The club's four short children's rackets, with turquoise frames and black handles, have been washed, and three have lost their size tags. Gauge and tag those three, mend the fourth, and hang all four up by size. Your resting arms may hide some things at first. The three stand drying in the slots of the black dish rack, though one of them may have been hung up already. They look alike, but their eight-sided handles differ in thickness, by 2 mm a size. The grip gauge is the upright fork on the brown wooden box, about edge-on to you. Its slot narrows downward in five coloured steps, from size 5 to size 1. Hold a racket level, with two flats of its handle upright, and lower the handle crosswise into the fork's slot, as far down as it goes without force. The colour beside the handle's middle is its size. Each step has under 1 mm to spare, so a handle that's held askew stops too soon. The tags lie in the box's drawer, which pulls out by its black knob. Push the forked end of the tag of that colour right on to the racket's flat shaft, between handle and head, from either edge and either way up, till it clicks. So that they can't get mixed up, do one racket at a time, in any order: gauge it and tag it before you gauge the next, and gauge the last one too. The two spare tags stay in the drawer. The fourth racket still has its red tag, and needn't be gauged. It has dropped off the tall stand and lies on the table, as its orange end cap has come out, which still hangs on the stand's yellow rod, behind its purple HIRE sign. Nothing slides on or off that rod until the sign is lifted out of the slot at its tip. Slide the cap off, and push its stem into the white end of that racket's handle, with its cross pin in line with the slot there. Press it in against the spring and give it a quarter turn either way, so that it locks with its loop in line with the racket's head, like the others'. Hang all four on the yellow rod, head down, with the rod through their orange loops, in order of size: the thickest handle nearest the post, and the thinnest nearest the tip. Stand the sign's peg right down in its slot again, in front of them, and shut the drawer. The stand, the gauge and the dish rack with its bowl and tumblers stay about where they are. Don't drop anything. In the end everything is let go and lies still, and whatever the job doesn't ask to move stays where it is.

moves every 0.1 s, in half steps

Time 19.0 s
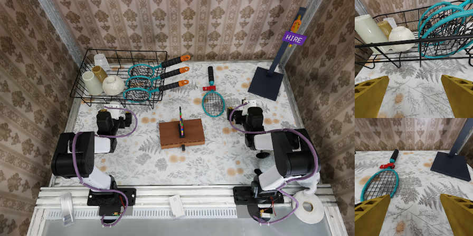C560 R567720392499543590600500501093 L418721391497542591599511499093

R512488493498506497500 L508512470486490499500
R522476487494514494500 L515524440471480499500
R534426487503520493500 L545500415473476497491
R541374494516526493500 L565472401477474497491
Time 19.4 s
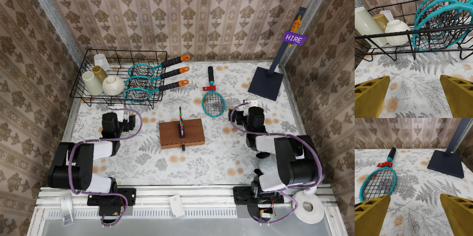C560 R570716389503545589600498497093 L425720384495549587599510500087

R546338503525528492500 L579462395483474494488
R545326506528530493500 L576468390481472495493
R547332500524532493500 L577478391480470493490
R550340494522532494500 L579474397483470494493
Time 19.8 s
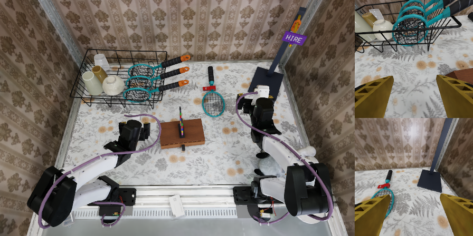C560 R575693391514531594599496486093 L444715370497555584600506499075

R549340492522532494500 L581478398487470494489
R548338490524532493500 L580484399487470494492
R548332488524532493500 L579500402486470497489
R547328486526532494500 L578508405487472498493
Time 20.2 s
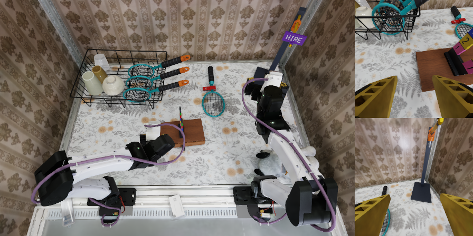C560 R581666391529518594596497471093 L470713351500564577600501499059

R544328483526528494500 L580516408490474499490
R541328483529526494500 L583522409492476498493
R537354492525522495500 L583526416495480499490
R533382501520516495500 L584530422495484499494
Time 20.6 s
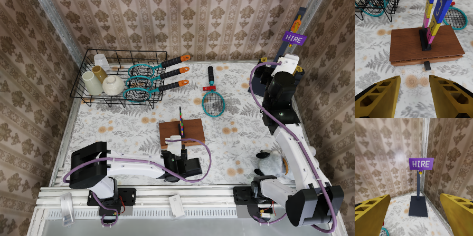C560 R585641391538503593593501462093 L490719336500570571600498503047

R538434521509514495500 L569530447496488500494
R542472536500512496500 L555528467497494502500
R530486527498508497500 L514526503499492505500
R514482512 L486522527501492509500
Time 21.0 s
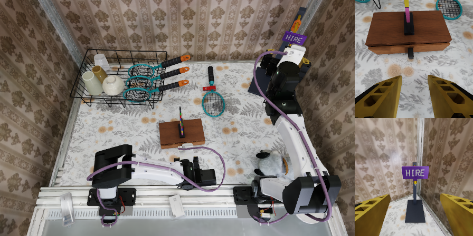C560 R591639396543503590590500457093 L500724331499572570600496505043

R503470498505502497500 L481512527502492508500
R501466495508502498500 L481508523502494508500
R501466495508500498500 L481508511503498512500
R501466495508500498500 L482508506503500512500
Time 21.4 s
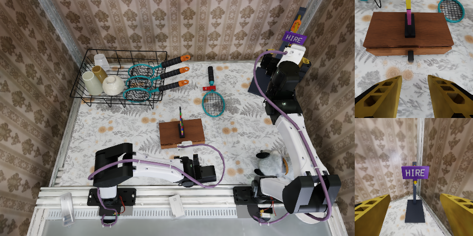C560 R591639396543503590590500457093 L500725333499572569599494508043

R501470495506500499500 L481508504503500512500
R502478496 L482506506503500512500
R501490497 L482506506503500512500
L482502506502500511500
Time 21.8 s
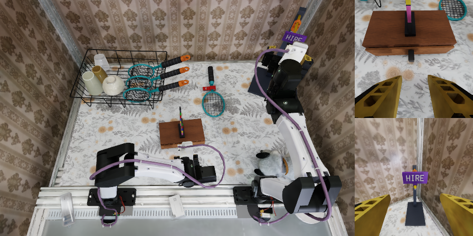C560 R591635396543501590590500457093 L500726333497572569600496508043

L484500505502500508500
L488498503503500505500
L489498502
L494496501
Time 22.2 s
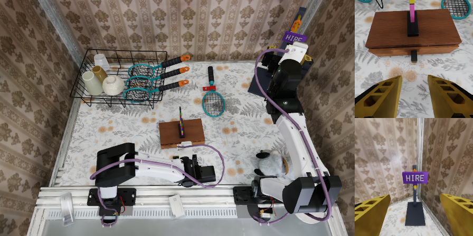C560 R591635396543501590590500457093 L498727334495572569600499508043

L497496502
L500496500
L500496500
L502496499
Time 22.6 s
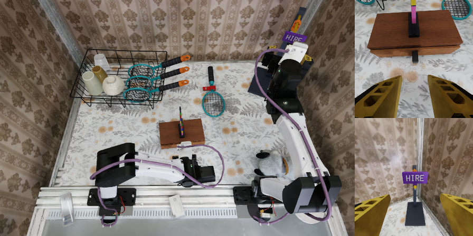C560 R591635396543500590590500457093 L498726334495571570600500508043

L502496499
L502496499
L502496499
L502496499
L502496499
L502496499
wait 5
R505500516 L506504518
R511498531502498499500 L508510533
R518498545 L509516543501498497500
R518498557 L510520548
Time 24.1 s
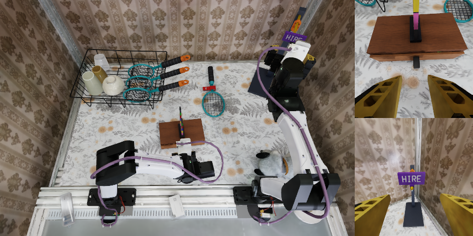C560 R594636398546502589589499454093 L497727338493571570600500510043

R511492558502494499500 L514524543
R507484551506494499500 L514528538
R501478537509494499500 L515524526
R499480533509494499500 L512528521499500498500
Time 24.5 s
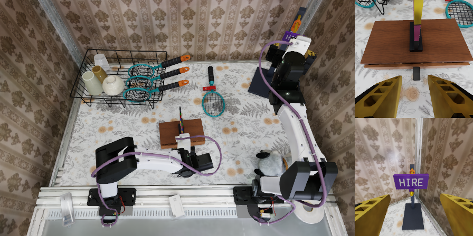C560 R597637403545503589589499455093 L497727343494570571599499510043

R499482533508494498500 L508530518
R503482536508496498500 L505532520497498502500
R501484532506496499500 L503534517
R501486532506496499500 L506532510
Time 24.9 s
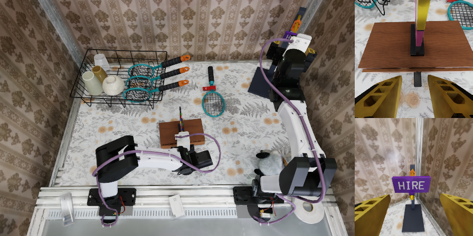C560 R598637406545503589589499455093 L496728346492570571599499511043

R502484531506496499500 L510528506
R503488533506496499500 L511526503
R503490533506496499500 L511526503
R499490529506496499500 L511528503
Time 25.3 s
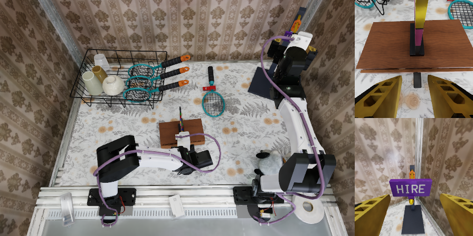C560 R599637408545504589589499455093 L496729346492570571599500511043

R495486524506496499500 L510522501
R495484519508496498500 L510512501
R495482519508496498500 L509504499
R495486519506496499500 L507500500
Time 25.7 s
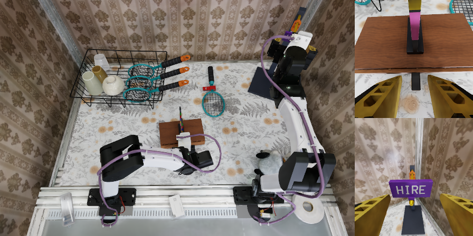C560 R599637408545503589589499455093 L497732346492571570599500511043

R495486519506496499500 L504500500
R496490516506496499500
R496494509
R498496504
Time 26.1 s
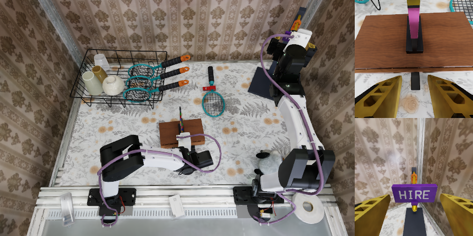C560 R598635410544501590590500456093 L497732346493571570599500511043

hold
hold
hold
hold
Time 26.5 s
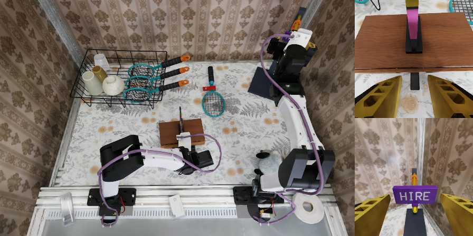C560 R598635410543500590590500457093 L497732346493571570599500511043

hold
hold
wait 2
R500502500498500501467 L500500500500500500460
R500502500498500501467 L500500500500500500460
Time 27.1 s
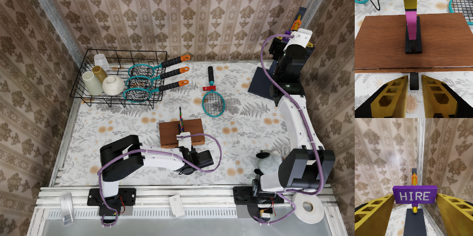C560 R598635410543500590590500457077 L497732346493571570599499511020

R501504502498500501482 L500500500500500500481
R503504501498502501489 L500500500500500500487
R502504499498502501489 L500500500500500500487
R502504499498502501489 L500500500500500500487
R502496499 L496500477500498500490
R502488499496502500490 L492502456500494500490
R502478499 L492502435500492500490
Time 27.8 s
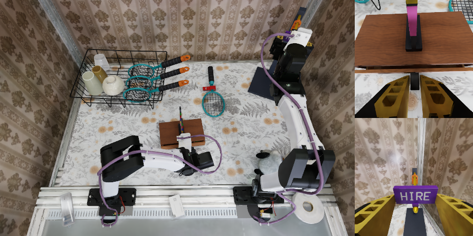C560 R598634410543501590590499457071 L498732344493571570599500511014

R502470499496500500490 L492502421500492500490
R502454496500502500490 L495502417500494500490
R503448493 L499502419
R492470470497502502490 L498502429
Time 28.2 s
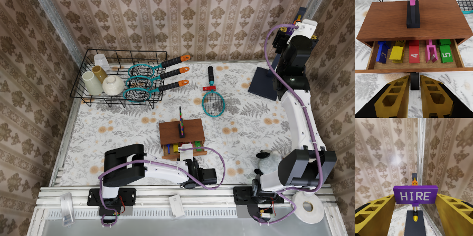C560 R598626410543500590590500457071 L499732332492571570599500511014

R480498451489502504490 L498502441
R471550436472500512490 L499502452500498500490
R468574419464498517490 L501502458
R477612418450498525490 L500502469
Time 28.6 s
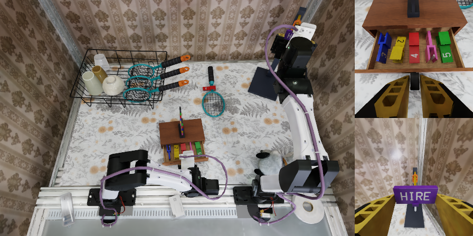C560 R595630404542512590591498458071 L500732326492571570599500511014

R487646427437500531490 L498504478
R491674438428500536490 L496502486
R492688440420500538490 L497504488
R494686439421500540490 L497504488
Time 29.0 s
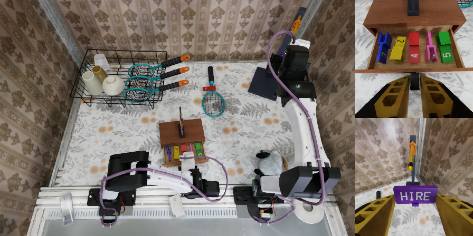C560 R595651396538545581591498458071 L500732325492571570599500512014

R495686440420500541490 L498502489
R490680441420498541490 L497502490
R489670439422498542490 L497502495
R487662438424500540490 L496502498
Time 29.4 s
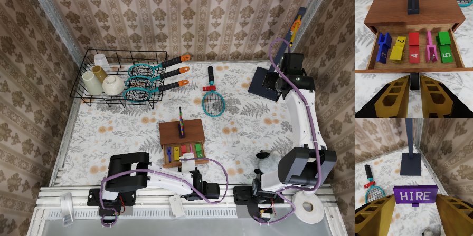C560 R596679390527579556591498459071 L500732323492571570599500511014

R487656438426500539490 L497502499
R489654442427500538490 L497502499
R491650442429502537490 L497502499
R494638450438502532490 L497502499
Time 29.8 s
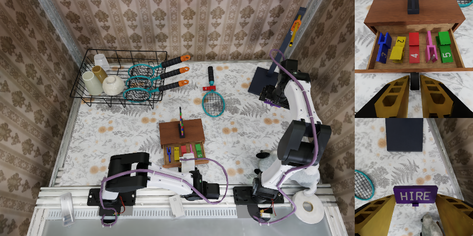C560 R597704384512596524590499457071 L500732323492571570599500511014

R493624457446500527490
R491598466463498520490
R489580474476496514490
R486568469483496510490
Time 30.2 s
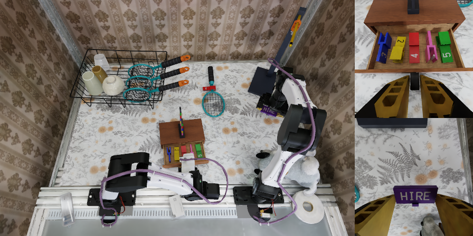C560 R598718383504600508590500457071 L500732323492571570599500511014

R484572461482498508490
R485560460481498507490
R488542468485498506490
R489524474489498504490
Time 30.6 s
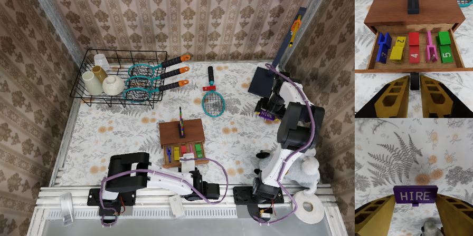C560 R597725381503600505590500457071 L500732323492571570599500511014

R489518474490498503490
R489518469489498504490
R488518468487498505490
R491512473489498504490
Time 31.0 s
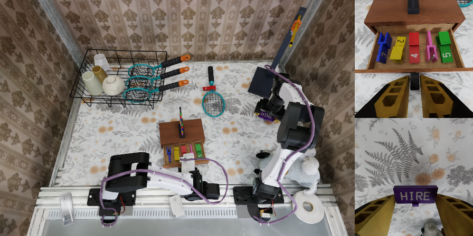C560 R597726381502600504591500458071 L500732323492571570599500511014

R493506481493500504490
R493504484492500502490
R494504485494500501490
R497500490
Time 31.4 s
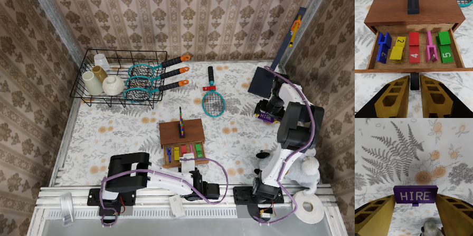C560 R596727379501600502591500458071 L500732323492571570599500511014

R498500492
R499500494
hold
hold
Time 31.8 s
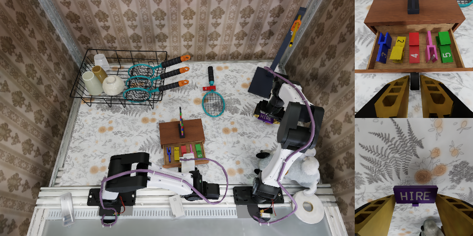C560 R596727378501600501591499458071 L500732323492571570599500511014

hold
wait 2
L498502501500500500527
L498502501500500500527
L498500501501504502521
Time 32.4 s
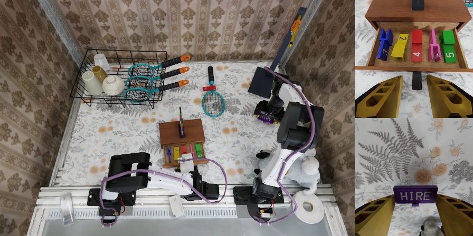C560 R596727378501600501591499458071 L499733323491572569599498515039

L504494502503508505500
L508492505503510505500
L508490505502510503500
R502508503 L500468500502508508500
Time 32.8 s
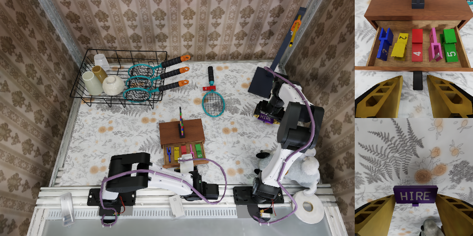C560 R596727378501600501591499458071 L499733323491572569599499514040

R502518508503500501490 L491448493503506510500
R502528508 L493426488502504508500
R503536512 L500408484503506505500
R502538515 L502396492502506499500
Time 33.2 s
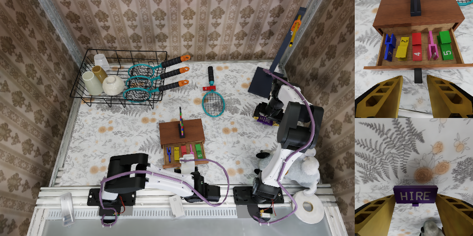C560 R596730377501600499591499458071 L499728321490572569599504511040

R503536517503500501490 L497400499
R503532517 L491410505502504499500
R503524517 L491430505
R503516517 L491438508503504501500
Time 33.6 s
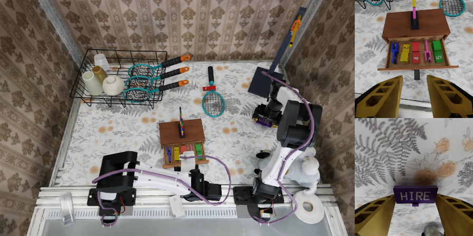C560 R596734376500600498591499458071 L499719321491572569599503510040

R503512517 L494442510503502498500
R503512517 L497440511503502493500
R502512515 L499440510503502493500
R502510515 L499440510503502493500
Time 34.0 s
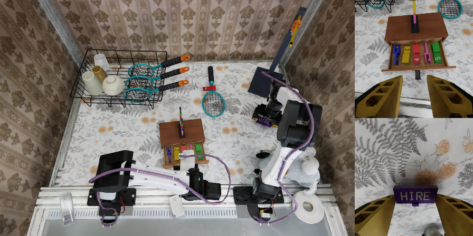C560 R596734377500600499591499458071 L498716321492572569600503508040

R503510512 L500442512503502493500
R501506509 L498442513503500493500
R499502505 L498448513503500493500
L498452513503500493500
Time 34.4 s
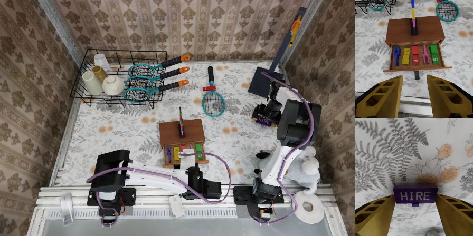C560 R596735378500600500591500458071 L499714321493572569600502508040

L495458512503500493500
L497460511504500495500
L497462511504500495500
L497462511504498495500
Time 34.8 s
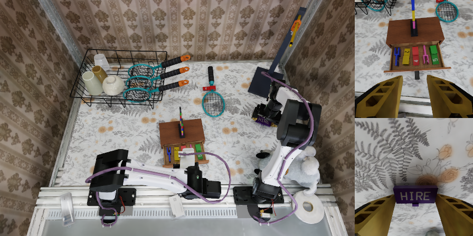C560 R596735378500600500591500458071 L499712321494572569600501508040

L497466511504498495500
L500476507
L499490505
hold
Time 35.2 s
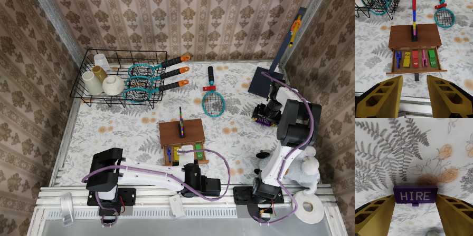C560 R596735378500600500591500458071 L498708322495571570600499508040

hold
hold
hold
R502498499500500500522
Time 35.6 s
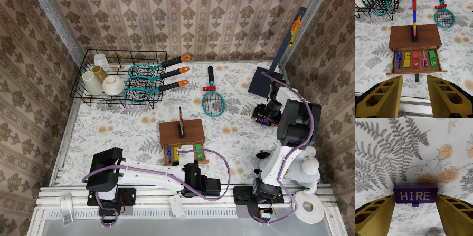C560 R596735378500600500591500458074 L498708322495571570600500508040

R500498500500500500522
R500500500500500500515
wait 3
R497472490496498500500
R494444482492498502500
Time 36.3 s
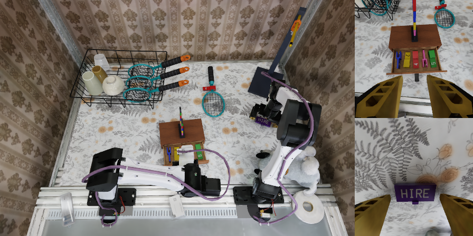C560 R596735378500600499591500458092 L498708322495571570600499508040

R499410498501496502500
R503382521514494501500
R510368541537488499500
R515362549552484497500
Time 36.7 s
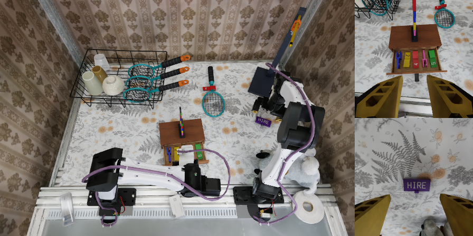C560 R596722382499600507592503460092 L498708322495571570600499508040

R522366552567480495493
R527368565580478494493
R530370573589476494491
R531372575593474491495
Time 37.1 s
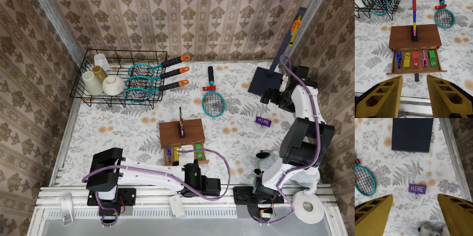C560 R601705387498592539594515469082 L498708322495571570600499508040

R532366581596472489492
R529358585600470487495
R529346585603470485493
R527336581606470483495
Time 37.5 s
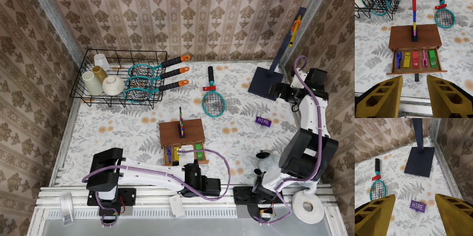C560 R605694394495574567596523482074 L498708322494571570600500508040

R526326575610472481492
R525318569611472479495
R521312559612472478493
R519306552613472479495
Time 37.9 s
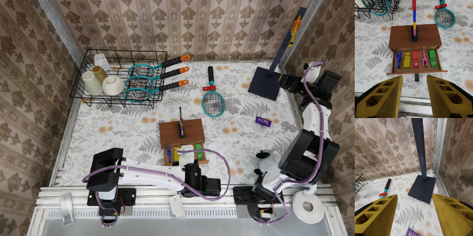C560 R612675404489534594598522503064 L498709322494571570600500508040

R517316544610472481493
R514336538604474483495
R516362535594476486493
R516376530590478486495
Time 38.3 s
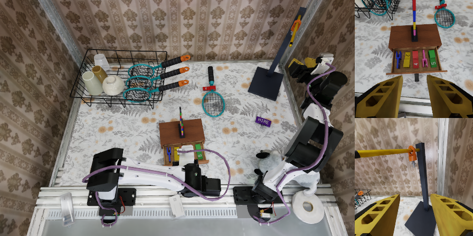C560 R617661413480494598597516520055 L498709322494571570600500508040

R516384535578482486494
R515382537572486485500
R494390534558490484500
R474408534545492485500
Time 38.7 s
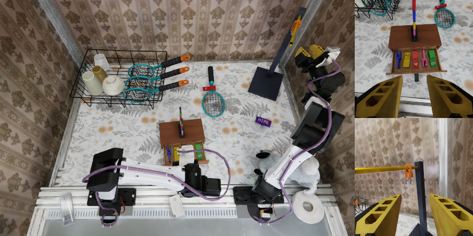C560 R621653422474471592595507530050 L498709322495571570600500508040

R469432518531494489500
R476450510524498493500
R491464501517502497500
R502470499515504498500
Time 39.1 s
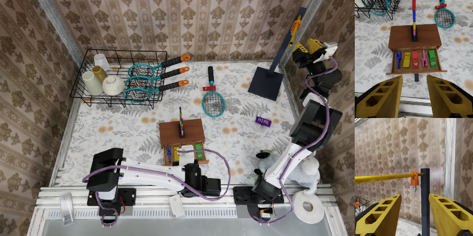C560 R617649424469466589594502533050 L498709322495571570600500508040

R502472499513504499500
R502472499513504499500
R502474499512504500500
R500480500509504499500
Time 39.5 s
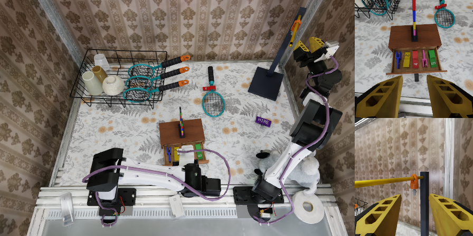C560 R618647423470463588595500532050 L498709322495571570600500508040

R500490500
hold
hold
hold
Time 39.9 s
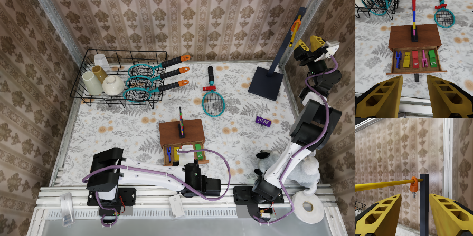C560 R618645423471461587595499531050 L498709322495571570600500508040

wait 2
R496504521
R491506540497500502500
R483506554497498502500
R482512560493498504500
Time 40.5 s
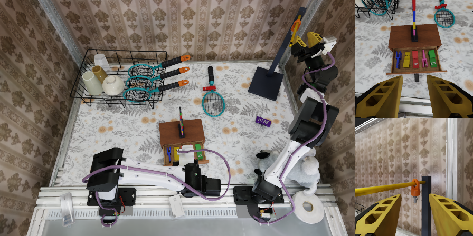C560 R615644429469459586594499533050 L498709322495571570600500508040

R489514556492500502500
R495516550492502502500
R502516534491504501500
R502516531491504501500
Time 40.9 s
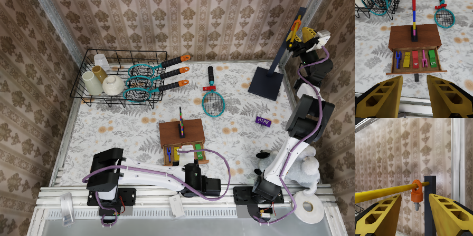C560 R613644435468459586594500534050 L499709322495571570600500508040

R503514528493504500500
R501514530493504500500
R500518523493504500500
R499518522493502500500
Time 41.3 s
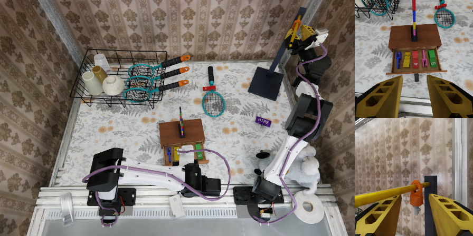C560 R612644438469460586594500534050 L499709322495571570600500508040

R499514522
R498510524
R498512524
R498512520
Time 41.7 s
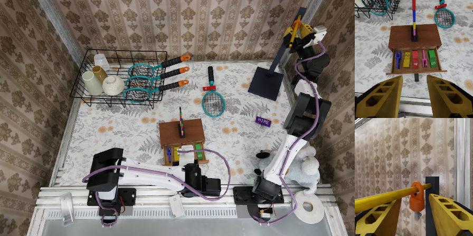C560 R611644440469459586594500534050 L499709322495571570600500508040

R501516513
R503516510
R505516509
R505516509
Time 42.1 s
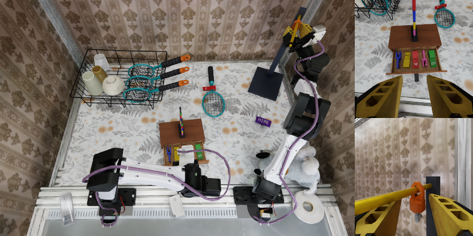C560 R611644441469460586594500534050 L499709322495571570600500508040

R505514509
R504512507
R503510505
R501504502
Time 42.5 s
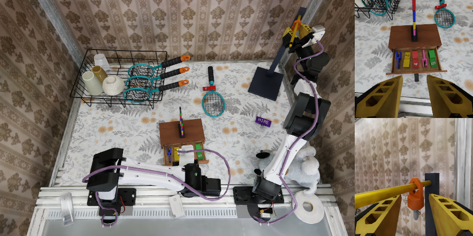C560 R611646442470462587594501533050 L499709322495571570600500508040

hold
hold
hold
hold
R499498498503500501460
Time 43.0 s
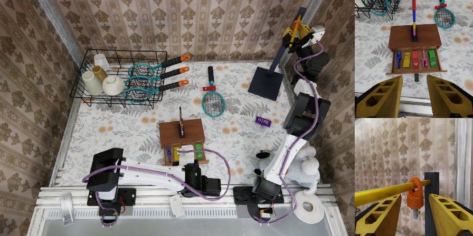C560 R611646442470462588594501533041 L499709322495571570600500508040

R499498498503500501460
R501498497502500499479
R499498498502498499485
R499498498502498499485
R499498498502500499485
R496494493 L497476514501518509500
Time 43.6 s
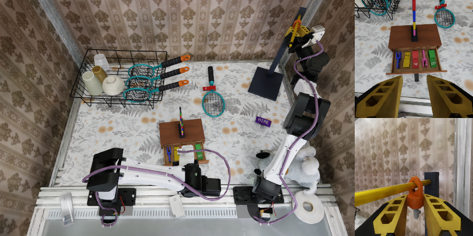C560 R611646442470462588594501533025 L499709323495571570600500508040

R496490489504498500490 L494454529502536520500
R490490480 L484416551506552522500
R487488470 L473382567507560519500
R479492457 L460364577511566519500
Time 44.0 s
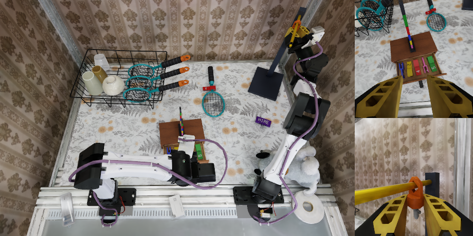C560 R611646441470460587595499533025 L496697331503571571599508488040

R475490445 L459366580512572521500
R470490438 L462382576513578525496
R470492438 L468392572511582526500
R469492437 L474394569510588524495
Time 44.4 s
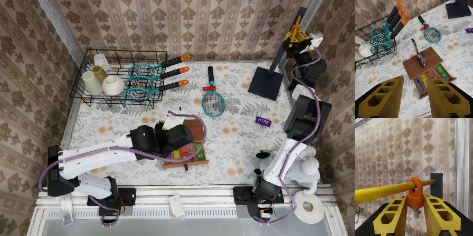C560 R607646434470460587595500532025 L486678346515569571590520462036

R468492435 L482388567511592519500
R468492435 L485374569514594512500
R468492435 L488366570517598509500
R468492435 L483366577522590506500
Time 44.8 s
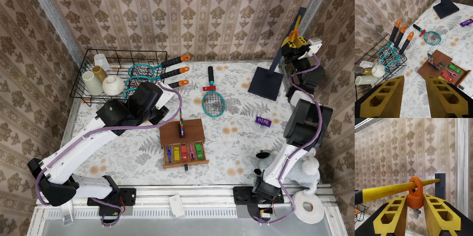C560 R604646427471460587595500532025 L477664361527570566574528439034

R468494435 L482376583523582507500
R468494435497496499490 L498418575518568508500
R467494433 L514444566516556504500
R467494433 L535486535508544502500
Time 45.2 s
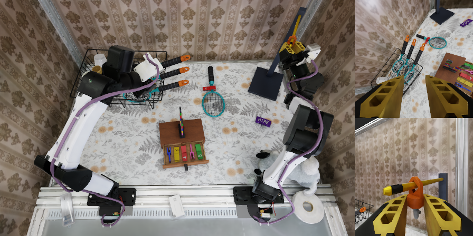C560 R600646418471460587595501532025 L469649380539566564556538426034

R467494433 L548508518505534497500
R467494433 L543504502504526495500
R467494433 L534494498505520492500
R461492423500498493490 L531488498506516490500
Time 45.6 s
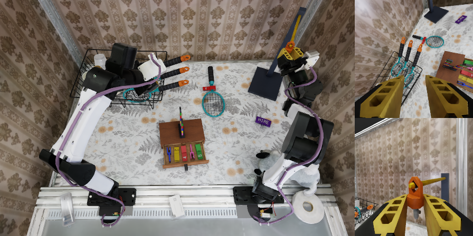C560 R596646411471461587595501532025 L471651382542568560549538422034

R452490412503498489490 L528486497506514490500
R419496422508490482490 L527486498506512490500
R391496437513484471490 L527486498506512490500
R351504456518474464490 L523486500507510491500
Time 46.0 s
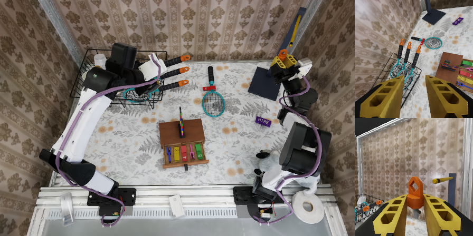C560 R585648403466462586593496536025 L472651381545567559547538420034

R331512463521470457490 L517488501505506492500
R324512463525468455490 L510494501504504495500
R329510462526468454490 L504498500
R331514463526468454490
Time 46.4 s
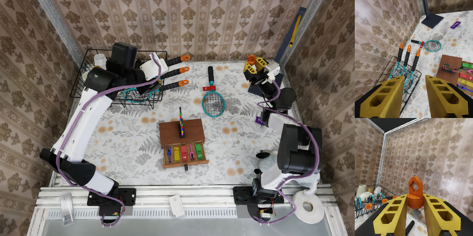C560 R557650401444463574583476551025 L474650382549565558546538420034

R333522466525468455490 L498494497
R335530473522468454490 L498494497
R338538482517468455490 L498494497
R340538488517468455490 L498496497
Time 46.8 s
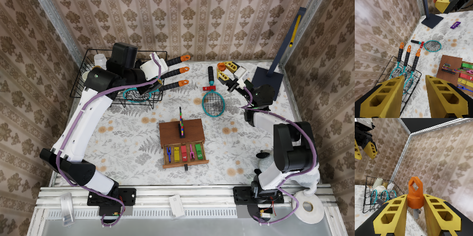C560 R529653397424469558565454561025 L474650382549565558546538420034

R341538487516468453490 L498494497
R340540486515468454490 L498496497
R339544484515468454490 L498496497
R343540482514468457490 L498496497
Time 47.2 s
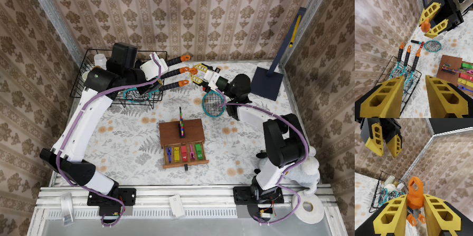C560 R502656395411480541544437564025 L474650382549565558546538420034

R349538480513466460490 L498496497
R375526481513472467490 L498496497
R399518483511476475490 L496496498
R445516486506484483490
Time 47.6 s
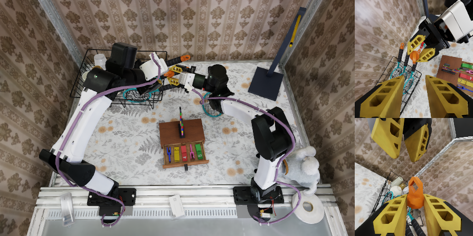C560 R481658394405489528526427563025 L474650382549564559546538420034

R477514488502490487490
R496512489499492491490
R498506489499492494490
R499500487500492496490
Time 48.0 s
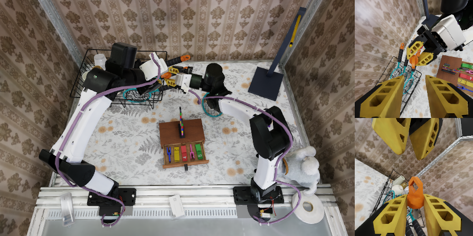C560 R480660394404493527523426563025 L474649382549564559546538420034

R500498488499492498490
R500498488499494498490
R500494493
R501494495
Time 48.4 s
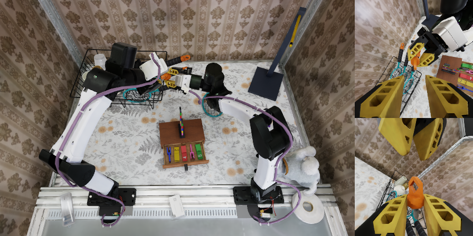C560 R479661393403494524520426565025 L474649382549564559546538420034

R502492496
R503492498
R503492498
R503492501
R502492499
R502492499
R502492499
R503492501
R503492501
R502492499
R502492499
R502492499
R502492499
R501494497
R501494497
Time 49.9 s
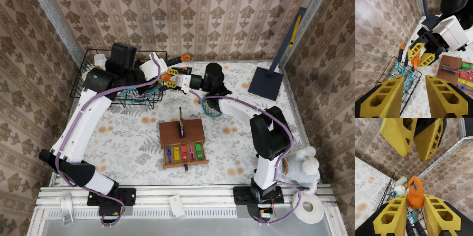C560 R479661393403494523520426565025 L474650382549564559546538420034

R502494499
hold
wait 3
L511510510
L519520521501498497500
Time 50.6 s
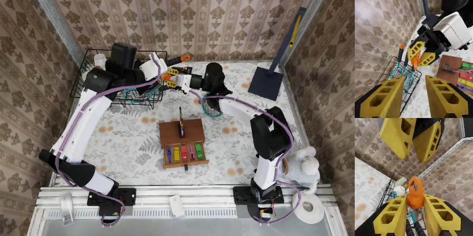C560 R479660392403494523520426564025 L474650382549565559546538420034

L518520522
L522524524
L525520527
L529522529
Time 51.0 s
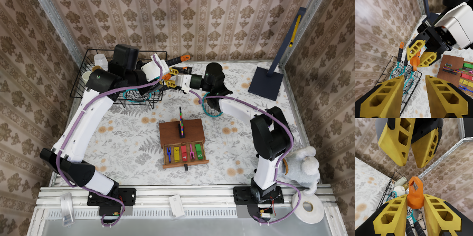C560 R479660392403494523520426564025 L475652383548565559546539420034

L530524531
L528526532
L527528533
L525526530
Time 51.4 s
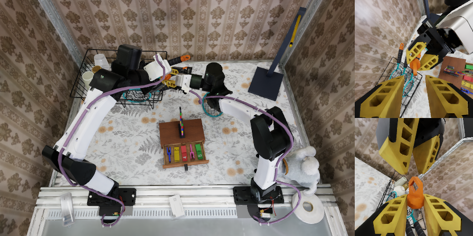C560 R479660392403494523520426564025 L477653385549564559546539420034

L525528527
L524530525
L524530525
L522524522
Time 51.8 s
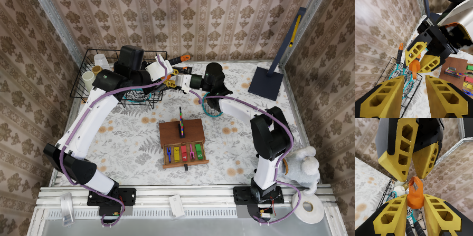C560 R479660392403494523520426564025 L478655386549564559546539420034

L519520521
L518518519
L517518518
L517518518
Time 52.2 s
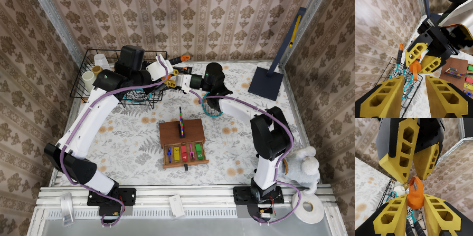C560 R479660392403494523520426564025 L478655386549564560546539420034

L517518518
L514518515
L508510509
L504502502
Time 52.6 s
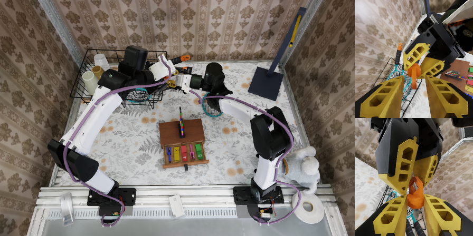C560 R479660392403494523520426564025 L480658388549564559547538420034

L503496501
hold
hold
hold
hold
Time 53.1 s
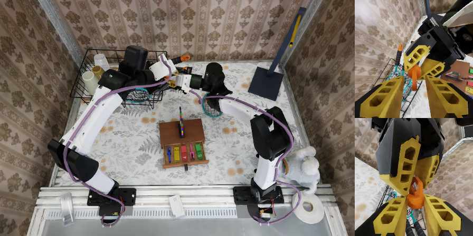C560 R479660392403494523520426564025 L480658388549564559547538420034

L499500498498500501466
L499500498498500501466
L499498498498500501488
L499500498498500501494
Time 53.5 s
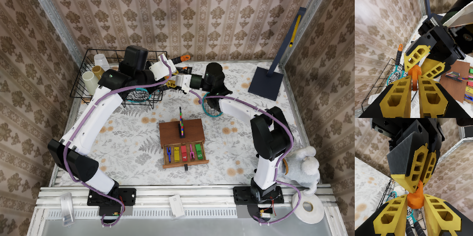C560 R479660392403494523520426564025 L480658389549564559547538420006

L499498498498500501494
L499500498498500501494
hold
hold
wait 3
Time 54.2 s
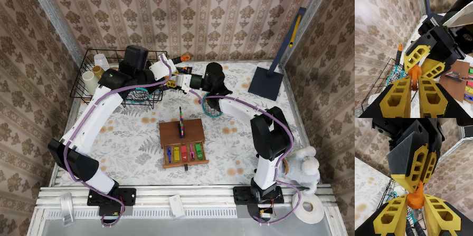C560 R479660392403494523520426564025 L480658389549564559547538420006

hold
R500502500500500500527
R500502500500500500527
R500502500500500500519
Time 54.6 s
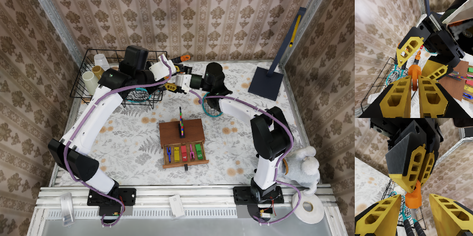C560 R479660392403494523520426564051 L480659388549565558547537420006

L501494502
L502492503
L502494503
R519502493500498500500 L502494503
R539502484503496501500 L502494503
R561504485500500500500 L501494502
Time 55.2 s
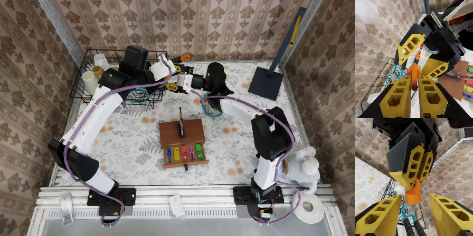C560 R482660392403494523520426564051 L480658388549565558547537420006

R574506484498504501500 L501494502
R575512502489514504500 L501496502
R574524519481524507500 L501496502
R576548546464538510500 L501496502
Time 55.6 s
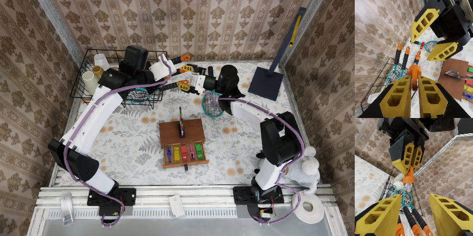C560 R494661393405494531526429565051 L480658388549565558547537420006

R579566567453550511500 L501496502
R584576583447560513500 L501496502
R588578590445566514500
R589586591442570516500
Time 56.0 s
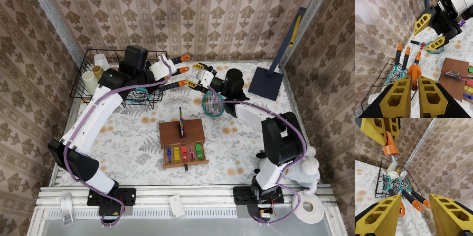C560 R505669404417499555546444569051 L480658388549565559547537420006

R590602593439570515500
R587622592434572514500
R588640594431572513500
R586656593427572513500
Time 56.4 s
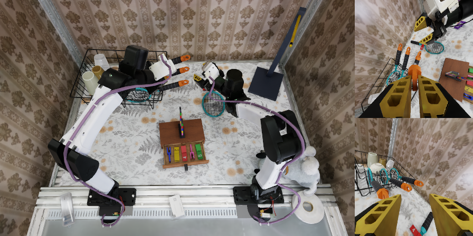C560 R516680416437511577570464562051 L480658388549564559547537420006

R584650594428572512500
R581638589433574512500
R580634583437574512500
R578644577436574510500
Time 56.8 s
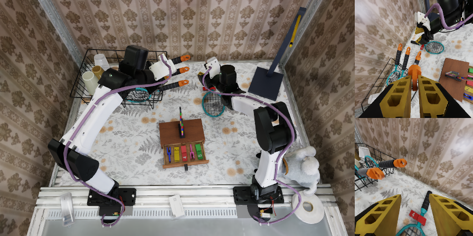C560 R525694430463531587589484543051 L480658388549564559547537420006

R577656571433574509500
R570656568436572510500
R568650564440568508500
R557636564450558506505
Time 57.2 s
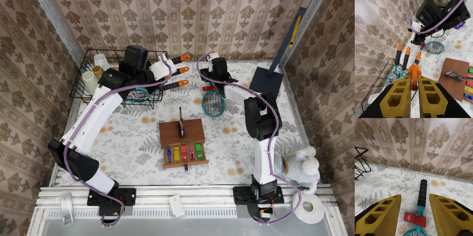C560 R531707442484549586598496521051 L480658388549564559547537420006

R548624565459548506505
R538614552469536502500
R532606542477524500500
R529592518482518497500
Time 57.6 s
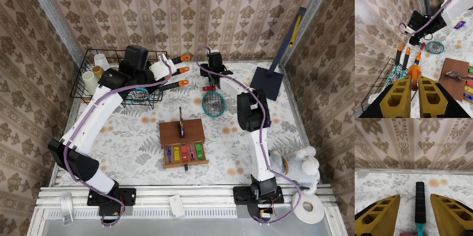C560 R534717455496558581600501504055 L480658388549564559547537420006

R525574504485512498500
R520560495486510497500
R517550497490510499500
R515548498492508498500
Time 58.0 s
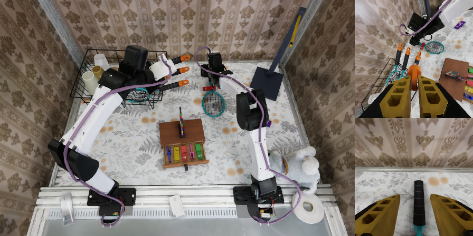C560 R535720455497560580600501503055 L480658388549564559547537420006

R515550498492508498500
R512548497492508498500
R511534498493506497500
R506516499
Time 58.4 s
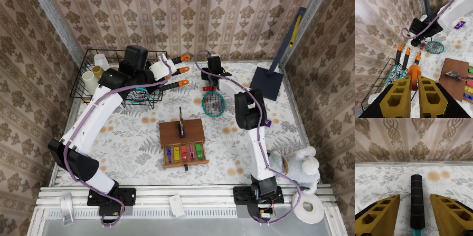C560 R537727455500564577600500500055 L480658388549564559547537420006

R503496501
R499488503
R499490503
R498492501
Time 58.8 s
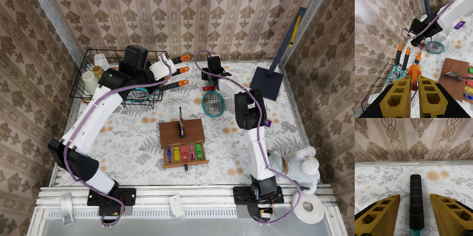C560 R537727455501564577600500499055 L480658388549564559547537420006

R500494500
R500496500
R500494500
R500494500
R500496500
R500496500
R500496500
R497496499
R497496499
R497496499
R497496499
R497496499
R500506512
R502516522
R503524533
R505542532
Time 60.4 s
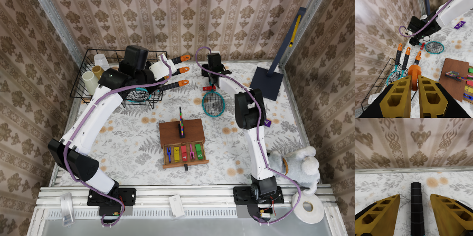C560 R537723458501560580600501498055 L480658388549564559547537420006

R506560518490498499500
R503568510487498498500
R500560507487496498500
R496552509490496499500
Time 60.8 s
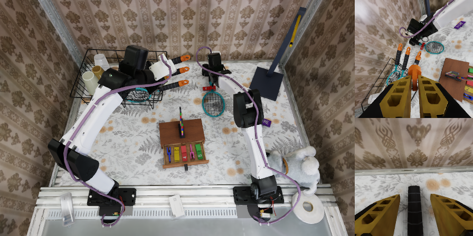C560 R539726462502561580600501497055 L480658388549564559547537420006

R496548509490496499500
R496550509492496498500
R496552509492496498500
R498554508492496498500
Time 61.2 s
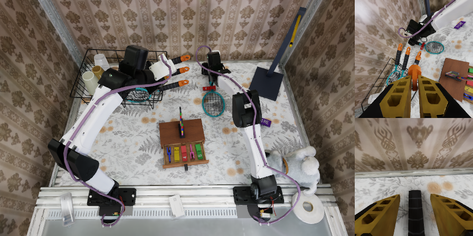C560 R538727465502560580600501497055 L480658388549564559547537420006

R499552503490496499500
R499546498490496499500
R500542496490496499500
R498540497492494498500
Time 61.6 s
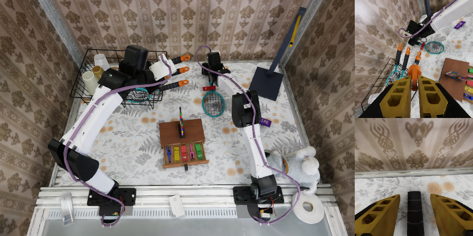C560 R539728465502560580600501497055 L480658388549564559547537420006

R495542496493494500500
R495542496493494500500
R497538495493496500500
R496528498495496499500
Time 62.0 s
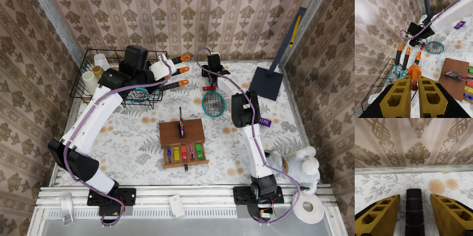C560 R539733465502563578600500498055 L480658388549564559547537420006

R497510499
R498496501
R498490501
R499490503
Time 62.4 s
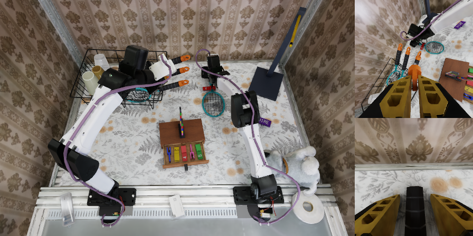C560 R538734464501564577600500499055 L480658388549564559547537420006

R501490502
R501492502
R500494500
R500496500
R500496500
R500496500
R500496500
R500496500
R500496500
R500496500
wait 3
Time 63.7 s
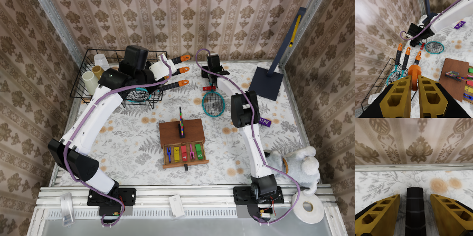C560 R538734465501563577600500499055 L480658388549564559547537420006

R500496500500500500460
R500496500500500500460
R500496500500500500473
R500496500501500502483
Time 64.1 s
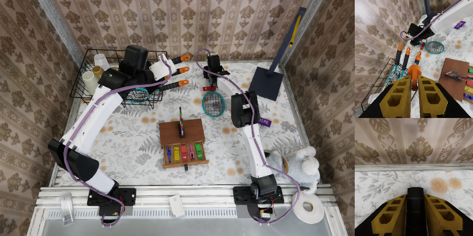C560 R538734465501563577600500499028 L480658388549564559547537420006

R500496500501500502483
R500496500500500500482
R502486496497502499490 L507476496518526499494
R504476491495502499490 L514452492534550498494
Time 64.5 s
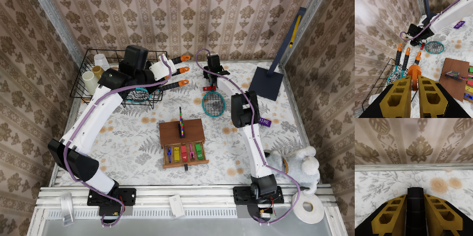C560 R538734464501564577600500499028 L481657388551563558544539419006

R501454490 L511434487546566496494
R500430493497500499490 L506422487553572494494
R489374509513492502490 L502422487554570493494
R479320527528486504490 L503426486554570493494
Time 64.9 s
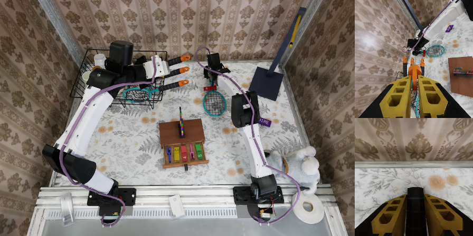C560 R538731463501567574600498500028 L479649388567551554522556420006

R467296508540472502490 L505428492553564494494
R459288485547460497490 L507424496550558494494
R452312450551446493490 L516432507543546493494
R442332437556436492490 L526456520534536494494
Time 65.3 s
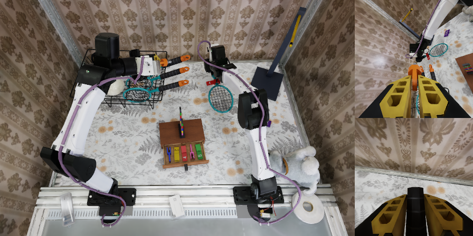C560 R535710457488558581598495518028 L478637387580537547507573432006

R435356429558430491490 L538496524517528497494
R431366427559426490490 L546520526506520499494
R430362425564426490490 L536516521503516498494
R432354421565424492490 L526508512503512498494
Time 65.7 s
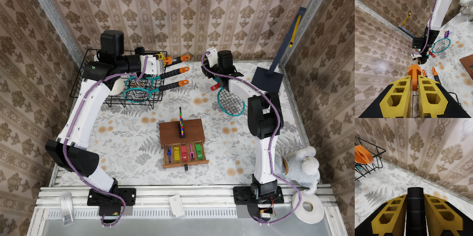C560 R527699443463546581586486548028 L482639390583536544503575434007

R435348418568424492490 L517500509503510498494
R437346414568424492490 L514500508503510498494
R438354407565424492490 L513502506503510498494
R439364401562422491490 L513502506503510498494
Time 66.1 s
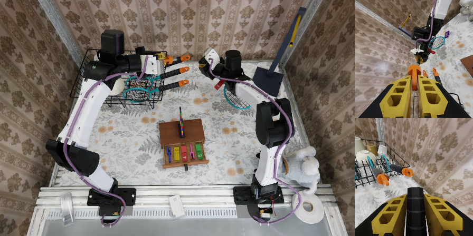C560 R519683432437530572565469570028 L483638390583535543502576435006

R440374396561422489490 L511504507502508499494
R443382392559422490490 L508502505
R445390388557422490490 L504500500
R448396385552422490490
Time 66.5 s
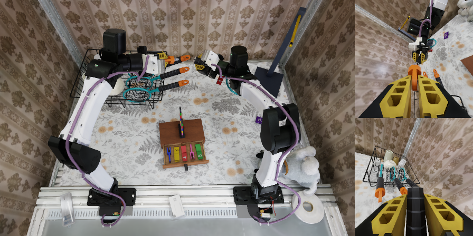C560 R513670420418519554540451578028 L484639391585535541500576435006

R451392387550426491490
R453384390551428493490
R458380402550438494490
R463386415545448497490
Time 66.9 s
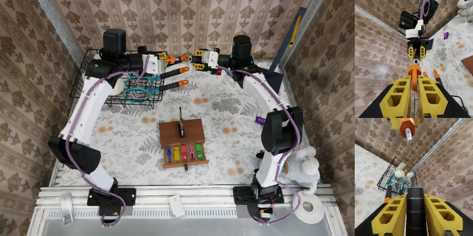C560 R507654408405513527511431571028 L484639391585534540500576435006

R473422435530462499490
R478462451516474500490
R483492464504484500490
R486496473502488499490
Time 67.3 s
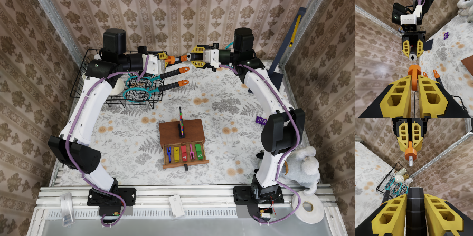C560 R505647404403512519504424565028 L484639391585534540500576435006

R487494475502490499490
R486494476502490499490
R489490481503492501490
R495488487
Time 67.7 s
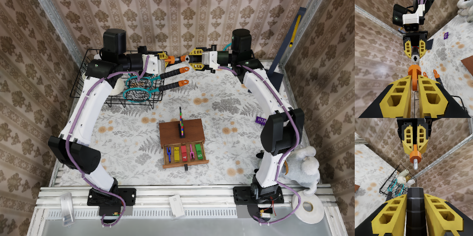C560 R503648402402513515500425566028 L484639391585534540500576435006

R499486494
R501486497
R501488497
R501490497
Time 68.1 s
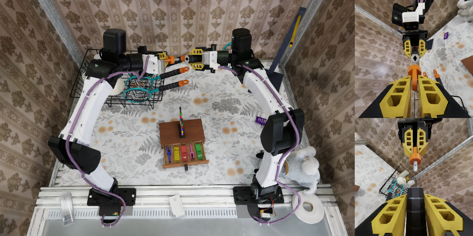C560 R503647401402512515500424565028 L484639391585534540500576435006

R501494497
R502496499
hold
hold
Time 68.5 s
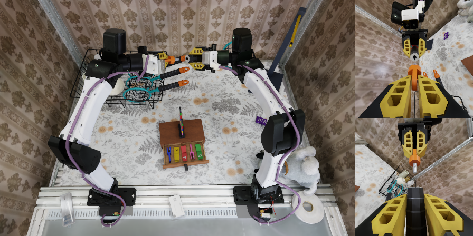C560 R503647401402512515500424564028 L484639391585534540500576435006

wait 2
L505500501
L512500505
L516502507500500500494
L517502513499500498494
L516502519
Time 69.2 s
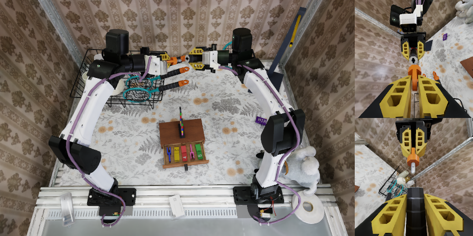C560 R503647401402512515500424564028 L486639390586534539499576435006

L518504522
L519508524
L519510528
L518514531
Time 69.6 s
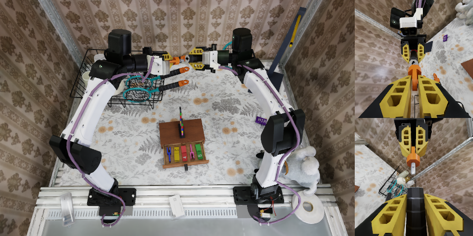C560 R503647401402512515500424564028 L488638389586534538499576435006

L518516531498498501494
L513512530
L509508527
L505504525
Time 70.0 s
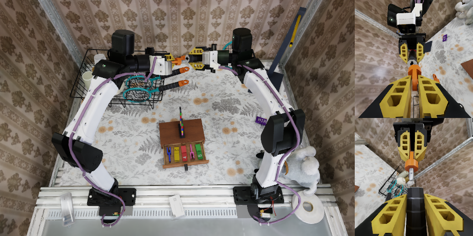C560 R503646401402512515500423564028 L490640391586535538498575434006

L504502523
L504500523
L506500522
L504502519
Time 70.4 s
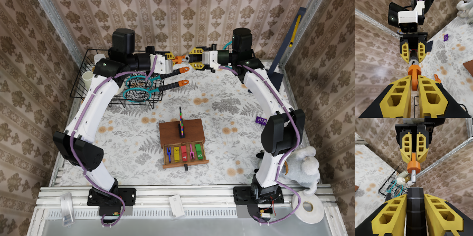C560 R503646401402512515500423564028 L490640392586534538499576435006

L503504512
L501502506
hold
hold
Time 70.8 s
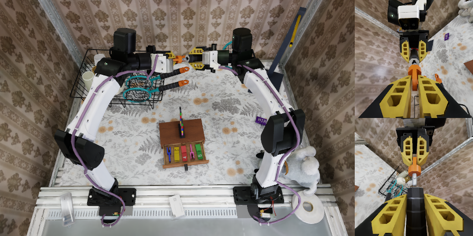C560 R503646401402512515500423564028 L491641393585534539499576435006

hold
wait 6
L501502502
hold
L501502502503500501494
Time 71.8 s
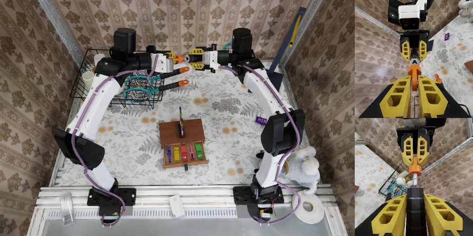C560 R503646401402512515500423564028 L491641394585534539499576435006

hold
L501500502
hold
hold
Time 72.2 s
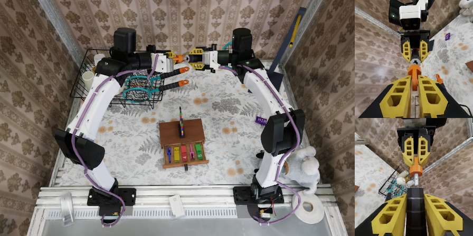C560 R503647401402512515500423564028 L491640394586534539499576435006

hold
L501504502503500501494
L501504502
L501506502
L500508500
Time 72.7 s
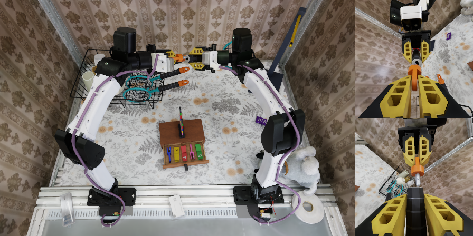C560 R503647401402512515500423564028 L491640394586533540500577437006

L500510500501500502494
L500510500
L500508500
L502504499
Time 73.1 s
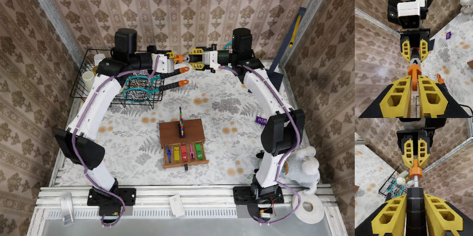C560 R503647401402512515500423564028 L491641395585534540499577437006

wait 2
L502500499
hold
L503500501
hold
L503500501
L504502502
L504502502
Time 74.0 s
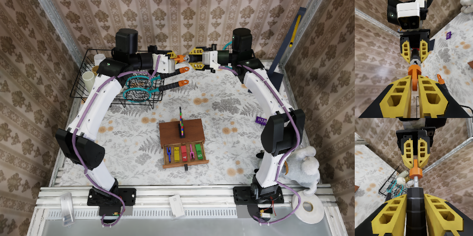C560 R503647401402512515500423564028 L492641395585533540499578437006

L504502502
L502504503
L505504504
L505504504
L505504504
L505504504
L506504506
L506504506
L509504507
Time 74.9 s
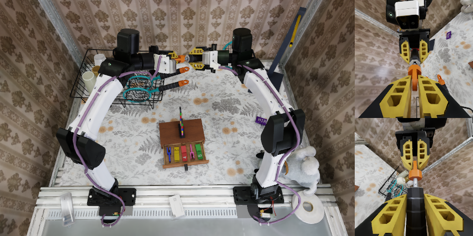C560 R503647401402512515500423564028 L493642395585534540499578437006

L509502507
L510500508
L511500507
L512500509
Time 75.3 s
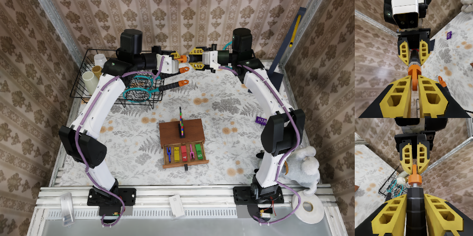C560 R503647401402512515500423564028 L495643396586533539498578438006

L512500509
L511500507
L514500508
L510500506
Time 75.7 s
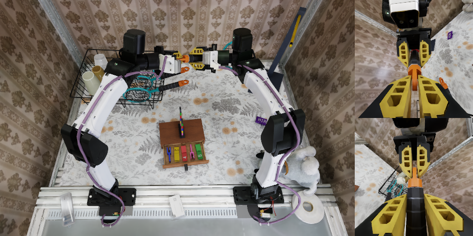C560 R504647401402512515501423564028 L497644397586533540499578438006

L508498505
R496498498 L504498502
R495498496 L504498502
R495498496
R495498496
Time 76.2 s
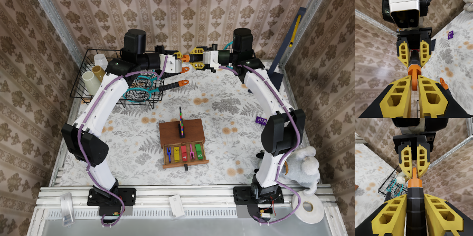C560 R504647402402512516501423564028 L497644397585533540499578438006

R495498496
R494498494
R496498493
R496498493
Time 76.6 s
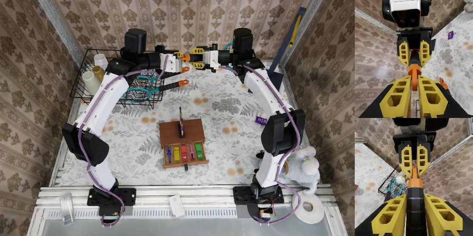C560 R504647402402512517501423564028 L498644398585534540499578437006

R496498493
R496498493
R496498493 L501500497472492489494
R496498493 L501500497446482476494
R496498493 L501500497432476471494
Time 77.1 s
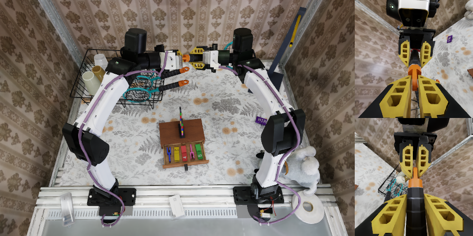C560 R504647402402512517501423564028 L498644397585534540507568427007

R496498493 L501500497428474468494
R497498495 L501500497428474468494
R497498495 L502500499428474468494
R497498495 L502500499429474467494
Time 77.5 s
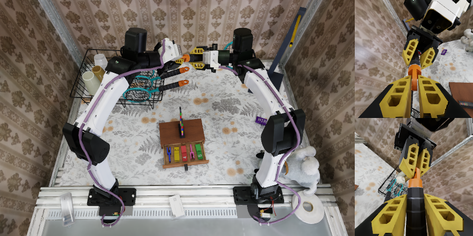C560 R504647402402512516501423564028 L498644397585536540526537411007

R495498496 L500500500429474467494
R497498495 L500500500431474469494
R497498495 L500500500431474469494
R497498495 L500500500433476470494
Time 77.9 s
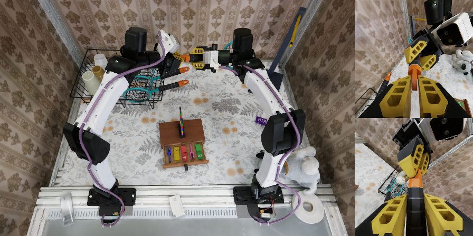C560 R504647402402512516501423564028 L498643397585536539540506408007

R498498497 L501500502435476469494
R498498497 L501500502440478473494
R498498497 L501500502445480474494
R498498497 L499500503448482475494
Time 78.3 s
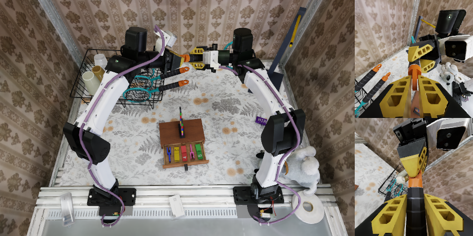C560 R504647402402512516501423564028 L498643397585537539550470419007

R498498497 L499500503451484476494
R498498497 L501500502455486480494
R498498497 L501500502461488481494
R498498497 L493500500474494488494
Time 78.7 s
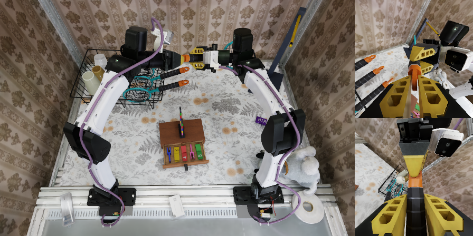C560 R504647402402512516501423564028 L498643397585537538553449432007

R498498497 L486496497485498490494
R498498497 L480494493494502494494
L473492490
L468490489
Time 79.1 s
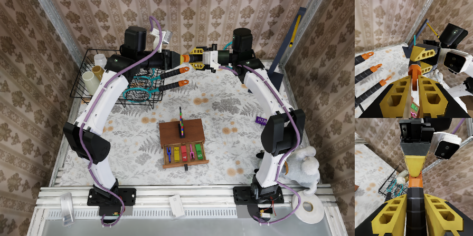C560 R504647401402512515501423564028 L498643396585537537552444435006

L466486485
L469486486
R504498502 L471486487
R505498504 L474488488
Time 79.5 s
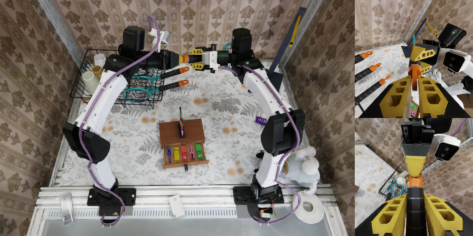C560 R503647401402512515500423564028 L497643396586537535551443435006

R505498504 L475488489
R505498504 L475486489
R505500504 L475488489
R506500506 L479488492
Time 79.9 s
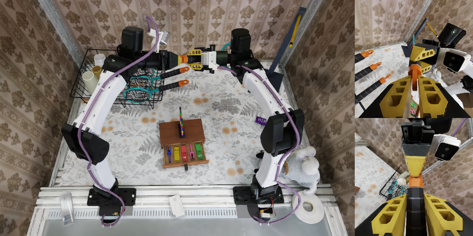C560 R502647400402512513500424565028 L496643395586537535551443435006

R510498508 L483488494
R513500511 L488488495
R513500511 L489488497
R512500509 L490490499
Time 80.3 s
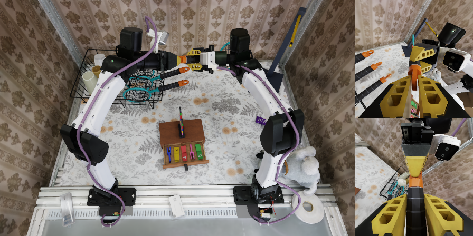C560 R501646399402512513499424565028 L495642395586537535551443435006

R512500509 L492490498
R512500509 L492490498502498499526
R512502509 L492490498502498499526
R512502512502506499490 L493492500502496499519
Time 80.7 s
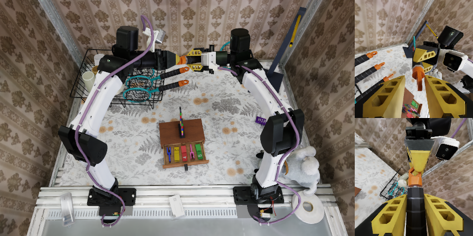C560 R502646399401511511499424564028 L492640395586536538552444435031

R512502516499510498490 L510502494
R506502515499508498490 L517512497
R503504512499508498490 L515514502
R502504511499508498490 L497506490497504502500
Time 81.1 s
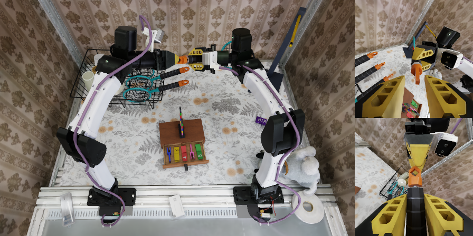C560 R503646399401511512499423564028 L492640395586535538552445435031

R501502509499506498490 L474502480495504503500
R500502507 L453494476500504504500
R500502504 L440482470505506504500
L438488486520508509500
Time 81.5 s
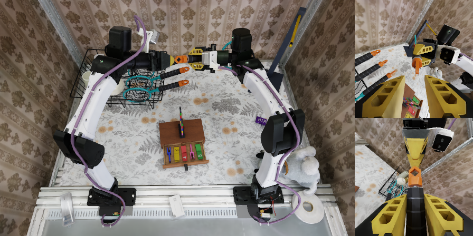C560 R503646400402512514500423564028 L488640393585537537552446434031

L444502500531514517500
R524514513484518500490 L457542533541518529500
R549528527469536502490 L461574560549522539500
R574552535453552503490 L466602588553524546500
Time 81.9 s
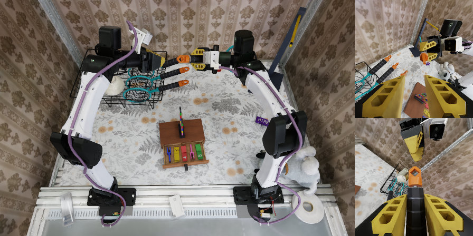C560 R507649402404514523506429570028 L479642397583539541553470421031

R586566542448560503490 L467626608553526550500
R583578546446564504490 L465630616557524552505
R578588545446564507490 L461618619564524553505
R569598545446566507490 L459602620573524552505
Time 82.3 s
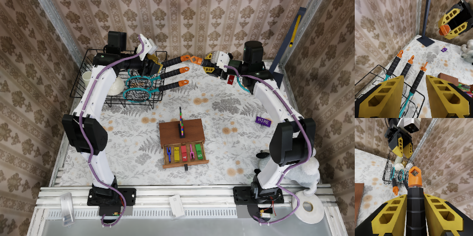C560 R520661407415524546530450581028 L474663412577549541546502411036

R563602544449566507490 L459596622576524553500
R556608543449566507490 L457600623572522550500
R553614543451568508490 L457606623565520550500
R545622541451568508490 L467600613552514541500
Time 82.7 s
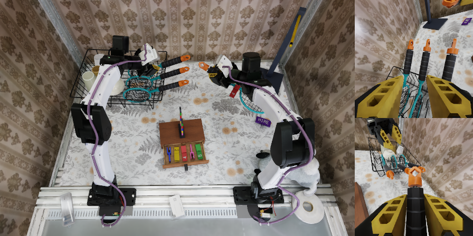C560 R529678411433539563556473578028 L469680427570553547530538412038

R538630540451568508490 L474592601541510534500
R515644537453562507490 L497566581529506522500
R497664539451558508490 L516548570522504513500
R490672534457548507490 L515526549513502506500
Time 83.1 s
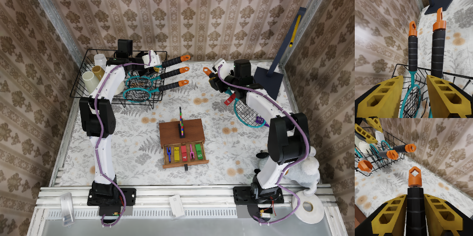C560 R532691415450551570576487564028 L468690436567555551522550417038

R489664528464538505490 L509516534509500504500
R492634521477526504490 L506514522
R492606518489518504490 L505514520
R493600509493510504490 L504516519
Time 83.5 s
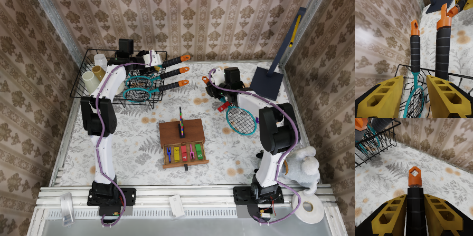C560 R531711418460562568585497553028 L468690438566554553521554418038

R493604500492506502490 L506516518
R491588496492504502490 L505516513
R491568496494502501490 L504514507
R487546498 L500508504
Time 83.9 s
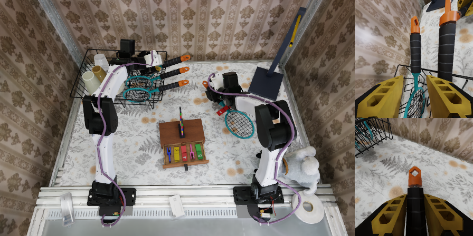C560 R532719418461563567586498552028 L469693440566554553521554418038

R486536499
R487540498
R488542495
R490540494
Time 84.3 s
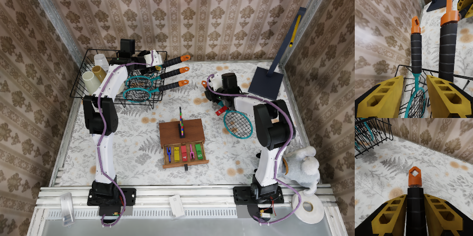C560 R531720419461562568586498552028 L469692440566554553521554419038

R494530494
R499510498
R501498502
R501494502
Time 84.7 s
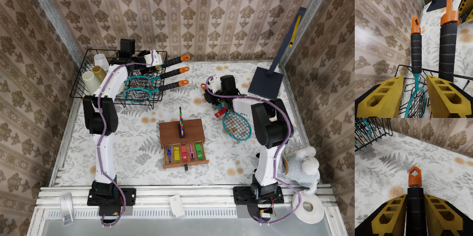C560 R530724418461564566586499552028 L469692440566554553521554419038

hold
hold
hold
R501508502501500502490 L508508502497498502500
R499518505504500502490 L516518507496496505500
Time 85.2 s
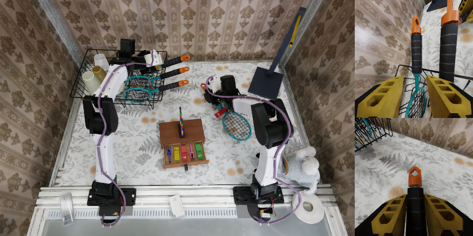C560 R530724418460563567586499552028 L469692441565554553521555419038

R499530505 L527522510495496508500
R499538505 L534526506494496506500
R499530503 L528522500493498504500
R500522504 L518520499492496502500
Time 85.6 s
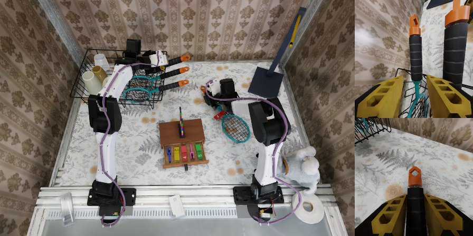C560 R530729418460563567586499551028 L474695442564555554519556420038

R499516505 L512516505492496502500
R499518505 L510516506491496501500
R500526500498500501490 L513520502491496501500
R502526499 L513524495488498500500
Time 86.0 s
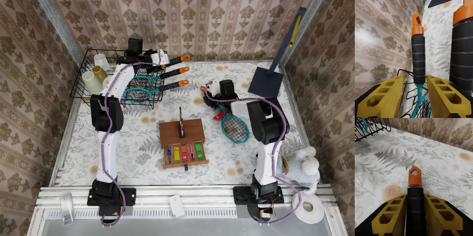C560 R530731418460562567586499551028 L475695445563555555520557420038

R502520499 L514524496490498499500
R500512500 L515524498490498499500
R501508502 L513520499490498499500
R501506502 L511514498493498500500
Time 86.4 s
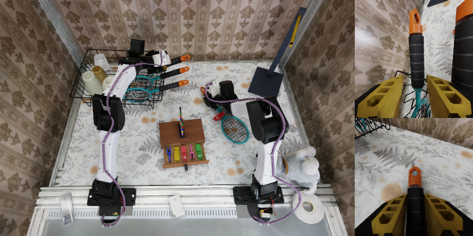C560 R530732418460562567586499551028 L477697446563555554519556420038

R501508502 L508510493493498500500
R503508501 L504510491491498501500
R502506499 L504510491491498501500
R503504501 L504510491491498501500
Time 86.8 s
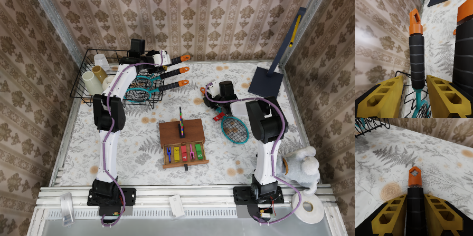C560 R530733418460563567586499551028 L477697446563556554519556420038

L505510492493498500500
L503508493495498499500
L501506497
L499506498
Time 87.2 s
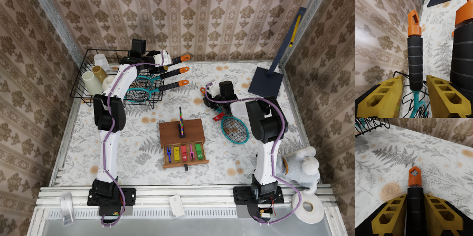C560 R530733418460563567586499551028 L478698445563556553520554419038

L499506498
L499506498
L499506498
L499506498
L499506498
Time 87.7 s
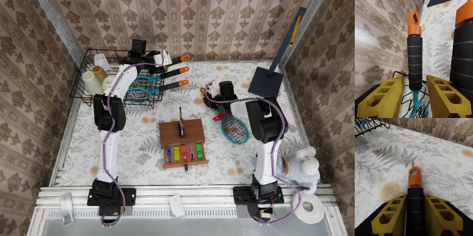C560 R530733418460563567586499551028 L478698445563557553521554418038

L499504498
hold
hold
hold
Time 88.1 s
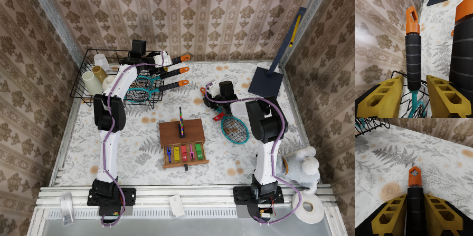C560 R530733418460563567586499551028 L477699445563557553521553418038

hold
L500496500
L500496500
L500494500
L500496500
L500496500
L499496498
R497500499500500500528 L500496500
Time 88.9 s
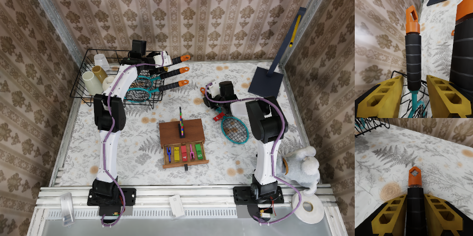C560 R530733418460563567586499551031 L477699445563557553521553418038

R497500499500500500528 L500496500
R500500500500500500521 L499496498
L499496498
L499496498
L499496498
R508492482497500499500 L507498503
R516482465495498499500 L514500508497500499500
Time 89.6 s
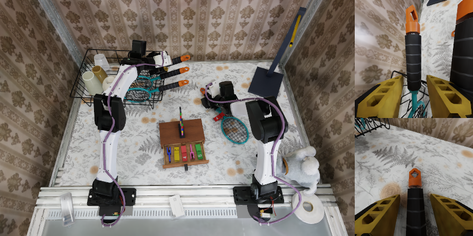C560 R530734417460563567586500551055 L477699445563557553521553418038

R524468453 L518502510
R525444455 L519506512
R522438463 L518518510
R518444468 L515528510
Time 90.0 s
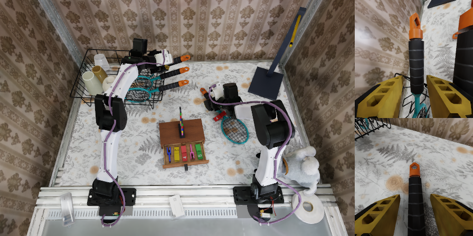C560 R534729412461563567586500550055 L479698446563556553520554418038

R515458470500498500500 L513528511
R514468469 L512522512
R511470472 L512516512
R512468477 L512514512
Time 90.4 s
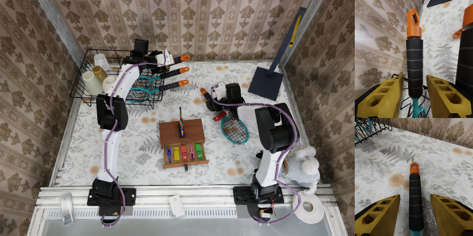C560 R535727409461563567587501550055 L480699446564557552520553418038

R509468480502498499500 L511514510
R509474483 L514518512
R505478485 L515522514
R505480488 L515522514
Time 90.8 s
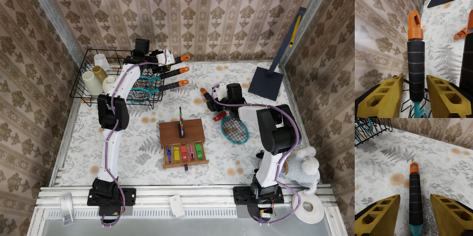C560 R536726408461563567587501550055 L481699447564556553520554418038

R505478488 L511522510
R505478488 L508518509
R504480491 L505514509
R501490495 L505514509
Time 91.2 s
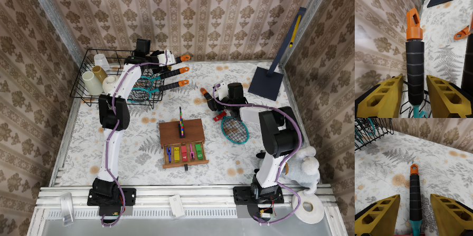C560 R536722408461562568587500550055 L482700448564557552520553418038

R500502496 L505516509
R500508496 L504516507
R501506497 L504510502
hold
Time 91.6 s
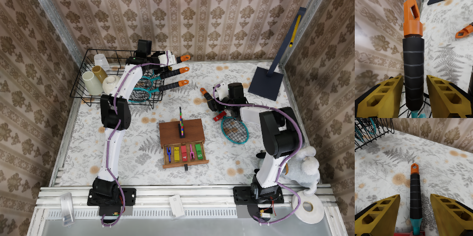C560 R536723407460563567586500551055 L482703448563558552521552417038

L500496500
L500496500
L500496500
L500496500
L500496500
L500496500
L500496500
L500496500
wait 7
L500498500502502499472
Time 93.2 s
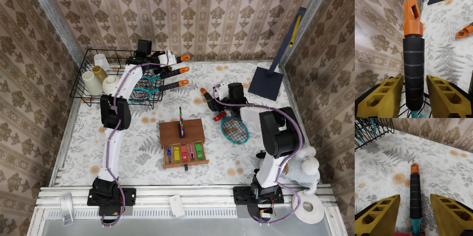C560 R536723407460563567586500551055 L482702449563558552521552417035

L500498500502502499472
L502500499500502500480
L502500499502502499480
L502498499502502499480
L500486500
L501474502
L500454500506502499490
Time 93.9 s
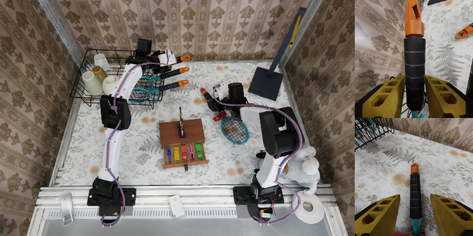C560 R536723407460563567586500551055 L482702448563558552521552417031

L502440499513502499490
L500438488513502499490
L498424478516500500490
L498398473522500498490
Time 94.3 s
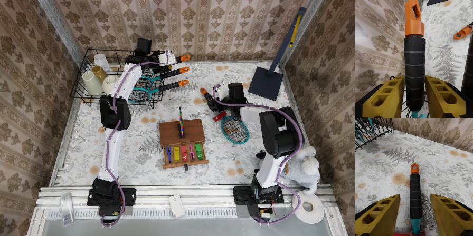C560 R536723407460563567586500551055 L482701447563558552520552417031

L500360477535500496490
L499340470536498495490
L497340464536498495490
L496358454532496495490
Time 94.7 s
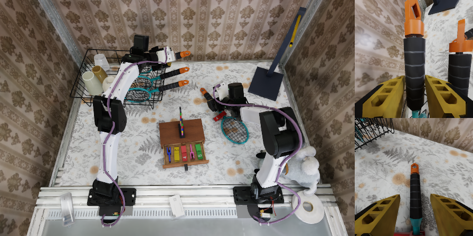C560 R536723407460563567586500551055 L482687442564552556519560423031

L493378446524496497490
L491394442510492497490
L490400441494488494490
L495362449489484481490
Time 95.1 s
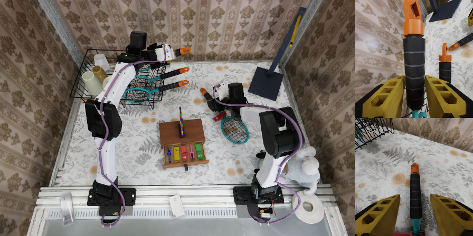C560 R536723407460563567586500551055 L483676435564550558521561423031

L501322458487480470490
L503298447483474456490
L507324433476472447490
L509416413449474446490
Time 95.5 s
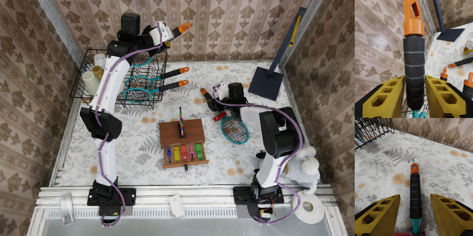C560 R536723407460563567586500551055 L484648429567540562540551424031

L507452398439474443490
L503456387440474442490
L499442382448474440490
L500436391463476445490
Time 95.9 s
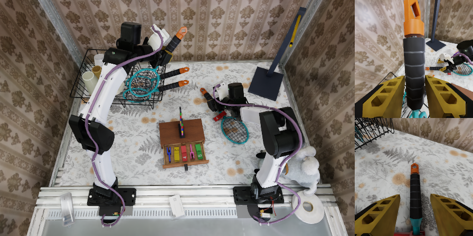C560 R536723407460563567586500551055 L485650412568547556558510419031

L502442401471480452490
L503448435487488463490
L504450467499492475490
L502452492508496482490
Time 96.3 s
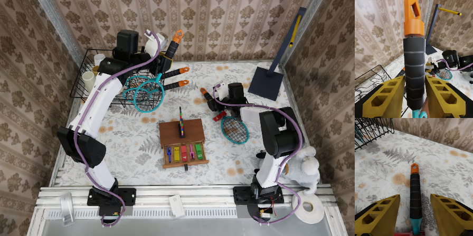C560 R536723407460563567586500551055 L485648403571545555564491424031

L501456495511498487490
L500458493513498490490
L500460493512500493490
L499462491512500493490
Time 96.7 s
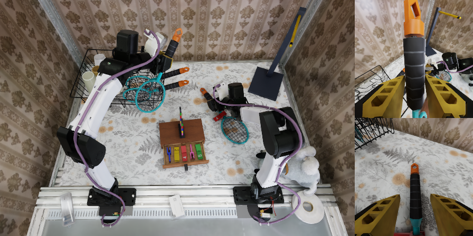C560 R536723407460563567586500551055 L485647403571543556565490425031

L499464491510500494490
L500472493509500495490
L501488497
L503504501
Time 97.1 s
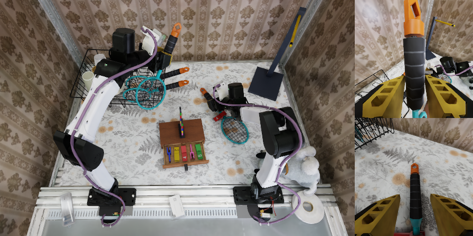C560 R536723407460563567586500551055 L485641402572537558565492424031

L502514503
L502514503
L499510503
L499508503
L499508503
L499508503
L499508503
L499508503
L499508503
L499508503
L499508503
L499508503
L499508503
L499508503
R487474494498500513500 L499506503
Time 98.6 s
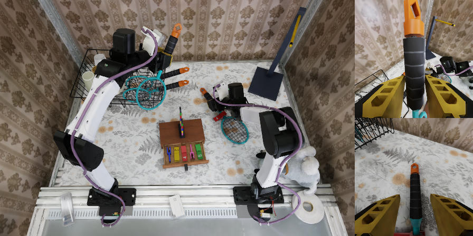C560 R536723407460563567586500551055 L485642402573538558565492424031

R473446486496502525500 L499506503
R457396479500502539500 L499506503
R445348474506502550500 L499504503
R438312470512500556500 L499504503
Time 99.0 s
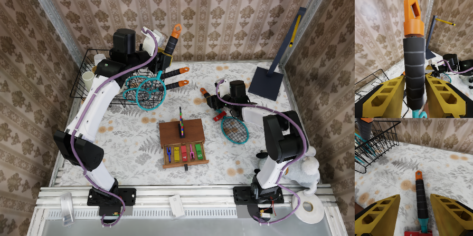C560 R533711406453555569586514549055 L485642401572538557565492424031

R428304466511498558500
R427310464510498559495
R428310466507498559495
R431302466510500559500
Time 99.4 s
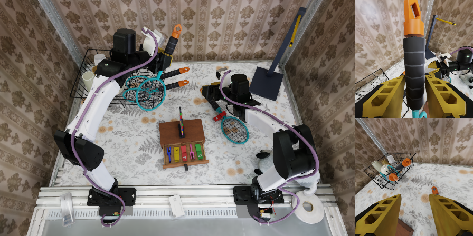C560 R524690403442539571581531550051 L485643402572539557565492424031

R436292466512500560500
R438290462515500561500
R442288465516502562500
R444288464519502559500
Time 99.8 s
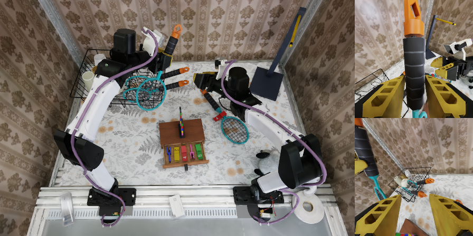C560 R512662398432517571567552553051 L485643402572539557565492424031

R448286463520504558500
R457306470521504551495
R465326477518506543495
R468370498514506531500
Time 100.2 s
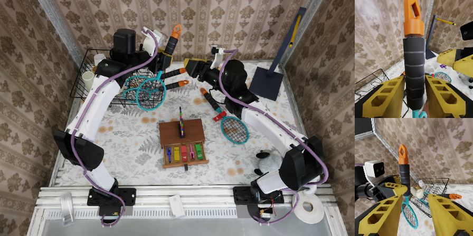C560 R502639395429497570554560558046 L485643402572539557565492424031

R467408519511506522500
R477452523505506513500
R489480516500506507500
R498478501501506506500
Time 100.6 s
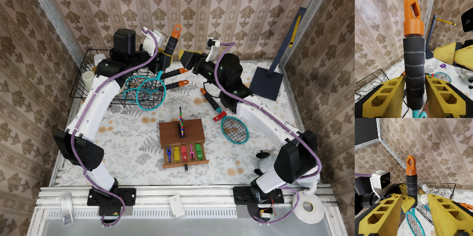C560 R498635398429493570552562559046 L485643402572539557565492424031

R503466493504506507500
R503466493504506507500
R503466493506506506500
R502468492505504504500
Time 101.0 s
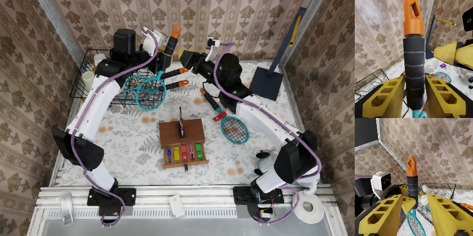C560 R498633398430492571552563558046 L485643402572539557565492424031

R503472493505502504500
R504480495
R504490495
R504492495
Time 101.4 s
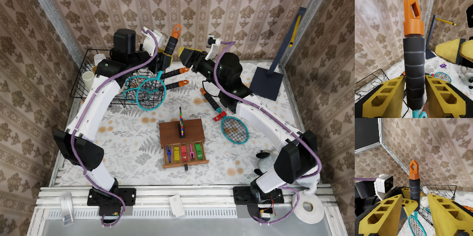C560 R498632398431490572552563558046 L485643402572539557565492424031

R503492493
R504492495
R503492493
R501494495
R502496496
hold
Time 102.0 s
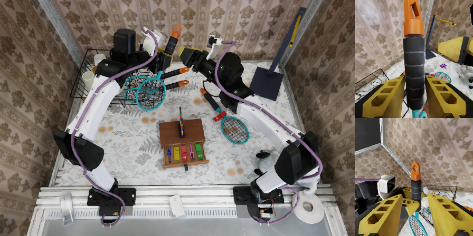C560 R498630398431489572551563559046 L485643402572539557565492424031

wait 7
R499504503
R490506511
R481506518500500496500
R471508526
R462512534
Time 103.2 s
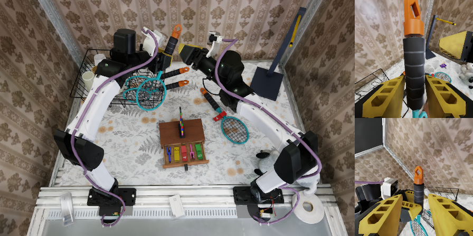C560 R498627398431487571550562560046 L485643402572539557565492424031

R455530541495498491500
R453538542494498490500
R464536533495500491500
R466534529495500491500
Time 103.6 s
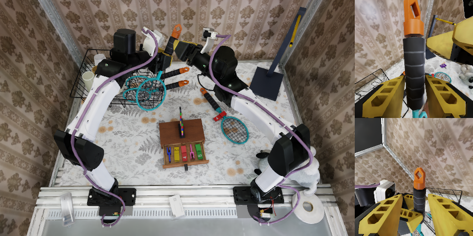C560 R494627402431487571550562561046 L485643402572539557565492424031

R468532528495500491500
R466530532495500491500
R470536527494502490500
R471540526494502490500
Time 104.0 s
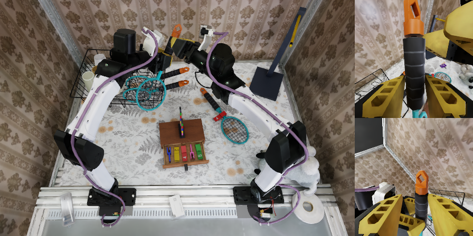C560 R492626404430485570549562562046 L485643402572539557565492424031

R471540526494502490500
R469538530494502490500
R467536531494502490500
R471538526494502490500 L503500498
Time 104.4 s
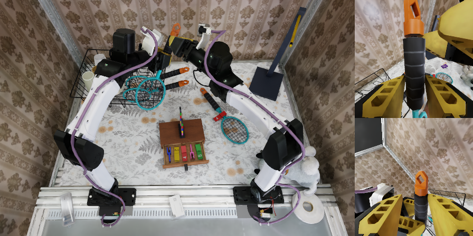C560 R490626406430486570549561561046 L484643403571538559566492425031

R475538520494502490500 L506500494
R475538517494500490500 L508500493
R475538517494500490500 L508500493
R477538516495500491500 L508500493
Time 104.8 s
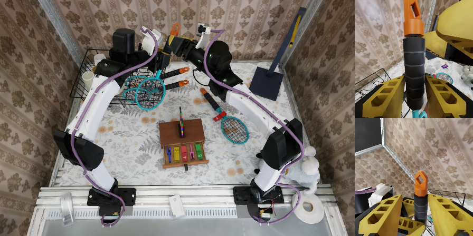C560 R490626407431486571550561561046 L484643403571538559566492426031

R477538516495500491500 L508500493
R478536513495500491500 L508500493
R482530508496498493500 L508500493
R496514505
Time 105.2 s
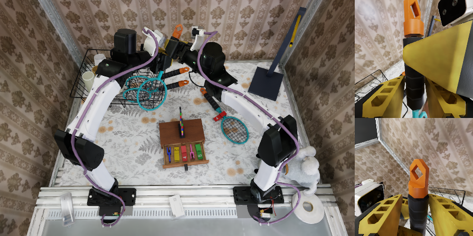C560 R486631408429490570551561560046 L486643401573538556563491423031

R508498502 L493500504
R510492501 L491500505
R510492501 L491500505
R509490499 L492498507
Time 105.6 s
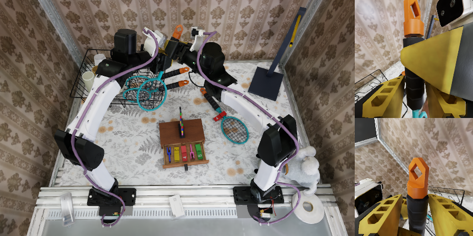C560 R486632408429491570552561560046 L486643401573538556563491423031

R506492499 L492498507
R505492497 L494498506
R506492499 L494498506
R505492497 L496498505
R505492497 L497498502
R503492498 L498496501
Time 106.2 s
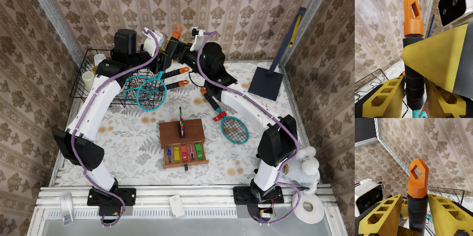C560 R486632408429491570552561560046 L486643401573539557564491424031

R503492498
R502492496
R502492496
R502492496
R502494496
R502492496
R502494496
R501494497
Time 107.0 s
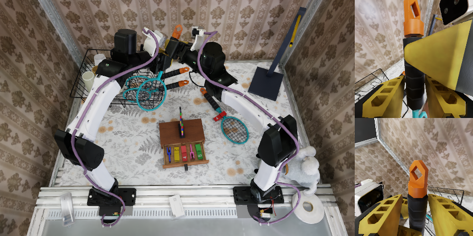C560 R486631408430491570552561560046 L486643402572539557564491424031

R502496499
hold
hold
hold
R500500500498502501464
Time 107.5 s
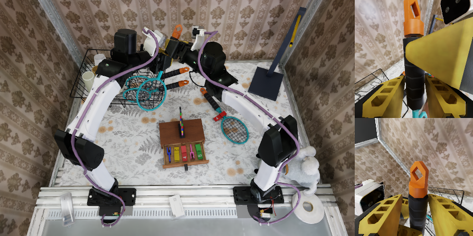C560 R487631408430491571553561560038 L486643402572539557564492424031

R500500500498502501464
R496498498501500502480
R496498498501498502481
R496498498501498502481
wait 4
L500502500500502500520
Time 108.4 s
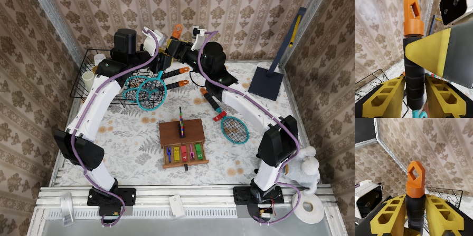C560 R487631409431491571553561559030 L486643402572539557564492424033

L500502500500502500520
L500500500500502500516
hold
hold
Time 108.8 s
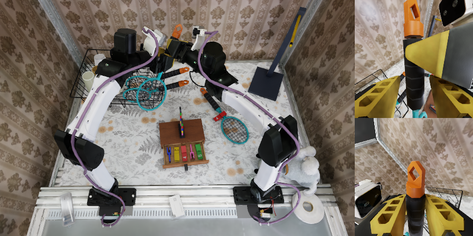C560 R487631409430491571553561559030 L486642402573538557564492424050

hold
L485498483
L469494467497504502500
L456478457500504500500
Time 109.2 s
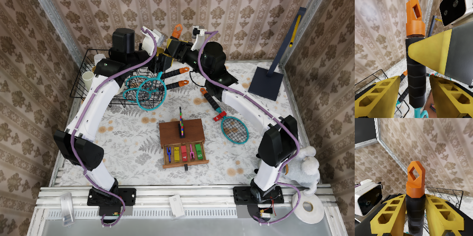C560 R487631408430491571553561560030 L484642401573538557564492423050

L447464446504504500500
L449474426510508497500
L452498412511512496500
L450548392511518496500
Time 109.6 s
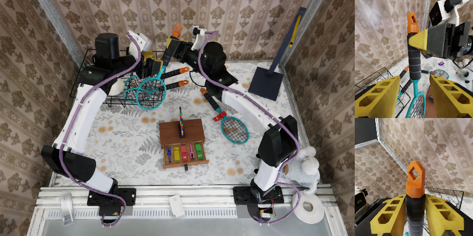C560 R487630408430490571552561560030 L476638393574535557563494423050

L447576387515520494500
R501504502 L444598387518522492505
L445598391524522490505
L448602405529524490505
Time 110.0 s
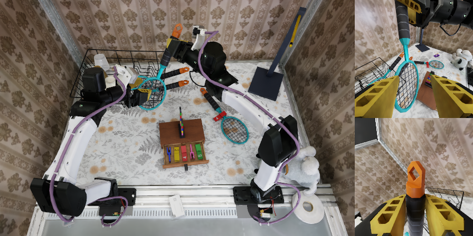C560 R487630408430490571552561560030 L463658374579531553558495418055

L451608413530524492500
L452620426526522494500
L451630434520518495500
L459618447513514495500
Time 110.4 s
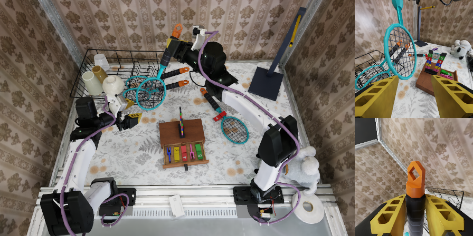C560 R487630408430490571552561560030 L452680365581525552554498416056

L468602458508510493500
L487556470507510496500
L499528479505510497500
R500520493514510469490 L507514484502510496500
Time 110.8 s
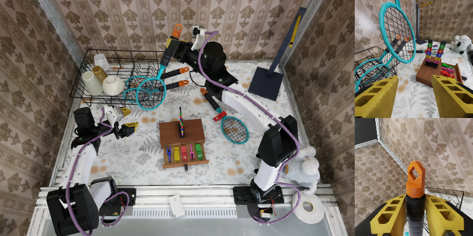C560 R487630408430490571553560560030 L448688362583522552553502415056

R502536487527518440490 L507516484498508497500
R504542479535524421490 L505518485495504496500
R502542468538526415490 L505520485493504497500
R505534462539526414490 L505518488493502497500
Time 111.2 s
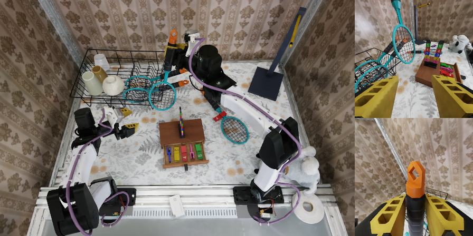C560 R485636405433500574570531564030 L449689361584521550551502414056

R511530463541528415490 L504512491493502497500
R516534465539528414490 L501508495
R516538465539530414490 L501504497
R517542462539530414490 L501504497
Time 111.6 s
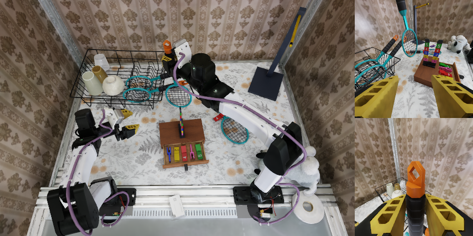C560 R484639399440506580580496560030 L449689360585521549550501413056

R517544462539530414490 L501504497
R519540458539532414490 L501504497
R521536457541532415490 L499504498
R522532454543532416490
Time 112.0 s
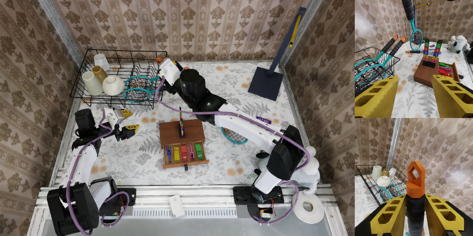C560 R482649391452514587573451548030 L449690360585521549550500413056

R524524453544532418490
R524518453546532421490
R524512451547532423490
R525512448547532426490
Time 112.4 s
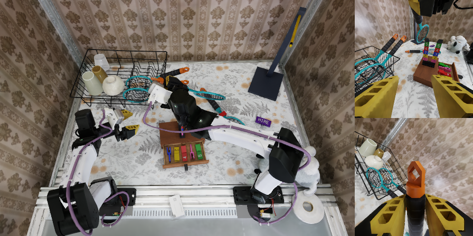C560 R480657382464512593550419530030 L449690360585522549550499414056

R525512444547532426490
R521522441543530428490
R515534440540528430490
R512546449531526439490
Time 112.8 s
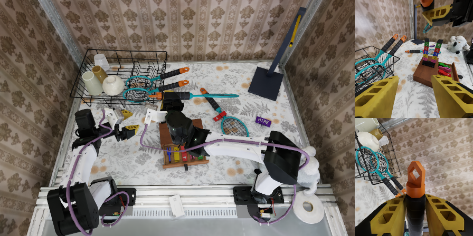C560 R480662371473502596523403508030 L449690360585522549550499414056

R506560459524522446490
R503566477515518459490
R505566488508514470490
R505562497503512477490
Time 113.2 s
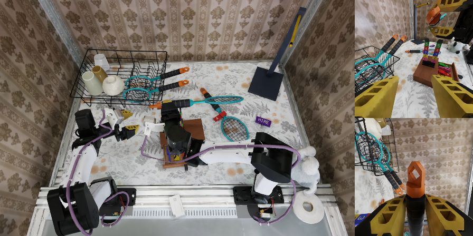C560 R480669367478498597509400500030 L449690360585522549550499414056

R503566498499510479490
R501558497500508481490
R501548497498506480490
R500536496499506482490
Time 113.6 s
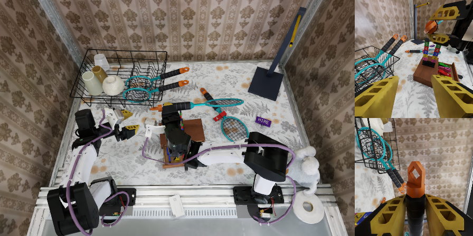C560 R481674367480497598507400499030 L449690360585522549550499414056

R498528497498504485490
R498530497498504485490
R498532497497504483490
R498530497498504485490
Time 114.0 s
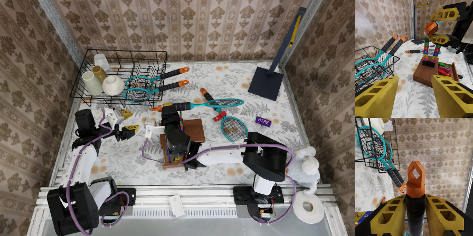C560 R481675367480498598505400498030 L449690360585522549550499414056

R499524498497504488490
R502516499498502492490
R502506499
R502504499
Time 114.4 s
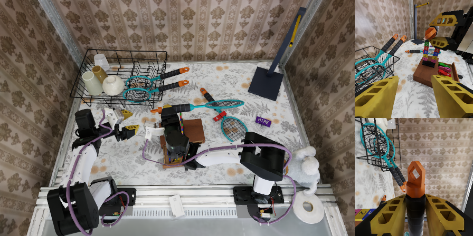C560 R481677367482499598501400499030 L449690360585522549550499414056

hold
hold
hold
hold
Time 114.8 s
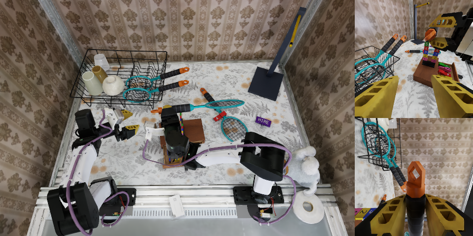C560 R481677367482499598500400499030 L449690360585522549550499414056

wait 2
R500496500
R500496500
R501498497
R503502493501502502490
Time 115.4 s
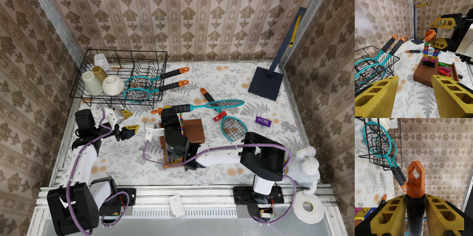C560 R481678367482500598499400500030 L449690360585522549550499414056

R502506492
R501506490
R501506495501504506490
R502510496502504508490
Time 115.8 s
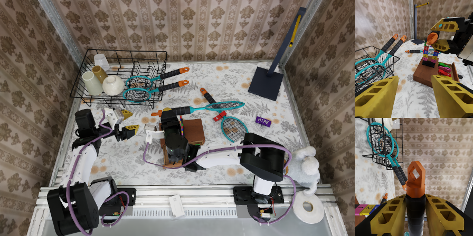C560 R481679365482501598498400500030 L449690360585522549550499414056

R502508499502504508490
R500514500501502506490
R499516503
R499518503
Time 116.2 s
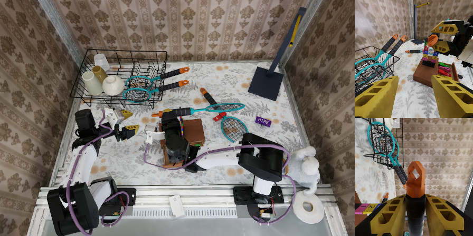C560 R481681364482501598498400500030 L449690360585522549550499414056

R498518504500502504490
R497514502
R497508502
R499504503501502506490
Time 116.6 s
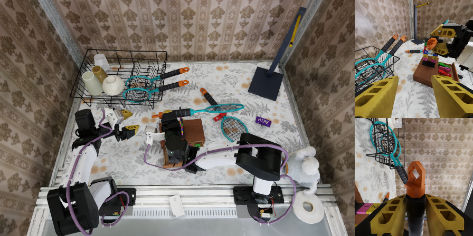C560 R481683364482501598497400500030 L449690360585522549550499414056

R499502503501502506490
R499502503501502506490
hold
hold
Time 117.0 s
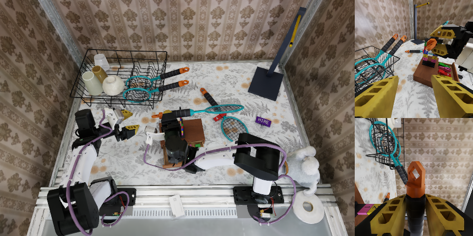C560 R481683365483500599498400500030 L449690360585522549550499414056

hold
hold
hold
hold
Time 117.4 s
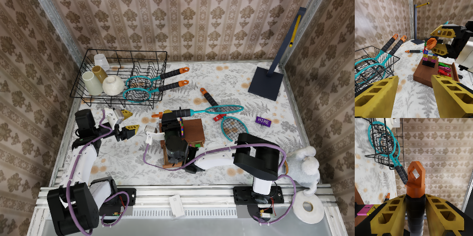C560 R481683365483500599500400500030 L449690360585522549550499414056

hold
R498502501501498502490
R498504501500498504490
R498510501
R498516501
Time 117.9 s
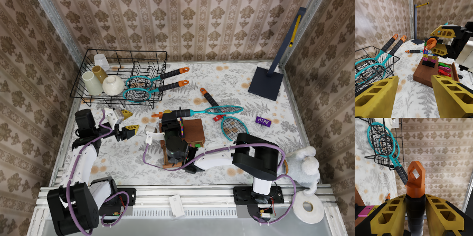C560 R481683365483499599502400500030 L449690360585522549550499414056

R500522500
R500522500
R500514500
R500518500
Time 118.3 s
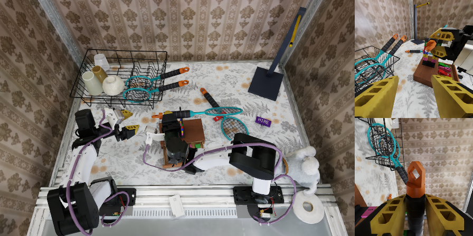C560 R481685365483498599504400499030 L449690360585522549550499414056

R500526500
R500532500
R500538500499498494490
R500544500498496492490
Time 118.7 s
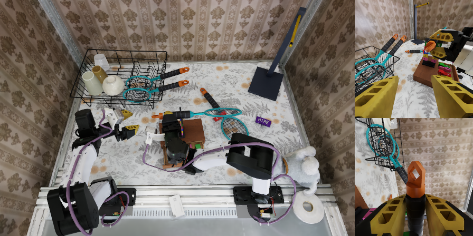C560 R481686365483497599506400498030 L449690360585522549550499414056

R500500500500500500490
R500500500500500500490
R500490500
R500490500
R498494501500498500490
R498498501496496498490
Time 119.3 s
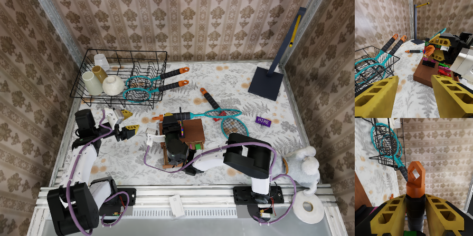C560 R481689365483498599504400499030 L449690360585522549550499414056

R498500501
R498502501496496498490
R498506501
R500512500497498495490
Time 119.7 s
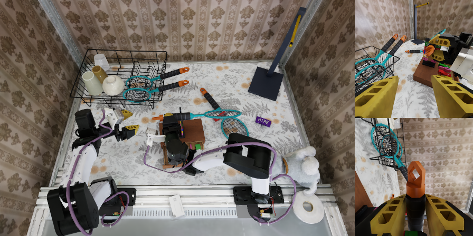C560 R481689365483499599505400500030 L449690360585522549550499414056

R500512500499498494490
R500518500499498494490
R498524501499496494490
R498522501499496494490
R498526501499496494490
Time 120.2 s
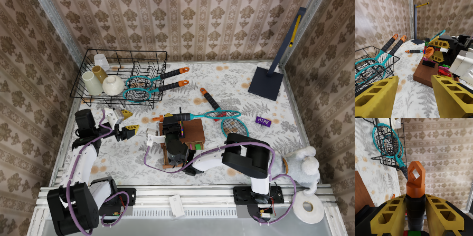C560 R481690365483499599505400500030 L449690360585522549550499414056

R500524500499498494490
R500522500
R500526500499498494490
R500532500497496490490
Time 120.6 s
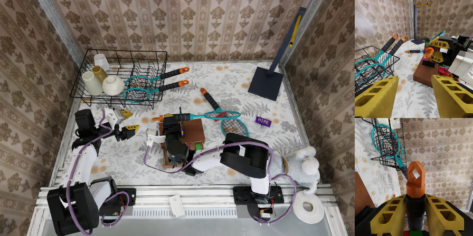C560 R481691365483498599507400499030 L449690360585522549550499414056

R498536501496496489490
R499536498495496487490
R500536500495498487490
R499536498495498487490
R499536498495498487490
R499536498495496487490
R500500500500500500490
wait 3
R497502499500498496490
R497504499498498492490
R497502499497496490490
R497502499497496488490
R499500498496496486490
R499498498496496486490
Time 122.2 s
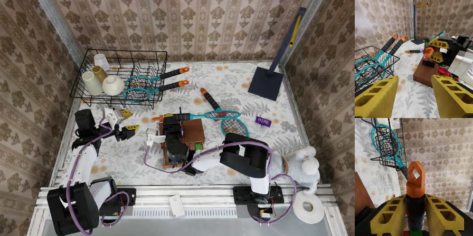C560 R481691365483498599507400499030 L449690360585522549550499414056

R499494498496496486490
R499490498497496488490
R501486497500498488490
R501484497502498492490
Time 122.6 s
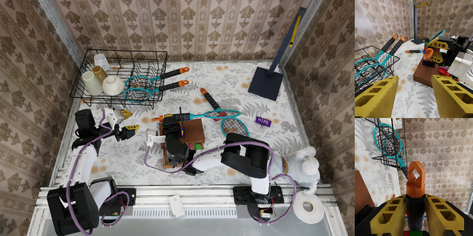C560 R481691365483499598504400500030 L449690360585522549550499414056

R501480497502498492490
R501478497502498492490
R501474497503498493490
R501468497503498493490
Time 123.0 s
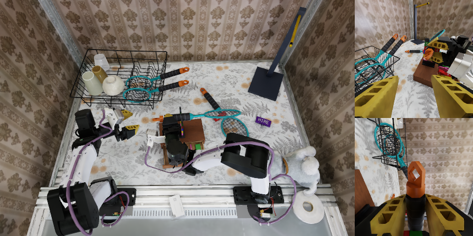C560 R481692365483499598502400500030 L449690360585522549550499414056

R501464497501498495490
R501460497
R501454497
R501448497501498497490
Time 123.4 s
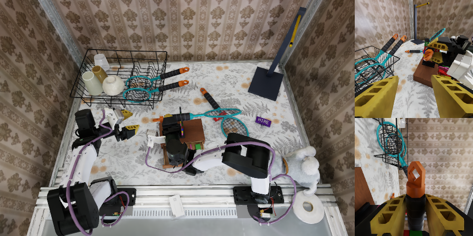C560 R481692365482501598498400501030 L449690360585522549550499414056

R501440497
R499434498500498504490
R499428498502498508490
R497424499502498511490
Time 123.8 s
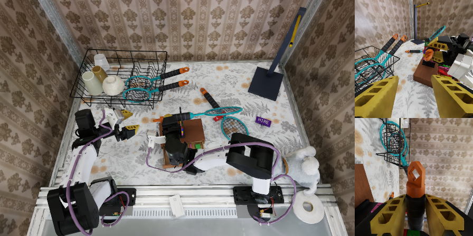C560 R481692365482504598494400503030 L449690360585522549550499414056

R497420499504498514490
R496418500504498514490
R497418499505498516490
R497422499505498516490
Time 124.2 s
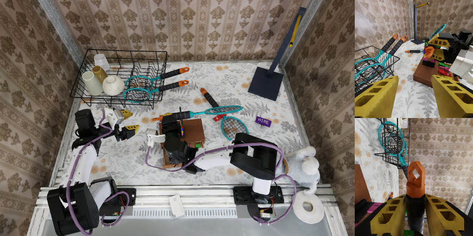C560 R481689365482504598494400503030 L449690360585522549550499414056

R497428499506498515490
R497432499505498513490
R497432499505498513490
R497432499505498513490
R497432499505498513490
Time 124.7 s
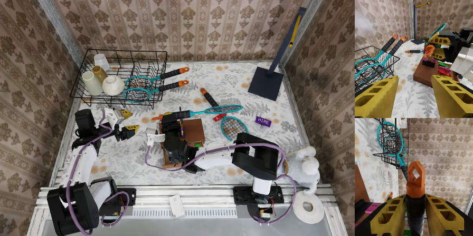C560 R481687365482504598496400503030 L449690360585522549550499414056

R499438498505498513490
R499460498502498508490
R500492500
R498514501
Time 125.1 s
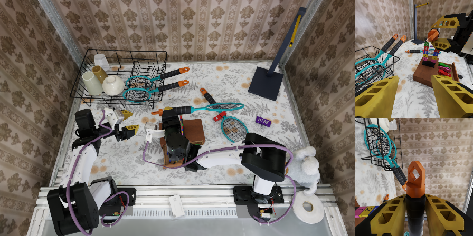C560 R481678365482500598503400501030 L449690360585522549550499414056

R497518499499500494490
R498514501
R498512501
R498512501
R498512501
R497512499
R497512499
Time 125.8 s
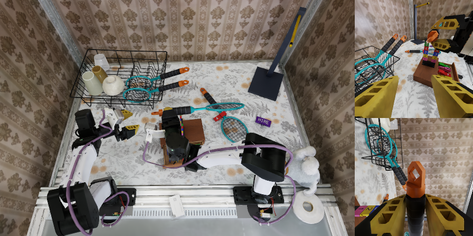C560 R481679365482501598502400501030 L449690360585522549550499414056

R498512501
R498510501
R500504500
hold
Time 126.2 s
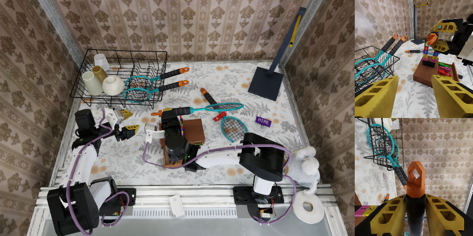C560 R481680365482501598500400501030 L449690360585522549550499414056

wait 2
R499480498499498498490
R499460498495498496490
R503424501493494511490
R507384503492492533490
R530364512487490561490
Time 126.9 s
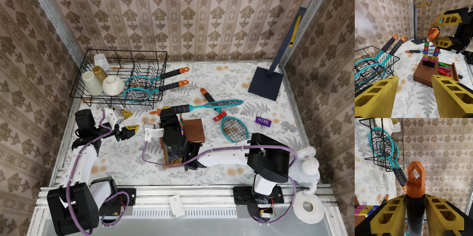C560 R480674365478504598503400505030 L449690360585522549550499414056

R551370523483490577490
R565392531479490582490 L496522493473462509500
R567406535477490586490 L489546486443426518500
R561410529476486589490 L508538463437410519496
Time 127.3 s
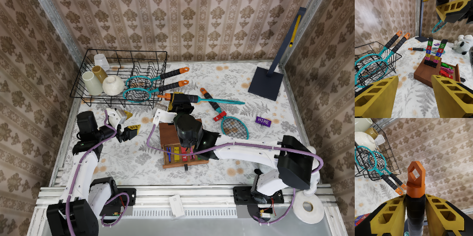C560 R490659370474503597539409513030 L451688358576529558561497421056

R559404525475486591490 L518536448435402515500
R563394523477484595490 L537546441433408512493
R564388522477484598490 L544544441434410514495
R566390521477484598490 L560542444438412521492
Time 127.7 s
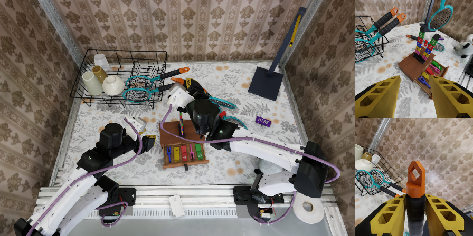C560 R499648376470502595572434524030 L467692343562553559576481437048

R565390519477484598490 L572536445443412525495
R564390518478484597490 L574542463449406532493
R566390514479484594490 L563544481456404535495
R570390512486488585490 L559544498465404535493
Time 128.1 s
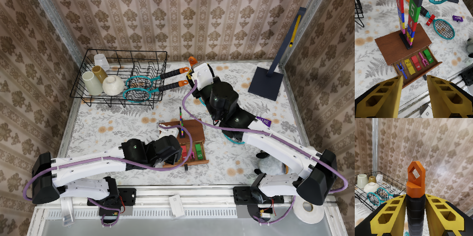C560 R509636383467499595591472531030 L489702333531582548593483468039

R573388510492492577490 L567538495467412534495
R552410497498492555490 L590540495471426529493
R530430487501492537490 L598548500473438530495
R516448479503494524490 L575546513479454524500
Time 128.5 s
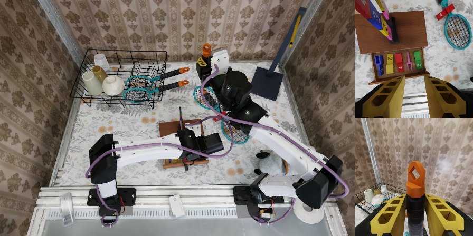C560 R516630386468496594594493532030 L512709335508592539599490503031

R513452478503494517490 L549542524483468519500
R516450479505498516490 L502534543490480518500
R517448481506498515490 L478528564496486516500
R517448481508498514490 L463530571500488516500
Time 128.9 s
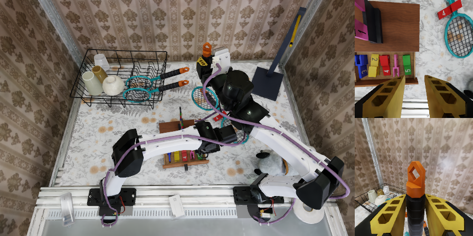C560 R516627385466495594594497534030 L519714342503594533599492515031

R515462486506500510490 L466536564504492514500
R508482493 L473544537502498515500
L477552516502502515500
R497512507 L477548504503502517500
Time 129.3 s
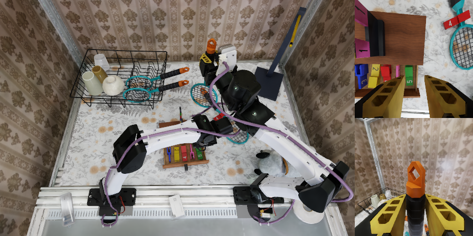C560 R518622383466490594594500534030 L517717348501595533598493518031

R497512507 L477542500501502518500
R497512507 L478530502502502515500
R497512507 L478524502502502515500
R497510507 L478522502502502515500
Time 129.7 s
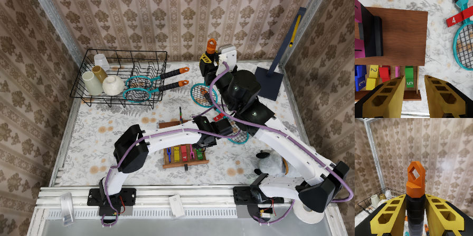C560 R518622383466490594594500534030 L517719348500595532598494517031

R497510507 L475522501502500515500
R497510507 L478520502504500514500
R499510505 L480514502504500511500
R499506503 L486506504505500509500
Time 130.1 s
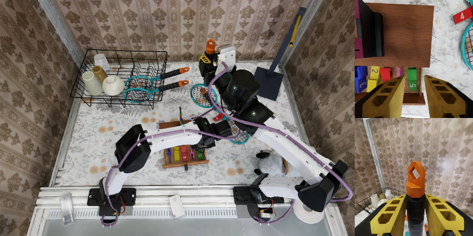C560 R517623383466491594594500534030 L515722348497595532599498517031

R501504502 L490498503503500505500
L494498501
L496498500
L496498498
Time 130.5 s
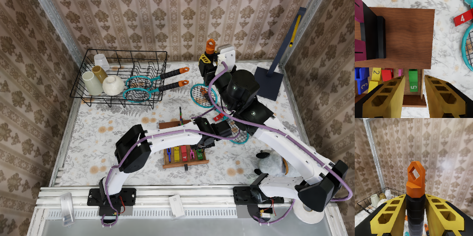C560 R517623383466491594594500534030 L515722348496594534599498517031

L496500498
hold
hold
hold
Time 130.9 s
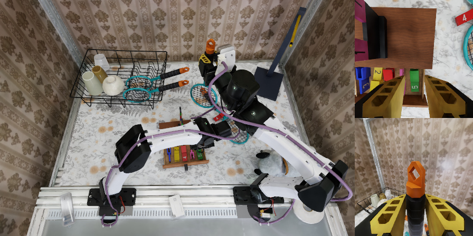C560 R517623383466491594594500534030 L514722348494594533599500517031

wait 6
L503504501
L504508500501498497500
L504514500
L504518500
L504524500
L505528501
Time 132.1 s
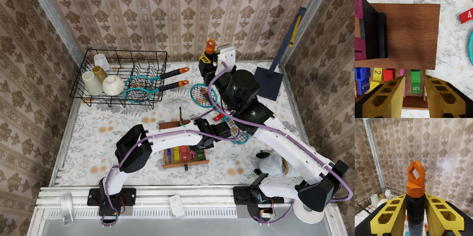C560 R517623383466491594594500534030 L513724348493594533599501517031

L508528502501498495500
L509526504503496493500
L511522503503498493500
L509520504503498493500
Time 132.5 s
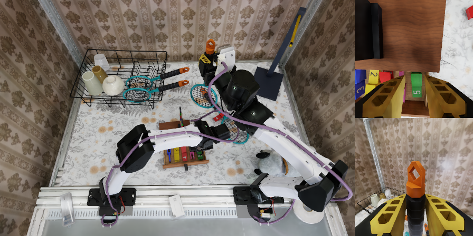C560 R517623383466491594594500534030 L513727348493594533599501517031

L507520503502496496500
L505520504
L507516503
L507510503501496495500
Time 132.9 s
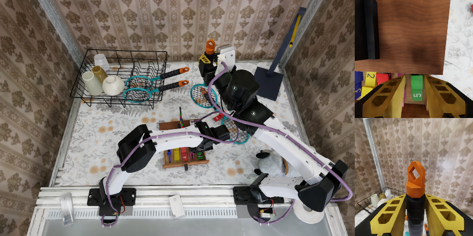C560 R517623383466491594594500534030 L513729348492594532599502517031

L507506503503496493500
L505506504501496495500
L505506504501496495500
L507504503501496495500
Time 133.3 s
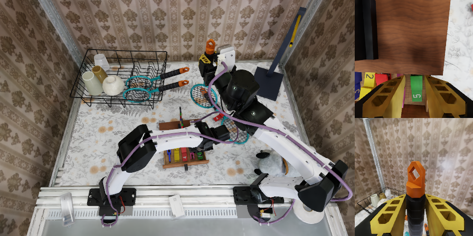C560 R517623383466491594594500534030 L513730348493594533599501517031

L505504501
L504502500
hold
hold
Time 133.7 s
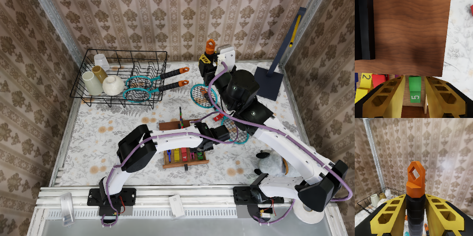C560 R517623383466491594594500534030 L514730348494594533598500519031

hold
hold
L500498500500502500469
L500498500500502500469
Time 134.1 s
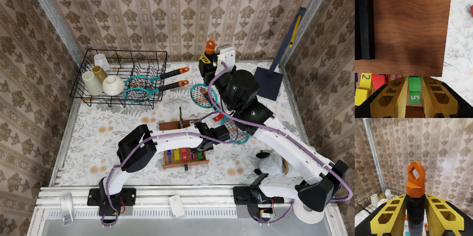C560 R517623383466491594594500534030 L514730348494594533598500519021

L500498500500502500480
L500498500500502500480
L500498500500502500480
L496486498501502502490
L493476497499500503490
L491464496
L486454497499500505490
L488436495499498503490
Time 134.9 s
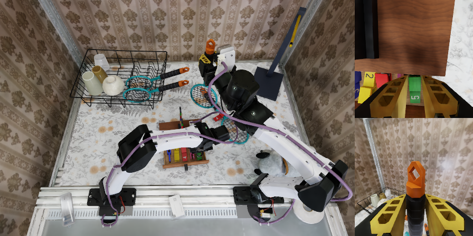C560 R517623383466491594594500534030 L512730347492594532598502519021

L496418498
L503412482502496496490
L507408461503496493490
L518410440508498486490
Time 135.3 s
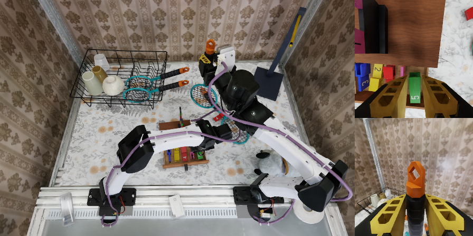C560 R517623383466491594594500534030 L513724345491594532598503519021

L531406431513502478490
L497398444520504467490
L455392459527504459490
L399392483528504453490
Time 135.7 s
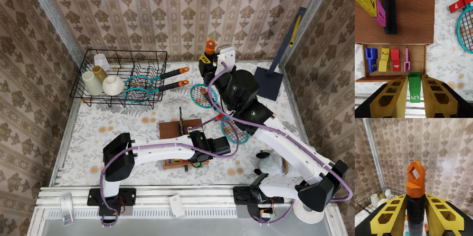C560 R517623383466491594594500534030 L509714333503593537599491514021

L384386501533508446490
L383402526530514452490
L382418549526516461490
L396448592517512485490
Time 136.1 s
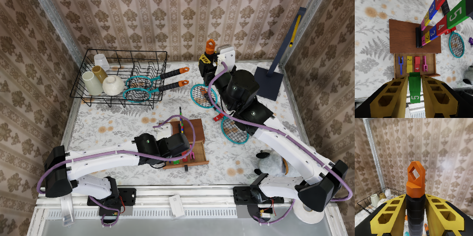C560 R517623383466491594594500534030 L484702336521585548595471510021

L406476612504510507490
L444506629489510528490
L472522633479512538490
L512522623477516535490
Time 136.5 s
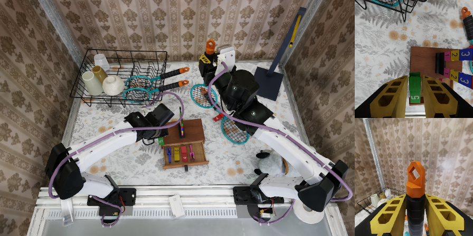C560 R517623383466491594594500534030 L472706359504591542598488516021

L526518606480516526490
L525514566488514514490
L518516538492510507490
L506522510493508504490
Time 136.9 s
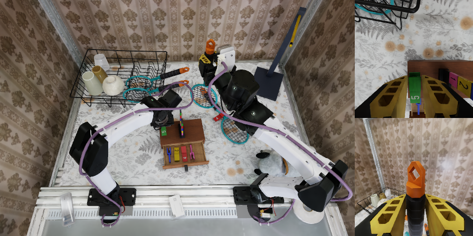C560 R517623383466491594594500534030 L474712370496593536599499513021

L504526502494506501490
L503518501
L503514501
L505506504
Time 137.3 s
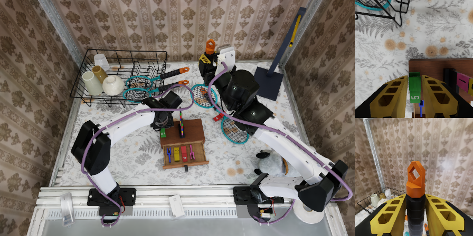C560 R517623383466491594594500534030 L473714369494594534599502511021

L509502507
L508502505
L508502505
L505500504
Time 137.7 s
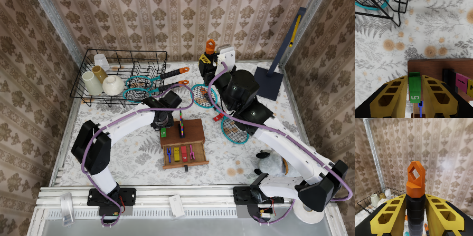C560 R517623383466491594594500534030 L474715369496594533599501511021

L504500502
hold
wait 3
L504504502
L505510504502498499490
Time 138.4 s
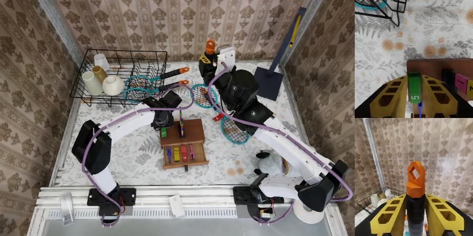C560 R517623383466491594594500534030 L474715370496594533599500510021

L504514502
L503518501
L501516497
L500518496
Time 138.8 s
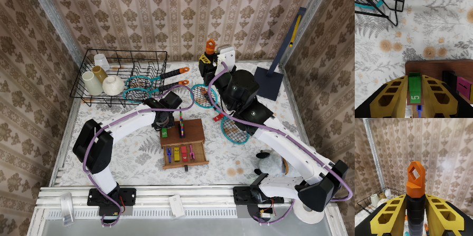C560 R517623383466491594594500534030 L475717370497594534599500510021

L499518494499500503490
L499518494
L499514494
L499510494
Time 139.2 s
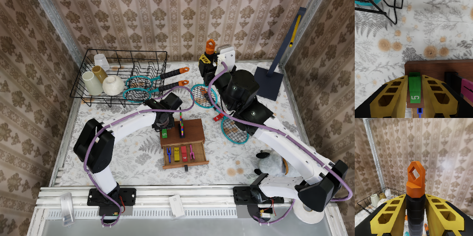C560 R517623383466491594594500534030 L475719370497594533599500510021

L500506496
L500504496
L499504494
L499504494
L498504497
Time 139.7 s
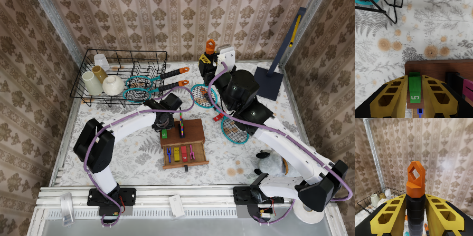C560 R517623383466491594594500534030 L475720370496594533599500510021

hold
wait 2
L497500499500498500520
L497500499500498500520
L499500498500500500517
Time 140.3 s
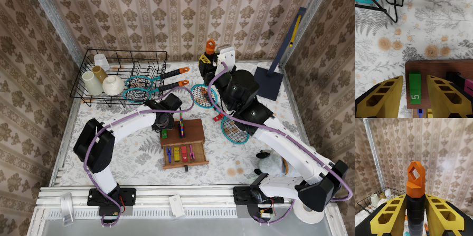C560 R517623383466491594594500534030 L474720370496594533599500511039

hold
hold
hold
L496482498499500503500
L494466494
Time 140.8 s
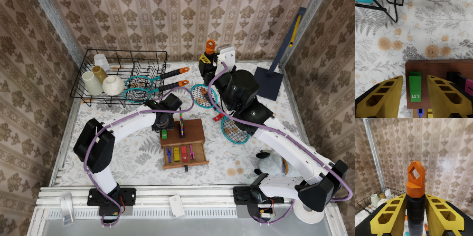C560 R517623383466491594594500534030 L474720370496594533599500511040

L498454497500498500500
L505440501505496497500
L509450488507496496500
L509462472507498496500
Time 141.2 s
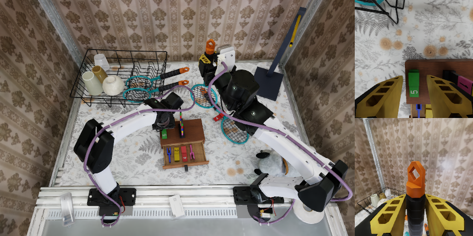C560 R517623383466491594594500534030 L476717369496594533599501512040

L504470463505498497500
L495478464503498498500
L490484471
L490488476502500499500
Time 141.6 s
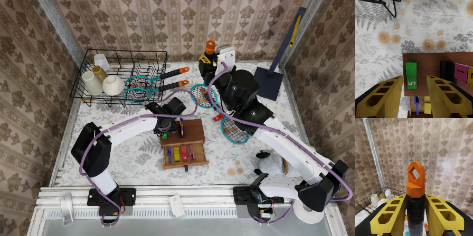C560 R517623383466491594594500534030 L477717364496594533599500512040

L491486477
L493482481
L496480481503500498500
L497482483
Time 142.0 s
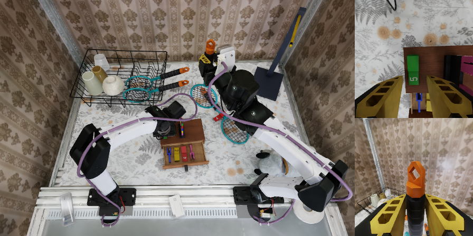C560 R517623383466491594594500534030 L476718361495595532599501511040

L496482486
L493480492
L493476497
L495476499
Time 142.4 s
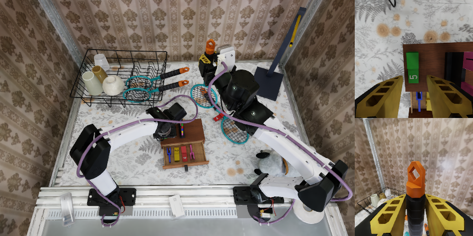C560 R517623383466491594594500534030 L476719359495595532599502511040

L495476499
L495476499
L495480499
L496488498
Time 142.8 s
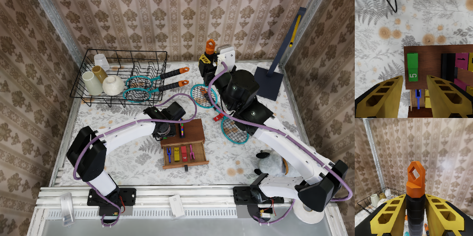C560 R517623383466491594594500534030 L476716360497594535599499511040

L496498498
L496502498
L496502498
L496502498
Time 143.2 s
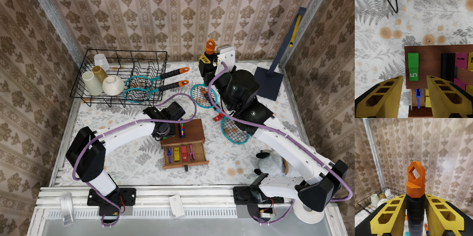C560 R517623383466491594594500534030 L476716360497594535599499511040

hold
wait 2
L501508502
L500516504501502497500
L499524503
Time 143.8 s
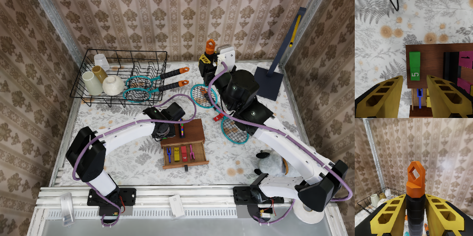C560 R517623383466491594594500534030 L475717359495594533599501511040

L500526504
L511520510504502495500
L514516512505502492500
L514516512505502492500
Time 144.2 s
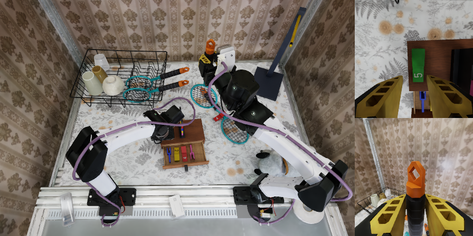C560 R517623383466491594594500534030 L474720358495594533599502511040

L512518512504502495500
L511518510
L511520510501502497500
L508516509
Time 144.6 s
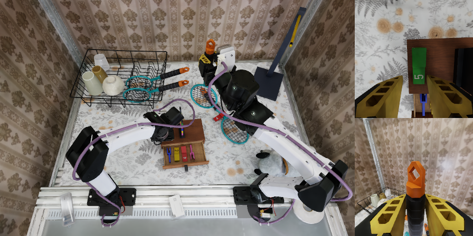C560 R517623383466491594594500534030 L474722358495594533599501511040

L509512511
L511512510
L510514508
L510512508
L510514508
L509514507
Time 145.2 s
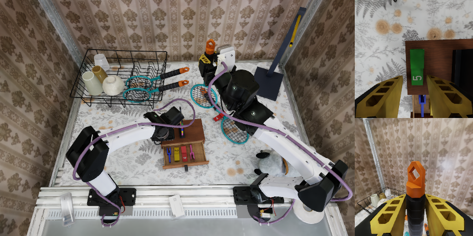C560 R517623383466491594594500534030 L475722358496594534599500511040

L505512504
L503508501
hold
hold
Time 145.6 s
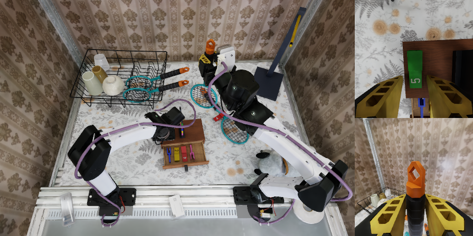C560 R517623383466491594594500534030 L475723359496594534599500510040

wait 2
L499502498
L500504500
L500504500
L499504498
L499504498500500500460
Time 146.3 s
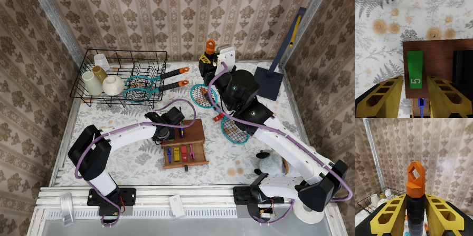C560 R517623383466491594594500534030 L475724359496594534599500510040

L499504498500500500460
L499504498500500500480
L499504498500500500480
L499504498500500500480
L491484493498500504490
L486462488495500508490
L482438492499504510490
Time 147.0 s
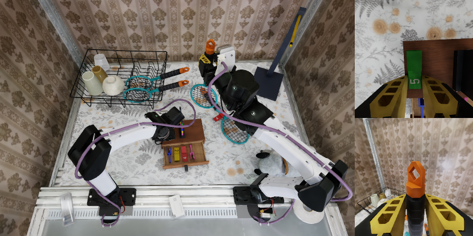C560 R517623383466491594594500534030 L475724359496594533599501510021

L484412500504506511490
L484386507519518517490
L478366511531526521490
L472352507543538530490
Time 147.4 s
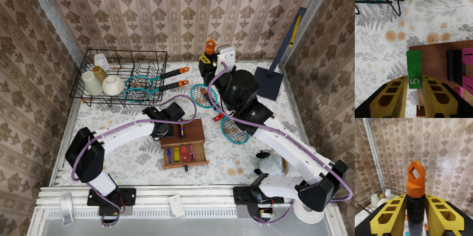C560 R517623383466491594594500534030 L473713359492592538600508502021

L473346505552548537490
L477348509557554541490
L479350515559554541490
L485352523561554540490
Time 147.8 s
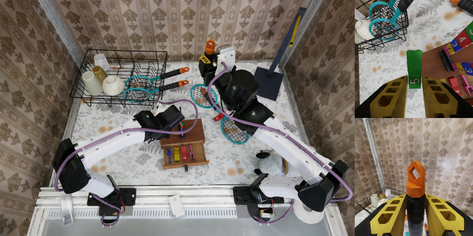C560 R517623383466491594594500534030 L472696359491580559594527478021

L492352526564554541490
L504356530565554538490
L512360535566554537490
L517370536566554537490
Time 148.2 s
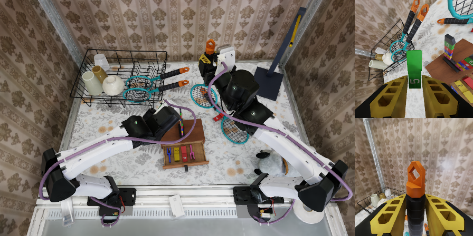C560 R517623383466491594594500534030 L472681362498561579577551462021

L522372538567554535490
L531372540568554532490
L534370542570554528490
L540372548571554525490
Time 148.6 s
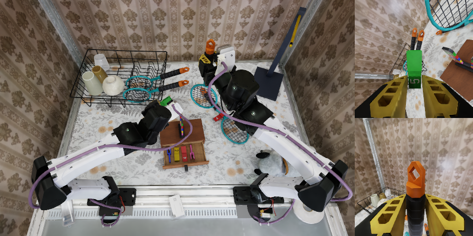C560 R517623383466491594594500534030 L476672367512542590550576458021

L546376550570556524490
L556378551572560523490
L561378548572562523490
L569386550572562523490
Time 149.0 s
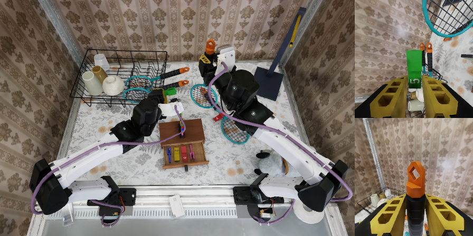C560 R517623383466491594594500534030 L480665377530523592525592469021

L577398552571562525490
L574420558564556525490
L569428561558550524490
L566420545550538514490
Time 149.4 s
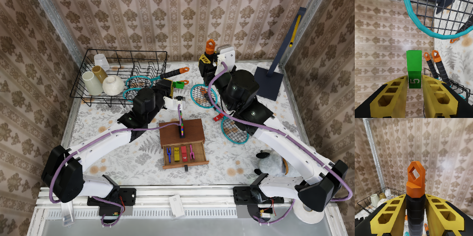C560 R517623383466491594594500534030 L487668389548516586500598481021

L567402527546530503490
L570390496540524493490
L571394479533518485490
L555406475526514485490
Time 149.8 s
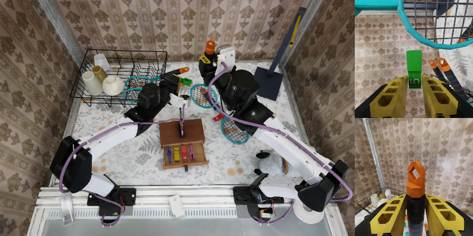C560 R517623383466491594594500534030 L496666391556512582493599491021

L538414482521510485490
L516418493519504484490
L513420495518504483490
L513422495518504483490
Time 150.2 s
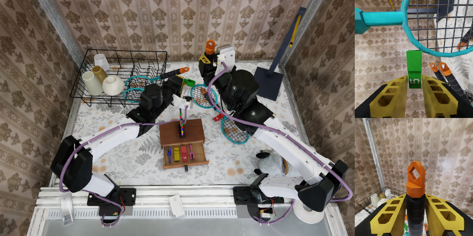C560 R517624383466492594594499534030 L497664390557510581493599492021

L513422495518504483490
L513430495516504484490
L509452495510502489490
L504476495506502494490
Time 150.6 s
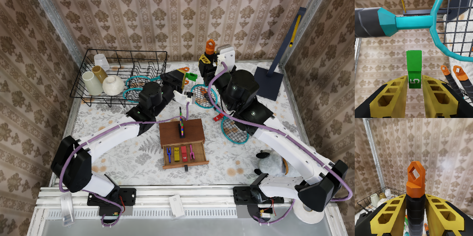C560 R517624383466492594594499534030 L499656390559501581499600499021

L501494497
hold
hold
L499504498
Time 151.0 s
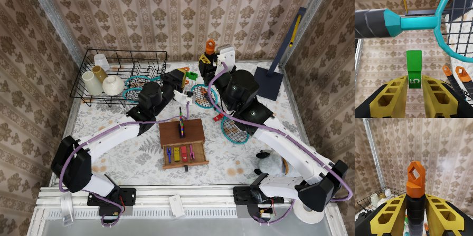C560 R517624383466492594594499534030 L499655390559499581500600501021

L499504498
L499504498
L499504498
L499504498
L499504498
L499504498
L499504498
L499504498
L499504498
L497504499
L499504498
L499504498
L505506497
L511508496
L515508494
L516508495
L515510498
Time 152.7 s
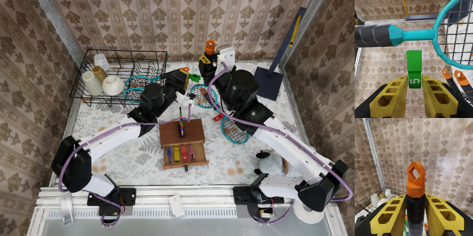C560 R517624383466492594594499534030 L502655388561499579500600501021

L513510502497494499490
L512508505497492499490
L511508507498492501490
L508508509498492501490
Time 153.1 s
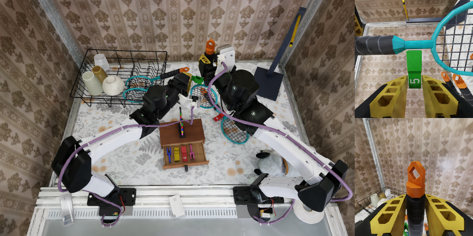C560 R517624383466492594594499534030 L505655385562499578501600500021

L504508514498492501490
L503508517498492501490
L503508517498492501490
L503508517498494501490
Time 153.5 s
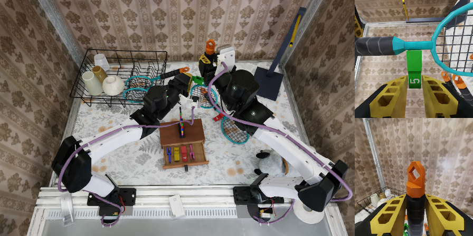C560 R517624383466492594594499534030 L505655385562499579501600500021

L503508517498494501490
L501504513
L499494510
L498488504
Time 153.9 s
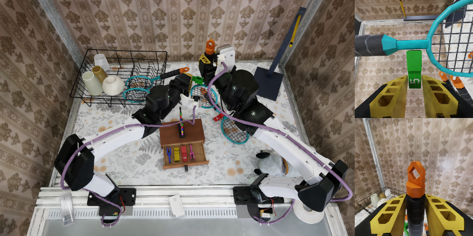C560 R517624383466492594594499534030 L505656387560501580500600499021

L499490503
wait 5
L502502499
hold
L502500499500502500490
hold
hold
L502500499502504499490
hold
hold
L504498495
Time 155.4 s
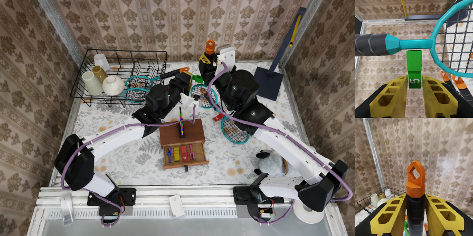C560 R517624383466492594594500534030 L505656387560500580500600500021

L504498495
L502500496500504500490
hold
L502502499500504500490
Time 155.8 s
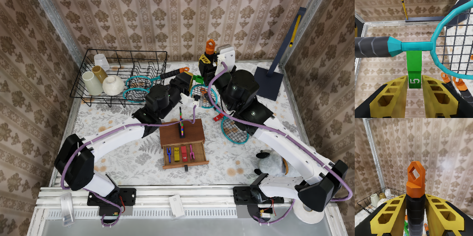C560 R517624383466492594594500534030 L506655387561500579501600500021

hold
hold
hold
hold
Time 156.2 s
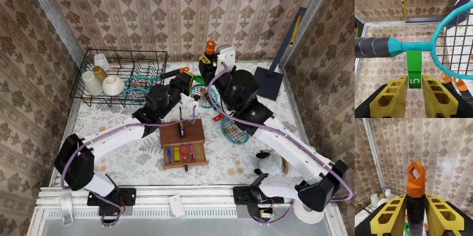C560 R517624383466492594594500534030 L506655387562499579501600500021

hold
hold
L502502499500502500490
hold
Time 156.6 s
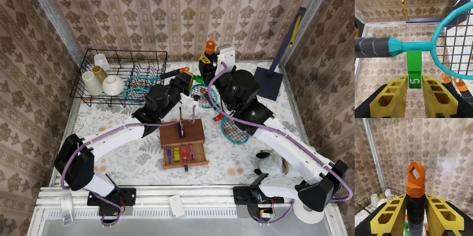C560 R517624383466492594594500534030 L506655387562499578501600500021

L503502498
L503502498
L503502498
L505502497
L505502497
L505502497
L503504498
L503504498
L503502498
L505504497
L505504497
L505504497
L505502497
L507502496
L507502496
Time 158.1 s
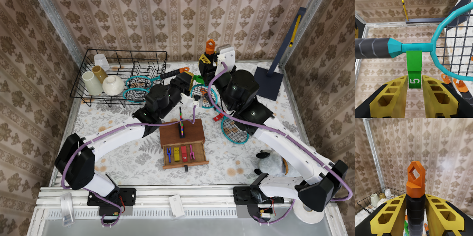C560 R517624383466492594594500534030 L507655387562499578501600500021

L507500496
L507500496
L507500496
L507498496
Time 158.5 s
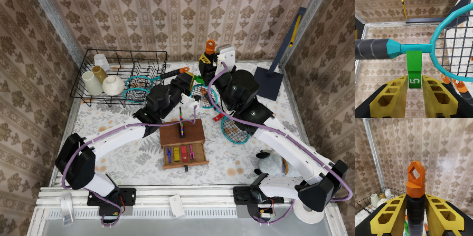C560 R517624383466492594594500534030 L507656387562499579501600500021

L507498496
L506498494
L507498496
L509496495
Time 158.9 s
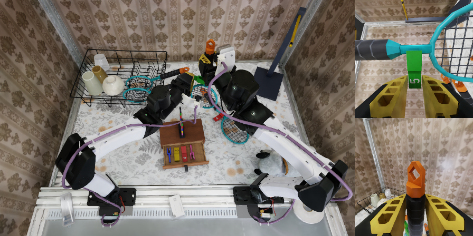C560 R517624383466492594594500534030 L507656386561499579501600500021

L509496495
L509496495
L509496495
L509496495
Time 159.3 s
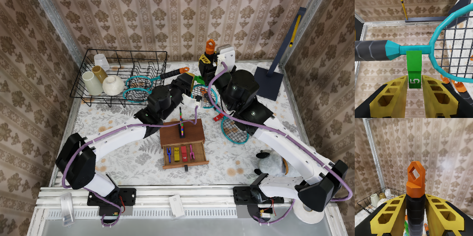C560 R517624383466492594594500534030 L507656386561499579501600500021

L510496494
L509494492
L508494493
L504494495
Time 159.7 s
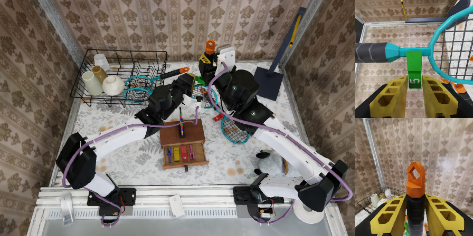C560 R517624383466492594594500534030 L508656386561500579501600500021

L510494494
L514494492
L519494489
L521494488
L522494487
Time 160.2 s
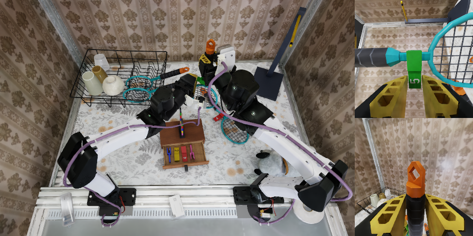C560 R517624383466492594594500534030 L510656385561500579501600500021

L521494485
L516492488
L513492490
L506492494
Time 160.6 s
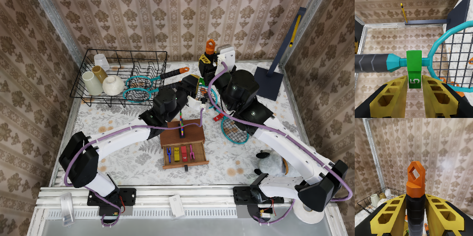C560 R517624383466492594594500534030 L512656384561500579501600500021

L506492494
L506492494
L506492494
L506492494
L506492494
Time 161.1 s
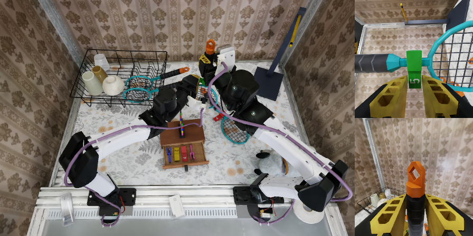C560 R517624383466492594594500534030 L512656384561500579500600500021

L506492494
L506492494
L504492495
L504494495
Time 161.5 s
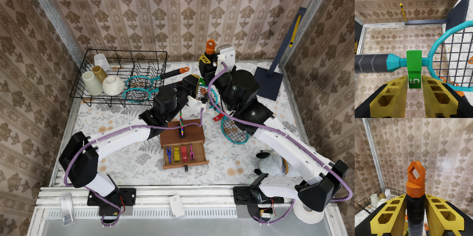C560 R517624383466492594594500534030 L512656384561501579500600499021

L504494495
L504494495
L504494495
L504494495
L504494495
L504494495
L502494496
L502494496502502499522
L502494496502504499522
L502494496502502499518
L479498519500490500500
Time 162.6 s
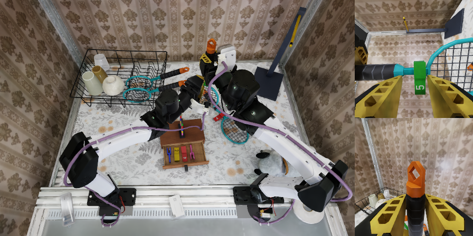C560 R518623384467491594594499533030 L517656380567500574501600500042

R496502498 L471500529500484500500
R496502498 L470500527500486500500
R496502498 L462502511500486500500
R497502499 L453504495498486501500
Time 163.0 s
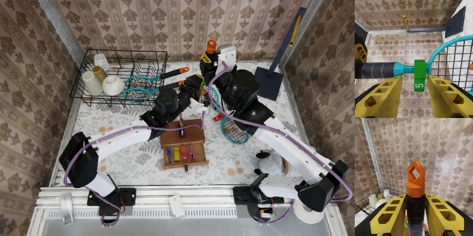C560 R518623384467491594594499533030 L516655381567499575501600500042

R497502499 L448506475498488501500
R497502499 L441510459497490502500
R497502499 L444518457498492504500
R497502499 L451526457496494505500
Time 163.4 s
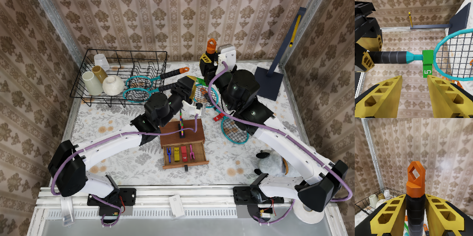C560 R518623384467491594594499533030 L508651377564496577504600503042

R511508496500490500490 L470536469492496507500
R526516494500482500490 L483538482493496509500
R571526495502484499490 L489540493492494510500
R614522493503488501490 L490544494492494510500
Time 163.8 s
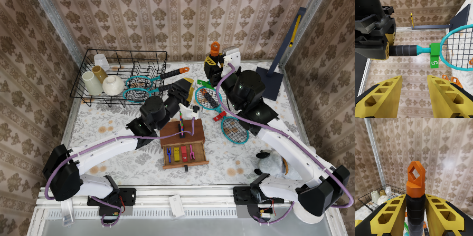C560 R525628385463494593593499537030 L506650373564494576505600504042

R636512487508490502490 L490544494492494510500
R635508485508488502490 L490544494492496510500
R628516484509486499490 L491534496493496509500
R622518490509484499490 L495520499494498506500
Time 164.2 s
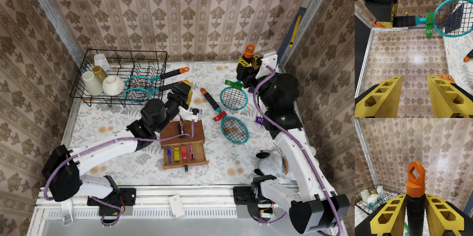C560 R553632386467493594594500533030 L505655373563498578502600501042

R626520493510488497490 L496510498
R629516493511490496490 L499508498
R616518499513492495490 L500506500
R607530511510496494490 L500506500
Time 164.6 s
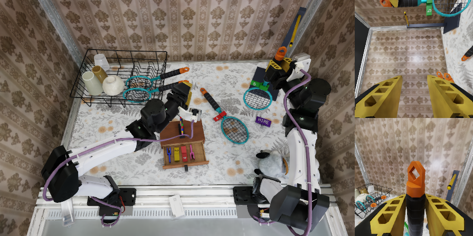C560 R579637387471490595596499529030 L504655373563500578500600500042

R572548523506494494490
R545552529505494497490
R525554534503494498490
R522552538502496499490
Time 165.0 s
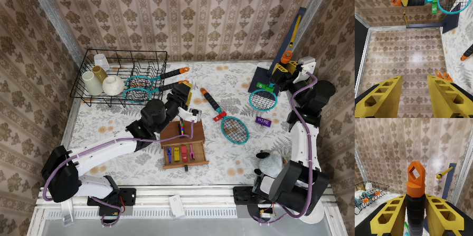C560 R586647393468492594595500532030 L504656373563500578500600500042

R525538539
R528524539
R529512541
R530500543505504497490
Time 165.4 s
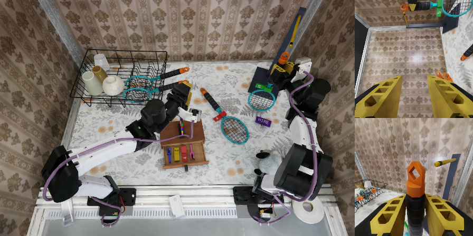C560 R589654400466494594594502534030 L504656373563500578500600500042

R525484530507504496490
R518472515509504495490
R512472505509504495490
R511476503509504495490
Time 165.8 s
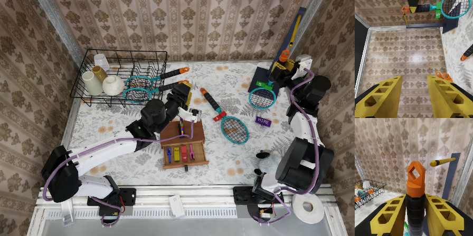C560 R590654402466494594594502534030 L504656373563500578500600500042

R511480503507504496490
R511480503507504496490
R511482503505504497490
R510490501
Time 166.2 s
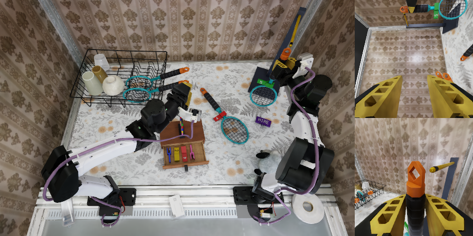C560 R591652403466491594594500534030 L504656373563500578500600500042

R507498500
R505504501
R503504501
R503504501
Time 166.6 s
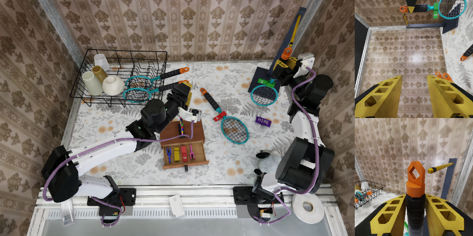C560 R591652403467491594594499533030 L504656373563500578500600500042

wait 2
R505502509
R509502515500502500490
R509500515
R509500515
R508496514
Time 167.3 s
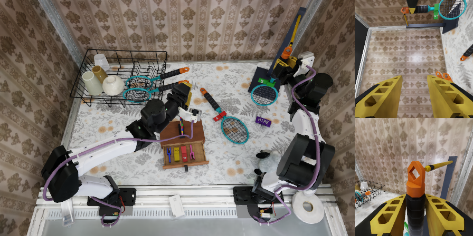C560 R593653405467492594594500533030 L504656373563500578500600500042

R509494515
R509494515
R509494515
R506494510
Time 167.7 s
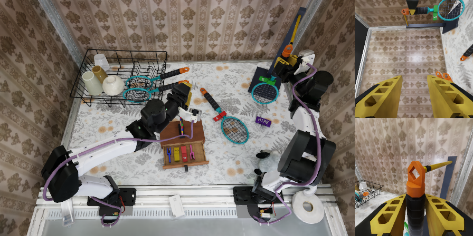C560 R594653407467492594594500533030 L504656373563500578500600500042

R504494507
R502494503
R502494503
R501496502
R501496502
R501496502
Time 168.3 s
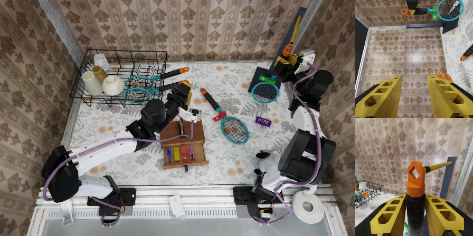C560 R594652408467492594594500533030 L504656373563500578500600500042

R501496502
R501498502
hold
hold
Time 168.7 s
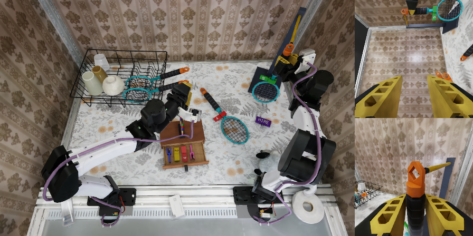C560 R594652408468491594595500532030 L504656373563500578500600500042

hold
hold
R501502502
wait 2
R501498502
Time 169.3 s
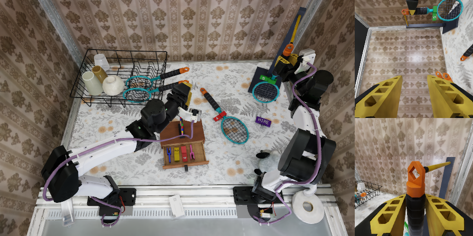C560 R595652408468492594595500532030 L504656373563500578500600500042

R501498502
R499498503
R499502503
R500502504
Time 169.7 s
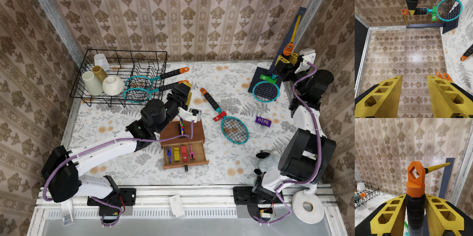C560 R595652408468491594595499532030 L504656373563500578500600500042

R502502503
R500500504
hold
hold
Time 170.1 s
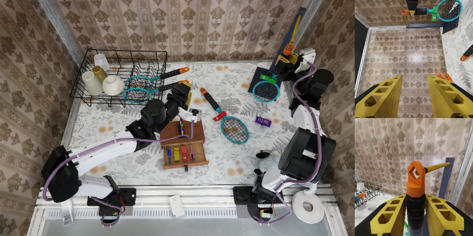C560 R595652409468491594595499532030 L504656373563500578500600500042

R499500503
R500502504
R500502504
R499502503
R499500503
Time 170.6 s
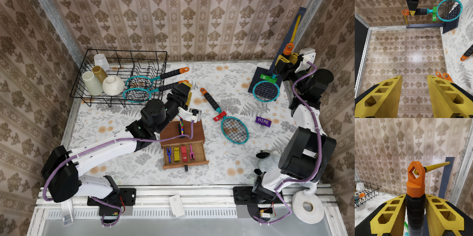C560 R595653409468492594595500532030 L504656373563500578500600500042

hold
R499500503
R499500503
R499500503
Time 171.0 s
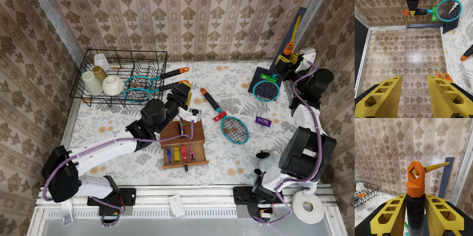C560 R595652410468491594595499532030 L504656373563500578500600500042

R499500505
R500500504
hold
R499500503
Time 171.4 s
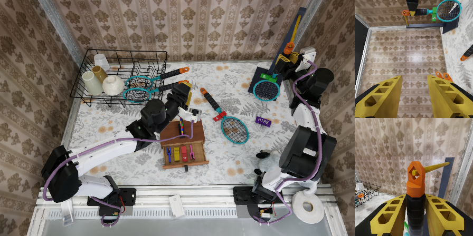C560 R596652410468491595595499532030 L504656373563500578500600500042

hold
R499502503
R498502504
R499502505
R500500504
R502498508
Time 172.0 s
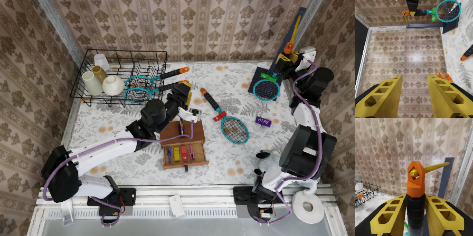C560 R596652411468491594595499532030 L504656373563500578500600500042

R504496511
R503494512
R505498513
R504498514
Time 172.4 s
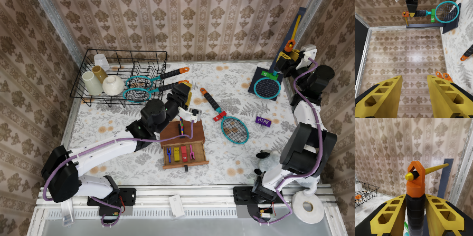C560 R597651413469491594595499531030 L504656373563500578500600500042

R504498514
R504498514
R504498514
R503500512
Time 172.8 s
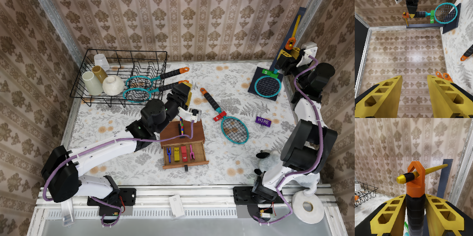C560 R598651416469491594595499531030 L504656373563500578500600500042

R504500514
R504500514
R504498514
R505498513
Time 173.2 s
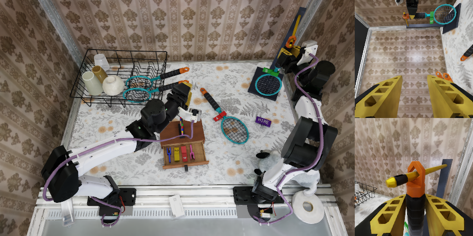C560 R599651418469491594595498531030 L504656373563500578500600500042

R505500513
R504498514
R504498514
R506498515
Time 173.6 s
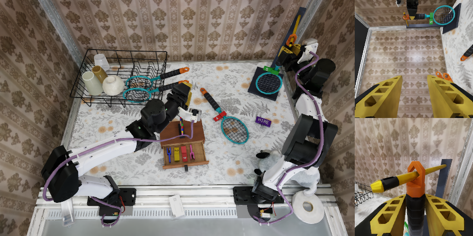C560 R601651420469491594595498531030 L504656373563500578500600500042

R505498513499498503490
R505498513
R505498513
R503498510
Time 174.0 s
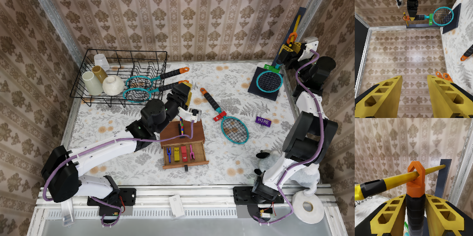C560 R602651423469491594595498531030 L504656373563500578500600500042

R502502508
R501506506
R502512508
R502516508
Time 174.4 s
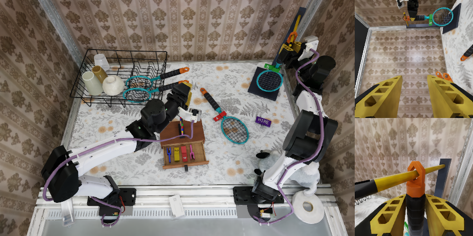C560 R602652424469490594595498531030 L504656373563500578500600500042

R501514506
R499508503
R498506501
R498506501
R498508501
R498506501
R498506501
R498506501
R498506501
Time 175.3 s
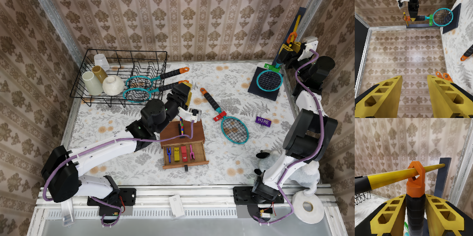C560 R602653424469490594595498531030 L504656373563500578500600500042

R498506501
R498506501
R500506500
R500506500
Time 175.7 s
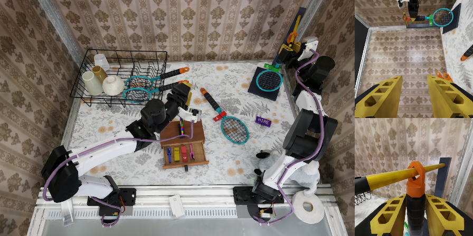C560 R602653424468490594595499532030 L504656373563500578500600500042

R500506500
R500506500
R500506500
R500506500
R500506500
R500506500
R500506500
R500506500
R500504500
R500506500
R500504500
R500504500
R500504500498500501515
R500504500498500501515
R500504500498500501513
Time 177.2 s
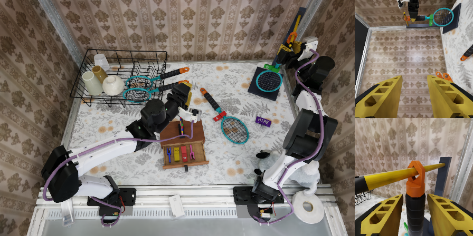C560 R603653425468490594595499532043 L504656373563500578500600500042

hold
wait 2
R504502475500498500500
R509502448500496500500
R518504424
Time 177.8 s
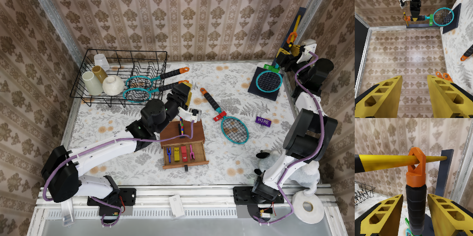C560 R603658423467494594594503533044 L504656373563500578500600500042

R526484403504498495500
R523472402504502491500
R513480408497502488500
R480512428481502483500
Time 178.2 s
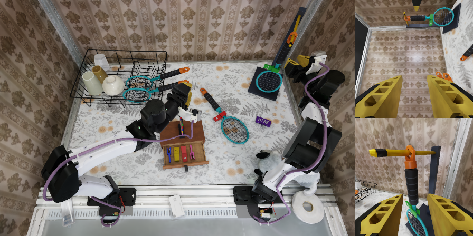C560 R608659410470497595595504530044 L504656373563500578500600500042

R456548442465502481500
R418572456450498474500
R388584464439496469500
R371596472433494465505
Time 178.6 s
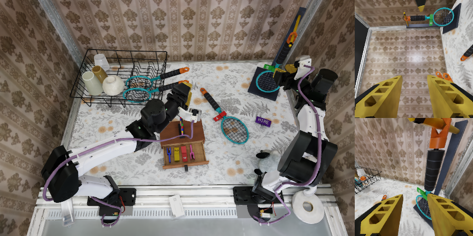C560 R594668405466522592594503534045 L504656373563500578500600500042

R376596476431496462505
R388594480433498458500
R396594482435498457500
R402604488434498460500
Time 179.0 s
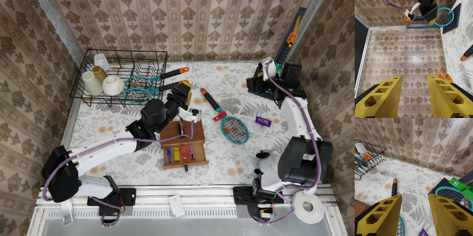C560 R570681405465554576591500541048 L504656373563500578500600500042

R408618494433500461500
R411626495431500462505
R411620495433498461505
R414608507439498464500
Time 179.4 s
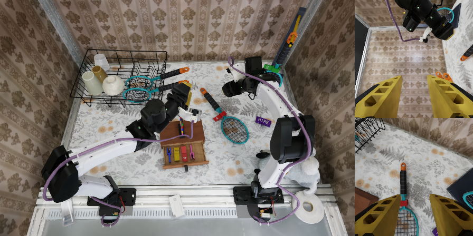C560 R549701407472582550587500549053 L504656373563500578500600500042

R413602514446498467500
R425592523459500473500
R437582528469500479500
R470570516476502484500
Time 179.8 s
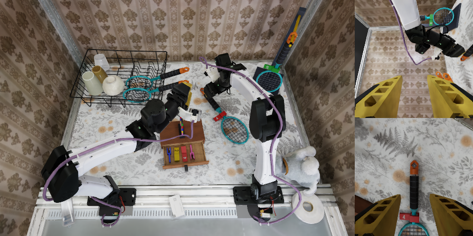C560 R533717414479592532585501553053 L504656373563500578500600500042

R492562507483504487500
R509540492489506490500
R512518493493504492500
R510504494496502493500
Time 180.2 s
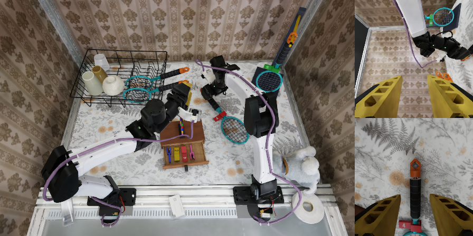C560 R532723414482594528585501552053 L504656373563500578500600500042

R509502495497502495500
R508502493497502495500
R508502493497502495500
R508502493497502495500
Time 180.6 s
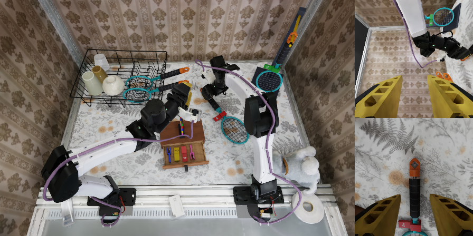C560 R533723414483595527586501552053 L504656373563500578500600500042

R506502494
hold
hold
hold
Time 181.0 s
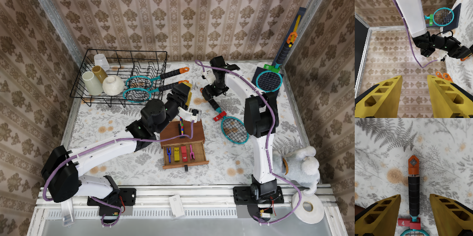C560 R534724414485595526586500551053 L504656373563500578500600500042

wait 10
R495512508
R490526515
R490538518
R489546516
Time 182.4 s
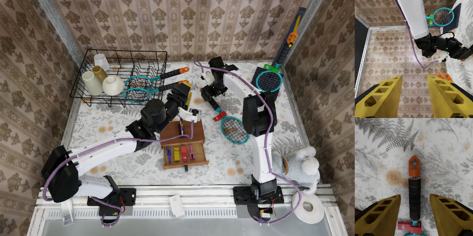C560 R533727414485596525586500551053 L504656372563500578500600500042

R492532514
R493524516
R494522517505500501500
R493526516
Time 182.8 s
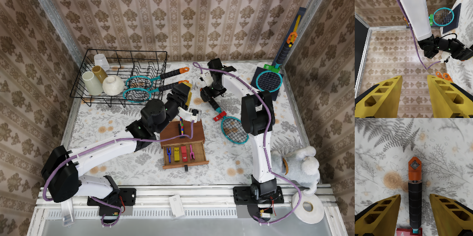C560 R532729415485596525586500551053 L504656372563500578500600500042

R495532512
R494530510
R496528509
R498528508
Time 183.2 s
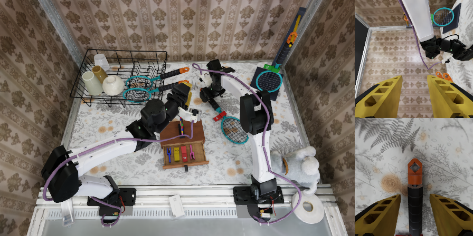C560 R531732417484595526586500551053 L504656372563500578500600500042

R498528504
R500526500
R502524499
R501524497
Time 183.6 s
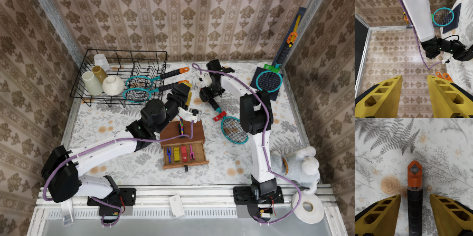C560 R531732417484595527586500551053 L504656372563500578500600500042

R501524497
R502522496
R502514499
R501504502
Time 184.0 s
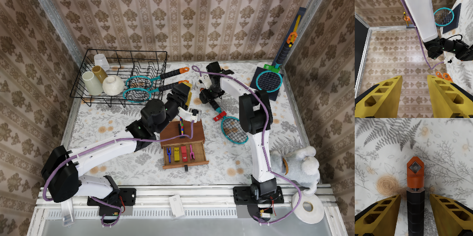C560 R531735417484595526586500551053 L504656372563500578500600500042

hold
hold
hold
hold
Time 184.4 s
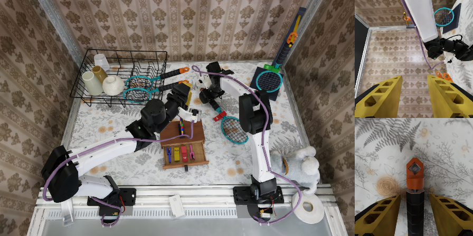C560 R531735417484595526586500551053 L504656372563500578500600500042

R500498500499500498460
R500498500499500498460
R500498500498500501476
R500498500498500501483
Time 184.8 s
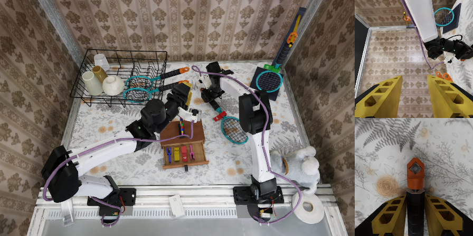C560 R531735417485595527586500551028 L504656372563500578500600500042

R500498500498500501483
R500498500498500501483
R502486492495500499490 L497524507479514496500
R505472485492500498490 L492550514458528492500
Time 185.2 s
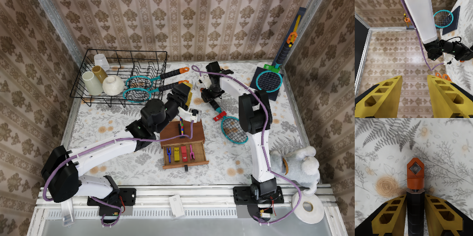C560 R531735417485596525586500551028 L504657373565501576502600497042

R506450483492500498490 L463570543437532488500
R506430483495500499490 L440580564425530487500
R504398502507502500490 L430582574416530485500
R502368522518506503490 L436586576413532482500
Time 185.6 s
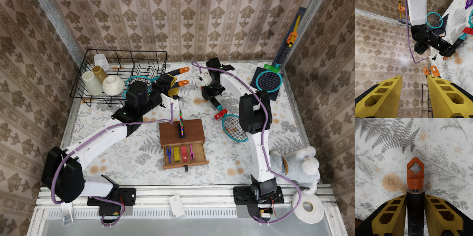C560 R531729417486596524586500551028 L490664387571517569509594468042

R520340525537512504490 L437604574405534484500
R538320521551520504490 L436618568400536485500
R567308495566528505490 L431614560396534482500
R581296491579534507490 L429610554394532479500
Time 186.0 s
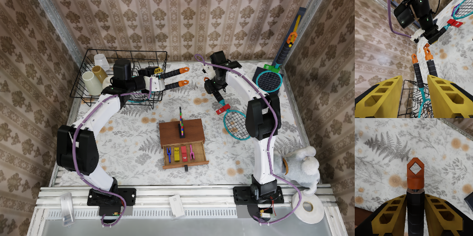C560 R535712415488591540589493545028 L475677405578536551511573433042

R593296491588540508490 L428600559401528478500
R599298502596542508490 L428592563407526476500
R598306500597542507490 L446580562425520479500
R598310493597542507490 L465570558442516481500
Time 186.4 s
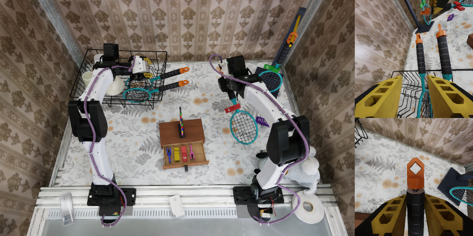C560 R549691410496572569595481524028 L461685425584542535512548413042

R597306487600542508490 L507566516454516485500
R599302478603542509490 L538562489461516489500
R602298468606542509490 L542554468466514490500
R603298458608544510490 L535542472474512492500
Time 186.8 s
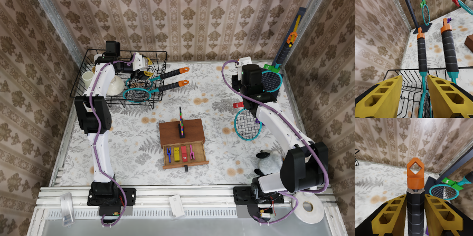C560 R560677405508547588597478503028 L462690428586543528510540409042

R602300444608544510490 L522536478477508493500
R602300433608542510490 L512536481477506493500
R601310424606540509490 L510536482478504494500
R600318413605538508490 L510536482478504494500
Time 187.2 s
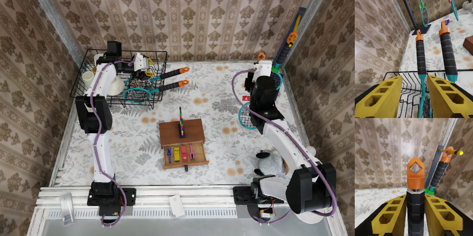C560 R573660399524512596596484477028 L464690427587542526509539408042

R587348420592532506490 L509536483478504494500
R576374429581528503490 L507534484480504498500
R559412454564520502490 L505522488486502499500
R545444471551512500490 L503504493
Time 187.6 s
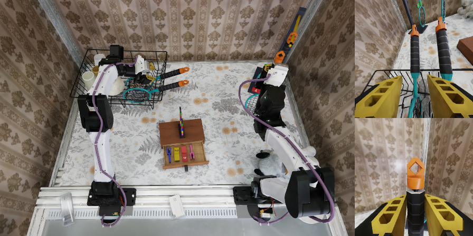C560 R585650394538484591592496461028 L465696425588543521508528405042

R537478496537508499490 L502488499
R532504511524504497490 L501486502
R528492516522502498490 L499486503
R524474516524498497490 L499488503
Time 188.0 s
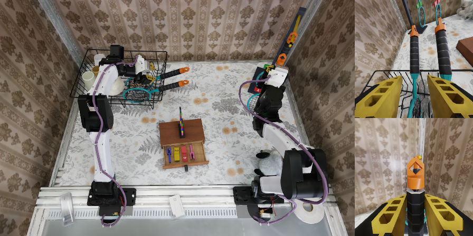C560 R590659399543484589590495456028 L465695425588543520508528404042

R521454516527498498490 L499490503
R521442520528498497490 L499490503
R513434511527496498490 L500492500
R507428496528496497490 L500494500
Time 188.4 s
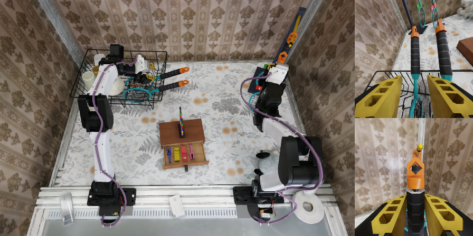C560 R594662404544484588589495455028 L465695425588542521508529405042

R501428486527494498490
R500428484527494498490
R500428484527496498490
R500428484527496498490
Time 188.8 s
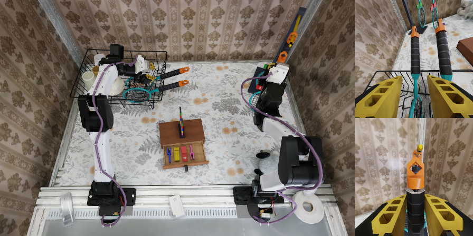C560 R594661405543484589589495455028 L465695425588542521508529405042

R500432484527496498490
R499440482523498500490
R500452484519498500490
R499466487513500499490
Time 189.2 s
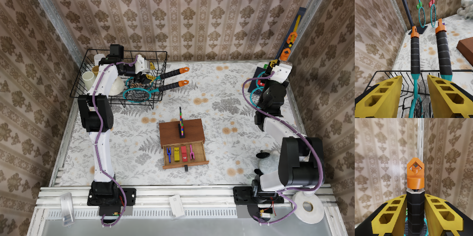C560 R594655403542476587590499456028 L465695425588542521508529405042

R498478492507500500490
R501494497
R500506500
R501510502
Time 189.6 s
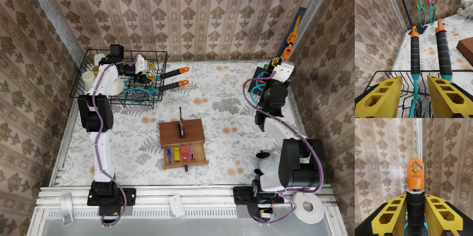C560 R594652402542472586590500456028 L465695425588542521508529405042

R499510503
R501510502
R501510502
R501510502
R499510503
R501510502
R501508502
R501508502
R500506500
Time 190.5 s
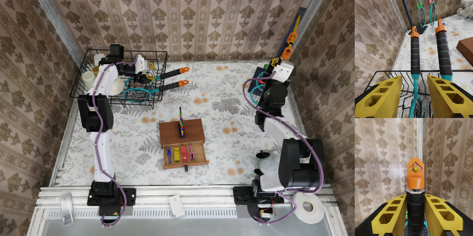C560 R594653403542473587590500456028 L465695425588542521508529405042

hold
hold
hold
hold
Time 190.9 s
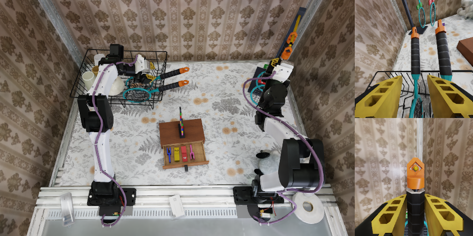C560 R594653403542474587590500456028 L465694425588542521508530405042

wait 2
R504500507501498497490 L515508505
R507498516 L529512510502500499500
R511498522 L539518511
R509498527 L540524513
R503502528498494497490 L527526514
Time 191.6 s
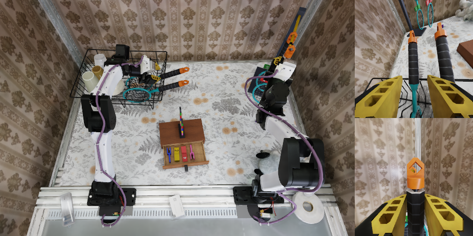C560 R596651403544473586589500455028 L472695425589542518506530405042

R501508530498494497490 L517522518
R501510530498494497490 L512518521
R500512528496494498490 L511520519500496500500
R496510525496494498490 L515524517
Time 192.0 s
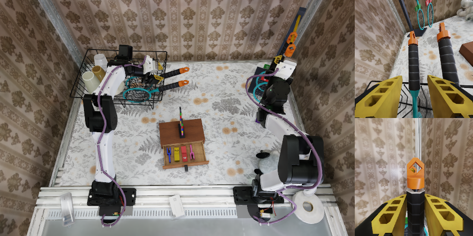C560 R597652405543473586589499455028 L474695425589541519506530405042

R496508521499494498490 L510526517
R495508519 L510528517
R495510519497494499490 L510532517
R495510519497494499490 L510534517
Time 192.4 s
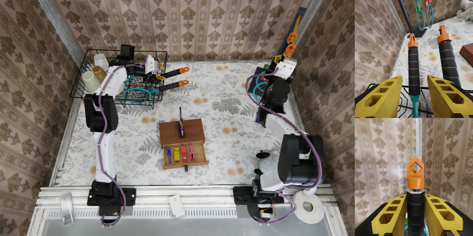C560 R597651405543473586589500455028 L476695425589541519506531405042

R496508516 L507536516
R496506509 L502536515497496502500
R498502504 L498538515495496503500
L498538515495496503500
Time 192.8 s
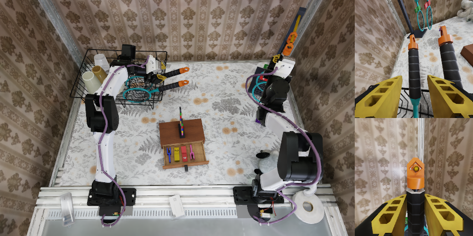C560 R596653407541474587591499458028 L478695426589541519506531405042

L497538514495496503500
L497536514496496500500
L498534513
L498532508
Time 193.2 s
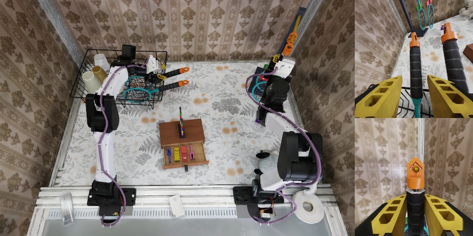C560 R596653407541474588591499458028 L478696427589541520507531405042

L498528504
L497516499
L497504499
hold
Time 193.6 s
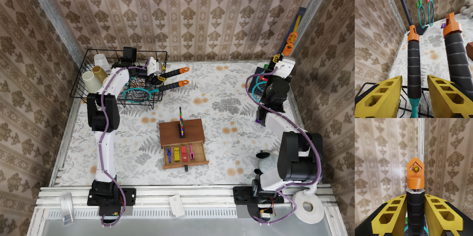C560 R596653407541474588591499458028 L477700427589541520508529405042

L498496501
L499496498
L499496498
L499496498
hold
L502496499
L502496499
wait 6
R503500501
hold
hold
R502500503
R502502503
R502502503
R504502502
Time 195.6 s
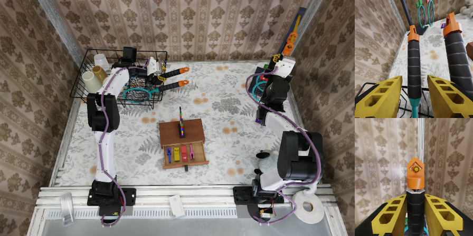C560 R596653408541474587590499457028 L477700427589541520508529405042

hold
R502500503
hold
hold
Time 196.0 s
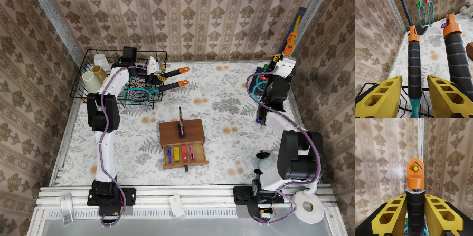C560 R597653408541474587590499457028 L477699427589541520508530405042

R499500503
hold
R499498503
R499498503
R499498503
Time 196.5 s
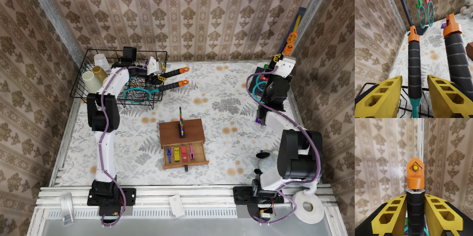C560 R597653409541474587590499457028 L477699427589541520508530405042

R499498503
R499496503
R499496503
R499496503
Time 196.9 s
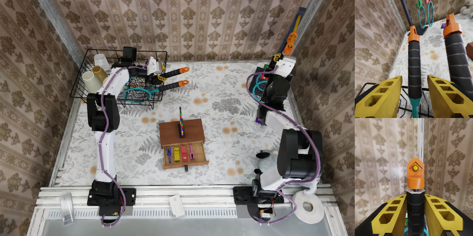C560 R597653409541474587590499457028 L477699427589541520508530405042

R502498503
hold
R502500503
hold
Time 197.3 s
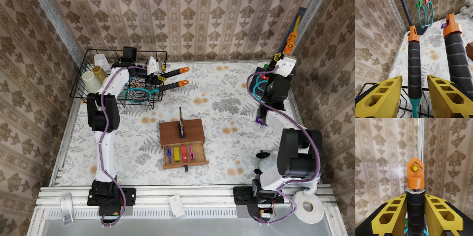C560 R598653409541474587590499457028 L477699427589541520508530405042

R499500503
R499500503
R500500504
R501502506
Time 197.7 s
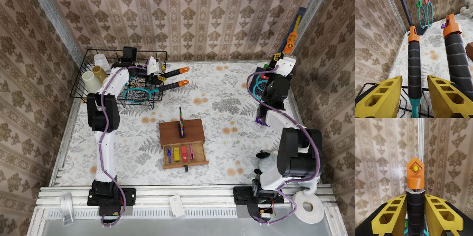C560 R598653410541474587590499457028 L478699427589541520508530405042

R503498510
R504494511
R507492512501498497490
R505496513
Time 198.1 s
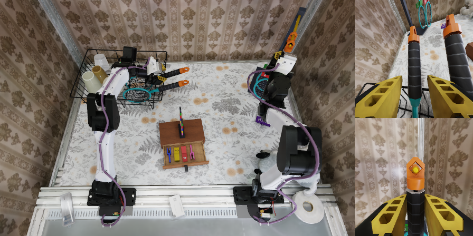C560 R599652412541473587590499457028 L478699427589541520508530405042

R506496515
R504496514
R504496514
R505496516
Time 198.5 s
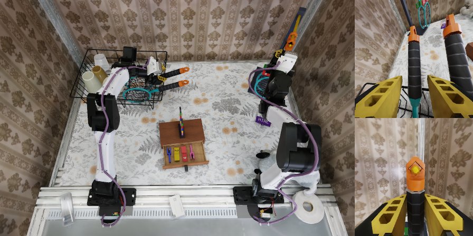C560 R600652414540473587591498458028 L478699427589541520508530405042

R505496516
R505496516
R505496516
R504496514
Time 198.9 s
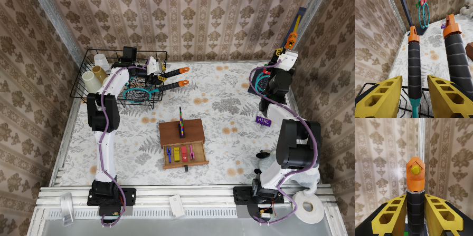C560 R601652416540473587591498458028 L478699427589541520508530405042

R505496516
R505496516
R505496516
R505496516
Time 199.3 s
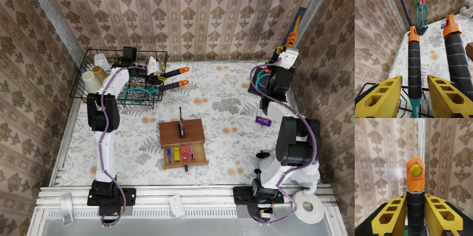C560 R602652418540472587591498458028 L478699427589541520508530405042

R506494518
R505494516
R506494518
R507494516500500500490
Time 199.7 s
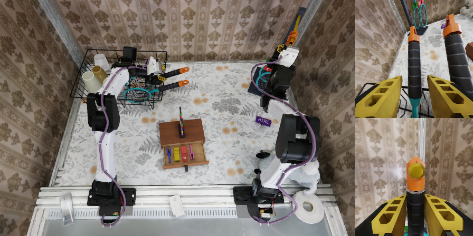C560 R603652421540472587591498458028 L478699427589541520508530405042

R505494513
R503498510
R502502508
R503508510
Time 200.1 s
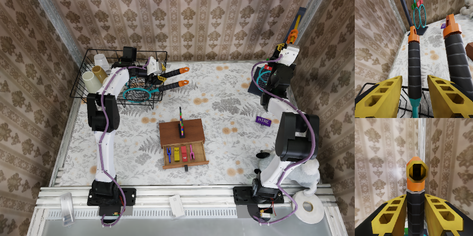C560 R604652422540472587591499458028 L478699427589541520508530405042

R504512511
R502512508
R501512506
R500510504
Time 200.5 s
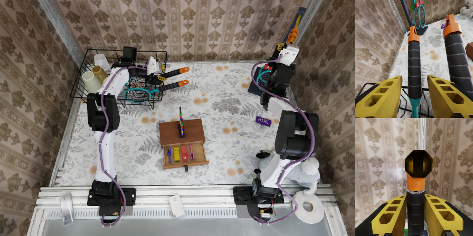C560 R604653423540472587591499458028 L478699427589541520508530405042

R501508502
R501508502
R501508502
R501508502
R501508502
R501508502
R501506502
R501506502
R500504500
R500504500
R500504500
R500504500
R500504500
R500504500
R500504500
R500504500
R500504500
R500504500
R500504500
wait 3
R500504500
R500504500498500501526
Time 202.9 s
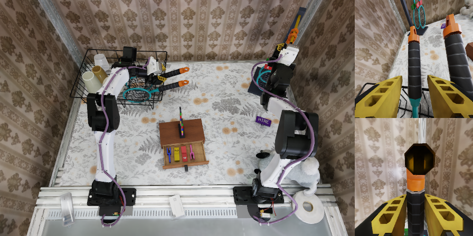C560 R604653423540472587591499458028 L478699427589541520508530405042

R500504500498500501526
R500504500498500501520
hold
hold
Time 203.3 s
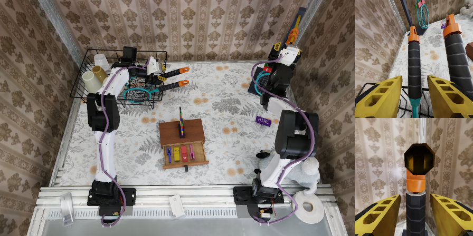C560 R604653423540472587591499458053 L478699427589541520508530405042

hold
R490504476 L502504503
R482504450498504501500 L507508508498498501500
R472500429 L510510508
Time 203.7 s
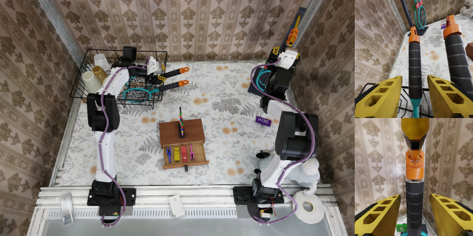C560 R604658421540476588591498458053 L478699428589541520508530405042

R468476419 L512516509
R466462427508504498500 L514520508
R472466437508504498500 L517520509
R479476449506504499500 L517518509
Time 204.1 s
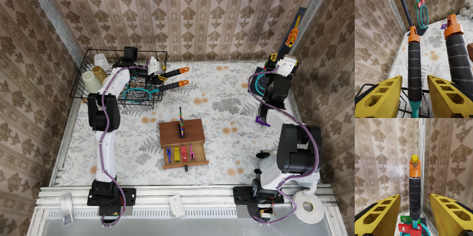C560 R599656411539475589591499459053 L479700427589541519508529404042

R483484456503504498500 L516514511
R486484462503504498500 L513514511
R487482466505504497500 L512514512
R488482468505504497500 L512516512
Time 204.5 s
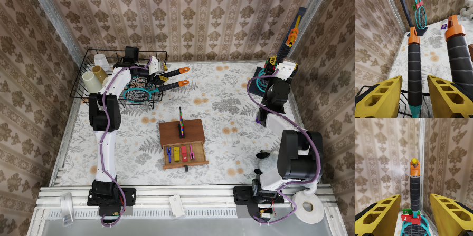C560 R597656408539475589591499460053 L480700428589541519507529404042

R488484472503504498500 L511516510
R493482476505504497500 L513518511
R495480480505504497500 L518520510
R497484483505506497500 L518522510
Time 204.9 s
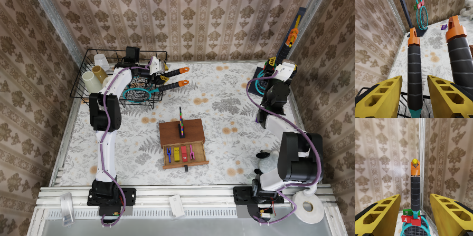C560 R596656406539475589592499460053 L481700428589540519507529405042

R497484483505506497500 L513522511
R497482483505506497500 L509522511
R496482486505504497500 L504522511
R498482489505502497500 L504522511
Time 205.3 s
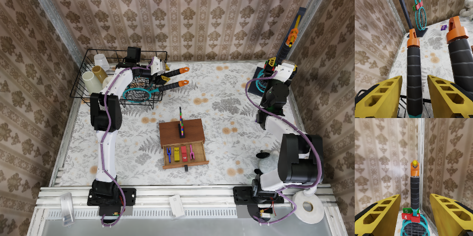C560 R596655405540474588591499458053 L482700428590540519507529405042

R500488493 L504520511
R501496497 L503518510
L503514505
L501506502
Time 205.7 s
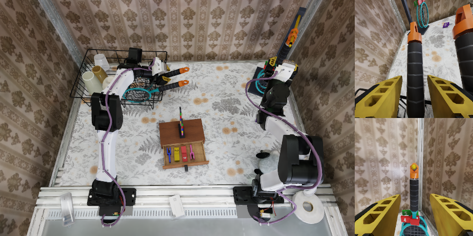C560 R596654404540473587591498458053 L483702429589542520508529405042

hold
hold
hold
hold
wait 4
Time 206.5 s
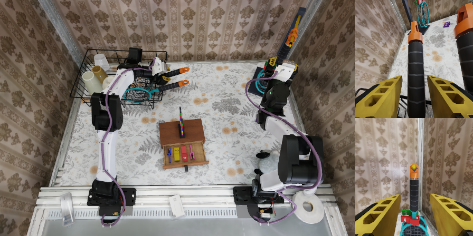C560 R596654404540473587591498458053 L483702429588542521509529405042

L501502497500502500468
L499500498500502500468
L499498498500502500483
L499498498500502500483
L499498498500502500483
R476508498492494507500 L500488496
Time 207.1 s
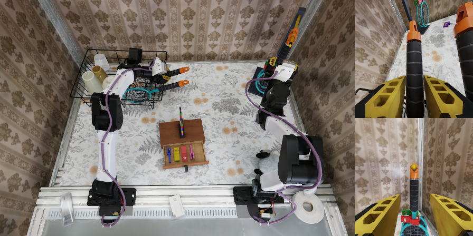C560 R596654404540473587591498458053 L483703429588542521508529405028

R451516499486486511500 L499478494497502499490
R406506491483474515500 L499460491
R378498486482464517500 L499442491500502500490
R362496482481460518500 L499422491506502499490
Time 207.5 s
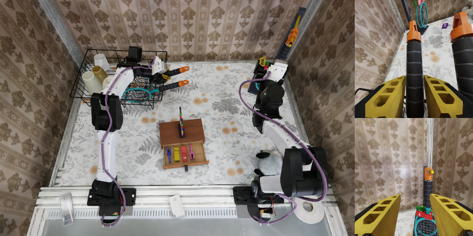C560 R580649401528476593596502472053 L482700428588543519508527404028

R357496483479458519500 L499410487511500498490
R354494485478458518500 L498402485512500497490
R355482486481458518500 L498384480515500498490
R355470484483458519496 L498358473517500497490
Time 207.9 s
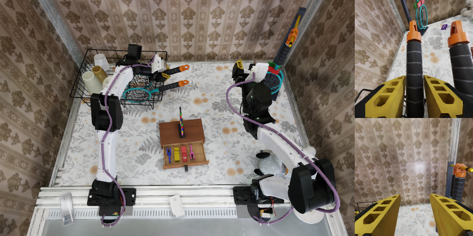C560 R555647397504484599600509497053 L482697428588543519507527404028

R356466481484458521500 L497338467520500498490
R357466478483458519500 L497326464523498496490
R353466476483458519500 L498324466522496494490
R351468477483456519500 L503306473527490486490
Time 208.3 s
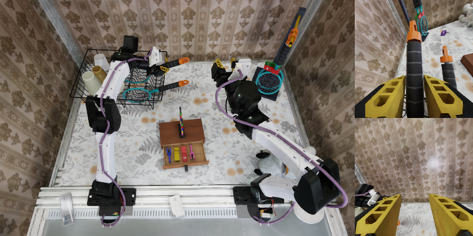C560 R535640393485486598597517517050 L482683426588542521507532406028

R344474481482454517500 L508286482531482477490
R343486486480454514500 L505274462530472464490
R339488487479452512500 L504266440529462450490
R356488493483458510500 L499294428523454437490
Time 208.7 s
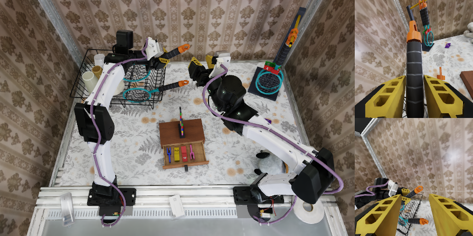C560 R509632389463488592587528539050 L483662418589529534524532408028

R373486498486464508500 L495310438527448428490
R407496520489476504500 L490340455528444423490
R426502537491484501500 L482358466526440419490
R451510531492490498500 L479372468525440417490
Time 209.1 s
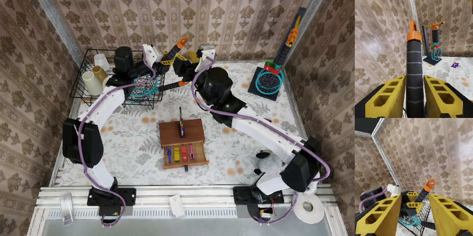C560 R497629391454488588582532547050 L486655409583507555552521417028

R466512520493492497500 L474374464527440416490
R478510511493494497500 L478380459528450425490
R481506507495494499500 L479388457527458435490
R481506507495494499500 L471388466529468450490
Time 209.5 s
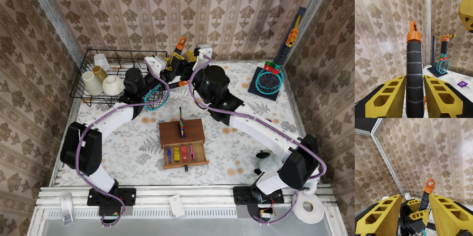C560 R496630392453489588582532547050 L490656405571491569570506429028

R482508508495494499500 L462388476529474462490
R484508507495496499500 L458386483528480469490
R489510504 L459392482527484475490
R495508503 L466402478524488478490
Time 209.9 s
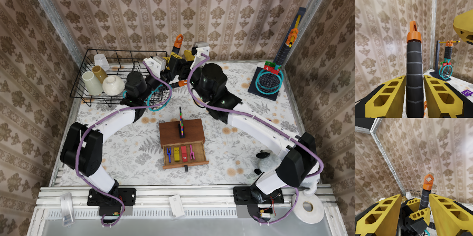C560 R494630393452491587581533548050 L489654405566485573574503433028

L468406477524490481490
L472414477522492482490
R500496500 L481438483518494487490
L491470493509498492490
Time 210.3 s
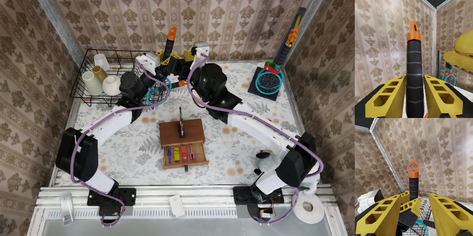C560 R493631393451492587581533548050 L485641402561472574578503437028

hold
L502510503
L503512505
L503512505
L503512505
L503512505
L503512505
L504512502
L504512502
L504512502
L504510502
L504510502
L504510502
L502508503
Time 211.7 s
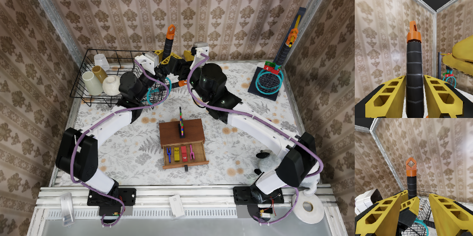C560 R493631393451492587581533548050 L485640402561471574578503437028

L502508503
L501504502
hold
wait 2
R488498514
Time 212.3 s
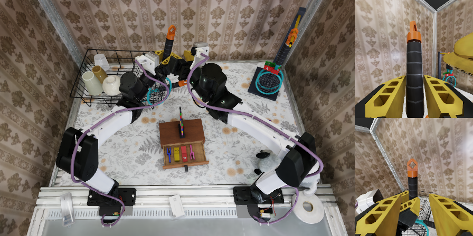C560 R493631393451492587581533548050 L485641402561472574578503437028

R475498529
R468498540
R471502541501500497500
R482500529
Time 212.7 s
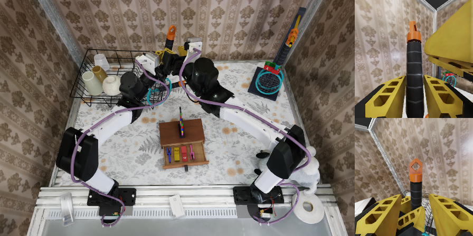C560 R488630399451492587581533548050 L485641402561472574578503437028

R489496525
R493496523
R493500523
R495510519
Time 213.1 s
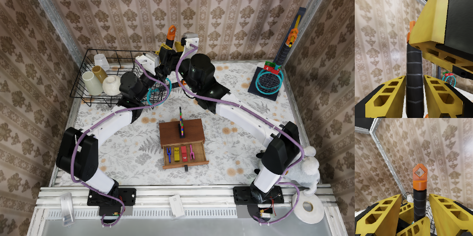C560 R486628401451490587580534549050 L485641402561472574577503437028

R497514518
R498512520
R496510521
R495510524
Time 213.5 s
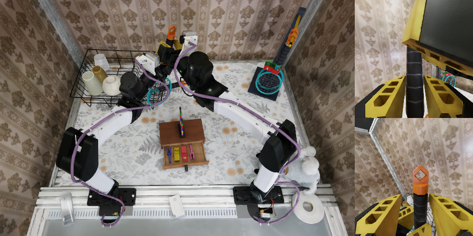C560 R484627403452489587580534549050 L485641402561472574577503437028

R496514521497498495500
R498518515496498493500
R499520510496498493500
R501518509496498493500
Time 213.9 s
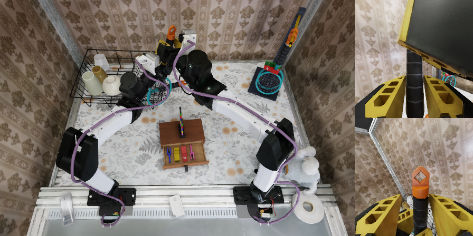C560 R484627405452489587580534549050 L485641402561472574577503437028

R501516506496498493500
R502516508497498495500
R501516506497498495500
R500512504
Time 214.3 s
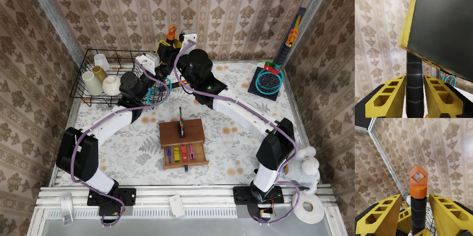C560 R484628405451490587580534549050 L485641402561472574577503437028

R498510501
R498508501
R500504500
hold
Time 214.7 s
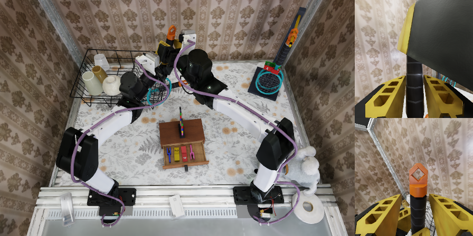C560 R484629406450491586580533549050 L485641402561472574577503437028

hold
R500502500500502500460
R500502500500502500460
R500502500500502500479
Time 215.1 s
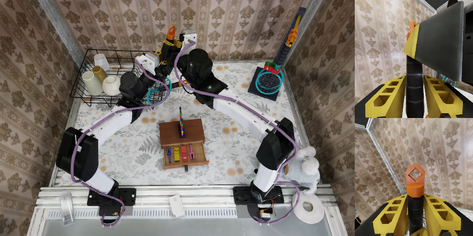C560 R485629406451491587581533549026 L485641402561472574578503437028

R499502498500500500485
R500502500500500500485
R500502500500500500485
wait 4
L500500500500500500523
L500500500500500500523
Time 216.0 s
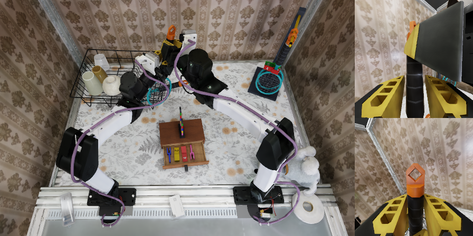C560 R485629406451491587581533549026 L485641402561472574578503437032

L500500500500500500517
hold
R501494497
R502494499
R501494497 L488506484
R501496497 L478510467503502501500
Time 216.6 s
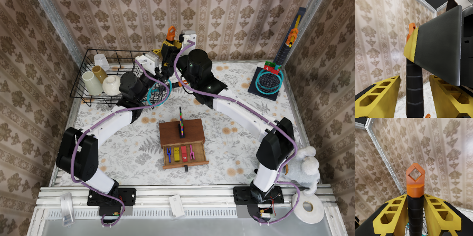C560 R485630406451492587581532549026 L485642402561473574577503437049

R502496499 L468520449501504502500
R502496499 L459514436503504501500
R502494499 L455516429502510503500
R501494497 L458528425500516507500
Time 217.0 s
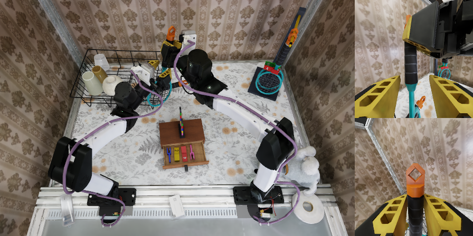C560 R485630406451492587581532549026 L480649394565478573575503434049

R501494497 L451560417490524515500
R502494499 L446588409483528522500
R500496500 L441614400474532527506
R502494499 L445628395470536532506
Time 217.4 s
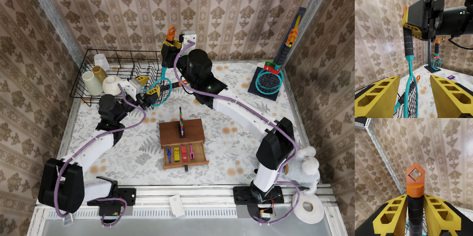C560 R485630406451492587581532549026 L469660381573489567568505427053

R501494497 L446640393468538533505
R499494498 L446648390467538534500
R500496500 L445642391467534531500
R500496500 L445630395470532527500
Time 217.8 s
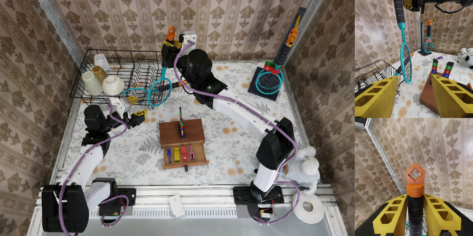C560 R485630406451492587581532549026 L458676369580507560559504420056

R502494499 L454602415475526520500
R502496499 L463582434478520513500
R500496500 L487556450482516506500
R500496500 L499532463489514502500
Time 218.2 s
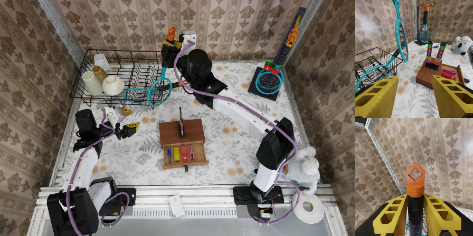C560 R485630406451492587581532549026 L449688361582521553554501416056

R502510485511506475490 L507514473495512499500
R504524472523512449490 L505506481496508498500
R504540456529514432490 L503504486496504498500
R507532442534516424490 L505504488
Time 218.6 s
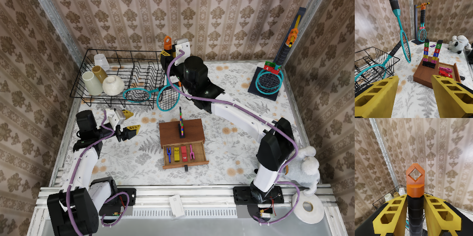C560 R482641403451500587587510549026 L450689359584521550551500414056

R513510436540516427490 L503502489
R522494436542516431490 L502502492
R524494439542518431490 L501502495
R524500442541518429490 L501504497
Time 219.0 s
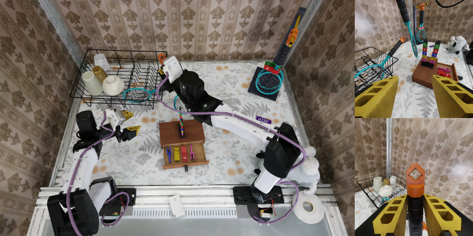C560 R481648393454505588584470546026 L450689358584521549551500414056

R521508446541520429490 L499504498
R521514446540520427490
R522514447540520427490 L499504498
R524510446539520428490
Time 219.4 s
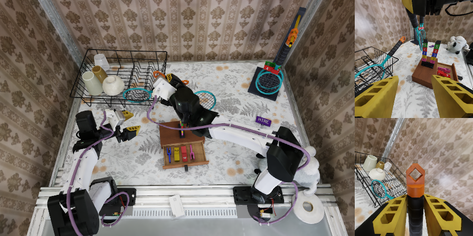C560 R480655386458507590569438537026 L450689358584521549551500414056

R526506445540520430490
R526504445540520430490
R524508446537520429490
R525510448537520429490
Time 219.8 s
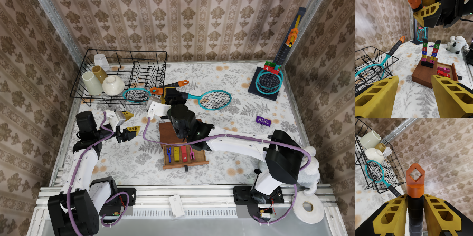C560 R479663375464507593538410521026 L450689358584521549551499414056

R522516447535518433490
R519522449532516437490
R517524458526514450490
R514526469520514463490
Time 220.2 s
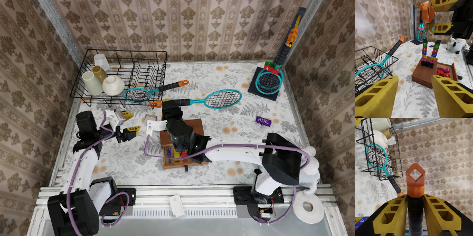C560 R480668367468503595511401507026 L450690358584521549551499414056

R513532483513512476490
R509542492509510480490
R508554498504508484490
R506560499502506485490
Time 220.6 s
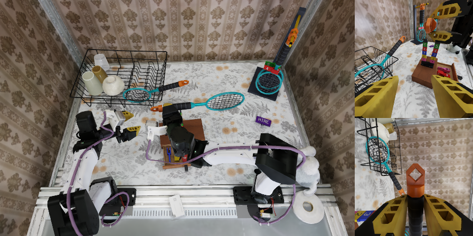C560 R480673365470501595504400503026 L450690358584521549551499414056

R505546497500506488490
R505528497501506490490
R505514497500504493490
R505512497501504495490
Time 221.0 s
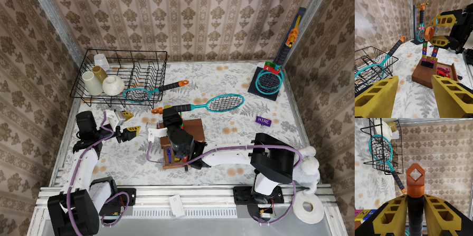C560 R481676366471502596503400503026 L450690358584521549551499414056

R503514498500504493490
R503516498500504493490
R503516498500504493490
R503516498499502494490
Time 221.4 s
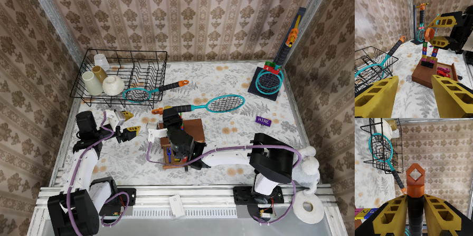C560 R481677365472502596501400502026 L450690358584521549551499414056

R502510499
hold
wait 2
R499504498
R499508498503500501490
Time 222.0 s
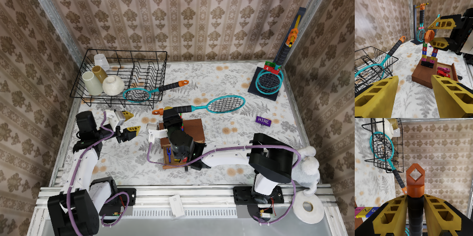C560 R481678365473502596500400502026 L450690358584521549551499414056

R499512498
R500516500
R500514500
R502510499
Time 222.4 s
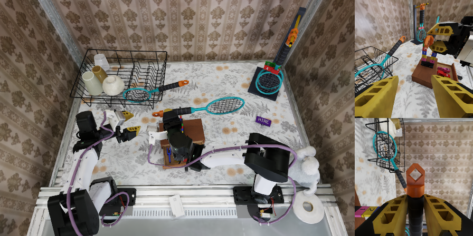C560 R481681365473502596498400502026 L450690358584521549551499414056

R502508499
R502508499
R500510500
R500512500
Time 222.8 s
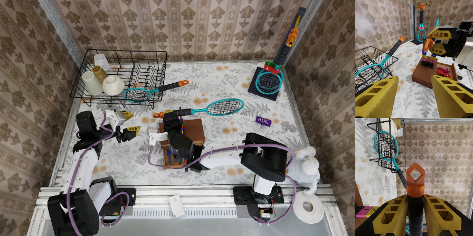C560 R481684365473502596499400502026 L450690358584521549551499414056

R500508500
R500508500
R500506500
R500510500
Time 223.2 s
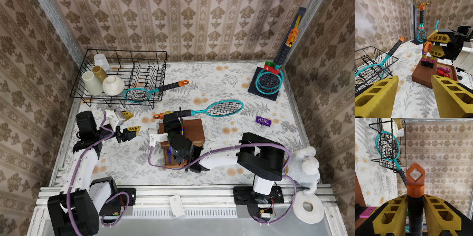C560 R481685365473502596499400502026 L450690358584521549551499414056

R502508499
R502510499
R500508500
R500512500
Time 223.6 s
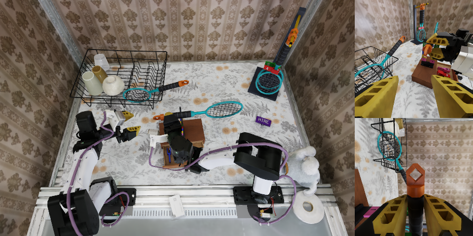C560 R481688365473502596499400502026 L450690358584521549551499414056

R500510500
R503510501
R501508502
R500512500
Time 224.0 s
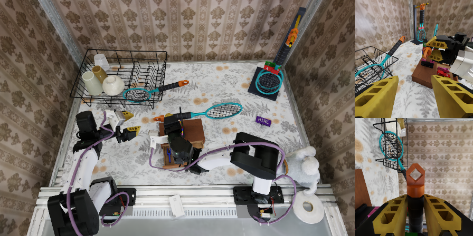C560 R481690365473502596499400502026 L450690358584521549551499414056

R500508500
R503510501
R503508501
R501512502
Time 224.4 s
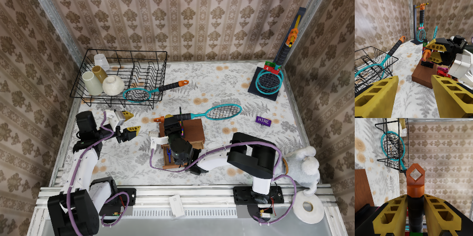C560 R481693365473502596499400502026 L450690358584521549551499414056

R500510500
R500510500
R503510501
R503512501501500502490
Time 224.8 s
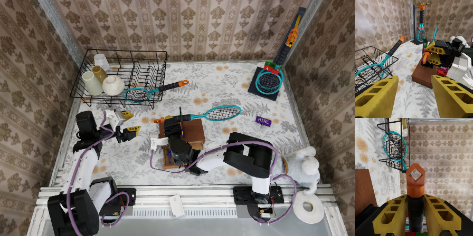C560 R481695365473502596499400502026 L450690358584521549551499414056

R503514501
R501508502
hold
hold
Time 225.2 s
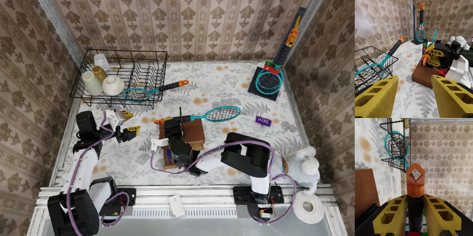C560 R481697365473502596498400502026 L450690358584521549551499414056

hold
hold
hold
hold
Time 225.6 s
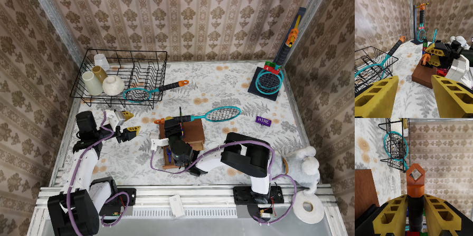C560 R481696365473501596500400501026 L450690358584521549551499414056

hold
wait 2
R500502500
R498504501
R498508501
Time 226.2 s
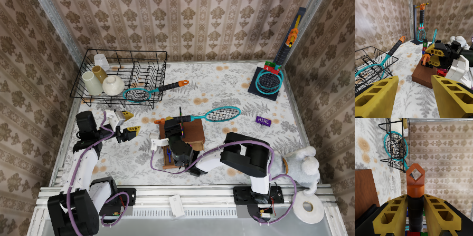C560 R481697365473501596500400501026 L450690358584521549551499414056

R498510501499500503490
R498512501
R500514500
R501516502
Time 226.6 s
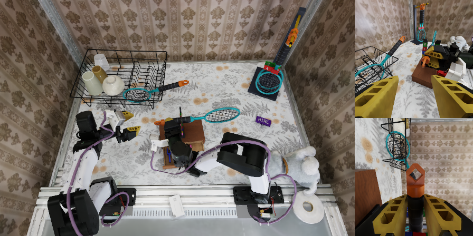C560 R481699365473502596499400501026 L450690358584521549551499414056

R501516502
R500508500
R500506500
R501508502
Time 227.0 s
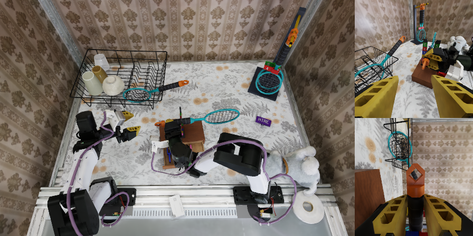C560 R481702365473502596499400501026 L450690358584521549551499414056

R499512503
R501516502
R501510502
R500514500
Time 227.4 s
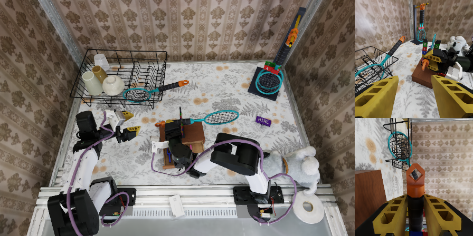C560 R481703365473500596501400501026 L450690358584521549551499414056

R500520500
R501520502
R501528502
R500500500500500500490
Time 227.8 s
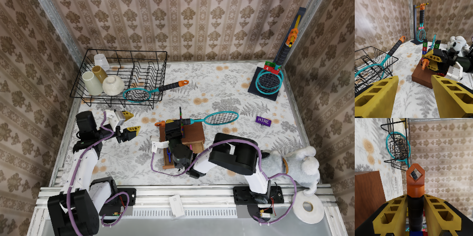C560 R481702365473498596504400499026 L450690358584521549551499414056

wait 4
R500502500498500497490
hold
R500500500497500495490
R500500500496500493490
R500498500496500493490
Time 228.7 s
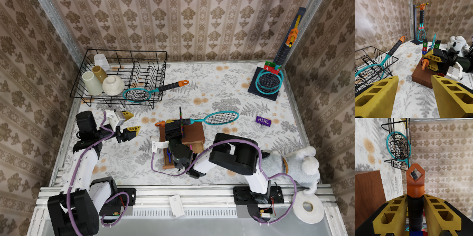C560 R481703365473499596502400500026 L450690358584521549551499414056

hold
R500494500
R500488500500500500490
R500484500
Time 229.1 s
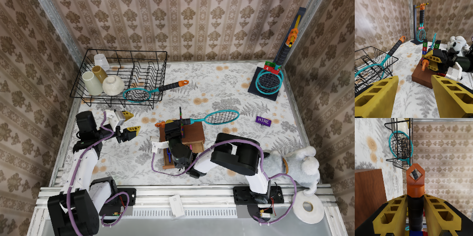C560 R481703365473501596498400501026 L450690358584521549551499414056

R500482500504500502490
R500478500505500504490
R500478500505500504490
R500478500505500504490
R500472500505500504490
R500468500505500504490
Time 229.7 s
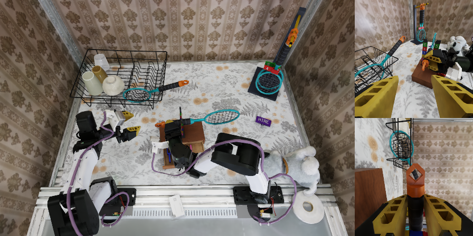C560 R481703365473502596497400501026 L450690358584521549551499414056

R498462501506500506490
R498458501506500506490
R498456501506500506490
R498454501506500506490
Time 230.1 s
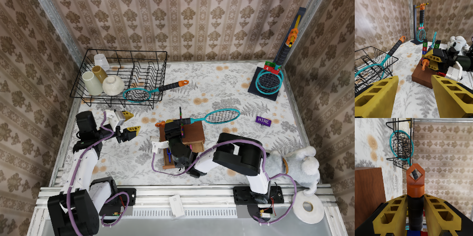C560 R481703365473502596496400501026 L450690358584521549551499414056

R498450501504500507490
R498446501505500509490
R497444502506500510490
R496442500507500512490
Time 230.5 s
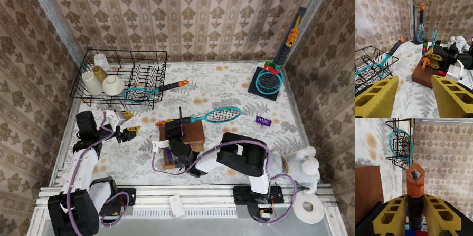C560 R482701365473504596494400502026 L450690358584521549551499414056

R494444501504498511490
R494442501505498513490
R494436501505498513490
R491436501506500515490
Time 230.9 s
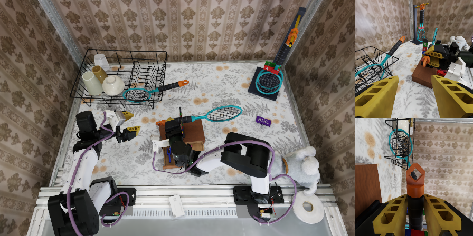C560 R482699365473505596492400503026 L450690358584521549551499414056

R491438501506500515490
R489436502506498515490
R489438502505498513490
R489440502505498513490
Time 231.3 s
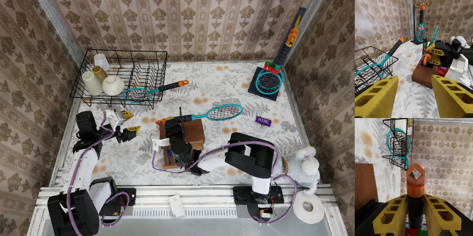C560 R482696365473504596492400503026 L450690358584521549551499414056

R489440502505498513490
R489440502504498514490
R489440502504498514490
R488436503505498516490
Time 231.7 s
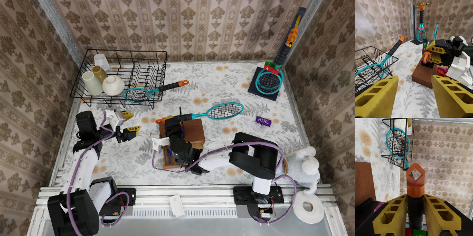C560 R482694365473506596491400503026 L450690358584521549551499414056

R488434503506498518490
R488436503506498518490
R489438502505498516490
R489438502505498516490
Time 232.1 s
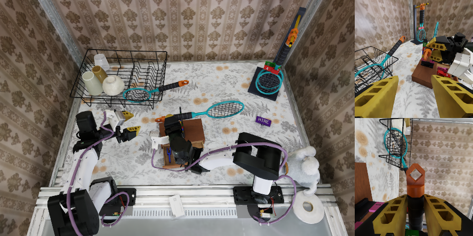C560 R482691365473506596491400503026 L450690358584521549551499414056

R489438502505498516490
R489436502504498519490
R489436502505498520490
R489434502505498520490
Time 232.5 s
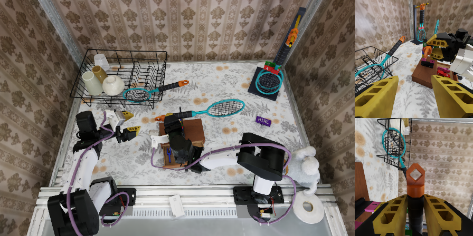C560 R482689365473506596491400503026 L450690358584521549551499414056

R489436502505498520490
R489442502507498519490
R491446501506498518490
R491450501506498518490
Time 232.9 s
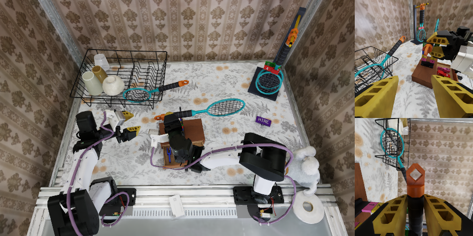C560 R482687365473506596492400503026 L450690358584521549551499414056

R491450501506498518490
R491450501506498518490
R491450501506498518490
R491454501506498518490
R493466500504498514490
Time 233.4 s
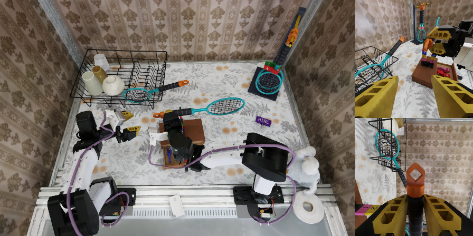C560 R481683365473503596496400502026 L450690358584521549551499414056

R496482500503500510490
R497492499
R499496498
hold
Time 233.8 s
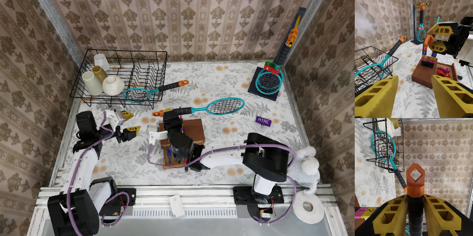C560 R481681365473501596500400501026 L450690358584521549551499414056

hold
R497504499
R497506499
R497508499
R497508499
R497508499
R497506499
R498506501
R498506501
R498506501
R498506501
R498506501
R498506501
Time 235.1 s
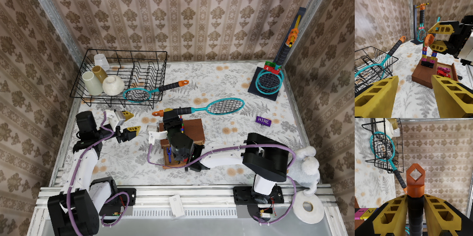C560 R481680365473500596501400500026 L450690358584521549551499414056

R497486499497498495490
R496466498493496492490
R498428504490494511490
R507396508490490529490
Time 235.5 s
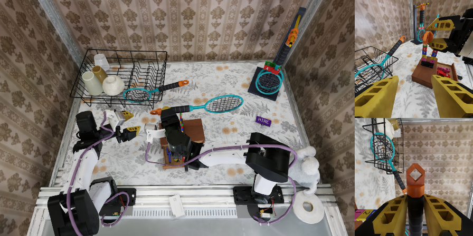C560 R479676365472502596501400503026 L450690358584521549551499414056

R525380522486488555490
R540386537483488569490
R551406551477488574490 L497528502476474510500
R548418550476486577490 L494554501448446519500
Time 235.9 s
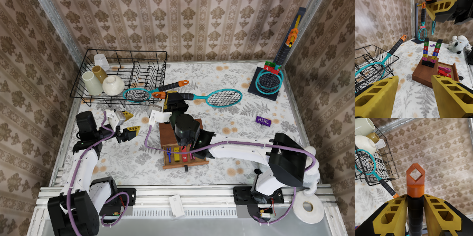C560 R484658372469498595534406509026 L450690358581525553555497416056

R541426545475482580490 L505560488437432523493
R539424542477482583490 L511564479434426525493
R542424540478480588490 L512564474434426525490
R544422539479482589490 L509558476435424524493
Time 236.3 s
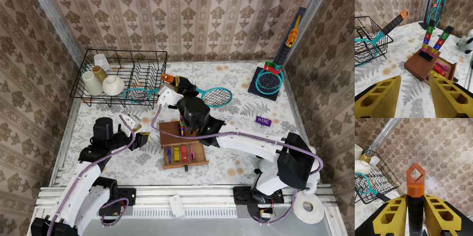C560 R490649381467495594566428519026 L459699350565552556572483432046

R549424539480480591490 L507540477441422526490
R548424537481480590490 L509524480448422526493
R549432536482480592490 L513522483450424530490
R548434534482482592490 L514530480449424532493
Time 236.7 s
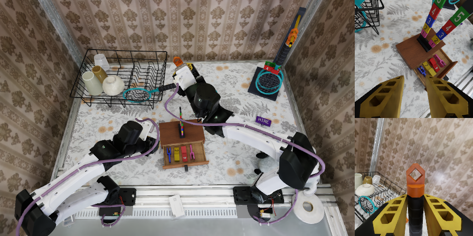C560 R497643390466491594588462528026 L468705342543577548587478456033

R548440534486484583490 L515526477452426533490
R550444538490488573490 L520522474454428532494
R537456522494490552490 L523516477457432530491
R520464507498492536490 L530516475459438529494
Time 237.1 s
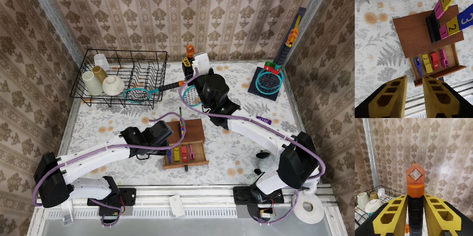C560 R504639397469487594595492530026 L476710338517593531598486487021

R505472497502492522490 L534520482466448525491
R503474493504492514490 L538522486473456521494
R503474493504494511490 L523534488481468516500
R503474493506496510490 L512548488488478512500
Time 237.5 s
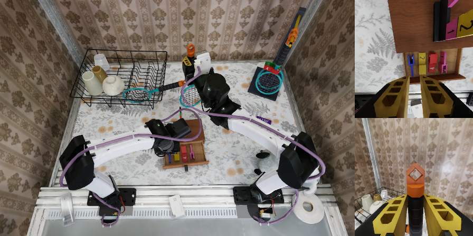C560 R504639397467487594594496533026 L483715337504598520600494508015

R506474494505496509490 L495552487493488511500
R506476494506498506490 L488554488495492512500
R507480496505498504490 L491544489496496509500
R509482495 L497528495500498507500
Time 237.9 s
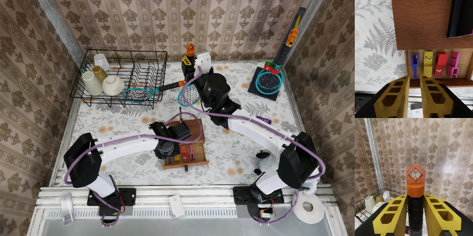C560 R503637396466485593594498535026 L481720336500599517599498512015

R510486497 L502516496
R507488496 L501514497
R507490496 L498514497
R505492497 L498514497501500506500
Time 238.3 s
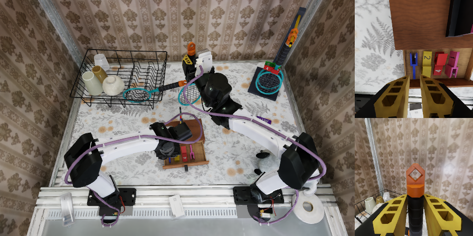C560 R504636396466484593594499535026 L482721335501599517599497512015

R502496499 L496512498501500506500
L496508500
L496502505
R501504502 L496500505
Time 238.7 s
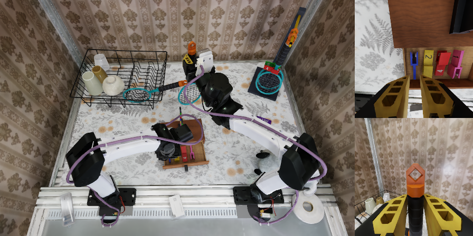C560 R504635396466483592594499534026 L482722335499599516599499512015

R499504503 L496500505
R499504503 L498500504
R498504501
R498504501
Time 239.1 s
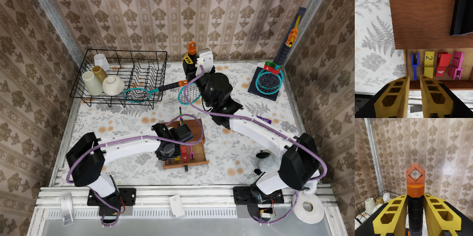C560 R504635396466483592594499534026 L481722335498598517599500512015

R498506501
R498506501
R498504501
R500504500
R500504500
R500504500
R500504500
R498504501
R498504501
R500504500
R500504500
R501504502 L502504499
R500504500 L505510497
R500504500 L507514496501500497500
R500504500 L506518494
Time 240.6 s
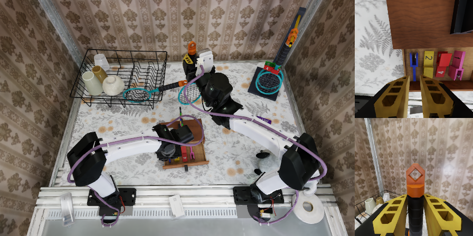C560 R504635396466483592594499534026 L482724335498598518599500511015

R501504502 L502520496
R501504502 L504520500
R500504500 L504520502
L504520502
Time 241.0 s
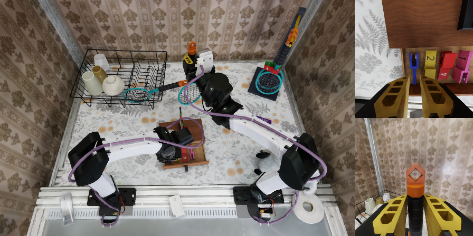C560 R504635396466483592594499534026 L482727334498598518599500511015

R500504500 L503516501
L500516500
R500504500 L499516498500500500500
L497516499
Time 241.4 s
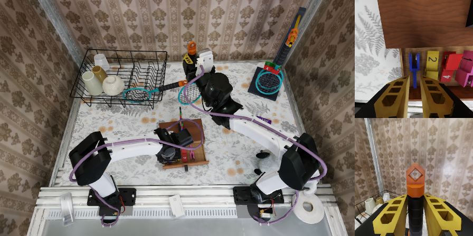C560 R504635396466483592594499534026 L481729334499598518599499511015

R500504500 L499512498
L500506500
hold
hold
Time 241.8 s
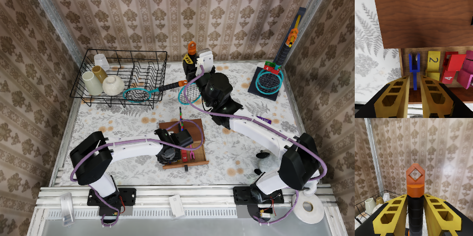C560 R504635396466483592594499534026 L481730334499598518599500511015

hold
hold
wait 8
L500500500498500501486
L500500500498500501486
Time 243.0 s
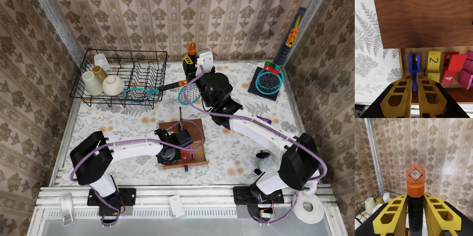C560 R504635396466483592594499534026 L481730334498598518599500511005

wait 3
L496488498
L491476496498500504496
L490466494
L490456494496500505496
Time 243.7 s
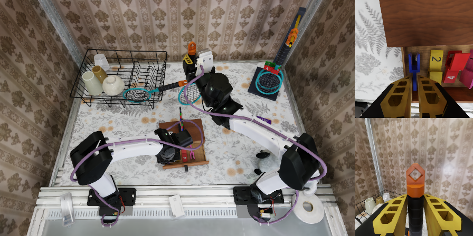C560 R504635396466483593594499534026 L480729334496599516599502511005

L492440495
L492430495498500501496
L495416499499504498496
L498402501501508497496
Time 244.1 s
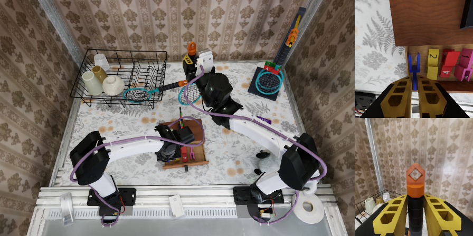C560 R504635396466483593594499534026 L481723334494599515599505510005

L485398534501506495496
L469402565503504493496
L457418604503494493496
L460428624505488492496
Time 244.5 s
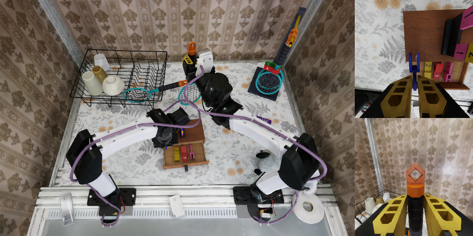C560 R504635396466483593594499534026 L477711347496598518599501515005

L485458604503492493496
L505494579500498496496
L510520536
L516520519500504496496
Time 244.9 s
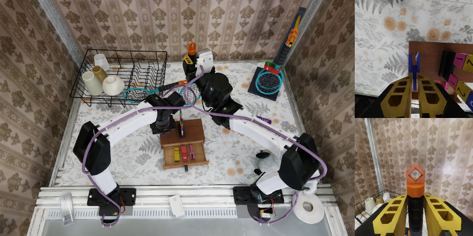C560 R504635396466483593594499534026 L475711359494598517598503519005

L512520509502504492496
L507530503500502493496
L502526499
L503512501
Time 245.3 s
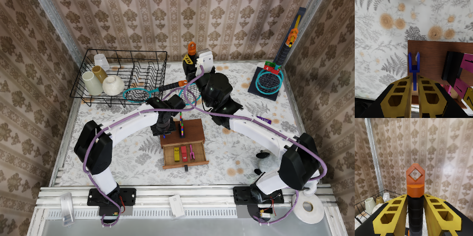C560 R504635396466483593594499534026 L475715358494598517598503518005

L508500505500502493496
L507500503500502493496
L505500501
L505500501
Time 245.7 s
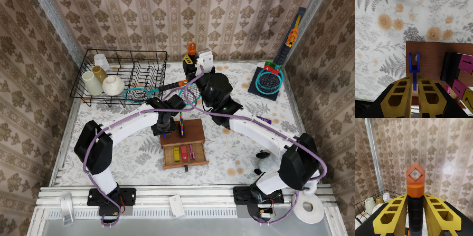C560 R504635396466483593594499534026 L476716359495598518598502518005

L504498502
L501496502
hold
L500496500
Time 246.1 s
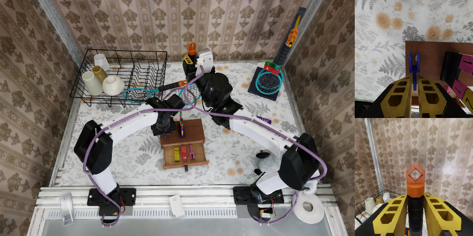C560 R504635396466483593594499534026 L476716359496599517598501517005

L500494500
L500494500
L500494500
L500494500
L500494500
L500494500
L500496500
L501496502
L500496500
L500496500
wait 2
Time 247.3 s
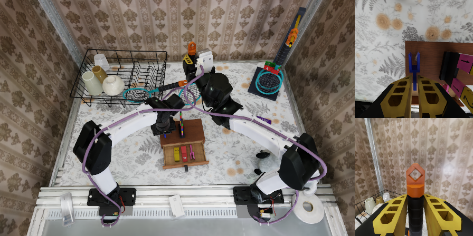C560 R504635396466483593594499534026 L476715359497598517598500517005

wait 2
L501508502
L504514502
L504518502
L504522502
L504520502
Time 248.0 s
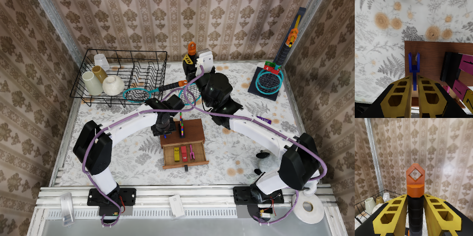C560 R504635396466483593594499534026 L476717359498598517598499517005

L501522502497500502496
L500524500
L499524498
L499524498
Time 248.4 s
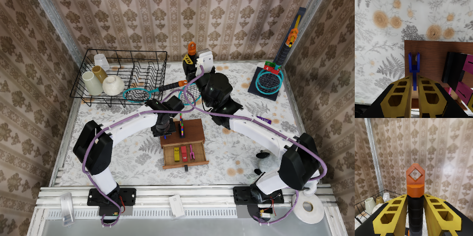C560 R504635396466483593594499534026 L476718359497598517598499517005

L501518502
L501516502
L501516502
L500516500
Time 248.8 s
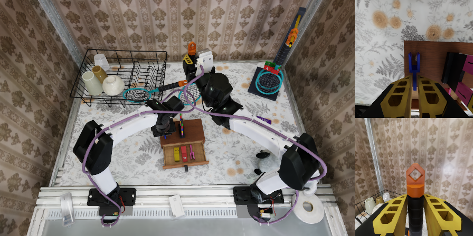C560 R504635396466483593594499534026 L476718359498598518598499517005

L500514500
L499514498
L499512498
L500506500
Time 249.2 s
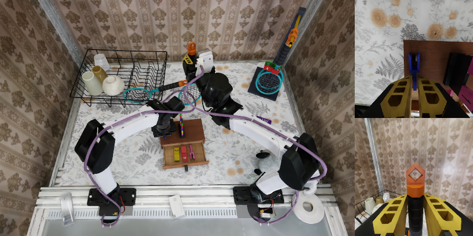C560 R504635396466483593594499534026 L476720359497599516598500517005

hold
hold
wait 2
L500500500500500500526
L500500500500500500526
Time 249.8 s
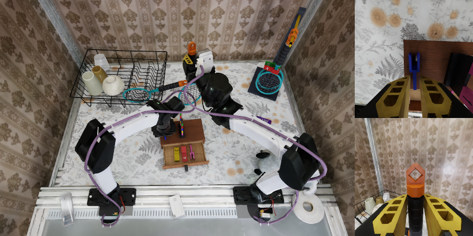C560 R504635396466483593594499534026 L476720359497599516598500518021

L500500500500500500517
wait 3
L500480507504498502500
L498458515508496502500
L501448518523496503500
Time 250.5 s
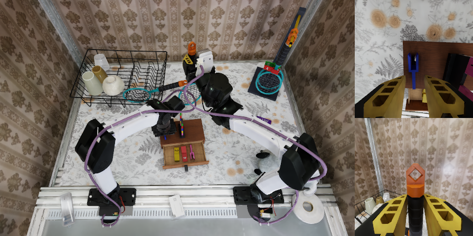C560 R504635396466483593594499534026 L477719360497598517598500518030

L501444513534496506500
L494452510544494507500
L498450508552494506500
L495454512559492505500
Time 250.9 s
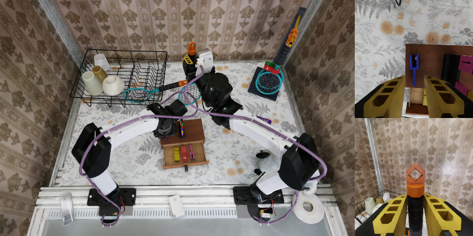C560 R504635396466483593594499534026 L476716359492595531598502518030

L498456520566492505500
L499456522574492503500
L502454522580490501500
L505450520586490500500
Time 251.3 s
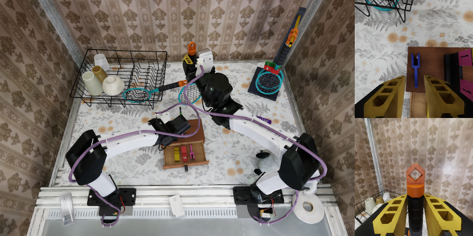C560 R504635396466483593594499534026 L476717358487583555599504517030

L508446521591490500500
L506448515590492498500
L504448511587492497500
L501456506576494499500
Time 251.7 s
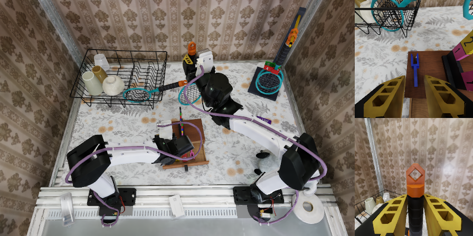C560 R504635396466483593594499534026 L476718357485559579599505515030

L499466503566494501500
L498468504547494497500
L497470507533494497500
L500466507525494495500
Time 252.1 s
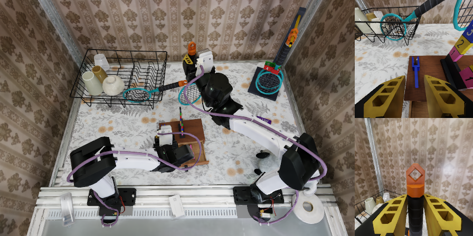C560 R504635396466483593594499534026 L476717357485545588599502516030

L501470506519496496500
L499474503516496500500
L498478501514496501500
L497482499512498500500
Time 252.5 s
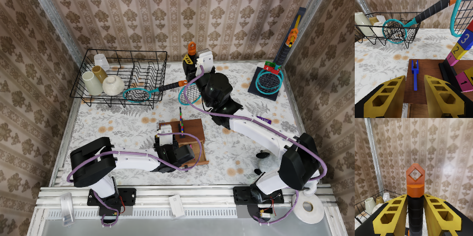C560 R504635396466483593594499534026 L476715357484540590599501517030

L498486501507498500500
L498492501
L498494501
hold
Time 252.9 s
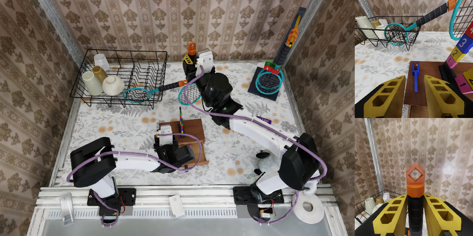C560 R504635396466483593594499534026 L476714357483538591598501518030

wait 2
L504506500501502497500
L507512500
L507520500
L504526500
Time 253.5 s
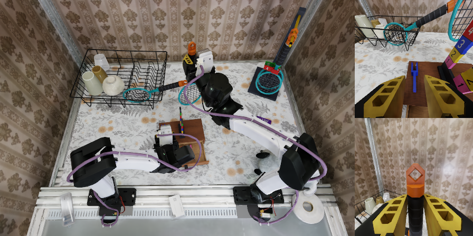C560 R504635396466483593594499534026 L477714357484537591598498518030

L503532501
L502532499
L503528501
L500526500
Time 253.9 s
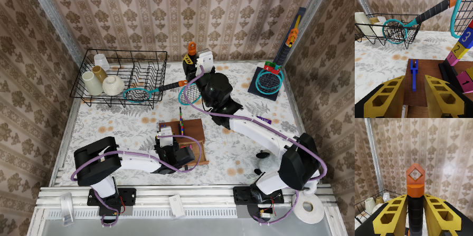C560 R504635396466483593594499534026 L477717357484537591598498518030

L499528498
L496530498496502505500
L499524498496502505500
L500518500496502505500
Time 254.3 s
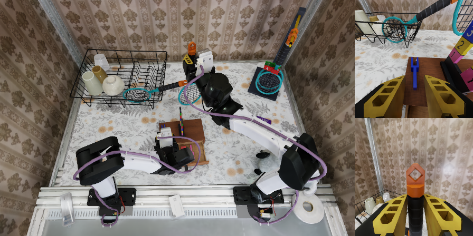C560 R504635396466483593594499534026 L476719357484537591598498518030

L500516500
L500516500496502505500
L500516500496502505500
L499516498496502505500
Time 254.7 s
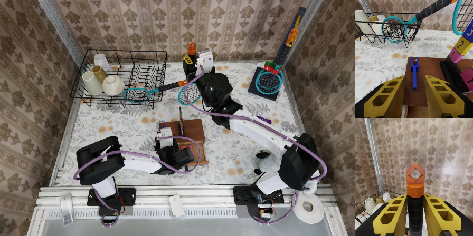C560 R504635396466483593594499534026 L477719357484537591598498518030

L499514498
L499510498
L500508500
L500506500
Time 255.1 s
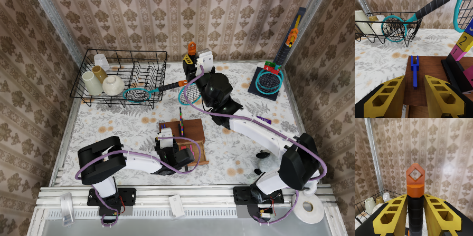C560 R504635396466483593594499534026 L476721357484538591598500517030

L502504499
hold
hold
hold
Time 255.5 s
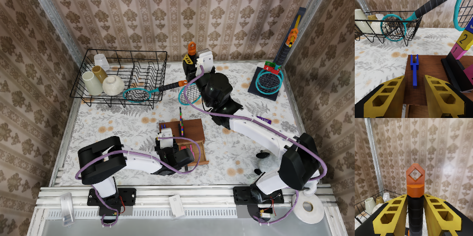C560 R504635396466483593594499534026 L476721357484538591599500517030

hold
hold
L500500500500500500470
L500500500500500500470
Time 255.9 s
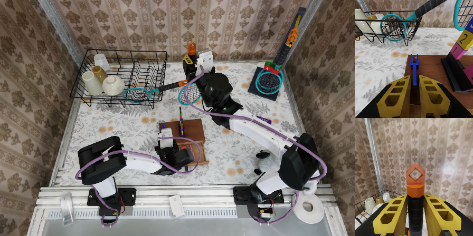C560 R504635396466483593594499534026 L476721357484538591599500517010

L500500500500500500490
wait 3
L498480501500502504496
L497460499498504508496
L514436503499512505496
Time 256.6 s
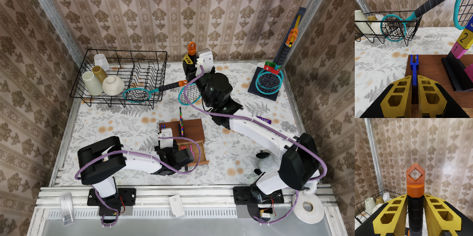C560 R504635396466483593594499534026 L476720357484539591599503516005

L531412509498520501495
L541400518500536496495
L541400522497550495495
L531408528498566497495
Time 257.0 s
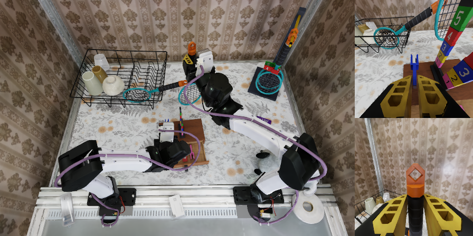C560 R504635396466483593594499534026 L479709359499542591600503500005

L524418528499580498495
L528420528502590496495
L539410526505596492495
L545400525508600490495
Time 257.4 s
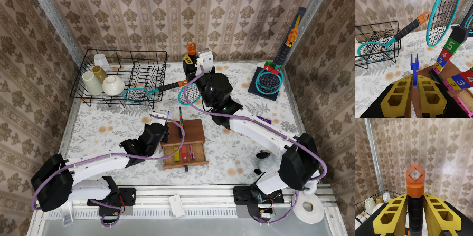C560 R504635396466483593594499534026 L476701366528547584595502468005

L546394519510602489495
L548382518512604486495
L548368514513604483495
L542372512513602483495
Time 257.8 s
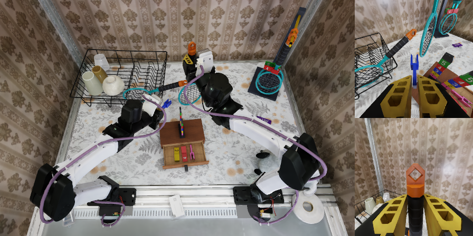C560 R504635396466483593594499534026 L476688374558545567576498436005

L536388509511598487495
L530398515510588489495
L526396520512578488495
L535404519513562487495
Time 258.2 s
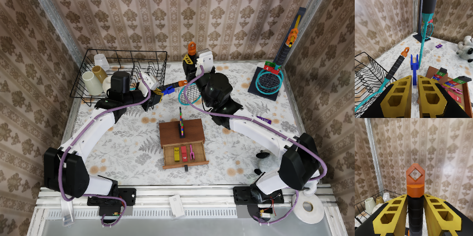C560 R504635396466483593594499534026 L477675384578543545551497414005

L540418516514548489495
L551446500511536491495
L557460494507528491495
L543468486507520491495
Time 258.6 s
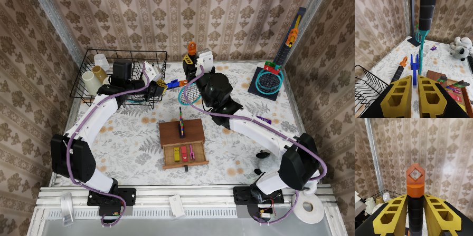C560 R504635396466483593594499534026 L482672388584541535540497408005

L533466485507518491495
L520462486509514492495
L514460489509512492495
L514462489509512492495
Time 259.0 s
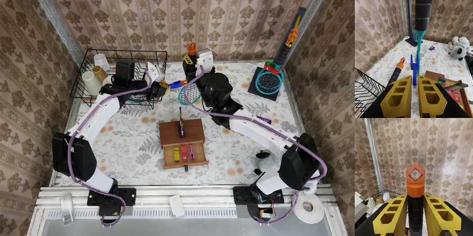C560 R504635396466483593594499534026 L484672387585541533538497408005

L515462491509512492495
L514468492508510493495
L509478492506506494495
L504490495
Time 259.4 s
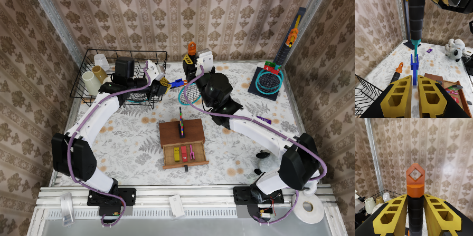C560 R504635396466483593594499534026 L485668386587538531534498406005

L502494499
L500496500
L501496502
hold
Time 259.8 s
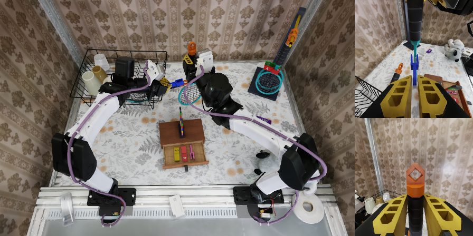C560 R504635396466483593594499534026 L485667386588537530533498406005

hold
hold
hold
L497504499
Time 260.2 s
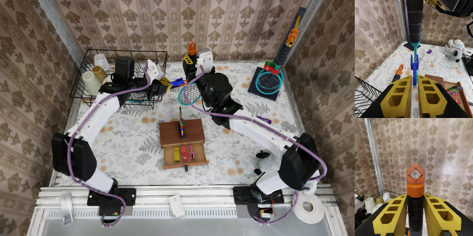C560 R504635396466483593594499534026 L486667386588536531533500406005

L497504499
L496504498
L496504498
hold
hold
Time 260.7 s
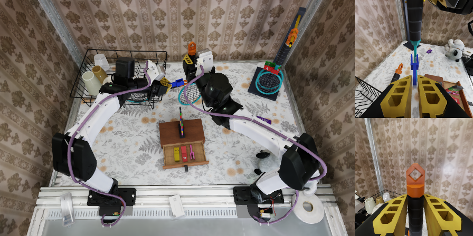C560 R504635396466483593594499534026 L486668386588537530533499406005

L497496499
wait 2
L505496501
L513496502500496500495
L518496503
L522496506
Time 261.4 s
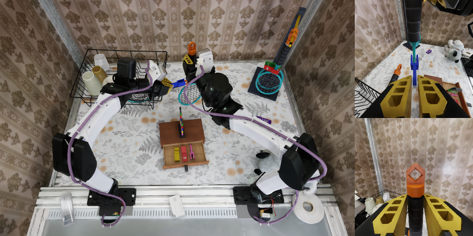C560 R504635396466483593594499534026 L487668385588537530534498406005

L514496508
L513496513
L514498515
L518498515
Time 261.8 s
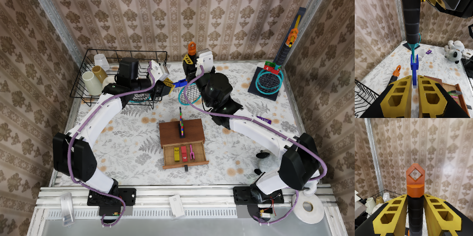C560 R504635396466483593594499534026 L489667385588537531534497406005

L522498517
L517498518
L511498519
L508500521
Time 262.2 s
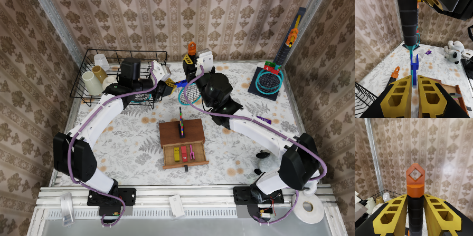C560 R504635396466483593594499534026 L491667385588537531534497406005

L508500521
L508500521
L508500521
L507500516
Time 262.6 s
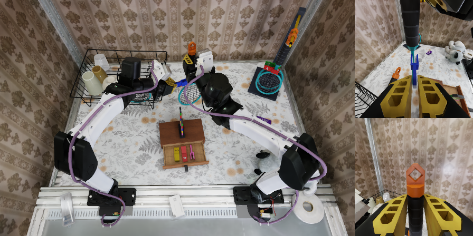C560 R504635396466483593594499534026 L491667386587537532535498406005

L505500513
L503500505
hold
hold
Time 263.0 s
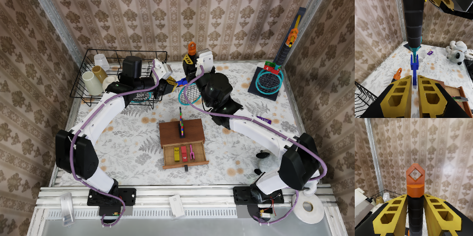C560 R504635396466483593594499534026 L491667387587537532535499406005

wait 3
L500502500
hold
hold
L501502502
L501502502501500502495
hold
L502500499
L502502499503498501495
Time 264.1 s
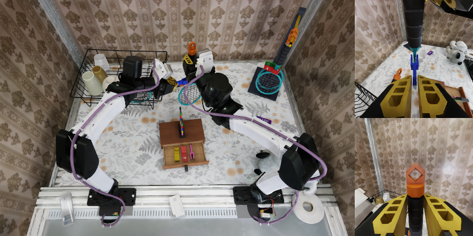C560 R504635396466483593594499534026 L492667388587537532535499406005

hold
hold
L499504498
L499506498
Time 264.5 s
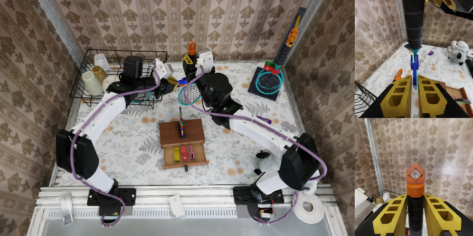C560 R504635396466483593594499534026 L492667388587537533536500407005

L501506497
L501506497
L501506497
L501506497
L502506499
L502506499
L502506499
L502506499
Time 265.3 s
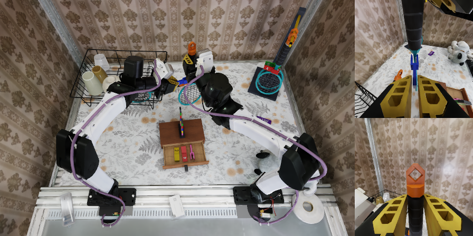C560 R504635396466483593594499534026 L493667388587536534536501407005

L504506500
L503506501
L503506501
L503506501
L504506502
L504506502
L504506502
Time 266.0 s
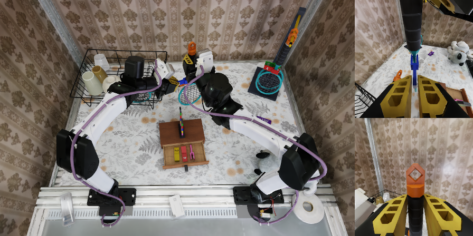C560 R504635396466483593594499534026 L493667388587536534536501407005

L504506502
L505506504
L505504504
L504502502
L502498503
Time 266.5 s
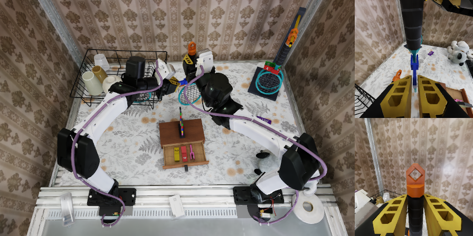C560 R505636396466483593594499534026 L494668388587537533536500407005

L504498502
L505498504
L505498504
L505498504
L504496502
L504494502
L504494502
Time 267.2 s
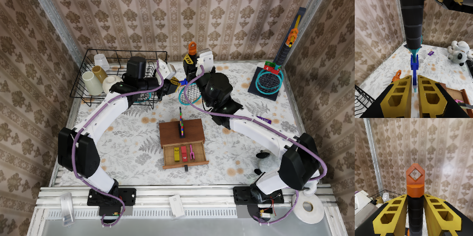C560 R505636396466484593594499534026 L495668388587537533536500407005

L505494504
L505494504
L505492504
L505488504
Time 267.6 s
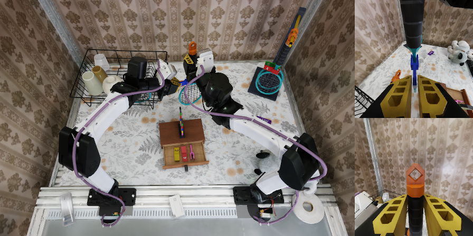C560 R505636396467484593594499534026 L495669388587538533536499407005

L508488505
L511488507
L514488508
R497498499 L518486508
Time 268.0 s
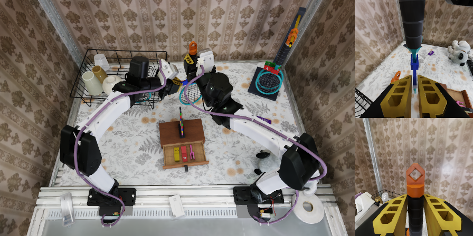C560 R505636396467484593594498533026 L497670389586538533536499407005

R497498499 L518484508
R497498499 L518482508
R497498499 L513480506
R497498499 L508480505
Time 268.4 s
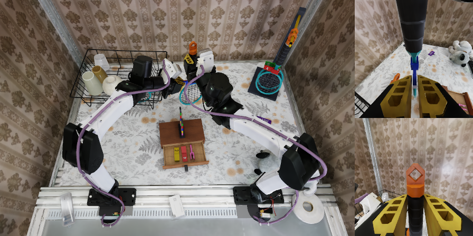C560 R505636396467484593594498533026 L499670390586539533536499407005

L504480502
L503480501
L503480501
L503480501
L503482501
R496498498 L502488499
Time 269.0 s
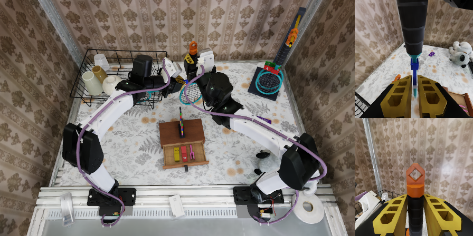C560 R506636397467484593594498533026 L499669390586538533536499407005

R495500499 L502490499
R495500499 L502492499
R495500499 L502492499
R495500499 L502494499
R495500499 L502496499
R496500498 L502496499
R496500498 L502496499
R496500498 L502496499
R496500498 L500496500
R496500498 L500496500
L502496499
L502496499
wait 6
L500498500500500500522
L500496500502500499522
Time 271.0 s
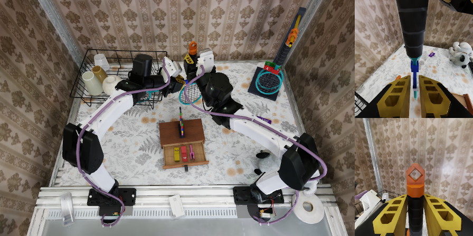C560 R504635396466483593594499534026 L500667391587536534536501407018

L499500498500500500516
R513502511501506497490 L493516497495500503500
R513502511500506496490 L493518497493498504500
R512502509500506496490 L493518497493498504500
R512502509501506497490 L476520487493502504500
R512502509501506497490 L458520476493504504500
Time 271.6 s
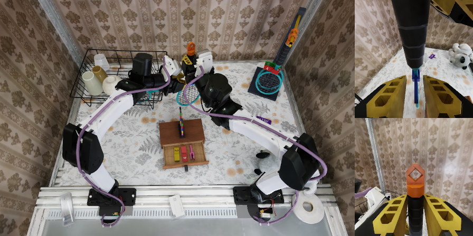C560 R503635395465483592593501536026 L500666390588535533535502406026

R509502507 L440524466494506506500
R509502507 L424520459497506507500
R509502507 L421524461501512509500
R506502506 L422534463503520512500
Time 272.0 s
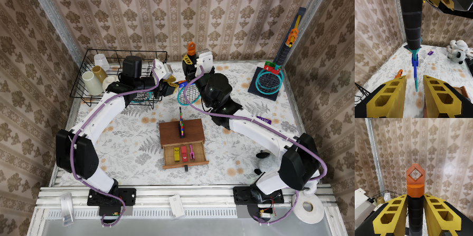C560 R504635395465483592594500535026 L492667388588536532533502406026

R536504502499512498490 L414564488502528520505
R564506499499522498490 L405586508504532526505
R610508493499534498490 L397596534503536528507
R645510481497542499490 L395602546502538527505
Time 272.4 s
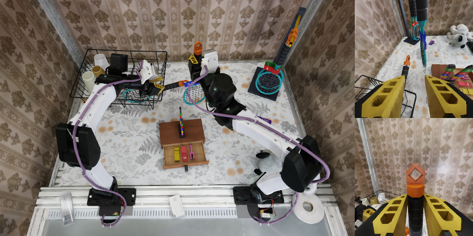C560 R513636396474484595596498526026 L475675395586544525522513403033

R667508475498546501490 L397598550503536524507
R673506474501548502490 L402588547501534521505
R670514476498548501490 L433574535500528516500
R663524477497546499490 L458562527499522510500
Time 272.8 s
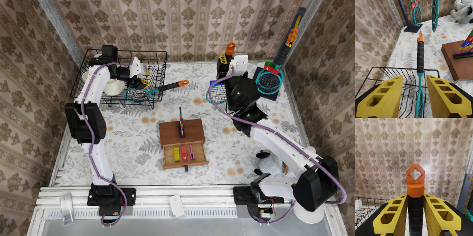C560 R540634393498482598600499502026 L460686410583552520508524403039

R661526477496546500490 L497558495490518503500
R661528477496544500490 L522556478484514500500
R658522476497544499490 L521546469481510500500
R655520475498542501490 L518540471481506500500
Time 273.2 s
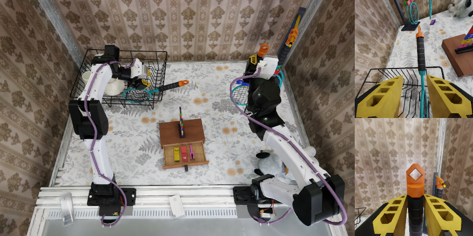C560 R568634391523481595597500476026 L462689411583553517503526404039

R631524482500536500490 L507540473479504501500
R609528488503528501490 L497538476479502501500
R571546506501516502490 L498534478481502500500
R543554521503506501490 L498534478481502500500
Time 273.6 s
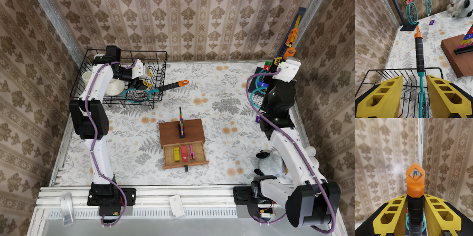C560 R588638389542481589590499457026 L462690410583554516502525403039

R521562539 L498534480483502499500
R511572549500494500490 L497528483486502499500
R510556548501492502490 L498516489490500499500
R509530543504492502490 L500504493495500499500
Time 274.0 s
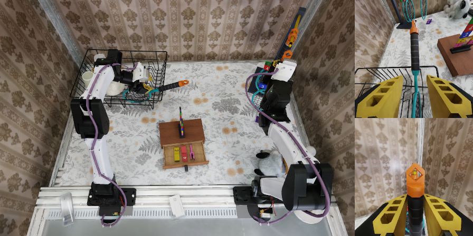C560 R592648396543485589590496456026 L462694408583555512501519402039

R512510539509494504490
R515500540509496504490 L500496500
R506486529512494505490 L500496500
R499476514515494505490 L500496500
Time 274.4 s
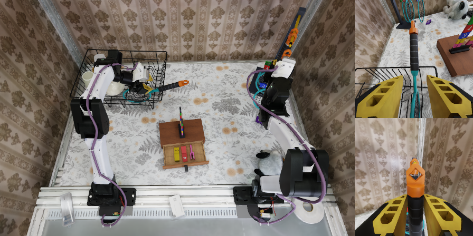C560 R595654403543488590590494456026 L462694408583555511501518402039

R493472504516494504490
R492474502516494504490
R494476501514494503490
R494480501512494505490
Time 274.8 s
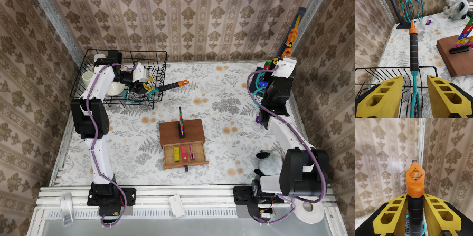C560 R595652403542486590590496457026 L462694408583554511501518402039

R495484503509496504490
R497490502507498503490
R498494501 L501496502
L501496502
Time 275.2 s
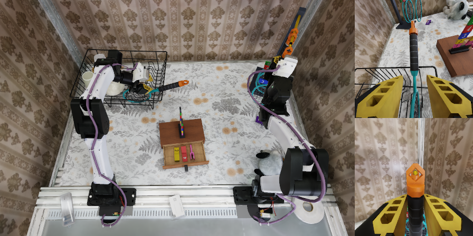C560 R594650403541483589591499458026 L462694408583554511501518402039

L501496502
L499496503
L499496503
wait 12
R502504508 L516504507505496501500
R505504516 L529512510509494504500
R505504516 L531514509509492504500
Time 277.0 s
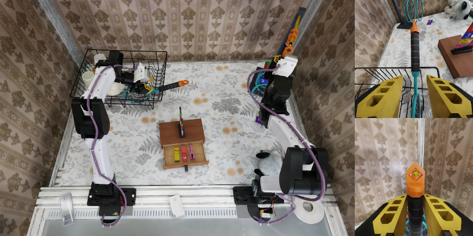C560 R594650404541483590591499458026 L464697408583554511502517401039

R507508519 L532508502509494504500
R507506516 L525496504512494505500
R508504514 L514490503513494506500
R507500512 L512492505510496506500
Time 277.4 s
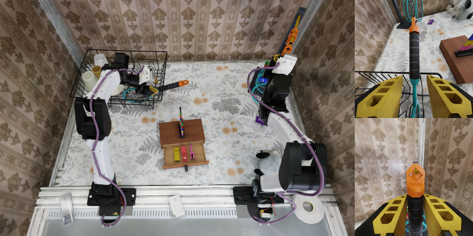C560 R595652406542484590591498458026 L469699409583554513503518402039

R507498512 L511496503509496507500
R507496512 L512500500508496505500
R503498510 L512504497506498506500
R501496506 L514504496504498507500
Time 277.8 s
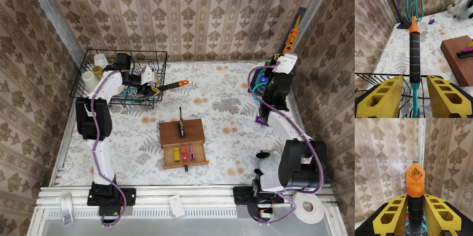C560 R596652408542485590591498458026 L471700409583553513504519402039

R502496503 L512500497506498506500
R501494502 L508502498506498506500
R501496502 L503500498506498506500
R501496502 L499500498504498507500
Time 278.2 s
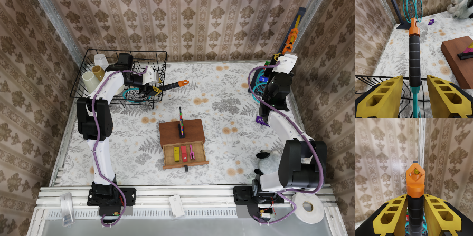C560 R596652408541484590591498458026 L472700409584553513503519402039

R501496502 L498500497504498507500
R501496502 L499500498504498507500
R500496500 L499500498504498507500
R500496500 L500500496503498505500
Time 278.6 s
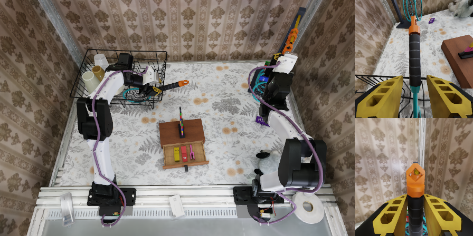C560 R596652408541484590591498458026 L472700409583554514503519402039

L500498496
L499494498
L499492503
L501494502
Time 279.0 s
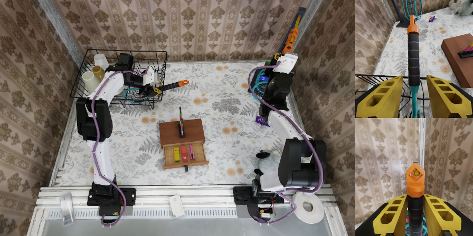C560 R596651408541483590591499458026 L472700408582556515503521402039

hold
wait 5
R501502502
hold
R502500503
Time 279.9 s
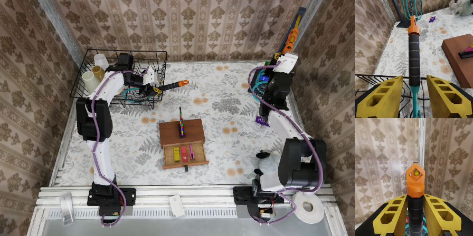C560 R596651408541483590591499458026 L472700409582556515504521402039

hold
R502500503
hold
R502502503
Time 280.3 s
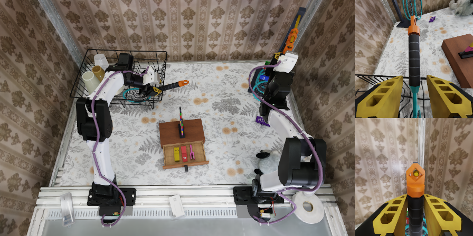C560 R597651409541483589591499458026 L472700409582556515504521402039

hold
R501502502
R501500502
R500502504
hold
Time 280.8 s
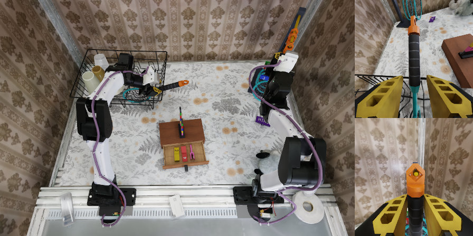C560 R597651409541483590591499458026 L472700409582556515504521402039

R502500503
hold
R501500502
R499500503
R500500504
hold
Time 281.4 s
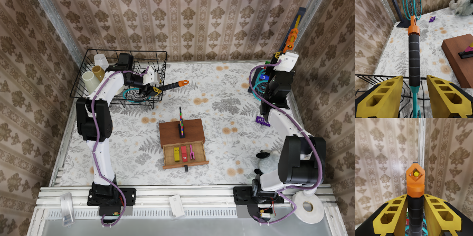C560 R597651410541483590591499458026 L472700409582556515504521402039

hold
R501500502
R502500503
hold
R502502503
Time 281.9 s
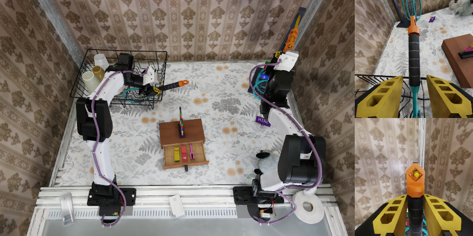C560 R598651410541483590591499458026 L472700409582556515504521402039

hold
R501502506
R502500508500498500490
R504496511
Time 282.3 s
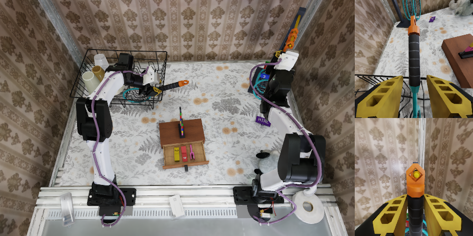C560 R598651411541483590591499458026 L472700409582556515504521402039

R504494511
R504492511
R504498514
R505498516
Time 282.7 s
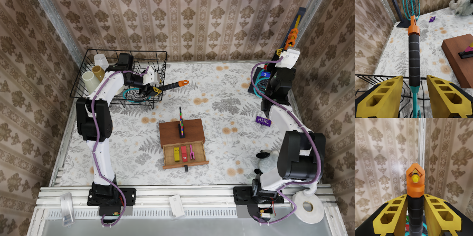C560 R599650413541483590591499458026 L472700409582556515504521402039

R505498516
R505498516
R505498516
R504498514
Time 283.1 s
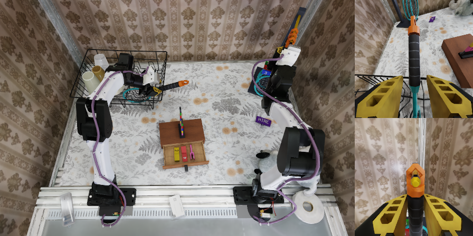C560 R601650416541483590591499458026 L472700409582556515504521402039

R504498514
R505498516
R505498516
R505498516
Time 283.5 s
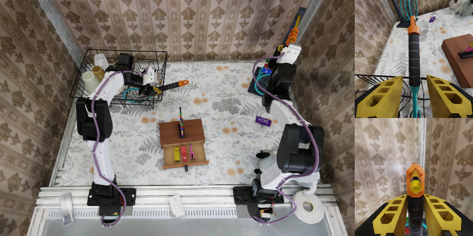C560 R602650418541483590591500458026 L472700409582556515504521402039

R505498516
R505498516
R506498518
R506496518
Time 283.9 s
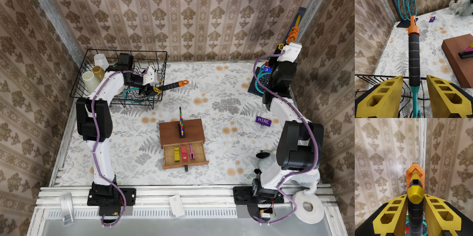C560 R603650420541483590591500458026 L472700409582556515504521402039

R504496514
R503502510
R502506508
R503510510
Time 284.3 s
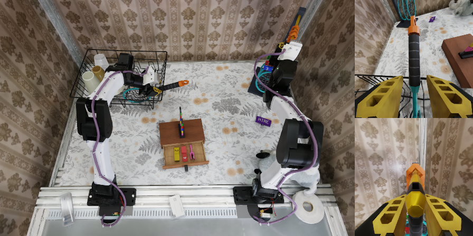C560 R603650422541483590591500459026 L472700409582556515504521402039

R504516511
R503516510
R501516506
R500512504
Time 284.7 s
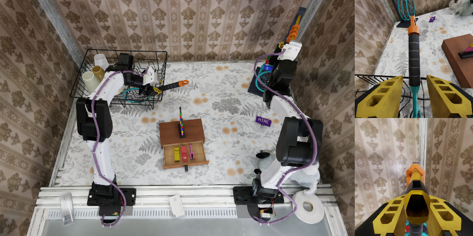C560 R604651423540482590591500459026 L472700409582556515504521402039

R502512503
R502510503
R501510502
R501510502
R501510502
R501510502
R501510502
R501508502
R501508502
R501508502
R501508502
R500508500
R500508500
R500506500
R498506501
R498506501
R500506500
R500506500
R500506500
R500506500
R500506500
R500506500
R498506501
R500506500497500499528
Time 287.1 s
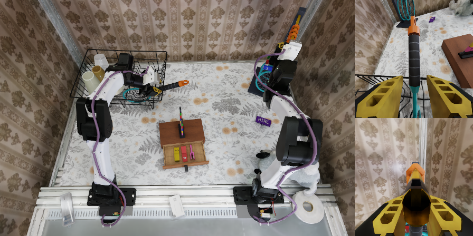C560 R604651423540482590591500459029 L472700409582556515504521402039

R500506500497500499529
R500506500497500499520
hold
hold
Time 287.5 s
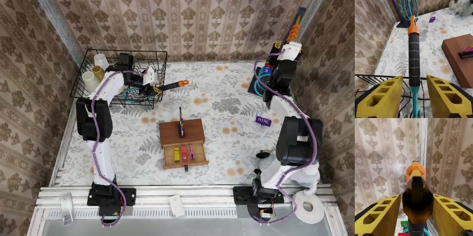C560 R604652423540483590591499459053 L472700409582556515504521402039

hold
R490502476500502500500 L507504503504498500500
R481502453 L514508508508496498500
R474498432 L518512508508496498500
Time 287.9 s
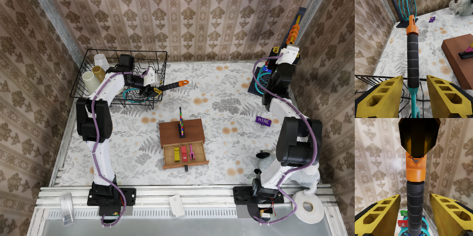C560 R604658422540487591591498459053 L473701408582555515504521402039

R469464421509504499500 L517508513508498498500
R468440426515504498500 L512504516506496499500
R475444434516504500500 L507504516504496500500
R482460446512504500500 L507508512
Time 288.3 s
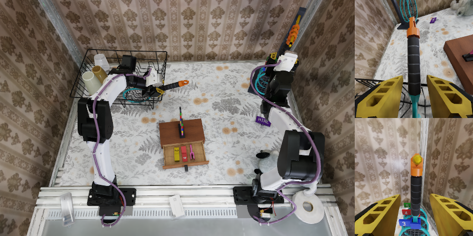C560 R599656412539487591592497460053 L475701409583553517504523403039

R487472454510504501500 L506510510
R487468459510504501500 L505514509
R488466461510504501500 L502514508
R489464462512504500500 L502516508
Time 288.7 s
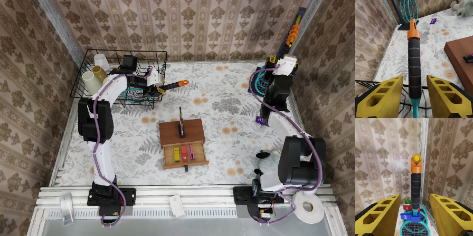C560 R597656408538487591592497461053 L477701409583553517504524403039

R491466468510504501500 L501516509
R495470475510506501500 L504520507
R497470479510506501500 L509524507
R499470479510506501500 L509524507
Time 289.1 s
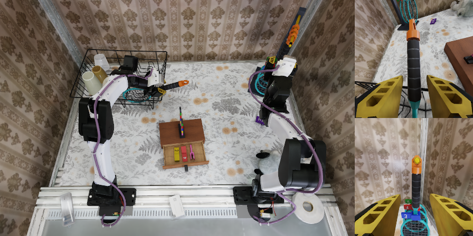C560 R596656407539486591592497461053 L478701409583553516504524403039

R499470479510504501500 L505520509
R498470480510504501500 L500518512
R499472482507504500500 L497518511
R497478488507502500500 L497518511
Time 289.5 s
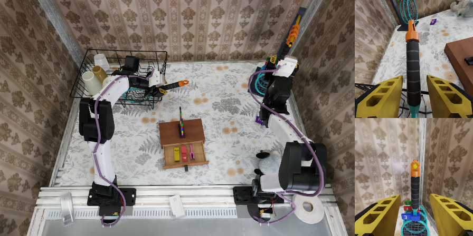C560 R596653405540484590591499459053 L479701409584552517504524403039

R501490495 L496518509
L497516507
L496516505
L498514504
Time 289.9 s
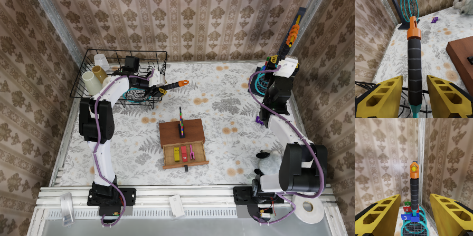C560 R596652405540483590591499459053 L478702410583553518506525403039

L499512503
L500510500
L500510500
L500510500
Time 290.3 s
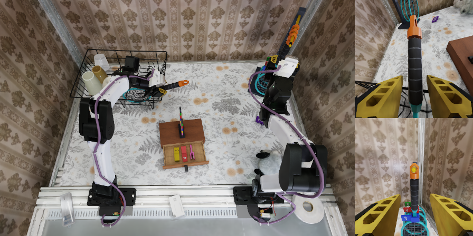C560 R596652405540482590591499459053 L478702410582554519506525403039

L500510500
L500510500
R499504503 L500508500
R499504503
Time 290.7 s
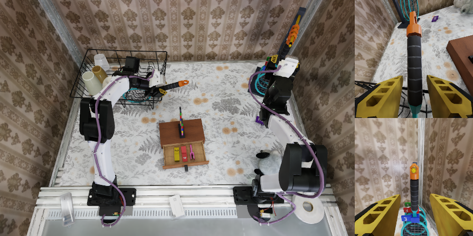C560 R596652405540482590591499459053 L478703410582554518506524403039

R499504503
R501504502
R501504502
R501504502
R501504502
R501504502
R501504502
R501504502
R501504502
L500498500500502500471
L500498500500502500471
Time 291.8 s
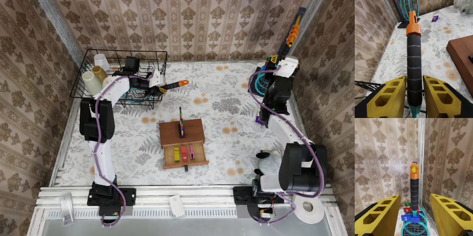C560 R596652405540482590591499459053 L478704410582554518506524403025

L500498500500502500485
L500498500500502500486
L500498500500502500486
R475506496493494504500 L501488497498502501490
R450510495489488509500 L499478494496502500490
R407500485487476513500 L499460491498500501490
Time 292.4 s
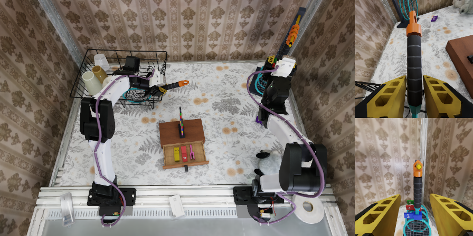C560 R592654406537486592593499463053 L478703409582555517505522403025

R377478473490468518500 L498442489
R361456462495464519500 L498422489509500499490
R358448461496464521500 L500402488512500497490
R360448464496464521500 L499388482515500498490
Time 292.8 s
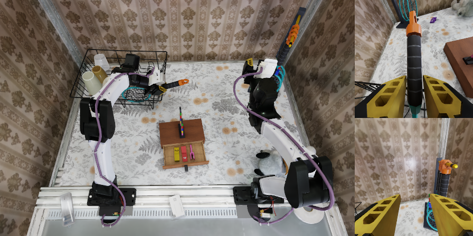C560 R567651402516491598599505484053 L478700409582556515504521402025

R361442466496464521500 L498370478517500497490
R364438462496464521500 L497354472520500498490
R363434461496464521500 L497348464521498497490
R364432460497464523495 L502334476525494492490
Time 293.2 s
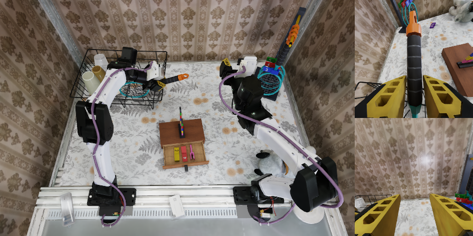C560 R545646398497494600599512504053 L478690408582555517504524403025

R364434460495462524495 L507324484527490486490
R363442465493462523500 L511308496526480469490
R359454470491462520500 L512298497522472454490
R355460472490460518500 L513294490519464438490
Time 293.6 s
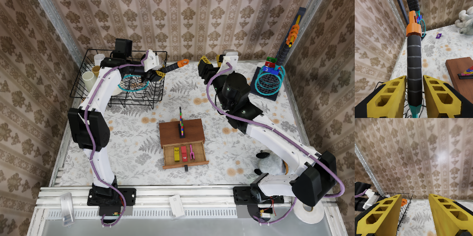C560 R519635392474493596593524527049 L479670408585544529518528406025

R356460469490460515500 L513296483517460427490
R375458477492464514500 L515312477516458418490
R389458485495468512500 L512316481519456414490
R421466508496480509500 L507334484520454412490
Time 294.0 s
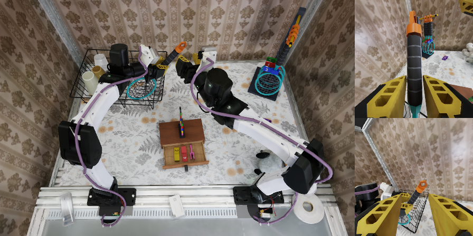C560 R499631391459493591586530541049 L482657405587519546543514411025

R443474525497488507500 L502342485520452412490
R466480518498492504500 L504370479519458422490
R481484504498492501500 L504388472517464431490
R494482494499494503500 L490390476523472449490
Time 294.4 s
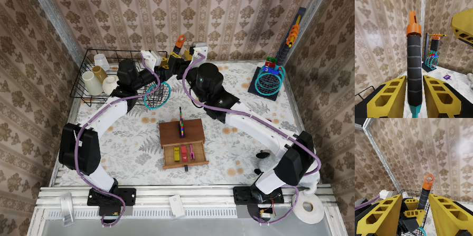C560 R494631394457494590585531542049 L489656404581500558558496419025

R498476492499494503500 L477386481526478461490
R498476492499494503500 L467382484529482471490
R498476492499494503500 L468390482528486476490
R499478494 L471400478528488481490
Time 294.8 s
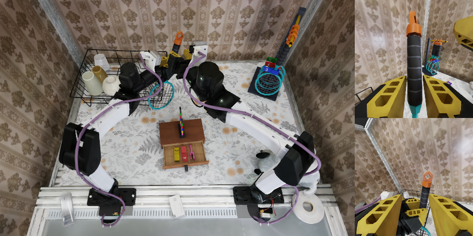C560 R493630394456494590584532544049 L489654404579495562561492421025

R500488496 L471404478526488482490
R501494497 L475412478526490485490
R501496497 L481432483521494488490
R503494498 L490462492513496495490
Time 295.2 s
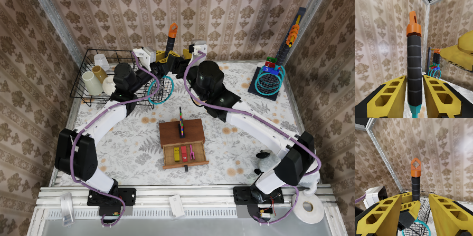C560 R493629393454495589583532545049 L486641402575482564564496423025

R503492498 L497492499
R503492498 L502506503
R503492498 L502510503
R503494498 L501508502
R503494498 L501508502
R502494499 L501508502
R502494499 L503508501
R502496499 L503508501
R502496499 L501508502
R502496499 L501508502
R502496499 L501506502
R502496499 L503506501
R502496499 L501506502
R502496499 L503506501
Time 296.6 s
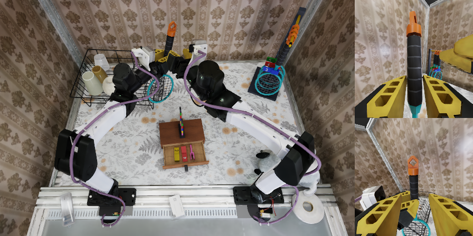C560 R493629393454495589583533545049 L485641402574481564565497424025

R503496501 L501506502
R503498501 L501504502
R502496499
hold
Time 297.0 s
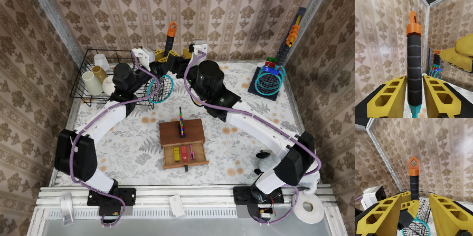C560 R493629393454495589583533545049 L485641402574482564565497424025

hold
R503496501
hold
R493498516
R482498532502500499500
R475502548
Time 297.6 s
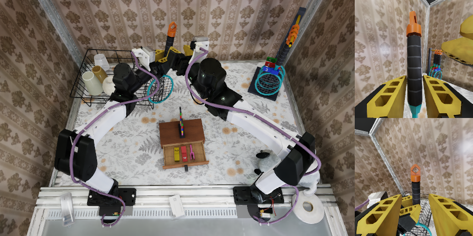C560 R493623394455490589582534546049 L485641402574482564565496424025

R467526562499500494500
R464552556494498490500
R462556550493498488500
R466544541495496491500
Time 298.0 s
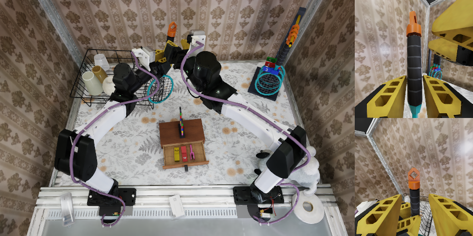C560 R491624400456490589583534544049 L485641402574482564565496424025

R469534537496496493500
R474538531495496491500
R473544532495496491500
R471546533494496490500
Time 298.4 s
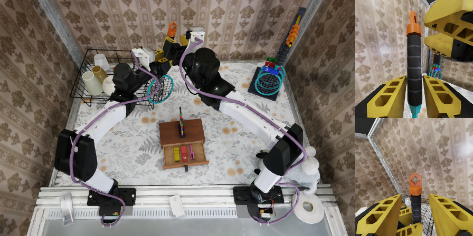C560 R490622402456489589583534545049 L485641402574482564565496424025

R469548537494498490500
R470548539494498490500
R472550535494498490500
R476552530491498489500
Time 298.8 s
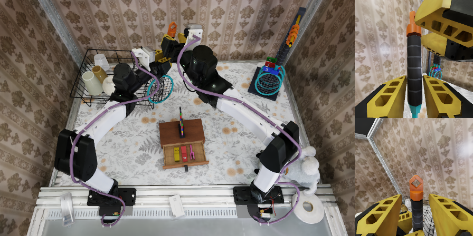C560 R489621404456488589583534545049 L485641402574482564565496424025

R478552525491498489500
R478550522491496489500
R478554522491496489500
R477558523491496489500
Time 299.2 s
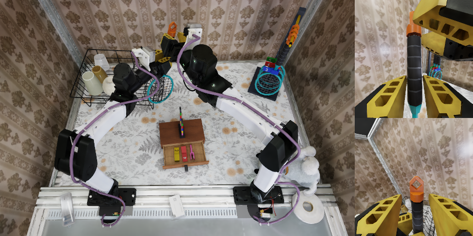C560 R488622405456488589582534545049 L485641402574482564565496424025

R480554521491498489500
R485540514495498491500
R494520506497500495500
hold
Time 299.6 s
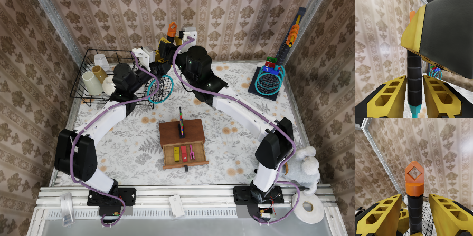C560 R486628407455493589583532545049 L485641402574482564565496424025

hold
hold
hold
R502500499500500500461
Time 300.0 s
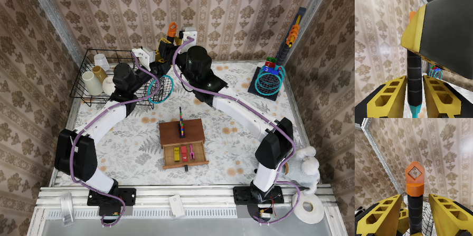C560 R486628407455493589583532545039 L485641402574482564565496424025

R502500499500500500461
R502500499500500500480
R502500499500500500486
R502500499500500500486
R502500499500500500486
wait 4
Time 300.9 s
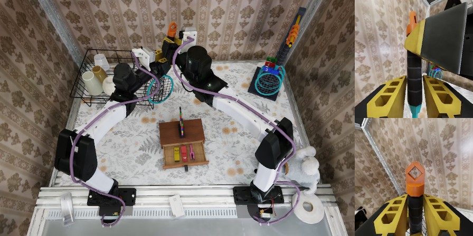C560 R486628407455493589583532545024 L485641402574482564565496424025

L500498500502500499525
L500498500502500499525
L500498500502500499518
R502488496
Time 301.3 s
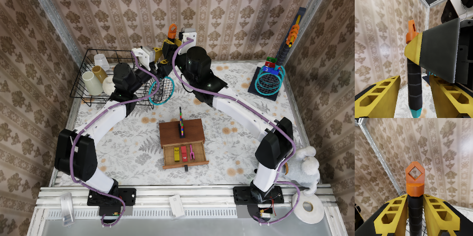C560 R486630408455495589584531544024 L485641402574481564565497424049

R502484496 L500504500
R502484496 L500504500
R501486497 L486508485500502500500
R501486497 L472512468500504500500
R501486497 L460520452
R501486497 L448520440498506501500
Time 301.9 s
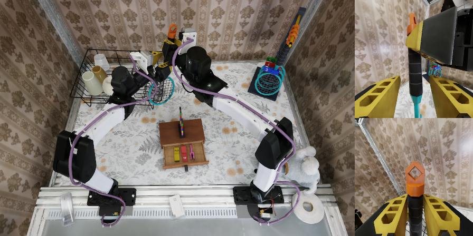C560 R486630408455495589584531544024 L482645400575483564564496424049

R501486497 L446520429499508505500
R501486497 L451530422499512510500
R499482510510502473490 L450568411493516516500
R498476524517506443490 L450604404487518524500
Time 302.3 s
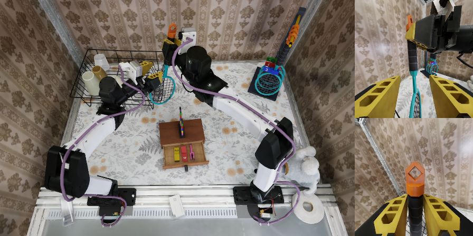C560 R486627408455494589585526545024 L473650389578486562562498422049

R498470532524508427490 L446630397482520529506
R495490538525510420490 L446640393479522531506
R489532537519514414490 L445650388477522532505
R483552534517516411490 L447656387476524533500
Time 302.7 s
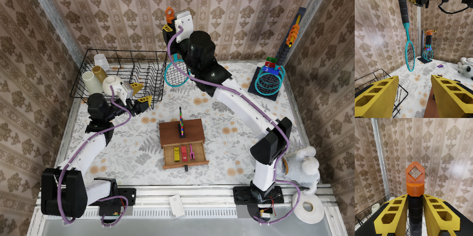C560 R487615410456491589590491543024 L462668376582502558558502418056

R483562522515516412490 L448650389476522530500
R488558512518518417490 L450642392476520526500
R491558493521520418490 L459618408479516519500
R489564478522520419490 L468596423479514512500
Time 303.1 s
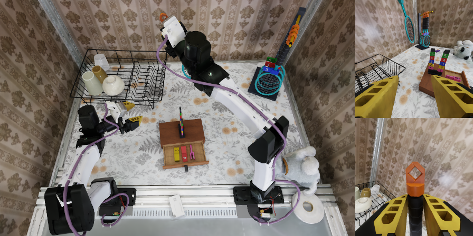C560 R486621411459497591582454535024 L452684365582516555555505416056

R490578459522522419490 L487568443482512506500
R502562441527522424490 L500548453484510500500
R513544420534522428490 L510536459486510499500
R520534409538522435490 L509528464486508497500
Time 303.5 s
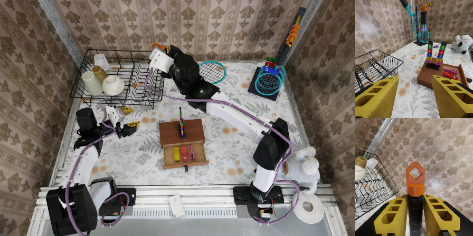C560 R482639402463506593556422527024 L450688363583520553553505415056

R520542400538522438490 L508526467486506497500
R517558399534522440490 L508524470488506495500
R515576396531522442490 L505520474489504497500
R515584396527522444490 L504514484491504496500
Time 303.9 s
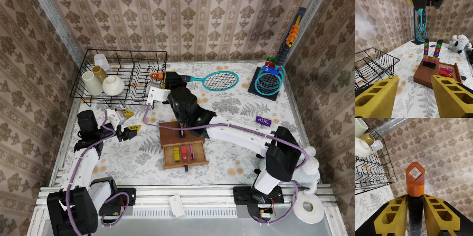C560 R481654384467504594527405513024 L451690359584521550551502414056

R513586397524518451490 L502508492495502499500
R512582400521516457490 L500504496
R515564424518514471490
R517550446514512480490
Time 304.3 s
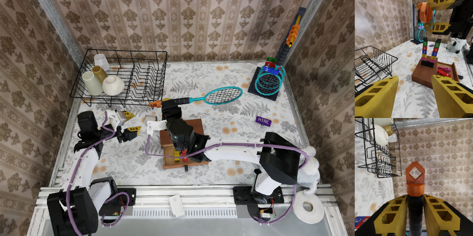C560 R480669368468503595505400504024 L451691358585522549550499414056

R518536475509512492490
R516540488506512494490
R510556494502510492490
R503574493499508487490
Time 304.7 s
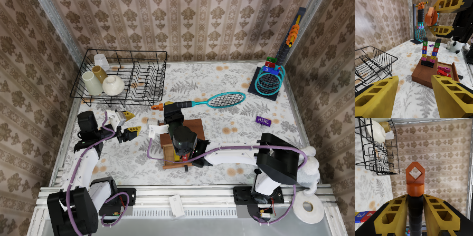C560 R482671366471498596506400500024 L451691358585522549550499414056

R499570494495506484490
R499556494496506486490
R501538495497504490490
R501536495497504490490
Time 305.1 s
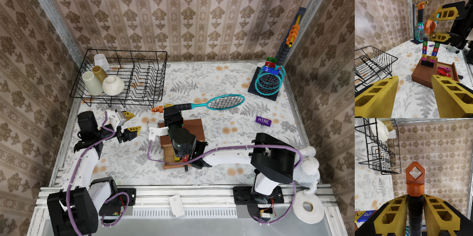C560 R482674366471499596504400500024 L451691358585522549550499414056

R501538495496504489490
R501540495496504489490
R501536495496504489490
R501528497497504490490
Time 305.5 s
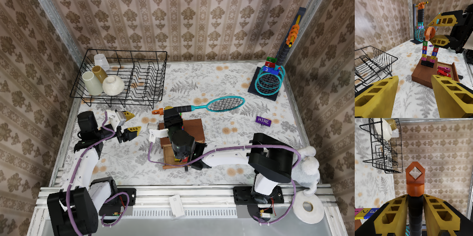C560 R482678365472501596501400501024 L451691358585522549550499414056

R502514499499502494490
R503506501
R501504502
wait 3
R500506500498500501490
R502512499497502502490
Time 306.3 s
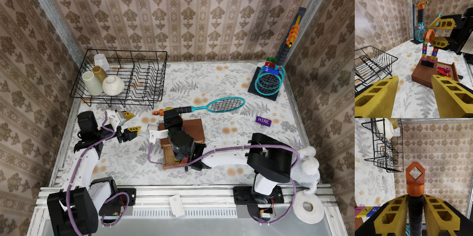C560 R482679365473501596500400501024 L451691358585522549550499414056

R499518498
R499522498495502503490
R499520498
R501516497497500507490
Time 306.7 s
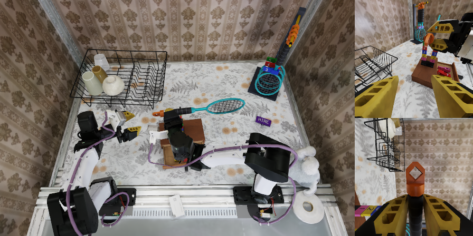C560 R482681365474503596499400502024 L451691358585522549550499414056

R501518497
R499520498
R496514498500500507490
R496506498500500512490
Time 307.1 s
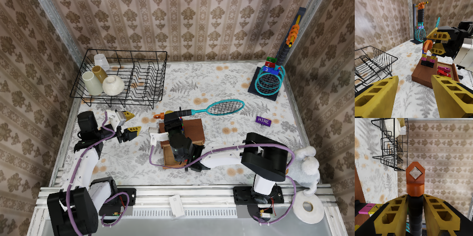C560 R482686365474505596495400504024 L451691358585522549550499414056

R499502498501500513490
R499504498501500513490
R499504498501500513490
R499504498501500513490
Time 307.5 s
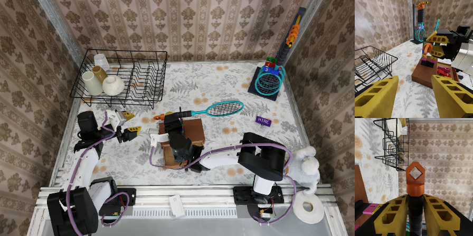C560 R482688365474505596495400504024 L451691358585522549550499414056

R499504498501500513490
R499506498501500513490
R497502499501500513490
R499504498501500513490
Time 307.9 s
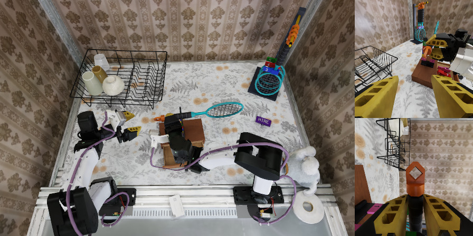C560 R482690365474505596495400504024 L451691358585522549550499414056

R499504498501500513490
R499506498501500513490
R499504498501500513490
R499502498501500513490
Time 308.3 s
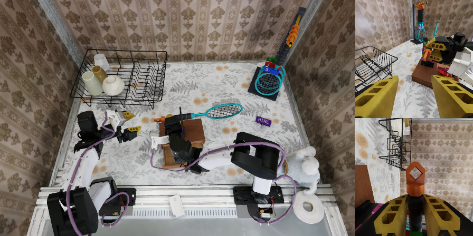C560 R482693365474505596495400504024 L451691358585522549550500414056

R499502498502500515490
R497506499502500515490
R499504498501500513490
R499504498501500513490
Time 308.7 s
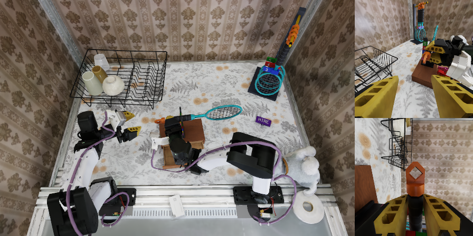C560 R482695365474505596495400504024 L451691358584522549550500414056

R499502498501500513490
R497506499501500513490
R499506498503500512490
R499504498501500513490
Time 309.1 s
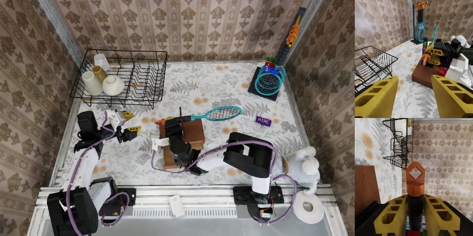C560 R482698365474505596495400504024 L451691358584522549550500414056

R499504498501500513490
R499504498501500513490
R499504498501500513490
R499506498502500511490
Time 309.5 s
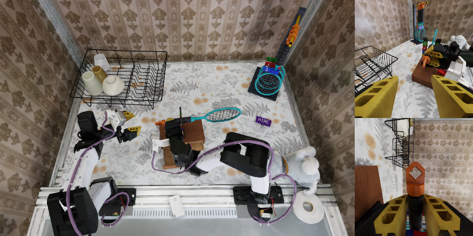C560 R482700365474505596495400504024 L451691358584522549550500414056

R499504498502500511490
R499506498502500511490
R499508498501500509490
R499504498501500509490
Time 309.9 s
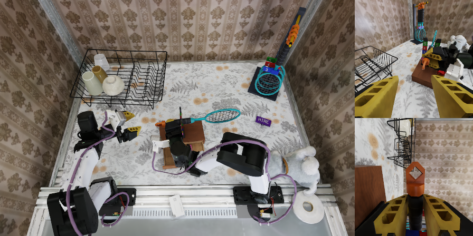C560 R482703365474506596495400504024 L451691358584522549550500414056

R499498498501500509490
R499494498502500511490
R499492498502500511490
R499494498502500511490
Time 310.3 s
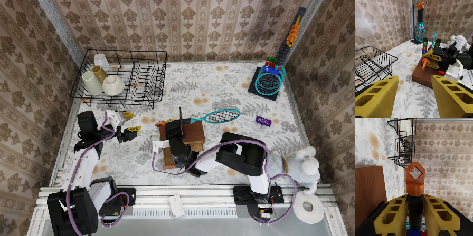C560 R482703365474505596495400504024 L451691358584522549550500414056

R501494497502500511490
R501494497501500509490
R499496498500500507490
hold
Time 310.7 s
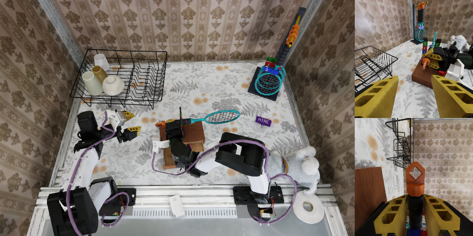C560 R482702365474504596498400504024 L451691358584522549550500414056

hold
hold
hold
R500504500496500498490
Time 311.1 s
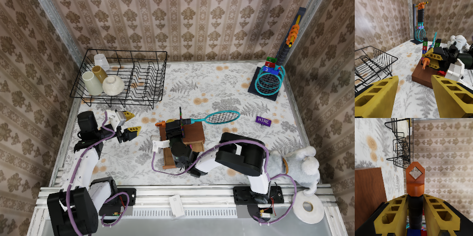C560 R482702365474504596500400504024 L451691358584522549550500414056

R500510500493500497490
R500510500492500495490
R498508501492500495490
R499504503492498495490
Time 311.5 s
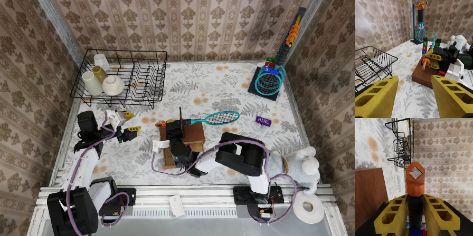C560 R482703365474505596501400505024 L451691358584522549550500414056

R500500500500500500490
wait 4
R500504500498500497490
R500504500
R498504501495498496490
R499504503495498496490
R499504503495498496490
R500500500500500500490
hold
hold
hold
R500502500496498498490
R499504503492498495490
R499504503492498495490
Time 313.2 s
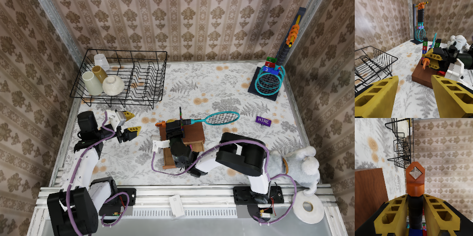C560 R482703365474505596501400506024 L451691358584522549550500414056

R499504503495498496490
R499504503
hold
hold
hold
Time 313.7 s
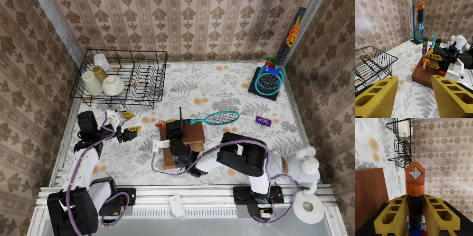C560 R482703365473506596501400507024 L451691358584522549550500414056

hold
R499502503
R499498503
R499496503
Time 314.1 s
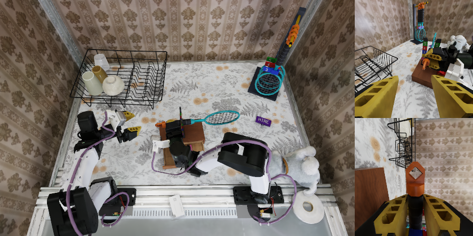C560 R482703365473508596499400508024 L451691358584522549550500414056

R499492503
R498492501
R498492501
R498492501
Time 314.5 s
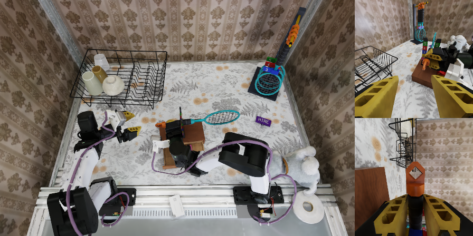C560 R482703365473508596499400508024 L451691358584522549550500414056

R498490501
R498490501
R498492501
R498490501
R498490501
R498492501
R498492501
R498492501
R498492501
R498492501
R498492501
R498492501
R498492501
R498492501
R498494501
R500494500
R500494500
R500496500
R500496500
R500496500
R500496500
R500496500
hold
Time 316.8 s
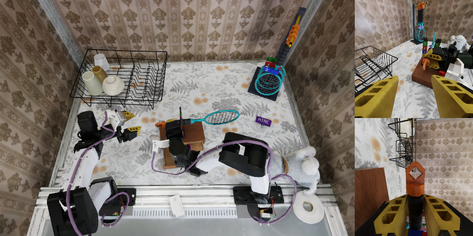C560 R482703365473508596499400508024 L451691358584522549550500414056

R498498501502500503490
R498504501
R499512503
R501522502
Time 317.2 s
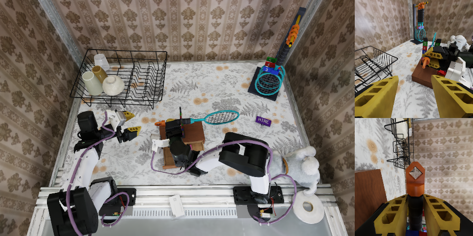C560 R482701365473506596503400507024 L451691358584522549550500414056

R501534502
R500538500
R500548500498500492490
R500558500497500490490
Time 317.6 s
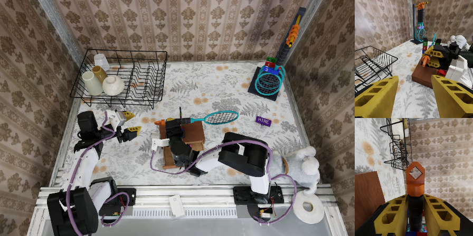C560 R481700365473503596507400506024 L451691358584522549550500414056

R503558501496500489490
R503558501496500489490
R504556500496500489490
R504556500496500489490
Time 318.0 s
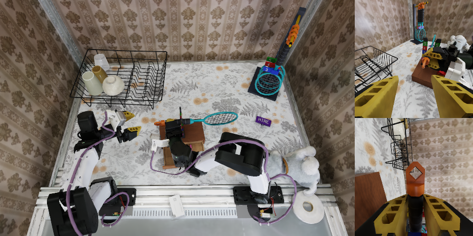C560 R481702365473503596507400505024 L451691358584522549550500414056

R504562500495500487490
R504564500495500487490
R504564500495500484490
R500500500500500500490
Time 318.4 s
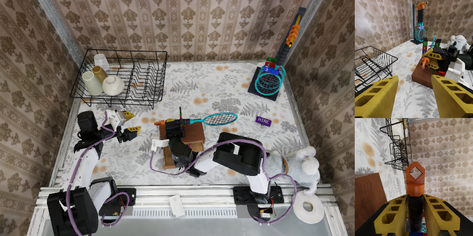C560 R481702365473502596509401504024 L451691358584522549550500414056

hold
hold
hold
R499502498493500488490
R501502497487500478490
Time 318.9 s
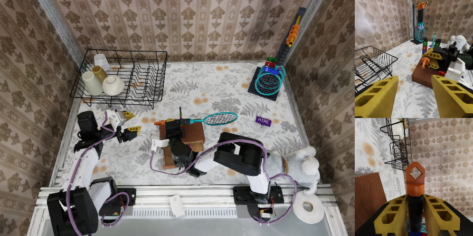C560 R481701365473503596508400505024 L451691358584522549550500414056

R499504498488500479490
R499514498490500483490
R498532497491500485490
R501540497492500486490
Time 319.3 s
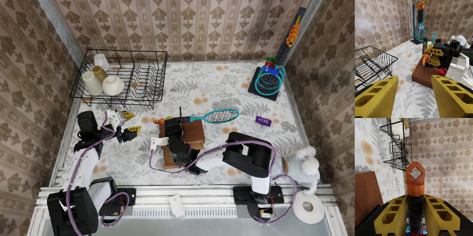C560 R481698365473506596504400507024 L451691358584522549550500414056

R501532497494500490490
R501528497495500491490
R501524497496500493490
R502520499497500495490
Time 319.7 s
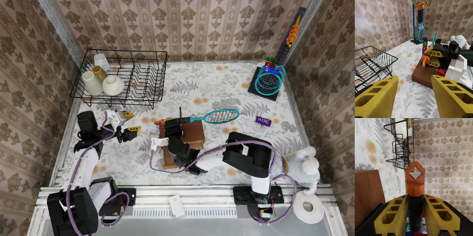C560 R481700365473508596502400509024 L451691358584522549550500414056

R500516500
R500514500
R500512500
R500512500
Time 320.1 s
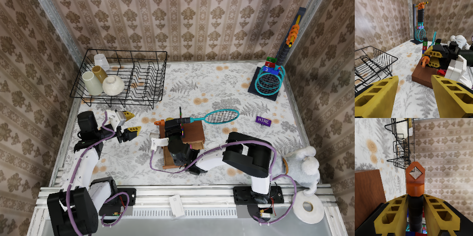C560 R481700365473509596501400509024 L451691358584522549550500414056

R500512500
R500508500
R502504499
hold
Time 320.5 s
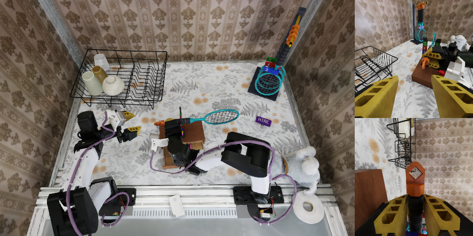C560 R481702365474509596500400510024 L451691358584522549550500414056

hold
R500504500
R500506500
R500510500
R500510500
R502508499
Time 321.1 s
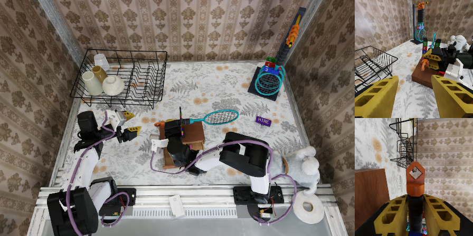C560 R481703365474510596499401510024 L451691358584522549550500414056

R502506499
R502508499
R502510496
R502512496
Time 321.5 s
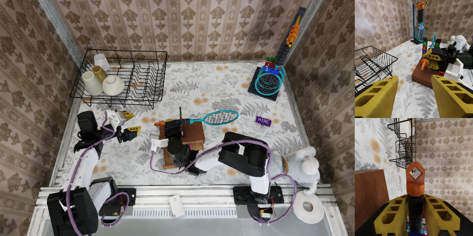C560 R481703366474509596501400509024 L451691358584522549550500414056

R502514496
R502516496
R504518495
R501522495
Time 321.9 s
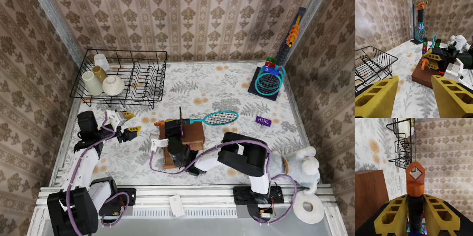C560 R481703366474508596502400509024 L451691358584522549550500414056

R501524495
R502530496497498495490
R502534496496498493490
R502536496495496491490
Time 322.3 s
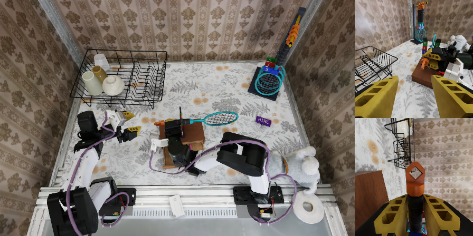C560 R481703366474507596504400508024 L451691358584522549550500414056

R502536496495496491490
R502536496497496490490
R501536495495496491490
R501536495496496489490
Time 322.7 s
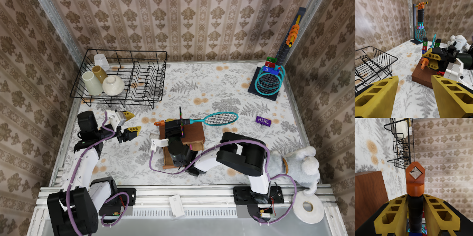C560 R481702366474506596505400508024 L451691358584522549550500414056

R501536495496496489490
R501536495494496490490
R502536496494496490490
R502536496494496490490
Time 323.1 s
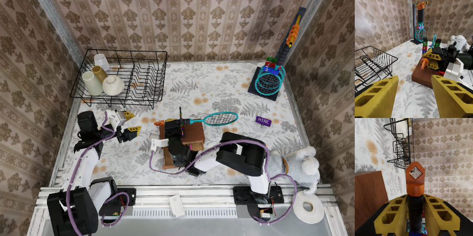C560 R481703366474506596505400508024 L451691358584522549550500414056

R501534495494496490490
R500530493495496487490
R500526493495496487490
R500524493496496489490
R500524493496496489490
R500522493496496489490
R501518495495498491490
hold
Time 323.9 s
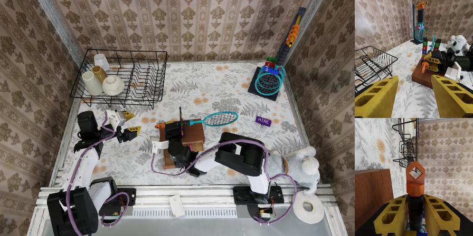C560 R481707365473510596499401510024 L451691358584522549550500414056

R501492497
R501488497
R501488497
R501488497
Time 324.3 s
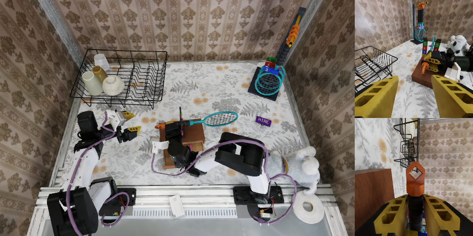C560 R481707365473511596498401511024 L451691358584522549550500414056

R499486498
R499486498
R499486498
R499484498
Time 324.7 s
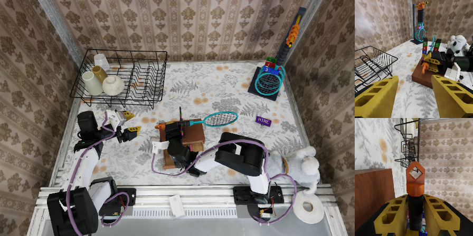C560 R481708365473512596498401511024 L451691358584522549550500414056

R499484498
R499486498
R499486498
R499486498
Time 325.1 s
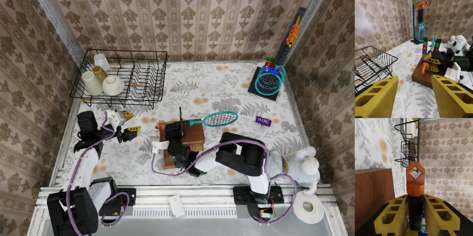C560 R481707365473512595498401512024 L451691358584522549550500414056

R499488498
R499490498
R500492500
R500494500
R500494500
R500494500
R500494500
R500494500
R500496500
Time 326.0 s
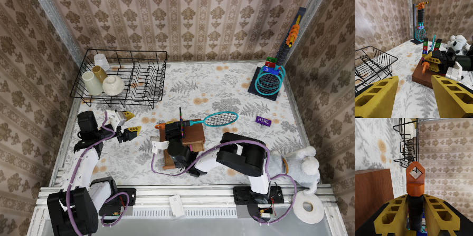C560 R481707364473511596499401511024 L451691358584522549550500414056

R500496500
hold
hold
hold
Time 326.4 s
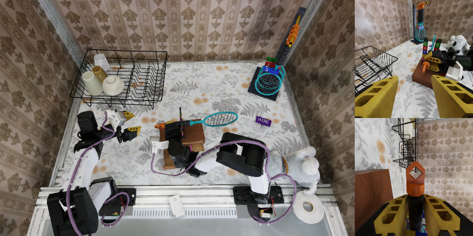C560 R481706364473510596500401511024 L451691358584522549550500414056

hold
hold
R501502502503500498490
R499502503504500500490
R501508502
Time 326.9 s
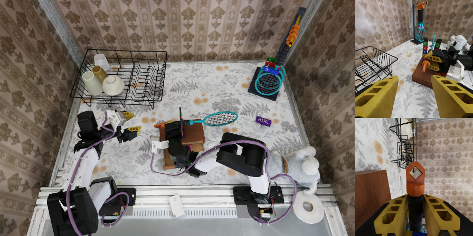C560 R481704364472508596502400509024 L451691358584522549550500414056

R501520502
R501532502
R502542503500500493490
R502552503498500489490
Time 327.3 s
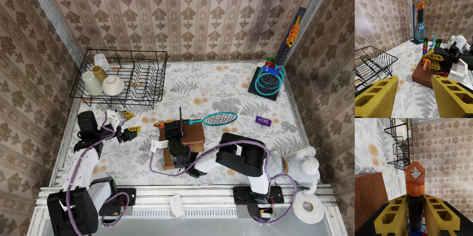C560 R480702364472505596505400507024 L451691358584522549550500414056

R505560504497500488490
R505564504495500487490
R505568504495500487490
R505576504493498484490
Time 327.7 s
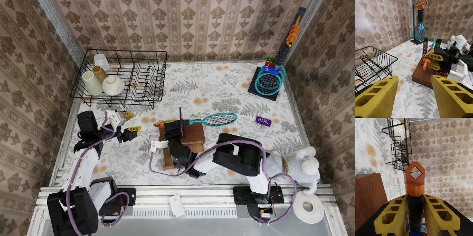C560 R480702364473502596508400504024 L451691358584522549550500414056

R507582503492498482490
R500500500500500500490
hold
hold
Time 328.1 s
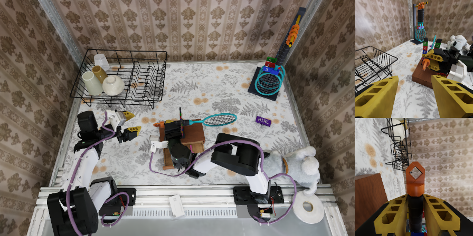C560 R480702364473501596508400503024 L451691358584522549550500414056

hold
R500508500497500495490
R500518500494500490490
R498526501492498486490
R499530503491498485490
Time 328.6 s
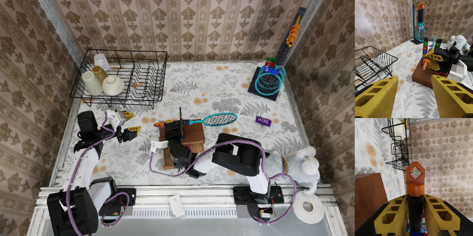C560 R480702364473502596506400504024 L451691358584522549550500414056

R498530504490498487490
R498530504491498489490
R498534504492498491490
R498538504493498492490
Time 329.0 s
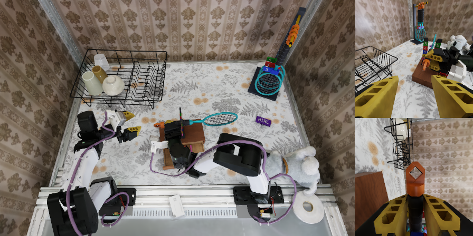C560 R480703364473504596504400505024 L451691358584522549550500414056

R498538504491498493490
R498544504493498492490
R498550504492498491490
R498552504492498491490
R498552504492498491490
R498552504492498491490
R498552504492498491490
R498552504492498491490
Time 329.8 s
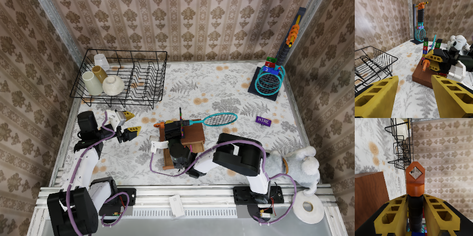C560 R480704364473504596504400506024 L451691358584522549550500414056

R498548504492498491490
R498534504495498491490
R498518501497498495490
R498508501
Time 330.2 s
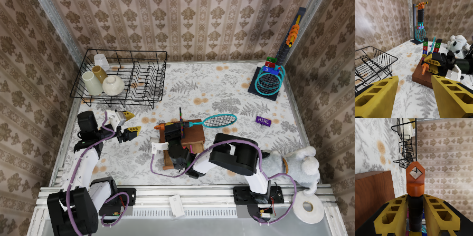C560 R480708364473507596501400508024 L451691358584522549550500414056

R501508502
R501508502
R501508502
R501508502
R500506500
R500506500
R498504501
R500502500
R500500500501500497490
R499498498
R500496500
R500494500502500496490
R501492502
R501490502
R501486502505500497490
R500484500
R500482500505500497490
R500480500505500497490
R501476502505500497490
R501472502
R501466502
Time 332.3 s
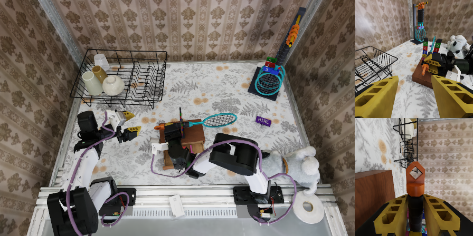C560 R480709364473507596499400507024 L451691358584522549550500414056

R500462500
R500458500
R501452502
R501446502
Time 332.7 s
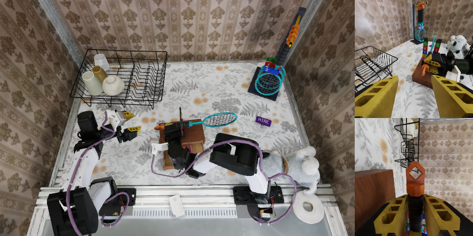C560 R480709364473508596497400508024 L451691358584522549550500414056

R501440502505502504490
R501438502506502506490
R501430502508502509490
R501422502507502512490
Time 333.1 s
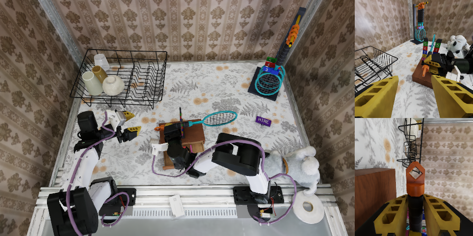C560 R480710364472512595492401510024 L451691358584522549550500414056

R502418503508502514490
R500412504509504515490
R500410504510504517490
R499412503510504517490
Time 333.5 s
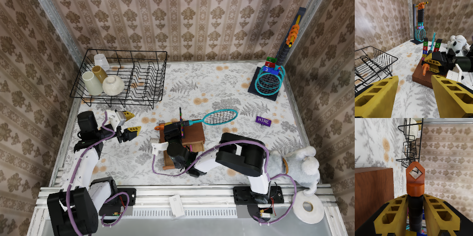C560 R480708364472512595491401510024 L451691358584522549550500414056

R499412503510504517490
R499410503510504517490
R499410503508504518490
R500408504508504518490
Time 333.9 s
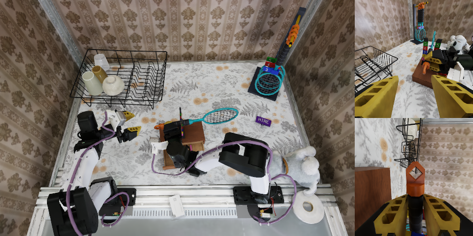C560 R480705364472513595491401510024 L451691358584522549550500414056

R500408504508504518490
R499412503508504518490
R502412503508504518490
R502412503508504518490
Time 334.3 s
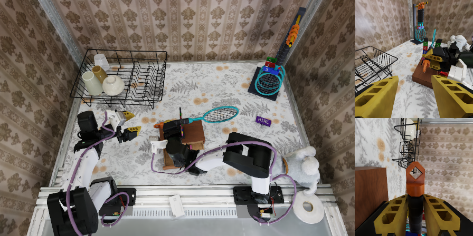C560 R480703364472513595491401511024 L451691358584522549550500414056

R502412503508504518490
R502408503510504520490
R502408503510504520490
R502410503510504520490
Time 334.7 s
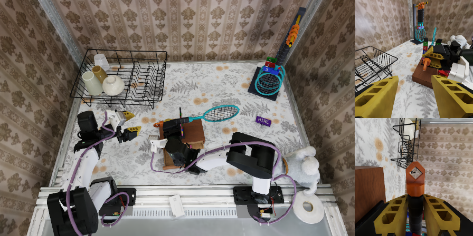C560 R480700364472513595490401511024 L451691358584522549550500414056

R502408503510504520490
R502406503510504520490
R504408502510504520490
R504406502510504520490
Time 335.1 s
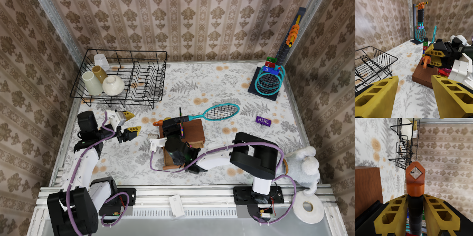C560 R480698364472513595490401511024 L451691358584522549550500414056

R504406502510504520490
R504408502508504518490
R504408502510504520490
R505408501510504520490
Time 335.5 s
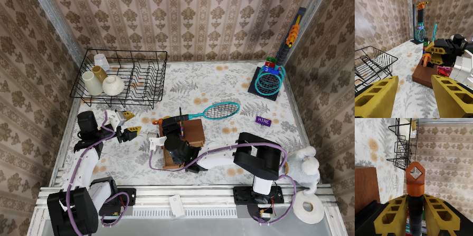C560 R480695364472513595490401511024 L451691358584522549550500414056

R505408501510504520490
R505406501510504520490
R505404501511504522490
R505404501511504522490
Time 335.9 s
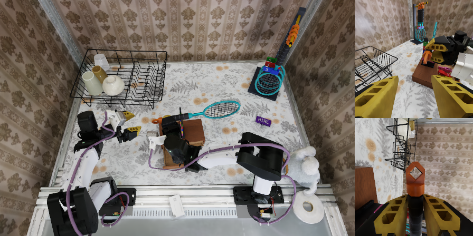C560 R480693364472513595491401511024 L451691358584522549550500414056

R505408501511504522490
R507412500511504522490
R507416500510504520490
R507418500510504520490
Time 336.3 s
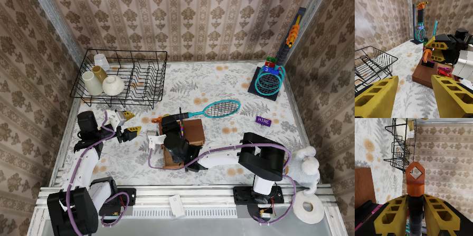C560 R479692364472513595491401511024 L451691358584522549550500414056

R507418500510504520490
R507418500511504522490
R507418500511504522490
R507426500510504520490
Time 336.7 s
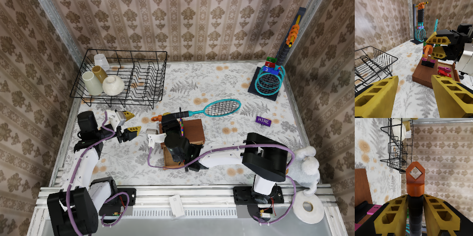C560 R479688364472512595494401510024 L451691358584522549550500414056

R505446501508504514490
R505474501504502507490
R503494501
hold
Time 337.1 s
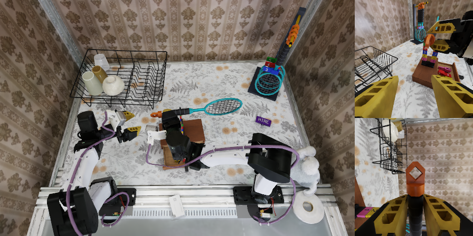C560 R480681365472507596500400508024 L451691358584522549550500414056

hold
R502478499
R501456497498500497490
R501416506498500515490
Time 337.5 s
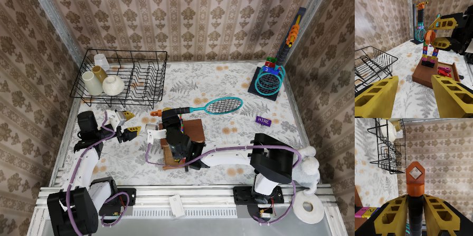C560 R480677365472506596502400507024 L451691358584522549550500414056

R503390512498498532490
R516406530497500550490
R523436547494500560490
R525462562491500568490 L512516481508514521500
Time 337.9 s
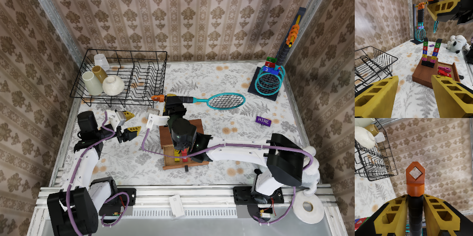C560 R484660370477498597527404504024 L451691358585522549550501413056

R519460563492498577490 L522530463516528542500
R514444559496496586490 L532530456523538554500
R510438559498494590490 L539534451524544560500
R509444562498494590490 L539542451521544562496
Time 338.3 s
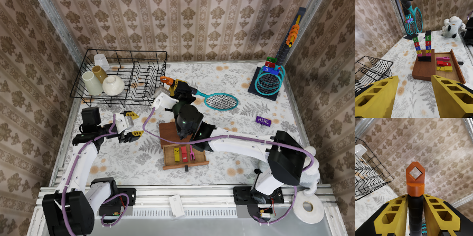C560 R491650379485490598563422502024 L456691354585535538531525408056

R508452565497492588490 L537544452520544565500
R503462568496492586490 L533544455520544565495
R500472570494492585490 L528544458521544567500
R498476571493492583490 L526546461523542566495
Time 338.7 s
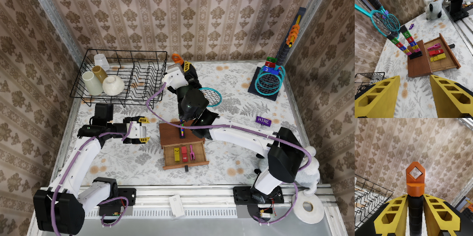C560 R497637389495482598591459498024 L463694348579555525498544410050

R498480571494492580490 L523546465524542567500
R498480571494492569490 L523544468524542567495
R495484570494494557490 L521542473525540566500
R485508553493492535490 L519542477526540568500
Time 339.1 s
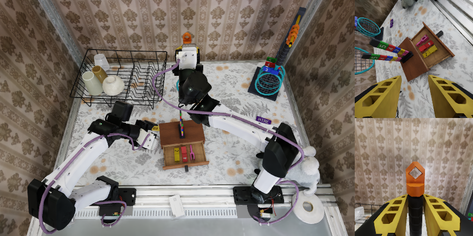C560 R502625397504477597600497496024 L471697343566574517463551423045

R476534538490492515490 L518544480528540567500
R470554527487492498490 L516544484528540567494
R468556524487492494490 L515544486531540568494
R469552523488492491490 L514542489531540568494
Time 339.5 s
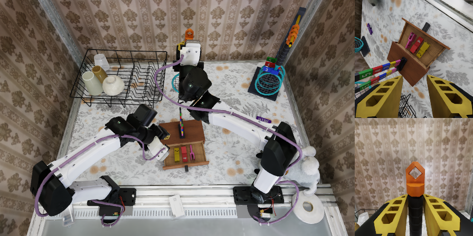C560 R502624398504478597600504496024 L478702339546587515432546443039

R469550523488492491490 L515540491534540568500
R473544521489494490490 L514540496534540568500
R480528514493494492490 L512540497535540567500
R490506506 L515542498534540566495
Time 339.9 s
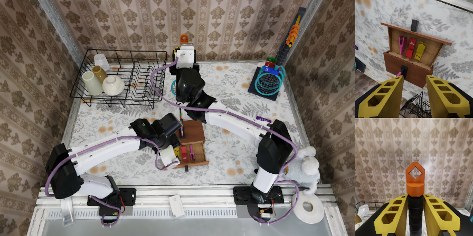C560 R499632401502484599600499498024 L485707337525594522410531469035

R497492499 L520540498534542566495
R501486497 L522542498531538556495
R503488498 L523544500529534548500
R503490498 L507552503521522536500
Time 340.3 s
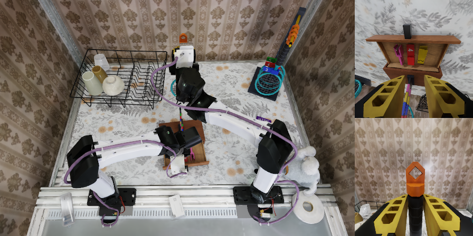C560 R498631401500484599600499500024 L492714335509595530401513490030

R505492497 L497556507516514528500
R505492497 L486558508510506520500
R503492498 L476564503507504519500
R503492498 L473554497502504520500
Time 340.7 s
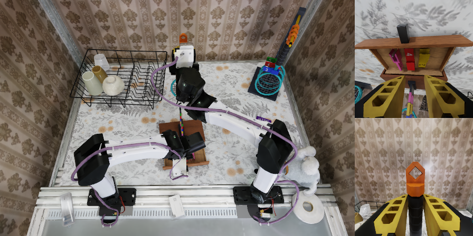C560 R498631401500484599600499500024 L493720335506594533401508493030

R503492498 L476540498504504519500
R503494498 L481526500505504516500
R503494498 L478524499505504516500
R503494498 L477526497503504517500
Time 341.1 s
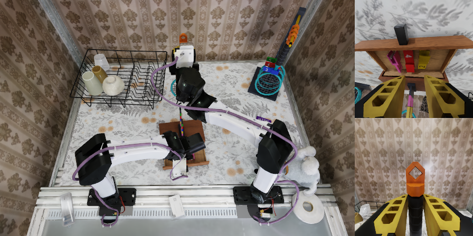C560 R498631401500484599600499500024 L493721336506594534401508494030

R503494498 L476526495503504517500
R503494498 L479522496502502515500
R503494498 L485514498502502511500
R503496498 L490504499
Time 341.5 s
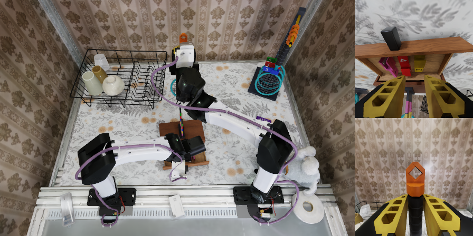C560 R498631401500483599600500500024 L491724335501594535400503495030

R503496498 L492502498
R503498498 L493500497
L493500497
L493500497
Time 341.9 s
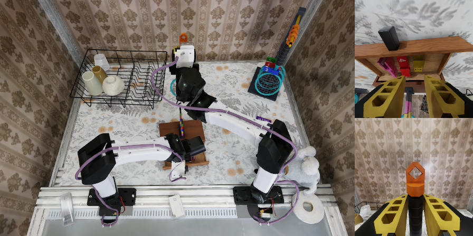C560 R498631401500483599600500500024 L491724335500594535400502495030

L493500497
L496500498
hold
hold
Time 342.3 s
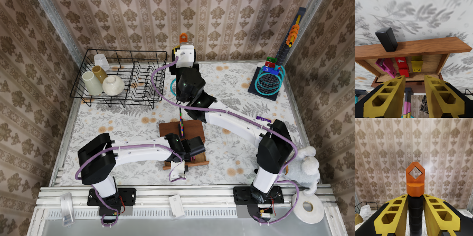C560 R498631401500483599600500500024 L490724335499594535400501495030

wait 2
L500502504
L498504508
L495506512499498498500
L497506514
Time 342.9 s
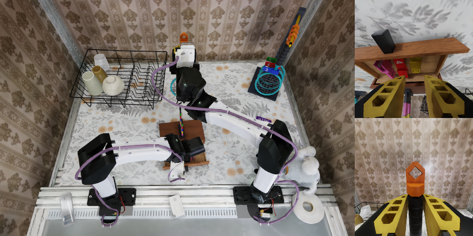C560 R499630401500483598600500500024 L489725335498594535400499496030

L499508514501496495500
L502510515500496493500
R498504501 L506514515502498492500
L514514515501498490500
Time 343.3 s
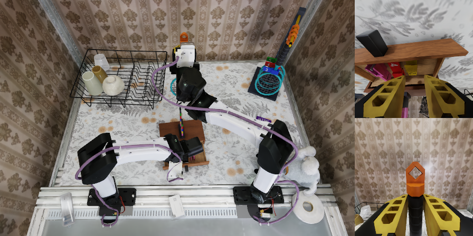C560 R499630401500483598600500500024 L487727335497594534400498496030

R498504501 L515518514501498490500
L517518513501498490500
L514520512502498492500
L513520511500496493500
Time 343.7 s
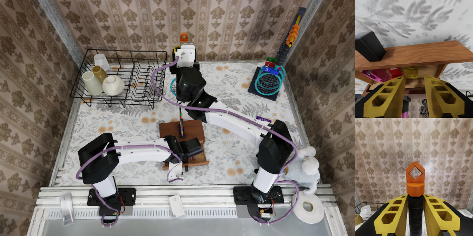C560 R499630401500483598600500500024 L487729336498594534400499496030

L511520510500496493500
L510520508500496496500
L507520508
L501518506
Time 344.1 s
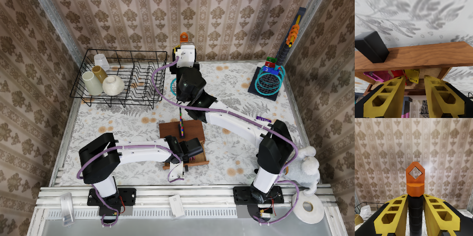C560 R499630401500483598600500500024 L489730336500594535400501496030

L499518505
L498516504
L498516504
L496516505
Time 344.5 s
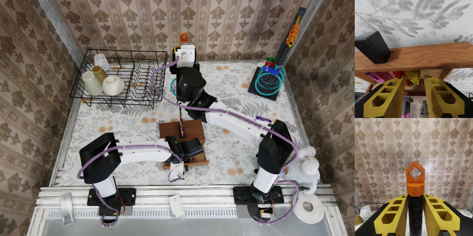C560 R499630401501483598600501499024 L489730336500594535400501496030

L495516503
L498508504
L509492504500500493500
L513490502500500493500
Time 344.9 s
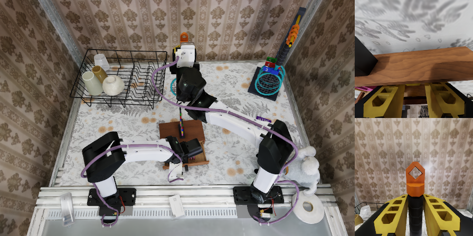C560 R499630401501483598600501499024 L487733337496594534400498495030

L513490502500500493500
L511490503501500495500
L510490501501500495500
L508490502
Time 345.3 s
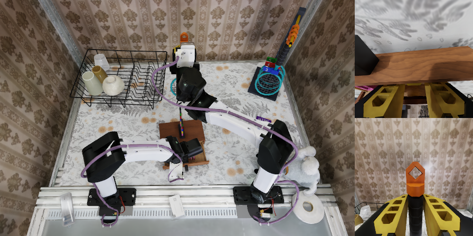C560 R499630401501483598600501499024 L487733337497594534400499495030

L508490502
L508490502
L505490501
L505490501
L505492501
L505494501
L504496502
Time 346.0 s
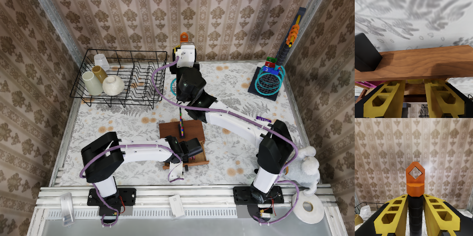C560 R499630401501483598600501499024 L488732337498594534400500495030

L503498501
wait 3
L503498501500500500470
L503498501500500500470
L500500500500500500480
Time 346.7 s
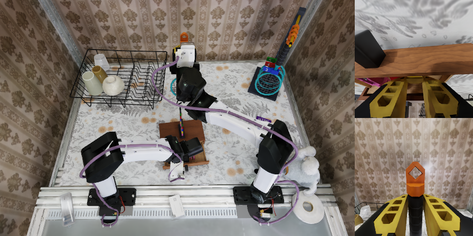C560 R499630401501483598600501499024 L489732337499594535400501495021

L497502499500500500480
L496502498500500500480
L493492497499500503490
L488480495499500505490
L485470495497500507490
L482462492497500507490
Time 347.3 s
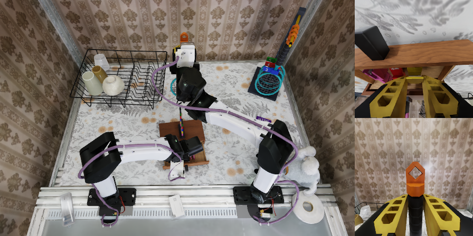C560 R499630401501483598600501499024 L489729337500594535400502495021

L480454491496500509490
L477448488494500510490
L480438493496494505490
L481432495496490500490
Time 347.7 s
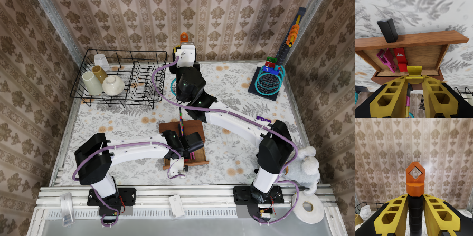C560 R499630401501483598600501499024 L489719337501594535400504494021

L446450499492472495490
L411472506487454494490
L392494511484438493490
L389514505481428495490
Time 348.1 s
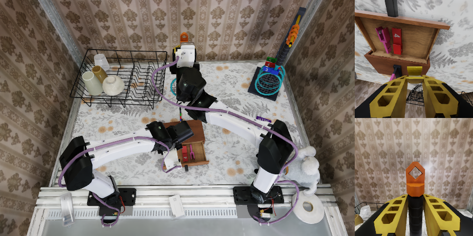C560 R499630401501483598600501499024 L480711341503594534405513471021

L408524499478426494490
L421526496477424493490
L432524496479422492490
L436522494478420490490
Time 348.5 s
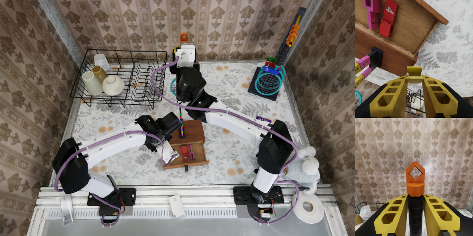C560 R499630401501483598600501499024 L471712344499596528421517441021

L442522493478418490490
L444524492478418490490
L450524490479418492490
L452524489479416492490
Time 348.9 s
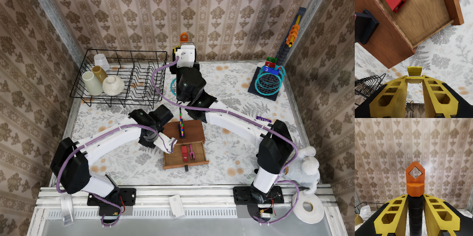C560 R499630401501483598600501499024 L464713347498598521458518411021

L456524489479416492490
L459524490478416490490
L462524490476416491490
L464524491476414491490
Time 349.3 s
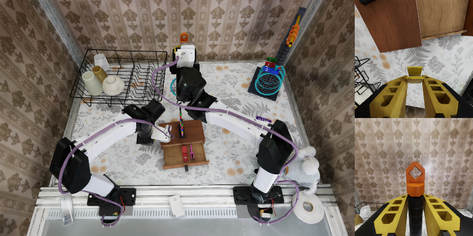C560 R499630401501483598600501499024 L459713349499599515500515401021

L469526491475414494490
L472526491475416494490
L475526494474416495490
L476524495475414494490
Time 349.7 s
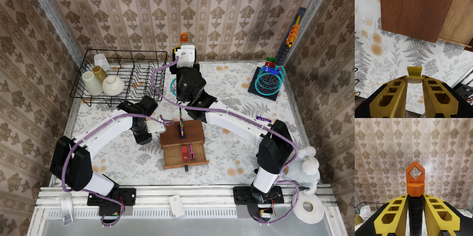C560 R499630401501483598600500499024 L454715350500600507541507409021

L480522498475414494490
L481520500475412494490
L482518501475414494490
L484518500474414495490
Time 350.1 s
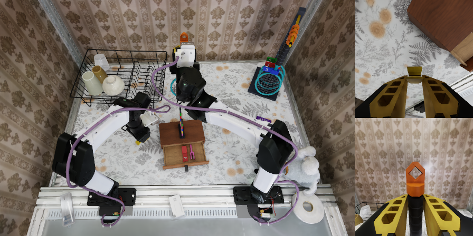C560 R499630401501483598600500499024 L451716352503600502572500430021

L486518499473414493490
L487520498473416493490
L487520498471414494490
L487520498471414494490
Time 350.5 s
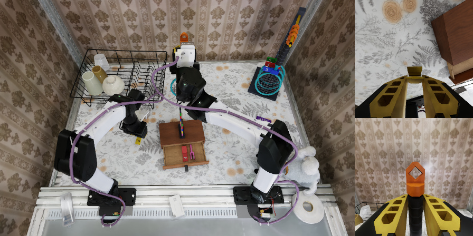C560 R499630401501483598600500499024 L448717355509600496595491471021

L488518500469414495490
L488518500469414495490
L491518501469414495490
L490518499467414496490
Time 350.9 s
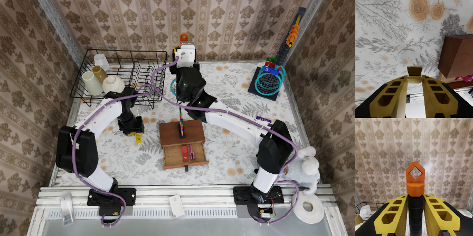C560 R499630401501483599600500499024 L446718358515599493598486514021

L492520498466414494490
L491518501466416494490
L493520500466418494490
L492520502466418494490
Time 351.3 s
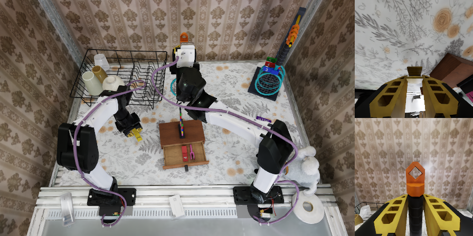C560 R499630401501483599600500499024 L444719360522597490583487554021

L492520502466424494490
L493522504469428495490
L497524507474436495490
L498524508478442494490
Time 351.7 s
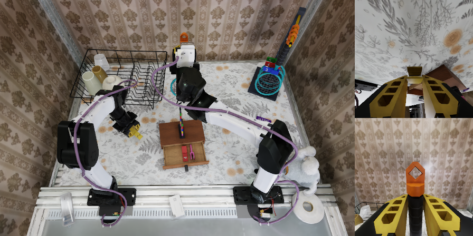C560 R499630401501483599600500499024 L442720361527596489560492580021

L496536509481450495490
L495548508481456495490
L496562493479472496490
L498572478477482497490
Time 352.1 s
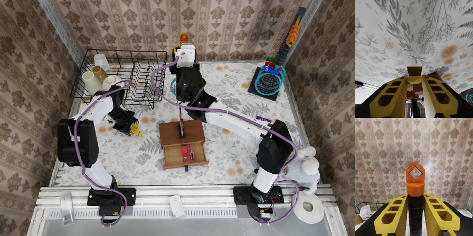C560 R499630401501483599600500499024 L441724364531595492544493590021

L501560474480492498490
L502544480485494498490
L501530486487496498490
L501528483487498498490
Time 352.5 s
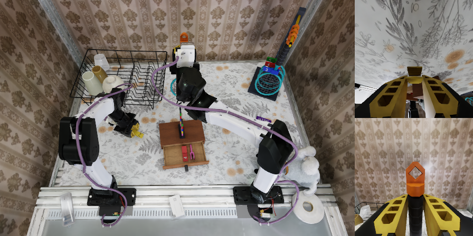C560 R499630401501483599600500499024 L441727364531595491541495591021

L499528479487498498490
L499528479485498498490
L499524479487498498490
L499516487492498498490
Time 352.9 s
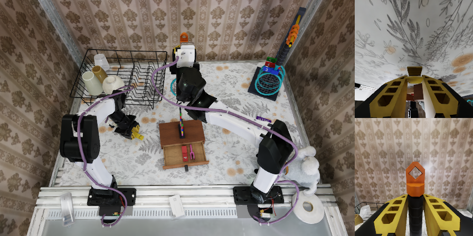C560 R499630401501483599600500499024 L441730362532594487541499591021

L499506491
hold
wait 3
L501506502
L500512504
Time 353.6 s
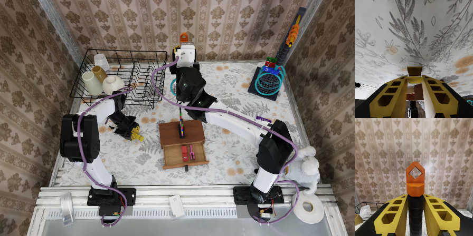C560 R499630401501483599600500499024 L441731361532594486540499592021

L500512504
L499516503
L501516502
L500514500
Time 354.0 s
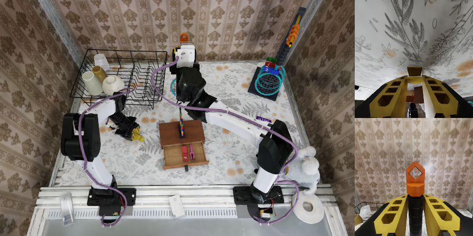C560 R499630401501483599600500499024 L441733362532594486540500592021

L500514500
L499514498
L499514498
L499510498
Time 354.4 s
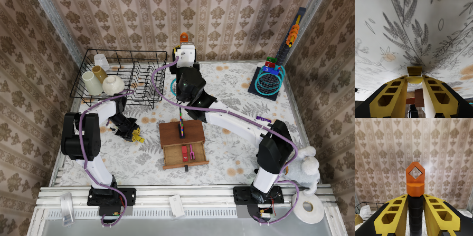C560 R499630401501483599600500499024 L441735361533593486540500592021

L500504500
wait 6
L501502502500500500519
L500504500500500500519
L500502500500500500517
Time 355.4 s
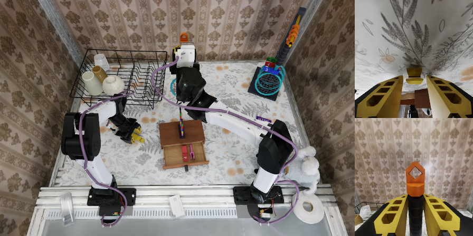C560 R499630401501483599600500499024 L441735361533593486540499592039

hold
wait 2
L494480501499498505500
L488462500496496509500
L490452503503496521500
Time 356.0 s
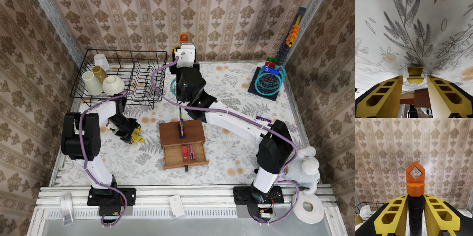C560 R499630401501483599600500499024 L441734361532594486539501592039

L492448507511496531500
L492456502518496543500
L493458504524494548500
L489468502528492558500
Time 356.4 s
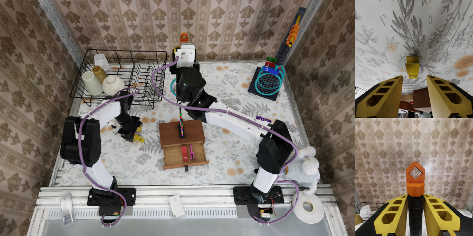C560 R499630401501483599600500499024 L442730361516598492539501592039

L486478499529490564500
L489486497533492567500
L492486502537494566500
L499486505537498559500
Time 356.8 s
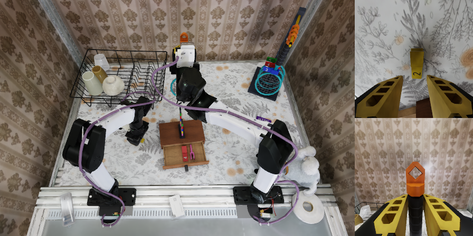C560 R499630401501483599600500499024 L445731358487599501540504592039

L502486508534500550500
L494486513526498536500
L485490514519496524500
L478492513513496518500
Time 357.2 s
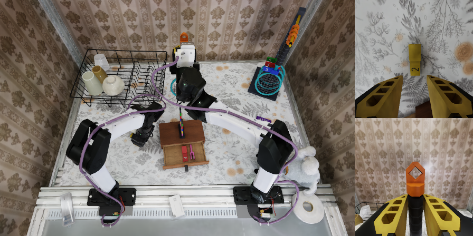C560 R499630401501483599600500499024 L448730358475596510541502591039

L481490511510498513500
L483492510509498511500
L485492509509500511500
L488492507506500510500
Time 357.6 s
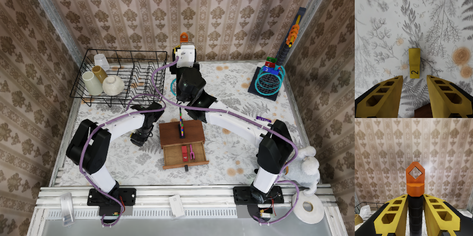C560 R499630401501483599600500499024 L446730359471595512539500592039

L491494505504500507500
L497496502
hold
hold
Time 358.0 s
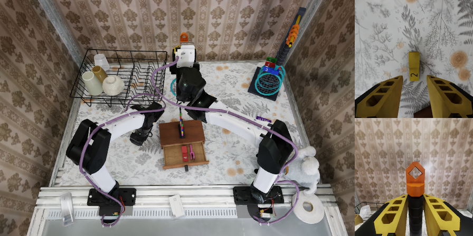C560 R499630401501483599600500499024 L445729359469594514539499592039

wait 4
L501506502499502498500
L499514505501504497500
L498520504
L498528504
L499528505
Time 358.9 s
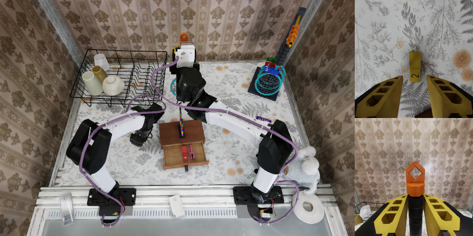C560 R499630401501483599600500499024 L445731359469594514540499592039

L502528508
L502524508
L500524504
L498524501
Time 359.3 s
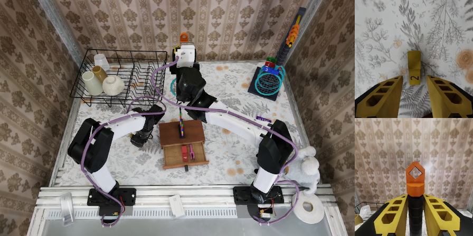C560 R499630401501483599600500499024 L445733359469594514540499592039

L498524501497502499500
L499520503
L500514504
L501510506
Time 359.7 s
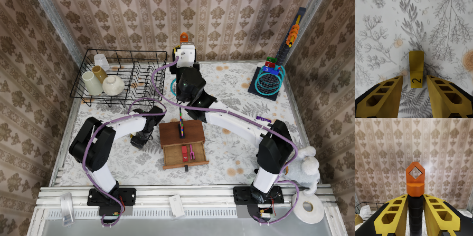C560 R499630401501483599600500499024 L445735358468594513540501592039

L501508506
L501508506
L501508506
L500508504
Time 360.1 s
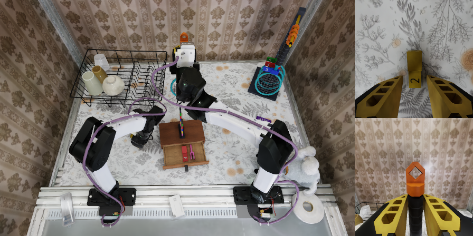C560 R499630401501483599600500499024 L445736359469594514541500591039

L498506501
L497504499
hold
hold
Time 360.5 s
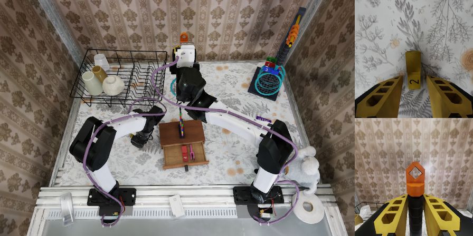C560 R499630401501483599600500499024 L445736359469594514542500591039

hold
L499502498499500498460
L499502498499500498460
L501502497499500498480
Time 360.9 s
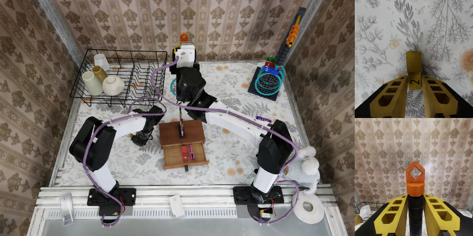C560 R499630401501483599600500499024 L445736360469594515542500591021

L500502496499498498480
L500502496499498498480
R481494500499470498490 L498478489496500500490
R462490499498438497490 L495454484494500501490
R471476494499416498490 L506434490495504496490
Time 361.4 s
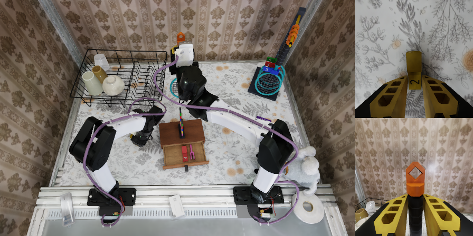C560 R496632403487485598599497512024 L444736358468594512542502591021

R490456480500406504490 L520414498500510488490
R503442461502402508490 L547392512512520470490
R499440447503398510490 L565382515518530457490
R493456437501396506490 L581376510523540445490
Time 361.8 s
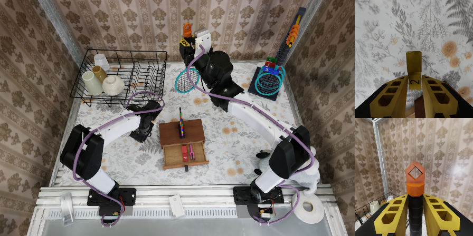C560 R501624405451483585587498550024 L450724360483597519549492587021

R490474432499396503490 L594374509528546437490
R492482423498396501490 L601372510531550431490
R498474415502396503490 L610368516535552426490
R503474415504400502490 L614364520538554424490
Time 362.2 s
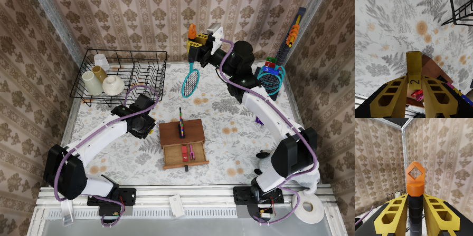C560 R503625402423485562562501578024 L459711359512595528559471575021

R507472417509406504490 L615358522540554423490
R504484437508422502490 L617350521544554421490
R506502452504436500490 L616338519546554417490
R502500464504456500490 L615328518549556415490
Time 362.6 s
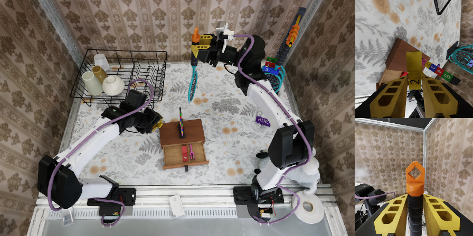C560 R505625395405484526526502596024 L474696361552579532558440555021

R500492469504472500490 L613322514552556416490
R501482474505486501490 L608316510554556414490
R502480480505492501490 L605310505556558413490
R502482487504496502490 L599310502556558413490
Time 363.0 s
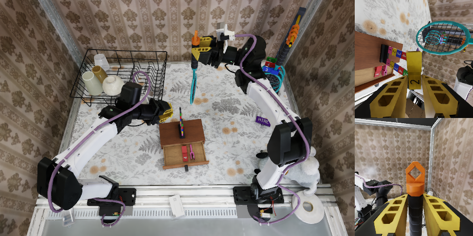C560 R505625393403484518518501598024 L485681363579554529544417535021

R504484491 L595318495555556416490
R503486493 L586344493546554424490
R502490496 L581364487541552432490
R503494498 L566390493533544446490
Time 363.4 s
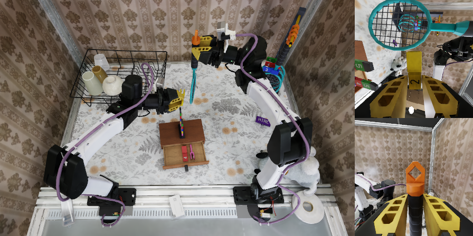C560 R505624392403483516517500599024 L499664368597518516516402513021

R502494499 L555408498528538458490
R502496499 L541418510526528469490
R502496499 L532416523525520476490
L521414511527514479490
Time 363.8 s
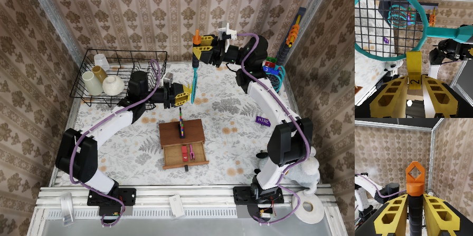C560 R506623393403483517517500598024 L504663373599508507507401512021

R498496497 L513418495526512482490
R495496496 L509428483523512484490
R495496496 L509432483521512485490
R495496496 L509434483521510488490
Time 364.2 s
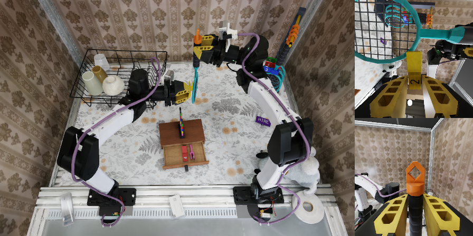C560 R507623393403483518518500598024 L505661373600506507505401510021

R495498496 L509436483521510488490
R496498498 L506444487519508489490
L503462489514506492490
L502482492507502496490
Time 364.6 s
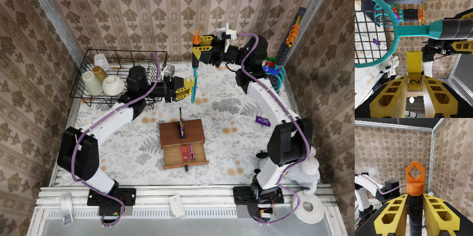C560 R506623392403483517517500599024 L505655372600501503501400501021

L502492496
L502496499
L502496499
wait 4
L501500506499500498490
L503502510499502494490
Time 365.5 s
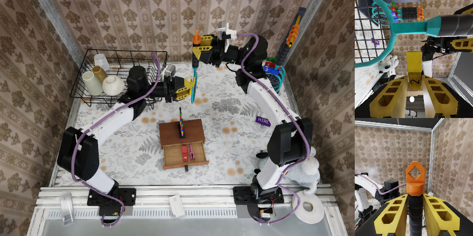C560 R506623392403483517517500599024 L505654372600500502500400501021

L505504516
L508510521
L508518525
L506518526
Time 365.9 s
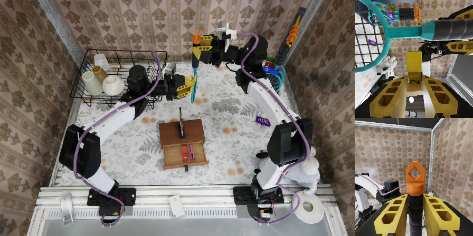C560 R506623392403483517517500598024 L506652374600497502497400500021

L504518526
L502516527
L503520521
L502522515
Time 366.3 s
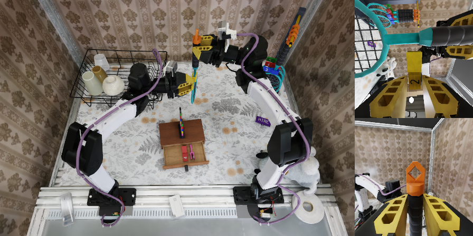C560 R506623392403483517517500598024 L507651375600496502497400499021

L500524512
L500522512
L500524512
L500524512
L499520510
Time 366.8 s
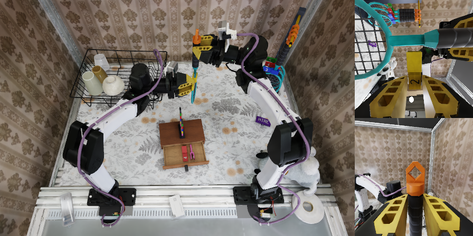C560 R506623392403483517517500598024 L508653376600497501497400501021

L498512508
L496504505
L497502502
hold
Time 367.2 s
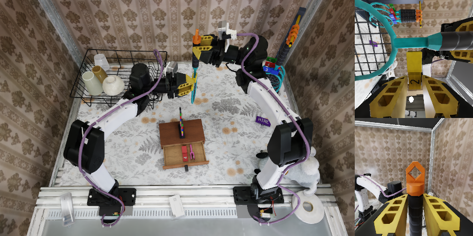C560 R506623392403483517517500598024 L507654377600497501497400501021

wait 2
L501504502
L499502503499498503490
L499502503
L499502503
L499502505
L499500505
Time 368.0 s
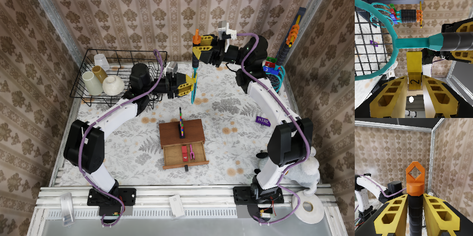C560 R506623392403483517517500598024 L507654377600498501498400501021

L499498505
L500498504501498502490
L500498504
L500500504
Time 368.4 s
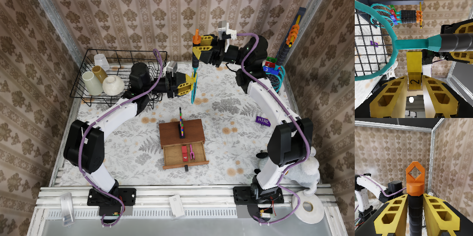C560 R506623392403483517517500598024 L507654377600498501498400501021

L499500505501496502490
L499500505
L498498504
L498496504
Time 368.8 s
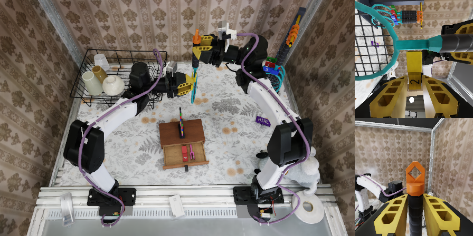C560 R506623392403483517517500598024 L507655377600499501499400501021

L499496505
L500494504
L500496504
L500496504
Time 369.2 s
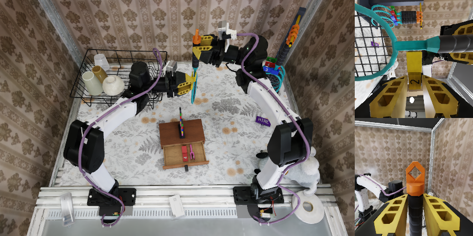C560 R506623392403483517517500598024 L507654378600499502499400501021

L501500506
L501500506
L501500506
L500502507
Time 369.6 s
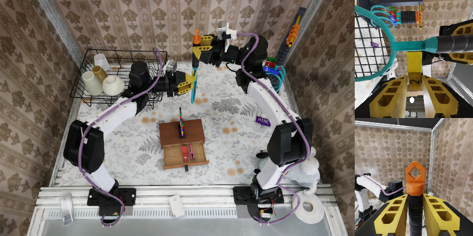C560 R506623392403483517517500598024 L507653378600499502499400500021

L501504509
L502504508
L501504506
L500502504
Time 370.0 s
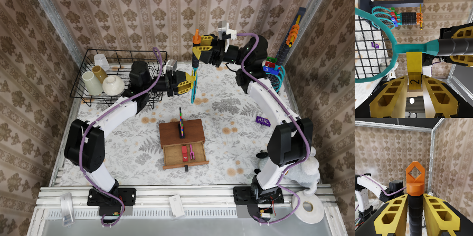C560 R506623392403483517517500598024 L507654379600499502499400501021

hold
L500500504
L500500504
L500500504
L500500504
L500500504
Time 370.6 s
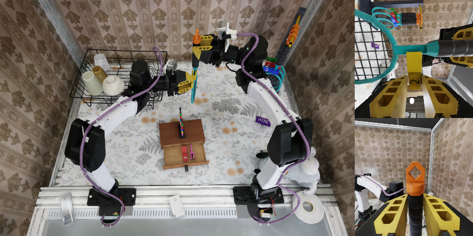C560 R506623392403483517518500598024 L507654379600499502499400500021

L500500504
hold
L500500504
L500500504
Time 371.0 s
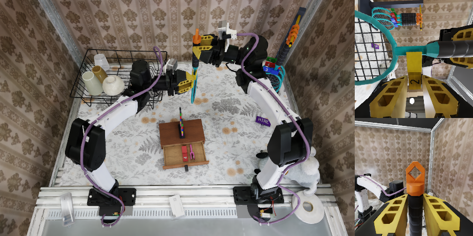C560 R506623392403483518518500598024 L507654380600499502499400500021

L499500505
L498502504
L498502504
L499502505
L499500505
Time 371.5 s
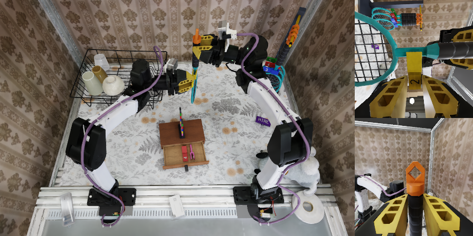C560 R506623392403483518518500598024 L508654380600499502499400500021

L499500505
L498500504
L498500504
L499500505
L499500505
L499500505
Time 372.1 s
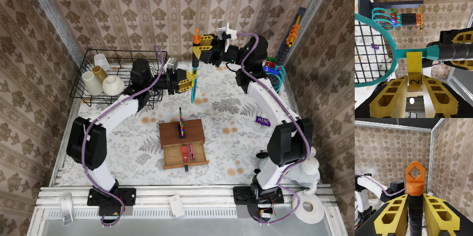C560 R506623392403483518518500598024 L508654381600499502499400500021

L499500505
L499500505
L499500505
L501500509
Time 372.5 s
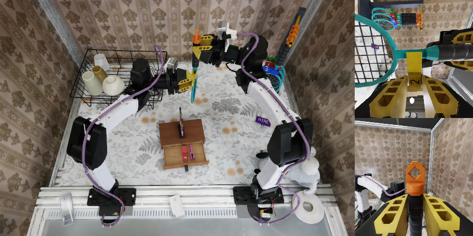C560 R506623392403483518518500598024 L508654381600499502499400500021

L502500515
L502500520
L502500520
L501500518
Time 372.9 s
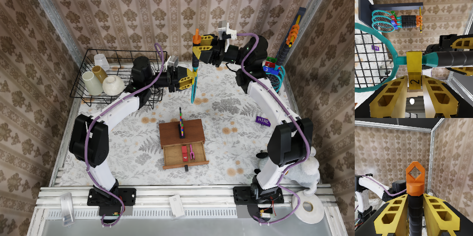C560 R506623392403483517518500598024 L508654384600499502499400500021

L501500518
L500500512
L498500508
L497500507
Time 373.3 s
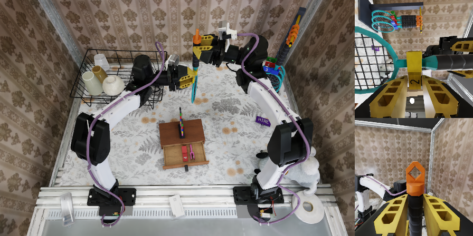C560 R506623392403483518518500598024 L509654385600499501499400500021

L497502507
L497500507
L497500507
L497500507
L497500507
L499500505
L499500505
L499500505
L499500505
L499500505
L499502505500498500522
L499502505500498500522
L499502505500498500518
L511500484501506502500
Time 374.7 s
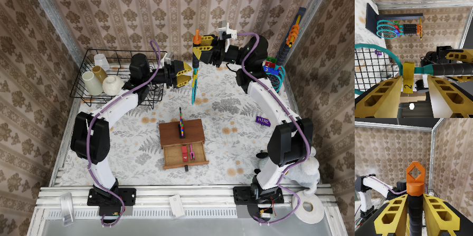C560 R506623392403483517517501599024 L505654390600499508499400501042

L518496471501512502500
L518496471501512502500
L493498469503512501500
L467498471503512501500
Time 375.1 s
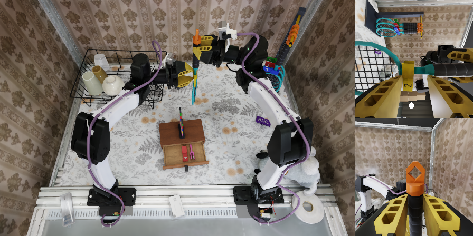C560 R506623392403483516516501599024 L507654389600500507499400502042

L445510477502508503500
L428522480500504507500
L425530472501492518500
L435534457502486527500
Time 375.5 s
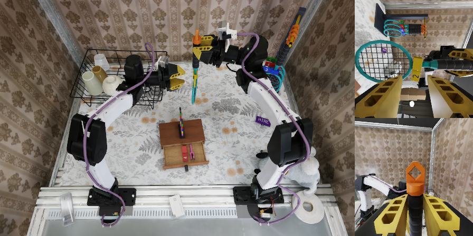C560 R506623392403483516516501599024 L499659390600503507503400504042

R529506513501526502490 L459536415508482542500
R555512523501550502490 L473542393514476555500
R593522519499570503490 L482560371515472568500
R619524516498580501490 L486578362514470575500
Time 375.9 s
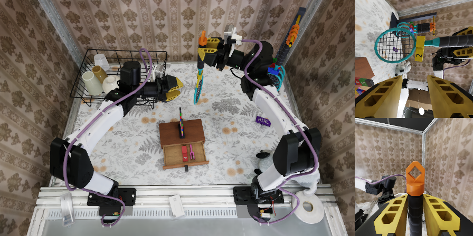C560 R511624392407482531532500595024 L496659376596522518523403498042

R633530516498586501490 L479600371513464581500
R634538518496588500490 L471612385512458583500
R632546519494590501490 L465618395512456583495
R635550520493590500490 L462616404515456580495
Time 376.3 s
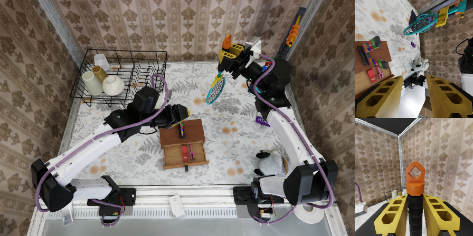C560 R532626390432481570572500570024 L501671348577555531560420493039

R640548517494590501490 L458618413516454579500
R645544514496590500490 L456618419517454576500
R646542506497590502490 L457620428519454575500
R644538503498590501490 L460630437519452575500
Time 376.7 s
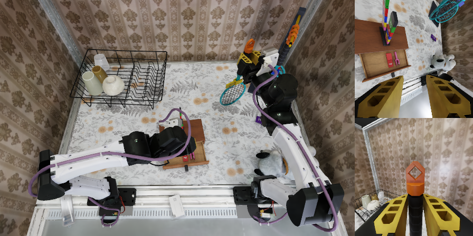C560 R552630390468481593594501533024 L502688328549576542585448495037

R642536497498590501490 L466632446522454576500
R643534494500590500490 L472616449526458571500
R638532490501586502490 L484604458529464560495
R632530487504582502490 L493600465527470554495
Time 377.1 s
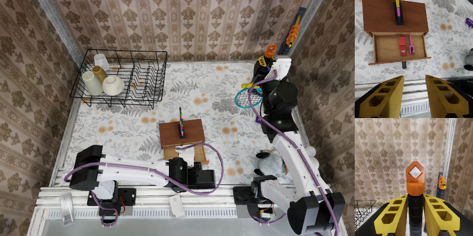C560 R571635389509484598600500491024 L506710315514584552598482503034

R616524492507570503490 L487588487523476540500
R602518495514560503490 L483572503519482528500
R578528514513542502490 L466552520517486520500
R560550530510526501490 L459544529513490518500
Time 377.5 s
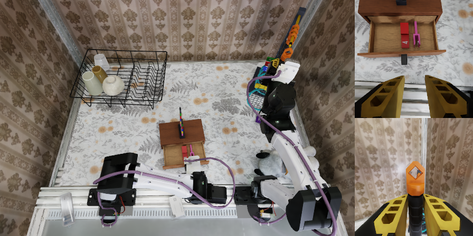C560 R585639389537483591593501463024 L507723312500582557599494509033

R543564544504514500490 L462530527511492514500
R533566548504506500490 L463522524510494513500
R524544548507500500490 L466516520510494513500
R521524548509498499490 L466512520510496513500
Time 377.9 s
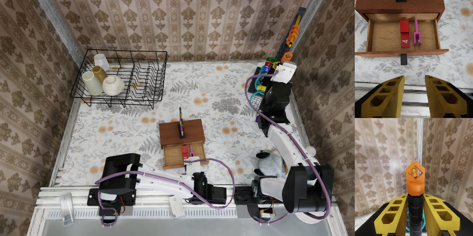C560 R592651396544487589590499456024 L507725313500582557599494509033

R520508546510496501490 L464512521510496513500
R518498550512494500490 L464512521510496513500
R509484539513492499490 L469510518509496511500
R499472526516490500490 L479504512507496508500
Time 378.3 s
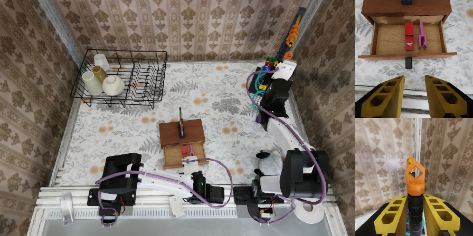C560 R596655401546489588588497453024 L504726315496580560599497510033

R492470514516490500490 L487500505504498507500
R491470512516490500490 L489500502
R493474511514490501490 L489500502
R493476511514490501490 L493498500
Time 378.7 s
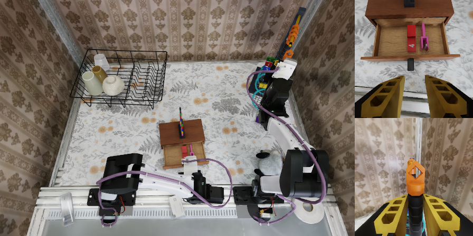C560 R596654402545487588589498454024 L503726315495579561599499511033

R492478510513492502490 L495500499
R494486506510494501490
R498492504505496501490
R498496501
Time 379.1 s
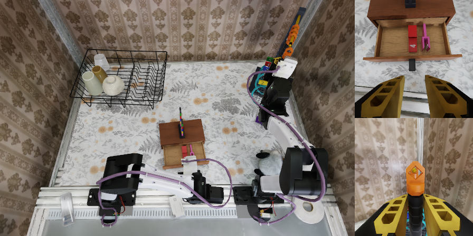C560 R595651403542483589590500457024 L502726315494579561599500511033

hold
hold
hold
hold
R503504510 L503510510498502497500
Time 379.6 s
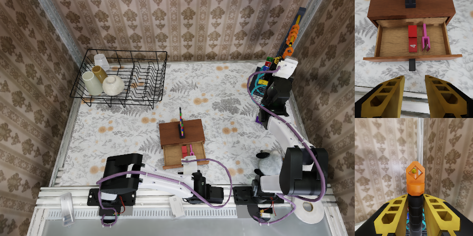C560 R595651403542483589591500458024 L502726315493579561599500511033

R506504518 L505520520
R508504521 L503526528
R510504520 L507526531499502494500
R509500515 L511520531500504493500
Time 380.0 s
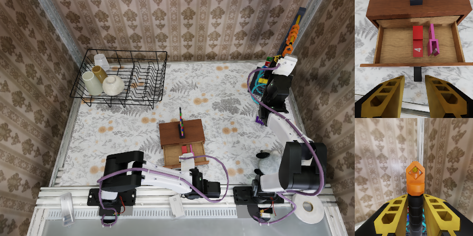C560 R596652406542484589590500457024 L499730320490579561599502513033

R508498514 L515514533502506492500
R505496509 L518504543507506491500
R502496503 L519498552511508491500
L521492562517506490500
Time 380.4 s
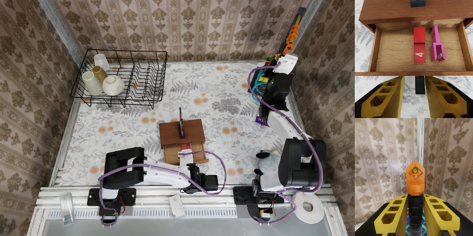C560 R597652408542484589590500457024 L498733326490578562599503512033

L519488570521506492500
L520484577523506491500
L519484575523506491500
L522484557520506490500
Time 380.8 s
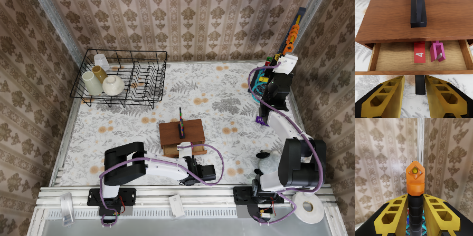C560 R597652408542484589590500457024 L496733336489573567599503513033

L520484549518506492500
L518484545516506493500
L515486545514504492500
L514486536511502491500
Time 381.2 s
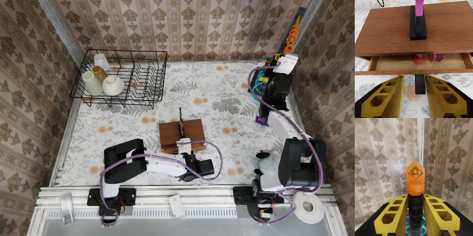C560 R597652408542483589590500457024 L496733341489570571599503512033

L517486532509502492500
L517486529509504492500
L517486529508502490500
L516486530508502490500
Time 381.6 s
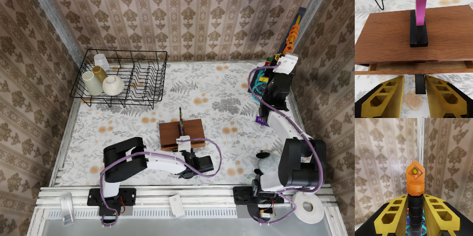C560 R597652408542483589590500457024 L496734344489569571599503512033

L515484529508502490500
L515486529507500491500
L514484524507500491500
L516484519507502491500
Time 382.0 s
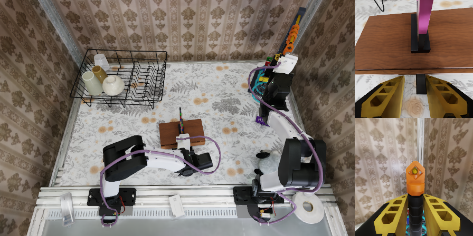C560 R597652408542483589590500457024 L495734346489569571599504512033

L518484515507502491500
L518484515507502489500
L518484515507500489500
L518484515507500489500
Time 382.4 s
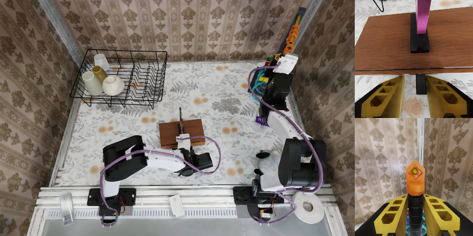C560 R597652408542483589590500457024 L495734346489569571599504511033

L515484514506500490500
L514484512507500491500
L513486511507500491500
L510486508505500492500
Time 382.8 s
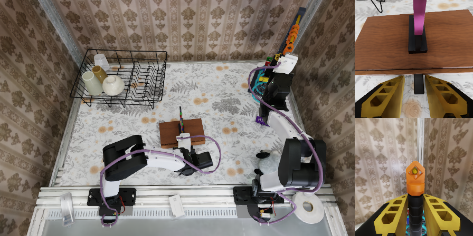C560 R597652408542483589590500457024 L496733347490569572599502511033

L508488505504500495500
L505488504
L502488503
L501490502
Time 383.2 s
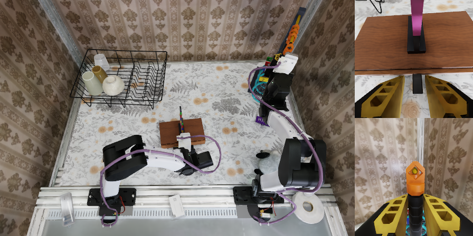C560 R597652408542483589590500457024 L496733348491568573599501511033

L501490502
L501492502
hold
hold
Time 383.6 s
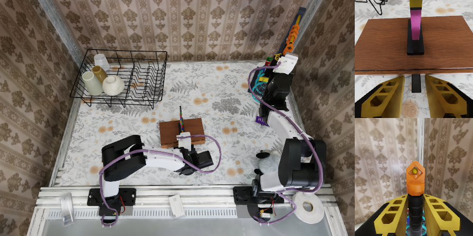C560 R597652408542483589590500457024 L497732348492568573599500511033

hold
R501500502
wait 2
R500500504
R500500504
R500502504
R500504504
R500504504
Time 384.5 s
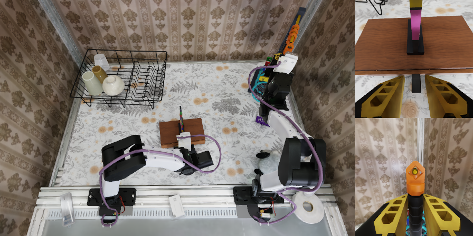C560 R597652408542483589590500457024 L497732348492568573599500511033

R502502503
hold
R502498503
R502498503
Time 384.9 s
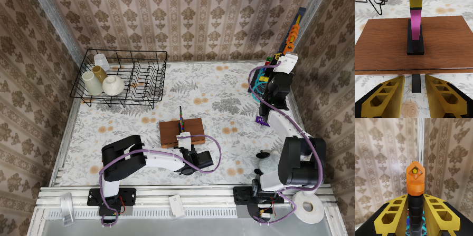C560 R597652409542484589590500457024 L497732348492568573599500511033

hold
hold
R501498502
R502498503
hold
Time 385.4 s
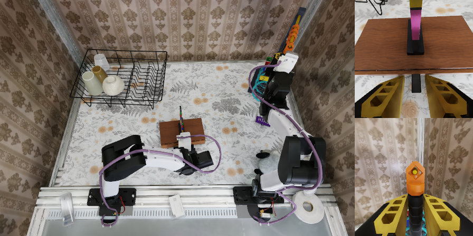C560 R598652409542483589590500457024 L497732348492568573599500511033

hold
R499500503
R501500502
R502500503
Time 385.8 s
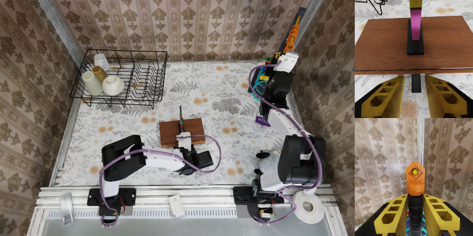C560 R598652410542483589590500457024 L497732348492568573599500511033

hold
R502500503
hold
R500500504
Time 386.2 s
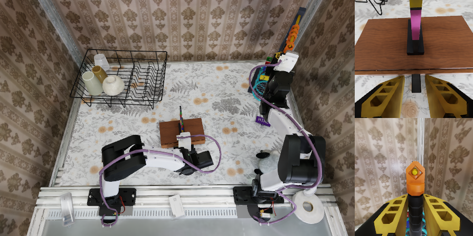C560 R598652410542483589590500457024 L497732348492568573599500511033

hold
R501500506
R503500505
R503496510
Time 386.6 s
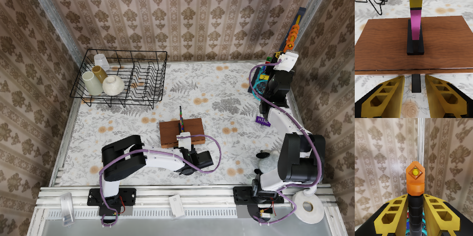C560 R598652411542483589590500457024 L497732348492568573599500511033

R506494510
R505492513
R505496513
R508498514
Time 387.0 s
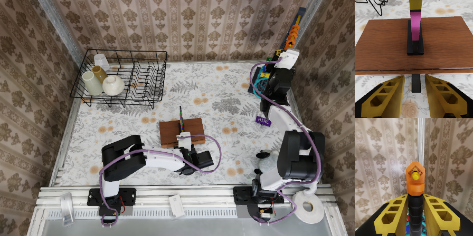C560 R599651413542483589590500457024 L497732348492567573599500511033

R508498514
R508498514
R506498515
R508498514500500500490
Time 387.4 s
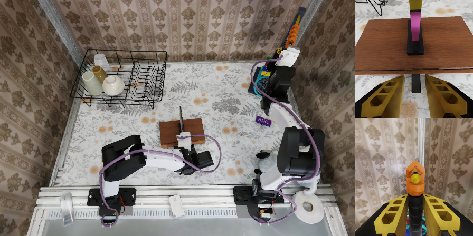C560 R600651415542483589590500457024 L497732348492567573599500511033

R508498514
R508496514
R506496510
R505500509
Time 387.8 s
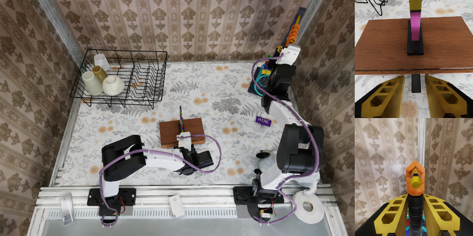C560 R601651417542483589590500457024 L497732348492567573599500511033

R504504507
R505510509
R506516510
R505516509
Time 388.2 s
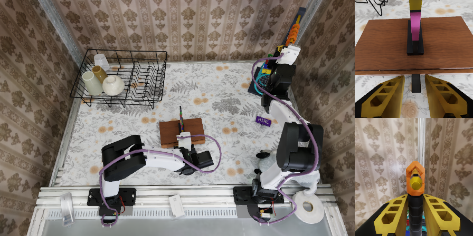C560 R602651418542481589590500457024 L497732348492567573599500511033

R504516507
R502514503
R502514503
R502514503
R502514503
R502514503
R502514503
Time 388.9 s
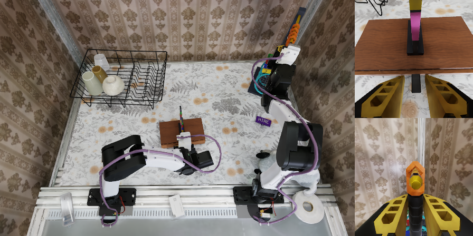C560 R602651418542481589590500457024 L497732348492567573599500511033

R502514503
R501512502
R501508502
R502506499
R500506500
R500506500
R502506499
R502506499
R500506500
R500506500
R502506499
R502506499
R502506499
R500504500
R500506500
R500504500
R500506500
R500506500
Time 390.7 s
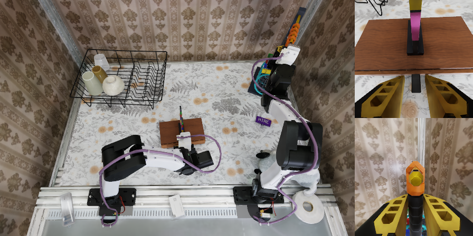C560 R602652419542482589591500458024 L497732348492567573599500511033

R500504500497500499530
R500504500497500499530
R500502500499500498521
R496492498
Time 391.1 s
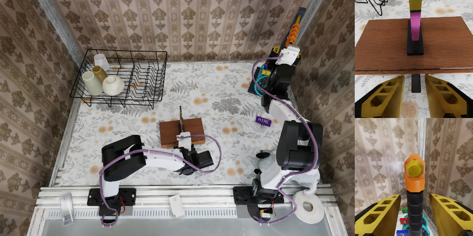C560 R602654419542485589590499457053 L497732348492567573599500511033

R496488498
R496488498
R488490477504500500500 L494492482498498501500
R481494456502502499500 L490482464498496504500
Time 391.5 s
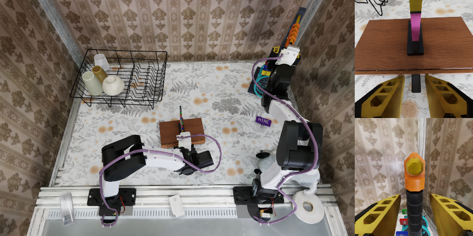C560 R602656418542486590590499457053 L497731348491567573599500512033

R473508435497502502500 L479468452499498505500
R466508423493502504500 L466458443498500508500
R466530423478502511500 L440442442497504511500
R472560429464502517500 L418430449497504514500
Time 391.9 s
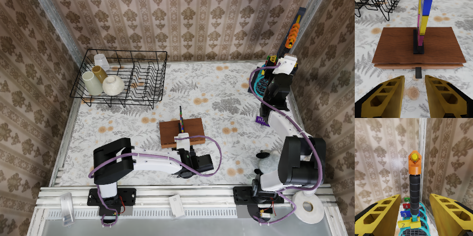C560 R598657409541489591591498459053 L496723343492567574599497513033

R485588435447502524508 L408420462497504514500
R491612438434504530508 L404422471495504515500
R493624437426504532509 L417444489495502515500
R493624437423504534505 L429464502496500516500
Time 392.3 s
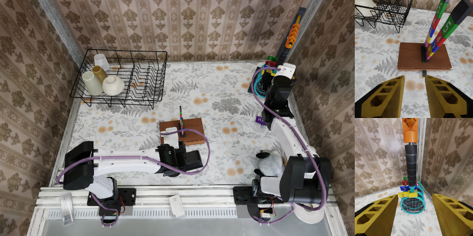C560 R596671399540523589591498459064 L486704341497566575599490513033

R491608438425502535508 L450496502495502519500
R492594435428502536506 L466514497493504520500
R491592433428500536508 L479522489494506517500
R491598431426500537505 L484522489493504516500
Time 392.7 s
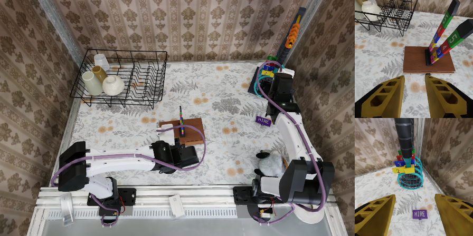C560 R595683392535556575591499459074 L482701342495566575599493513033

R491608433424500536507 L484522489495504515500
R487616431420500538505 L486522488494504513500
R487612431422500537508 L487520489495504512500
R487602431424500536506 L489520490494504510500
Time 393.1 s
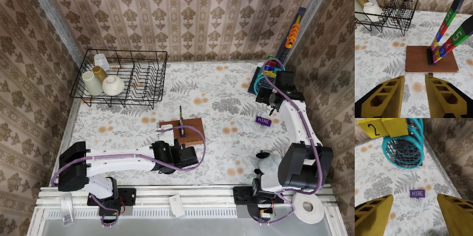C560 R595697386525581553591499459082 L481702342493566575599496513033

R490594436427500534508 L493516492495502508500
R491590442431500532505 L498510497
R495584456444500527506 L502508496
R497580467453500523500 L502508496
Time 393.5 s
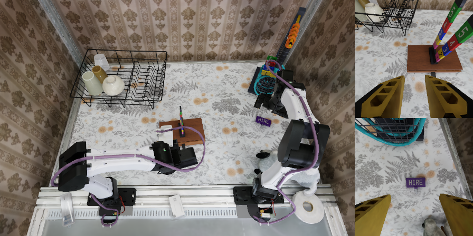C560 R596712381512596525590500457091 L480703342492567574599499512033

R493572469465498516500 L502508496
R492566470474496511500 L501508497
R491544473481496507500 L502506499
R491532473484496505500 L502506499
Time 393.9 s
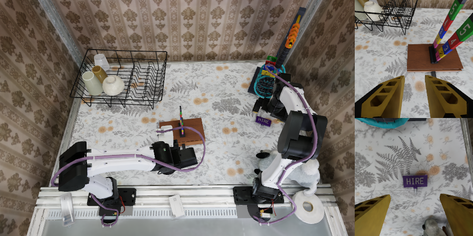C560 R596720379506599513590500456092 L480704341491567573599499512033

R493524476488496503500
R494520478488496503500
R494520478488496503500
R495518480490496503500
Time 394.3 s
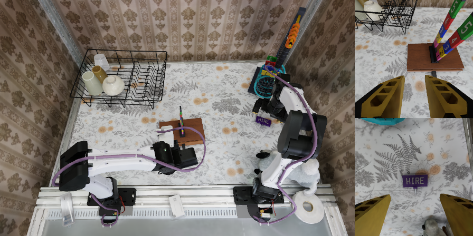C560 R596721378506599512590500456092 L480704341491568573599500512033

R495516480490498503500
R495512484490498503500
R498506489494500501500
R499502494
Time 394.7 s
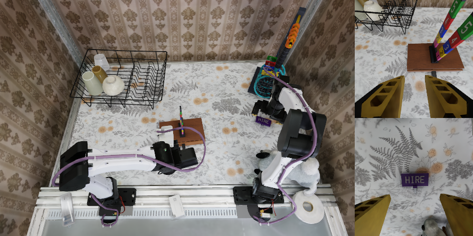C560 R595723377505599510590500457092 L480704341491568573599500512033

R500498496
R500498496
R500496496
hold
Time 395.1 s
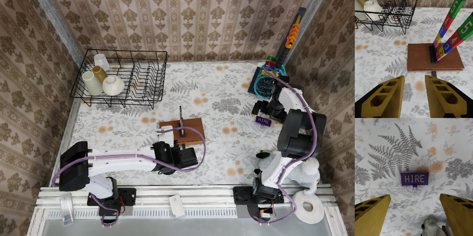C560 R595724377504600509590500457092 L480704341491568573599500512033

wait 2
R501496502
R502496503
R502496503
R502496503
R502496503
R502496503
R502496503
R502498503
R502496503
R503512510506498499500
R506528518510498497500
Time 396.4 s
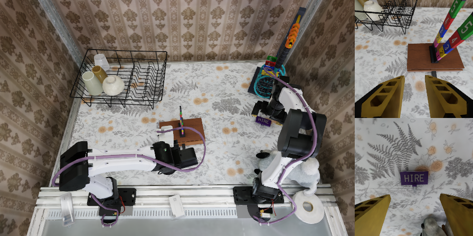C560 R595724376504600508590500457092 L480704341491568573599500512033

R506540518510498497500
R503550512507498496500
R504542511
R503542512
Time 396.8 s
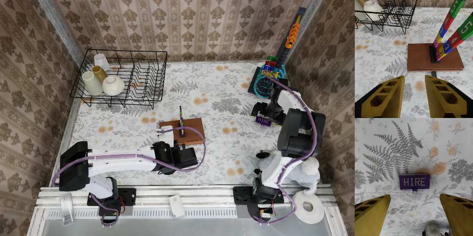C560 R595727377505599511590500457092 L480704341491568573599500512033

R502540511
R500542507
R499542503
R500540500498498501500
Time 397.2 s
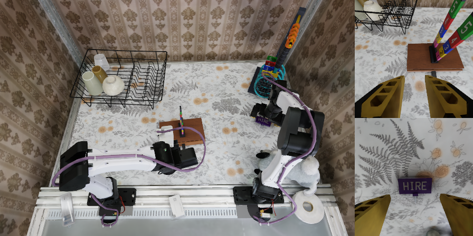C560 R596730378505599512590500457092 L480704341491568573599500512033

R500540500
R500540500
R499534498
R499528498
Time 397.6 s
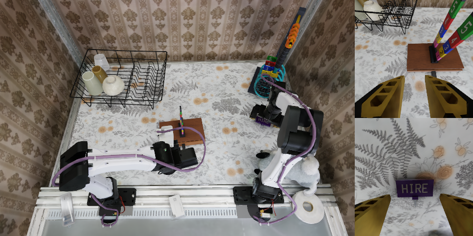C560 R596733378505599511590500457092 L480704341491568573599500512033

R500524500
R500522500
R499522498
R499520498
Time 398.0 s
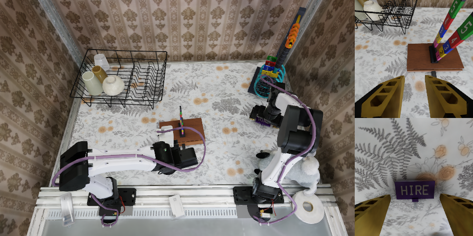C560 R596735378505599511590500457092 L480704341491568573599500512033

R500512500
R501504502
hold
hold
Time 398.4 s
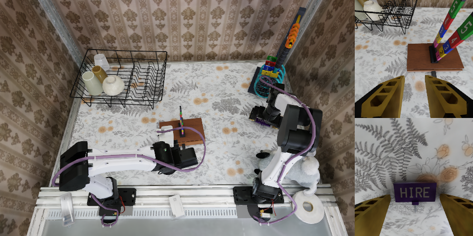C560 R596736378505599511591500458092 L480704341491568573599500512033

hold
hold
R499498498498500501467
R499498498498500501467
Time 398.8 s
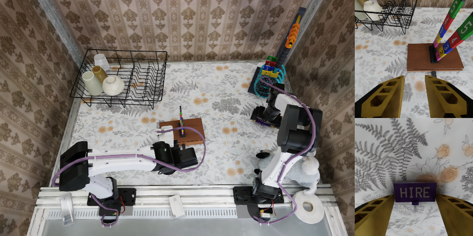C560 R596736378505599511591500458077 L480704341491568573599500512033

R499498498498500501483
R499498498497500499489
R499498498497500499489
R500498500500500500489
R498476492496500500490
R494452482492500502490
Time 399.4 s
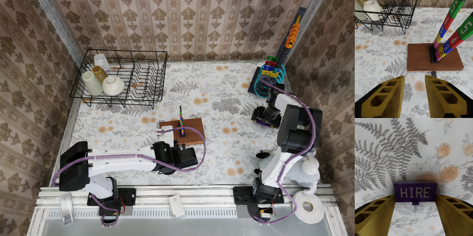C560 R596736377505599510591500458071 L480704341491568573599500512033

R496424489496500500490
R500402500502500499490
R505382513515502494490
R507368519525502487490
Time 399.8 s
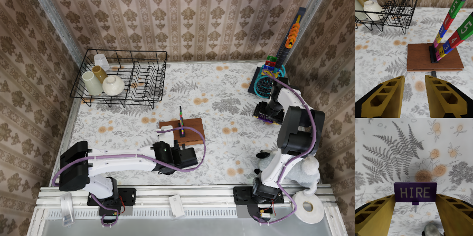C560 R596725379505599510591500458071 L480704341491568573599500512033

R503346521541504478490
R503328524553504471490
R500312528563504465490
R497302534571504463490
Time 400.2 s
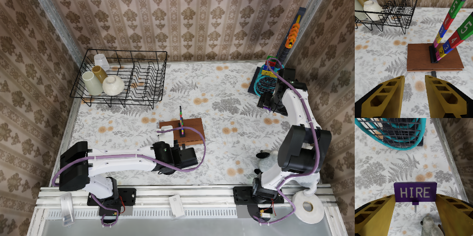C560 R595703381515593532591499459071 L480704341491568573599500512033

R500300539575506462490
R503292547581508461490
R506282553587508462490
R503272552591508462490
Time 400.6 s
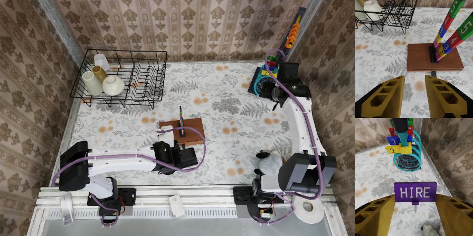C560 R594683384527579555592496460071 L480704341491568573599500512033

R504262549596508462490
R500254544599508462490
R499248538599506462490
R497244530600506464490
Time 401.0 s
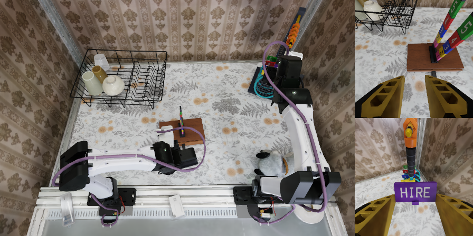C560 R592659391537550578591496459071 L480704341491568573599500512033

R496256521593506468490
R493268511588504471490
R500302507576504478490
R504336507565504485490
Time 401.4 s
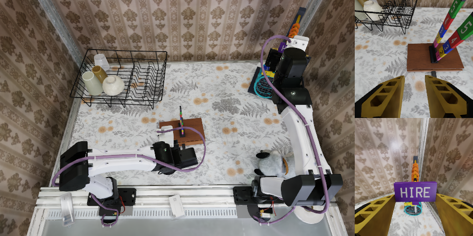C560 R591636397541517590591495459071 L480704341491568573599500512033

R508372509552504490490
R511400514543504493490
R516422523535504496490
R519434524528504497490
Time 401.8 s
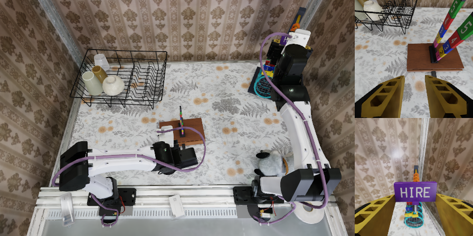C560 R591631401541509591591496459071 L480704341491568573599500512033

R523440523527504498490
R522442524527502498490
R514436512528500500490
R504430502528498500490
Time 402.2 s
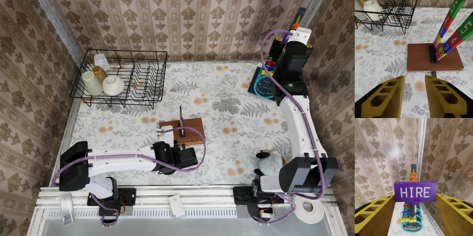C560 R596634406545510589589495456071 L480704341491568573599500512033

R497424495530498499490
R495420491530498499490
R495422491530498499490
R495426491527498498490
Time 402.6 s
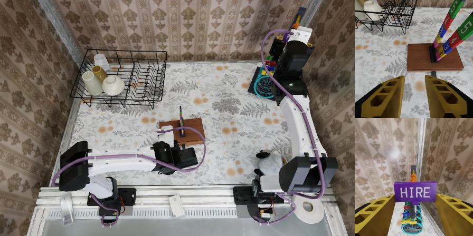C560 R596632406545507589589496455071 L480704341491568573599500512033

R495432491525498499490
R496448493521498499490
R496466493513498499490
R499480494507498500490
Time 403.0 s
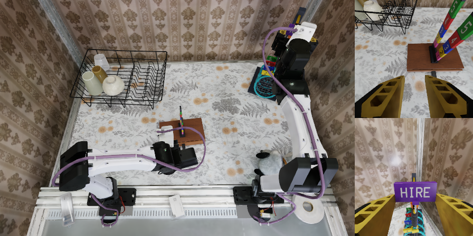C560 R596626406544499590590499456071 L480704341491568573599500512033

R499488494
R499492494
R499494494
R499496494
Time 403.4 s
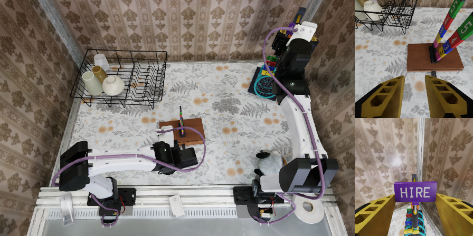C560 R596625406544498590590500456071 L480704341491568573599500512033

R500498496
hold
R500504500
R501506502
R501506502
R500506500
R500506500
R500506500
R501506502
R500506500
R500506500
R501498506509500495490
R504490511518500492490
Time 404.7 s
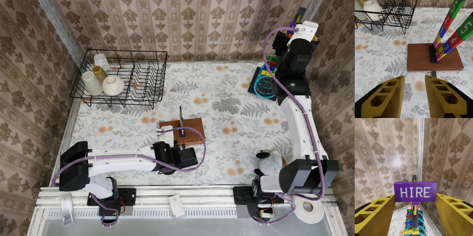C560 R596623405543496590590501456071 L480704341491568573599500512033

R507498519523500491490
R510510524522500489490
R511522526515502491490
R510530529511502491490
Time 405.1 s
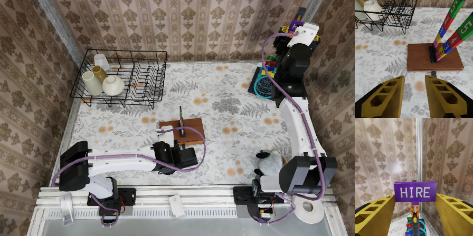C560 R596622406543485589590503457071 L480704341491568573599500512033

R508536530505502492490
R507538528500502493490
R508540525
R507542524
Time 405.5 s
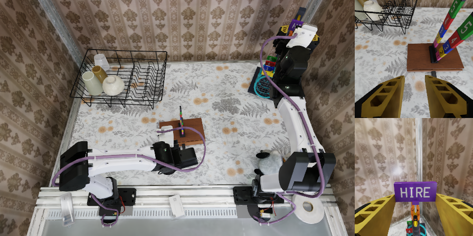C560 R597622407543481588590503456071 L480704341491568573599500512033

R507550524495500496490
R506556526492500498490
R505554525492500498490
R504548523492500498490
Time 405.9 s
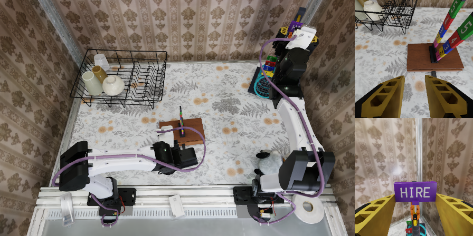C560 R597624408543481588590502456071 L480704341491568573599500512033

R503544521493500497490
R505540520493500497490
R505540520493502497490
R505540520492502498490
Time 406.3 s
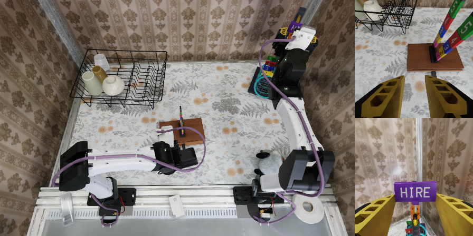C560 R597626409543481588590502457071 L480704341491568573599500512033

R504538519492502498490
R503524512
R502506503
R503494498
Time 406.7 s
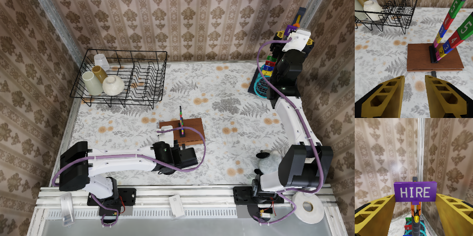C560 R598630411543484589590499456071 L480704341491568573599500512033

R502494496
R501496497
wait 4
R501498497503500501490
hold
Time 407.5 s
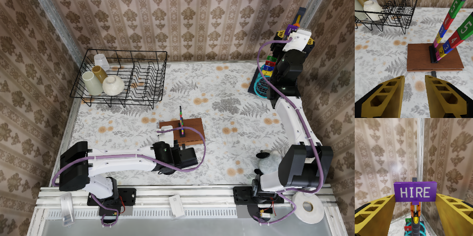C560 R598630411543483589590500456071 L480704341491568573599500512033

hold
hold
hold
R502500499502500499490
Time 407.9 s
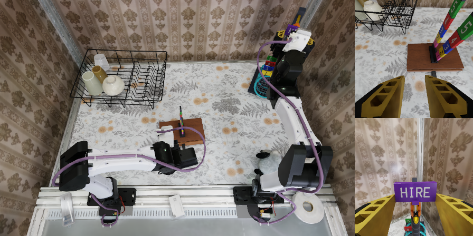C560 R598630411543483589590500456071 L480704341491568573599500512033

hold
R502500499
R502500499503500498490
hold
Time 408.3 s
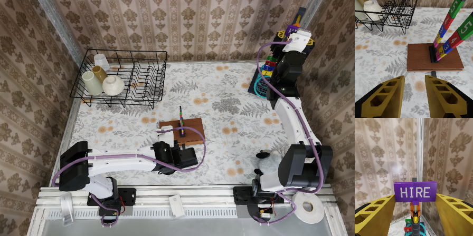C560 R598630410543482588590500456071 L480704341491568573599500512033

R500502500
hold
R498502501
R498506501
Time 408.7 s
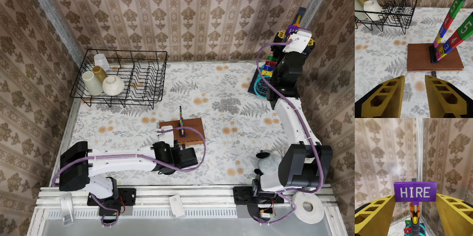C560 R598630410543480588590500456071 L480704341491568573599500512033

R498506501
R498506501
R498504501
R498504501
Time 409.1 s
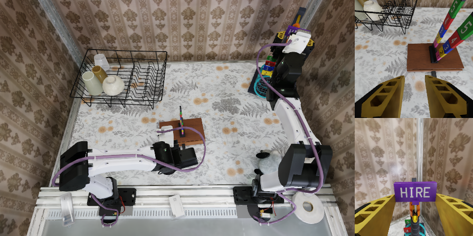C560 R598631410543481588590500456071 L480704341491568573599500512033

R498504501
R498504501
R498504501
R497504499
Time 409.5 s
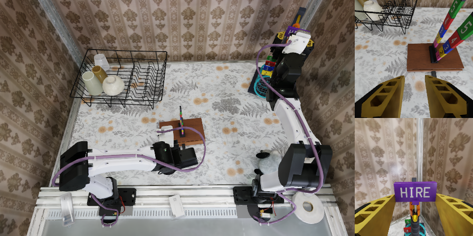C560 R598631410543480588590500456071 L480704341491568573599500512033

R497504499
R497506499
R497506499
R497506499
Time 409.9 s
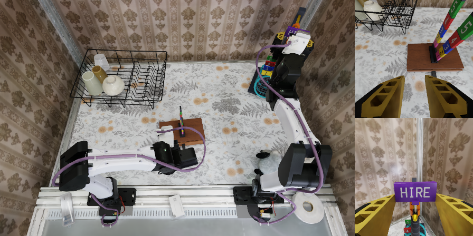C560 R598631410543480588590500456071 L480704341491568573599500512033

R499506498
R499508498
R499508498
R499508498
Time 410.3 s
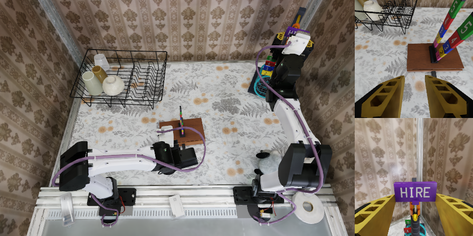C560 R598631410543479588590500456071 L480704341491568573599500512033

R500510500
R500510500
R500510500
R500510500
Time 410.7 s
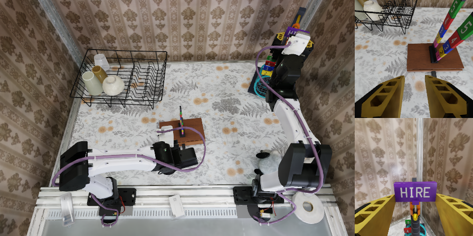C560 R598631410543479588590500456071 L480704341491568573599500512033

R500512500
R500512500
R500512500
R500506500
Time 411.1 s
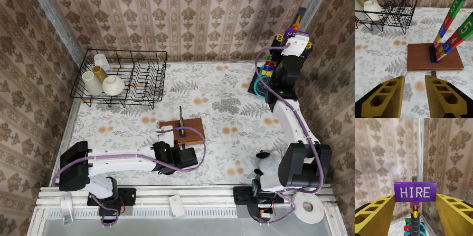C560 R598633410543480588590500456071 L480704341491568573599500512033

R502504499
hold
R502504499
hold
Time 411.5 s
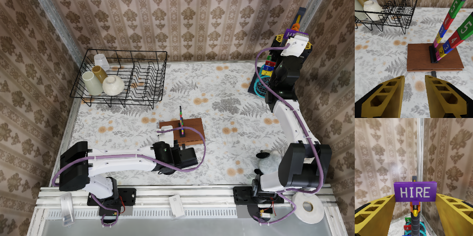C560 R598634410543481588590500456071 L480704341491568573599500512033

hold
R503500498
R503502498
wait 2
R502500499
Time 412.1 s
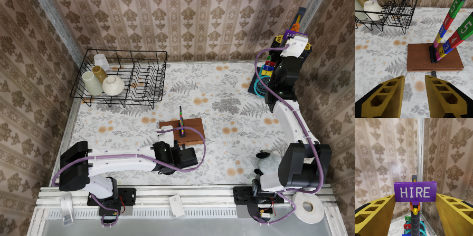C560 R598635410543481588590499456071 L480704341491568573599500512033

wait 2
R501498497
R501502497
R499504498
R500504500
R502502499
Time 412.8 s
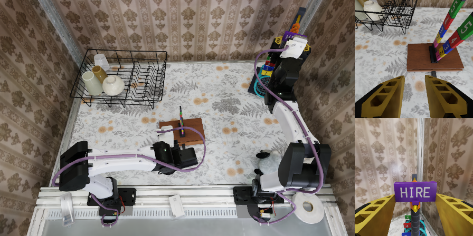C560 R598636410543481589590499457071 L480704341491568573599500512033

R502504499
R500508500
R500508500
R501508502
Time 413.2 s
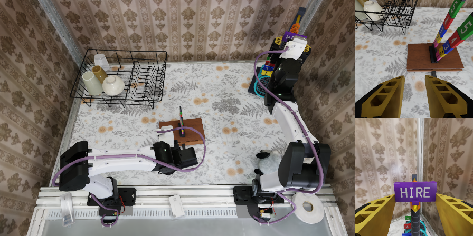C560 R598636410542480588590500457071 L480704341491568573599500512033

R501508502
R501508502
R503508501
R503508501
R501508502
R501508502
R501508502498500501522
R503508501498500501522
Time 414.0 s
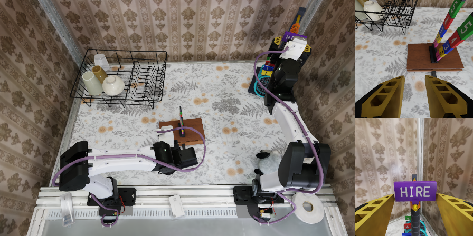C560 R598636410542480588590500457084 L480704341491568573599500512033

R501506502498500501516
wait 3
R493502481500502500500
R485508460
R478512436500504500500
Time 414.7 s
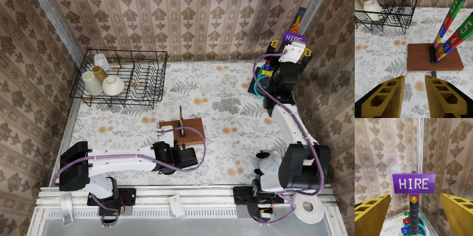C560 R597640407543483589590499456092 L480704341491568573599500512033

R467500422
R465494418507504500500
R470500418507506500500
R472520426504506500500
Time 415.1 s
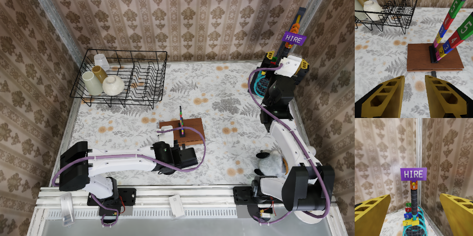C560 R591642395543482588590500456092 L480704341491568573599500512033

R476526435503506498500
R480524447503504498500
R483514456504504500500
R490502467507504500500
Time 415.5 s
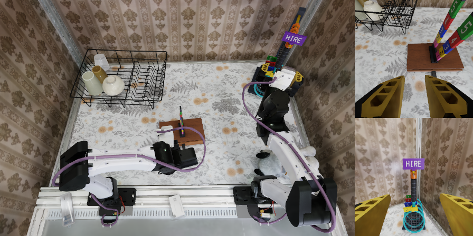C560 R587648387544483588590499456092 L480704341491568573599500512033

R489498474507502500500
R490500476
R488502477
R489500478504500500500
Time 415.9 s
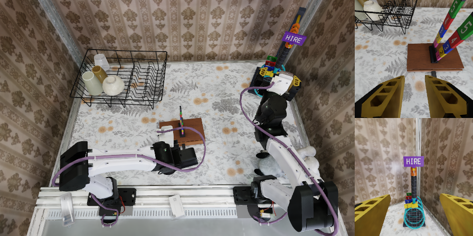C560 R586650385544483588590499456092 L480704341491568573599500512033

R490498480
R490500480
R489502481503498498500
R491500485
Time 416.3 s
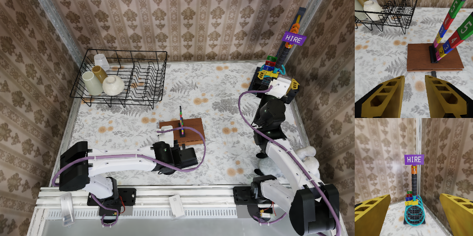C560 R585652383543483589590499456092 L480704341491568573599500512033

R495494487
R495492491
R496492493
R496492493
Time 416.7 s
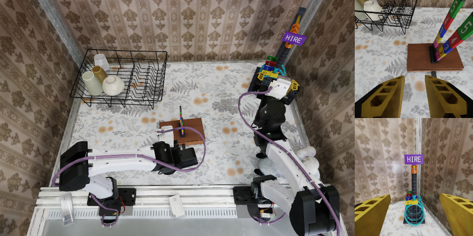C560 R584652382543483589590499456092 L480704341491568573599500512033

R496492493
R497492495
R500494496
R501496497
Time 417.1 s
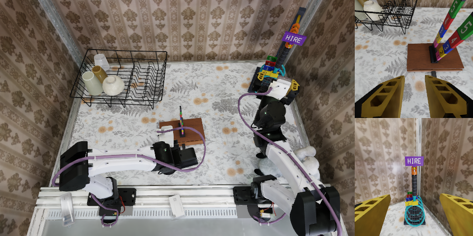C560 R584651381543481588590499457092 L480704341491568573599500512033

hold
hold
hold
hold
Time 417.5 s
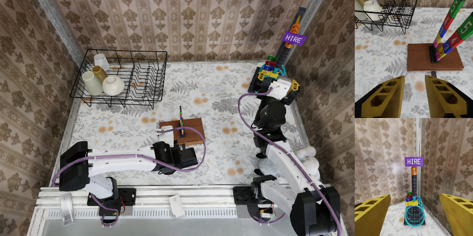C560 R584650381543481588590500456092 L480704341491568573599500512033

hold
hold
hold
hold
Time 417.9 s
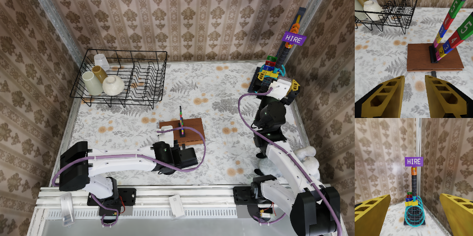C560 R584650381543481588590500456092 L480704341491568573599500512033

hold
hold
hold
hold
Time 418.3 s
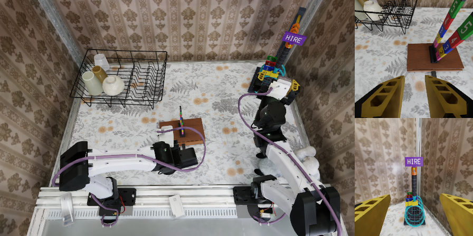C560 R584650381543481588590500456092 L480704341491568573599500512033

done
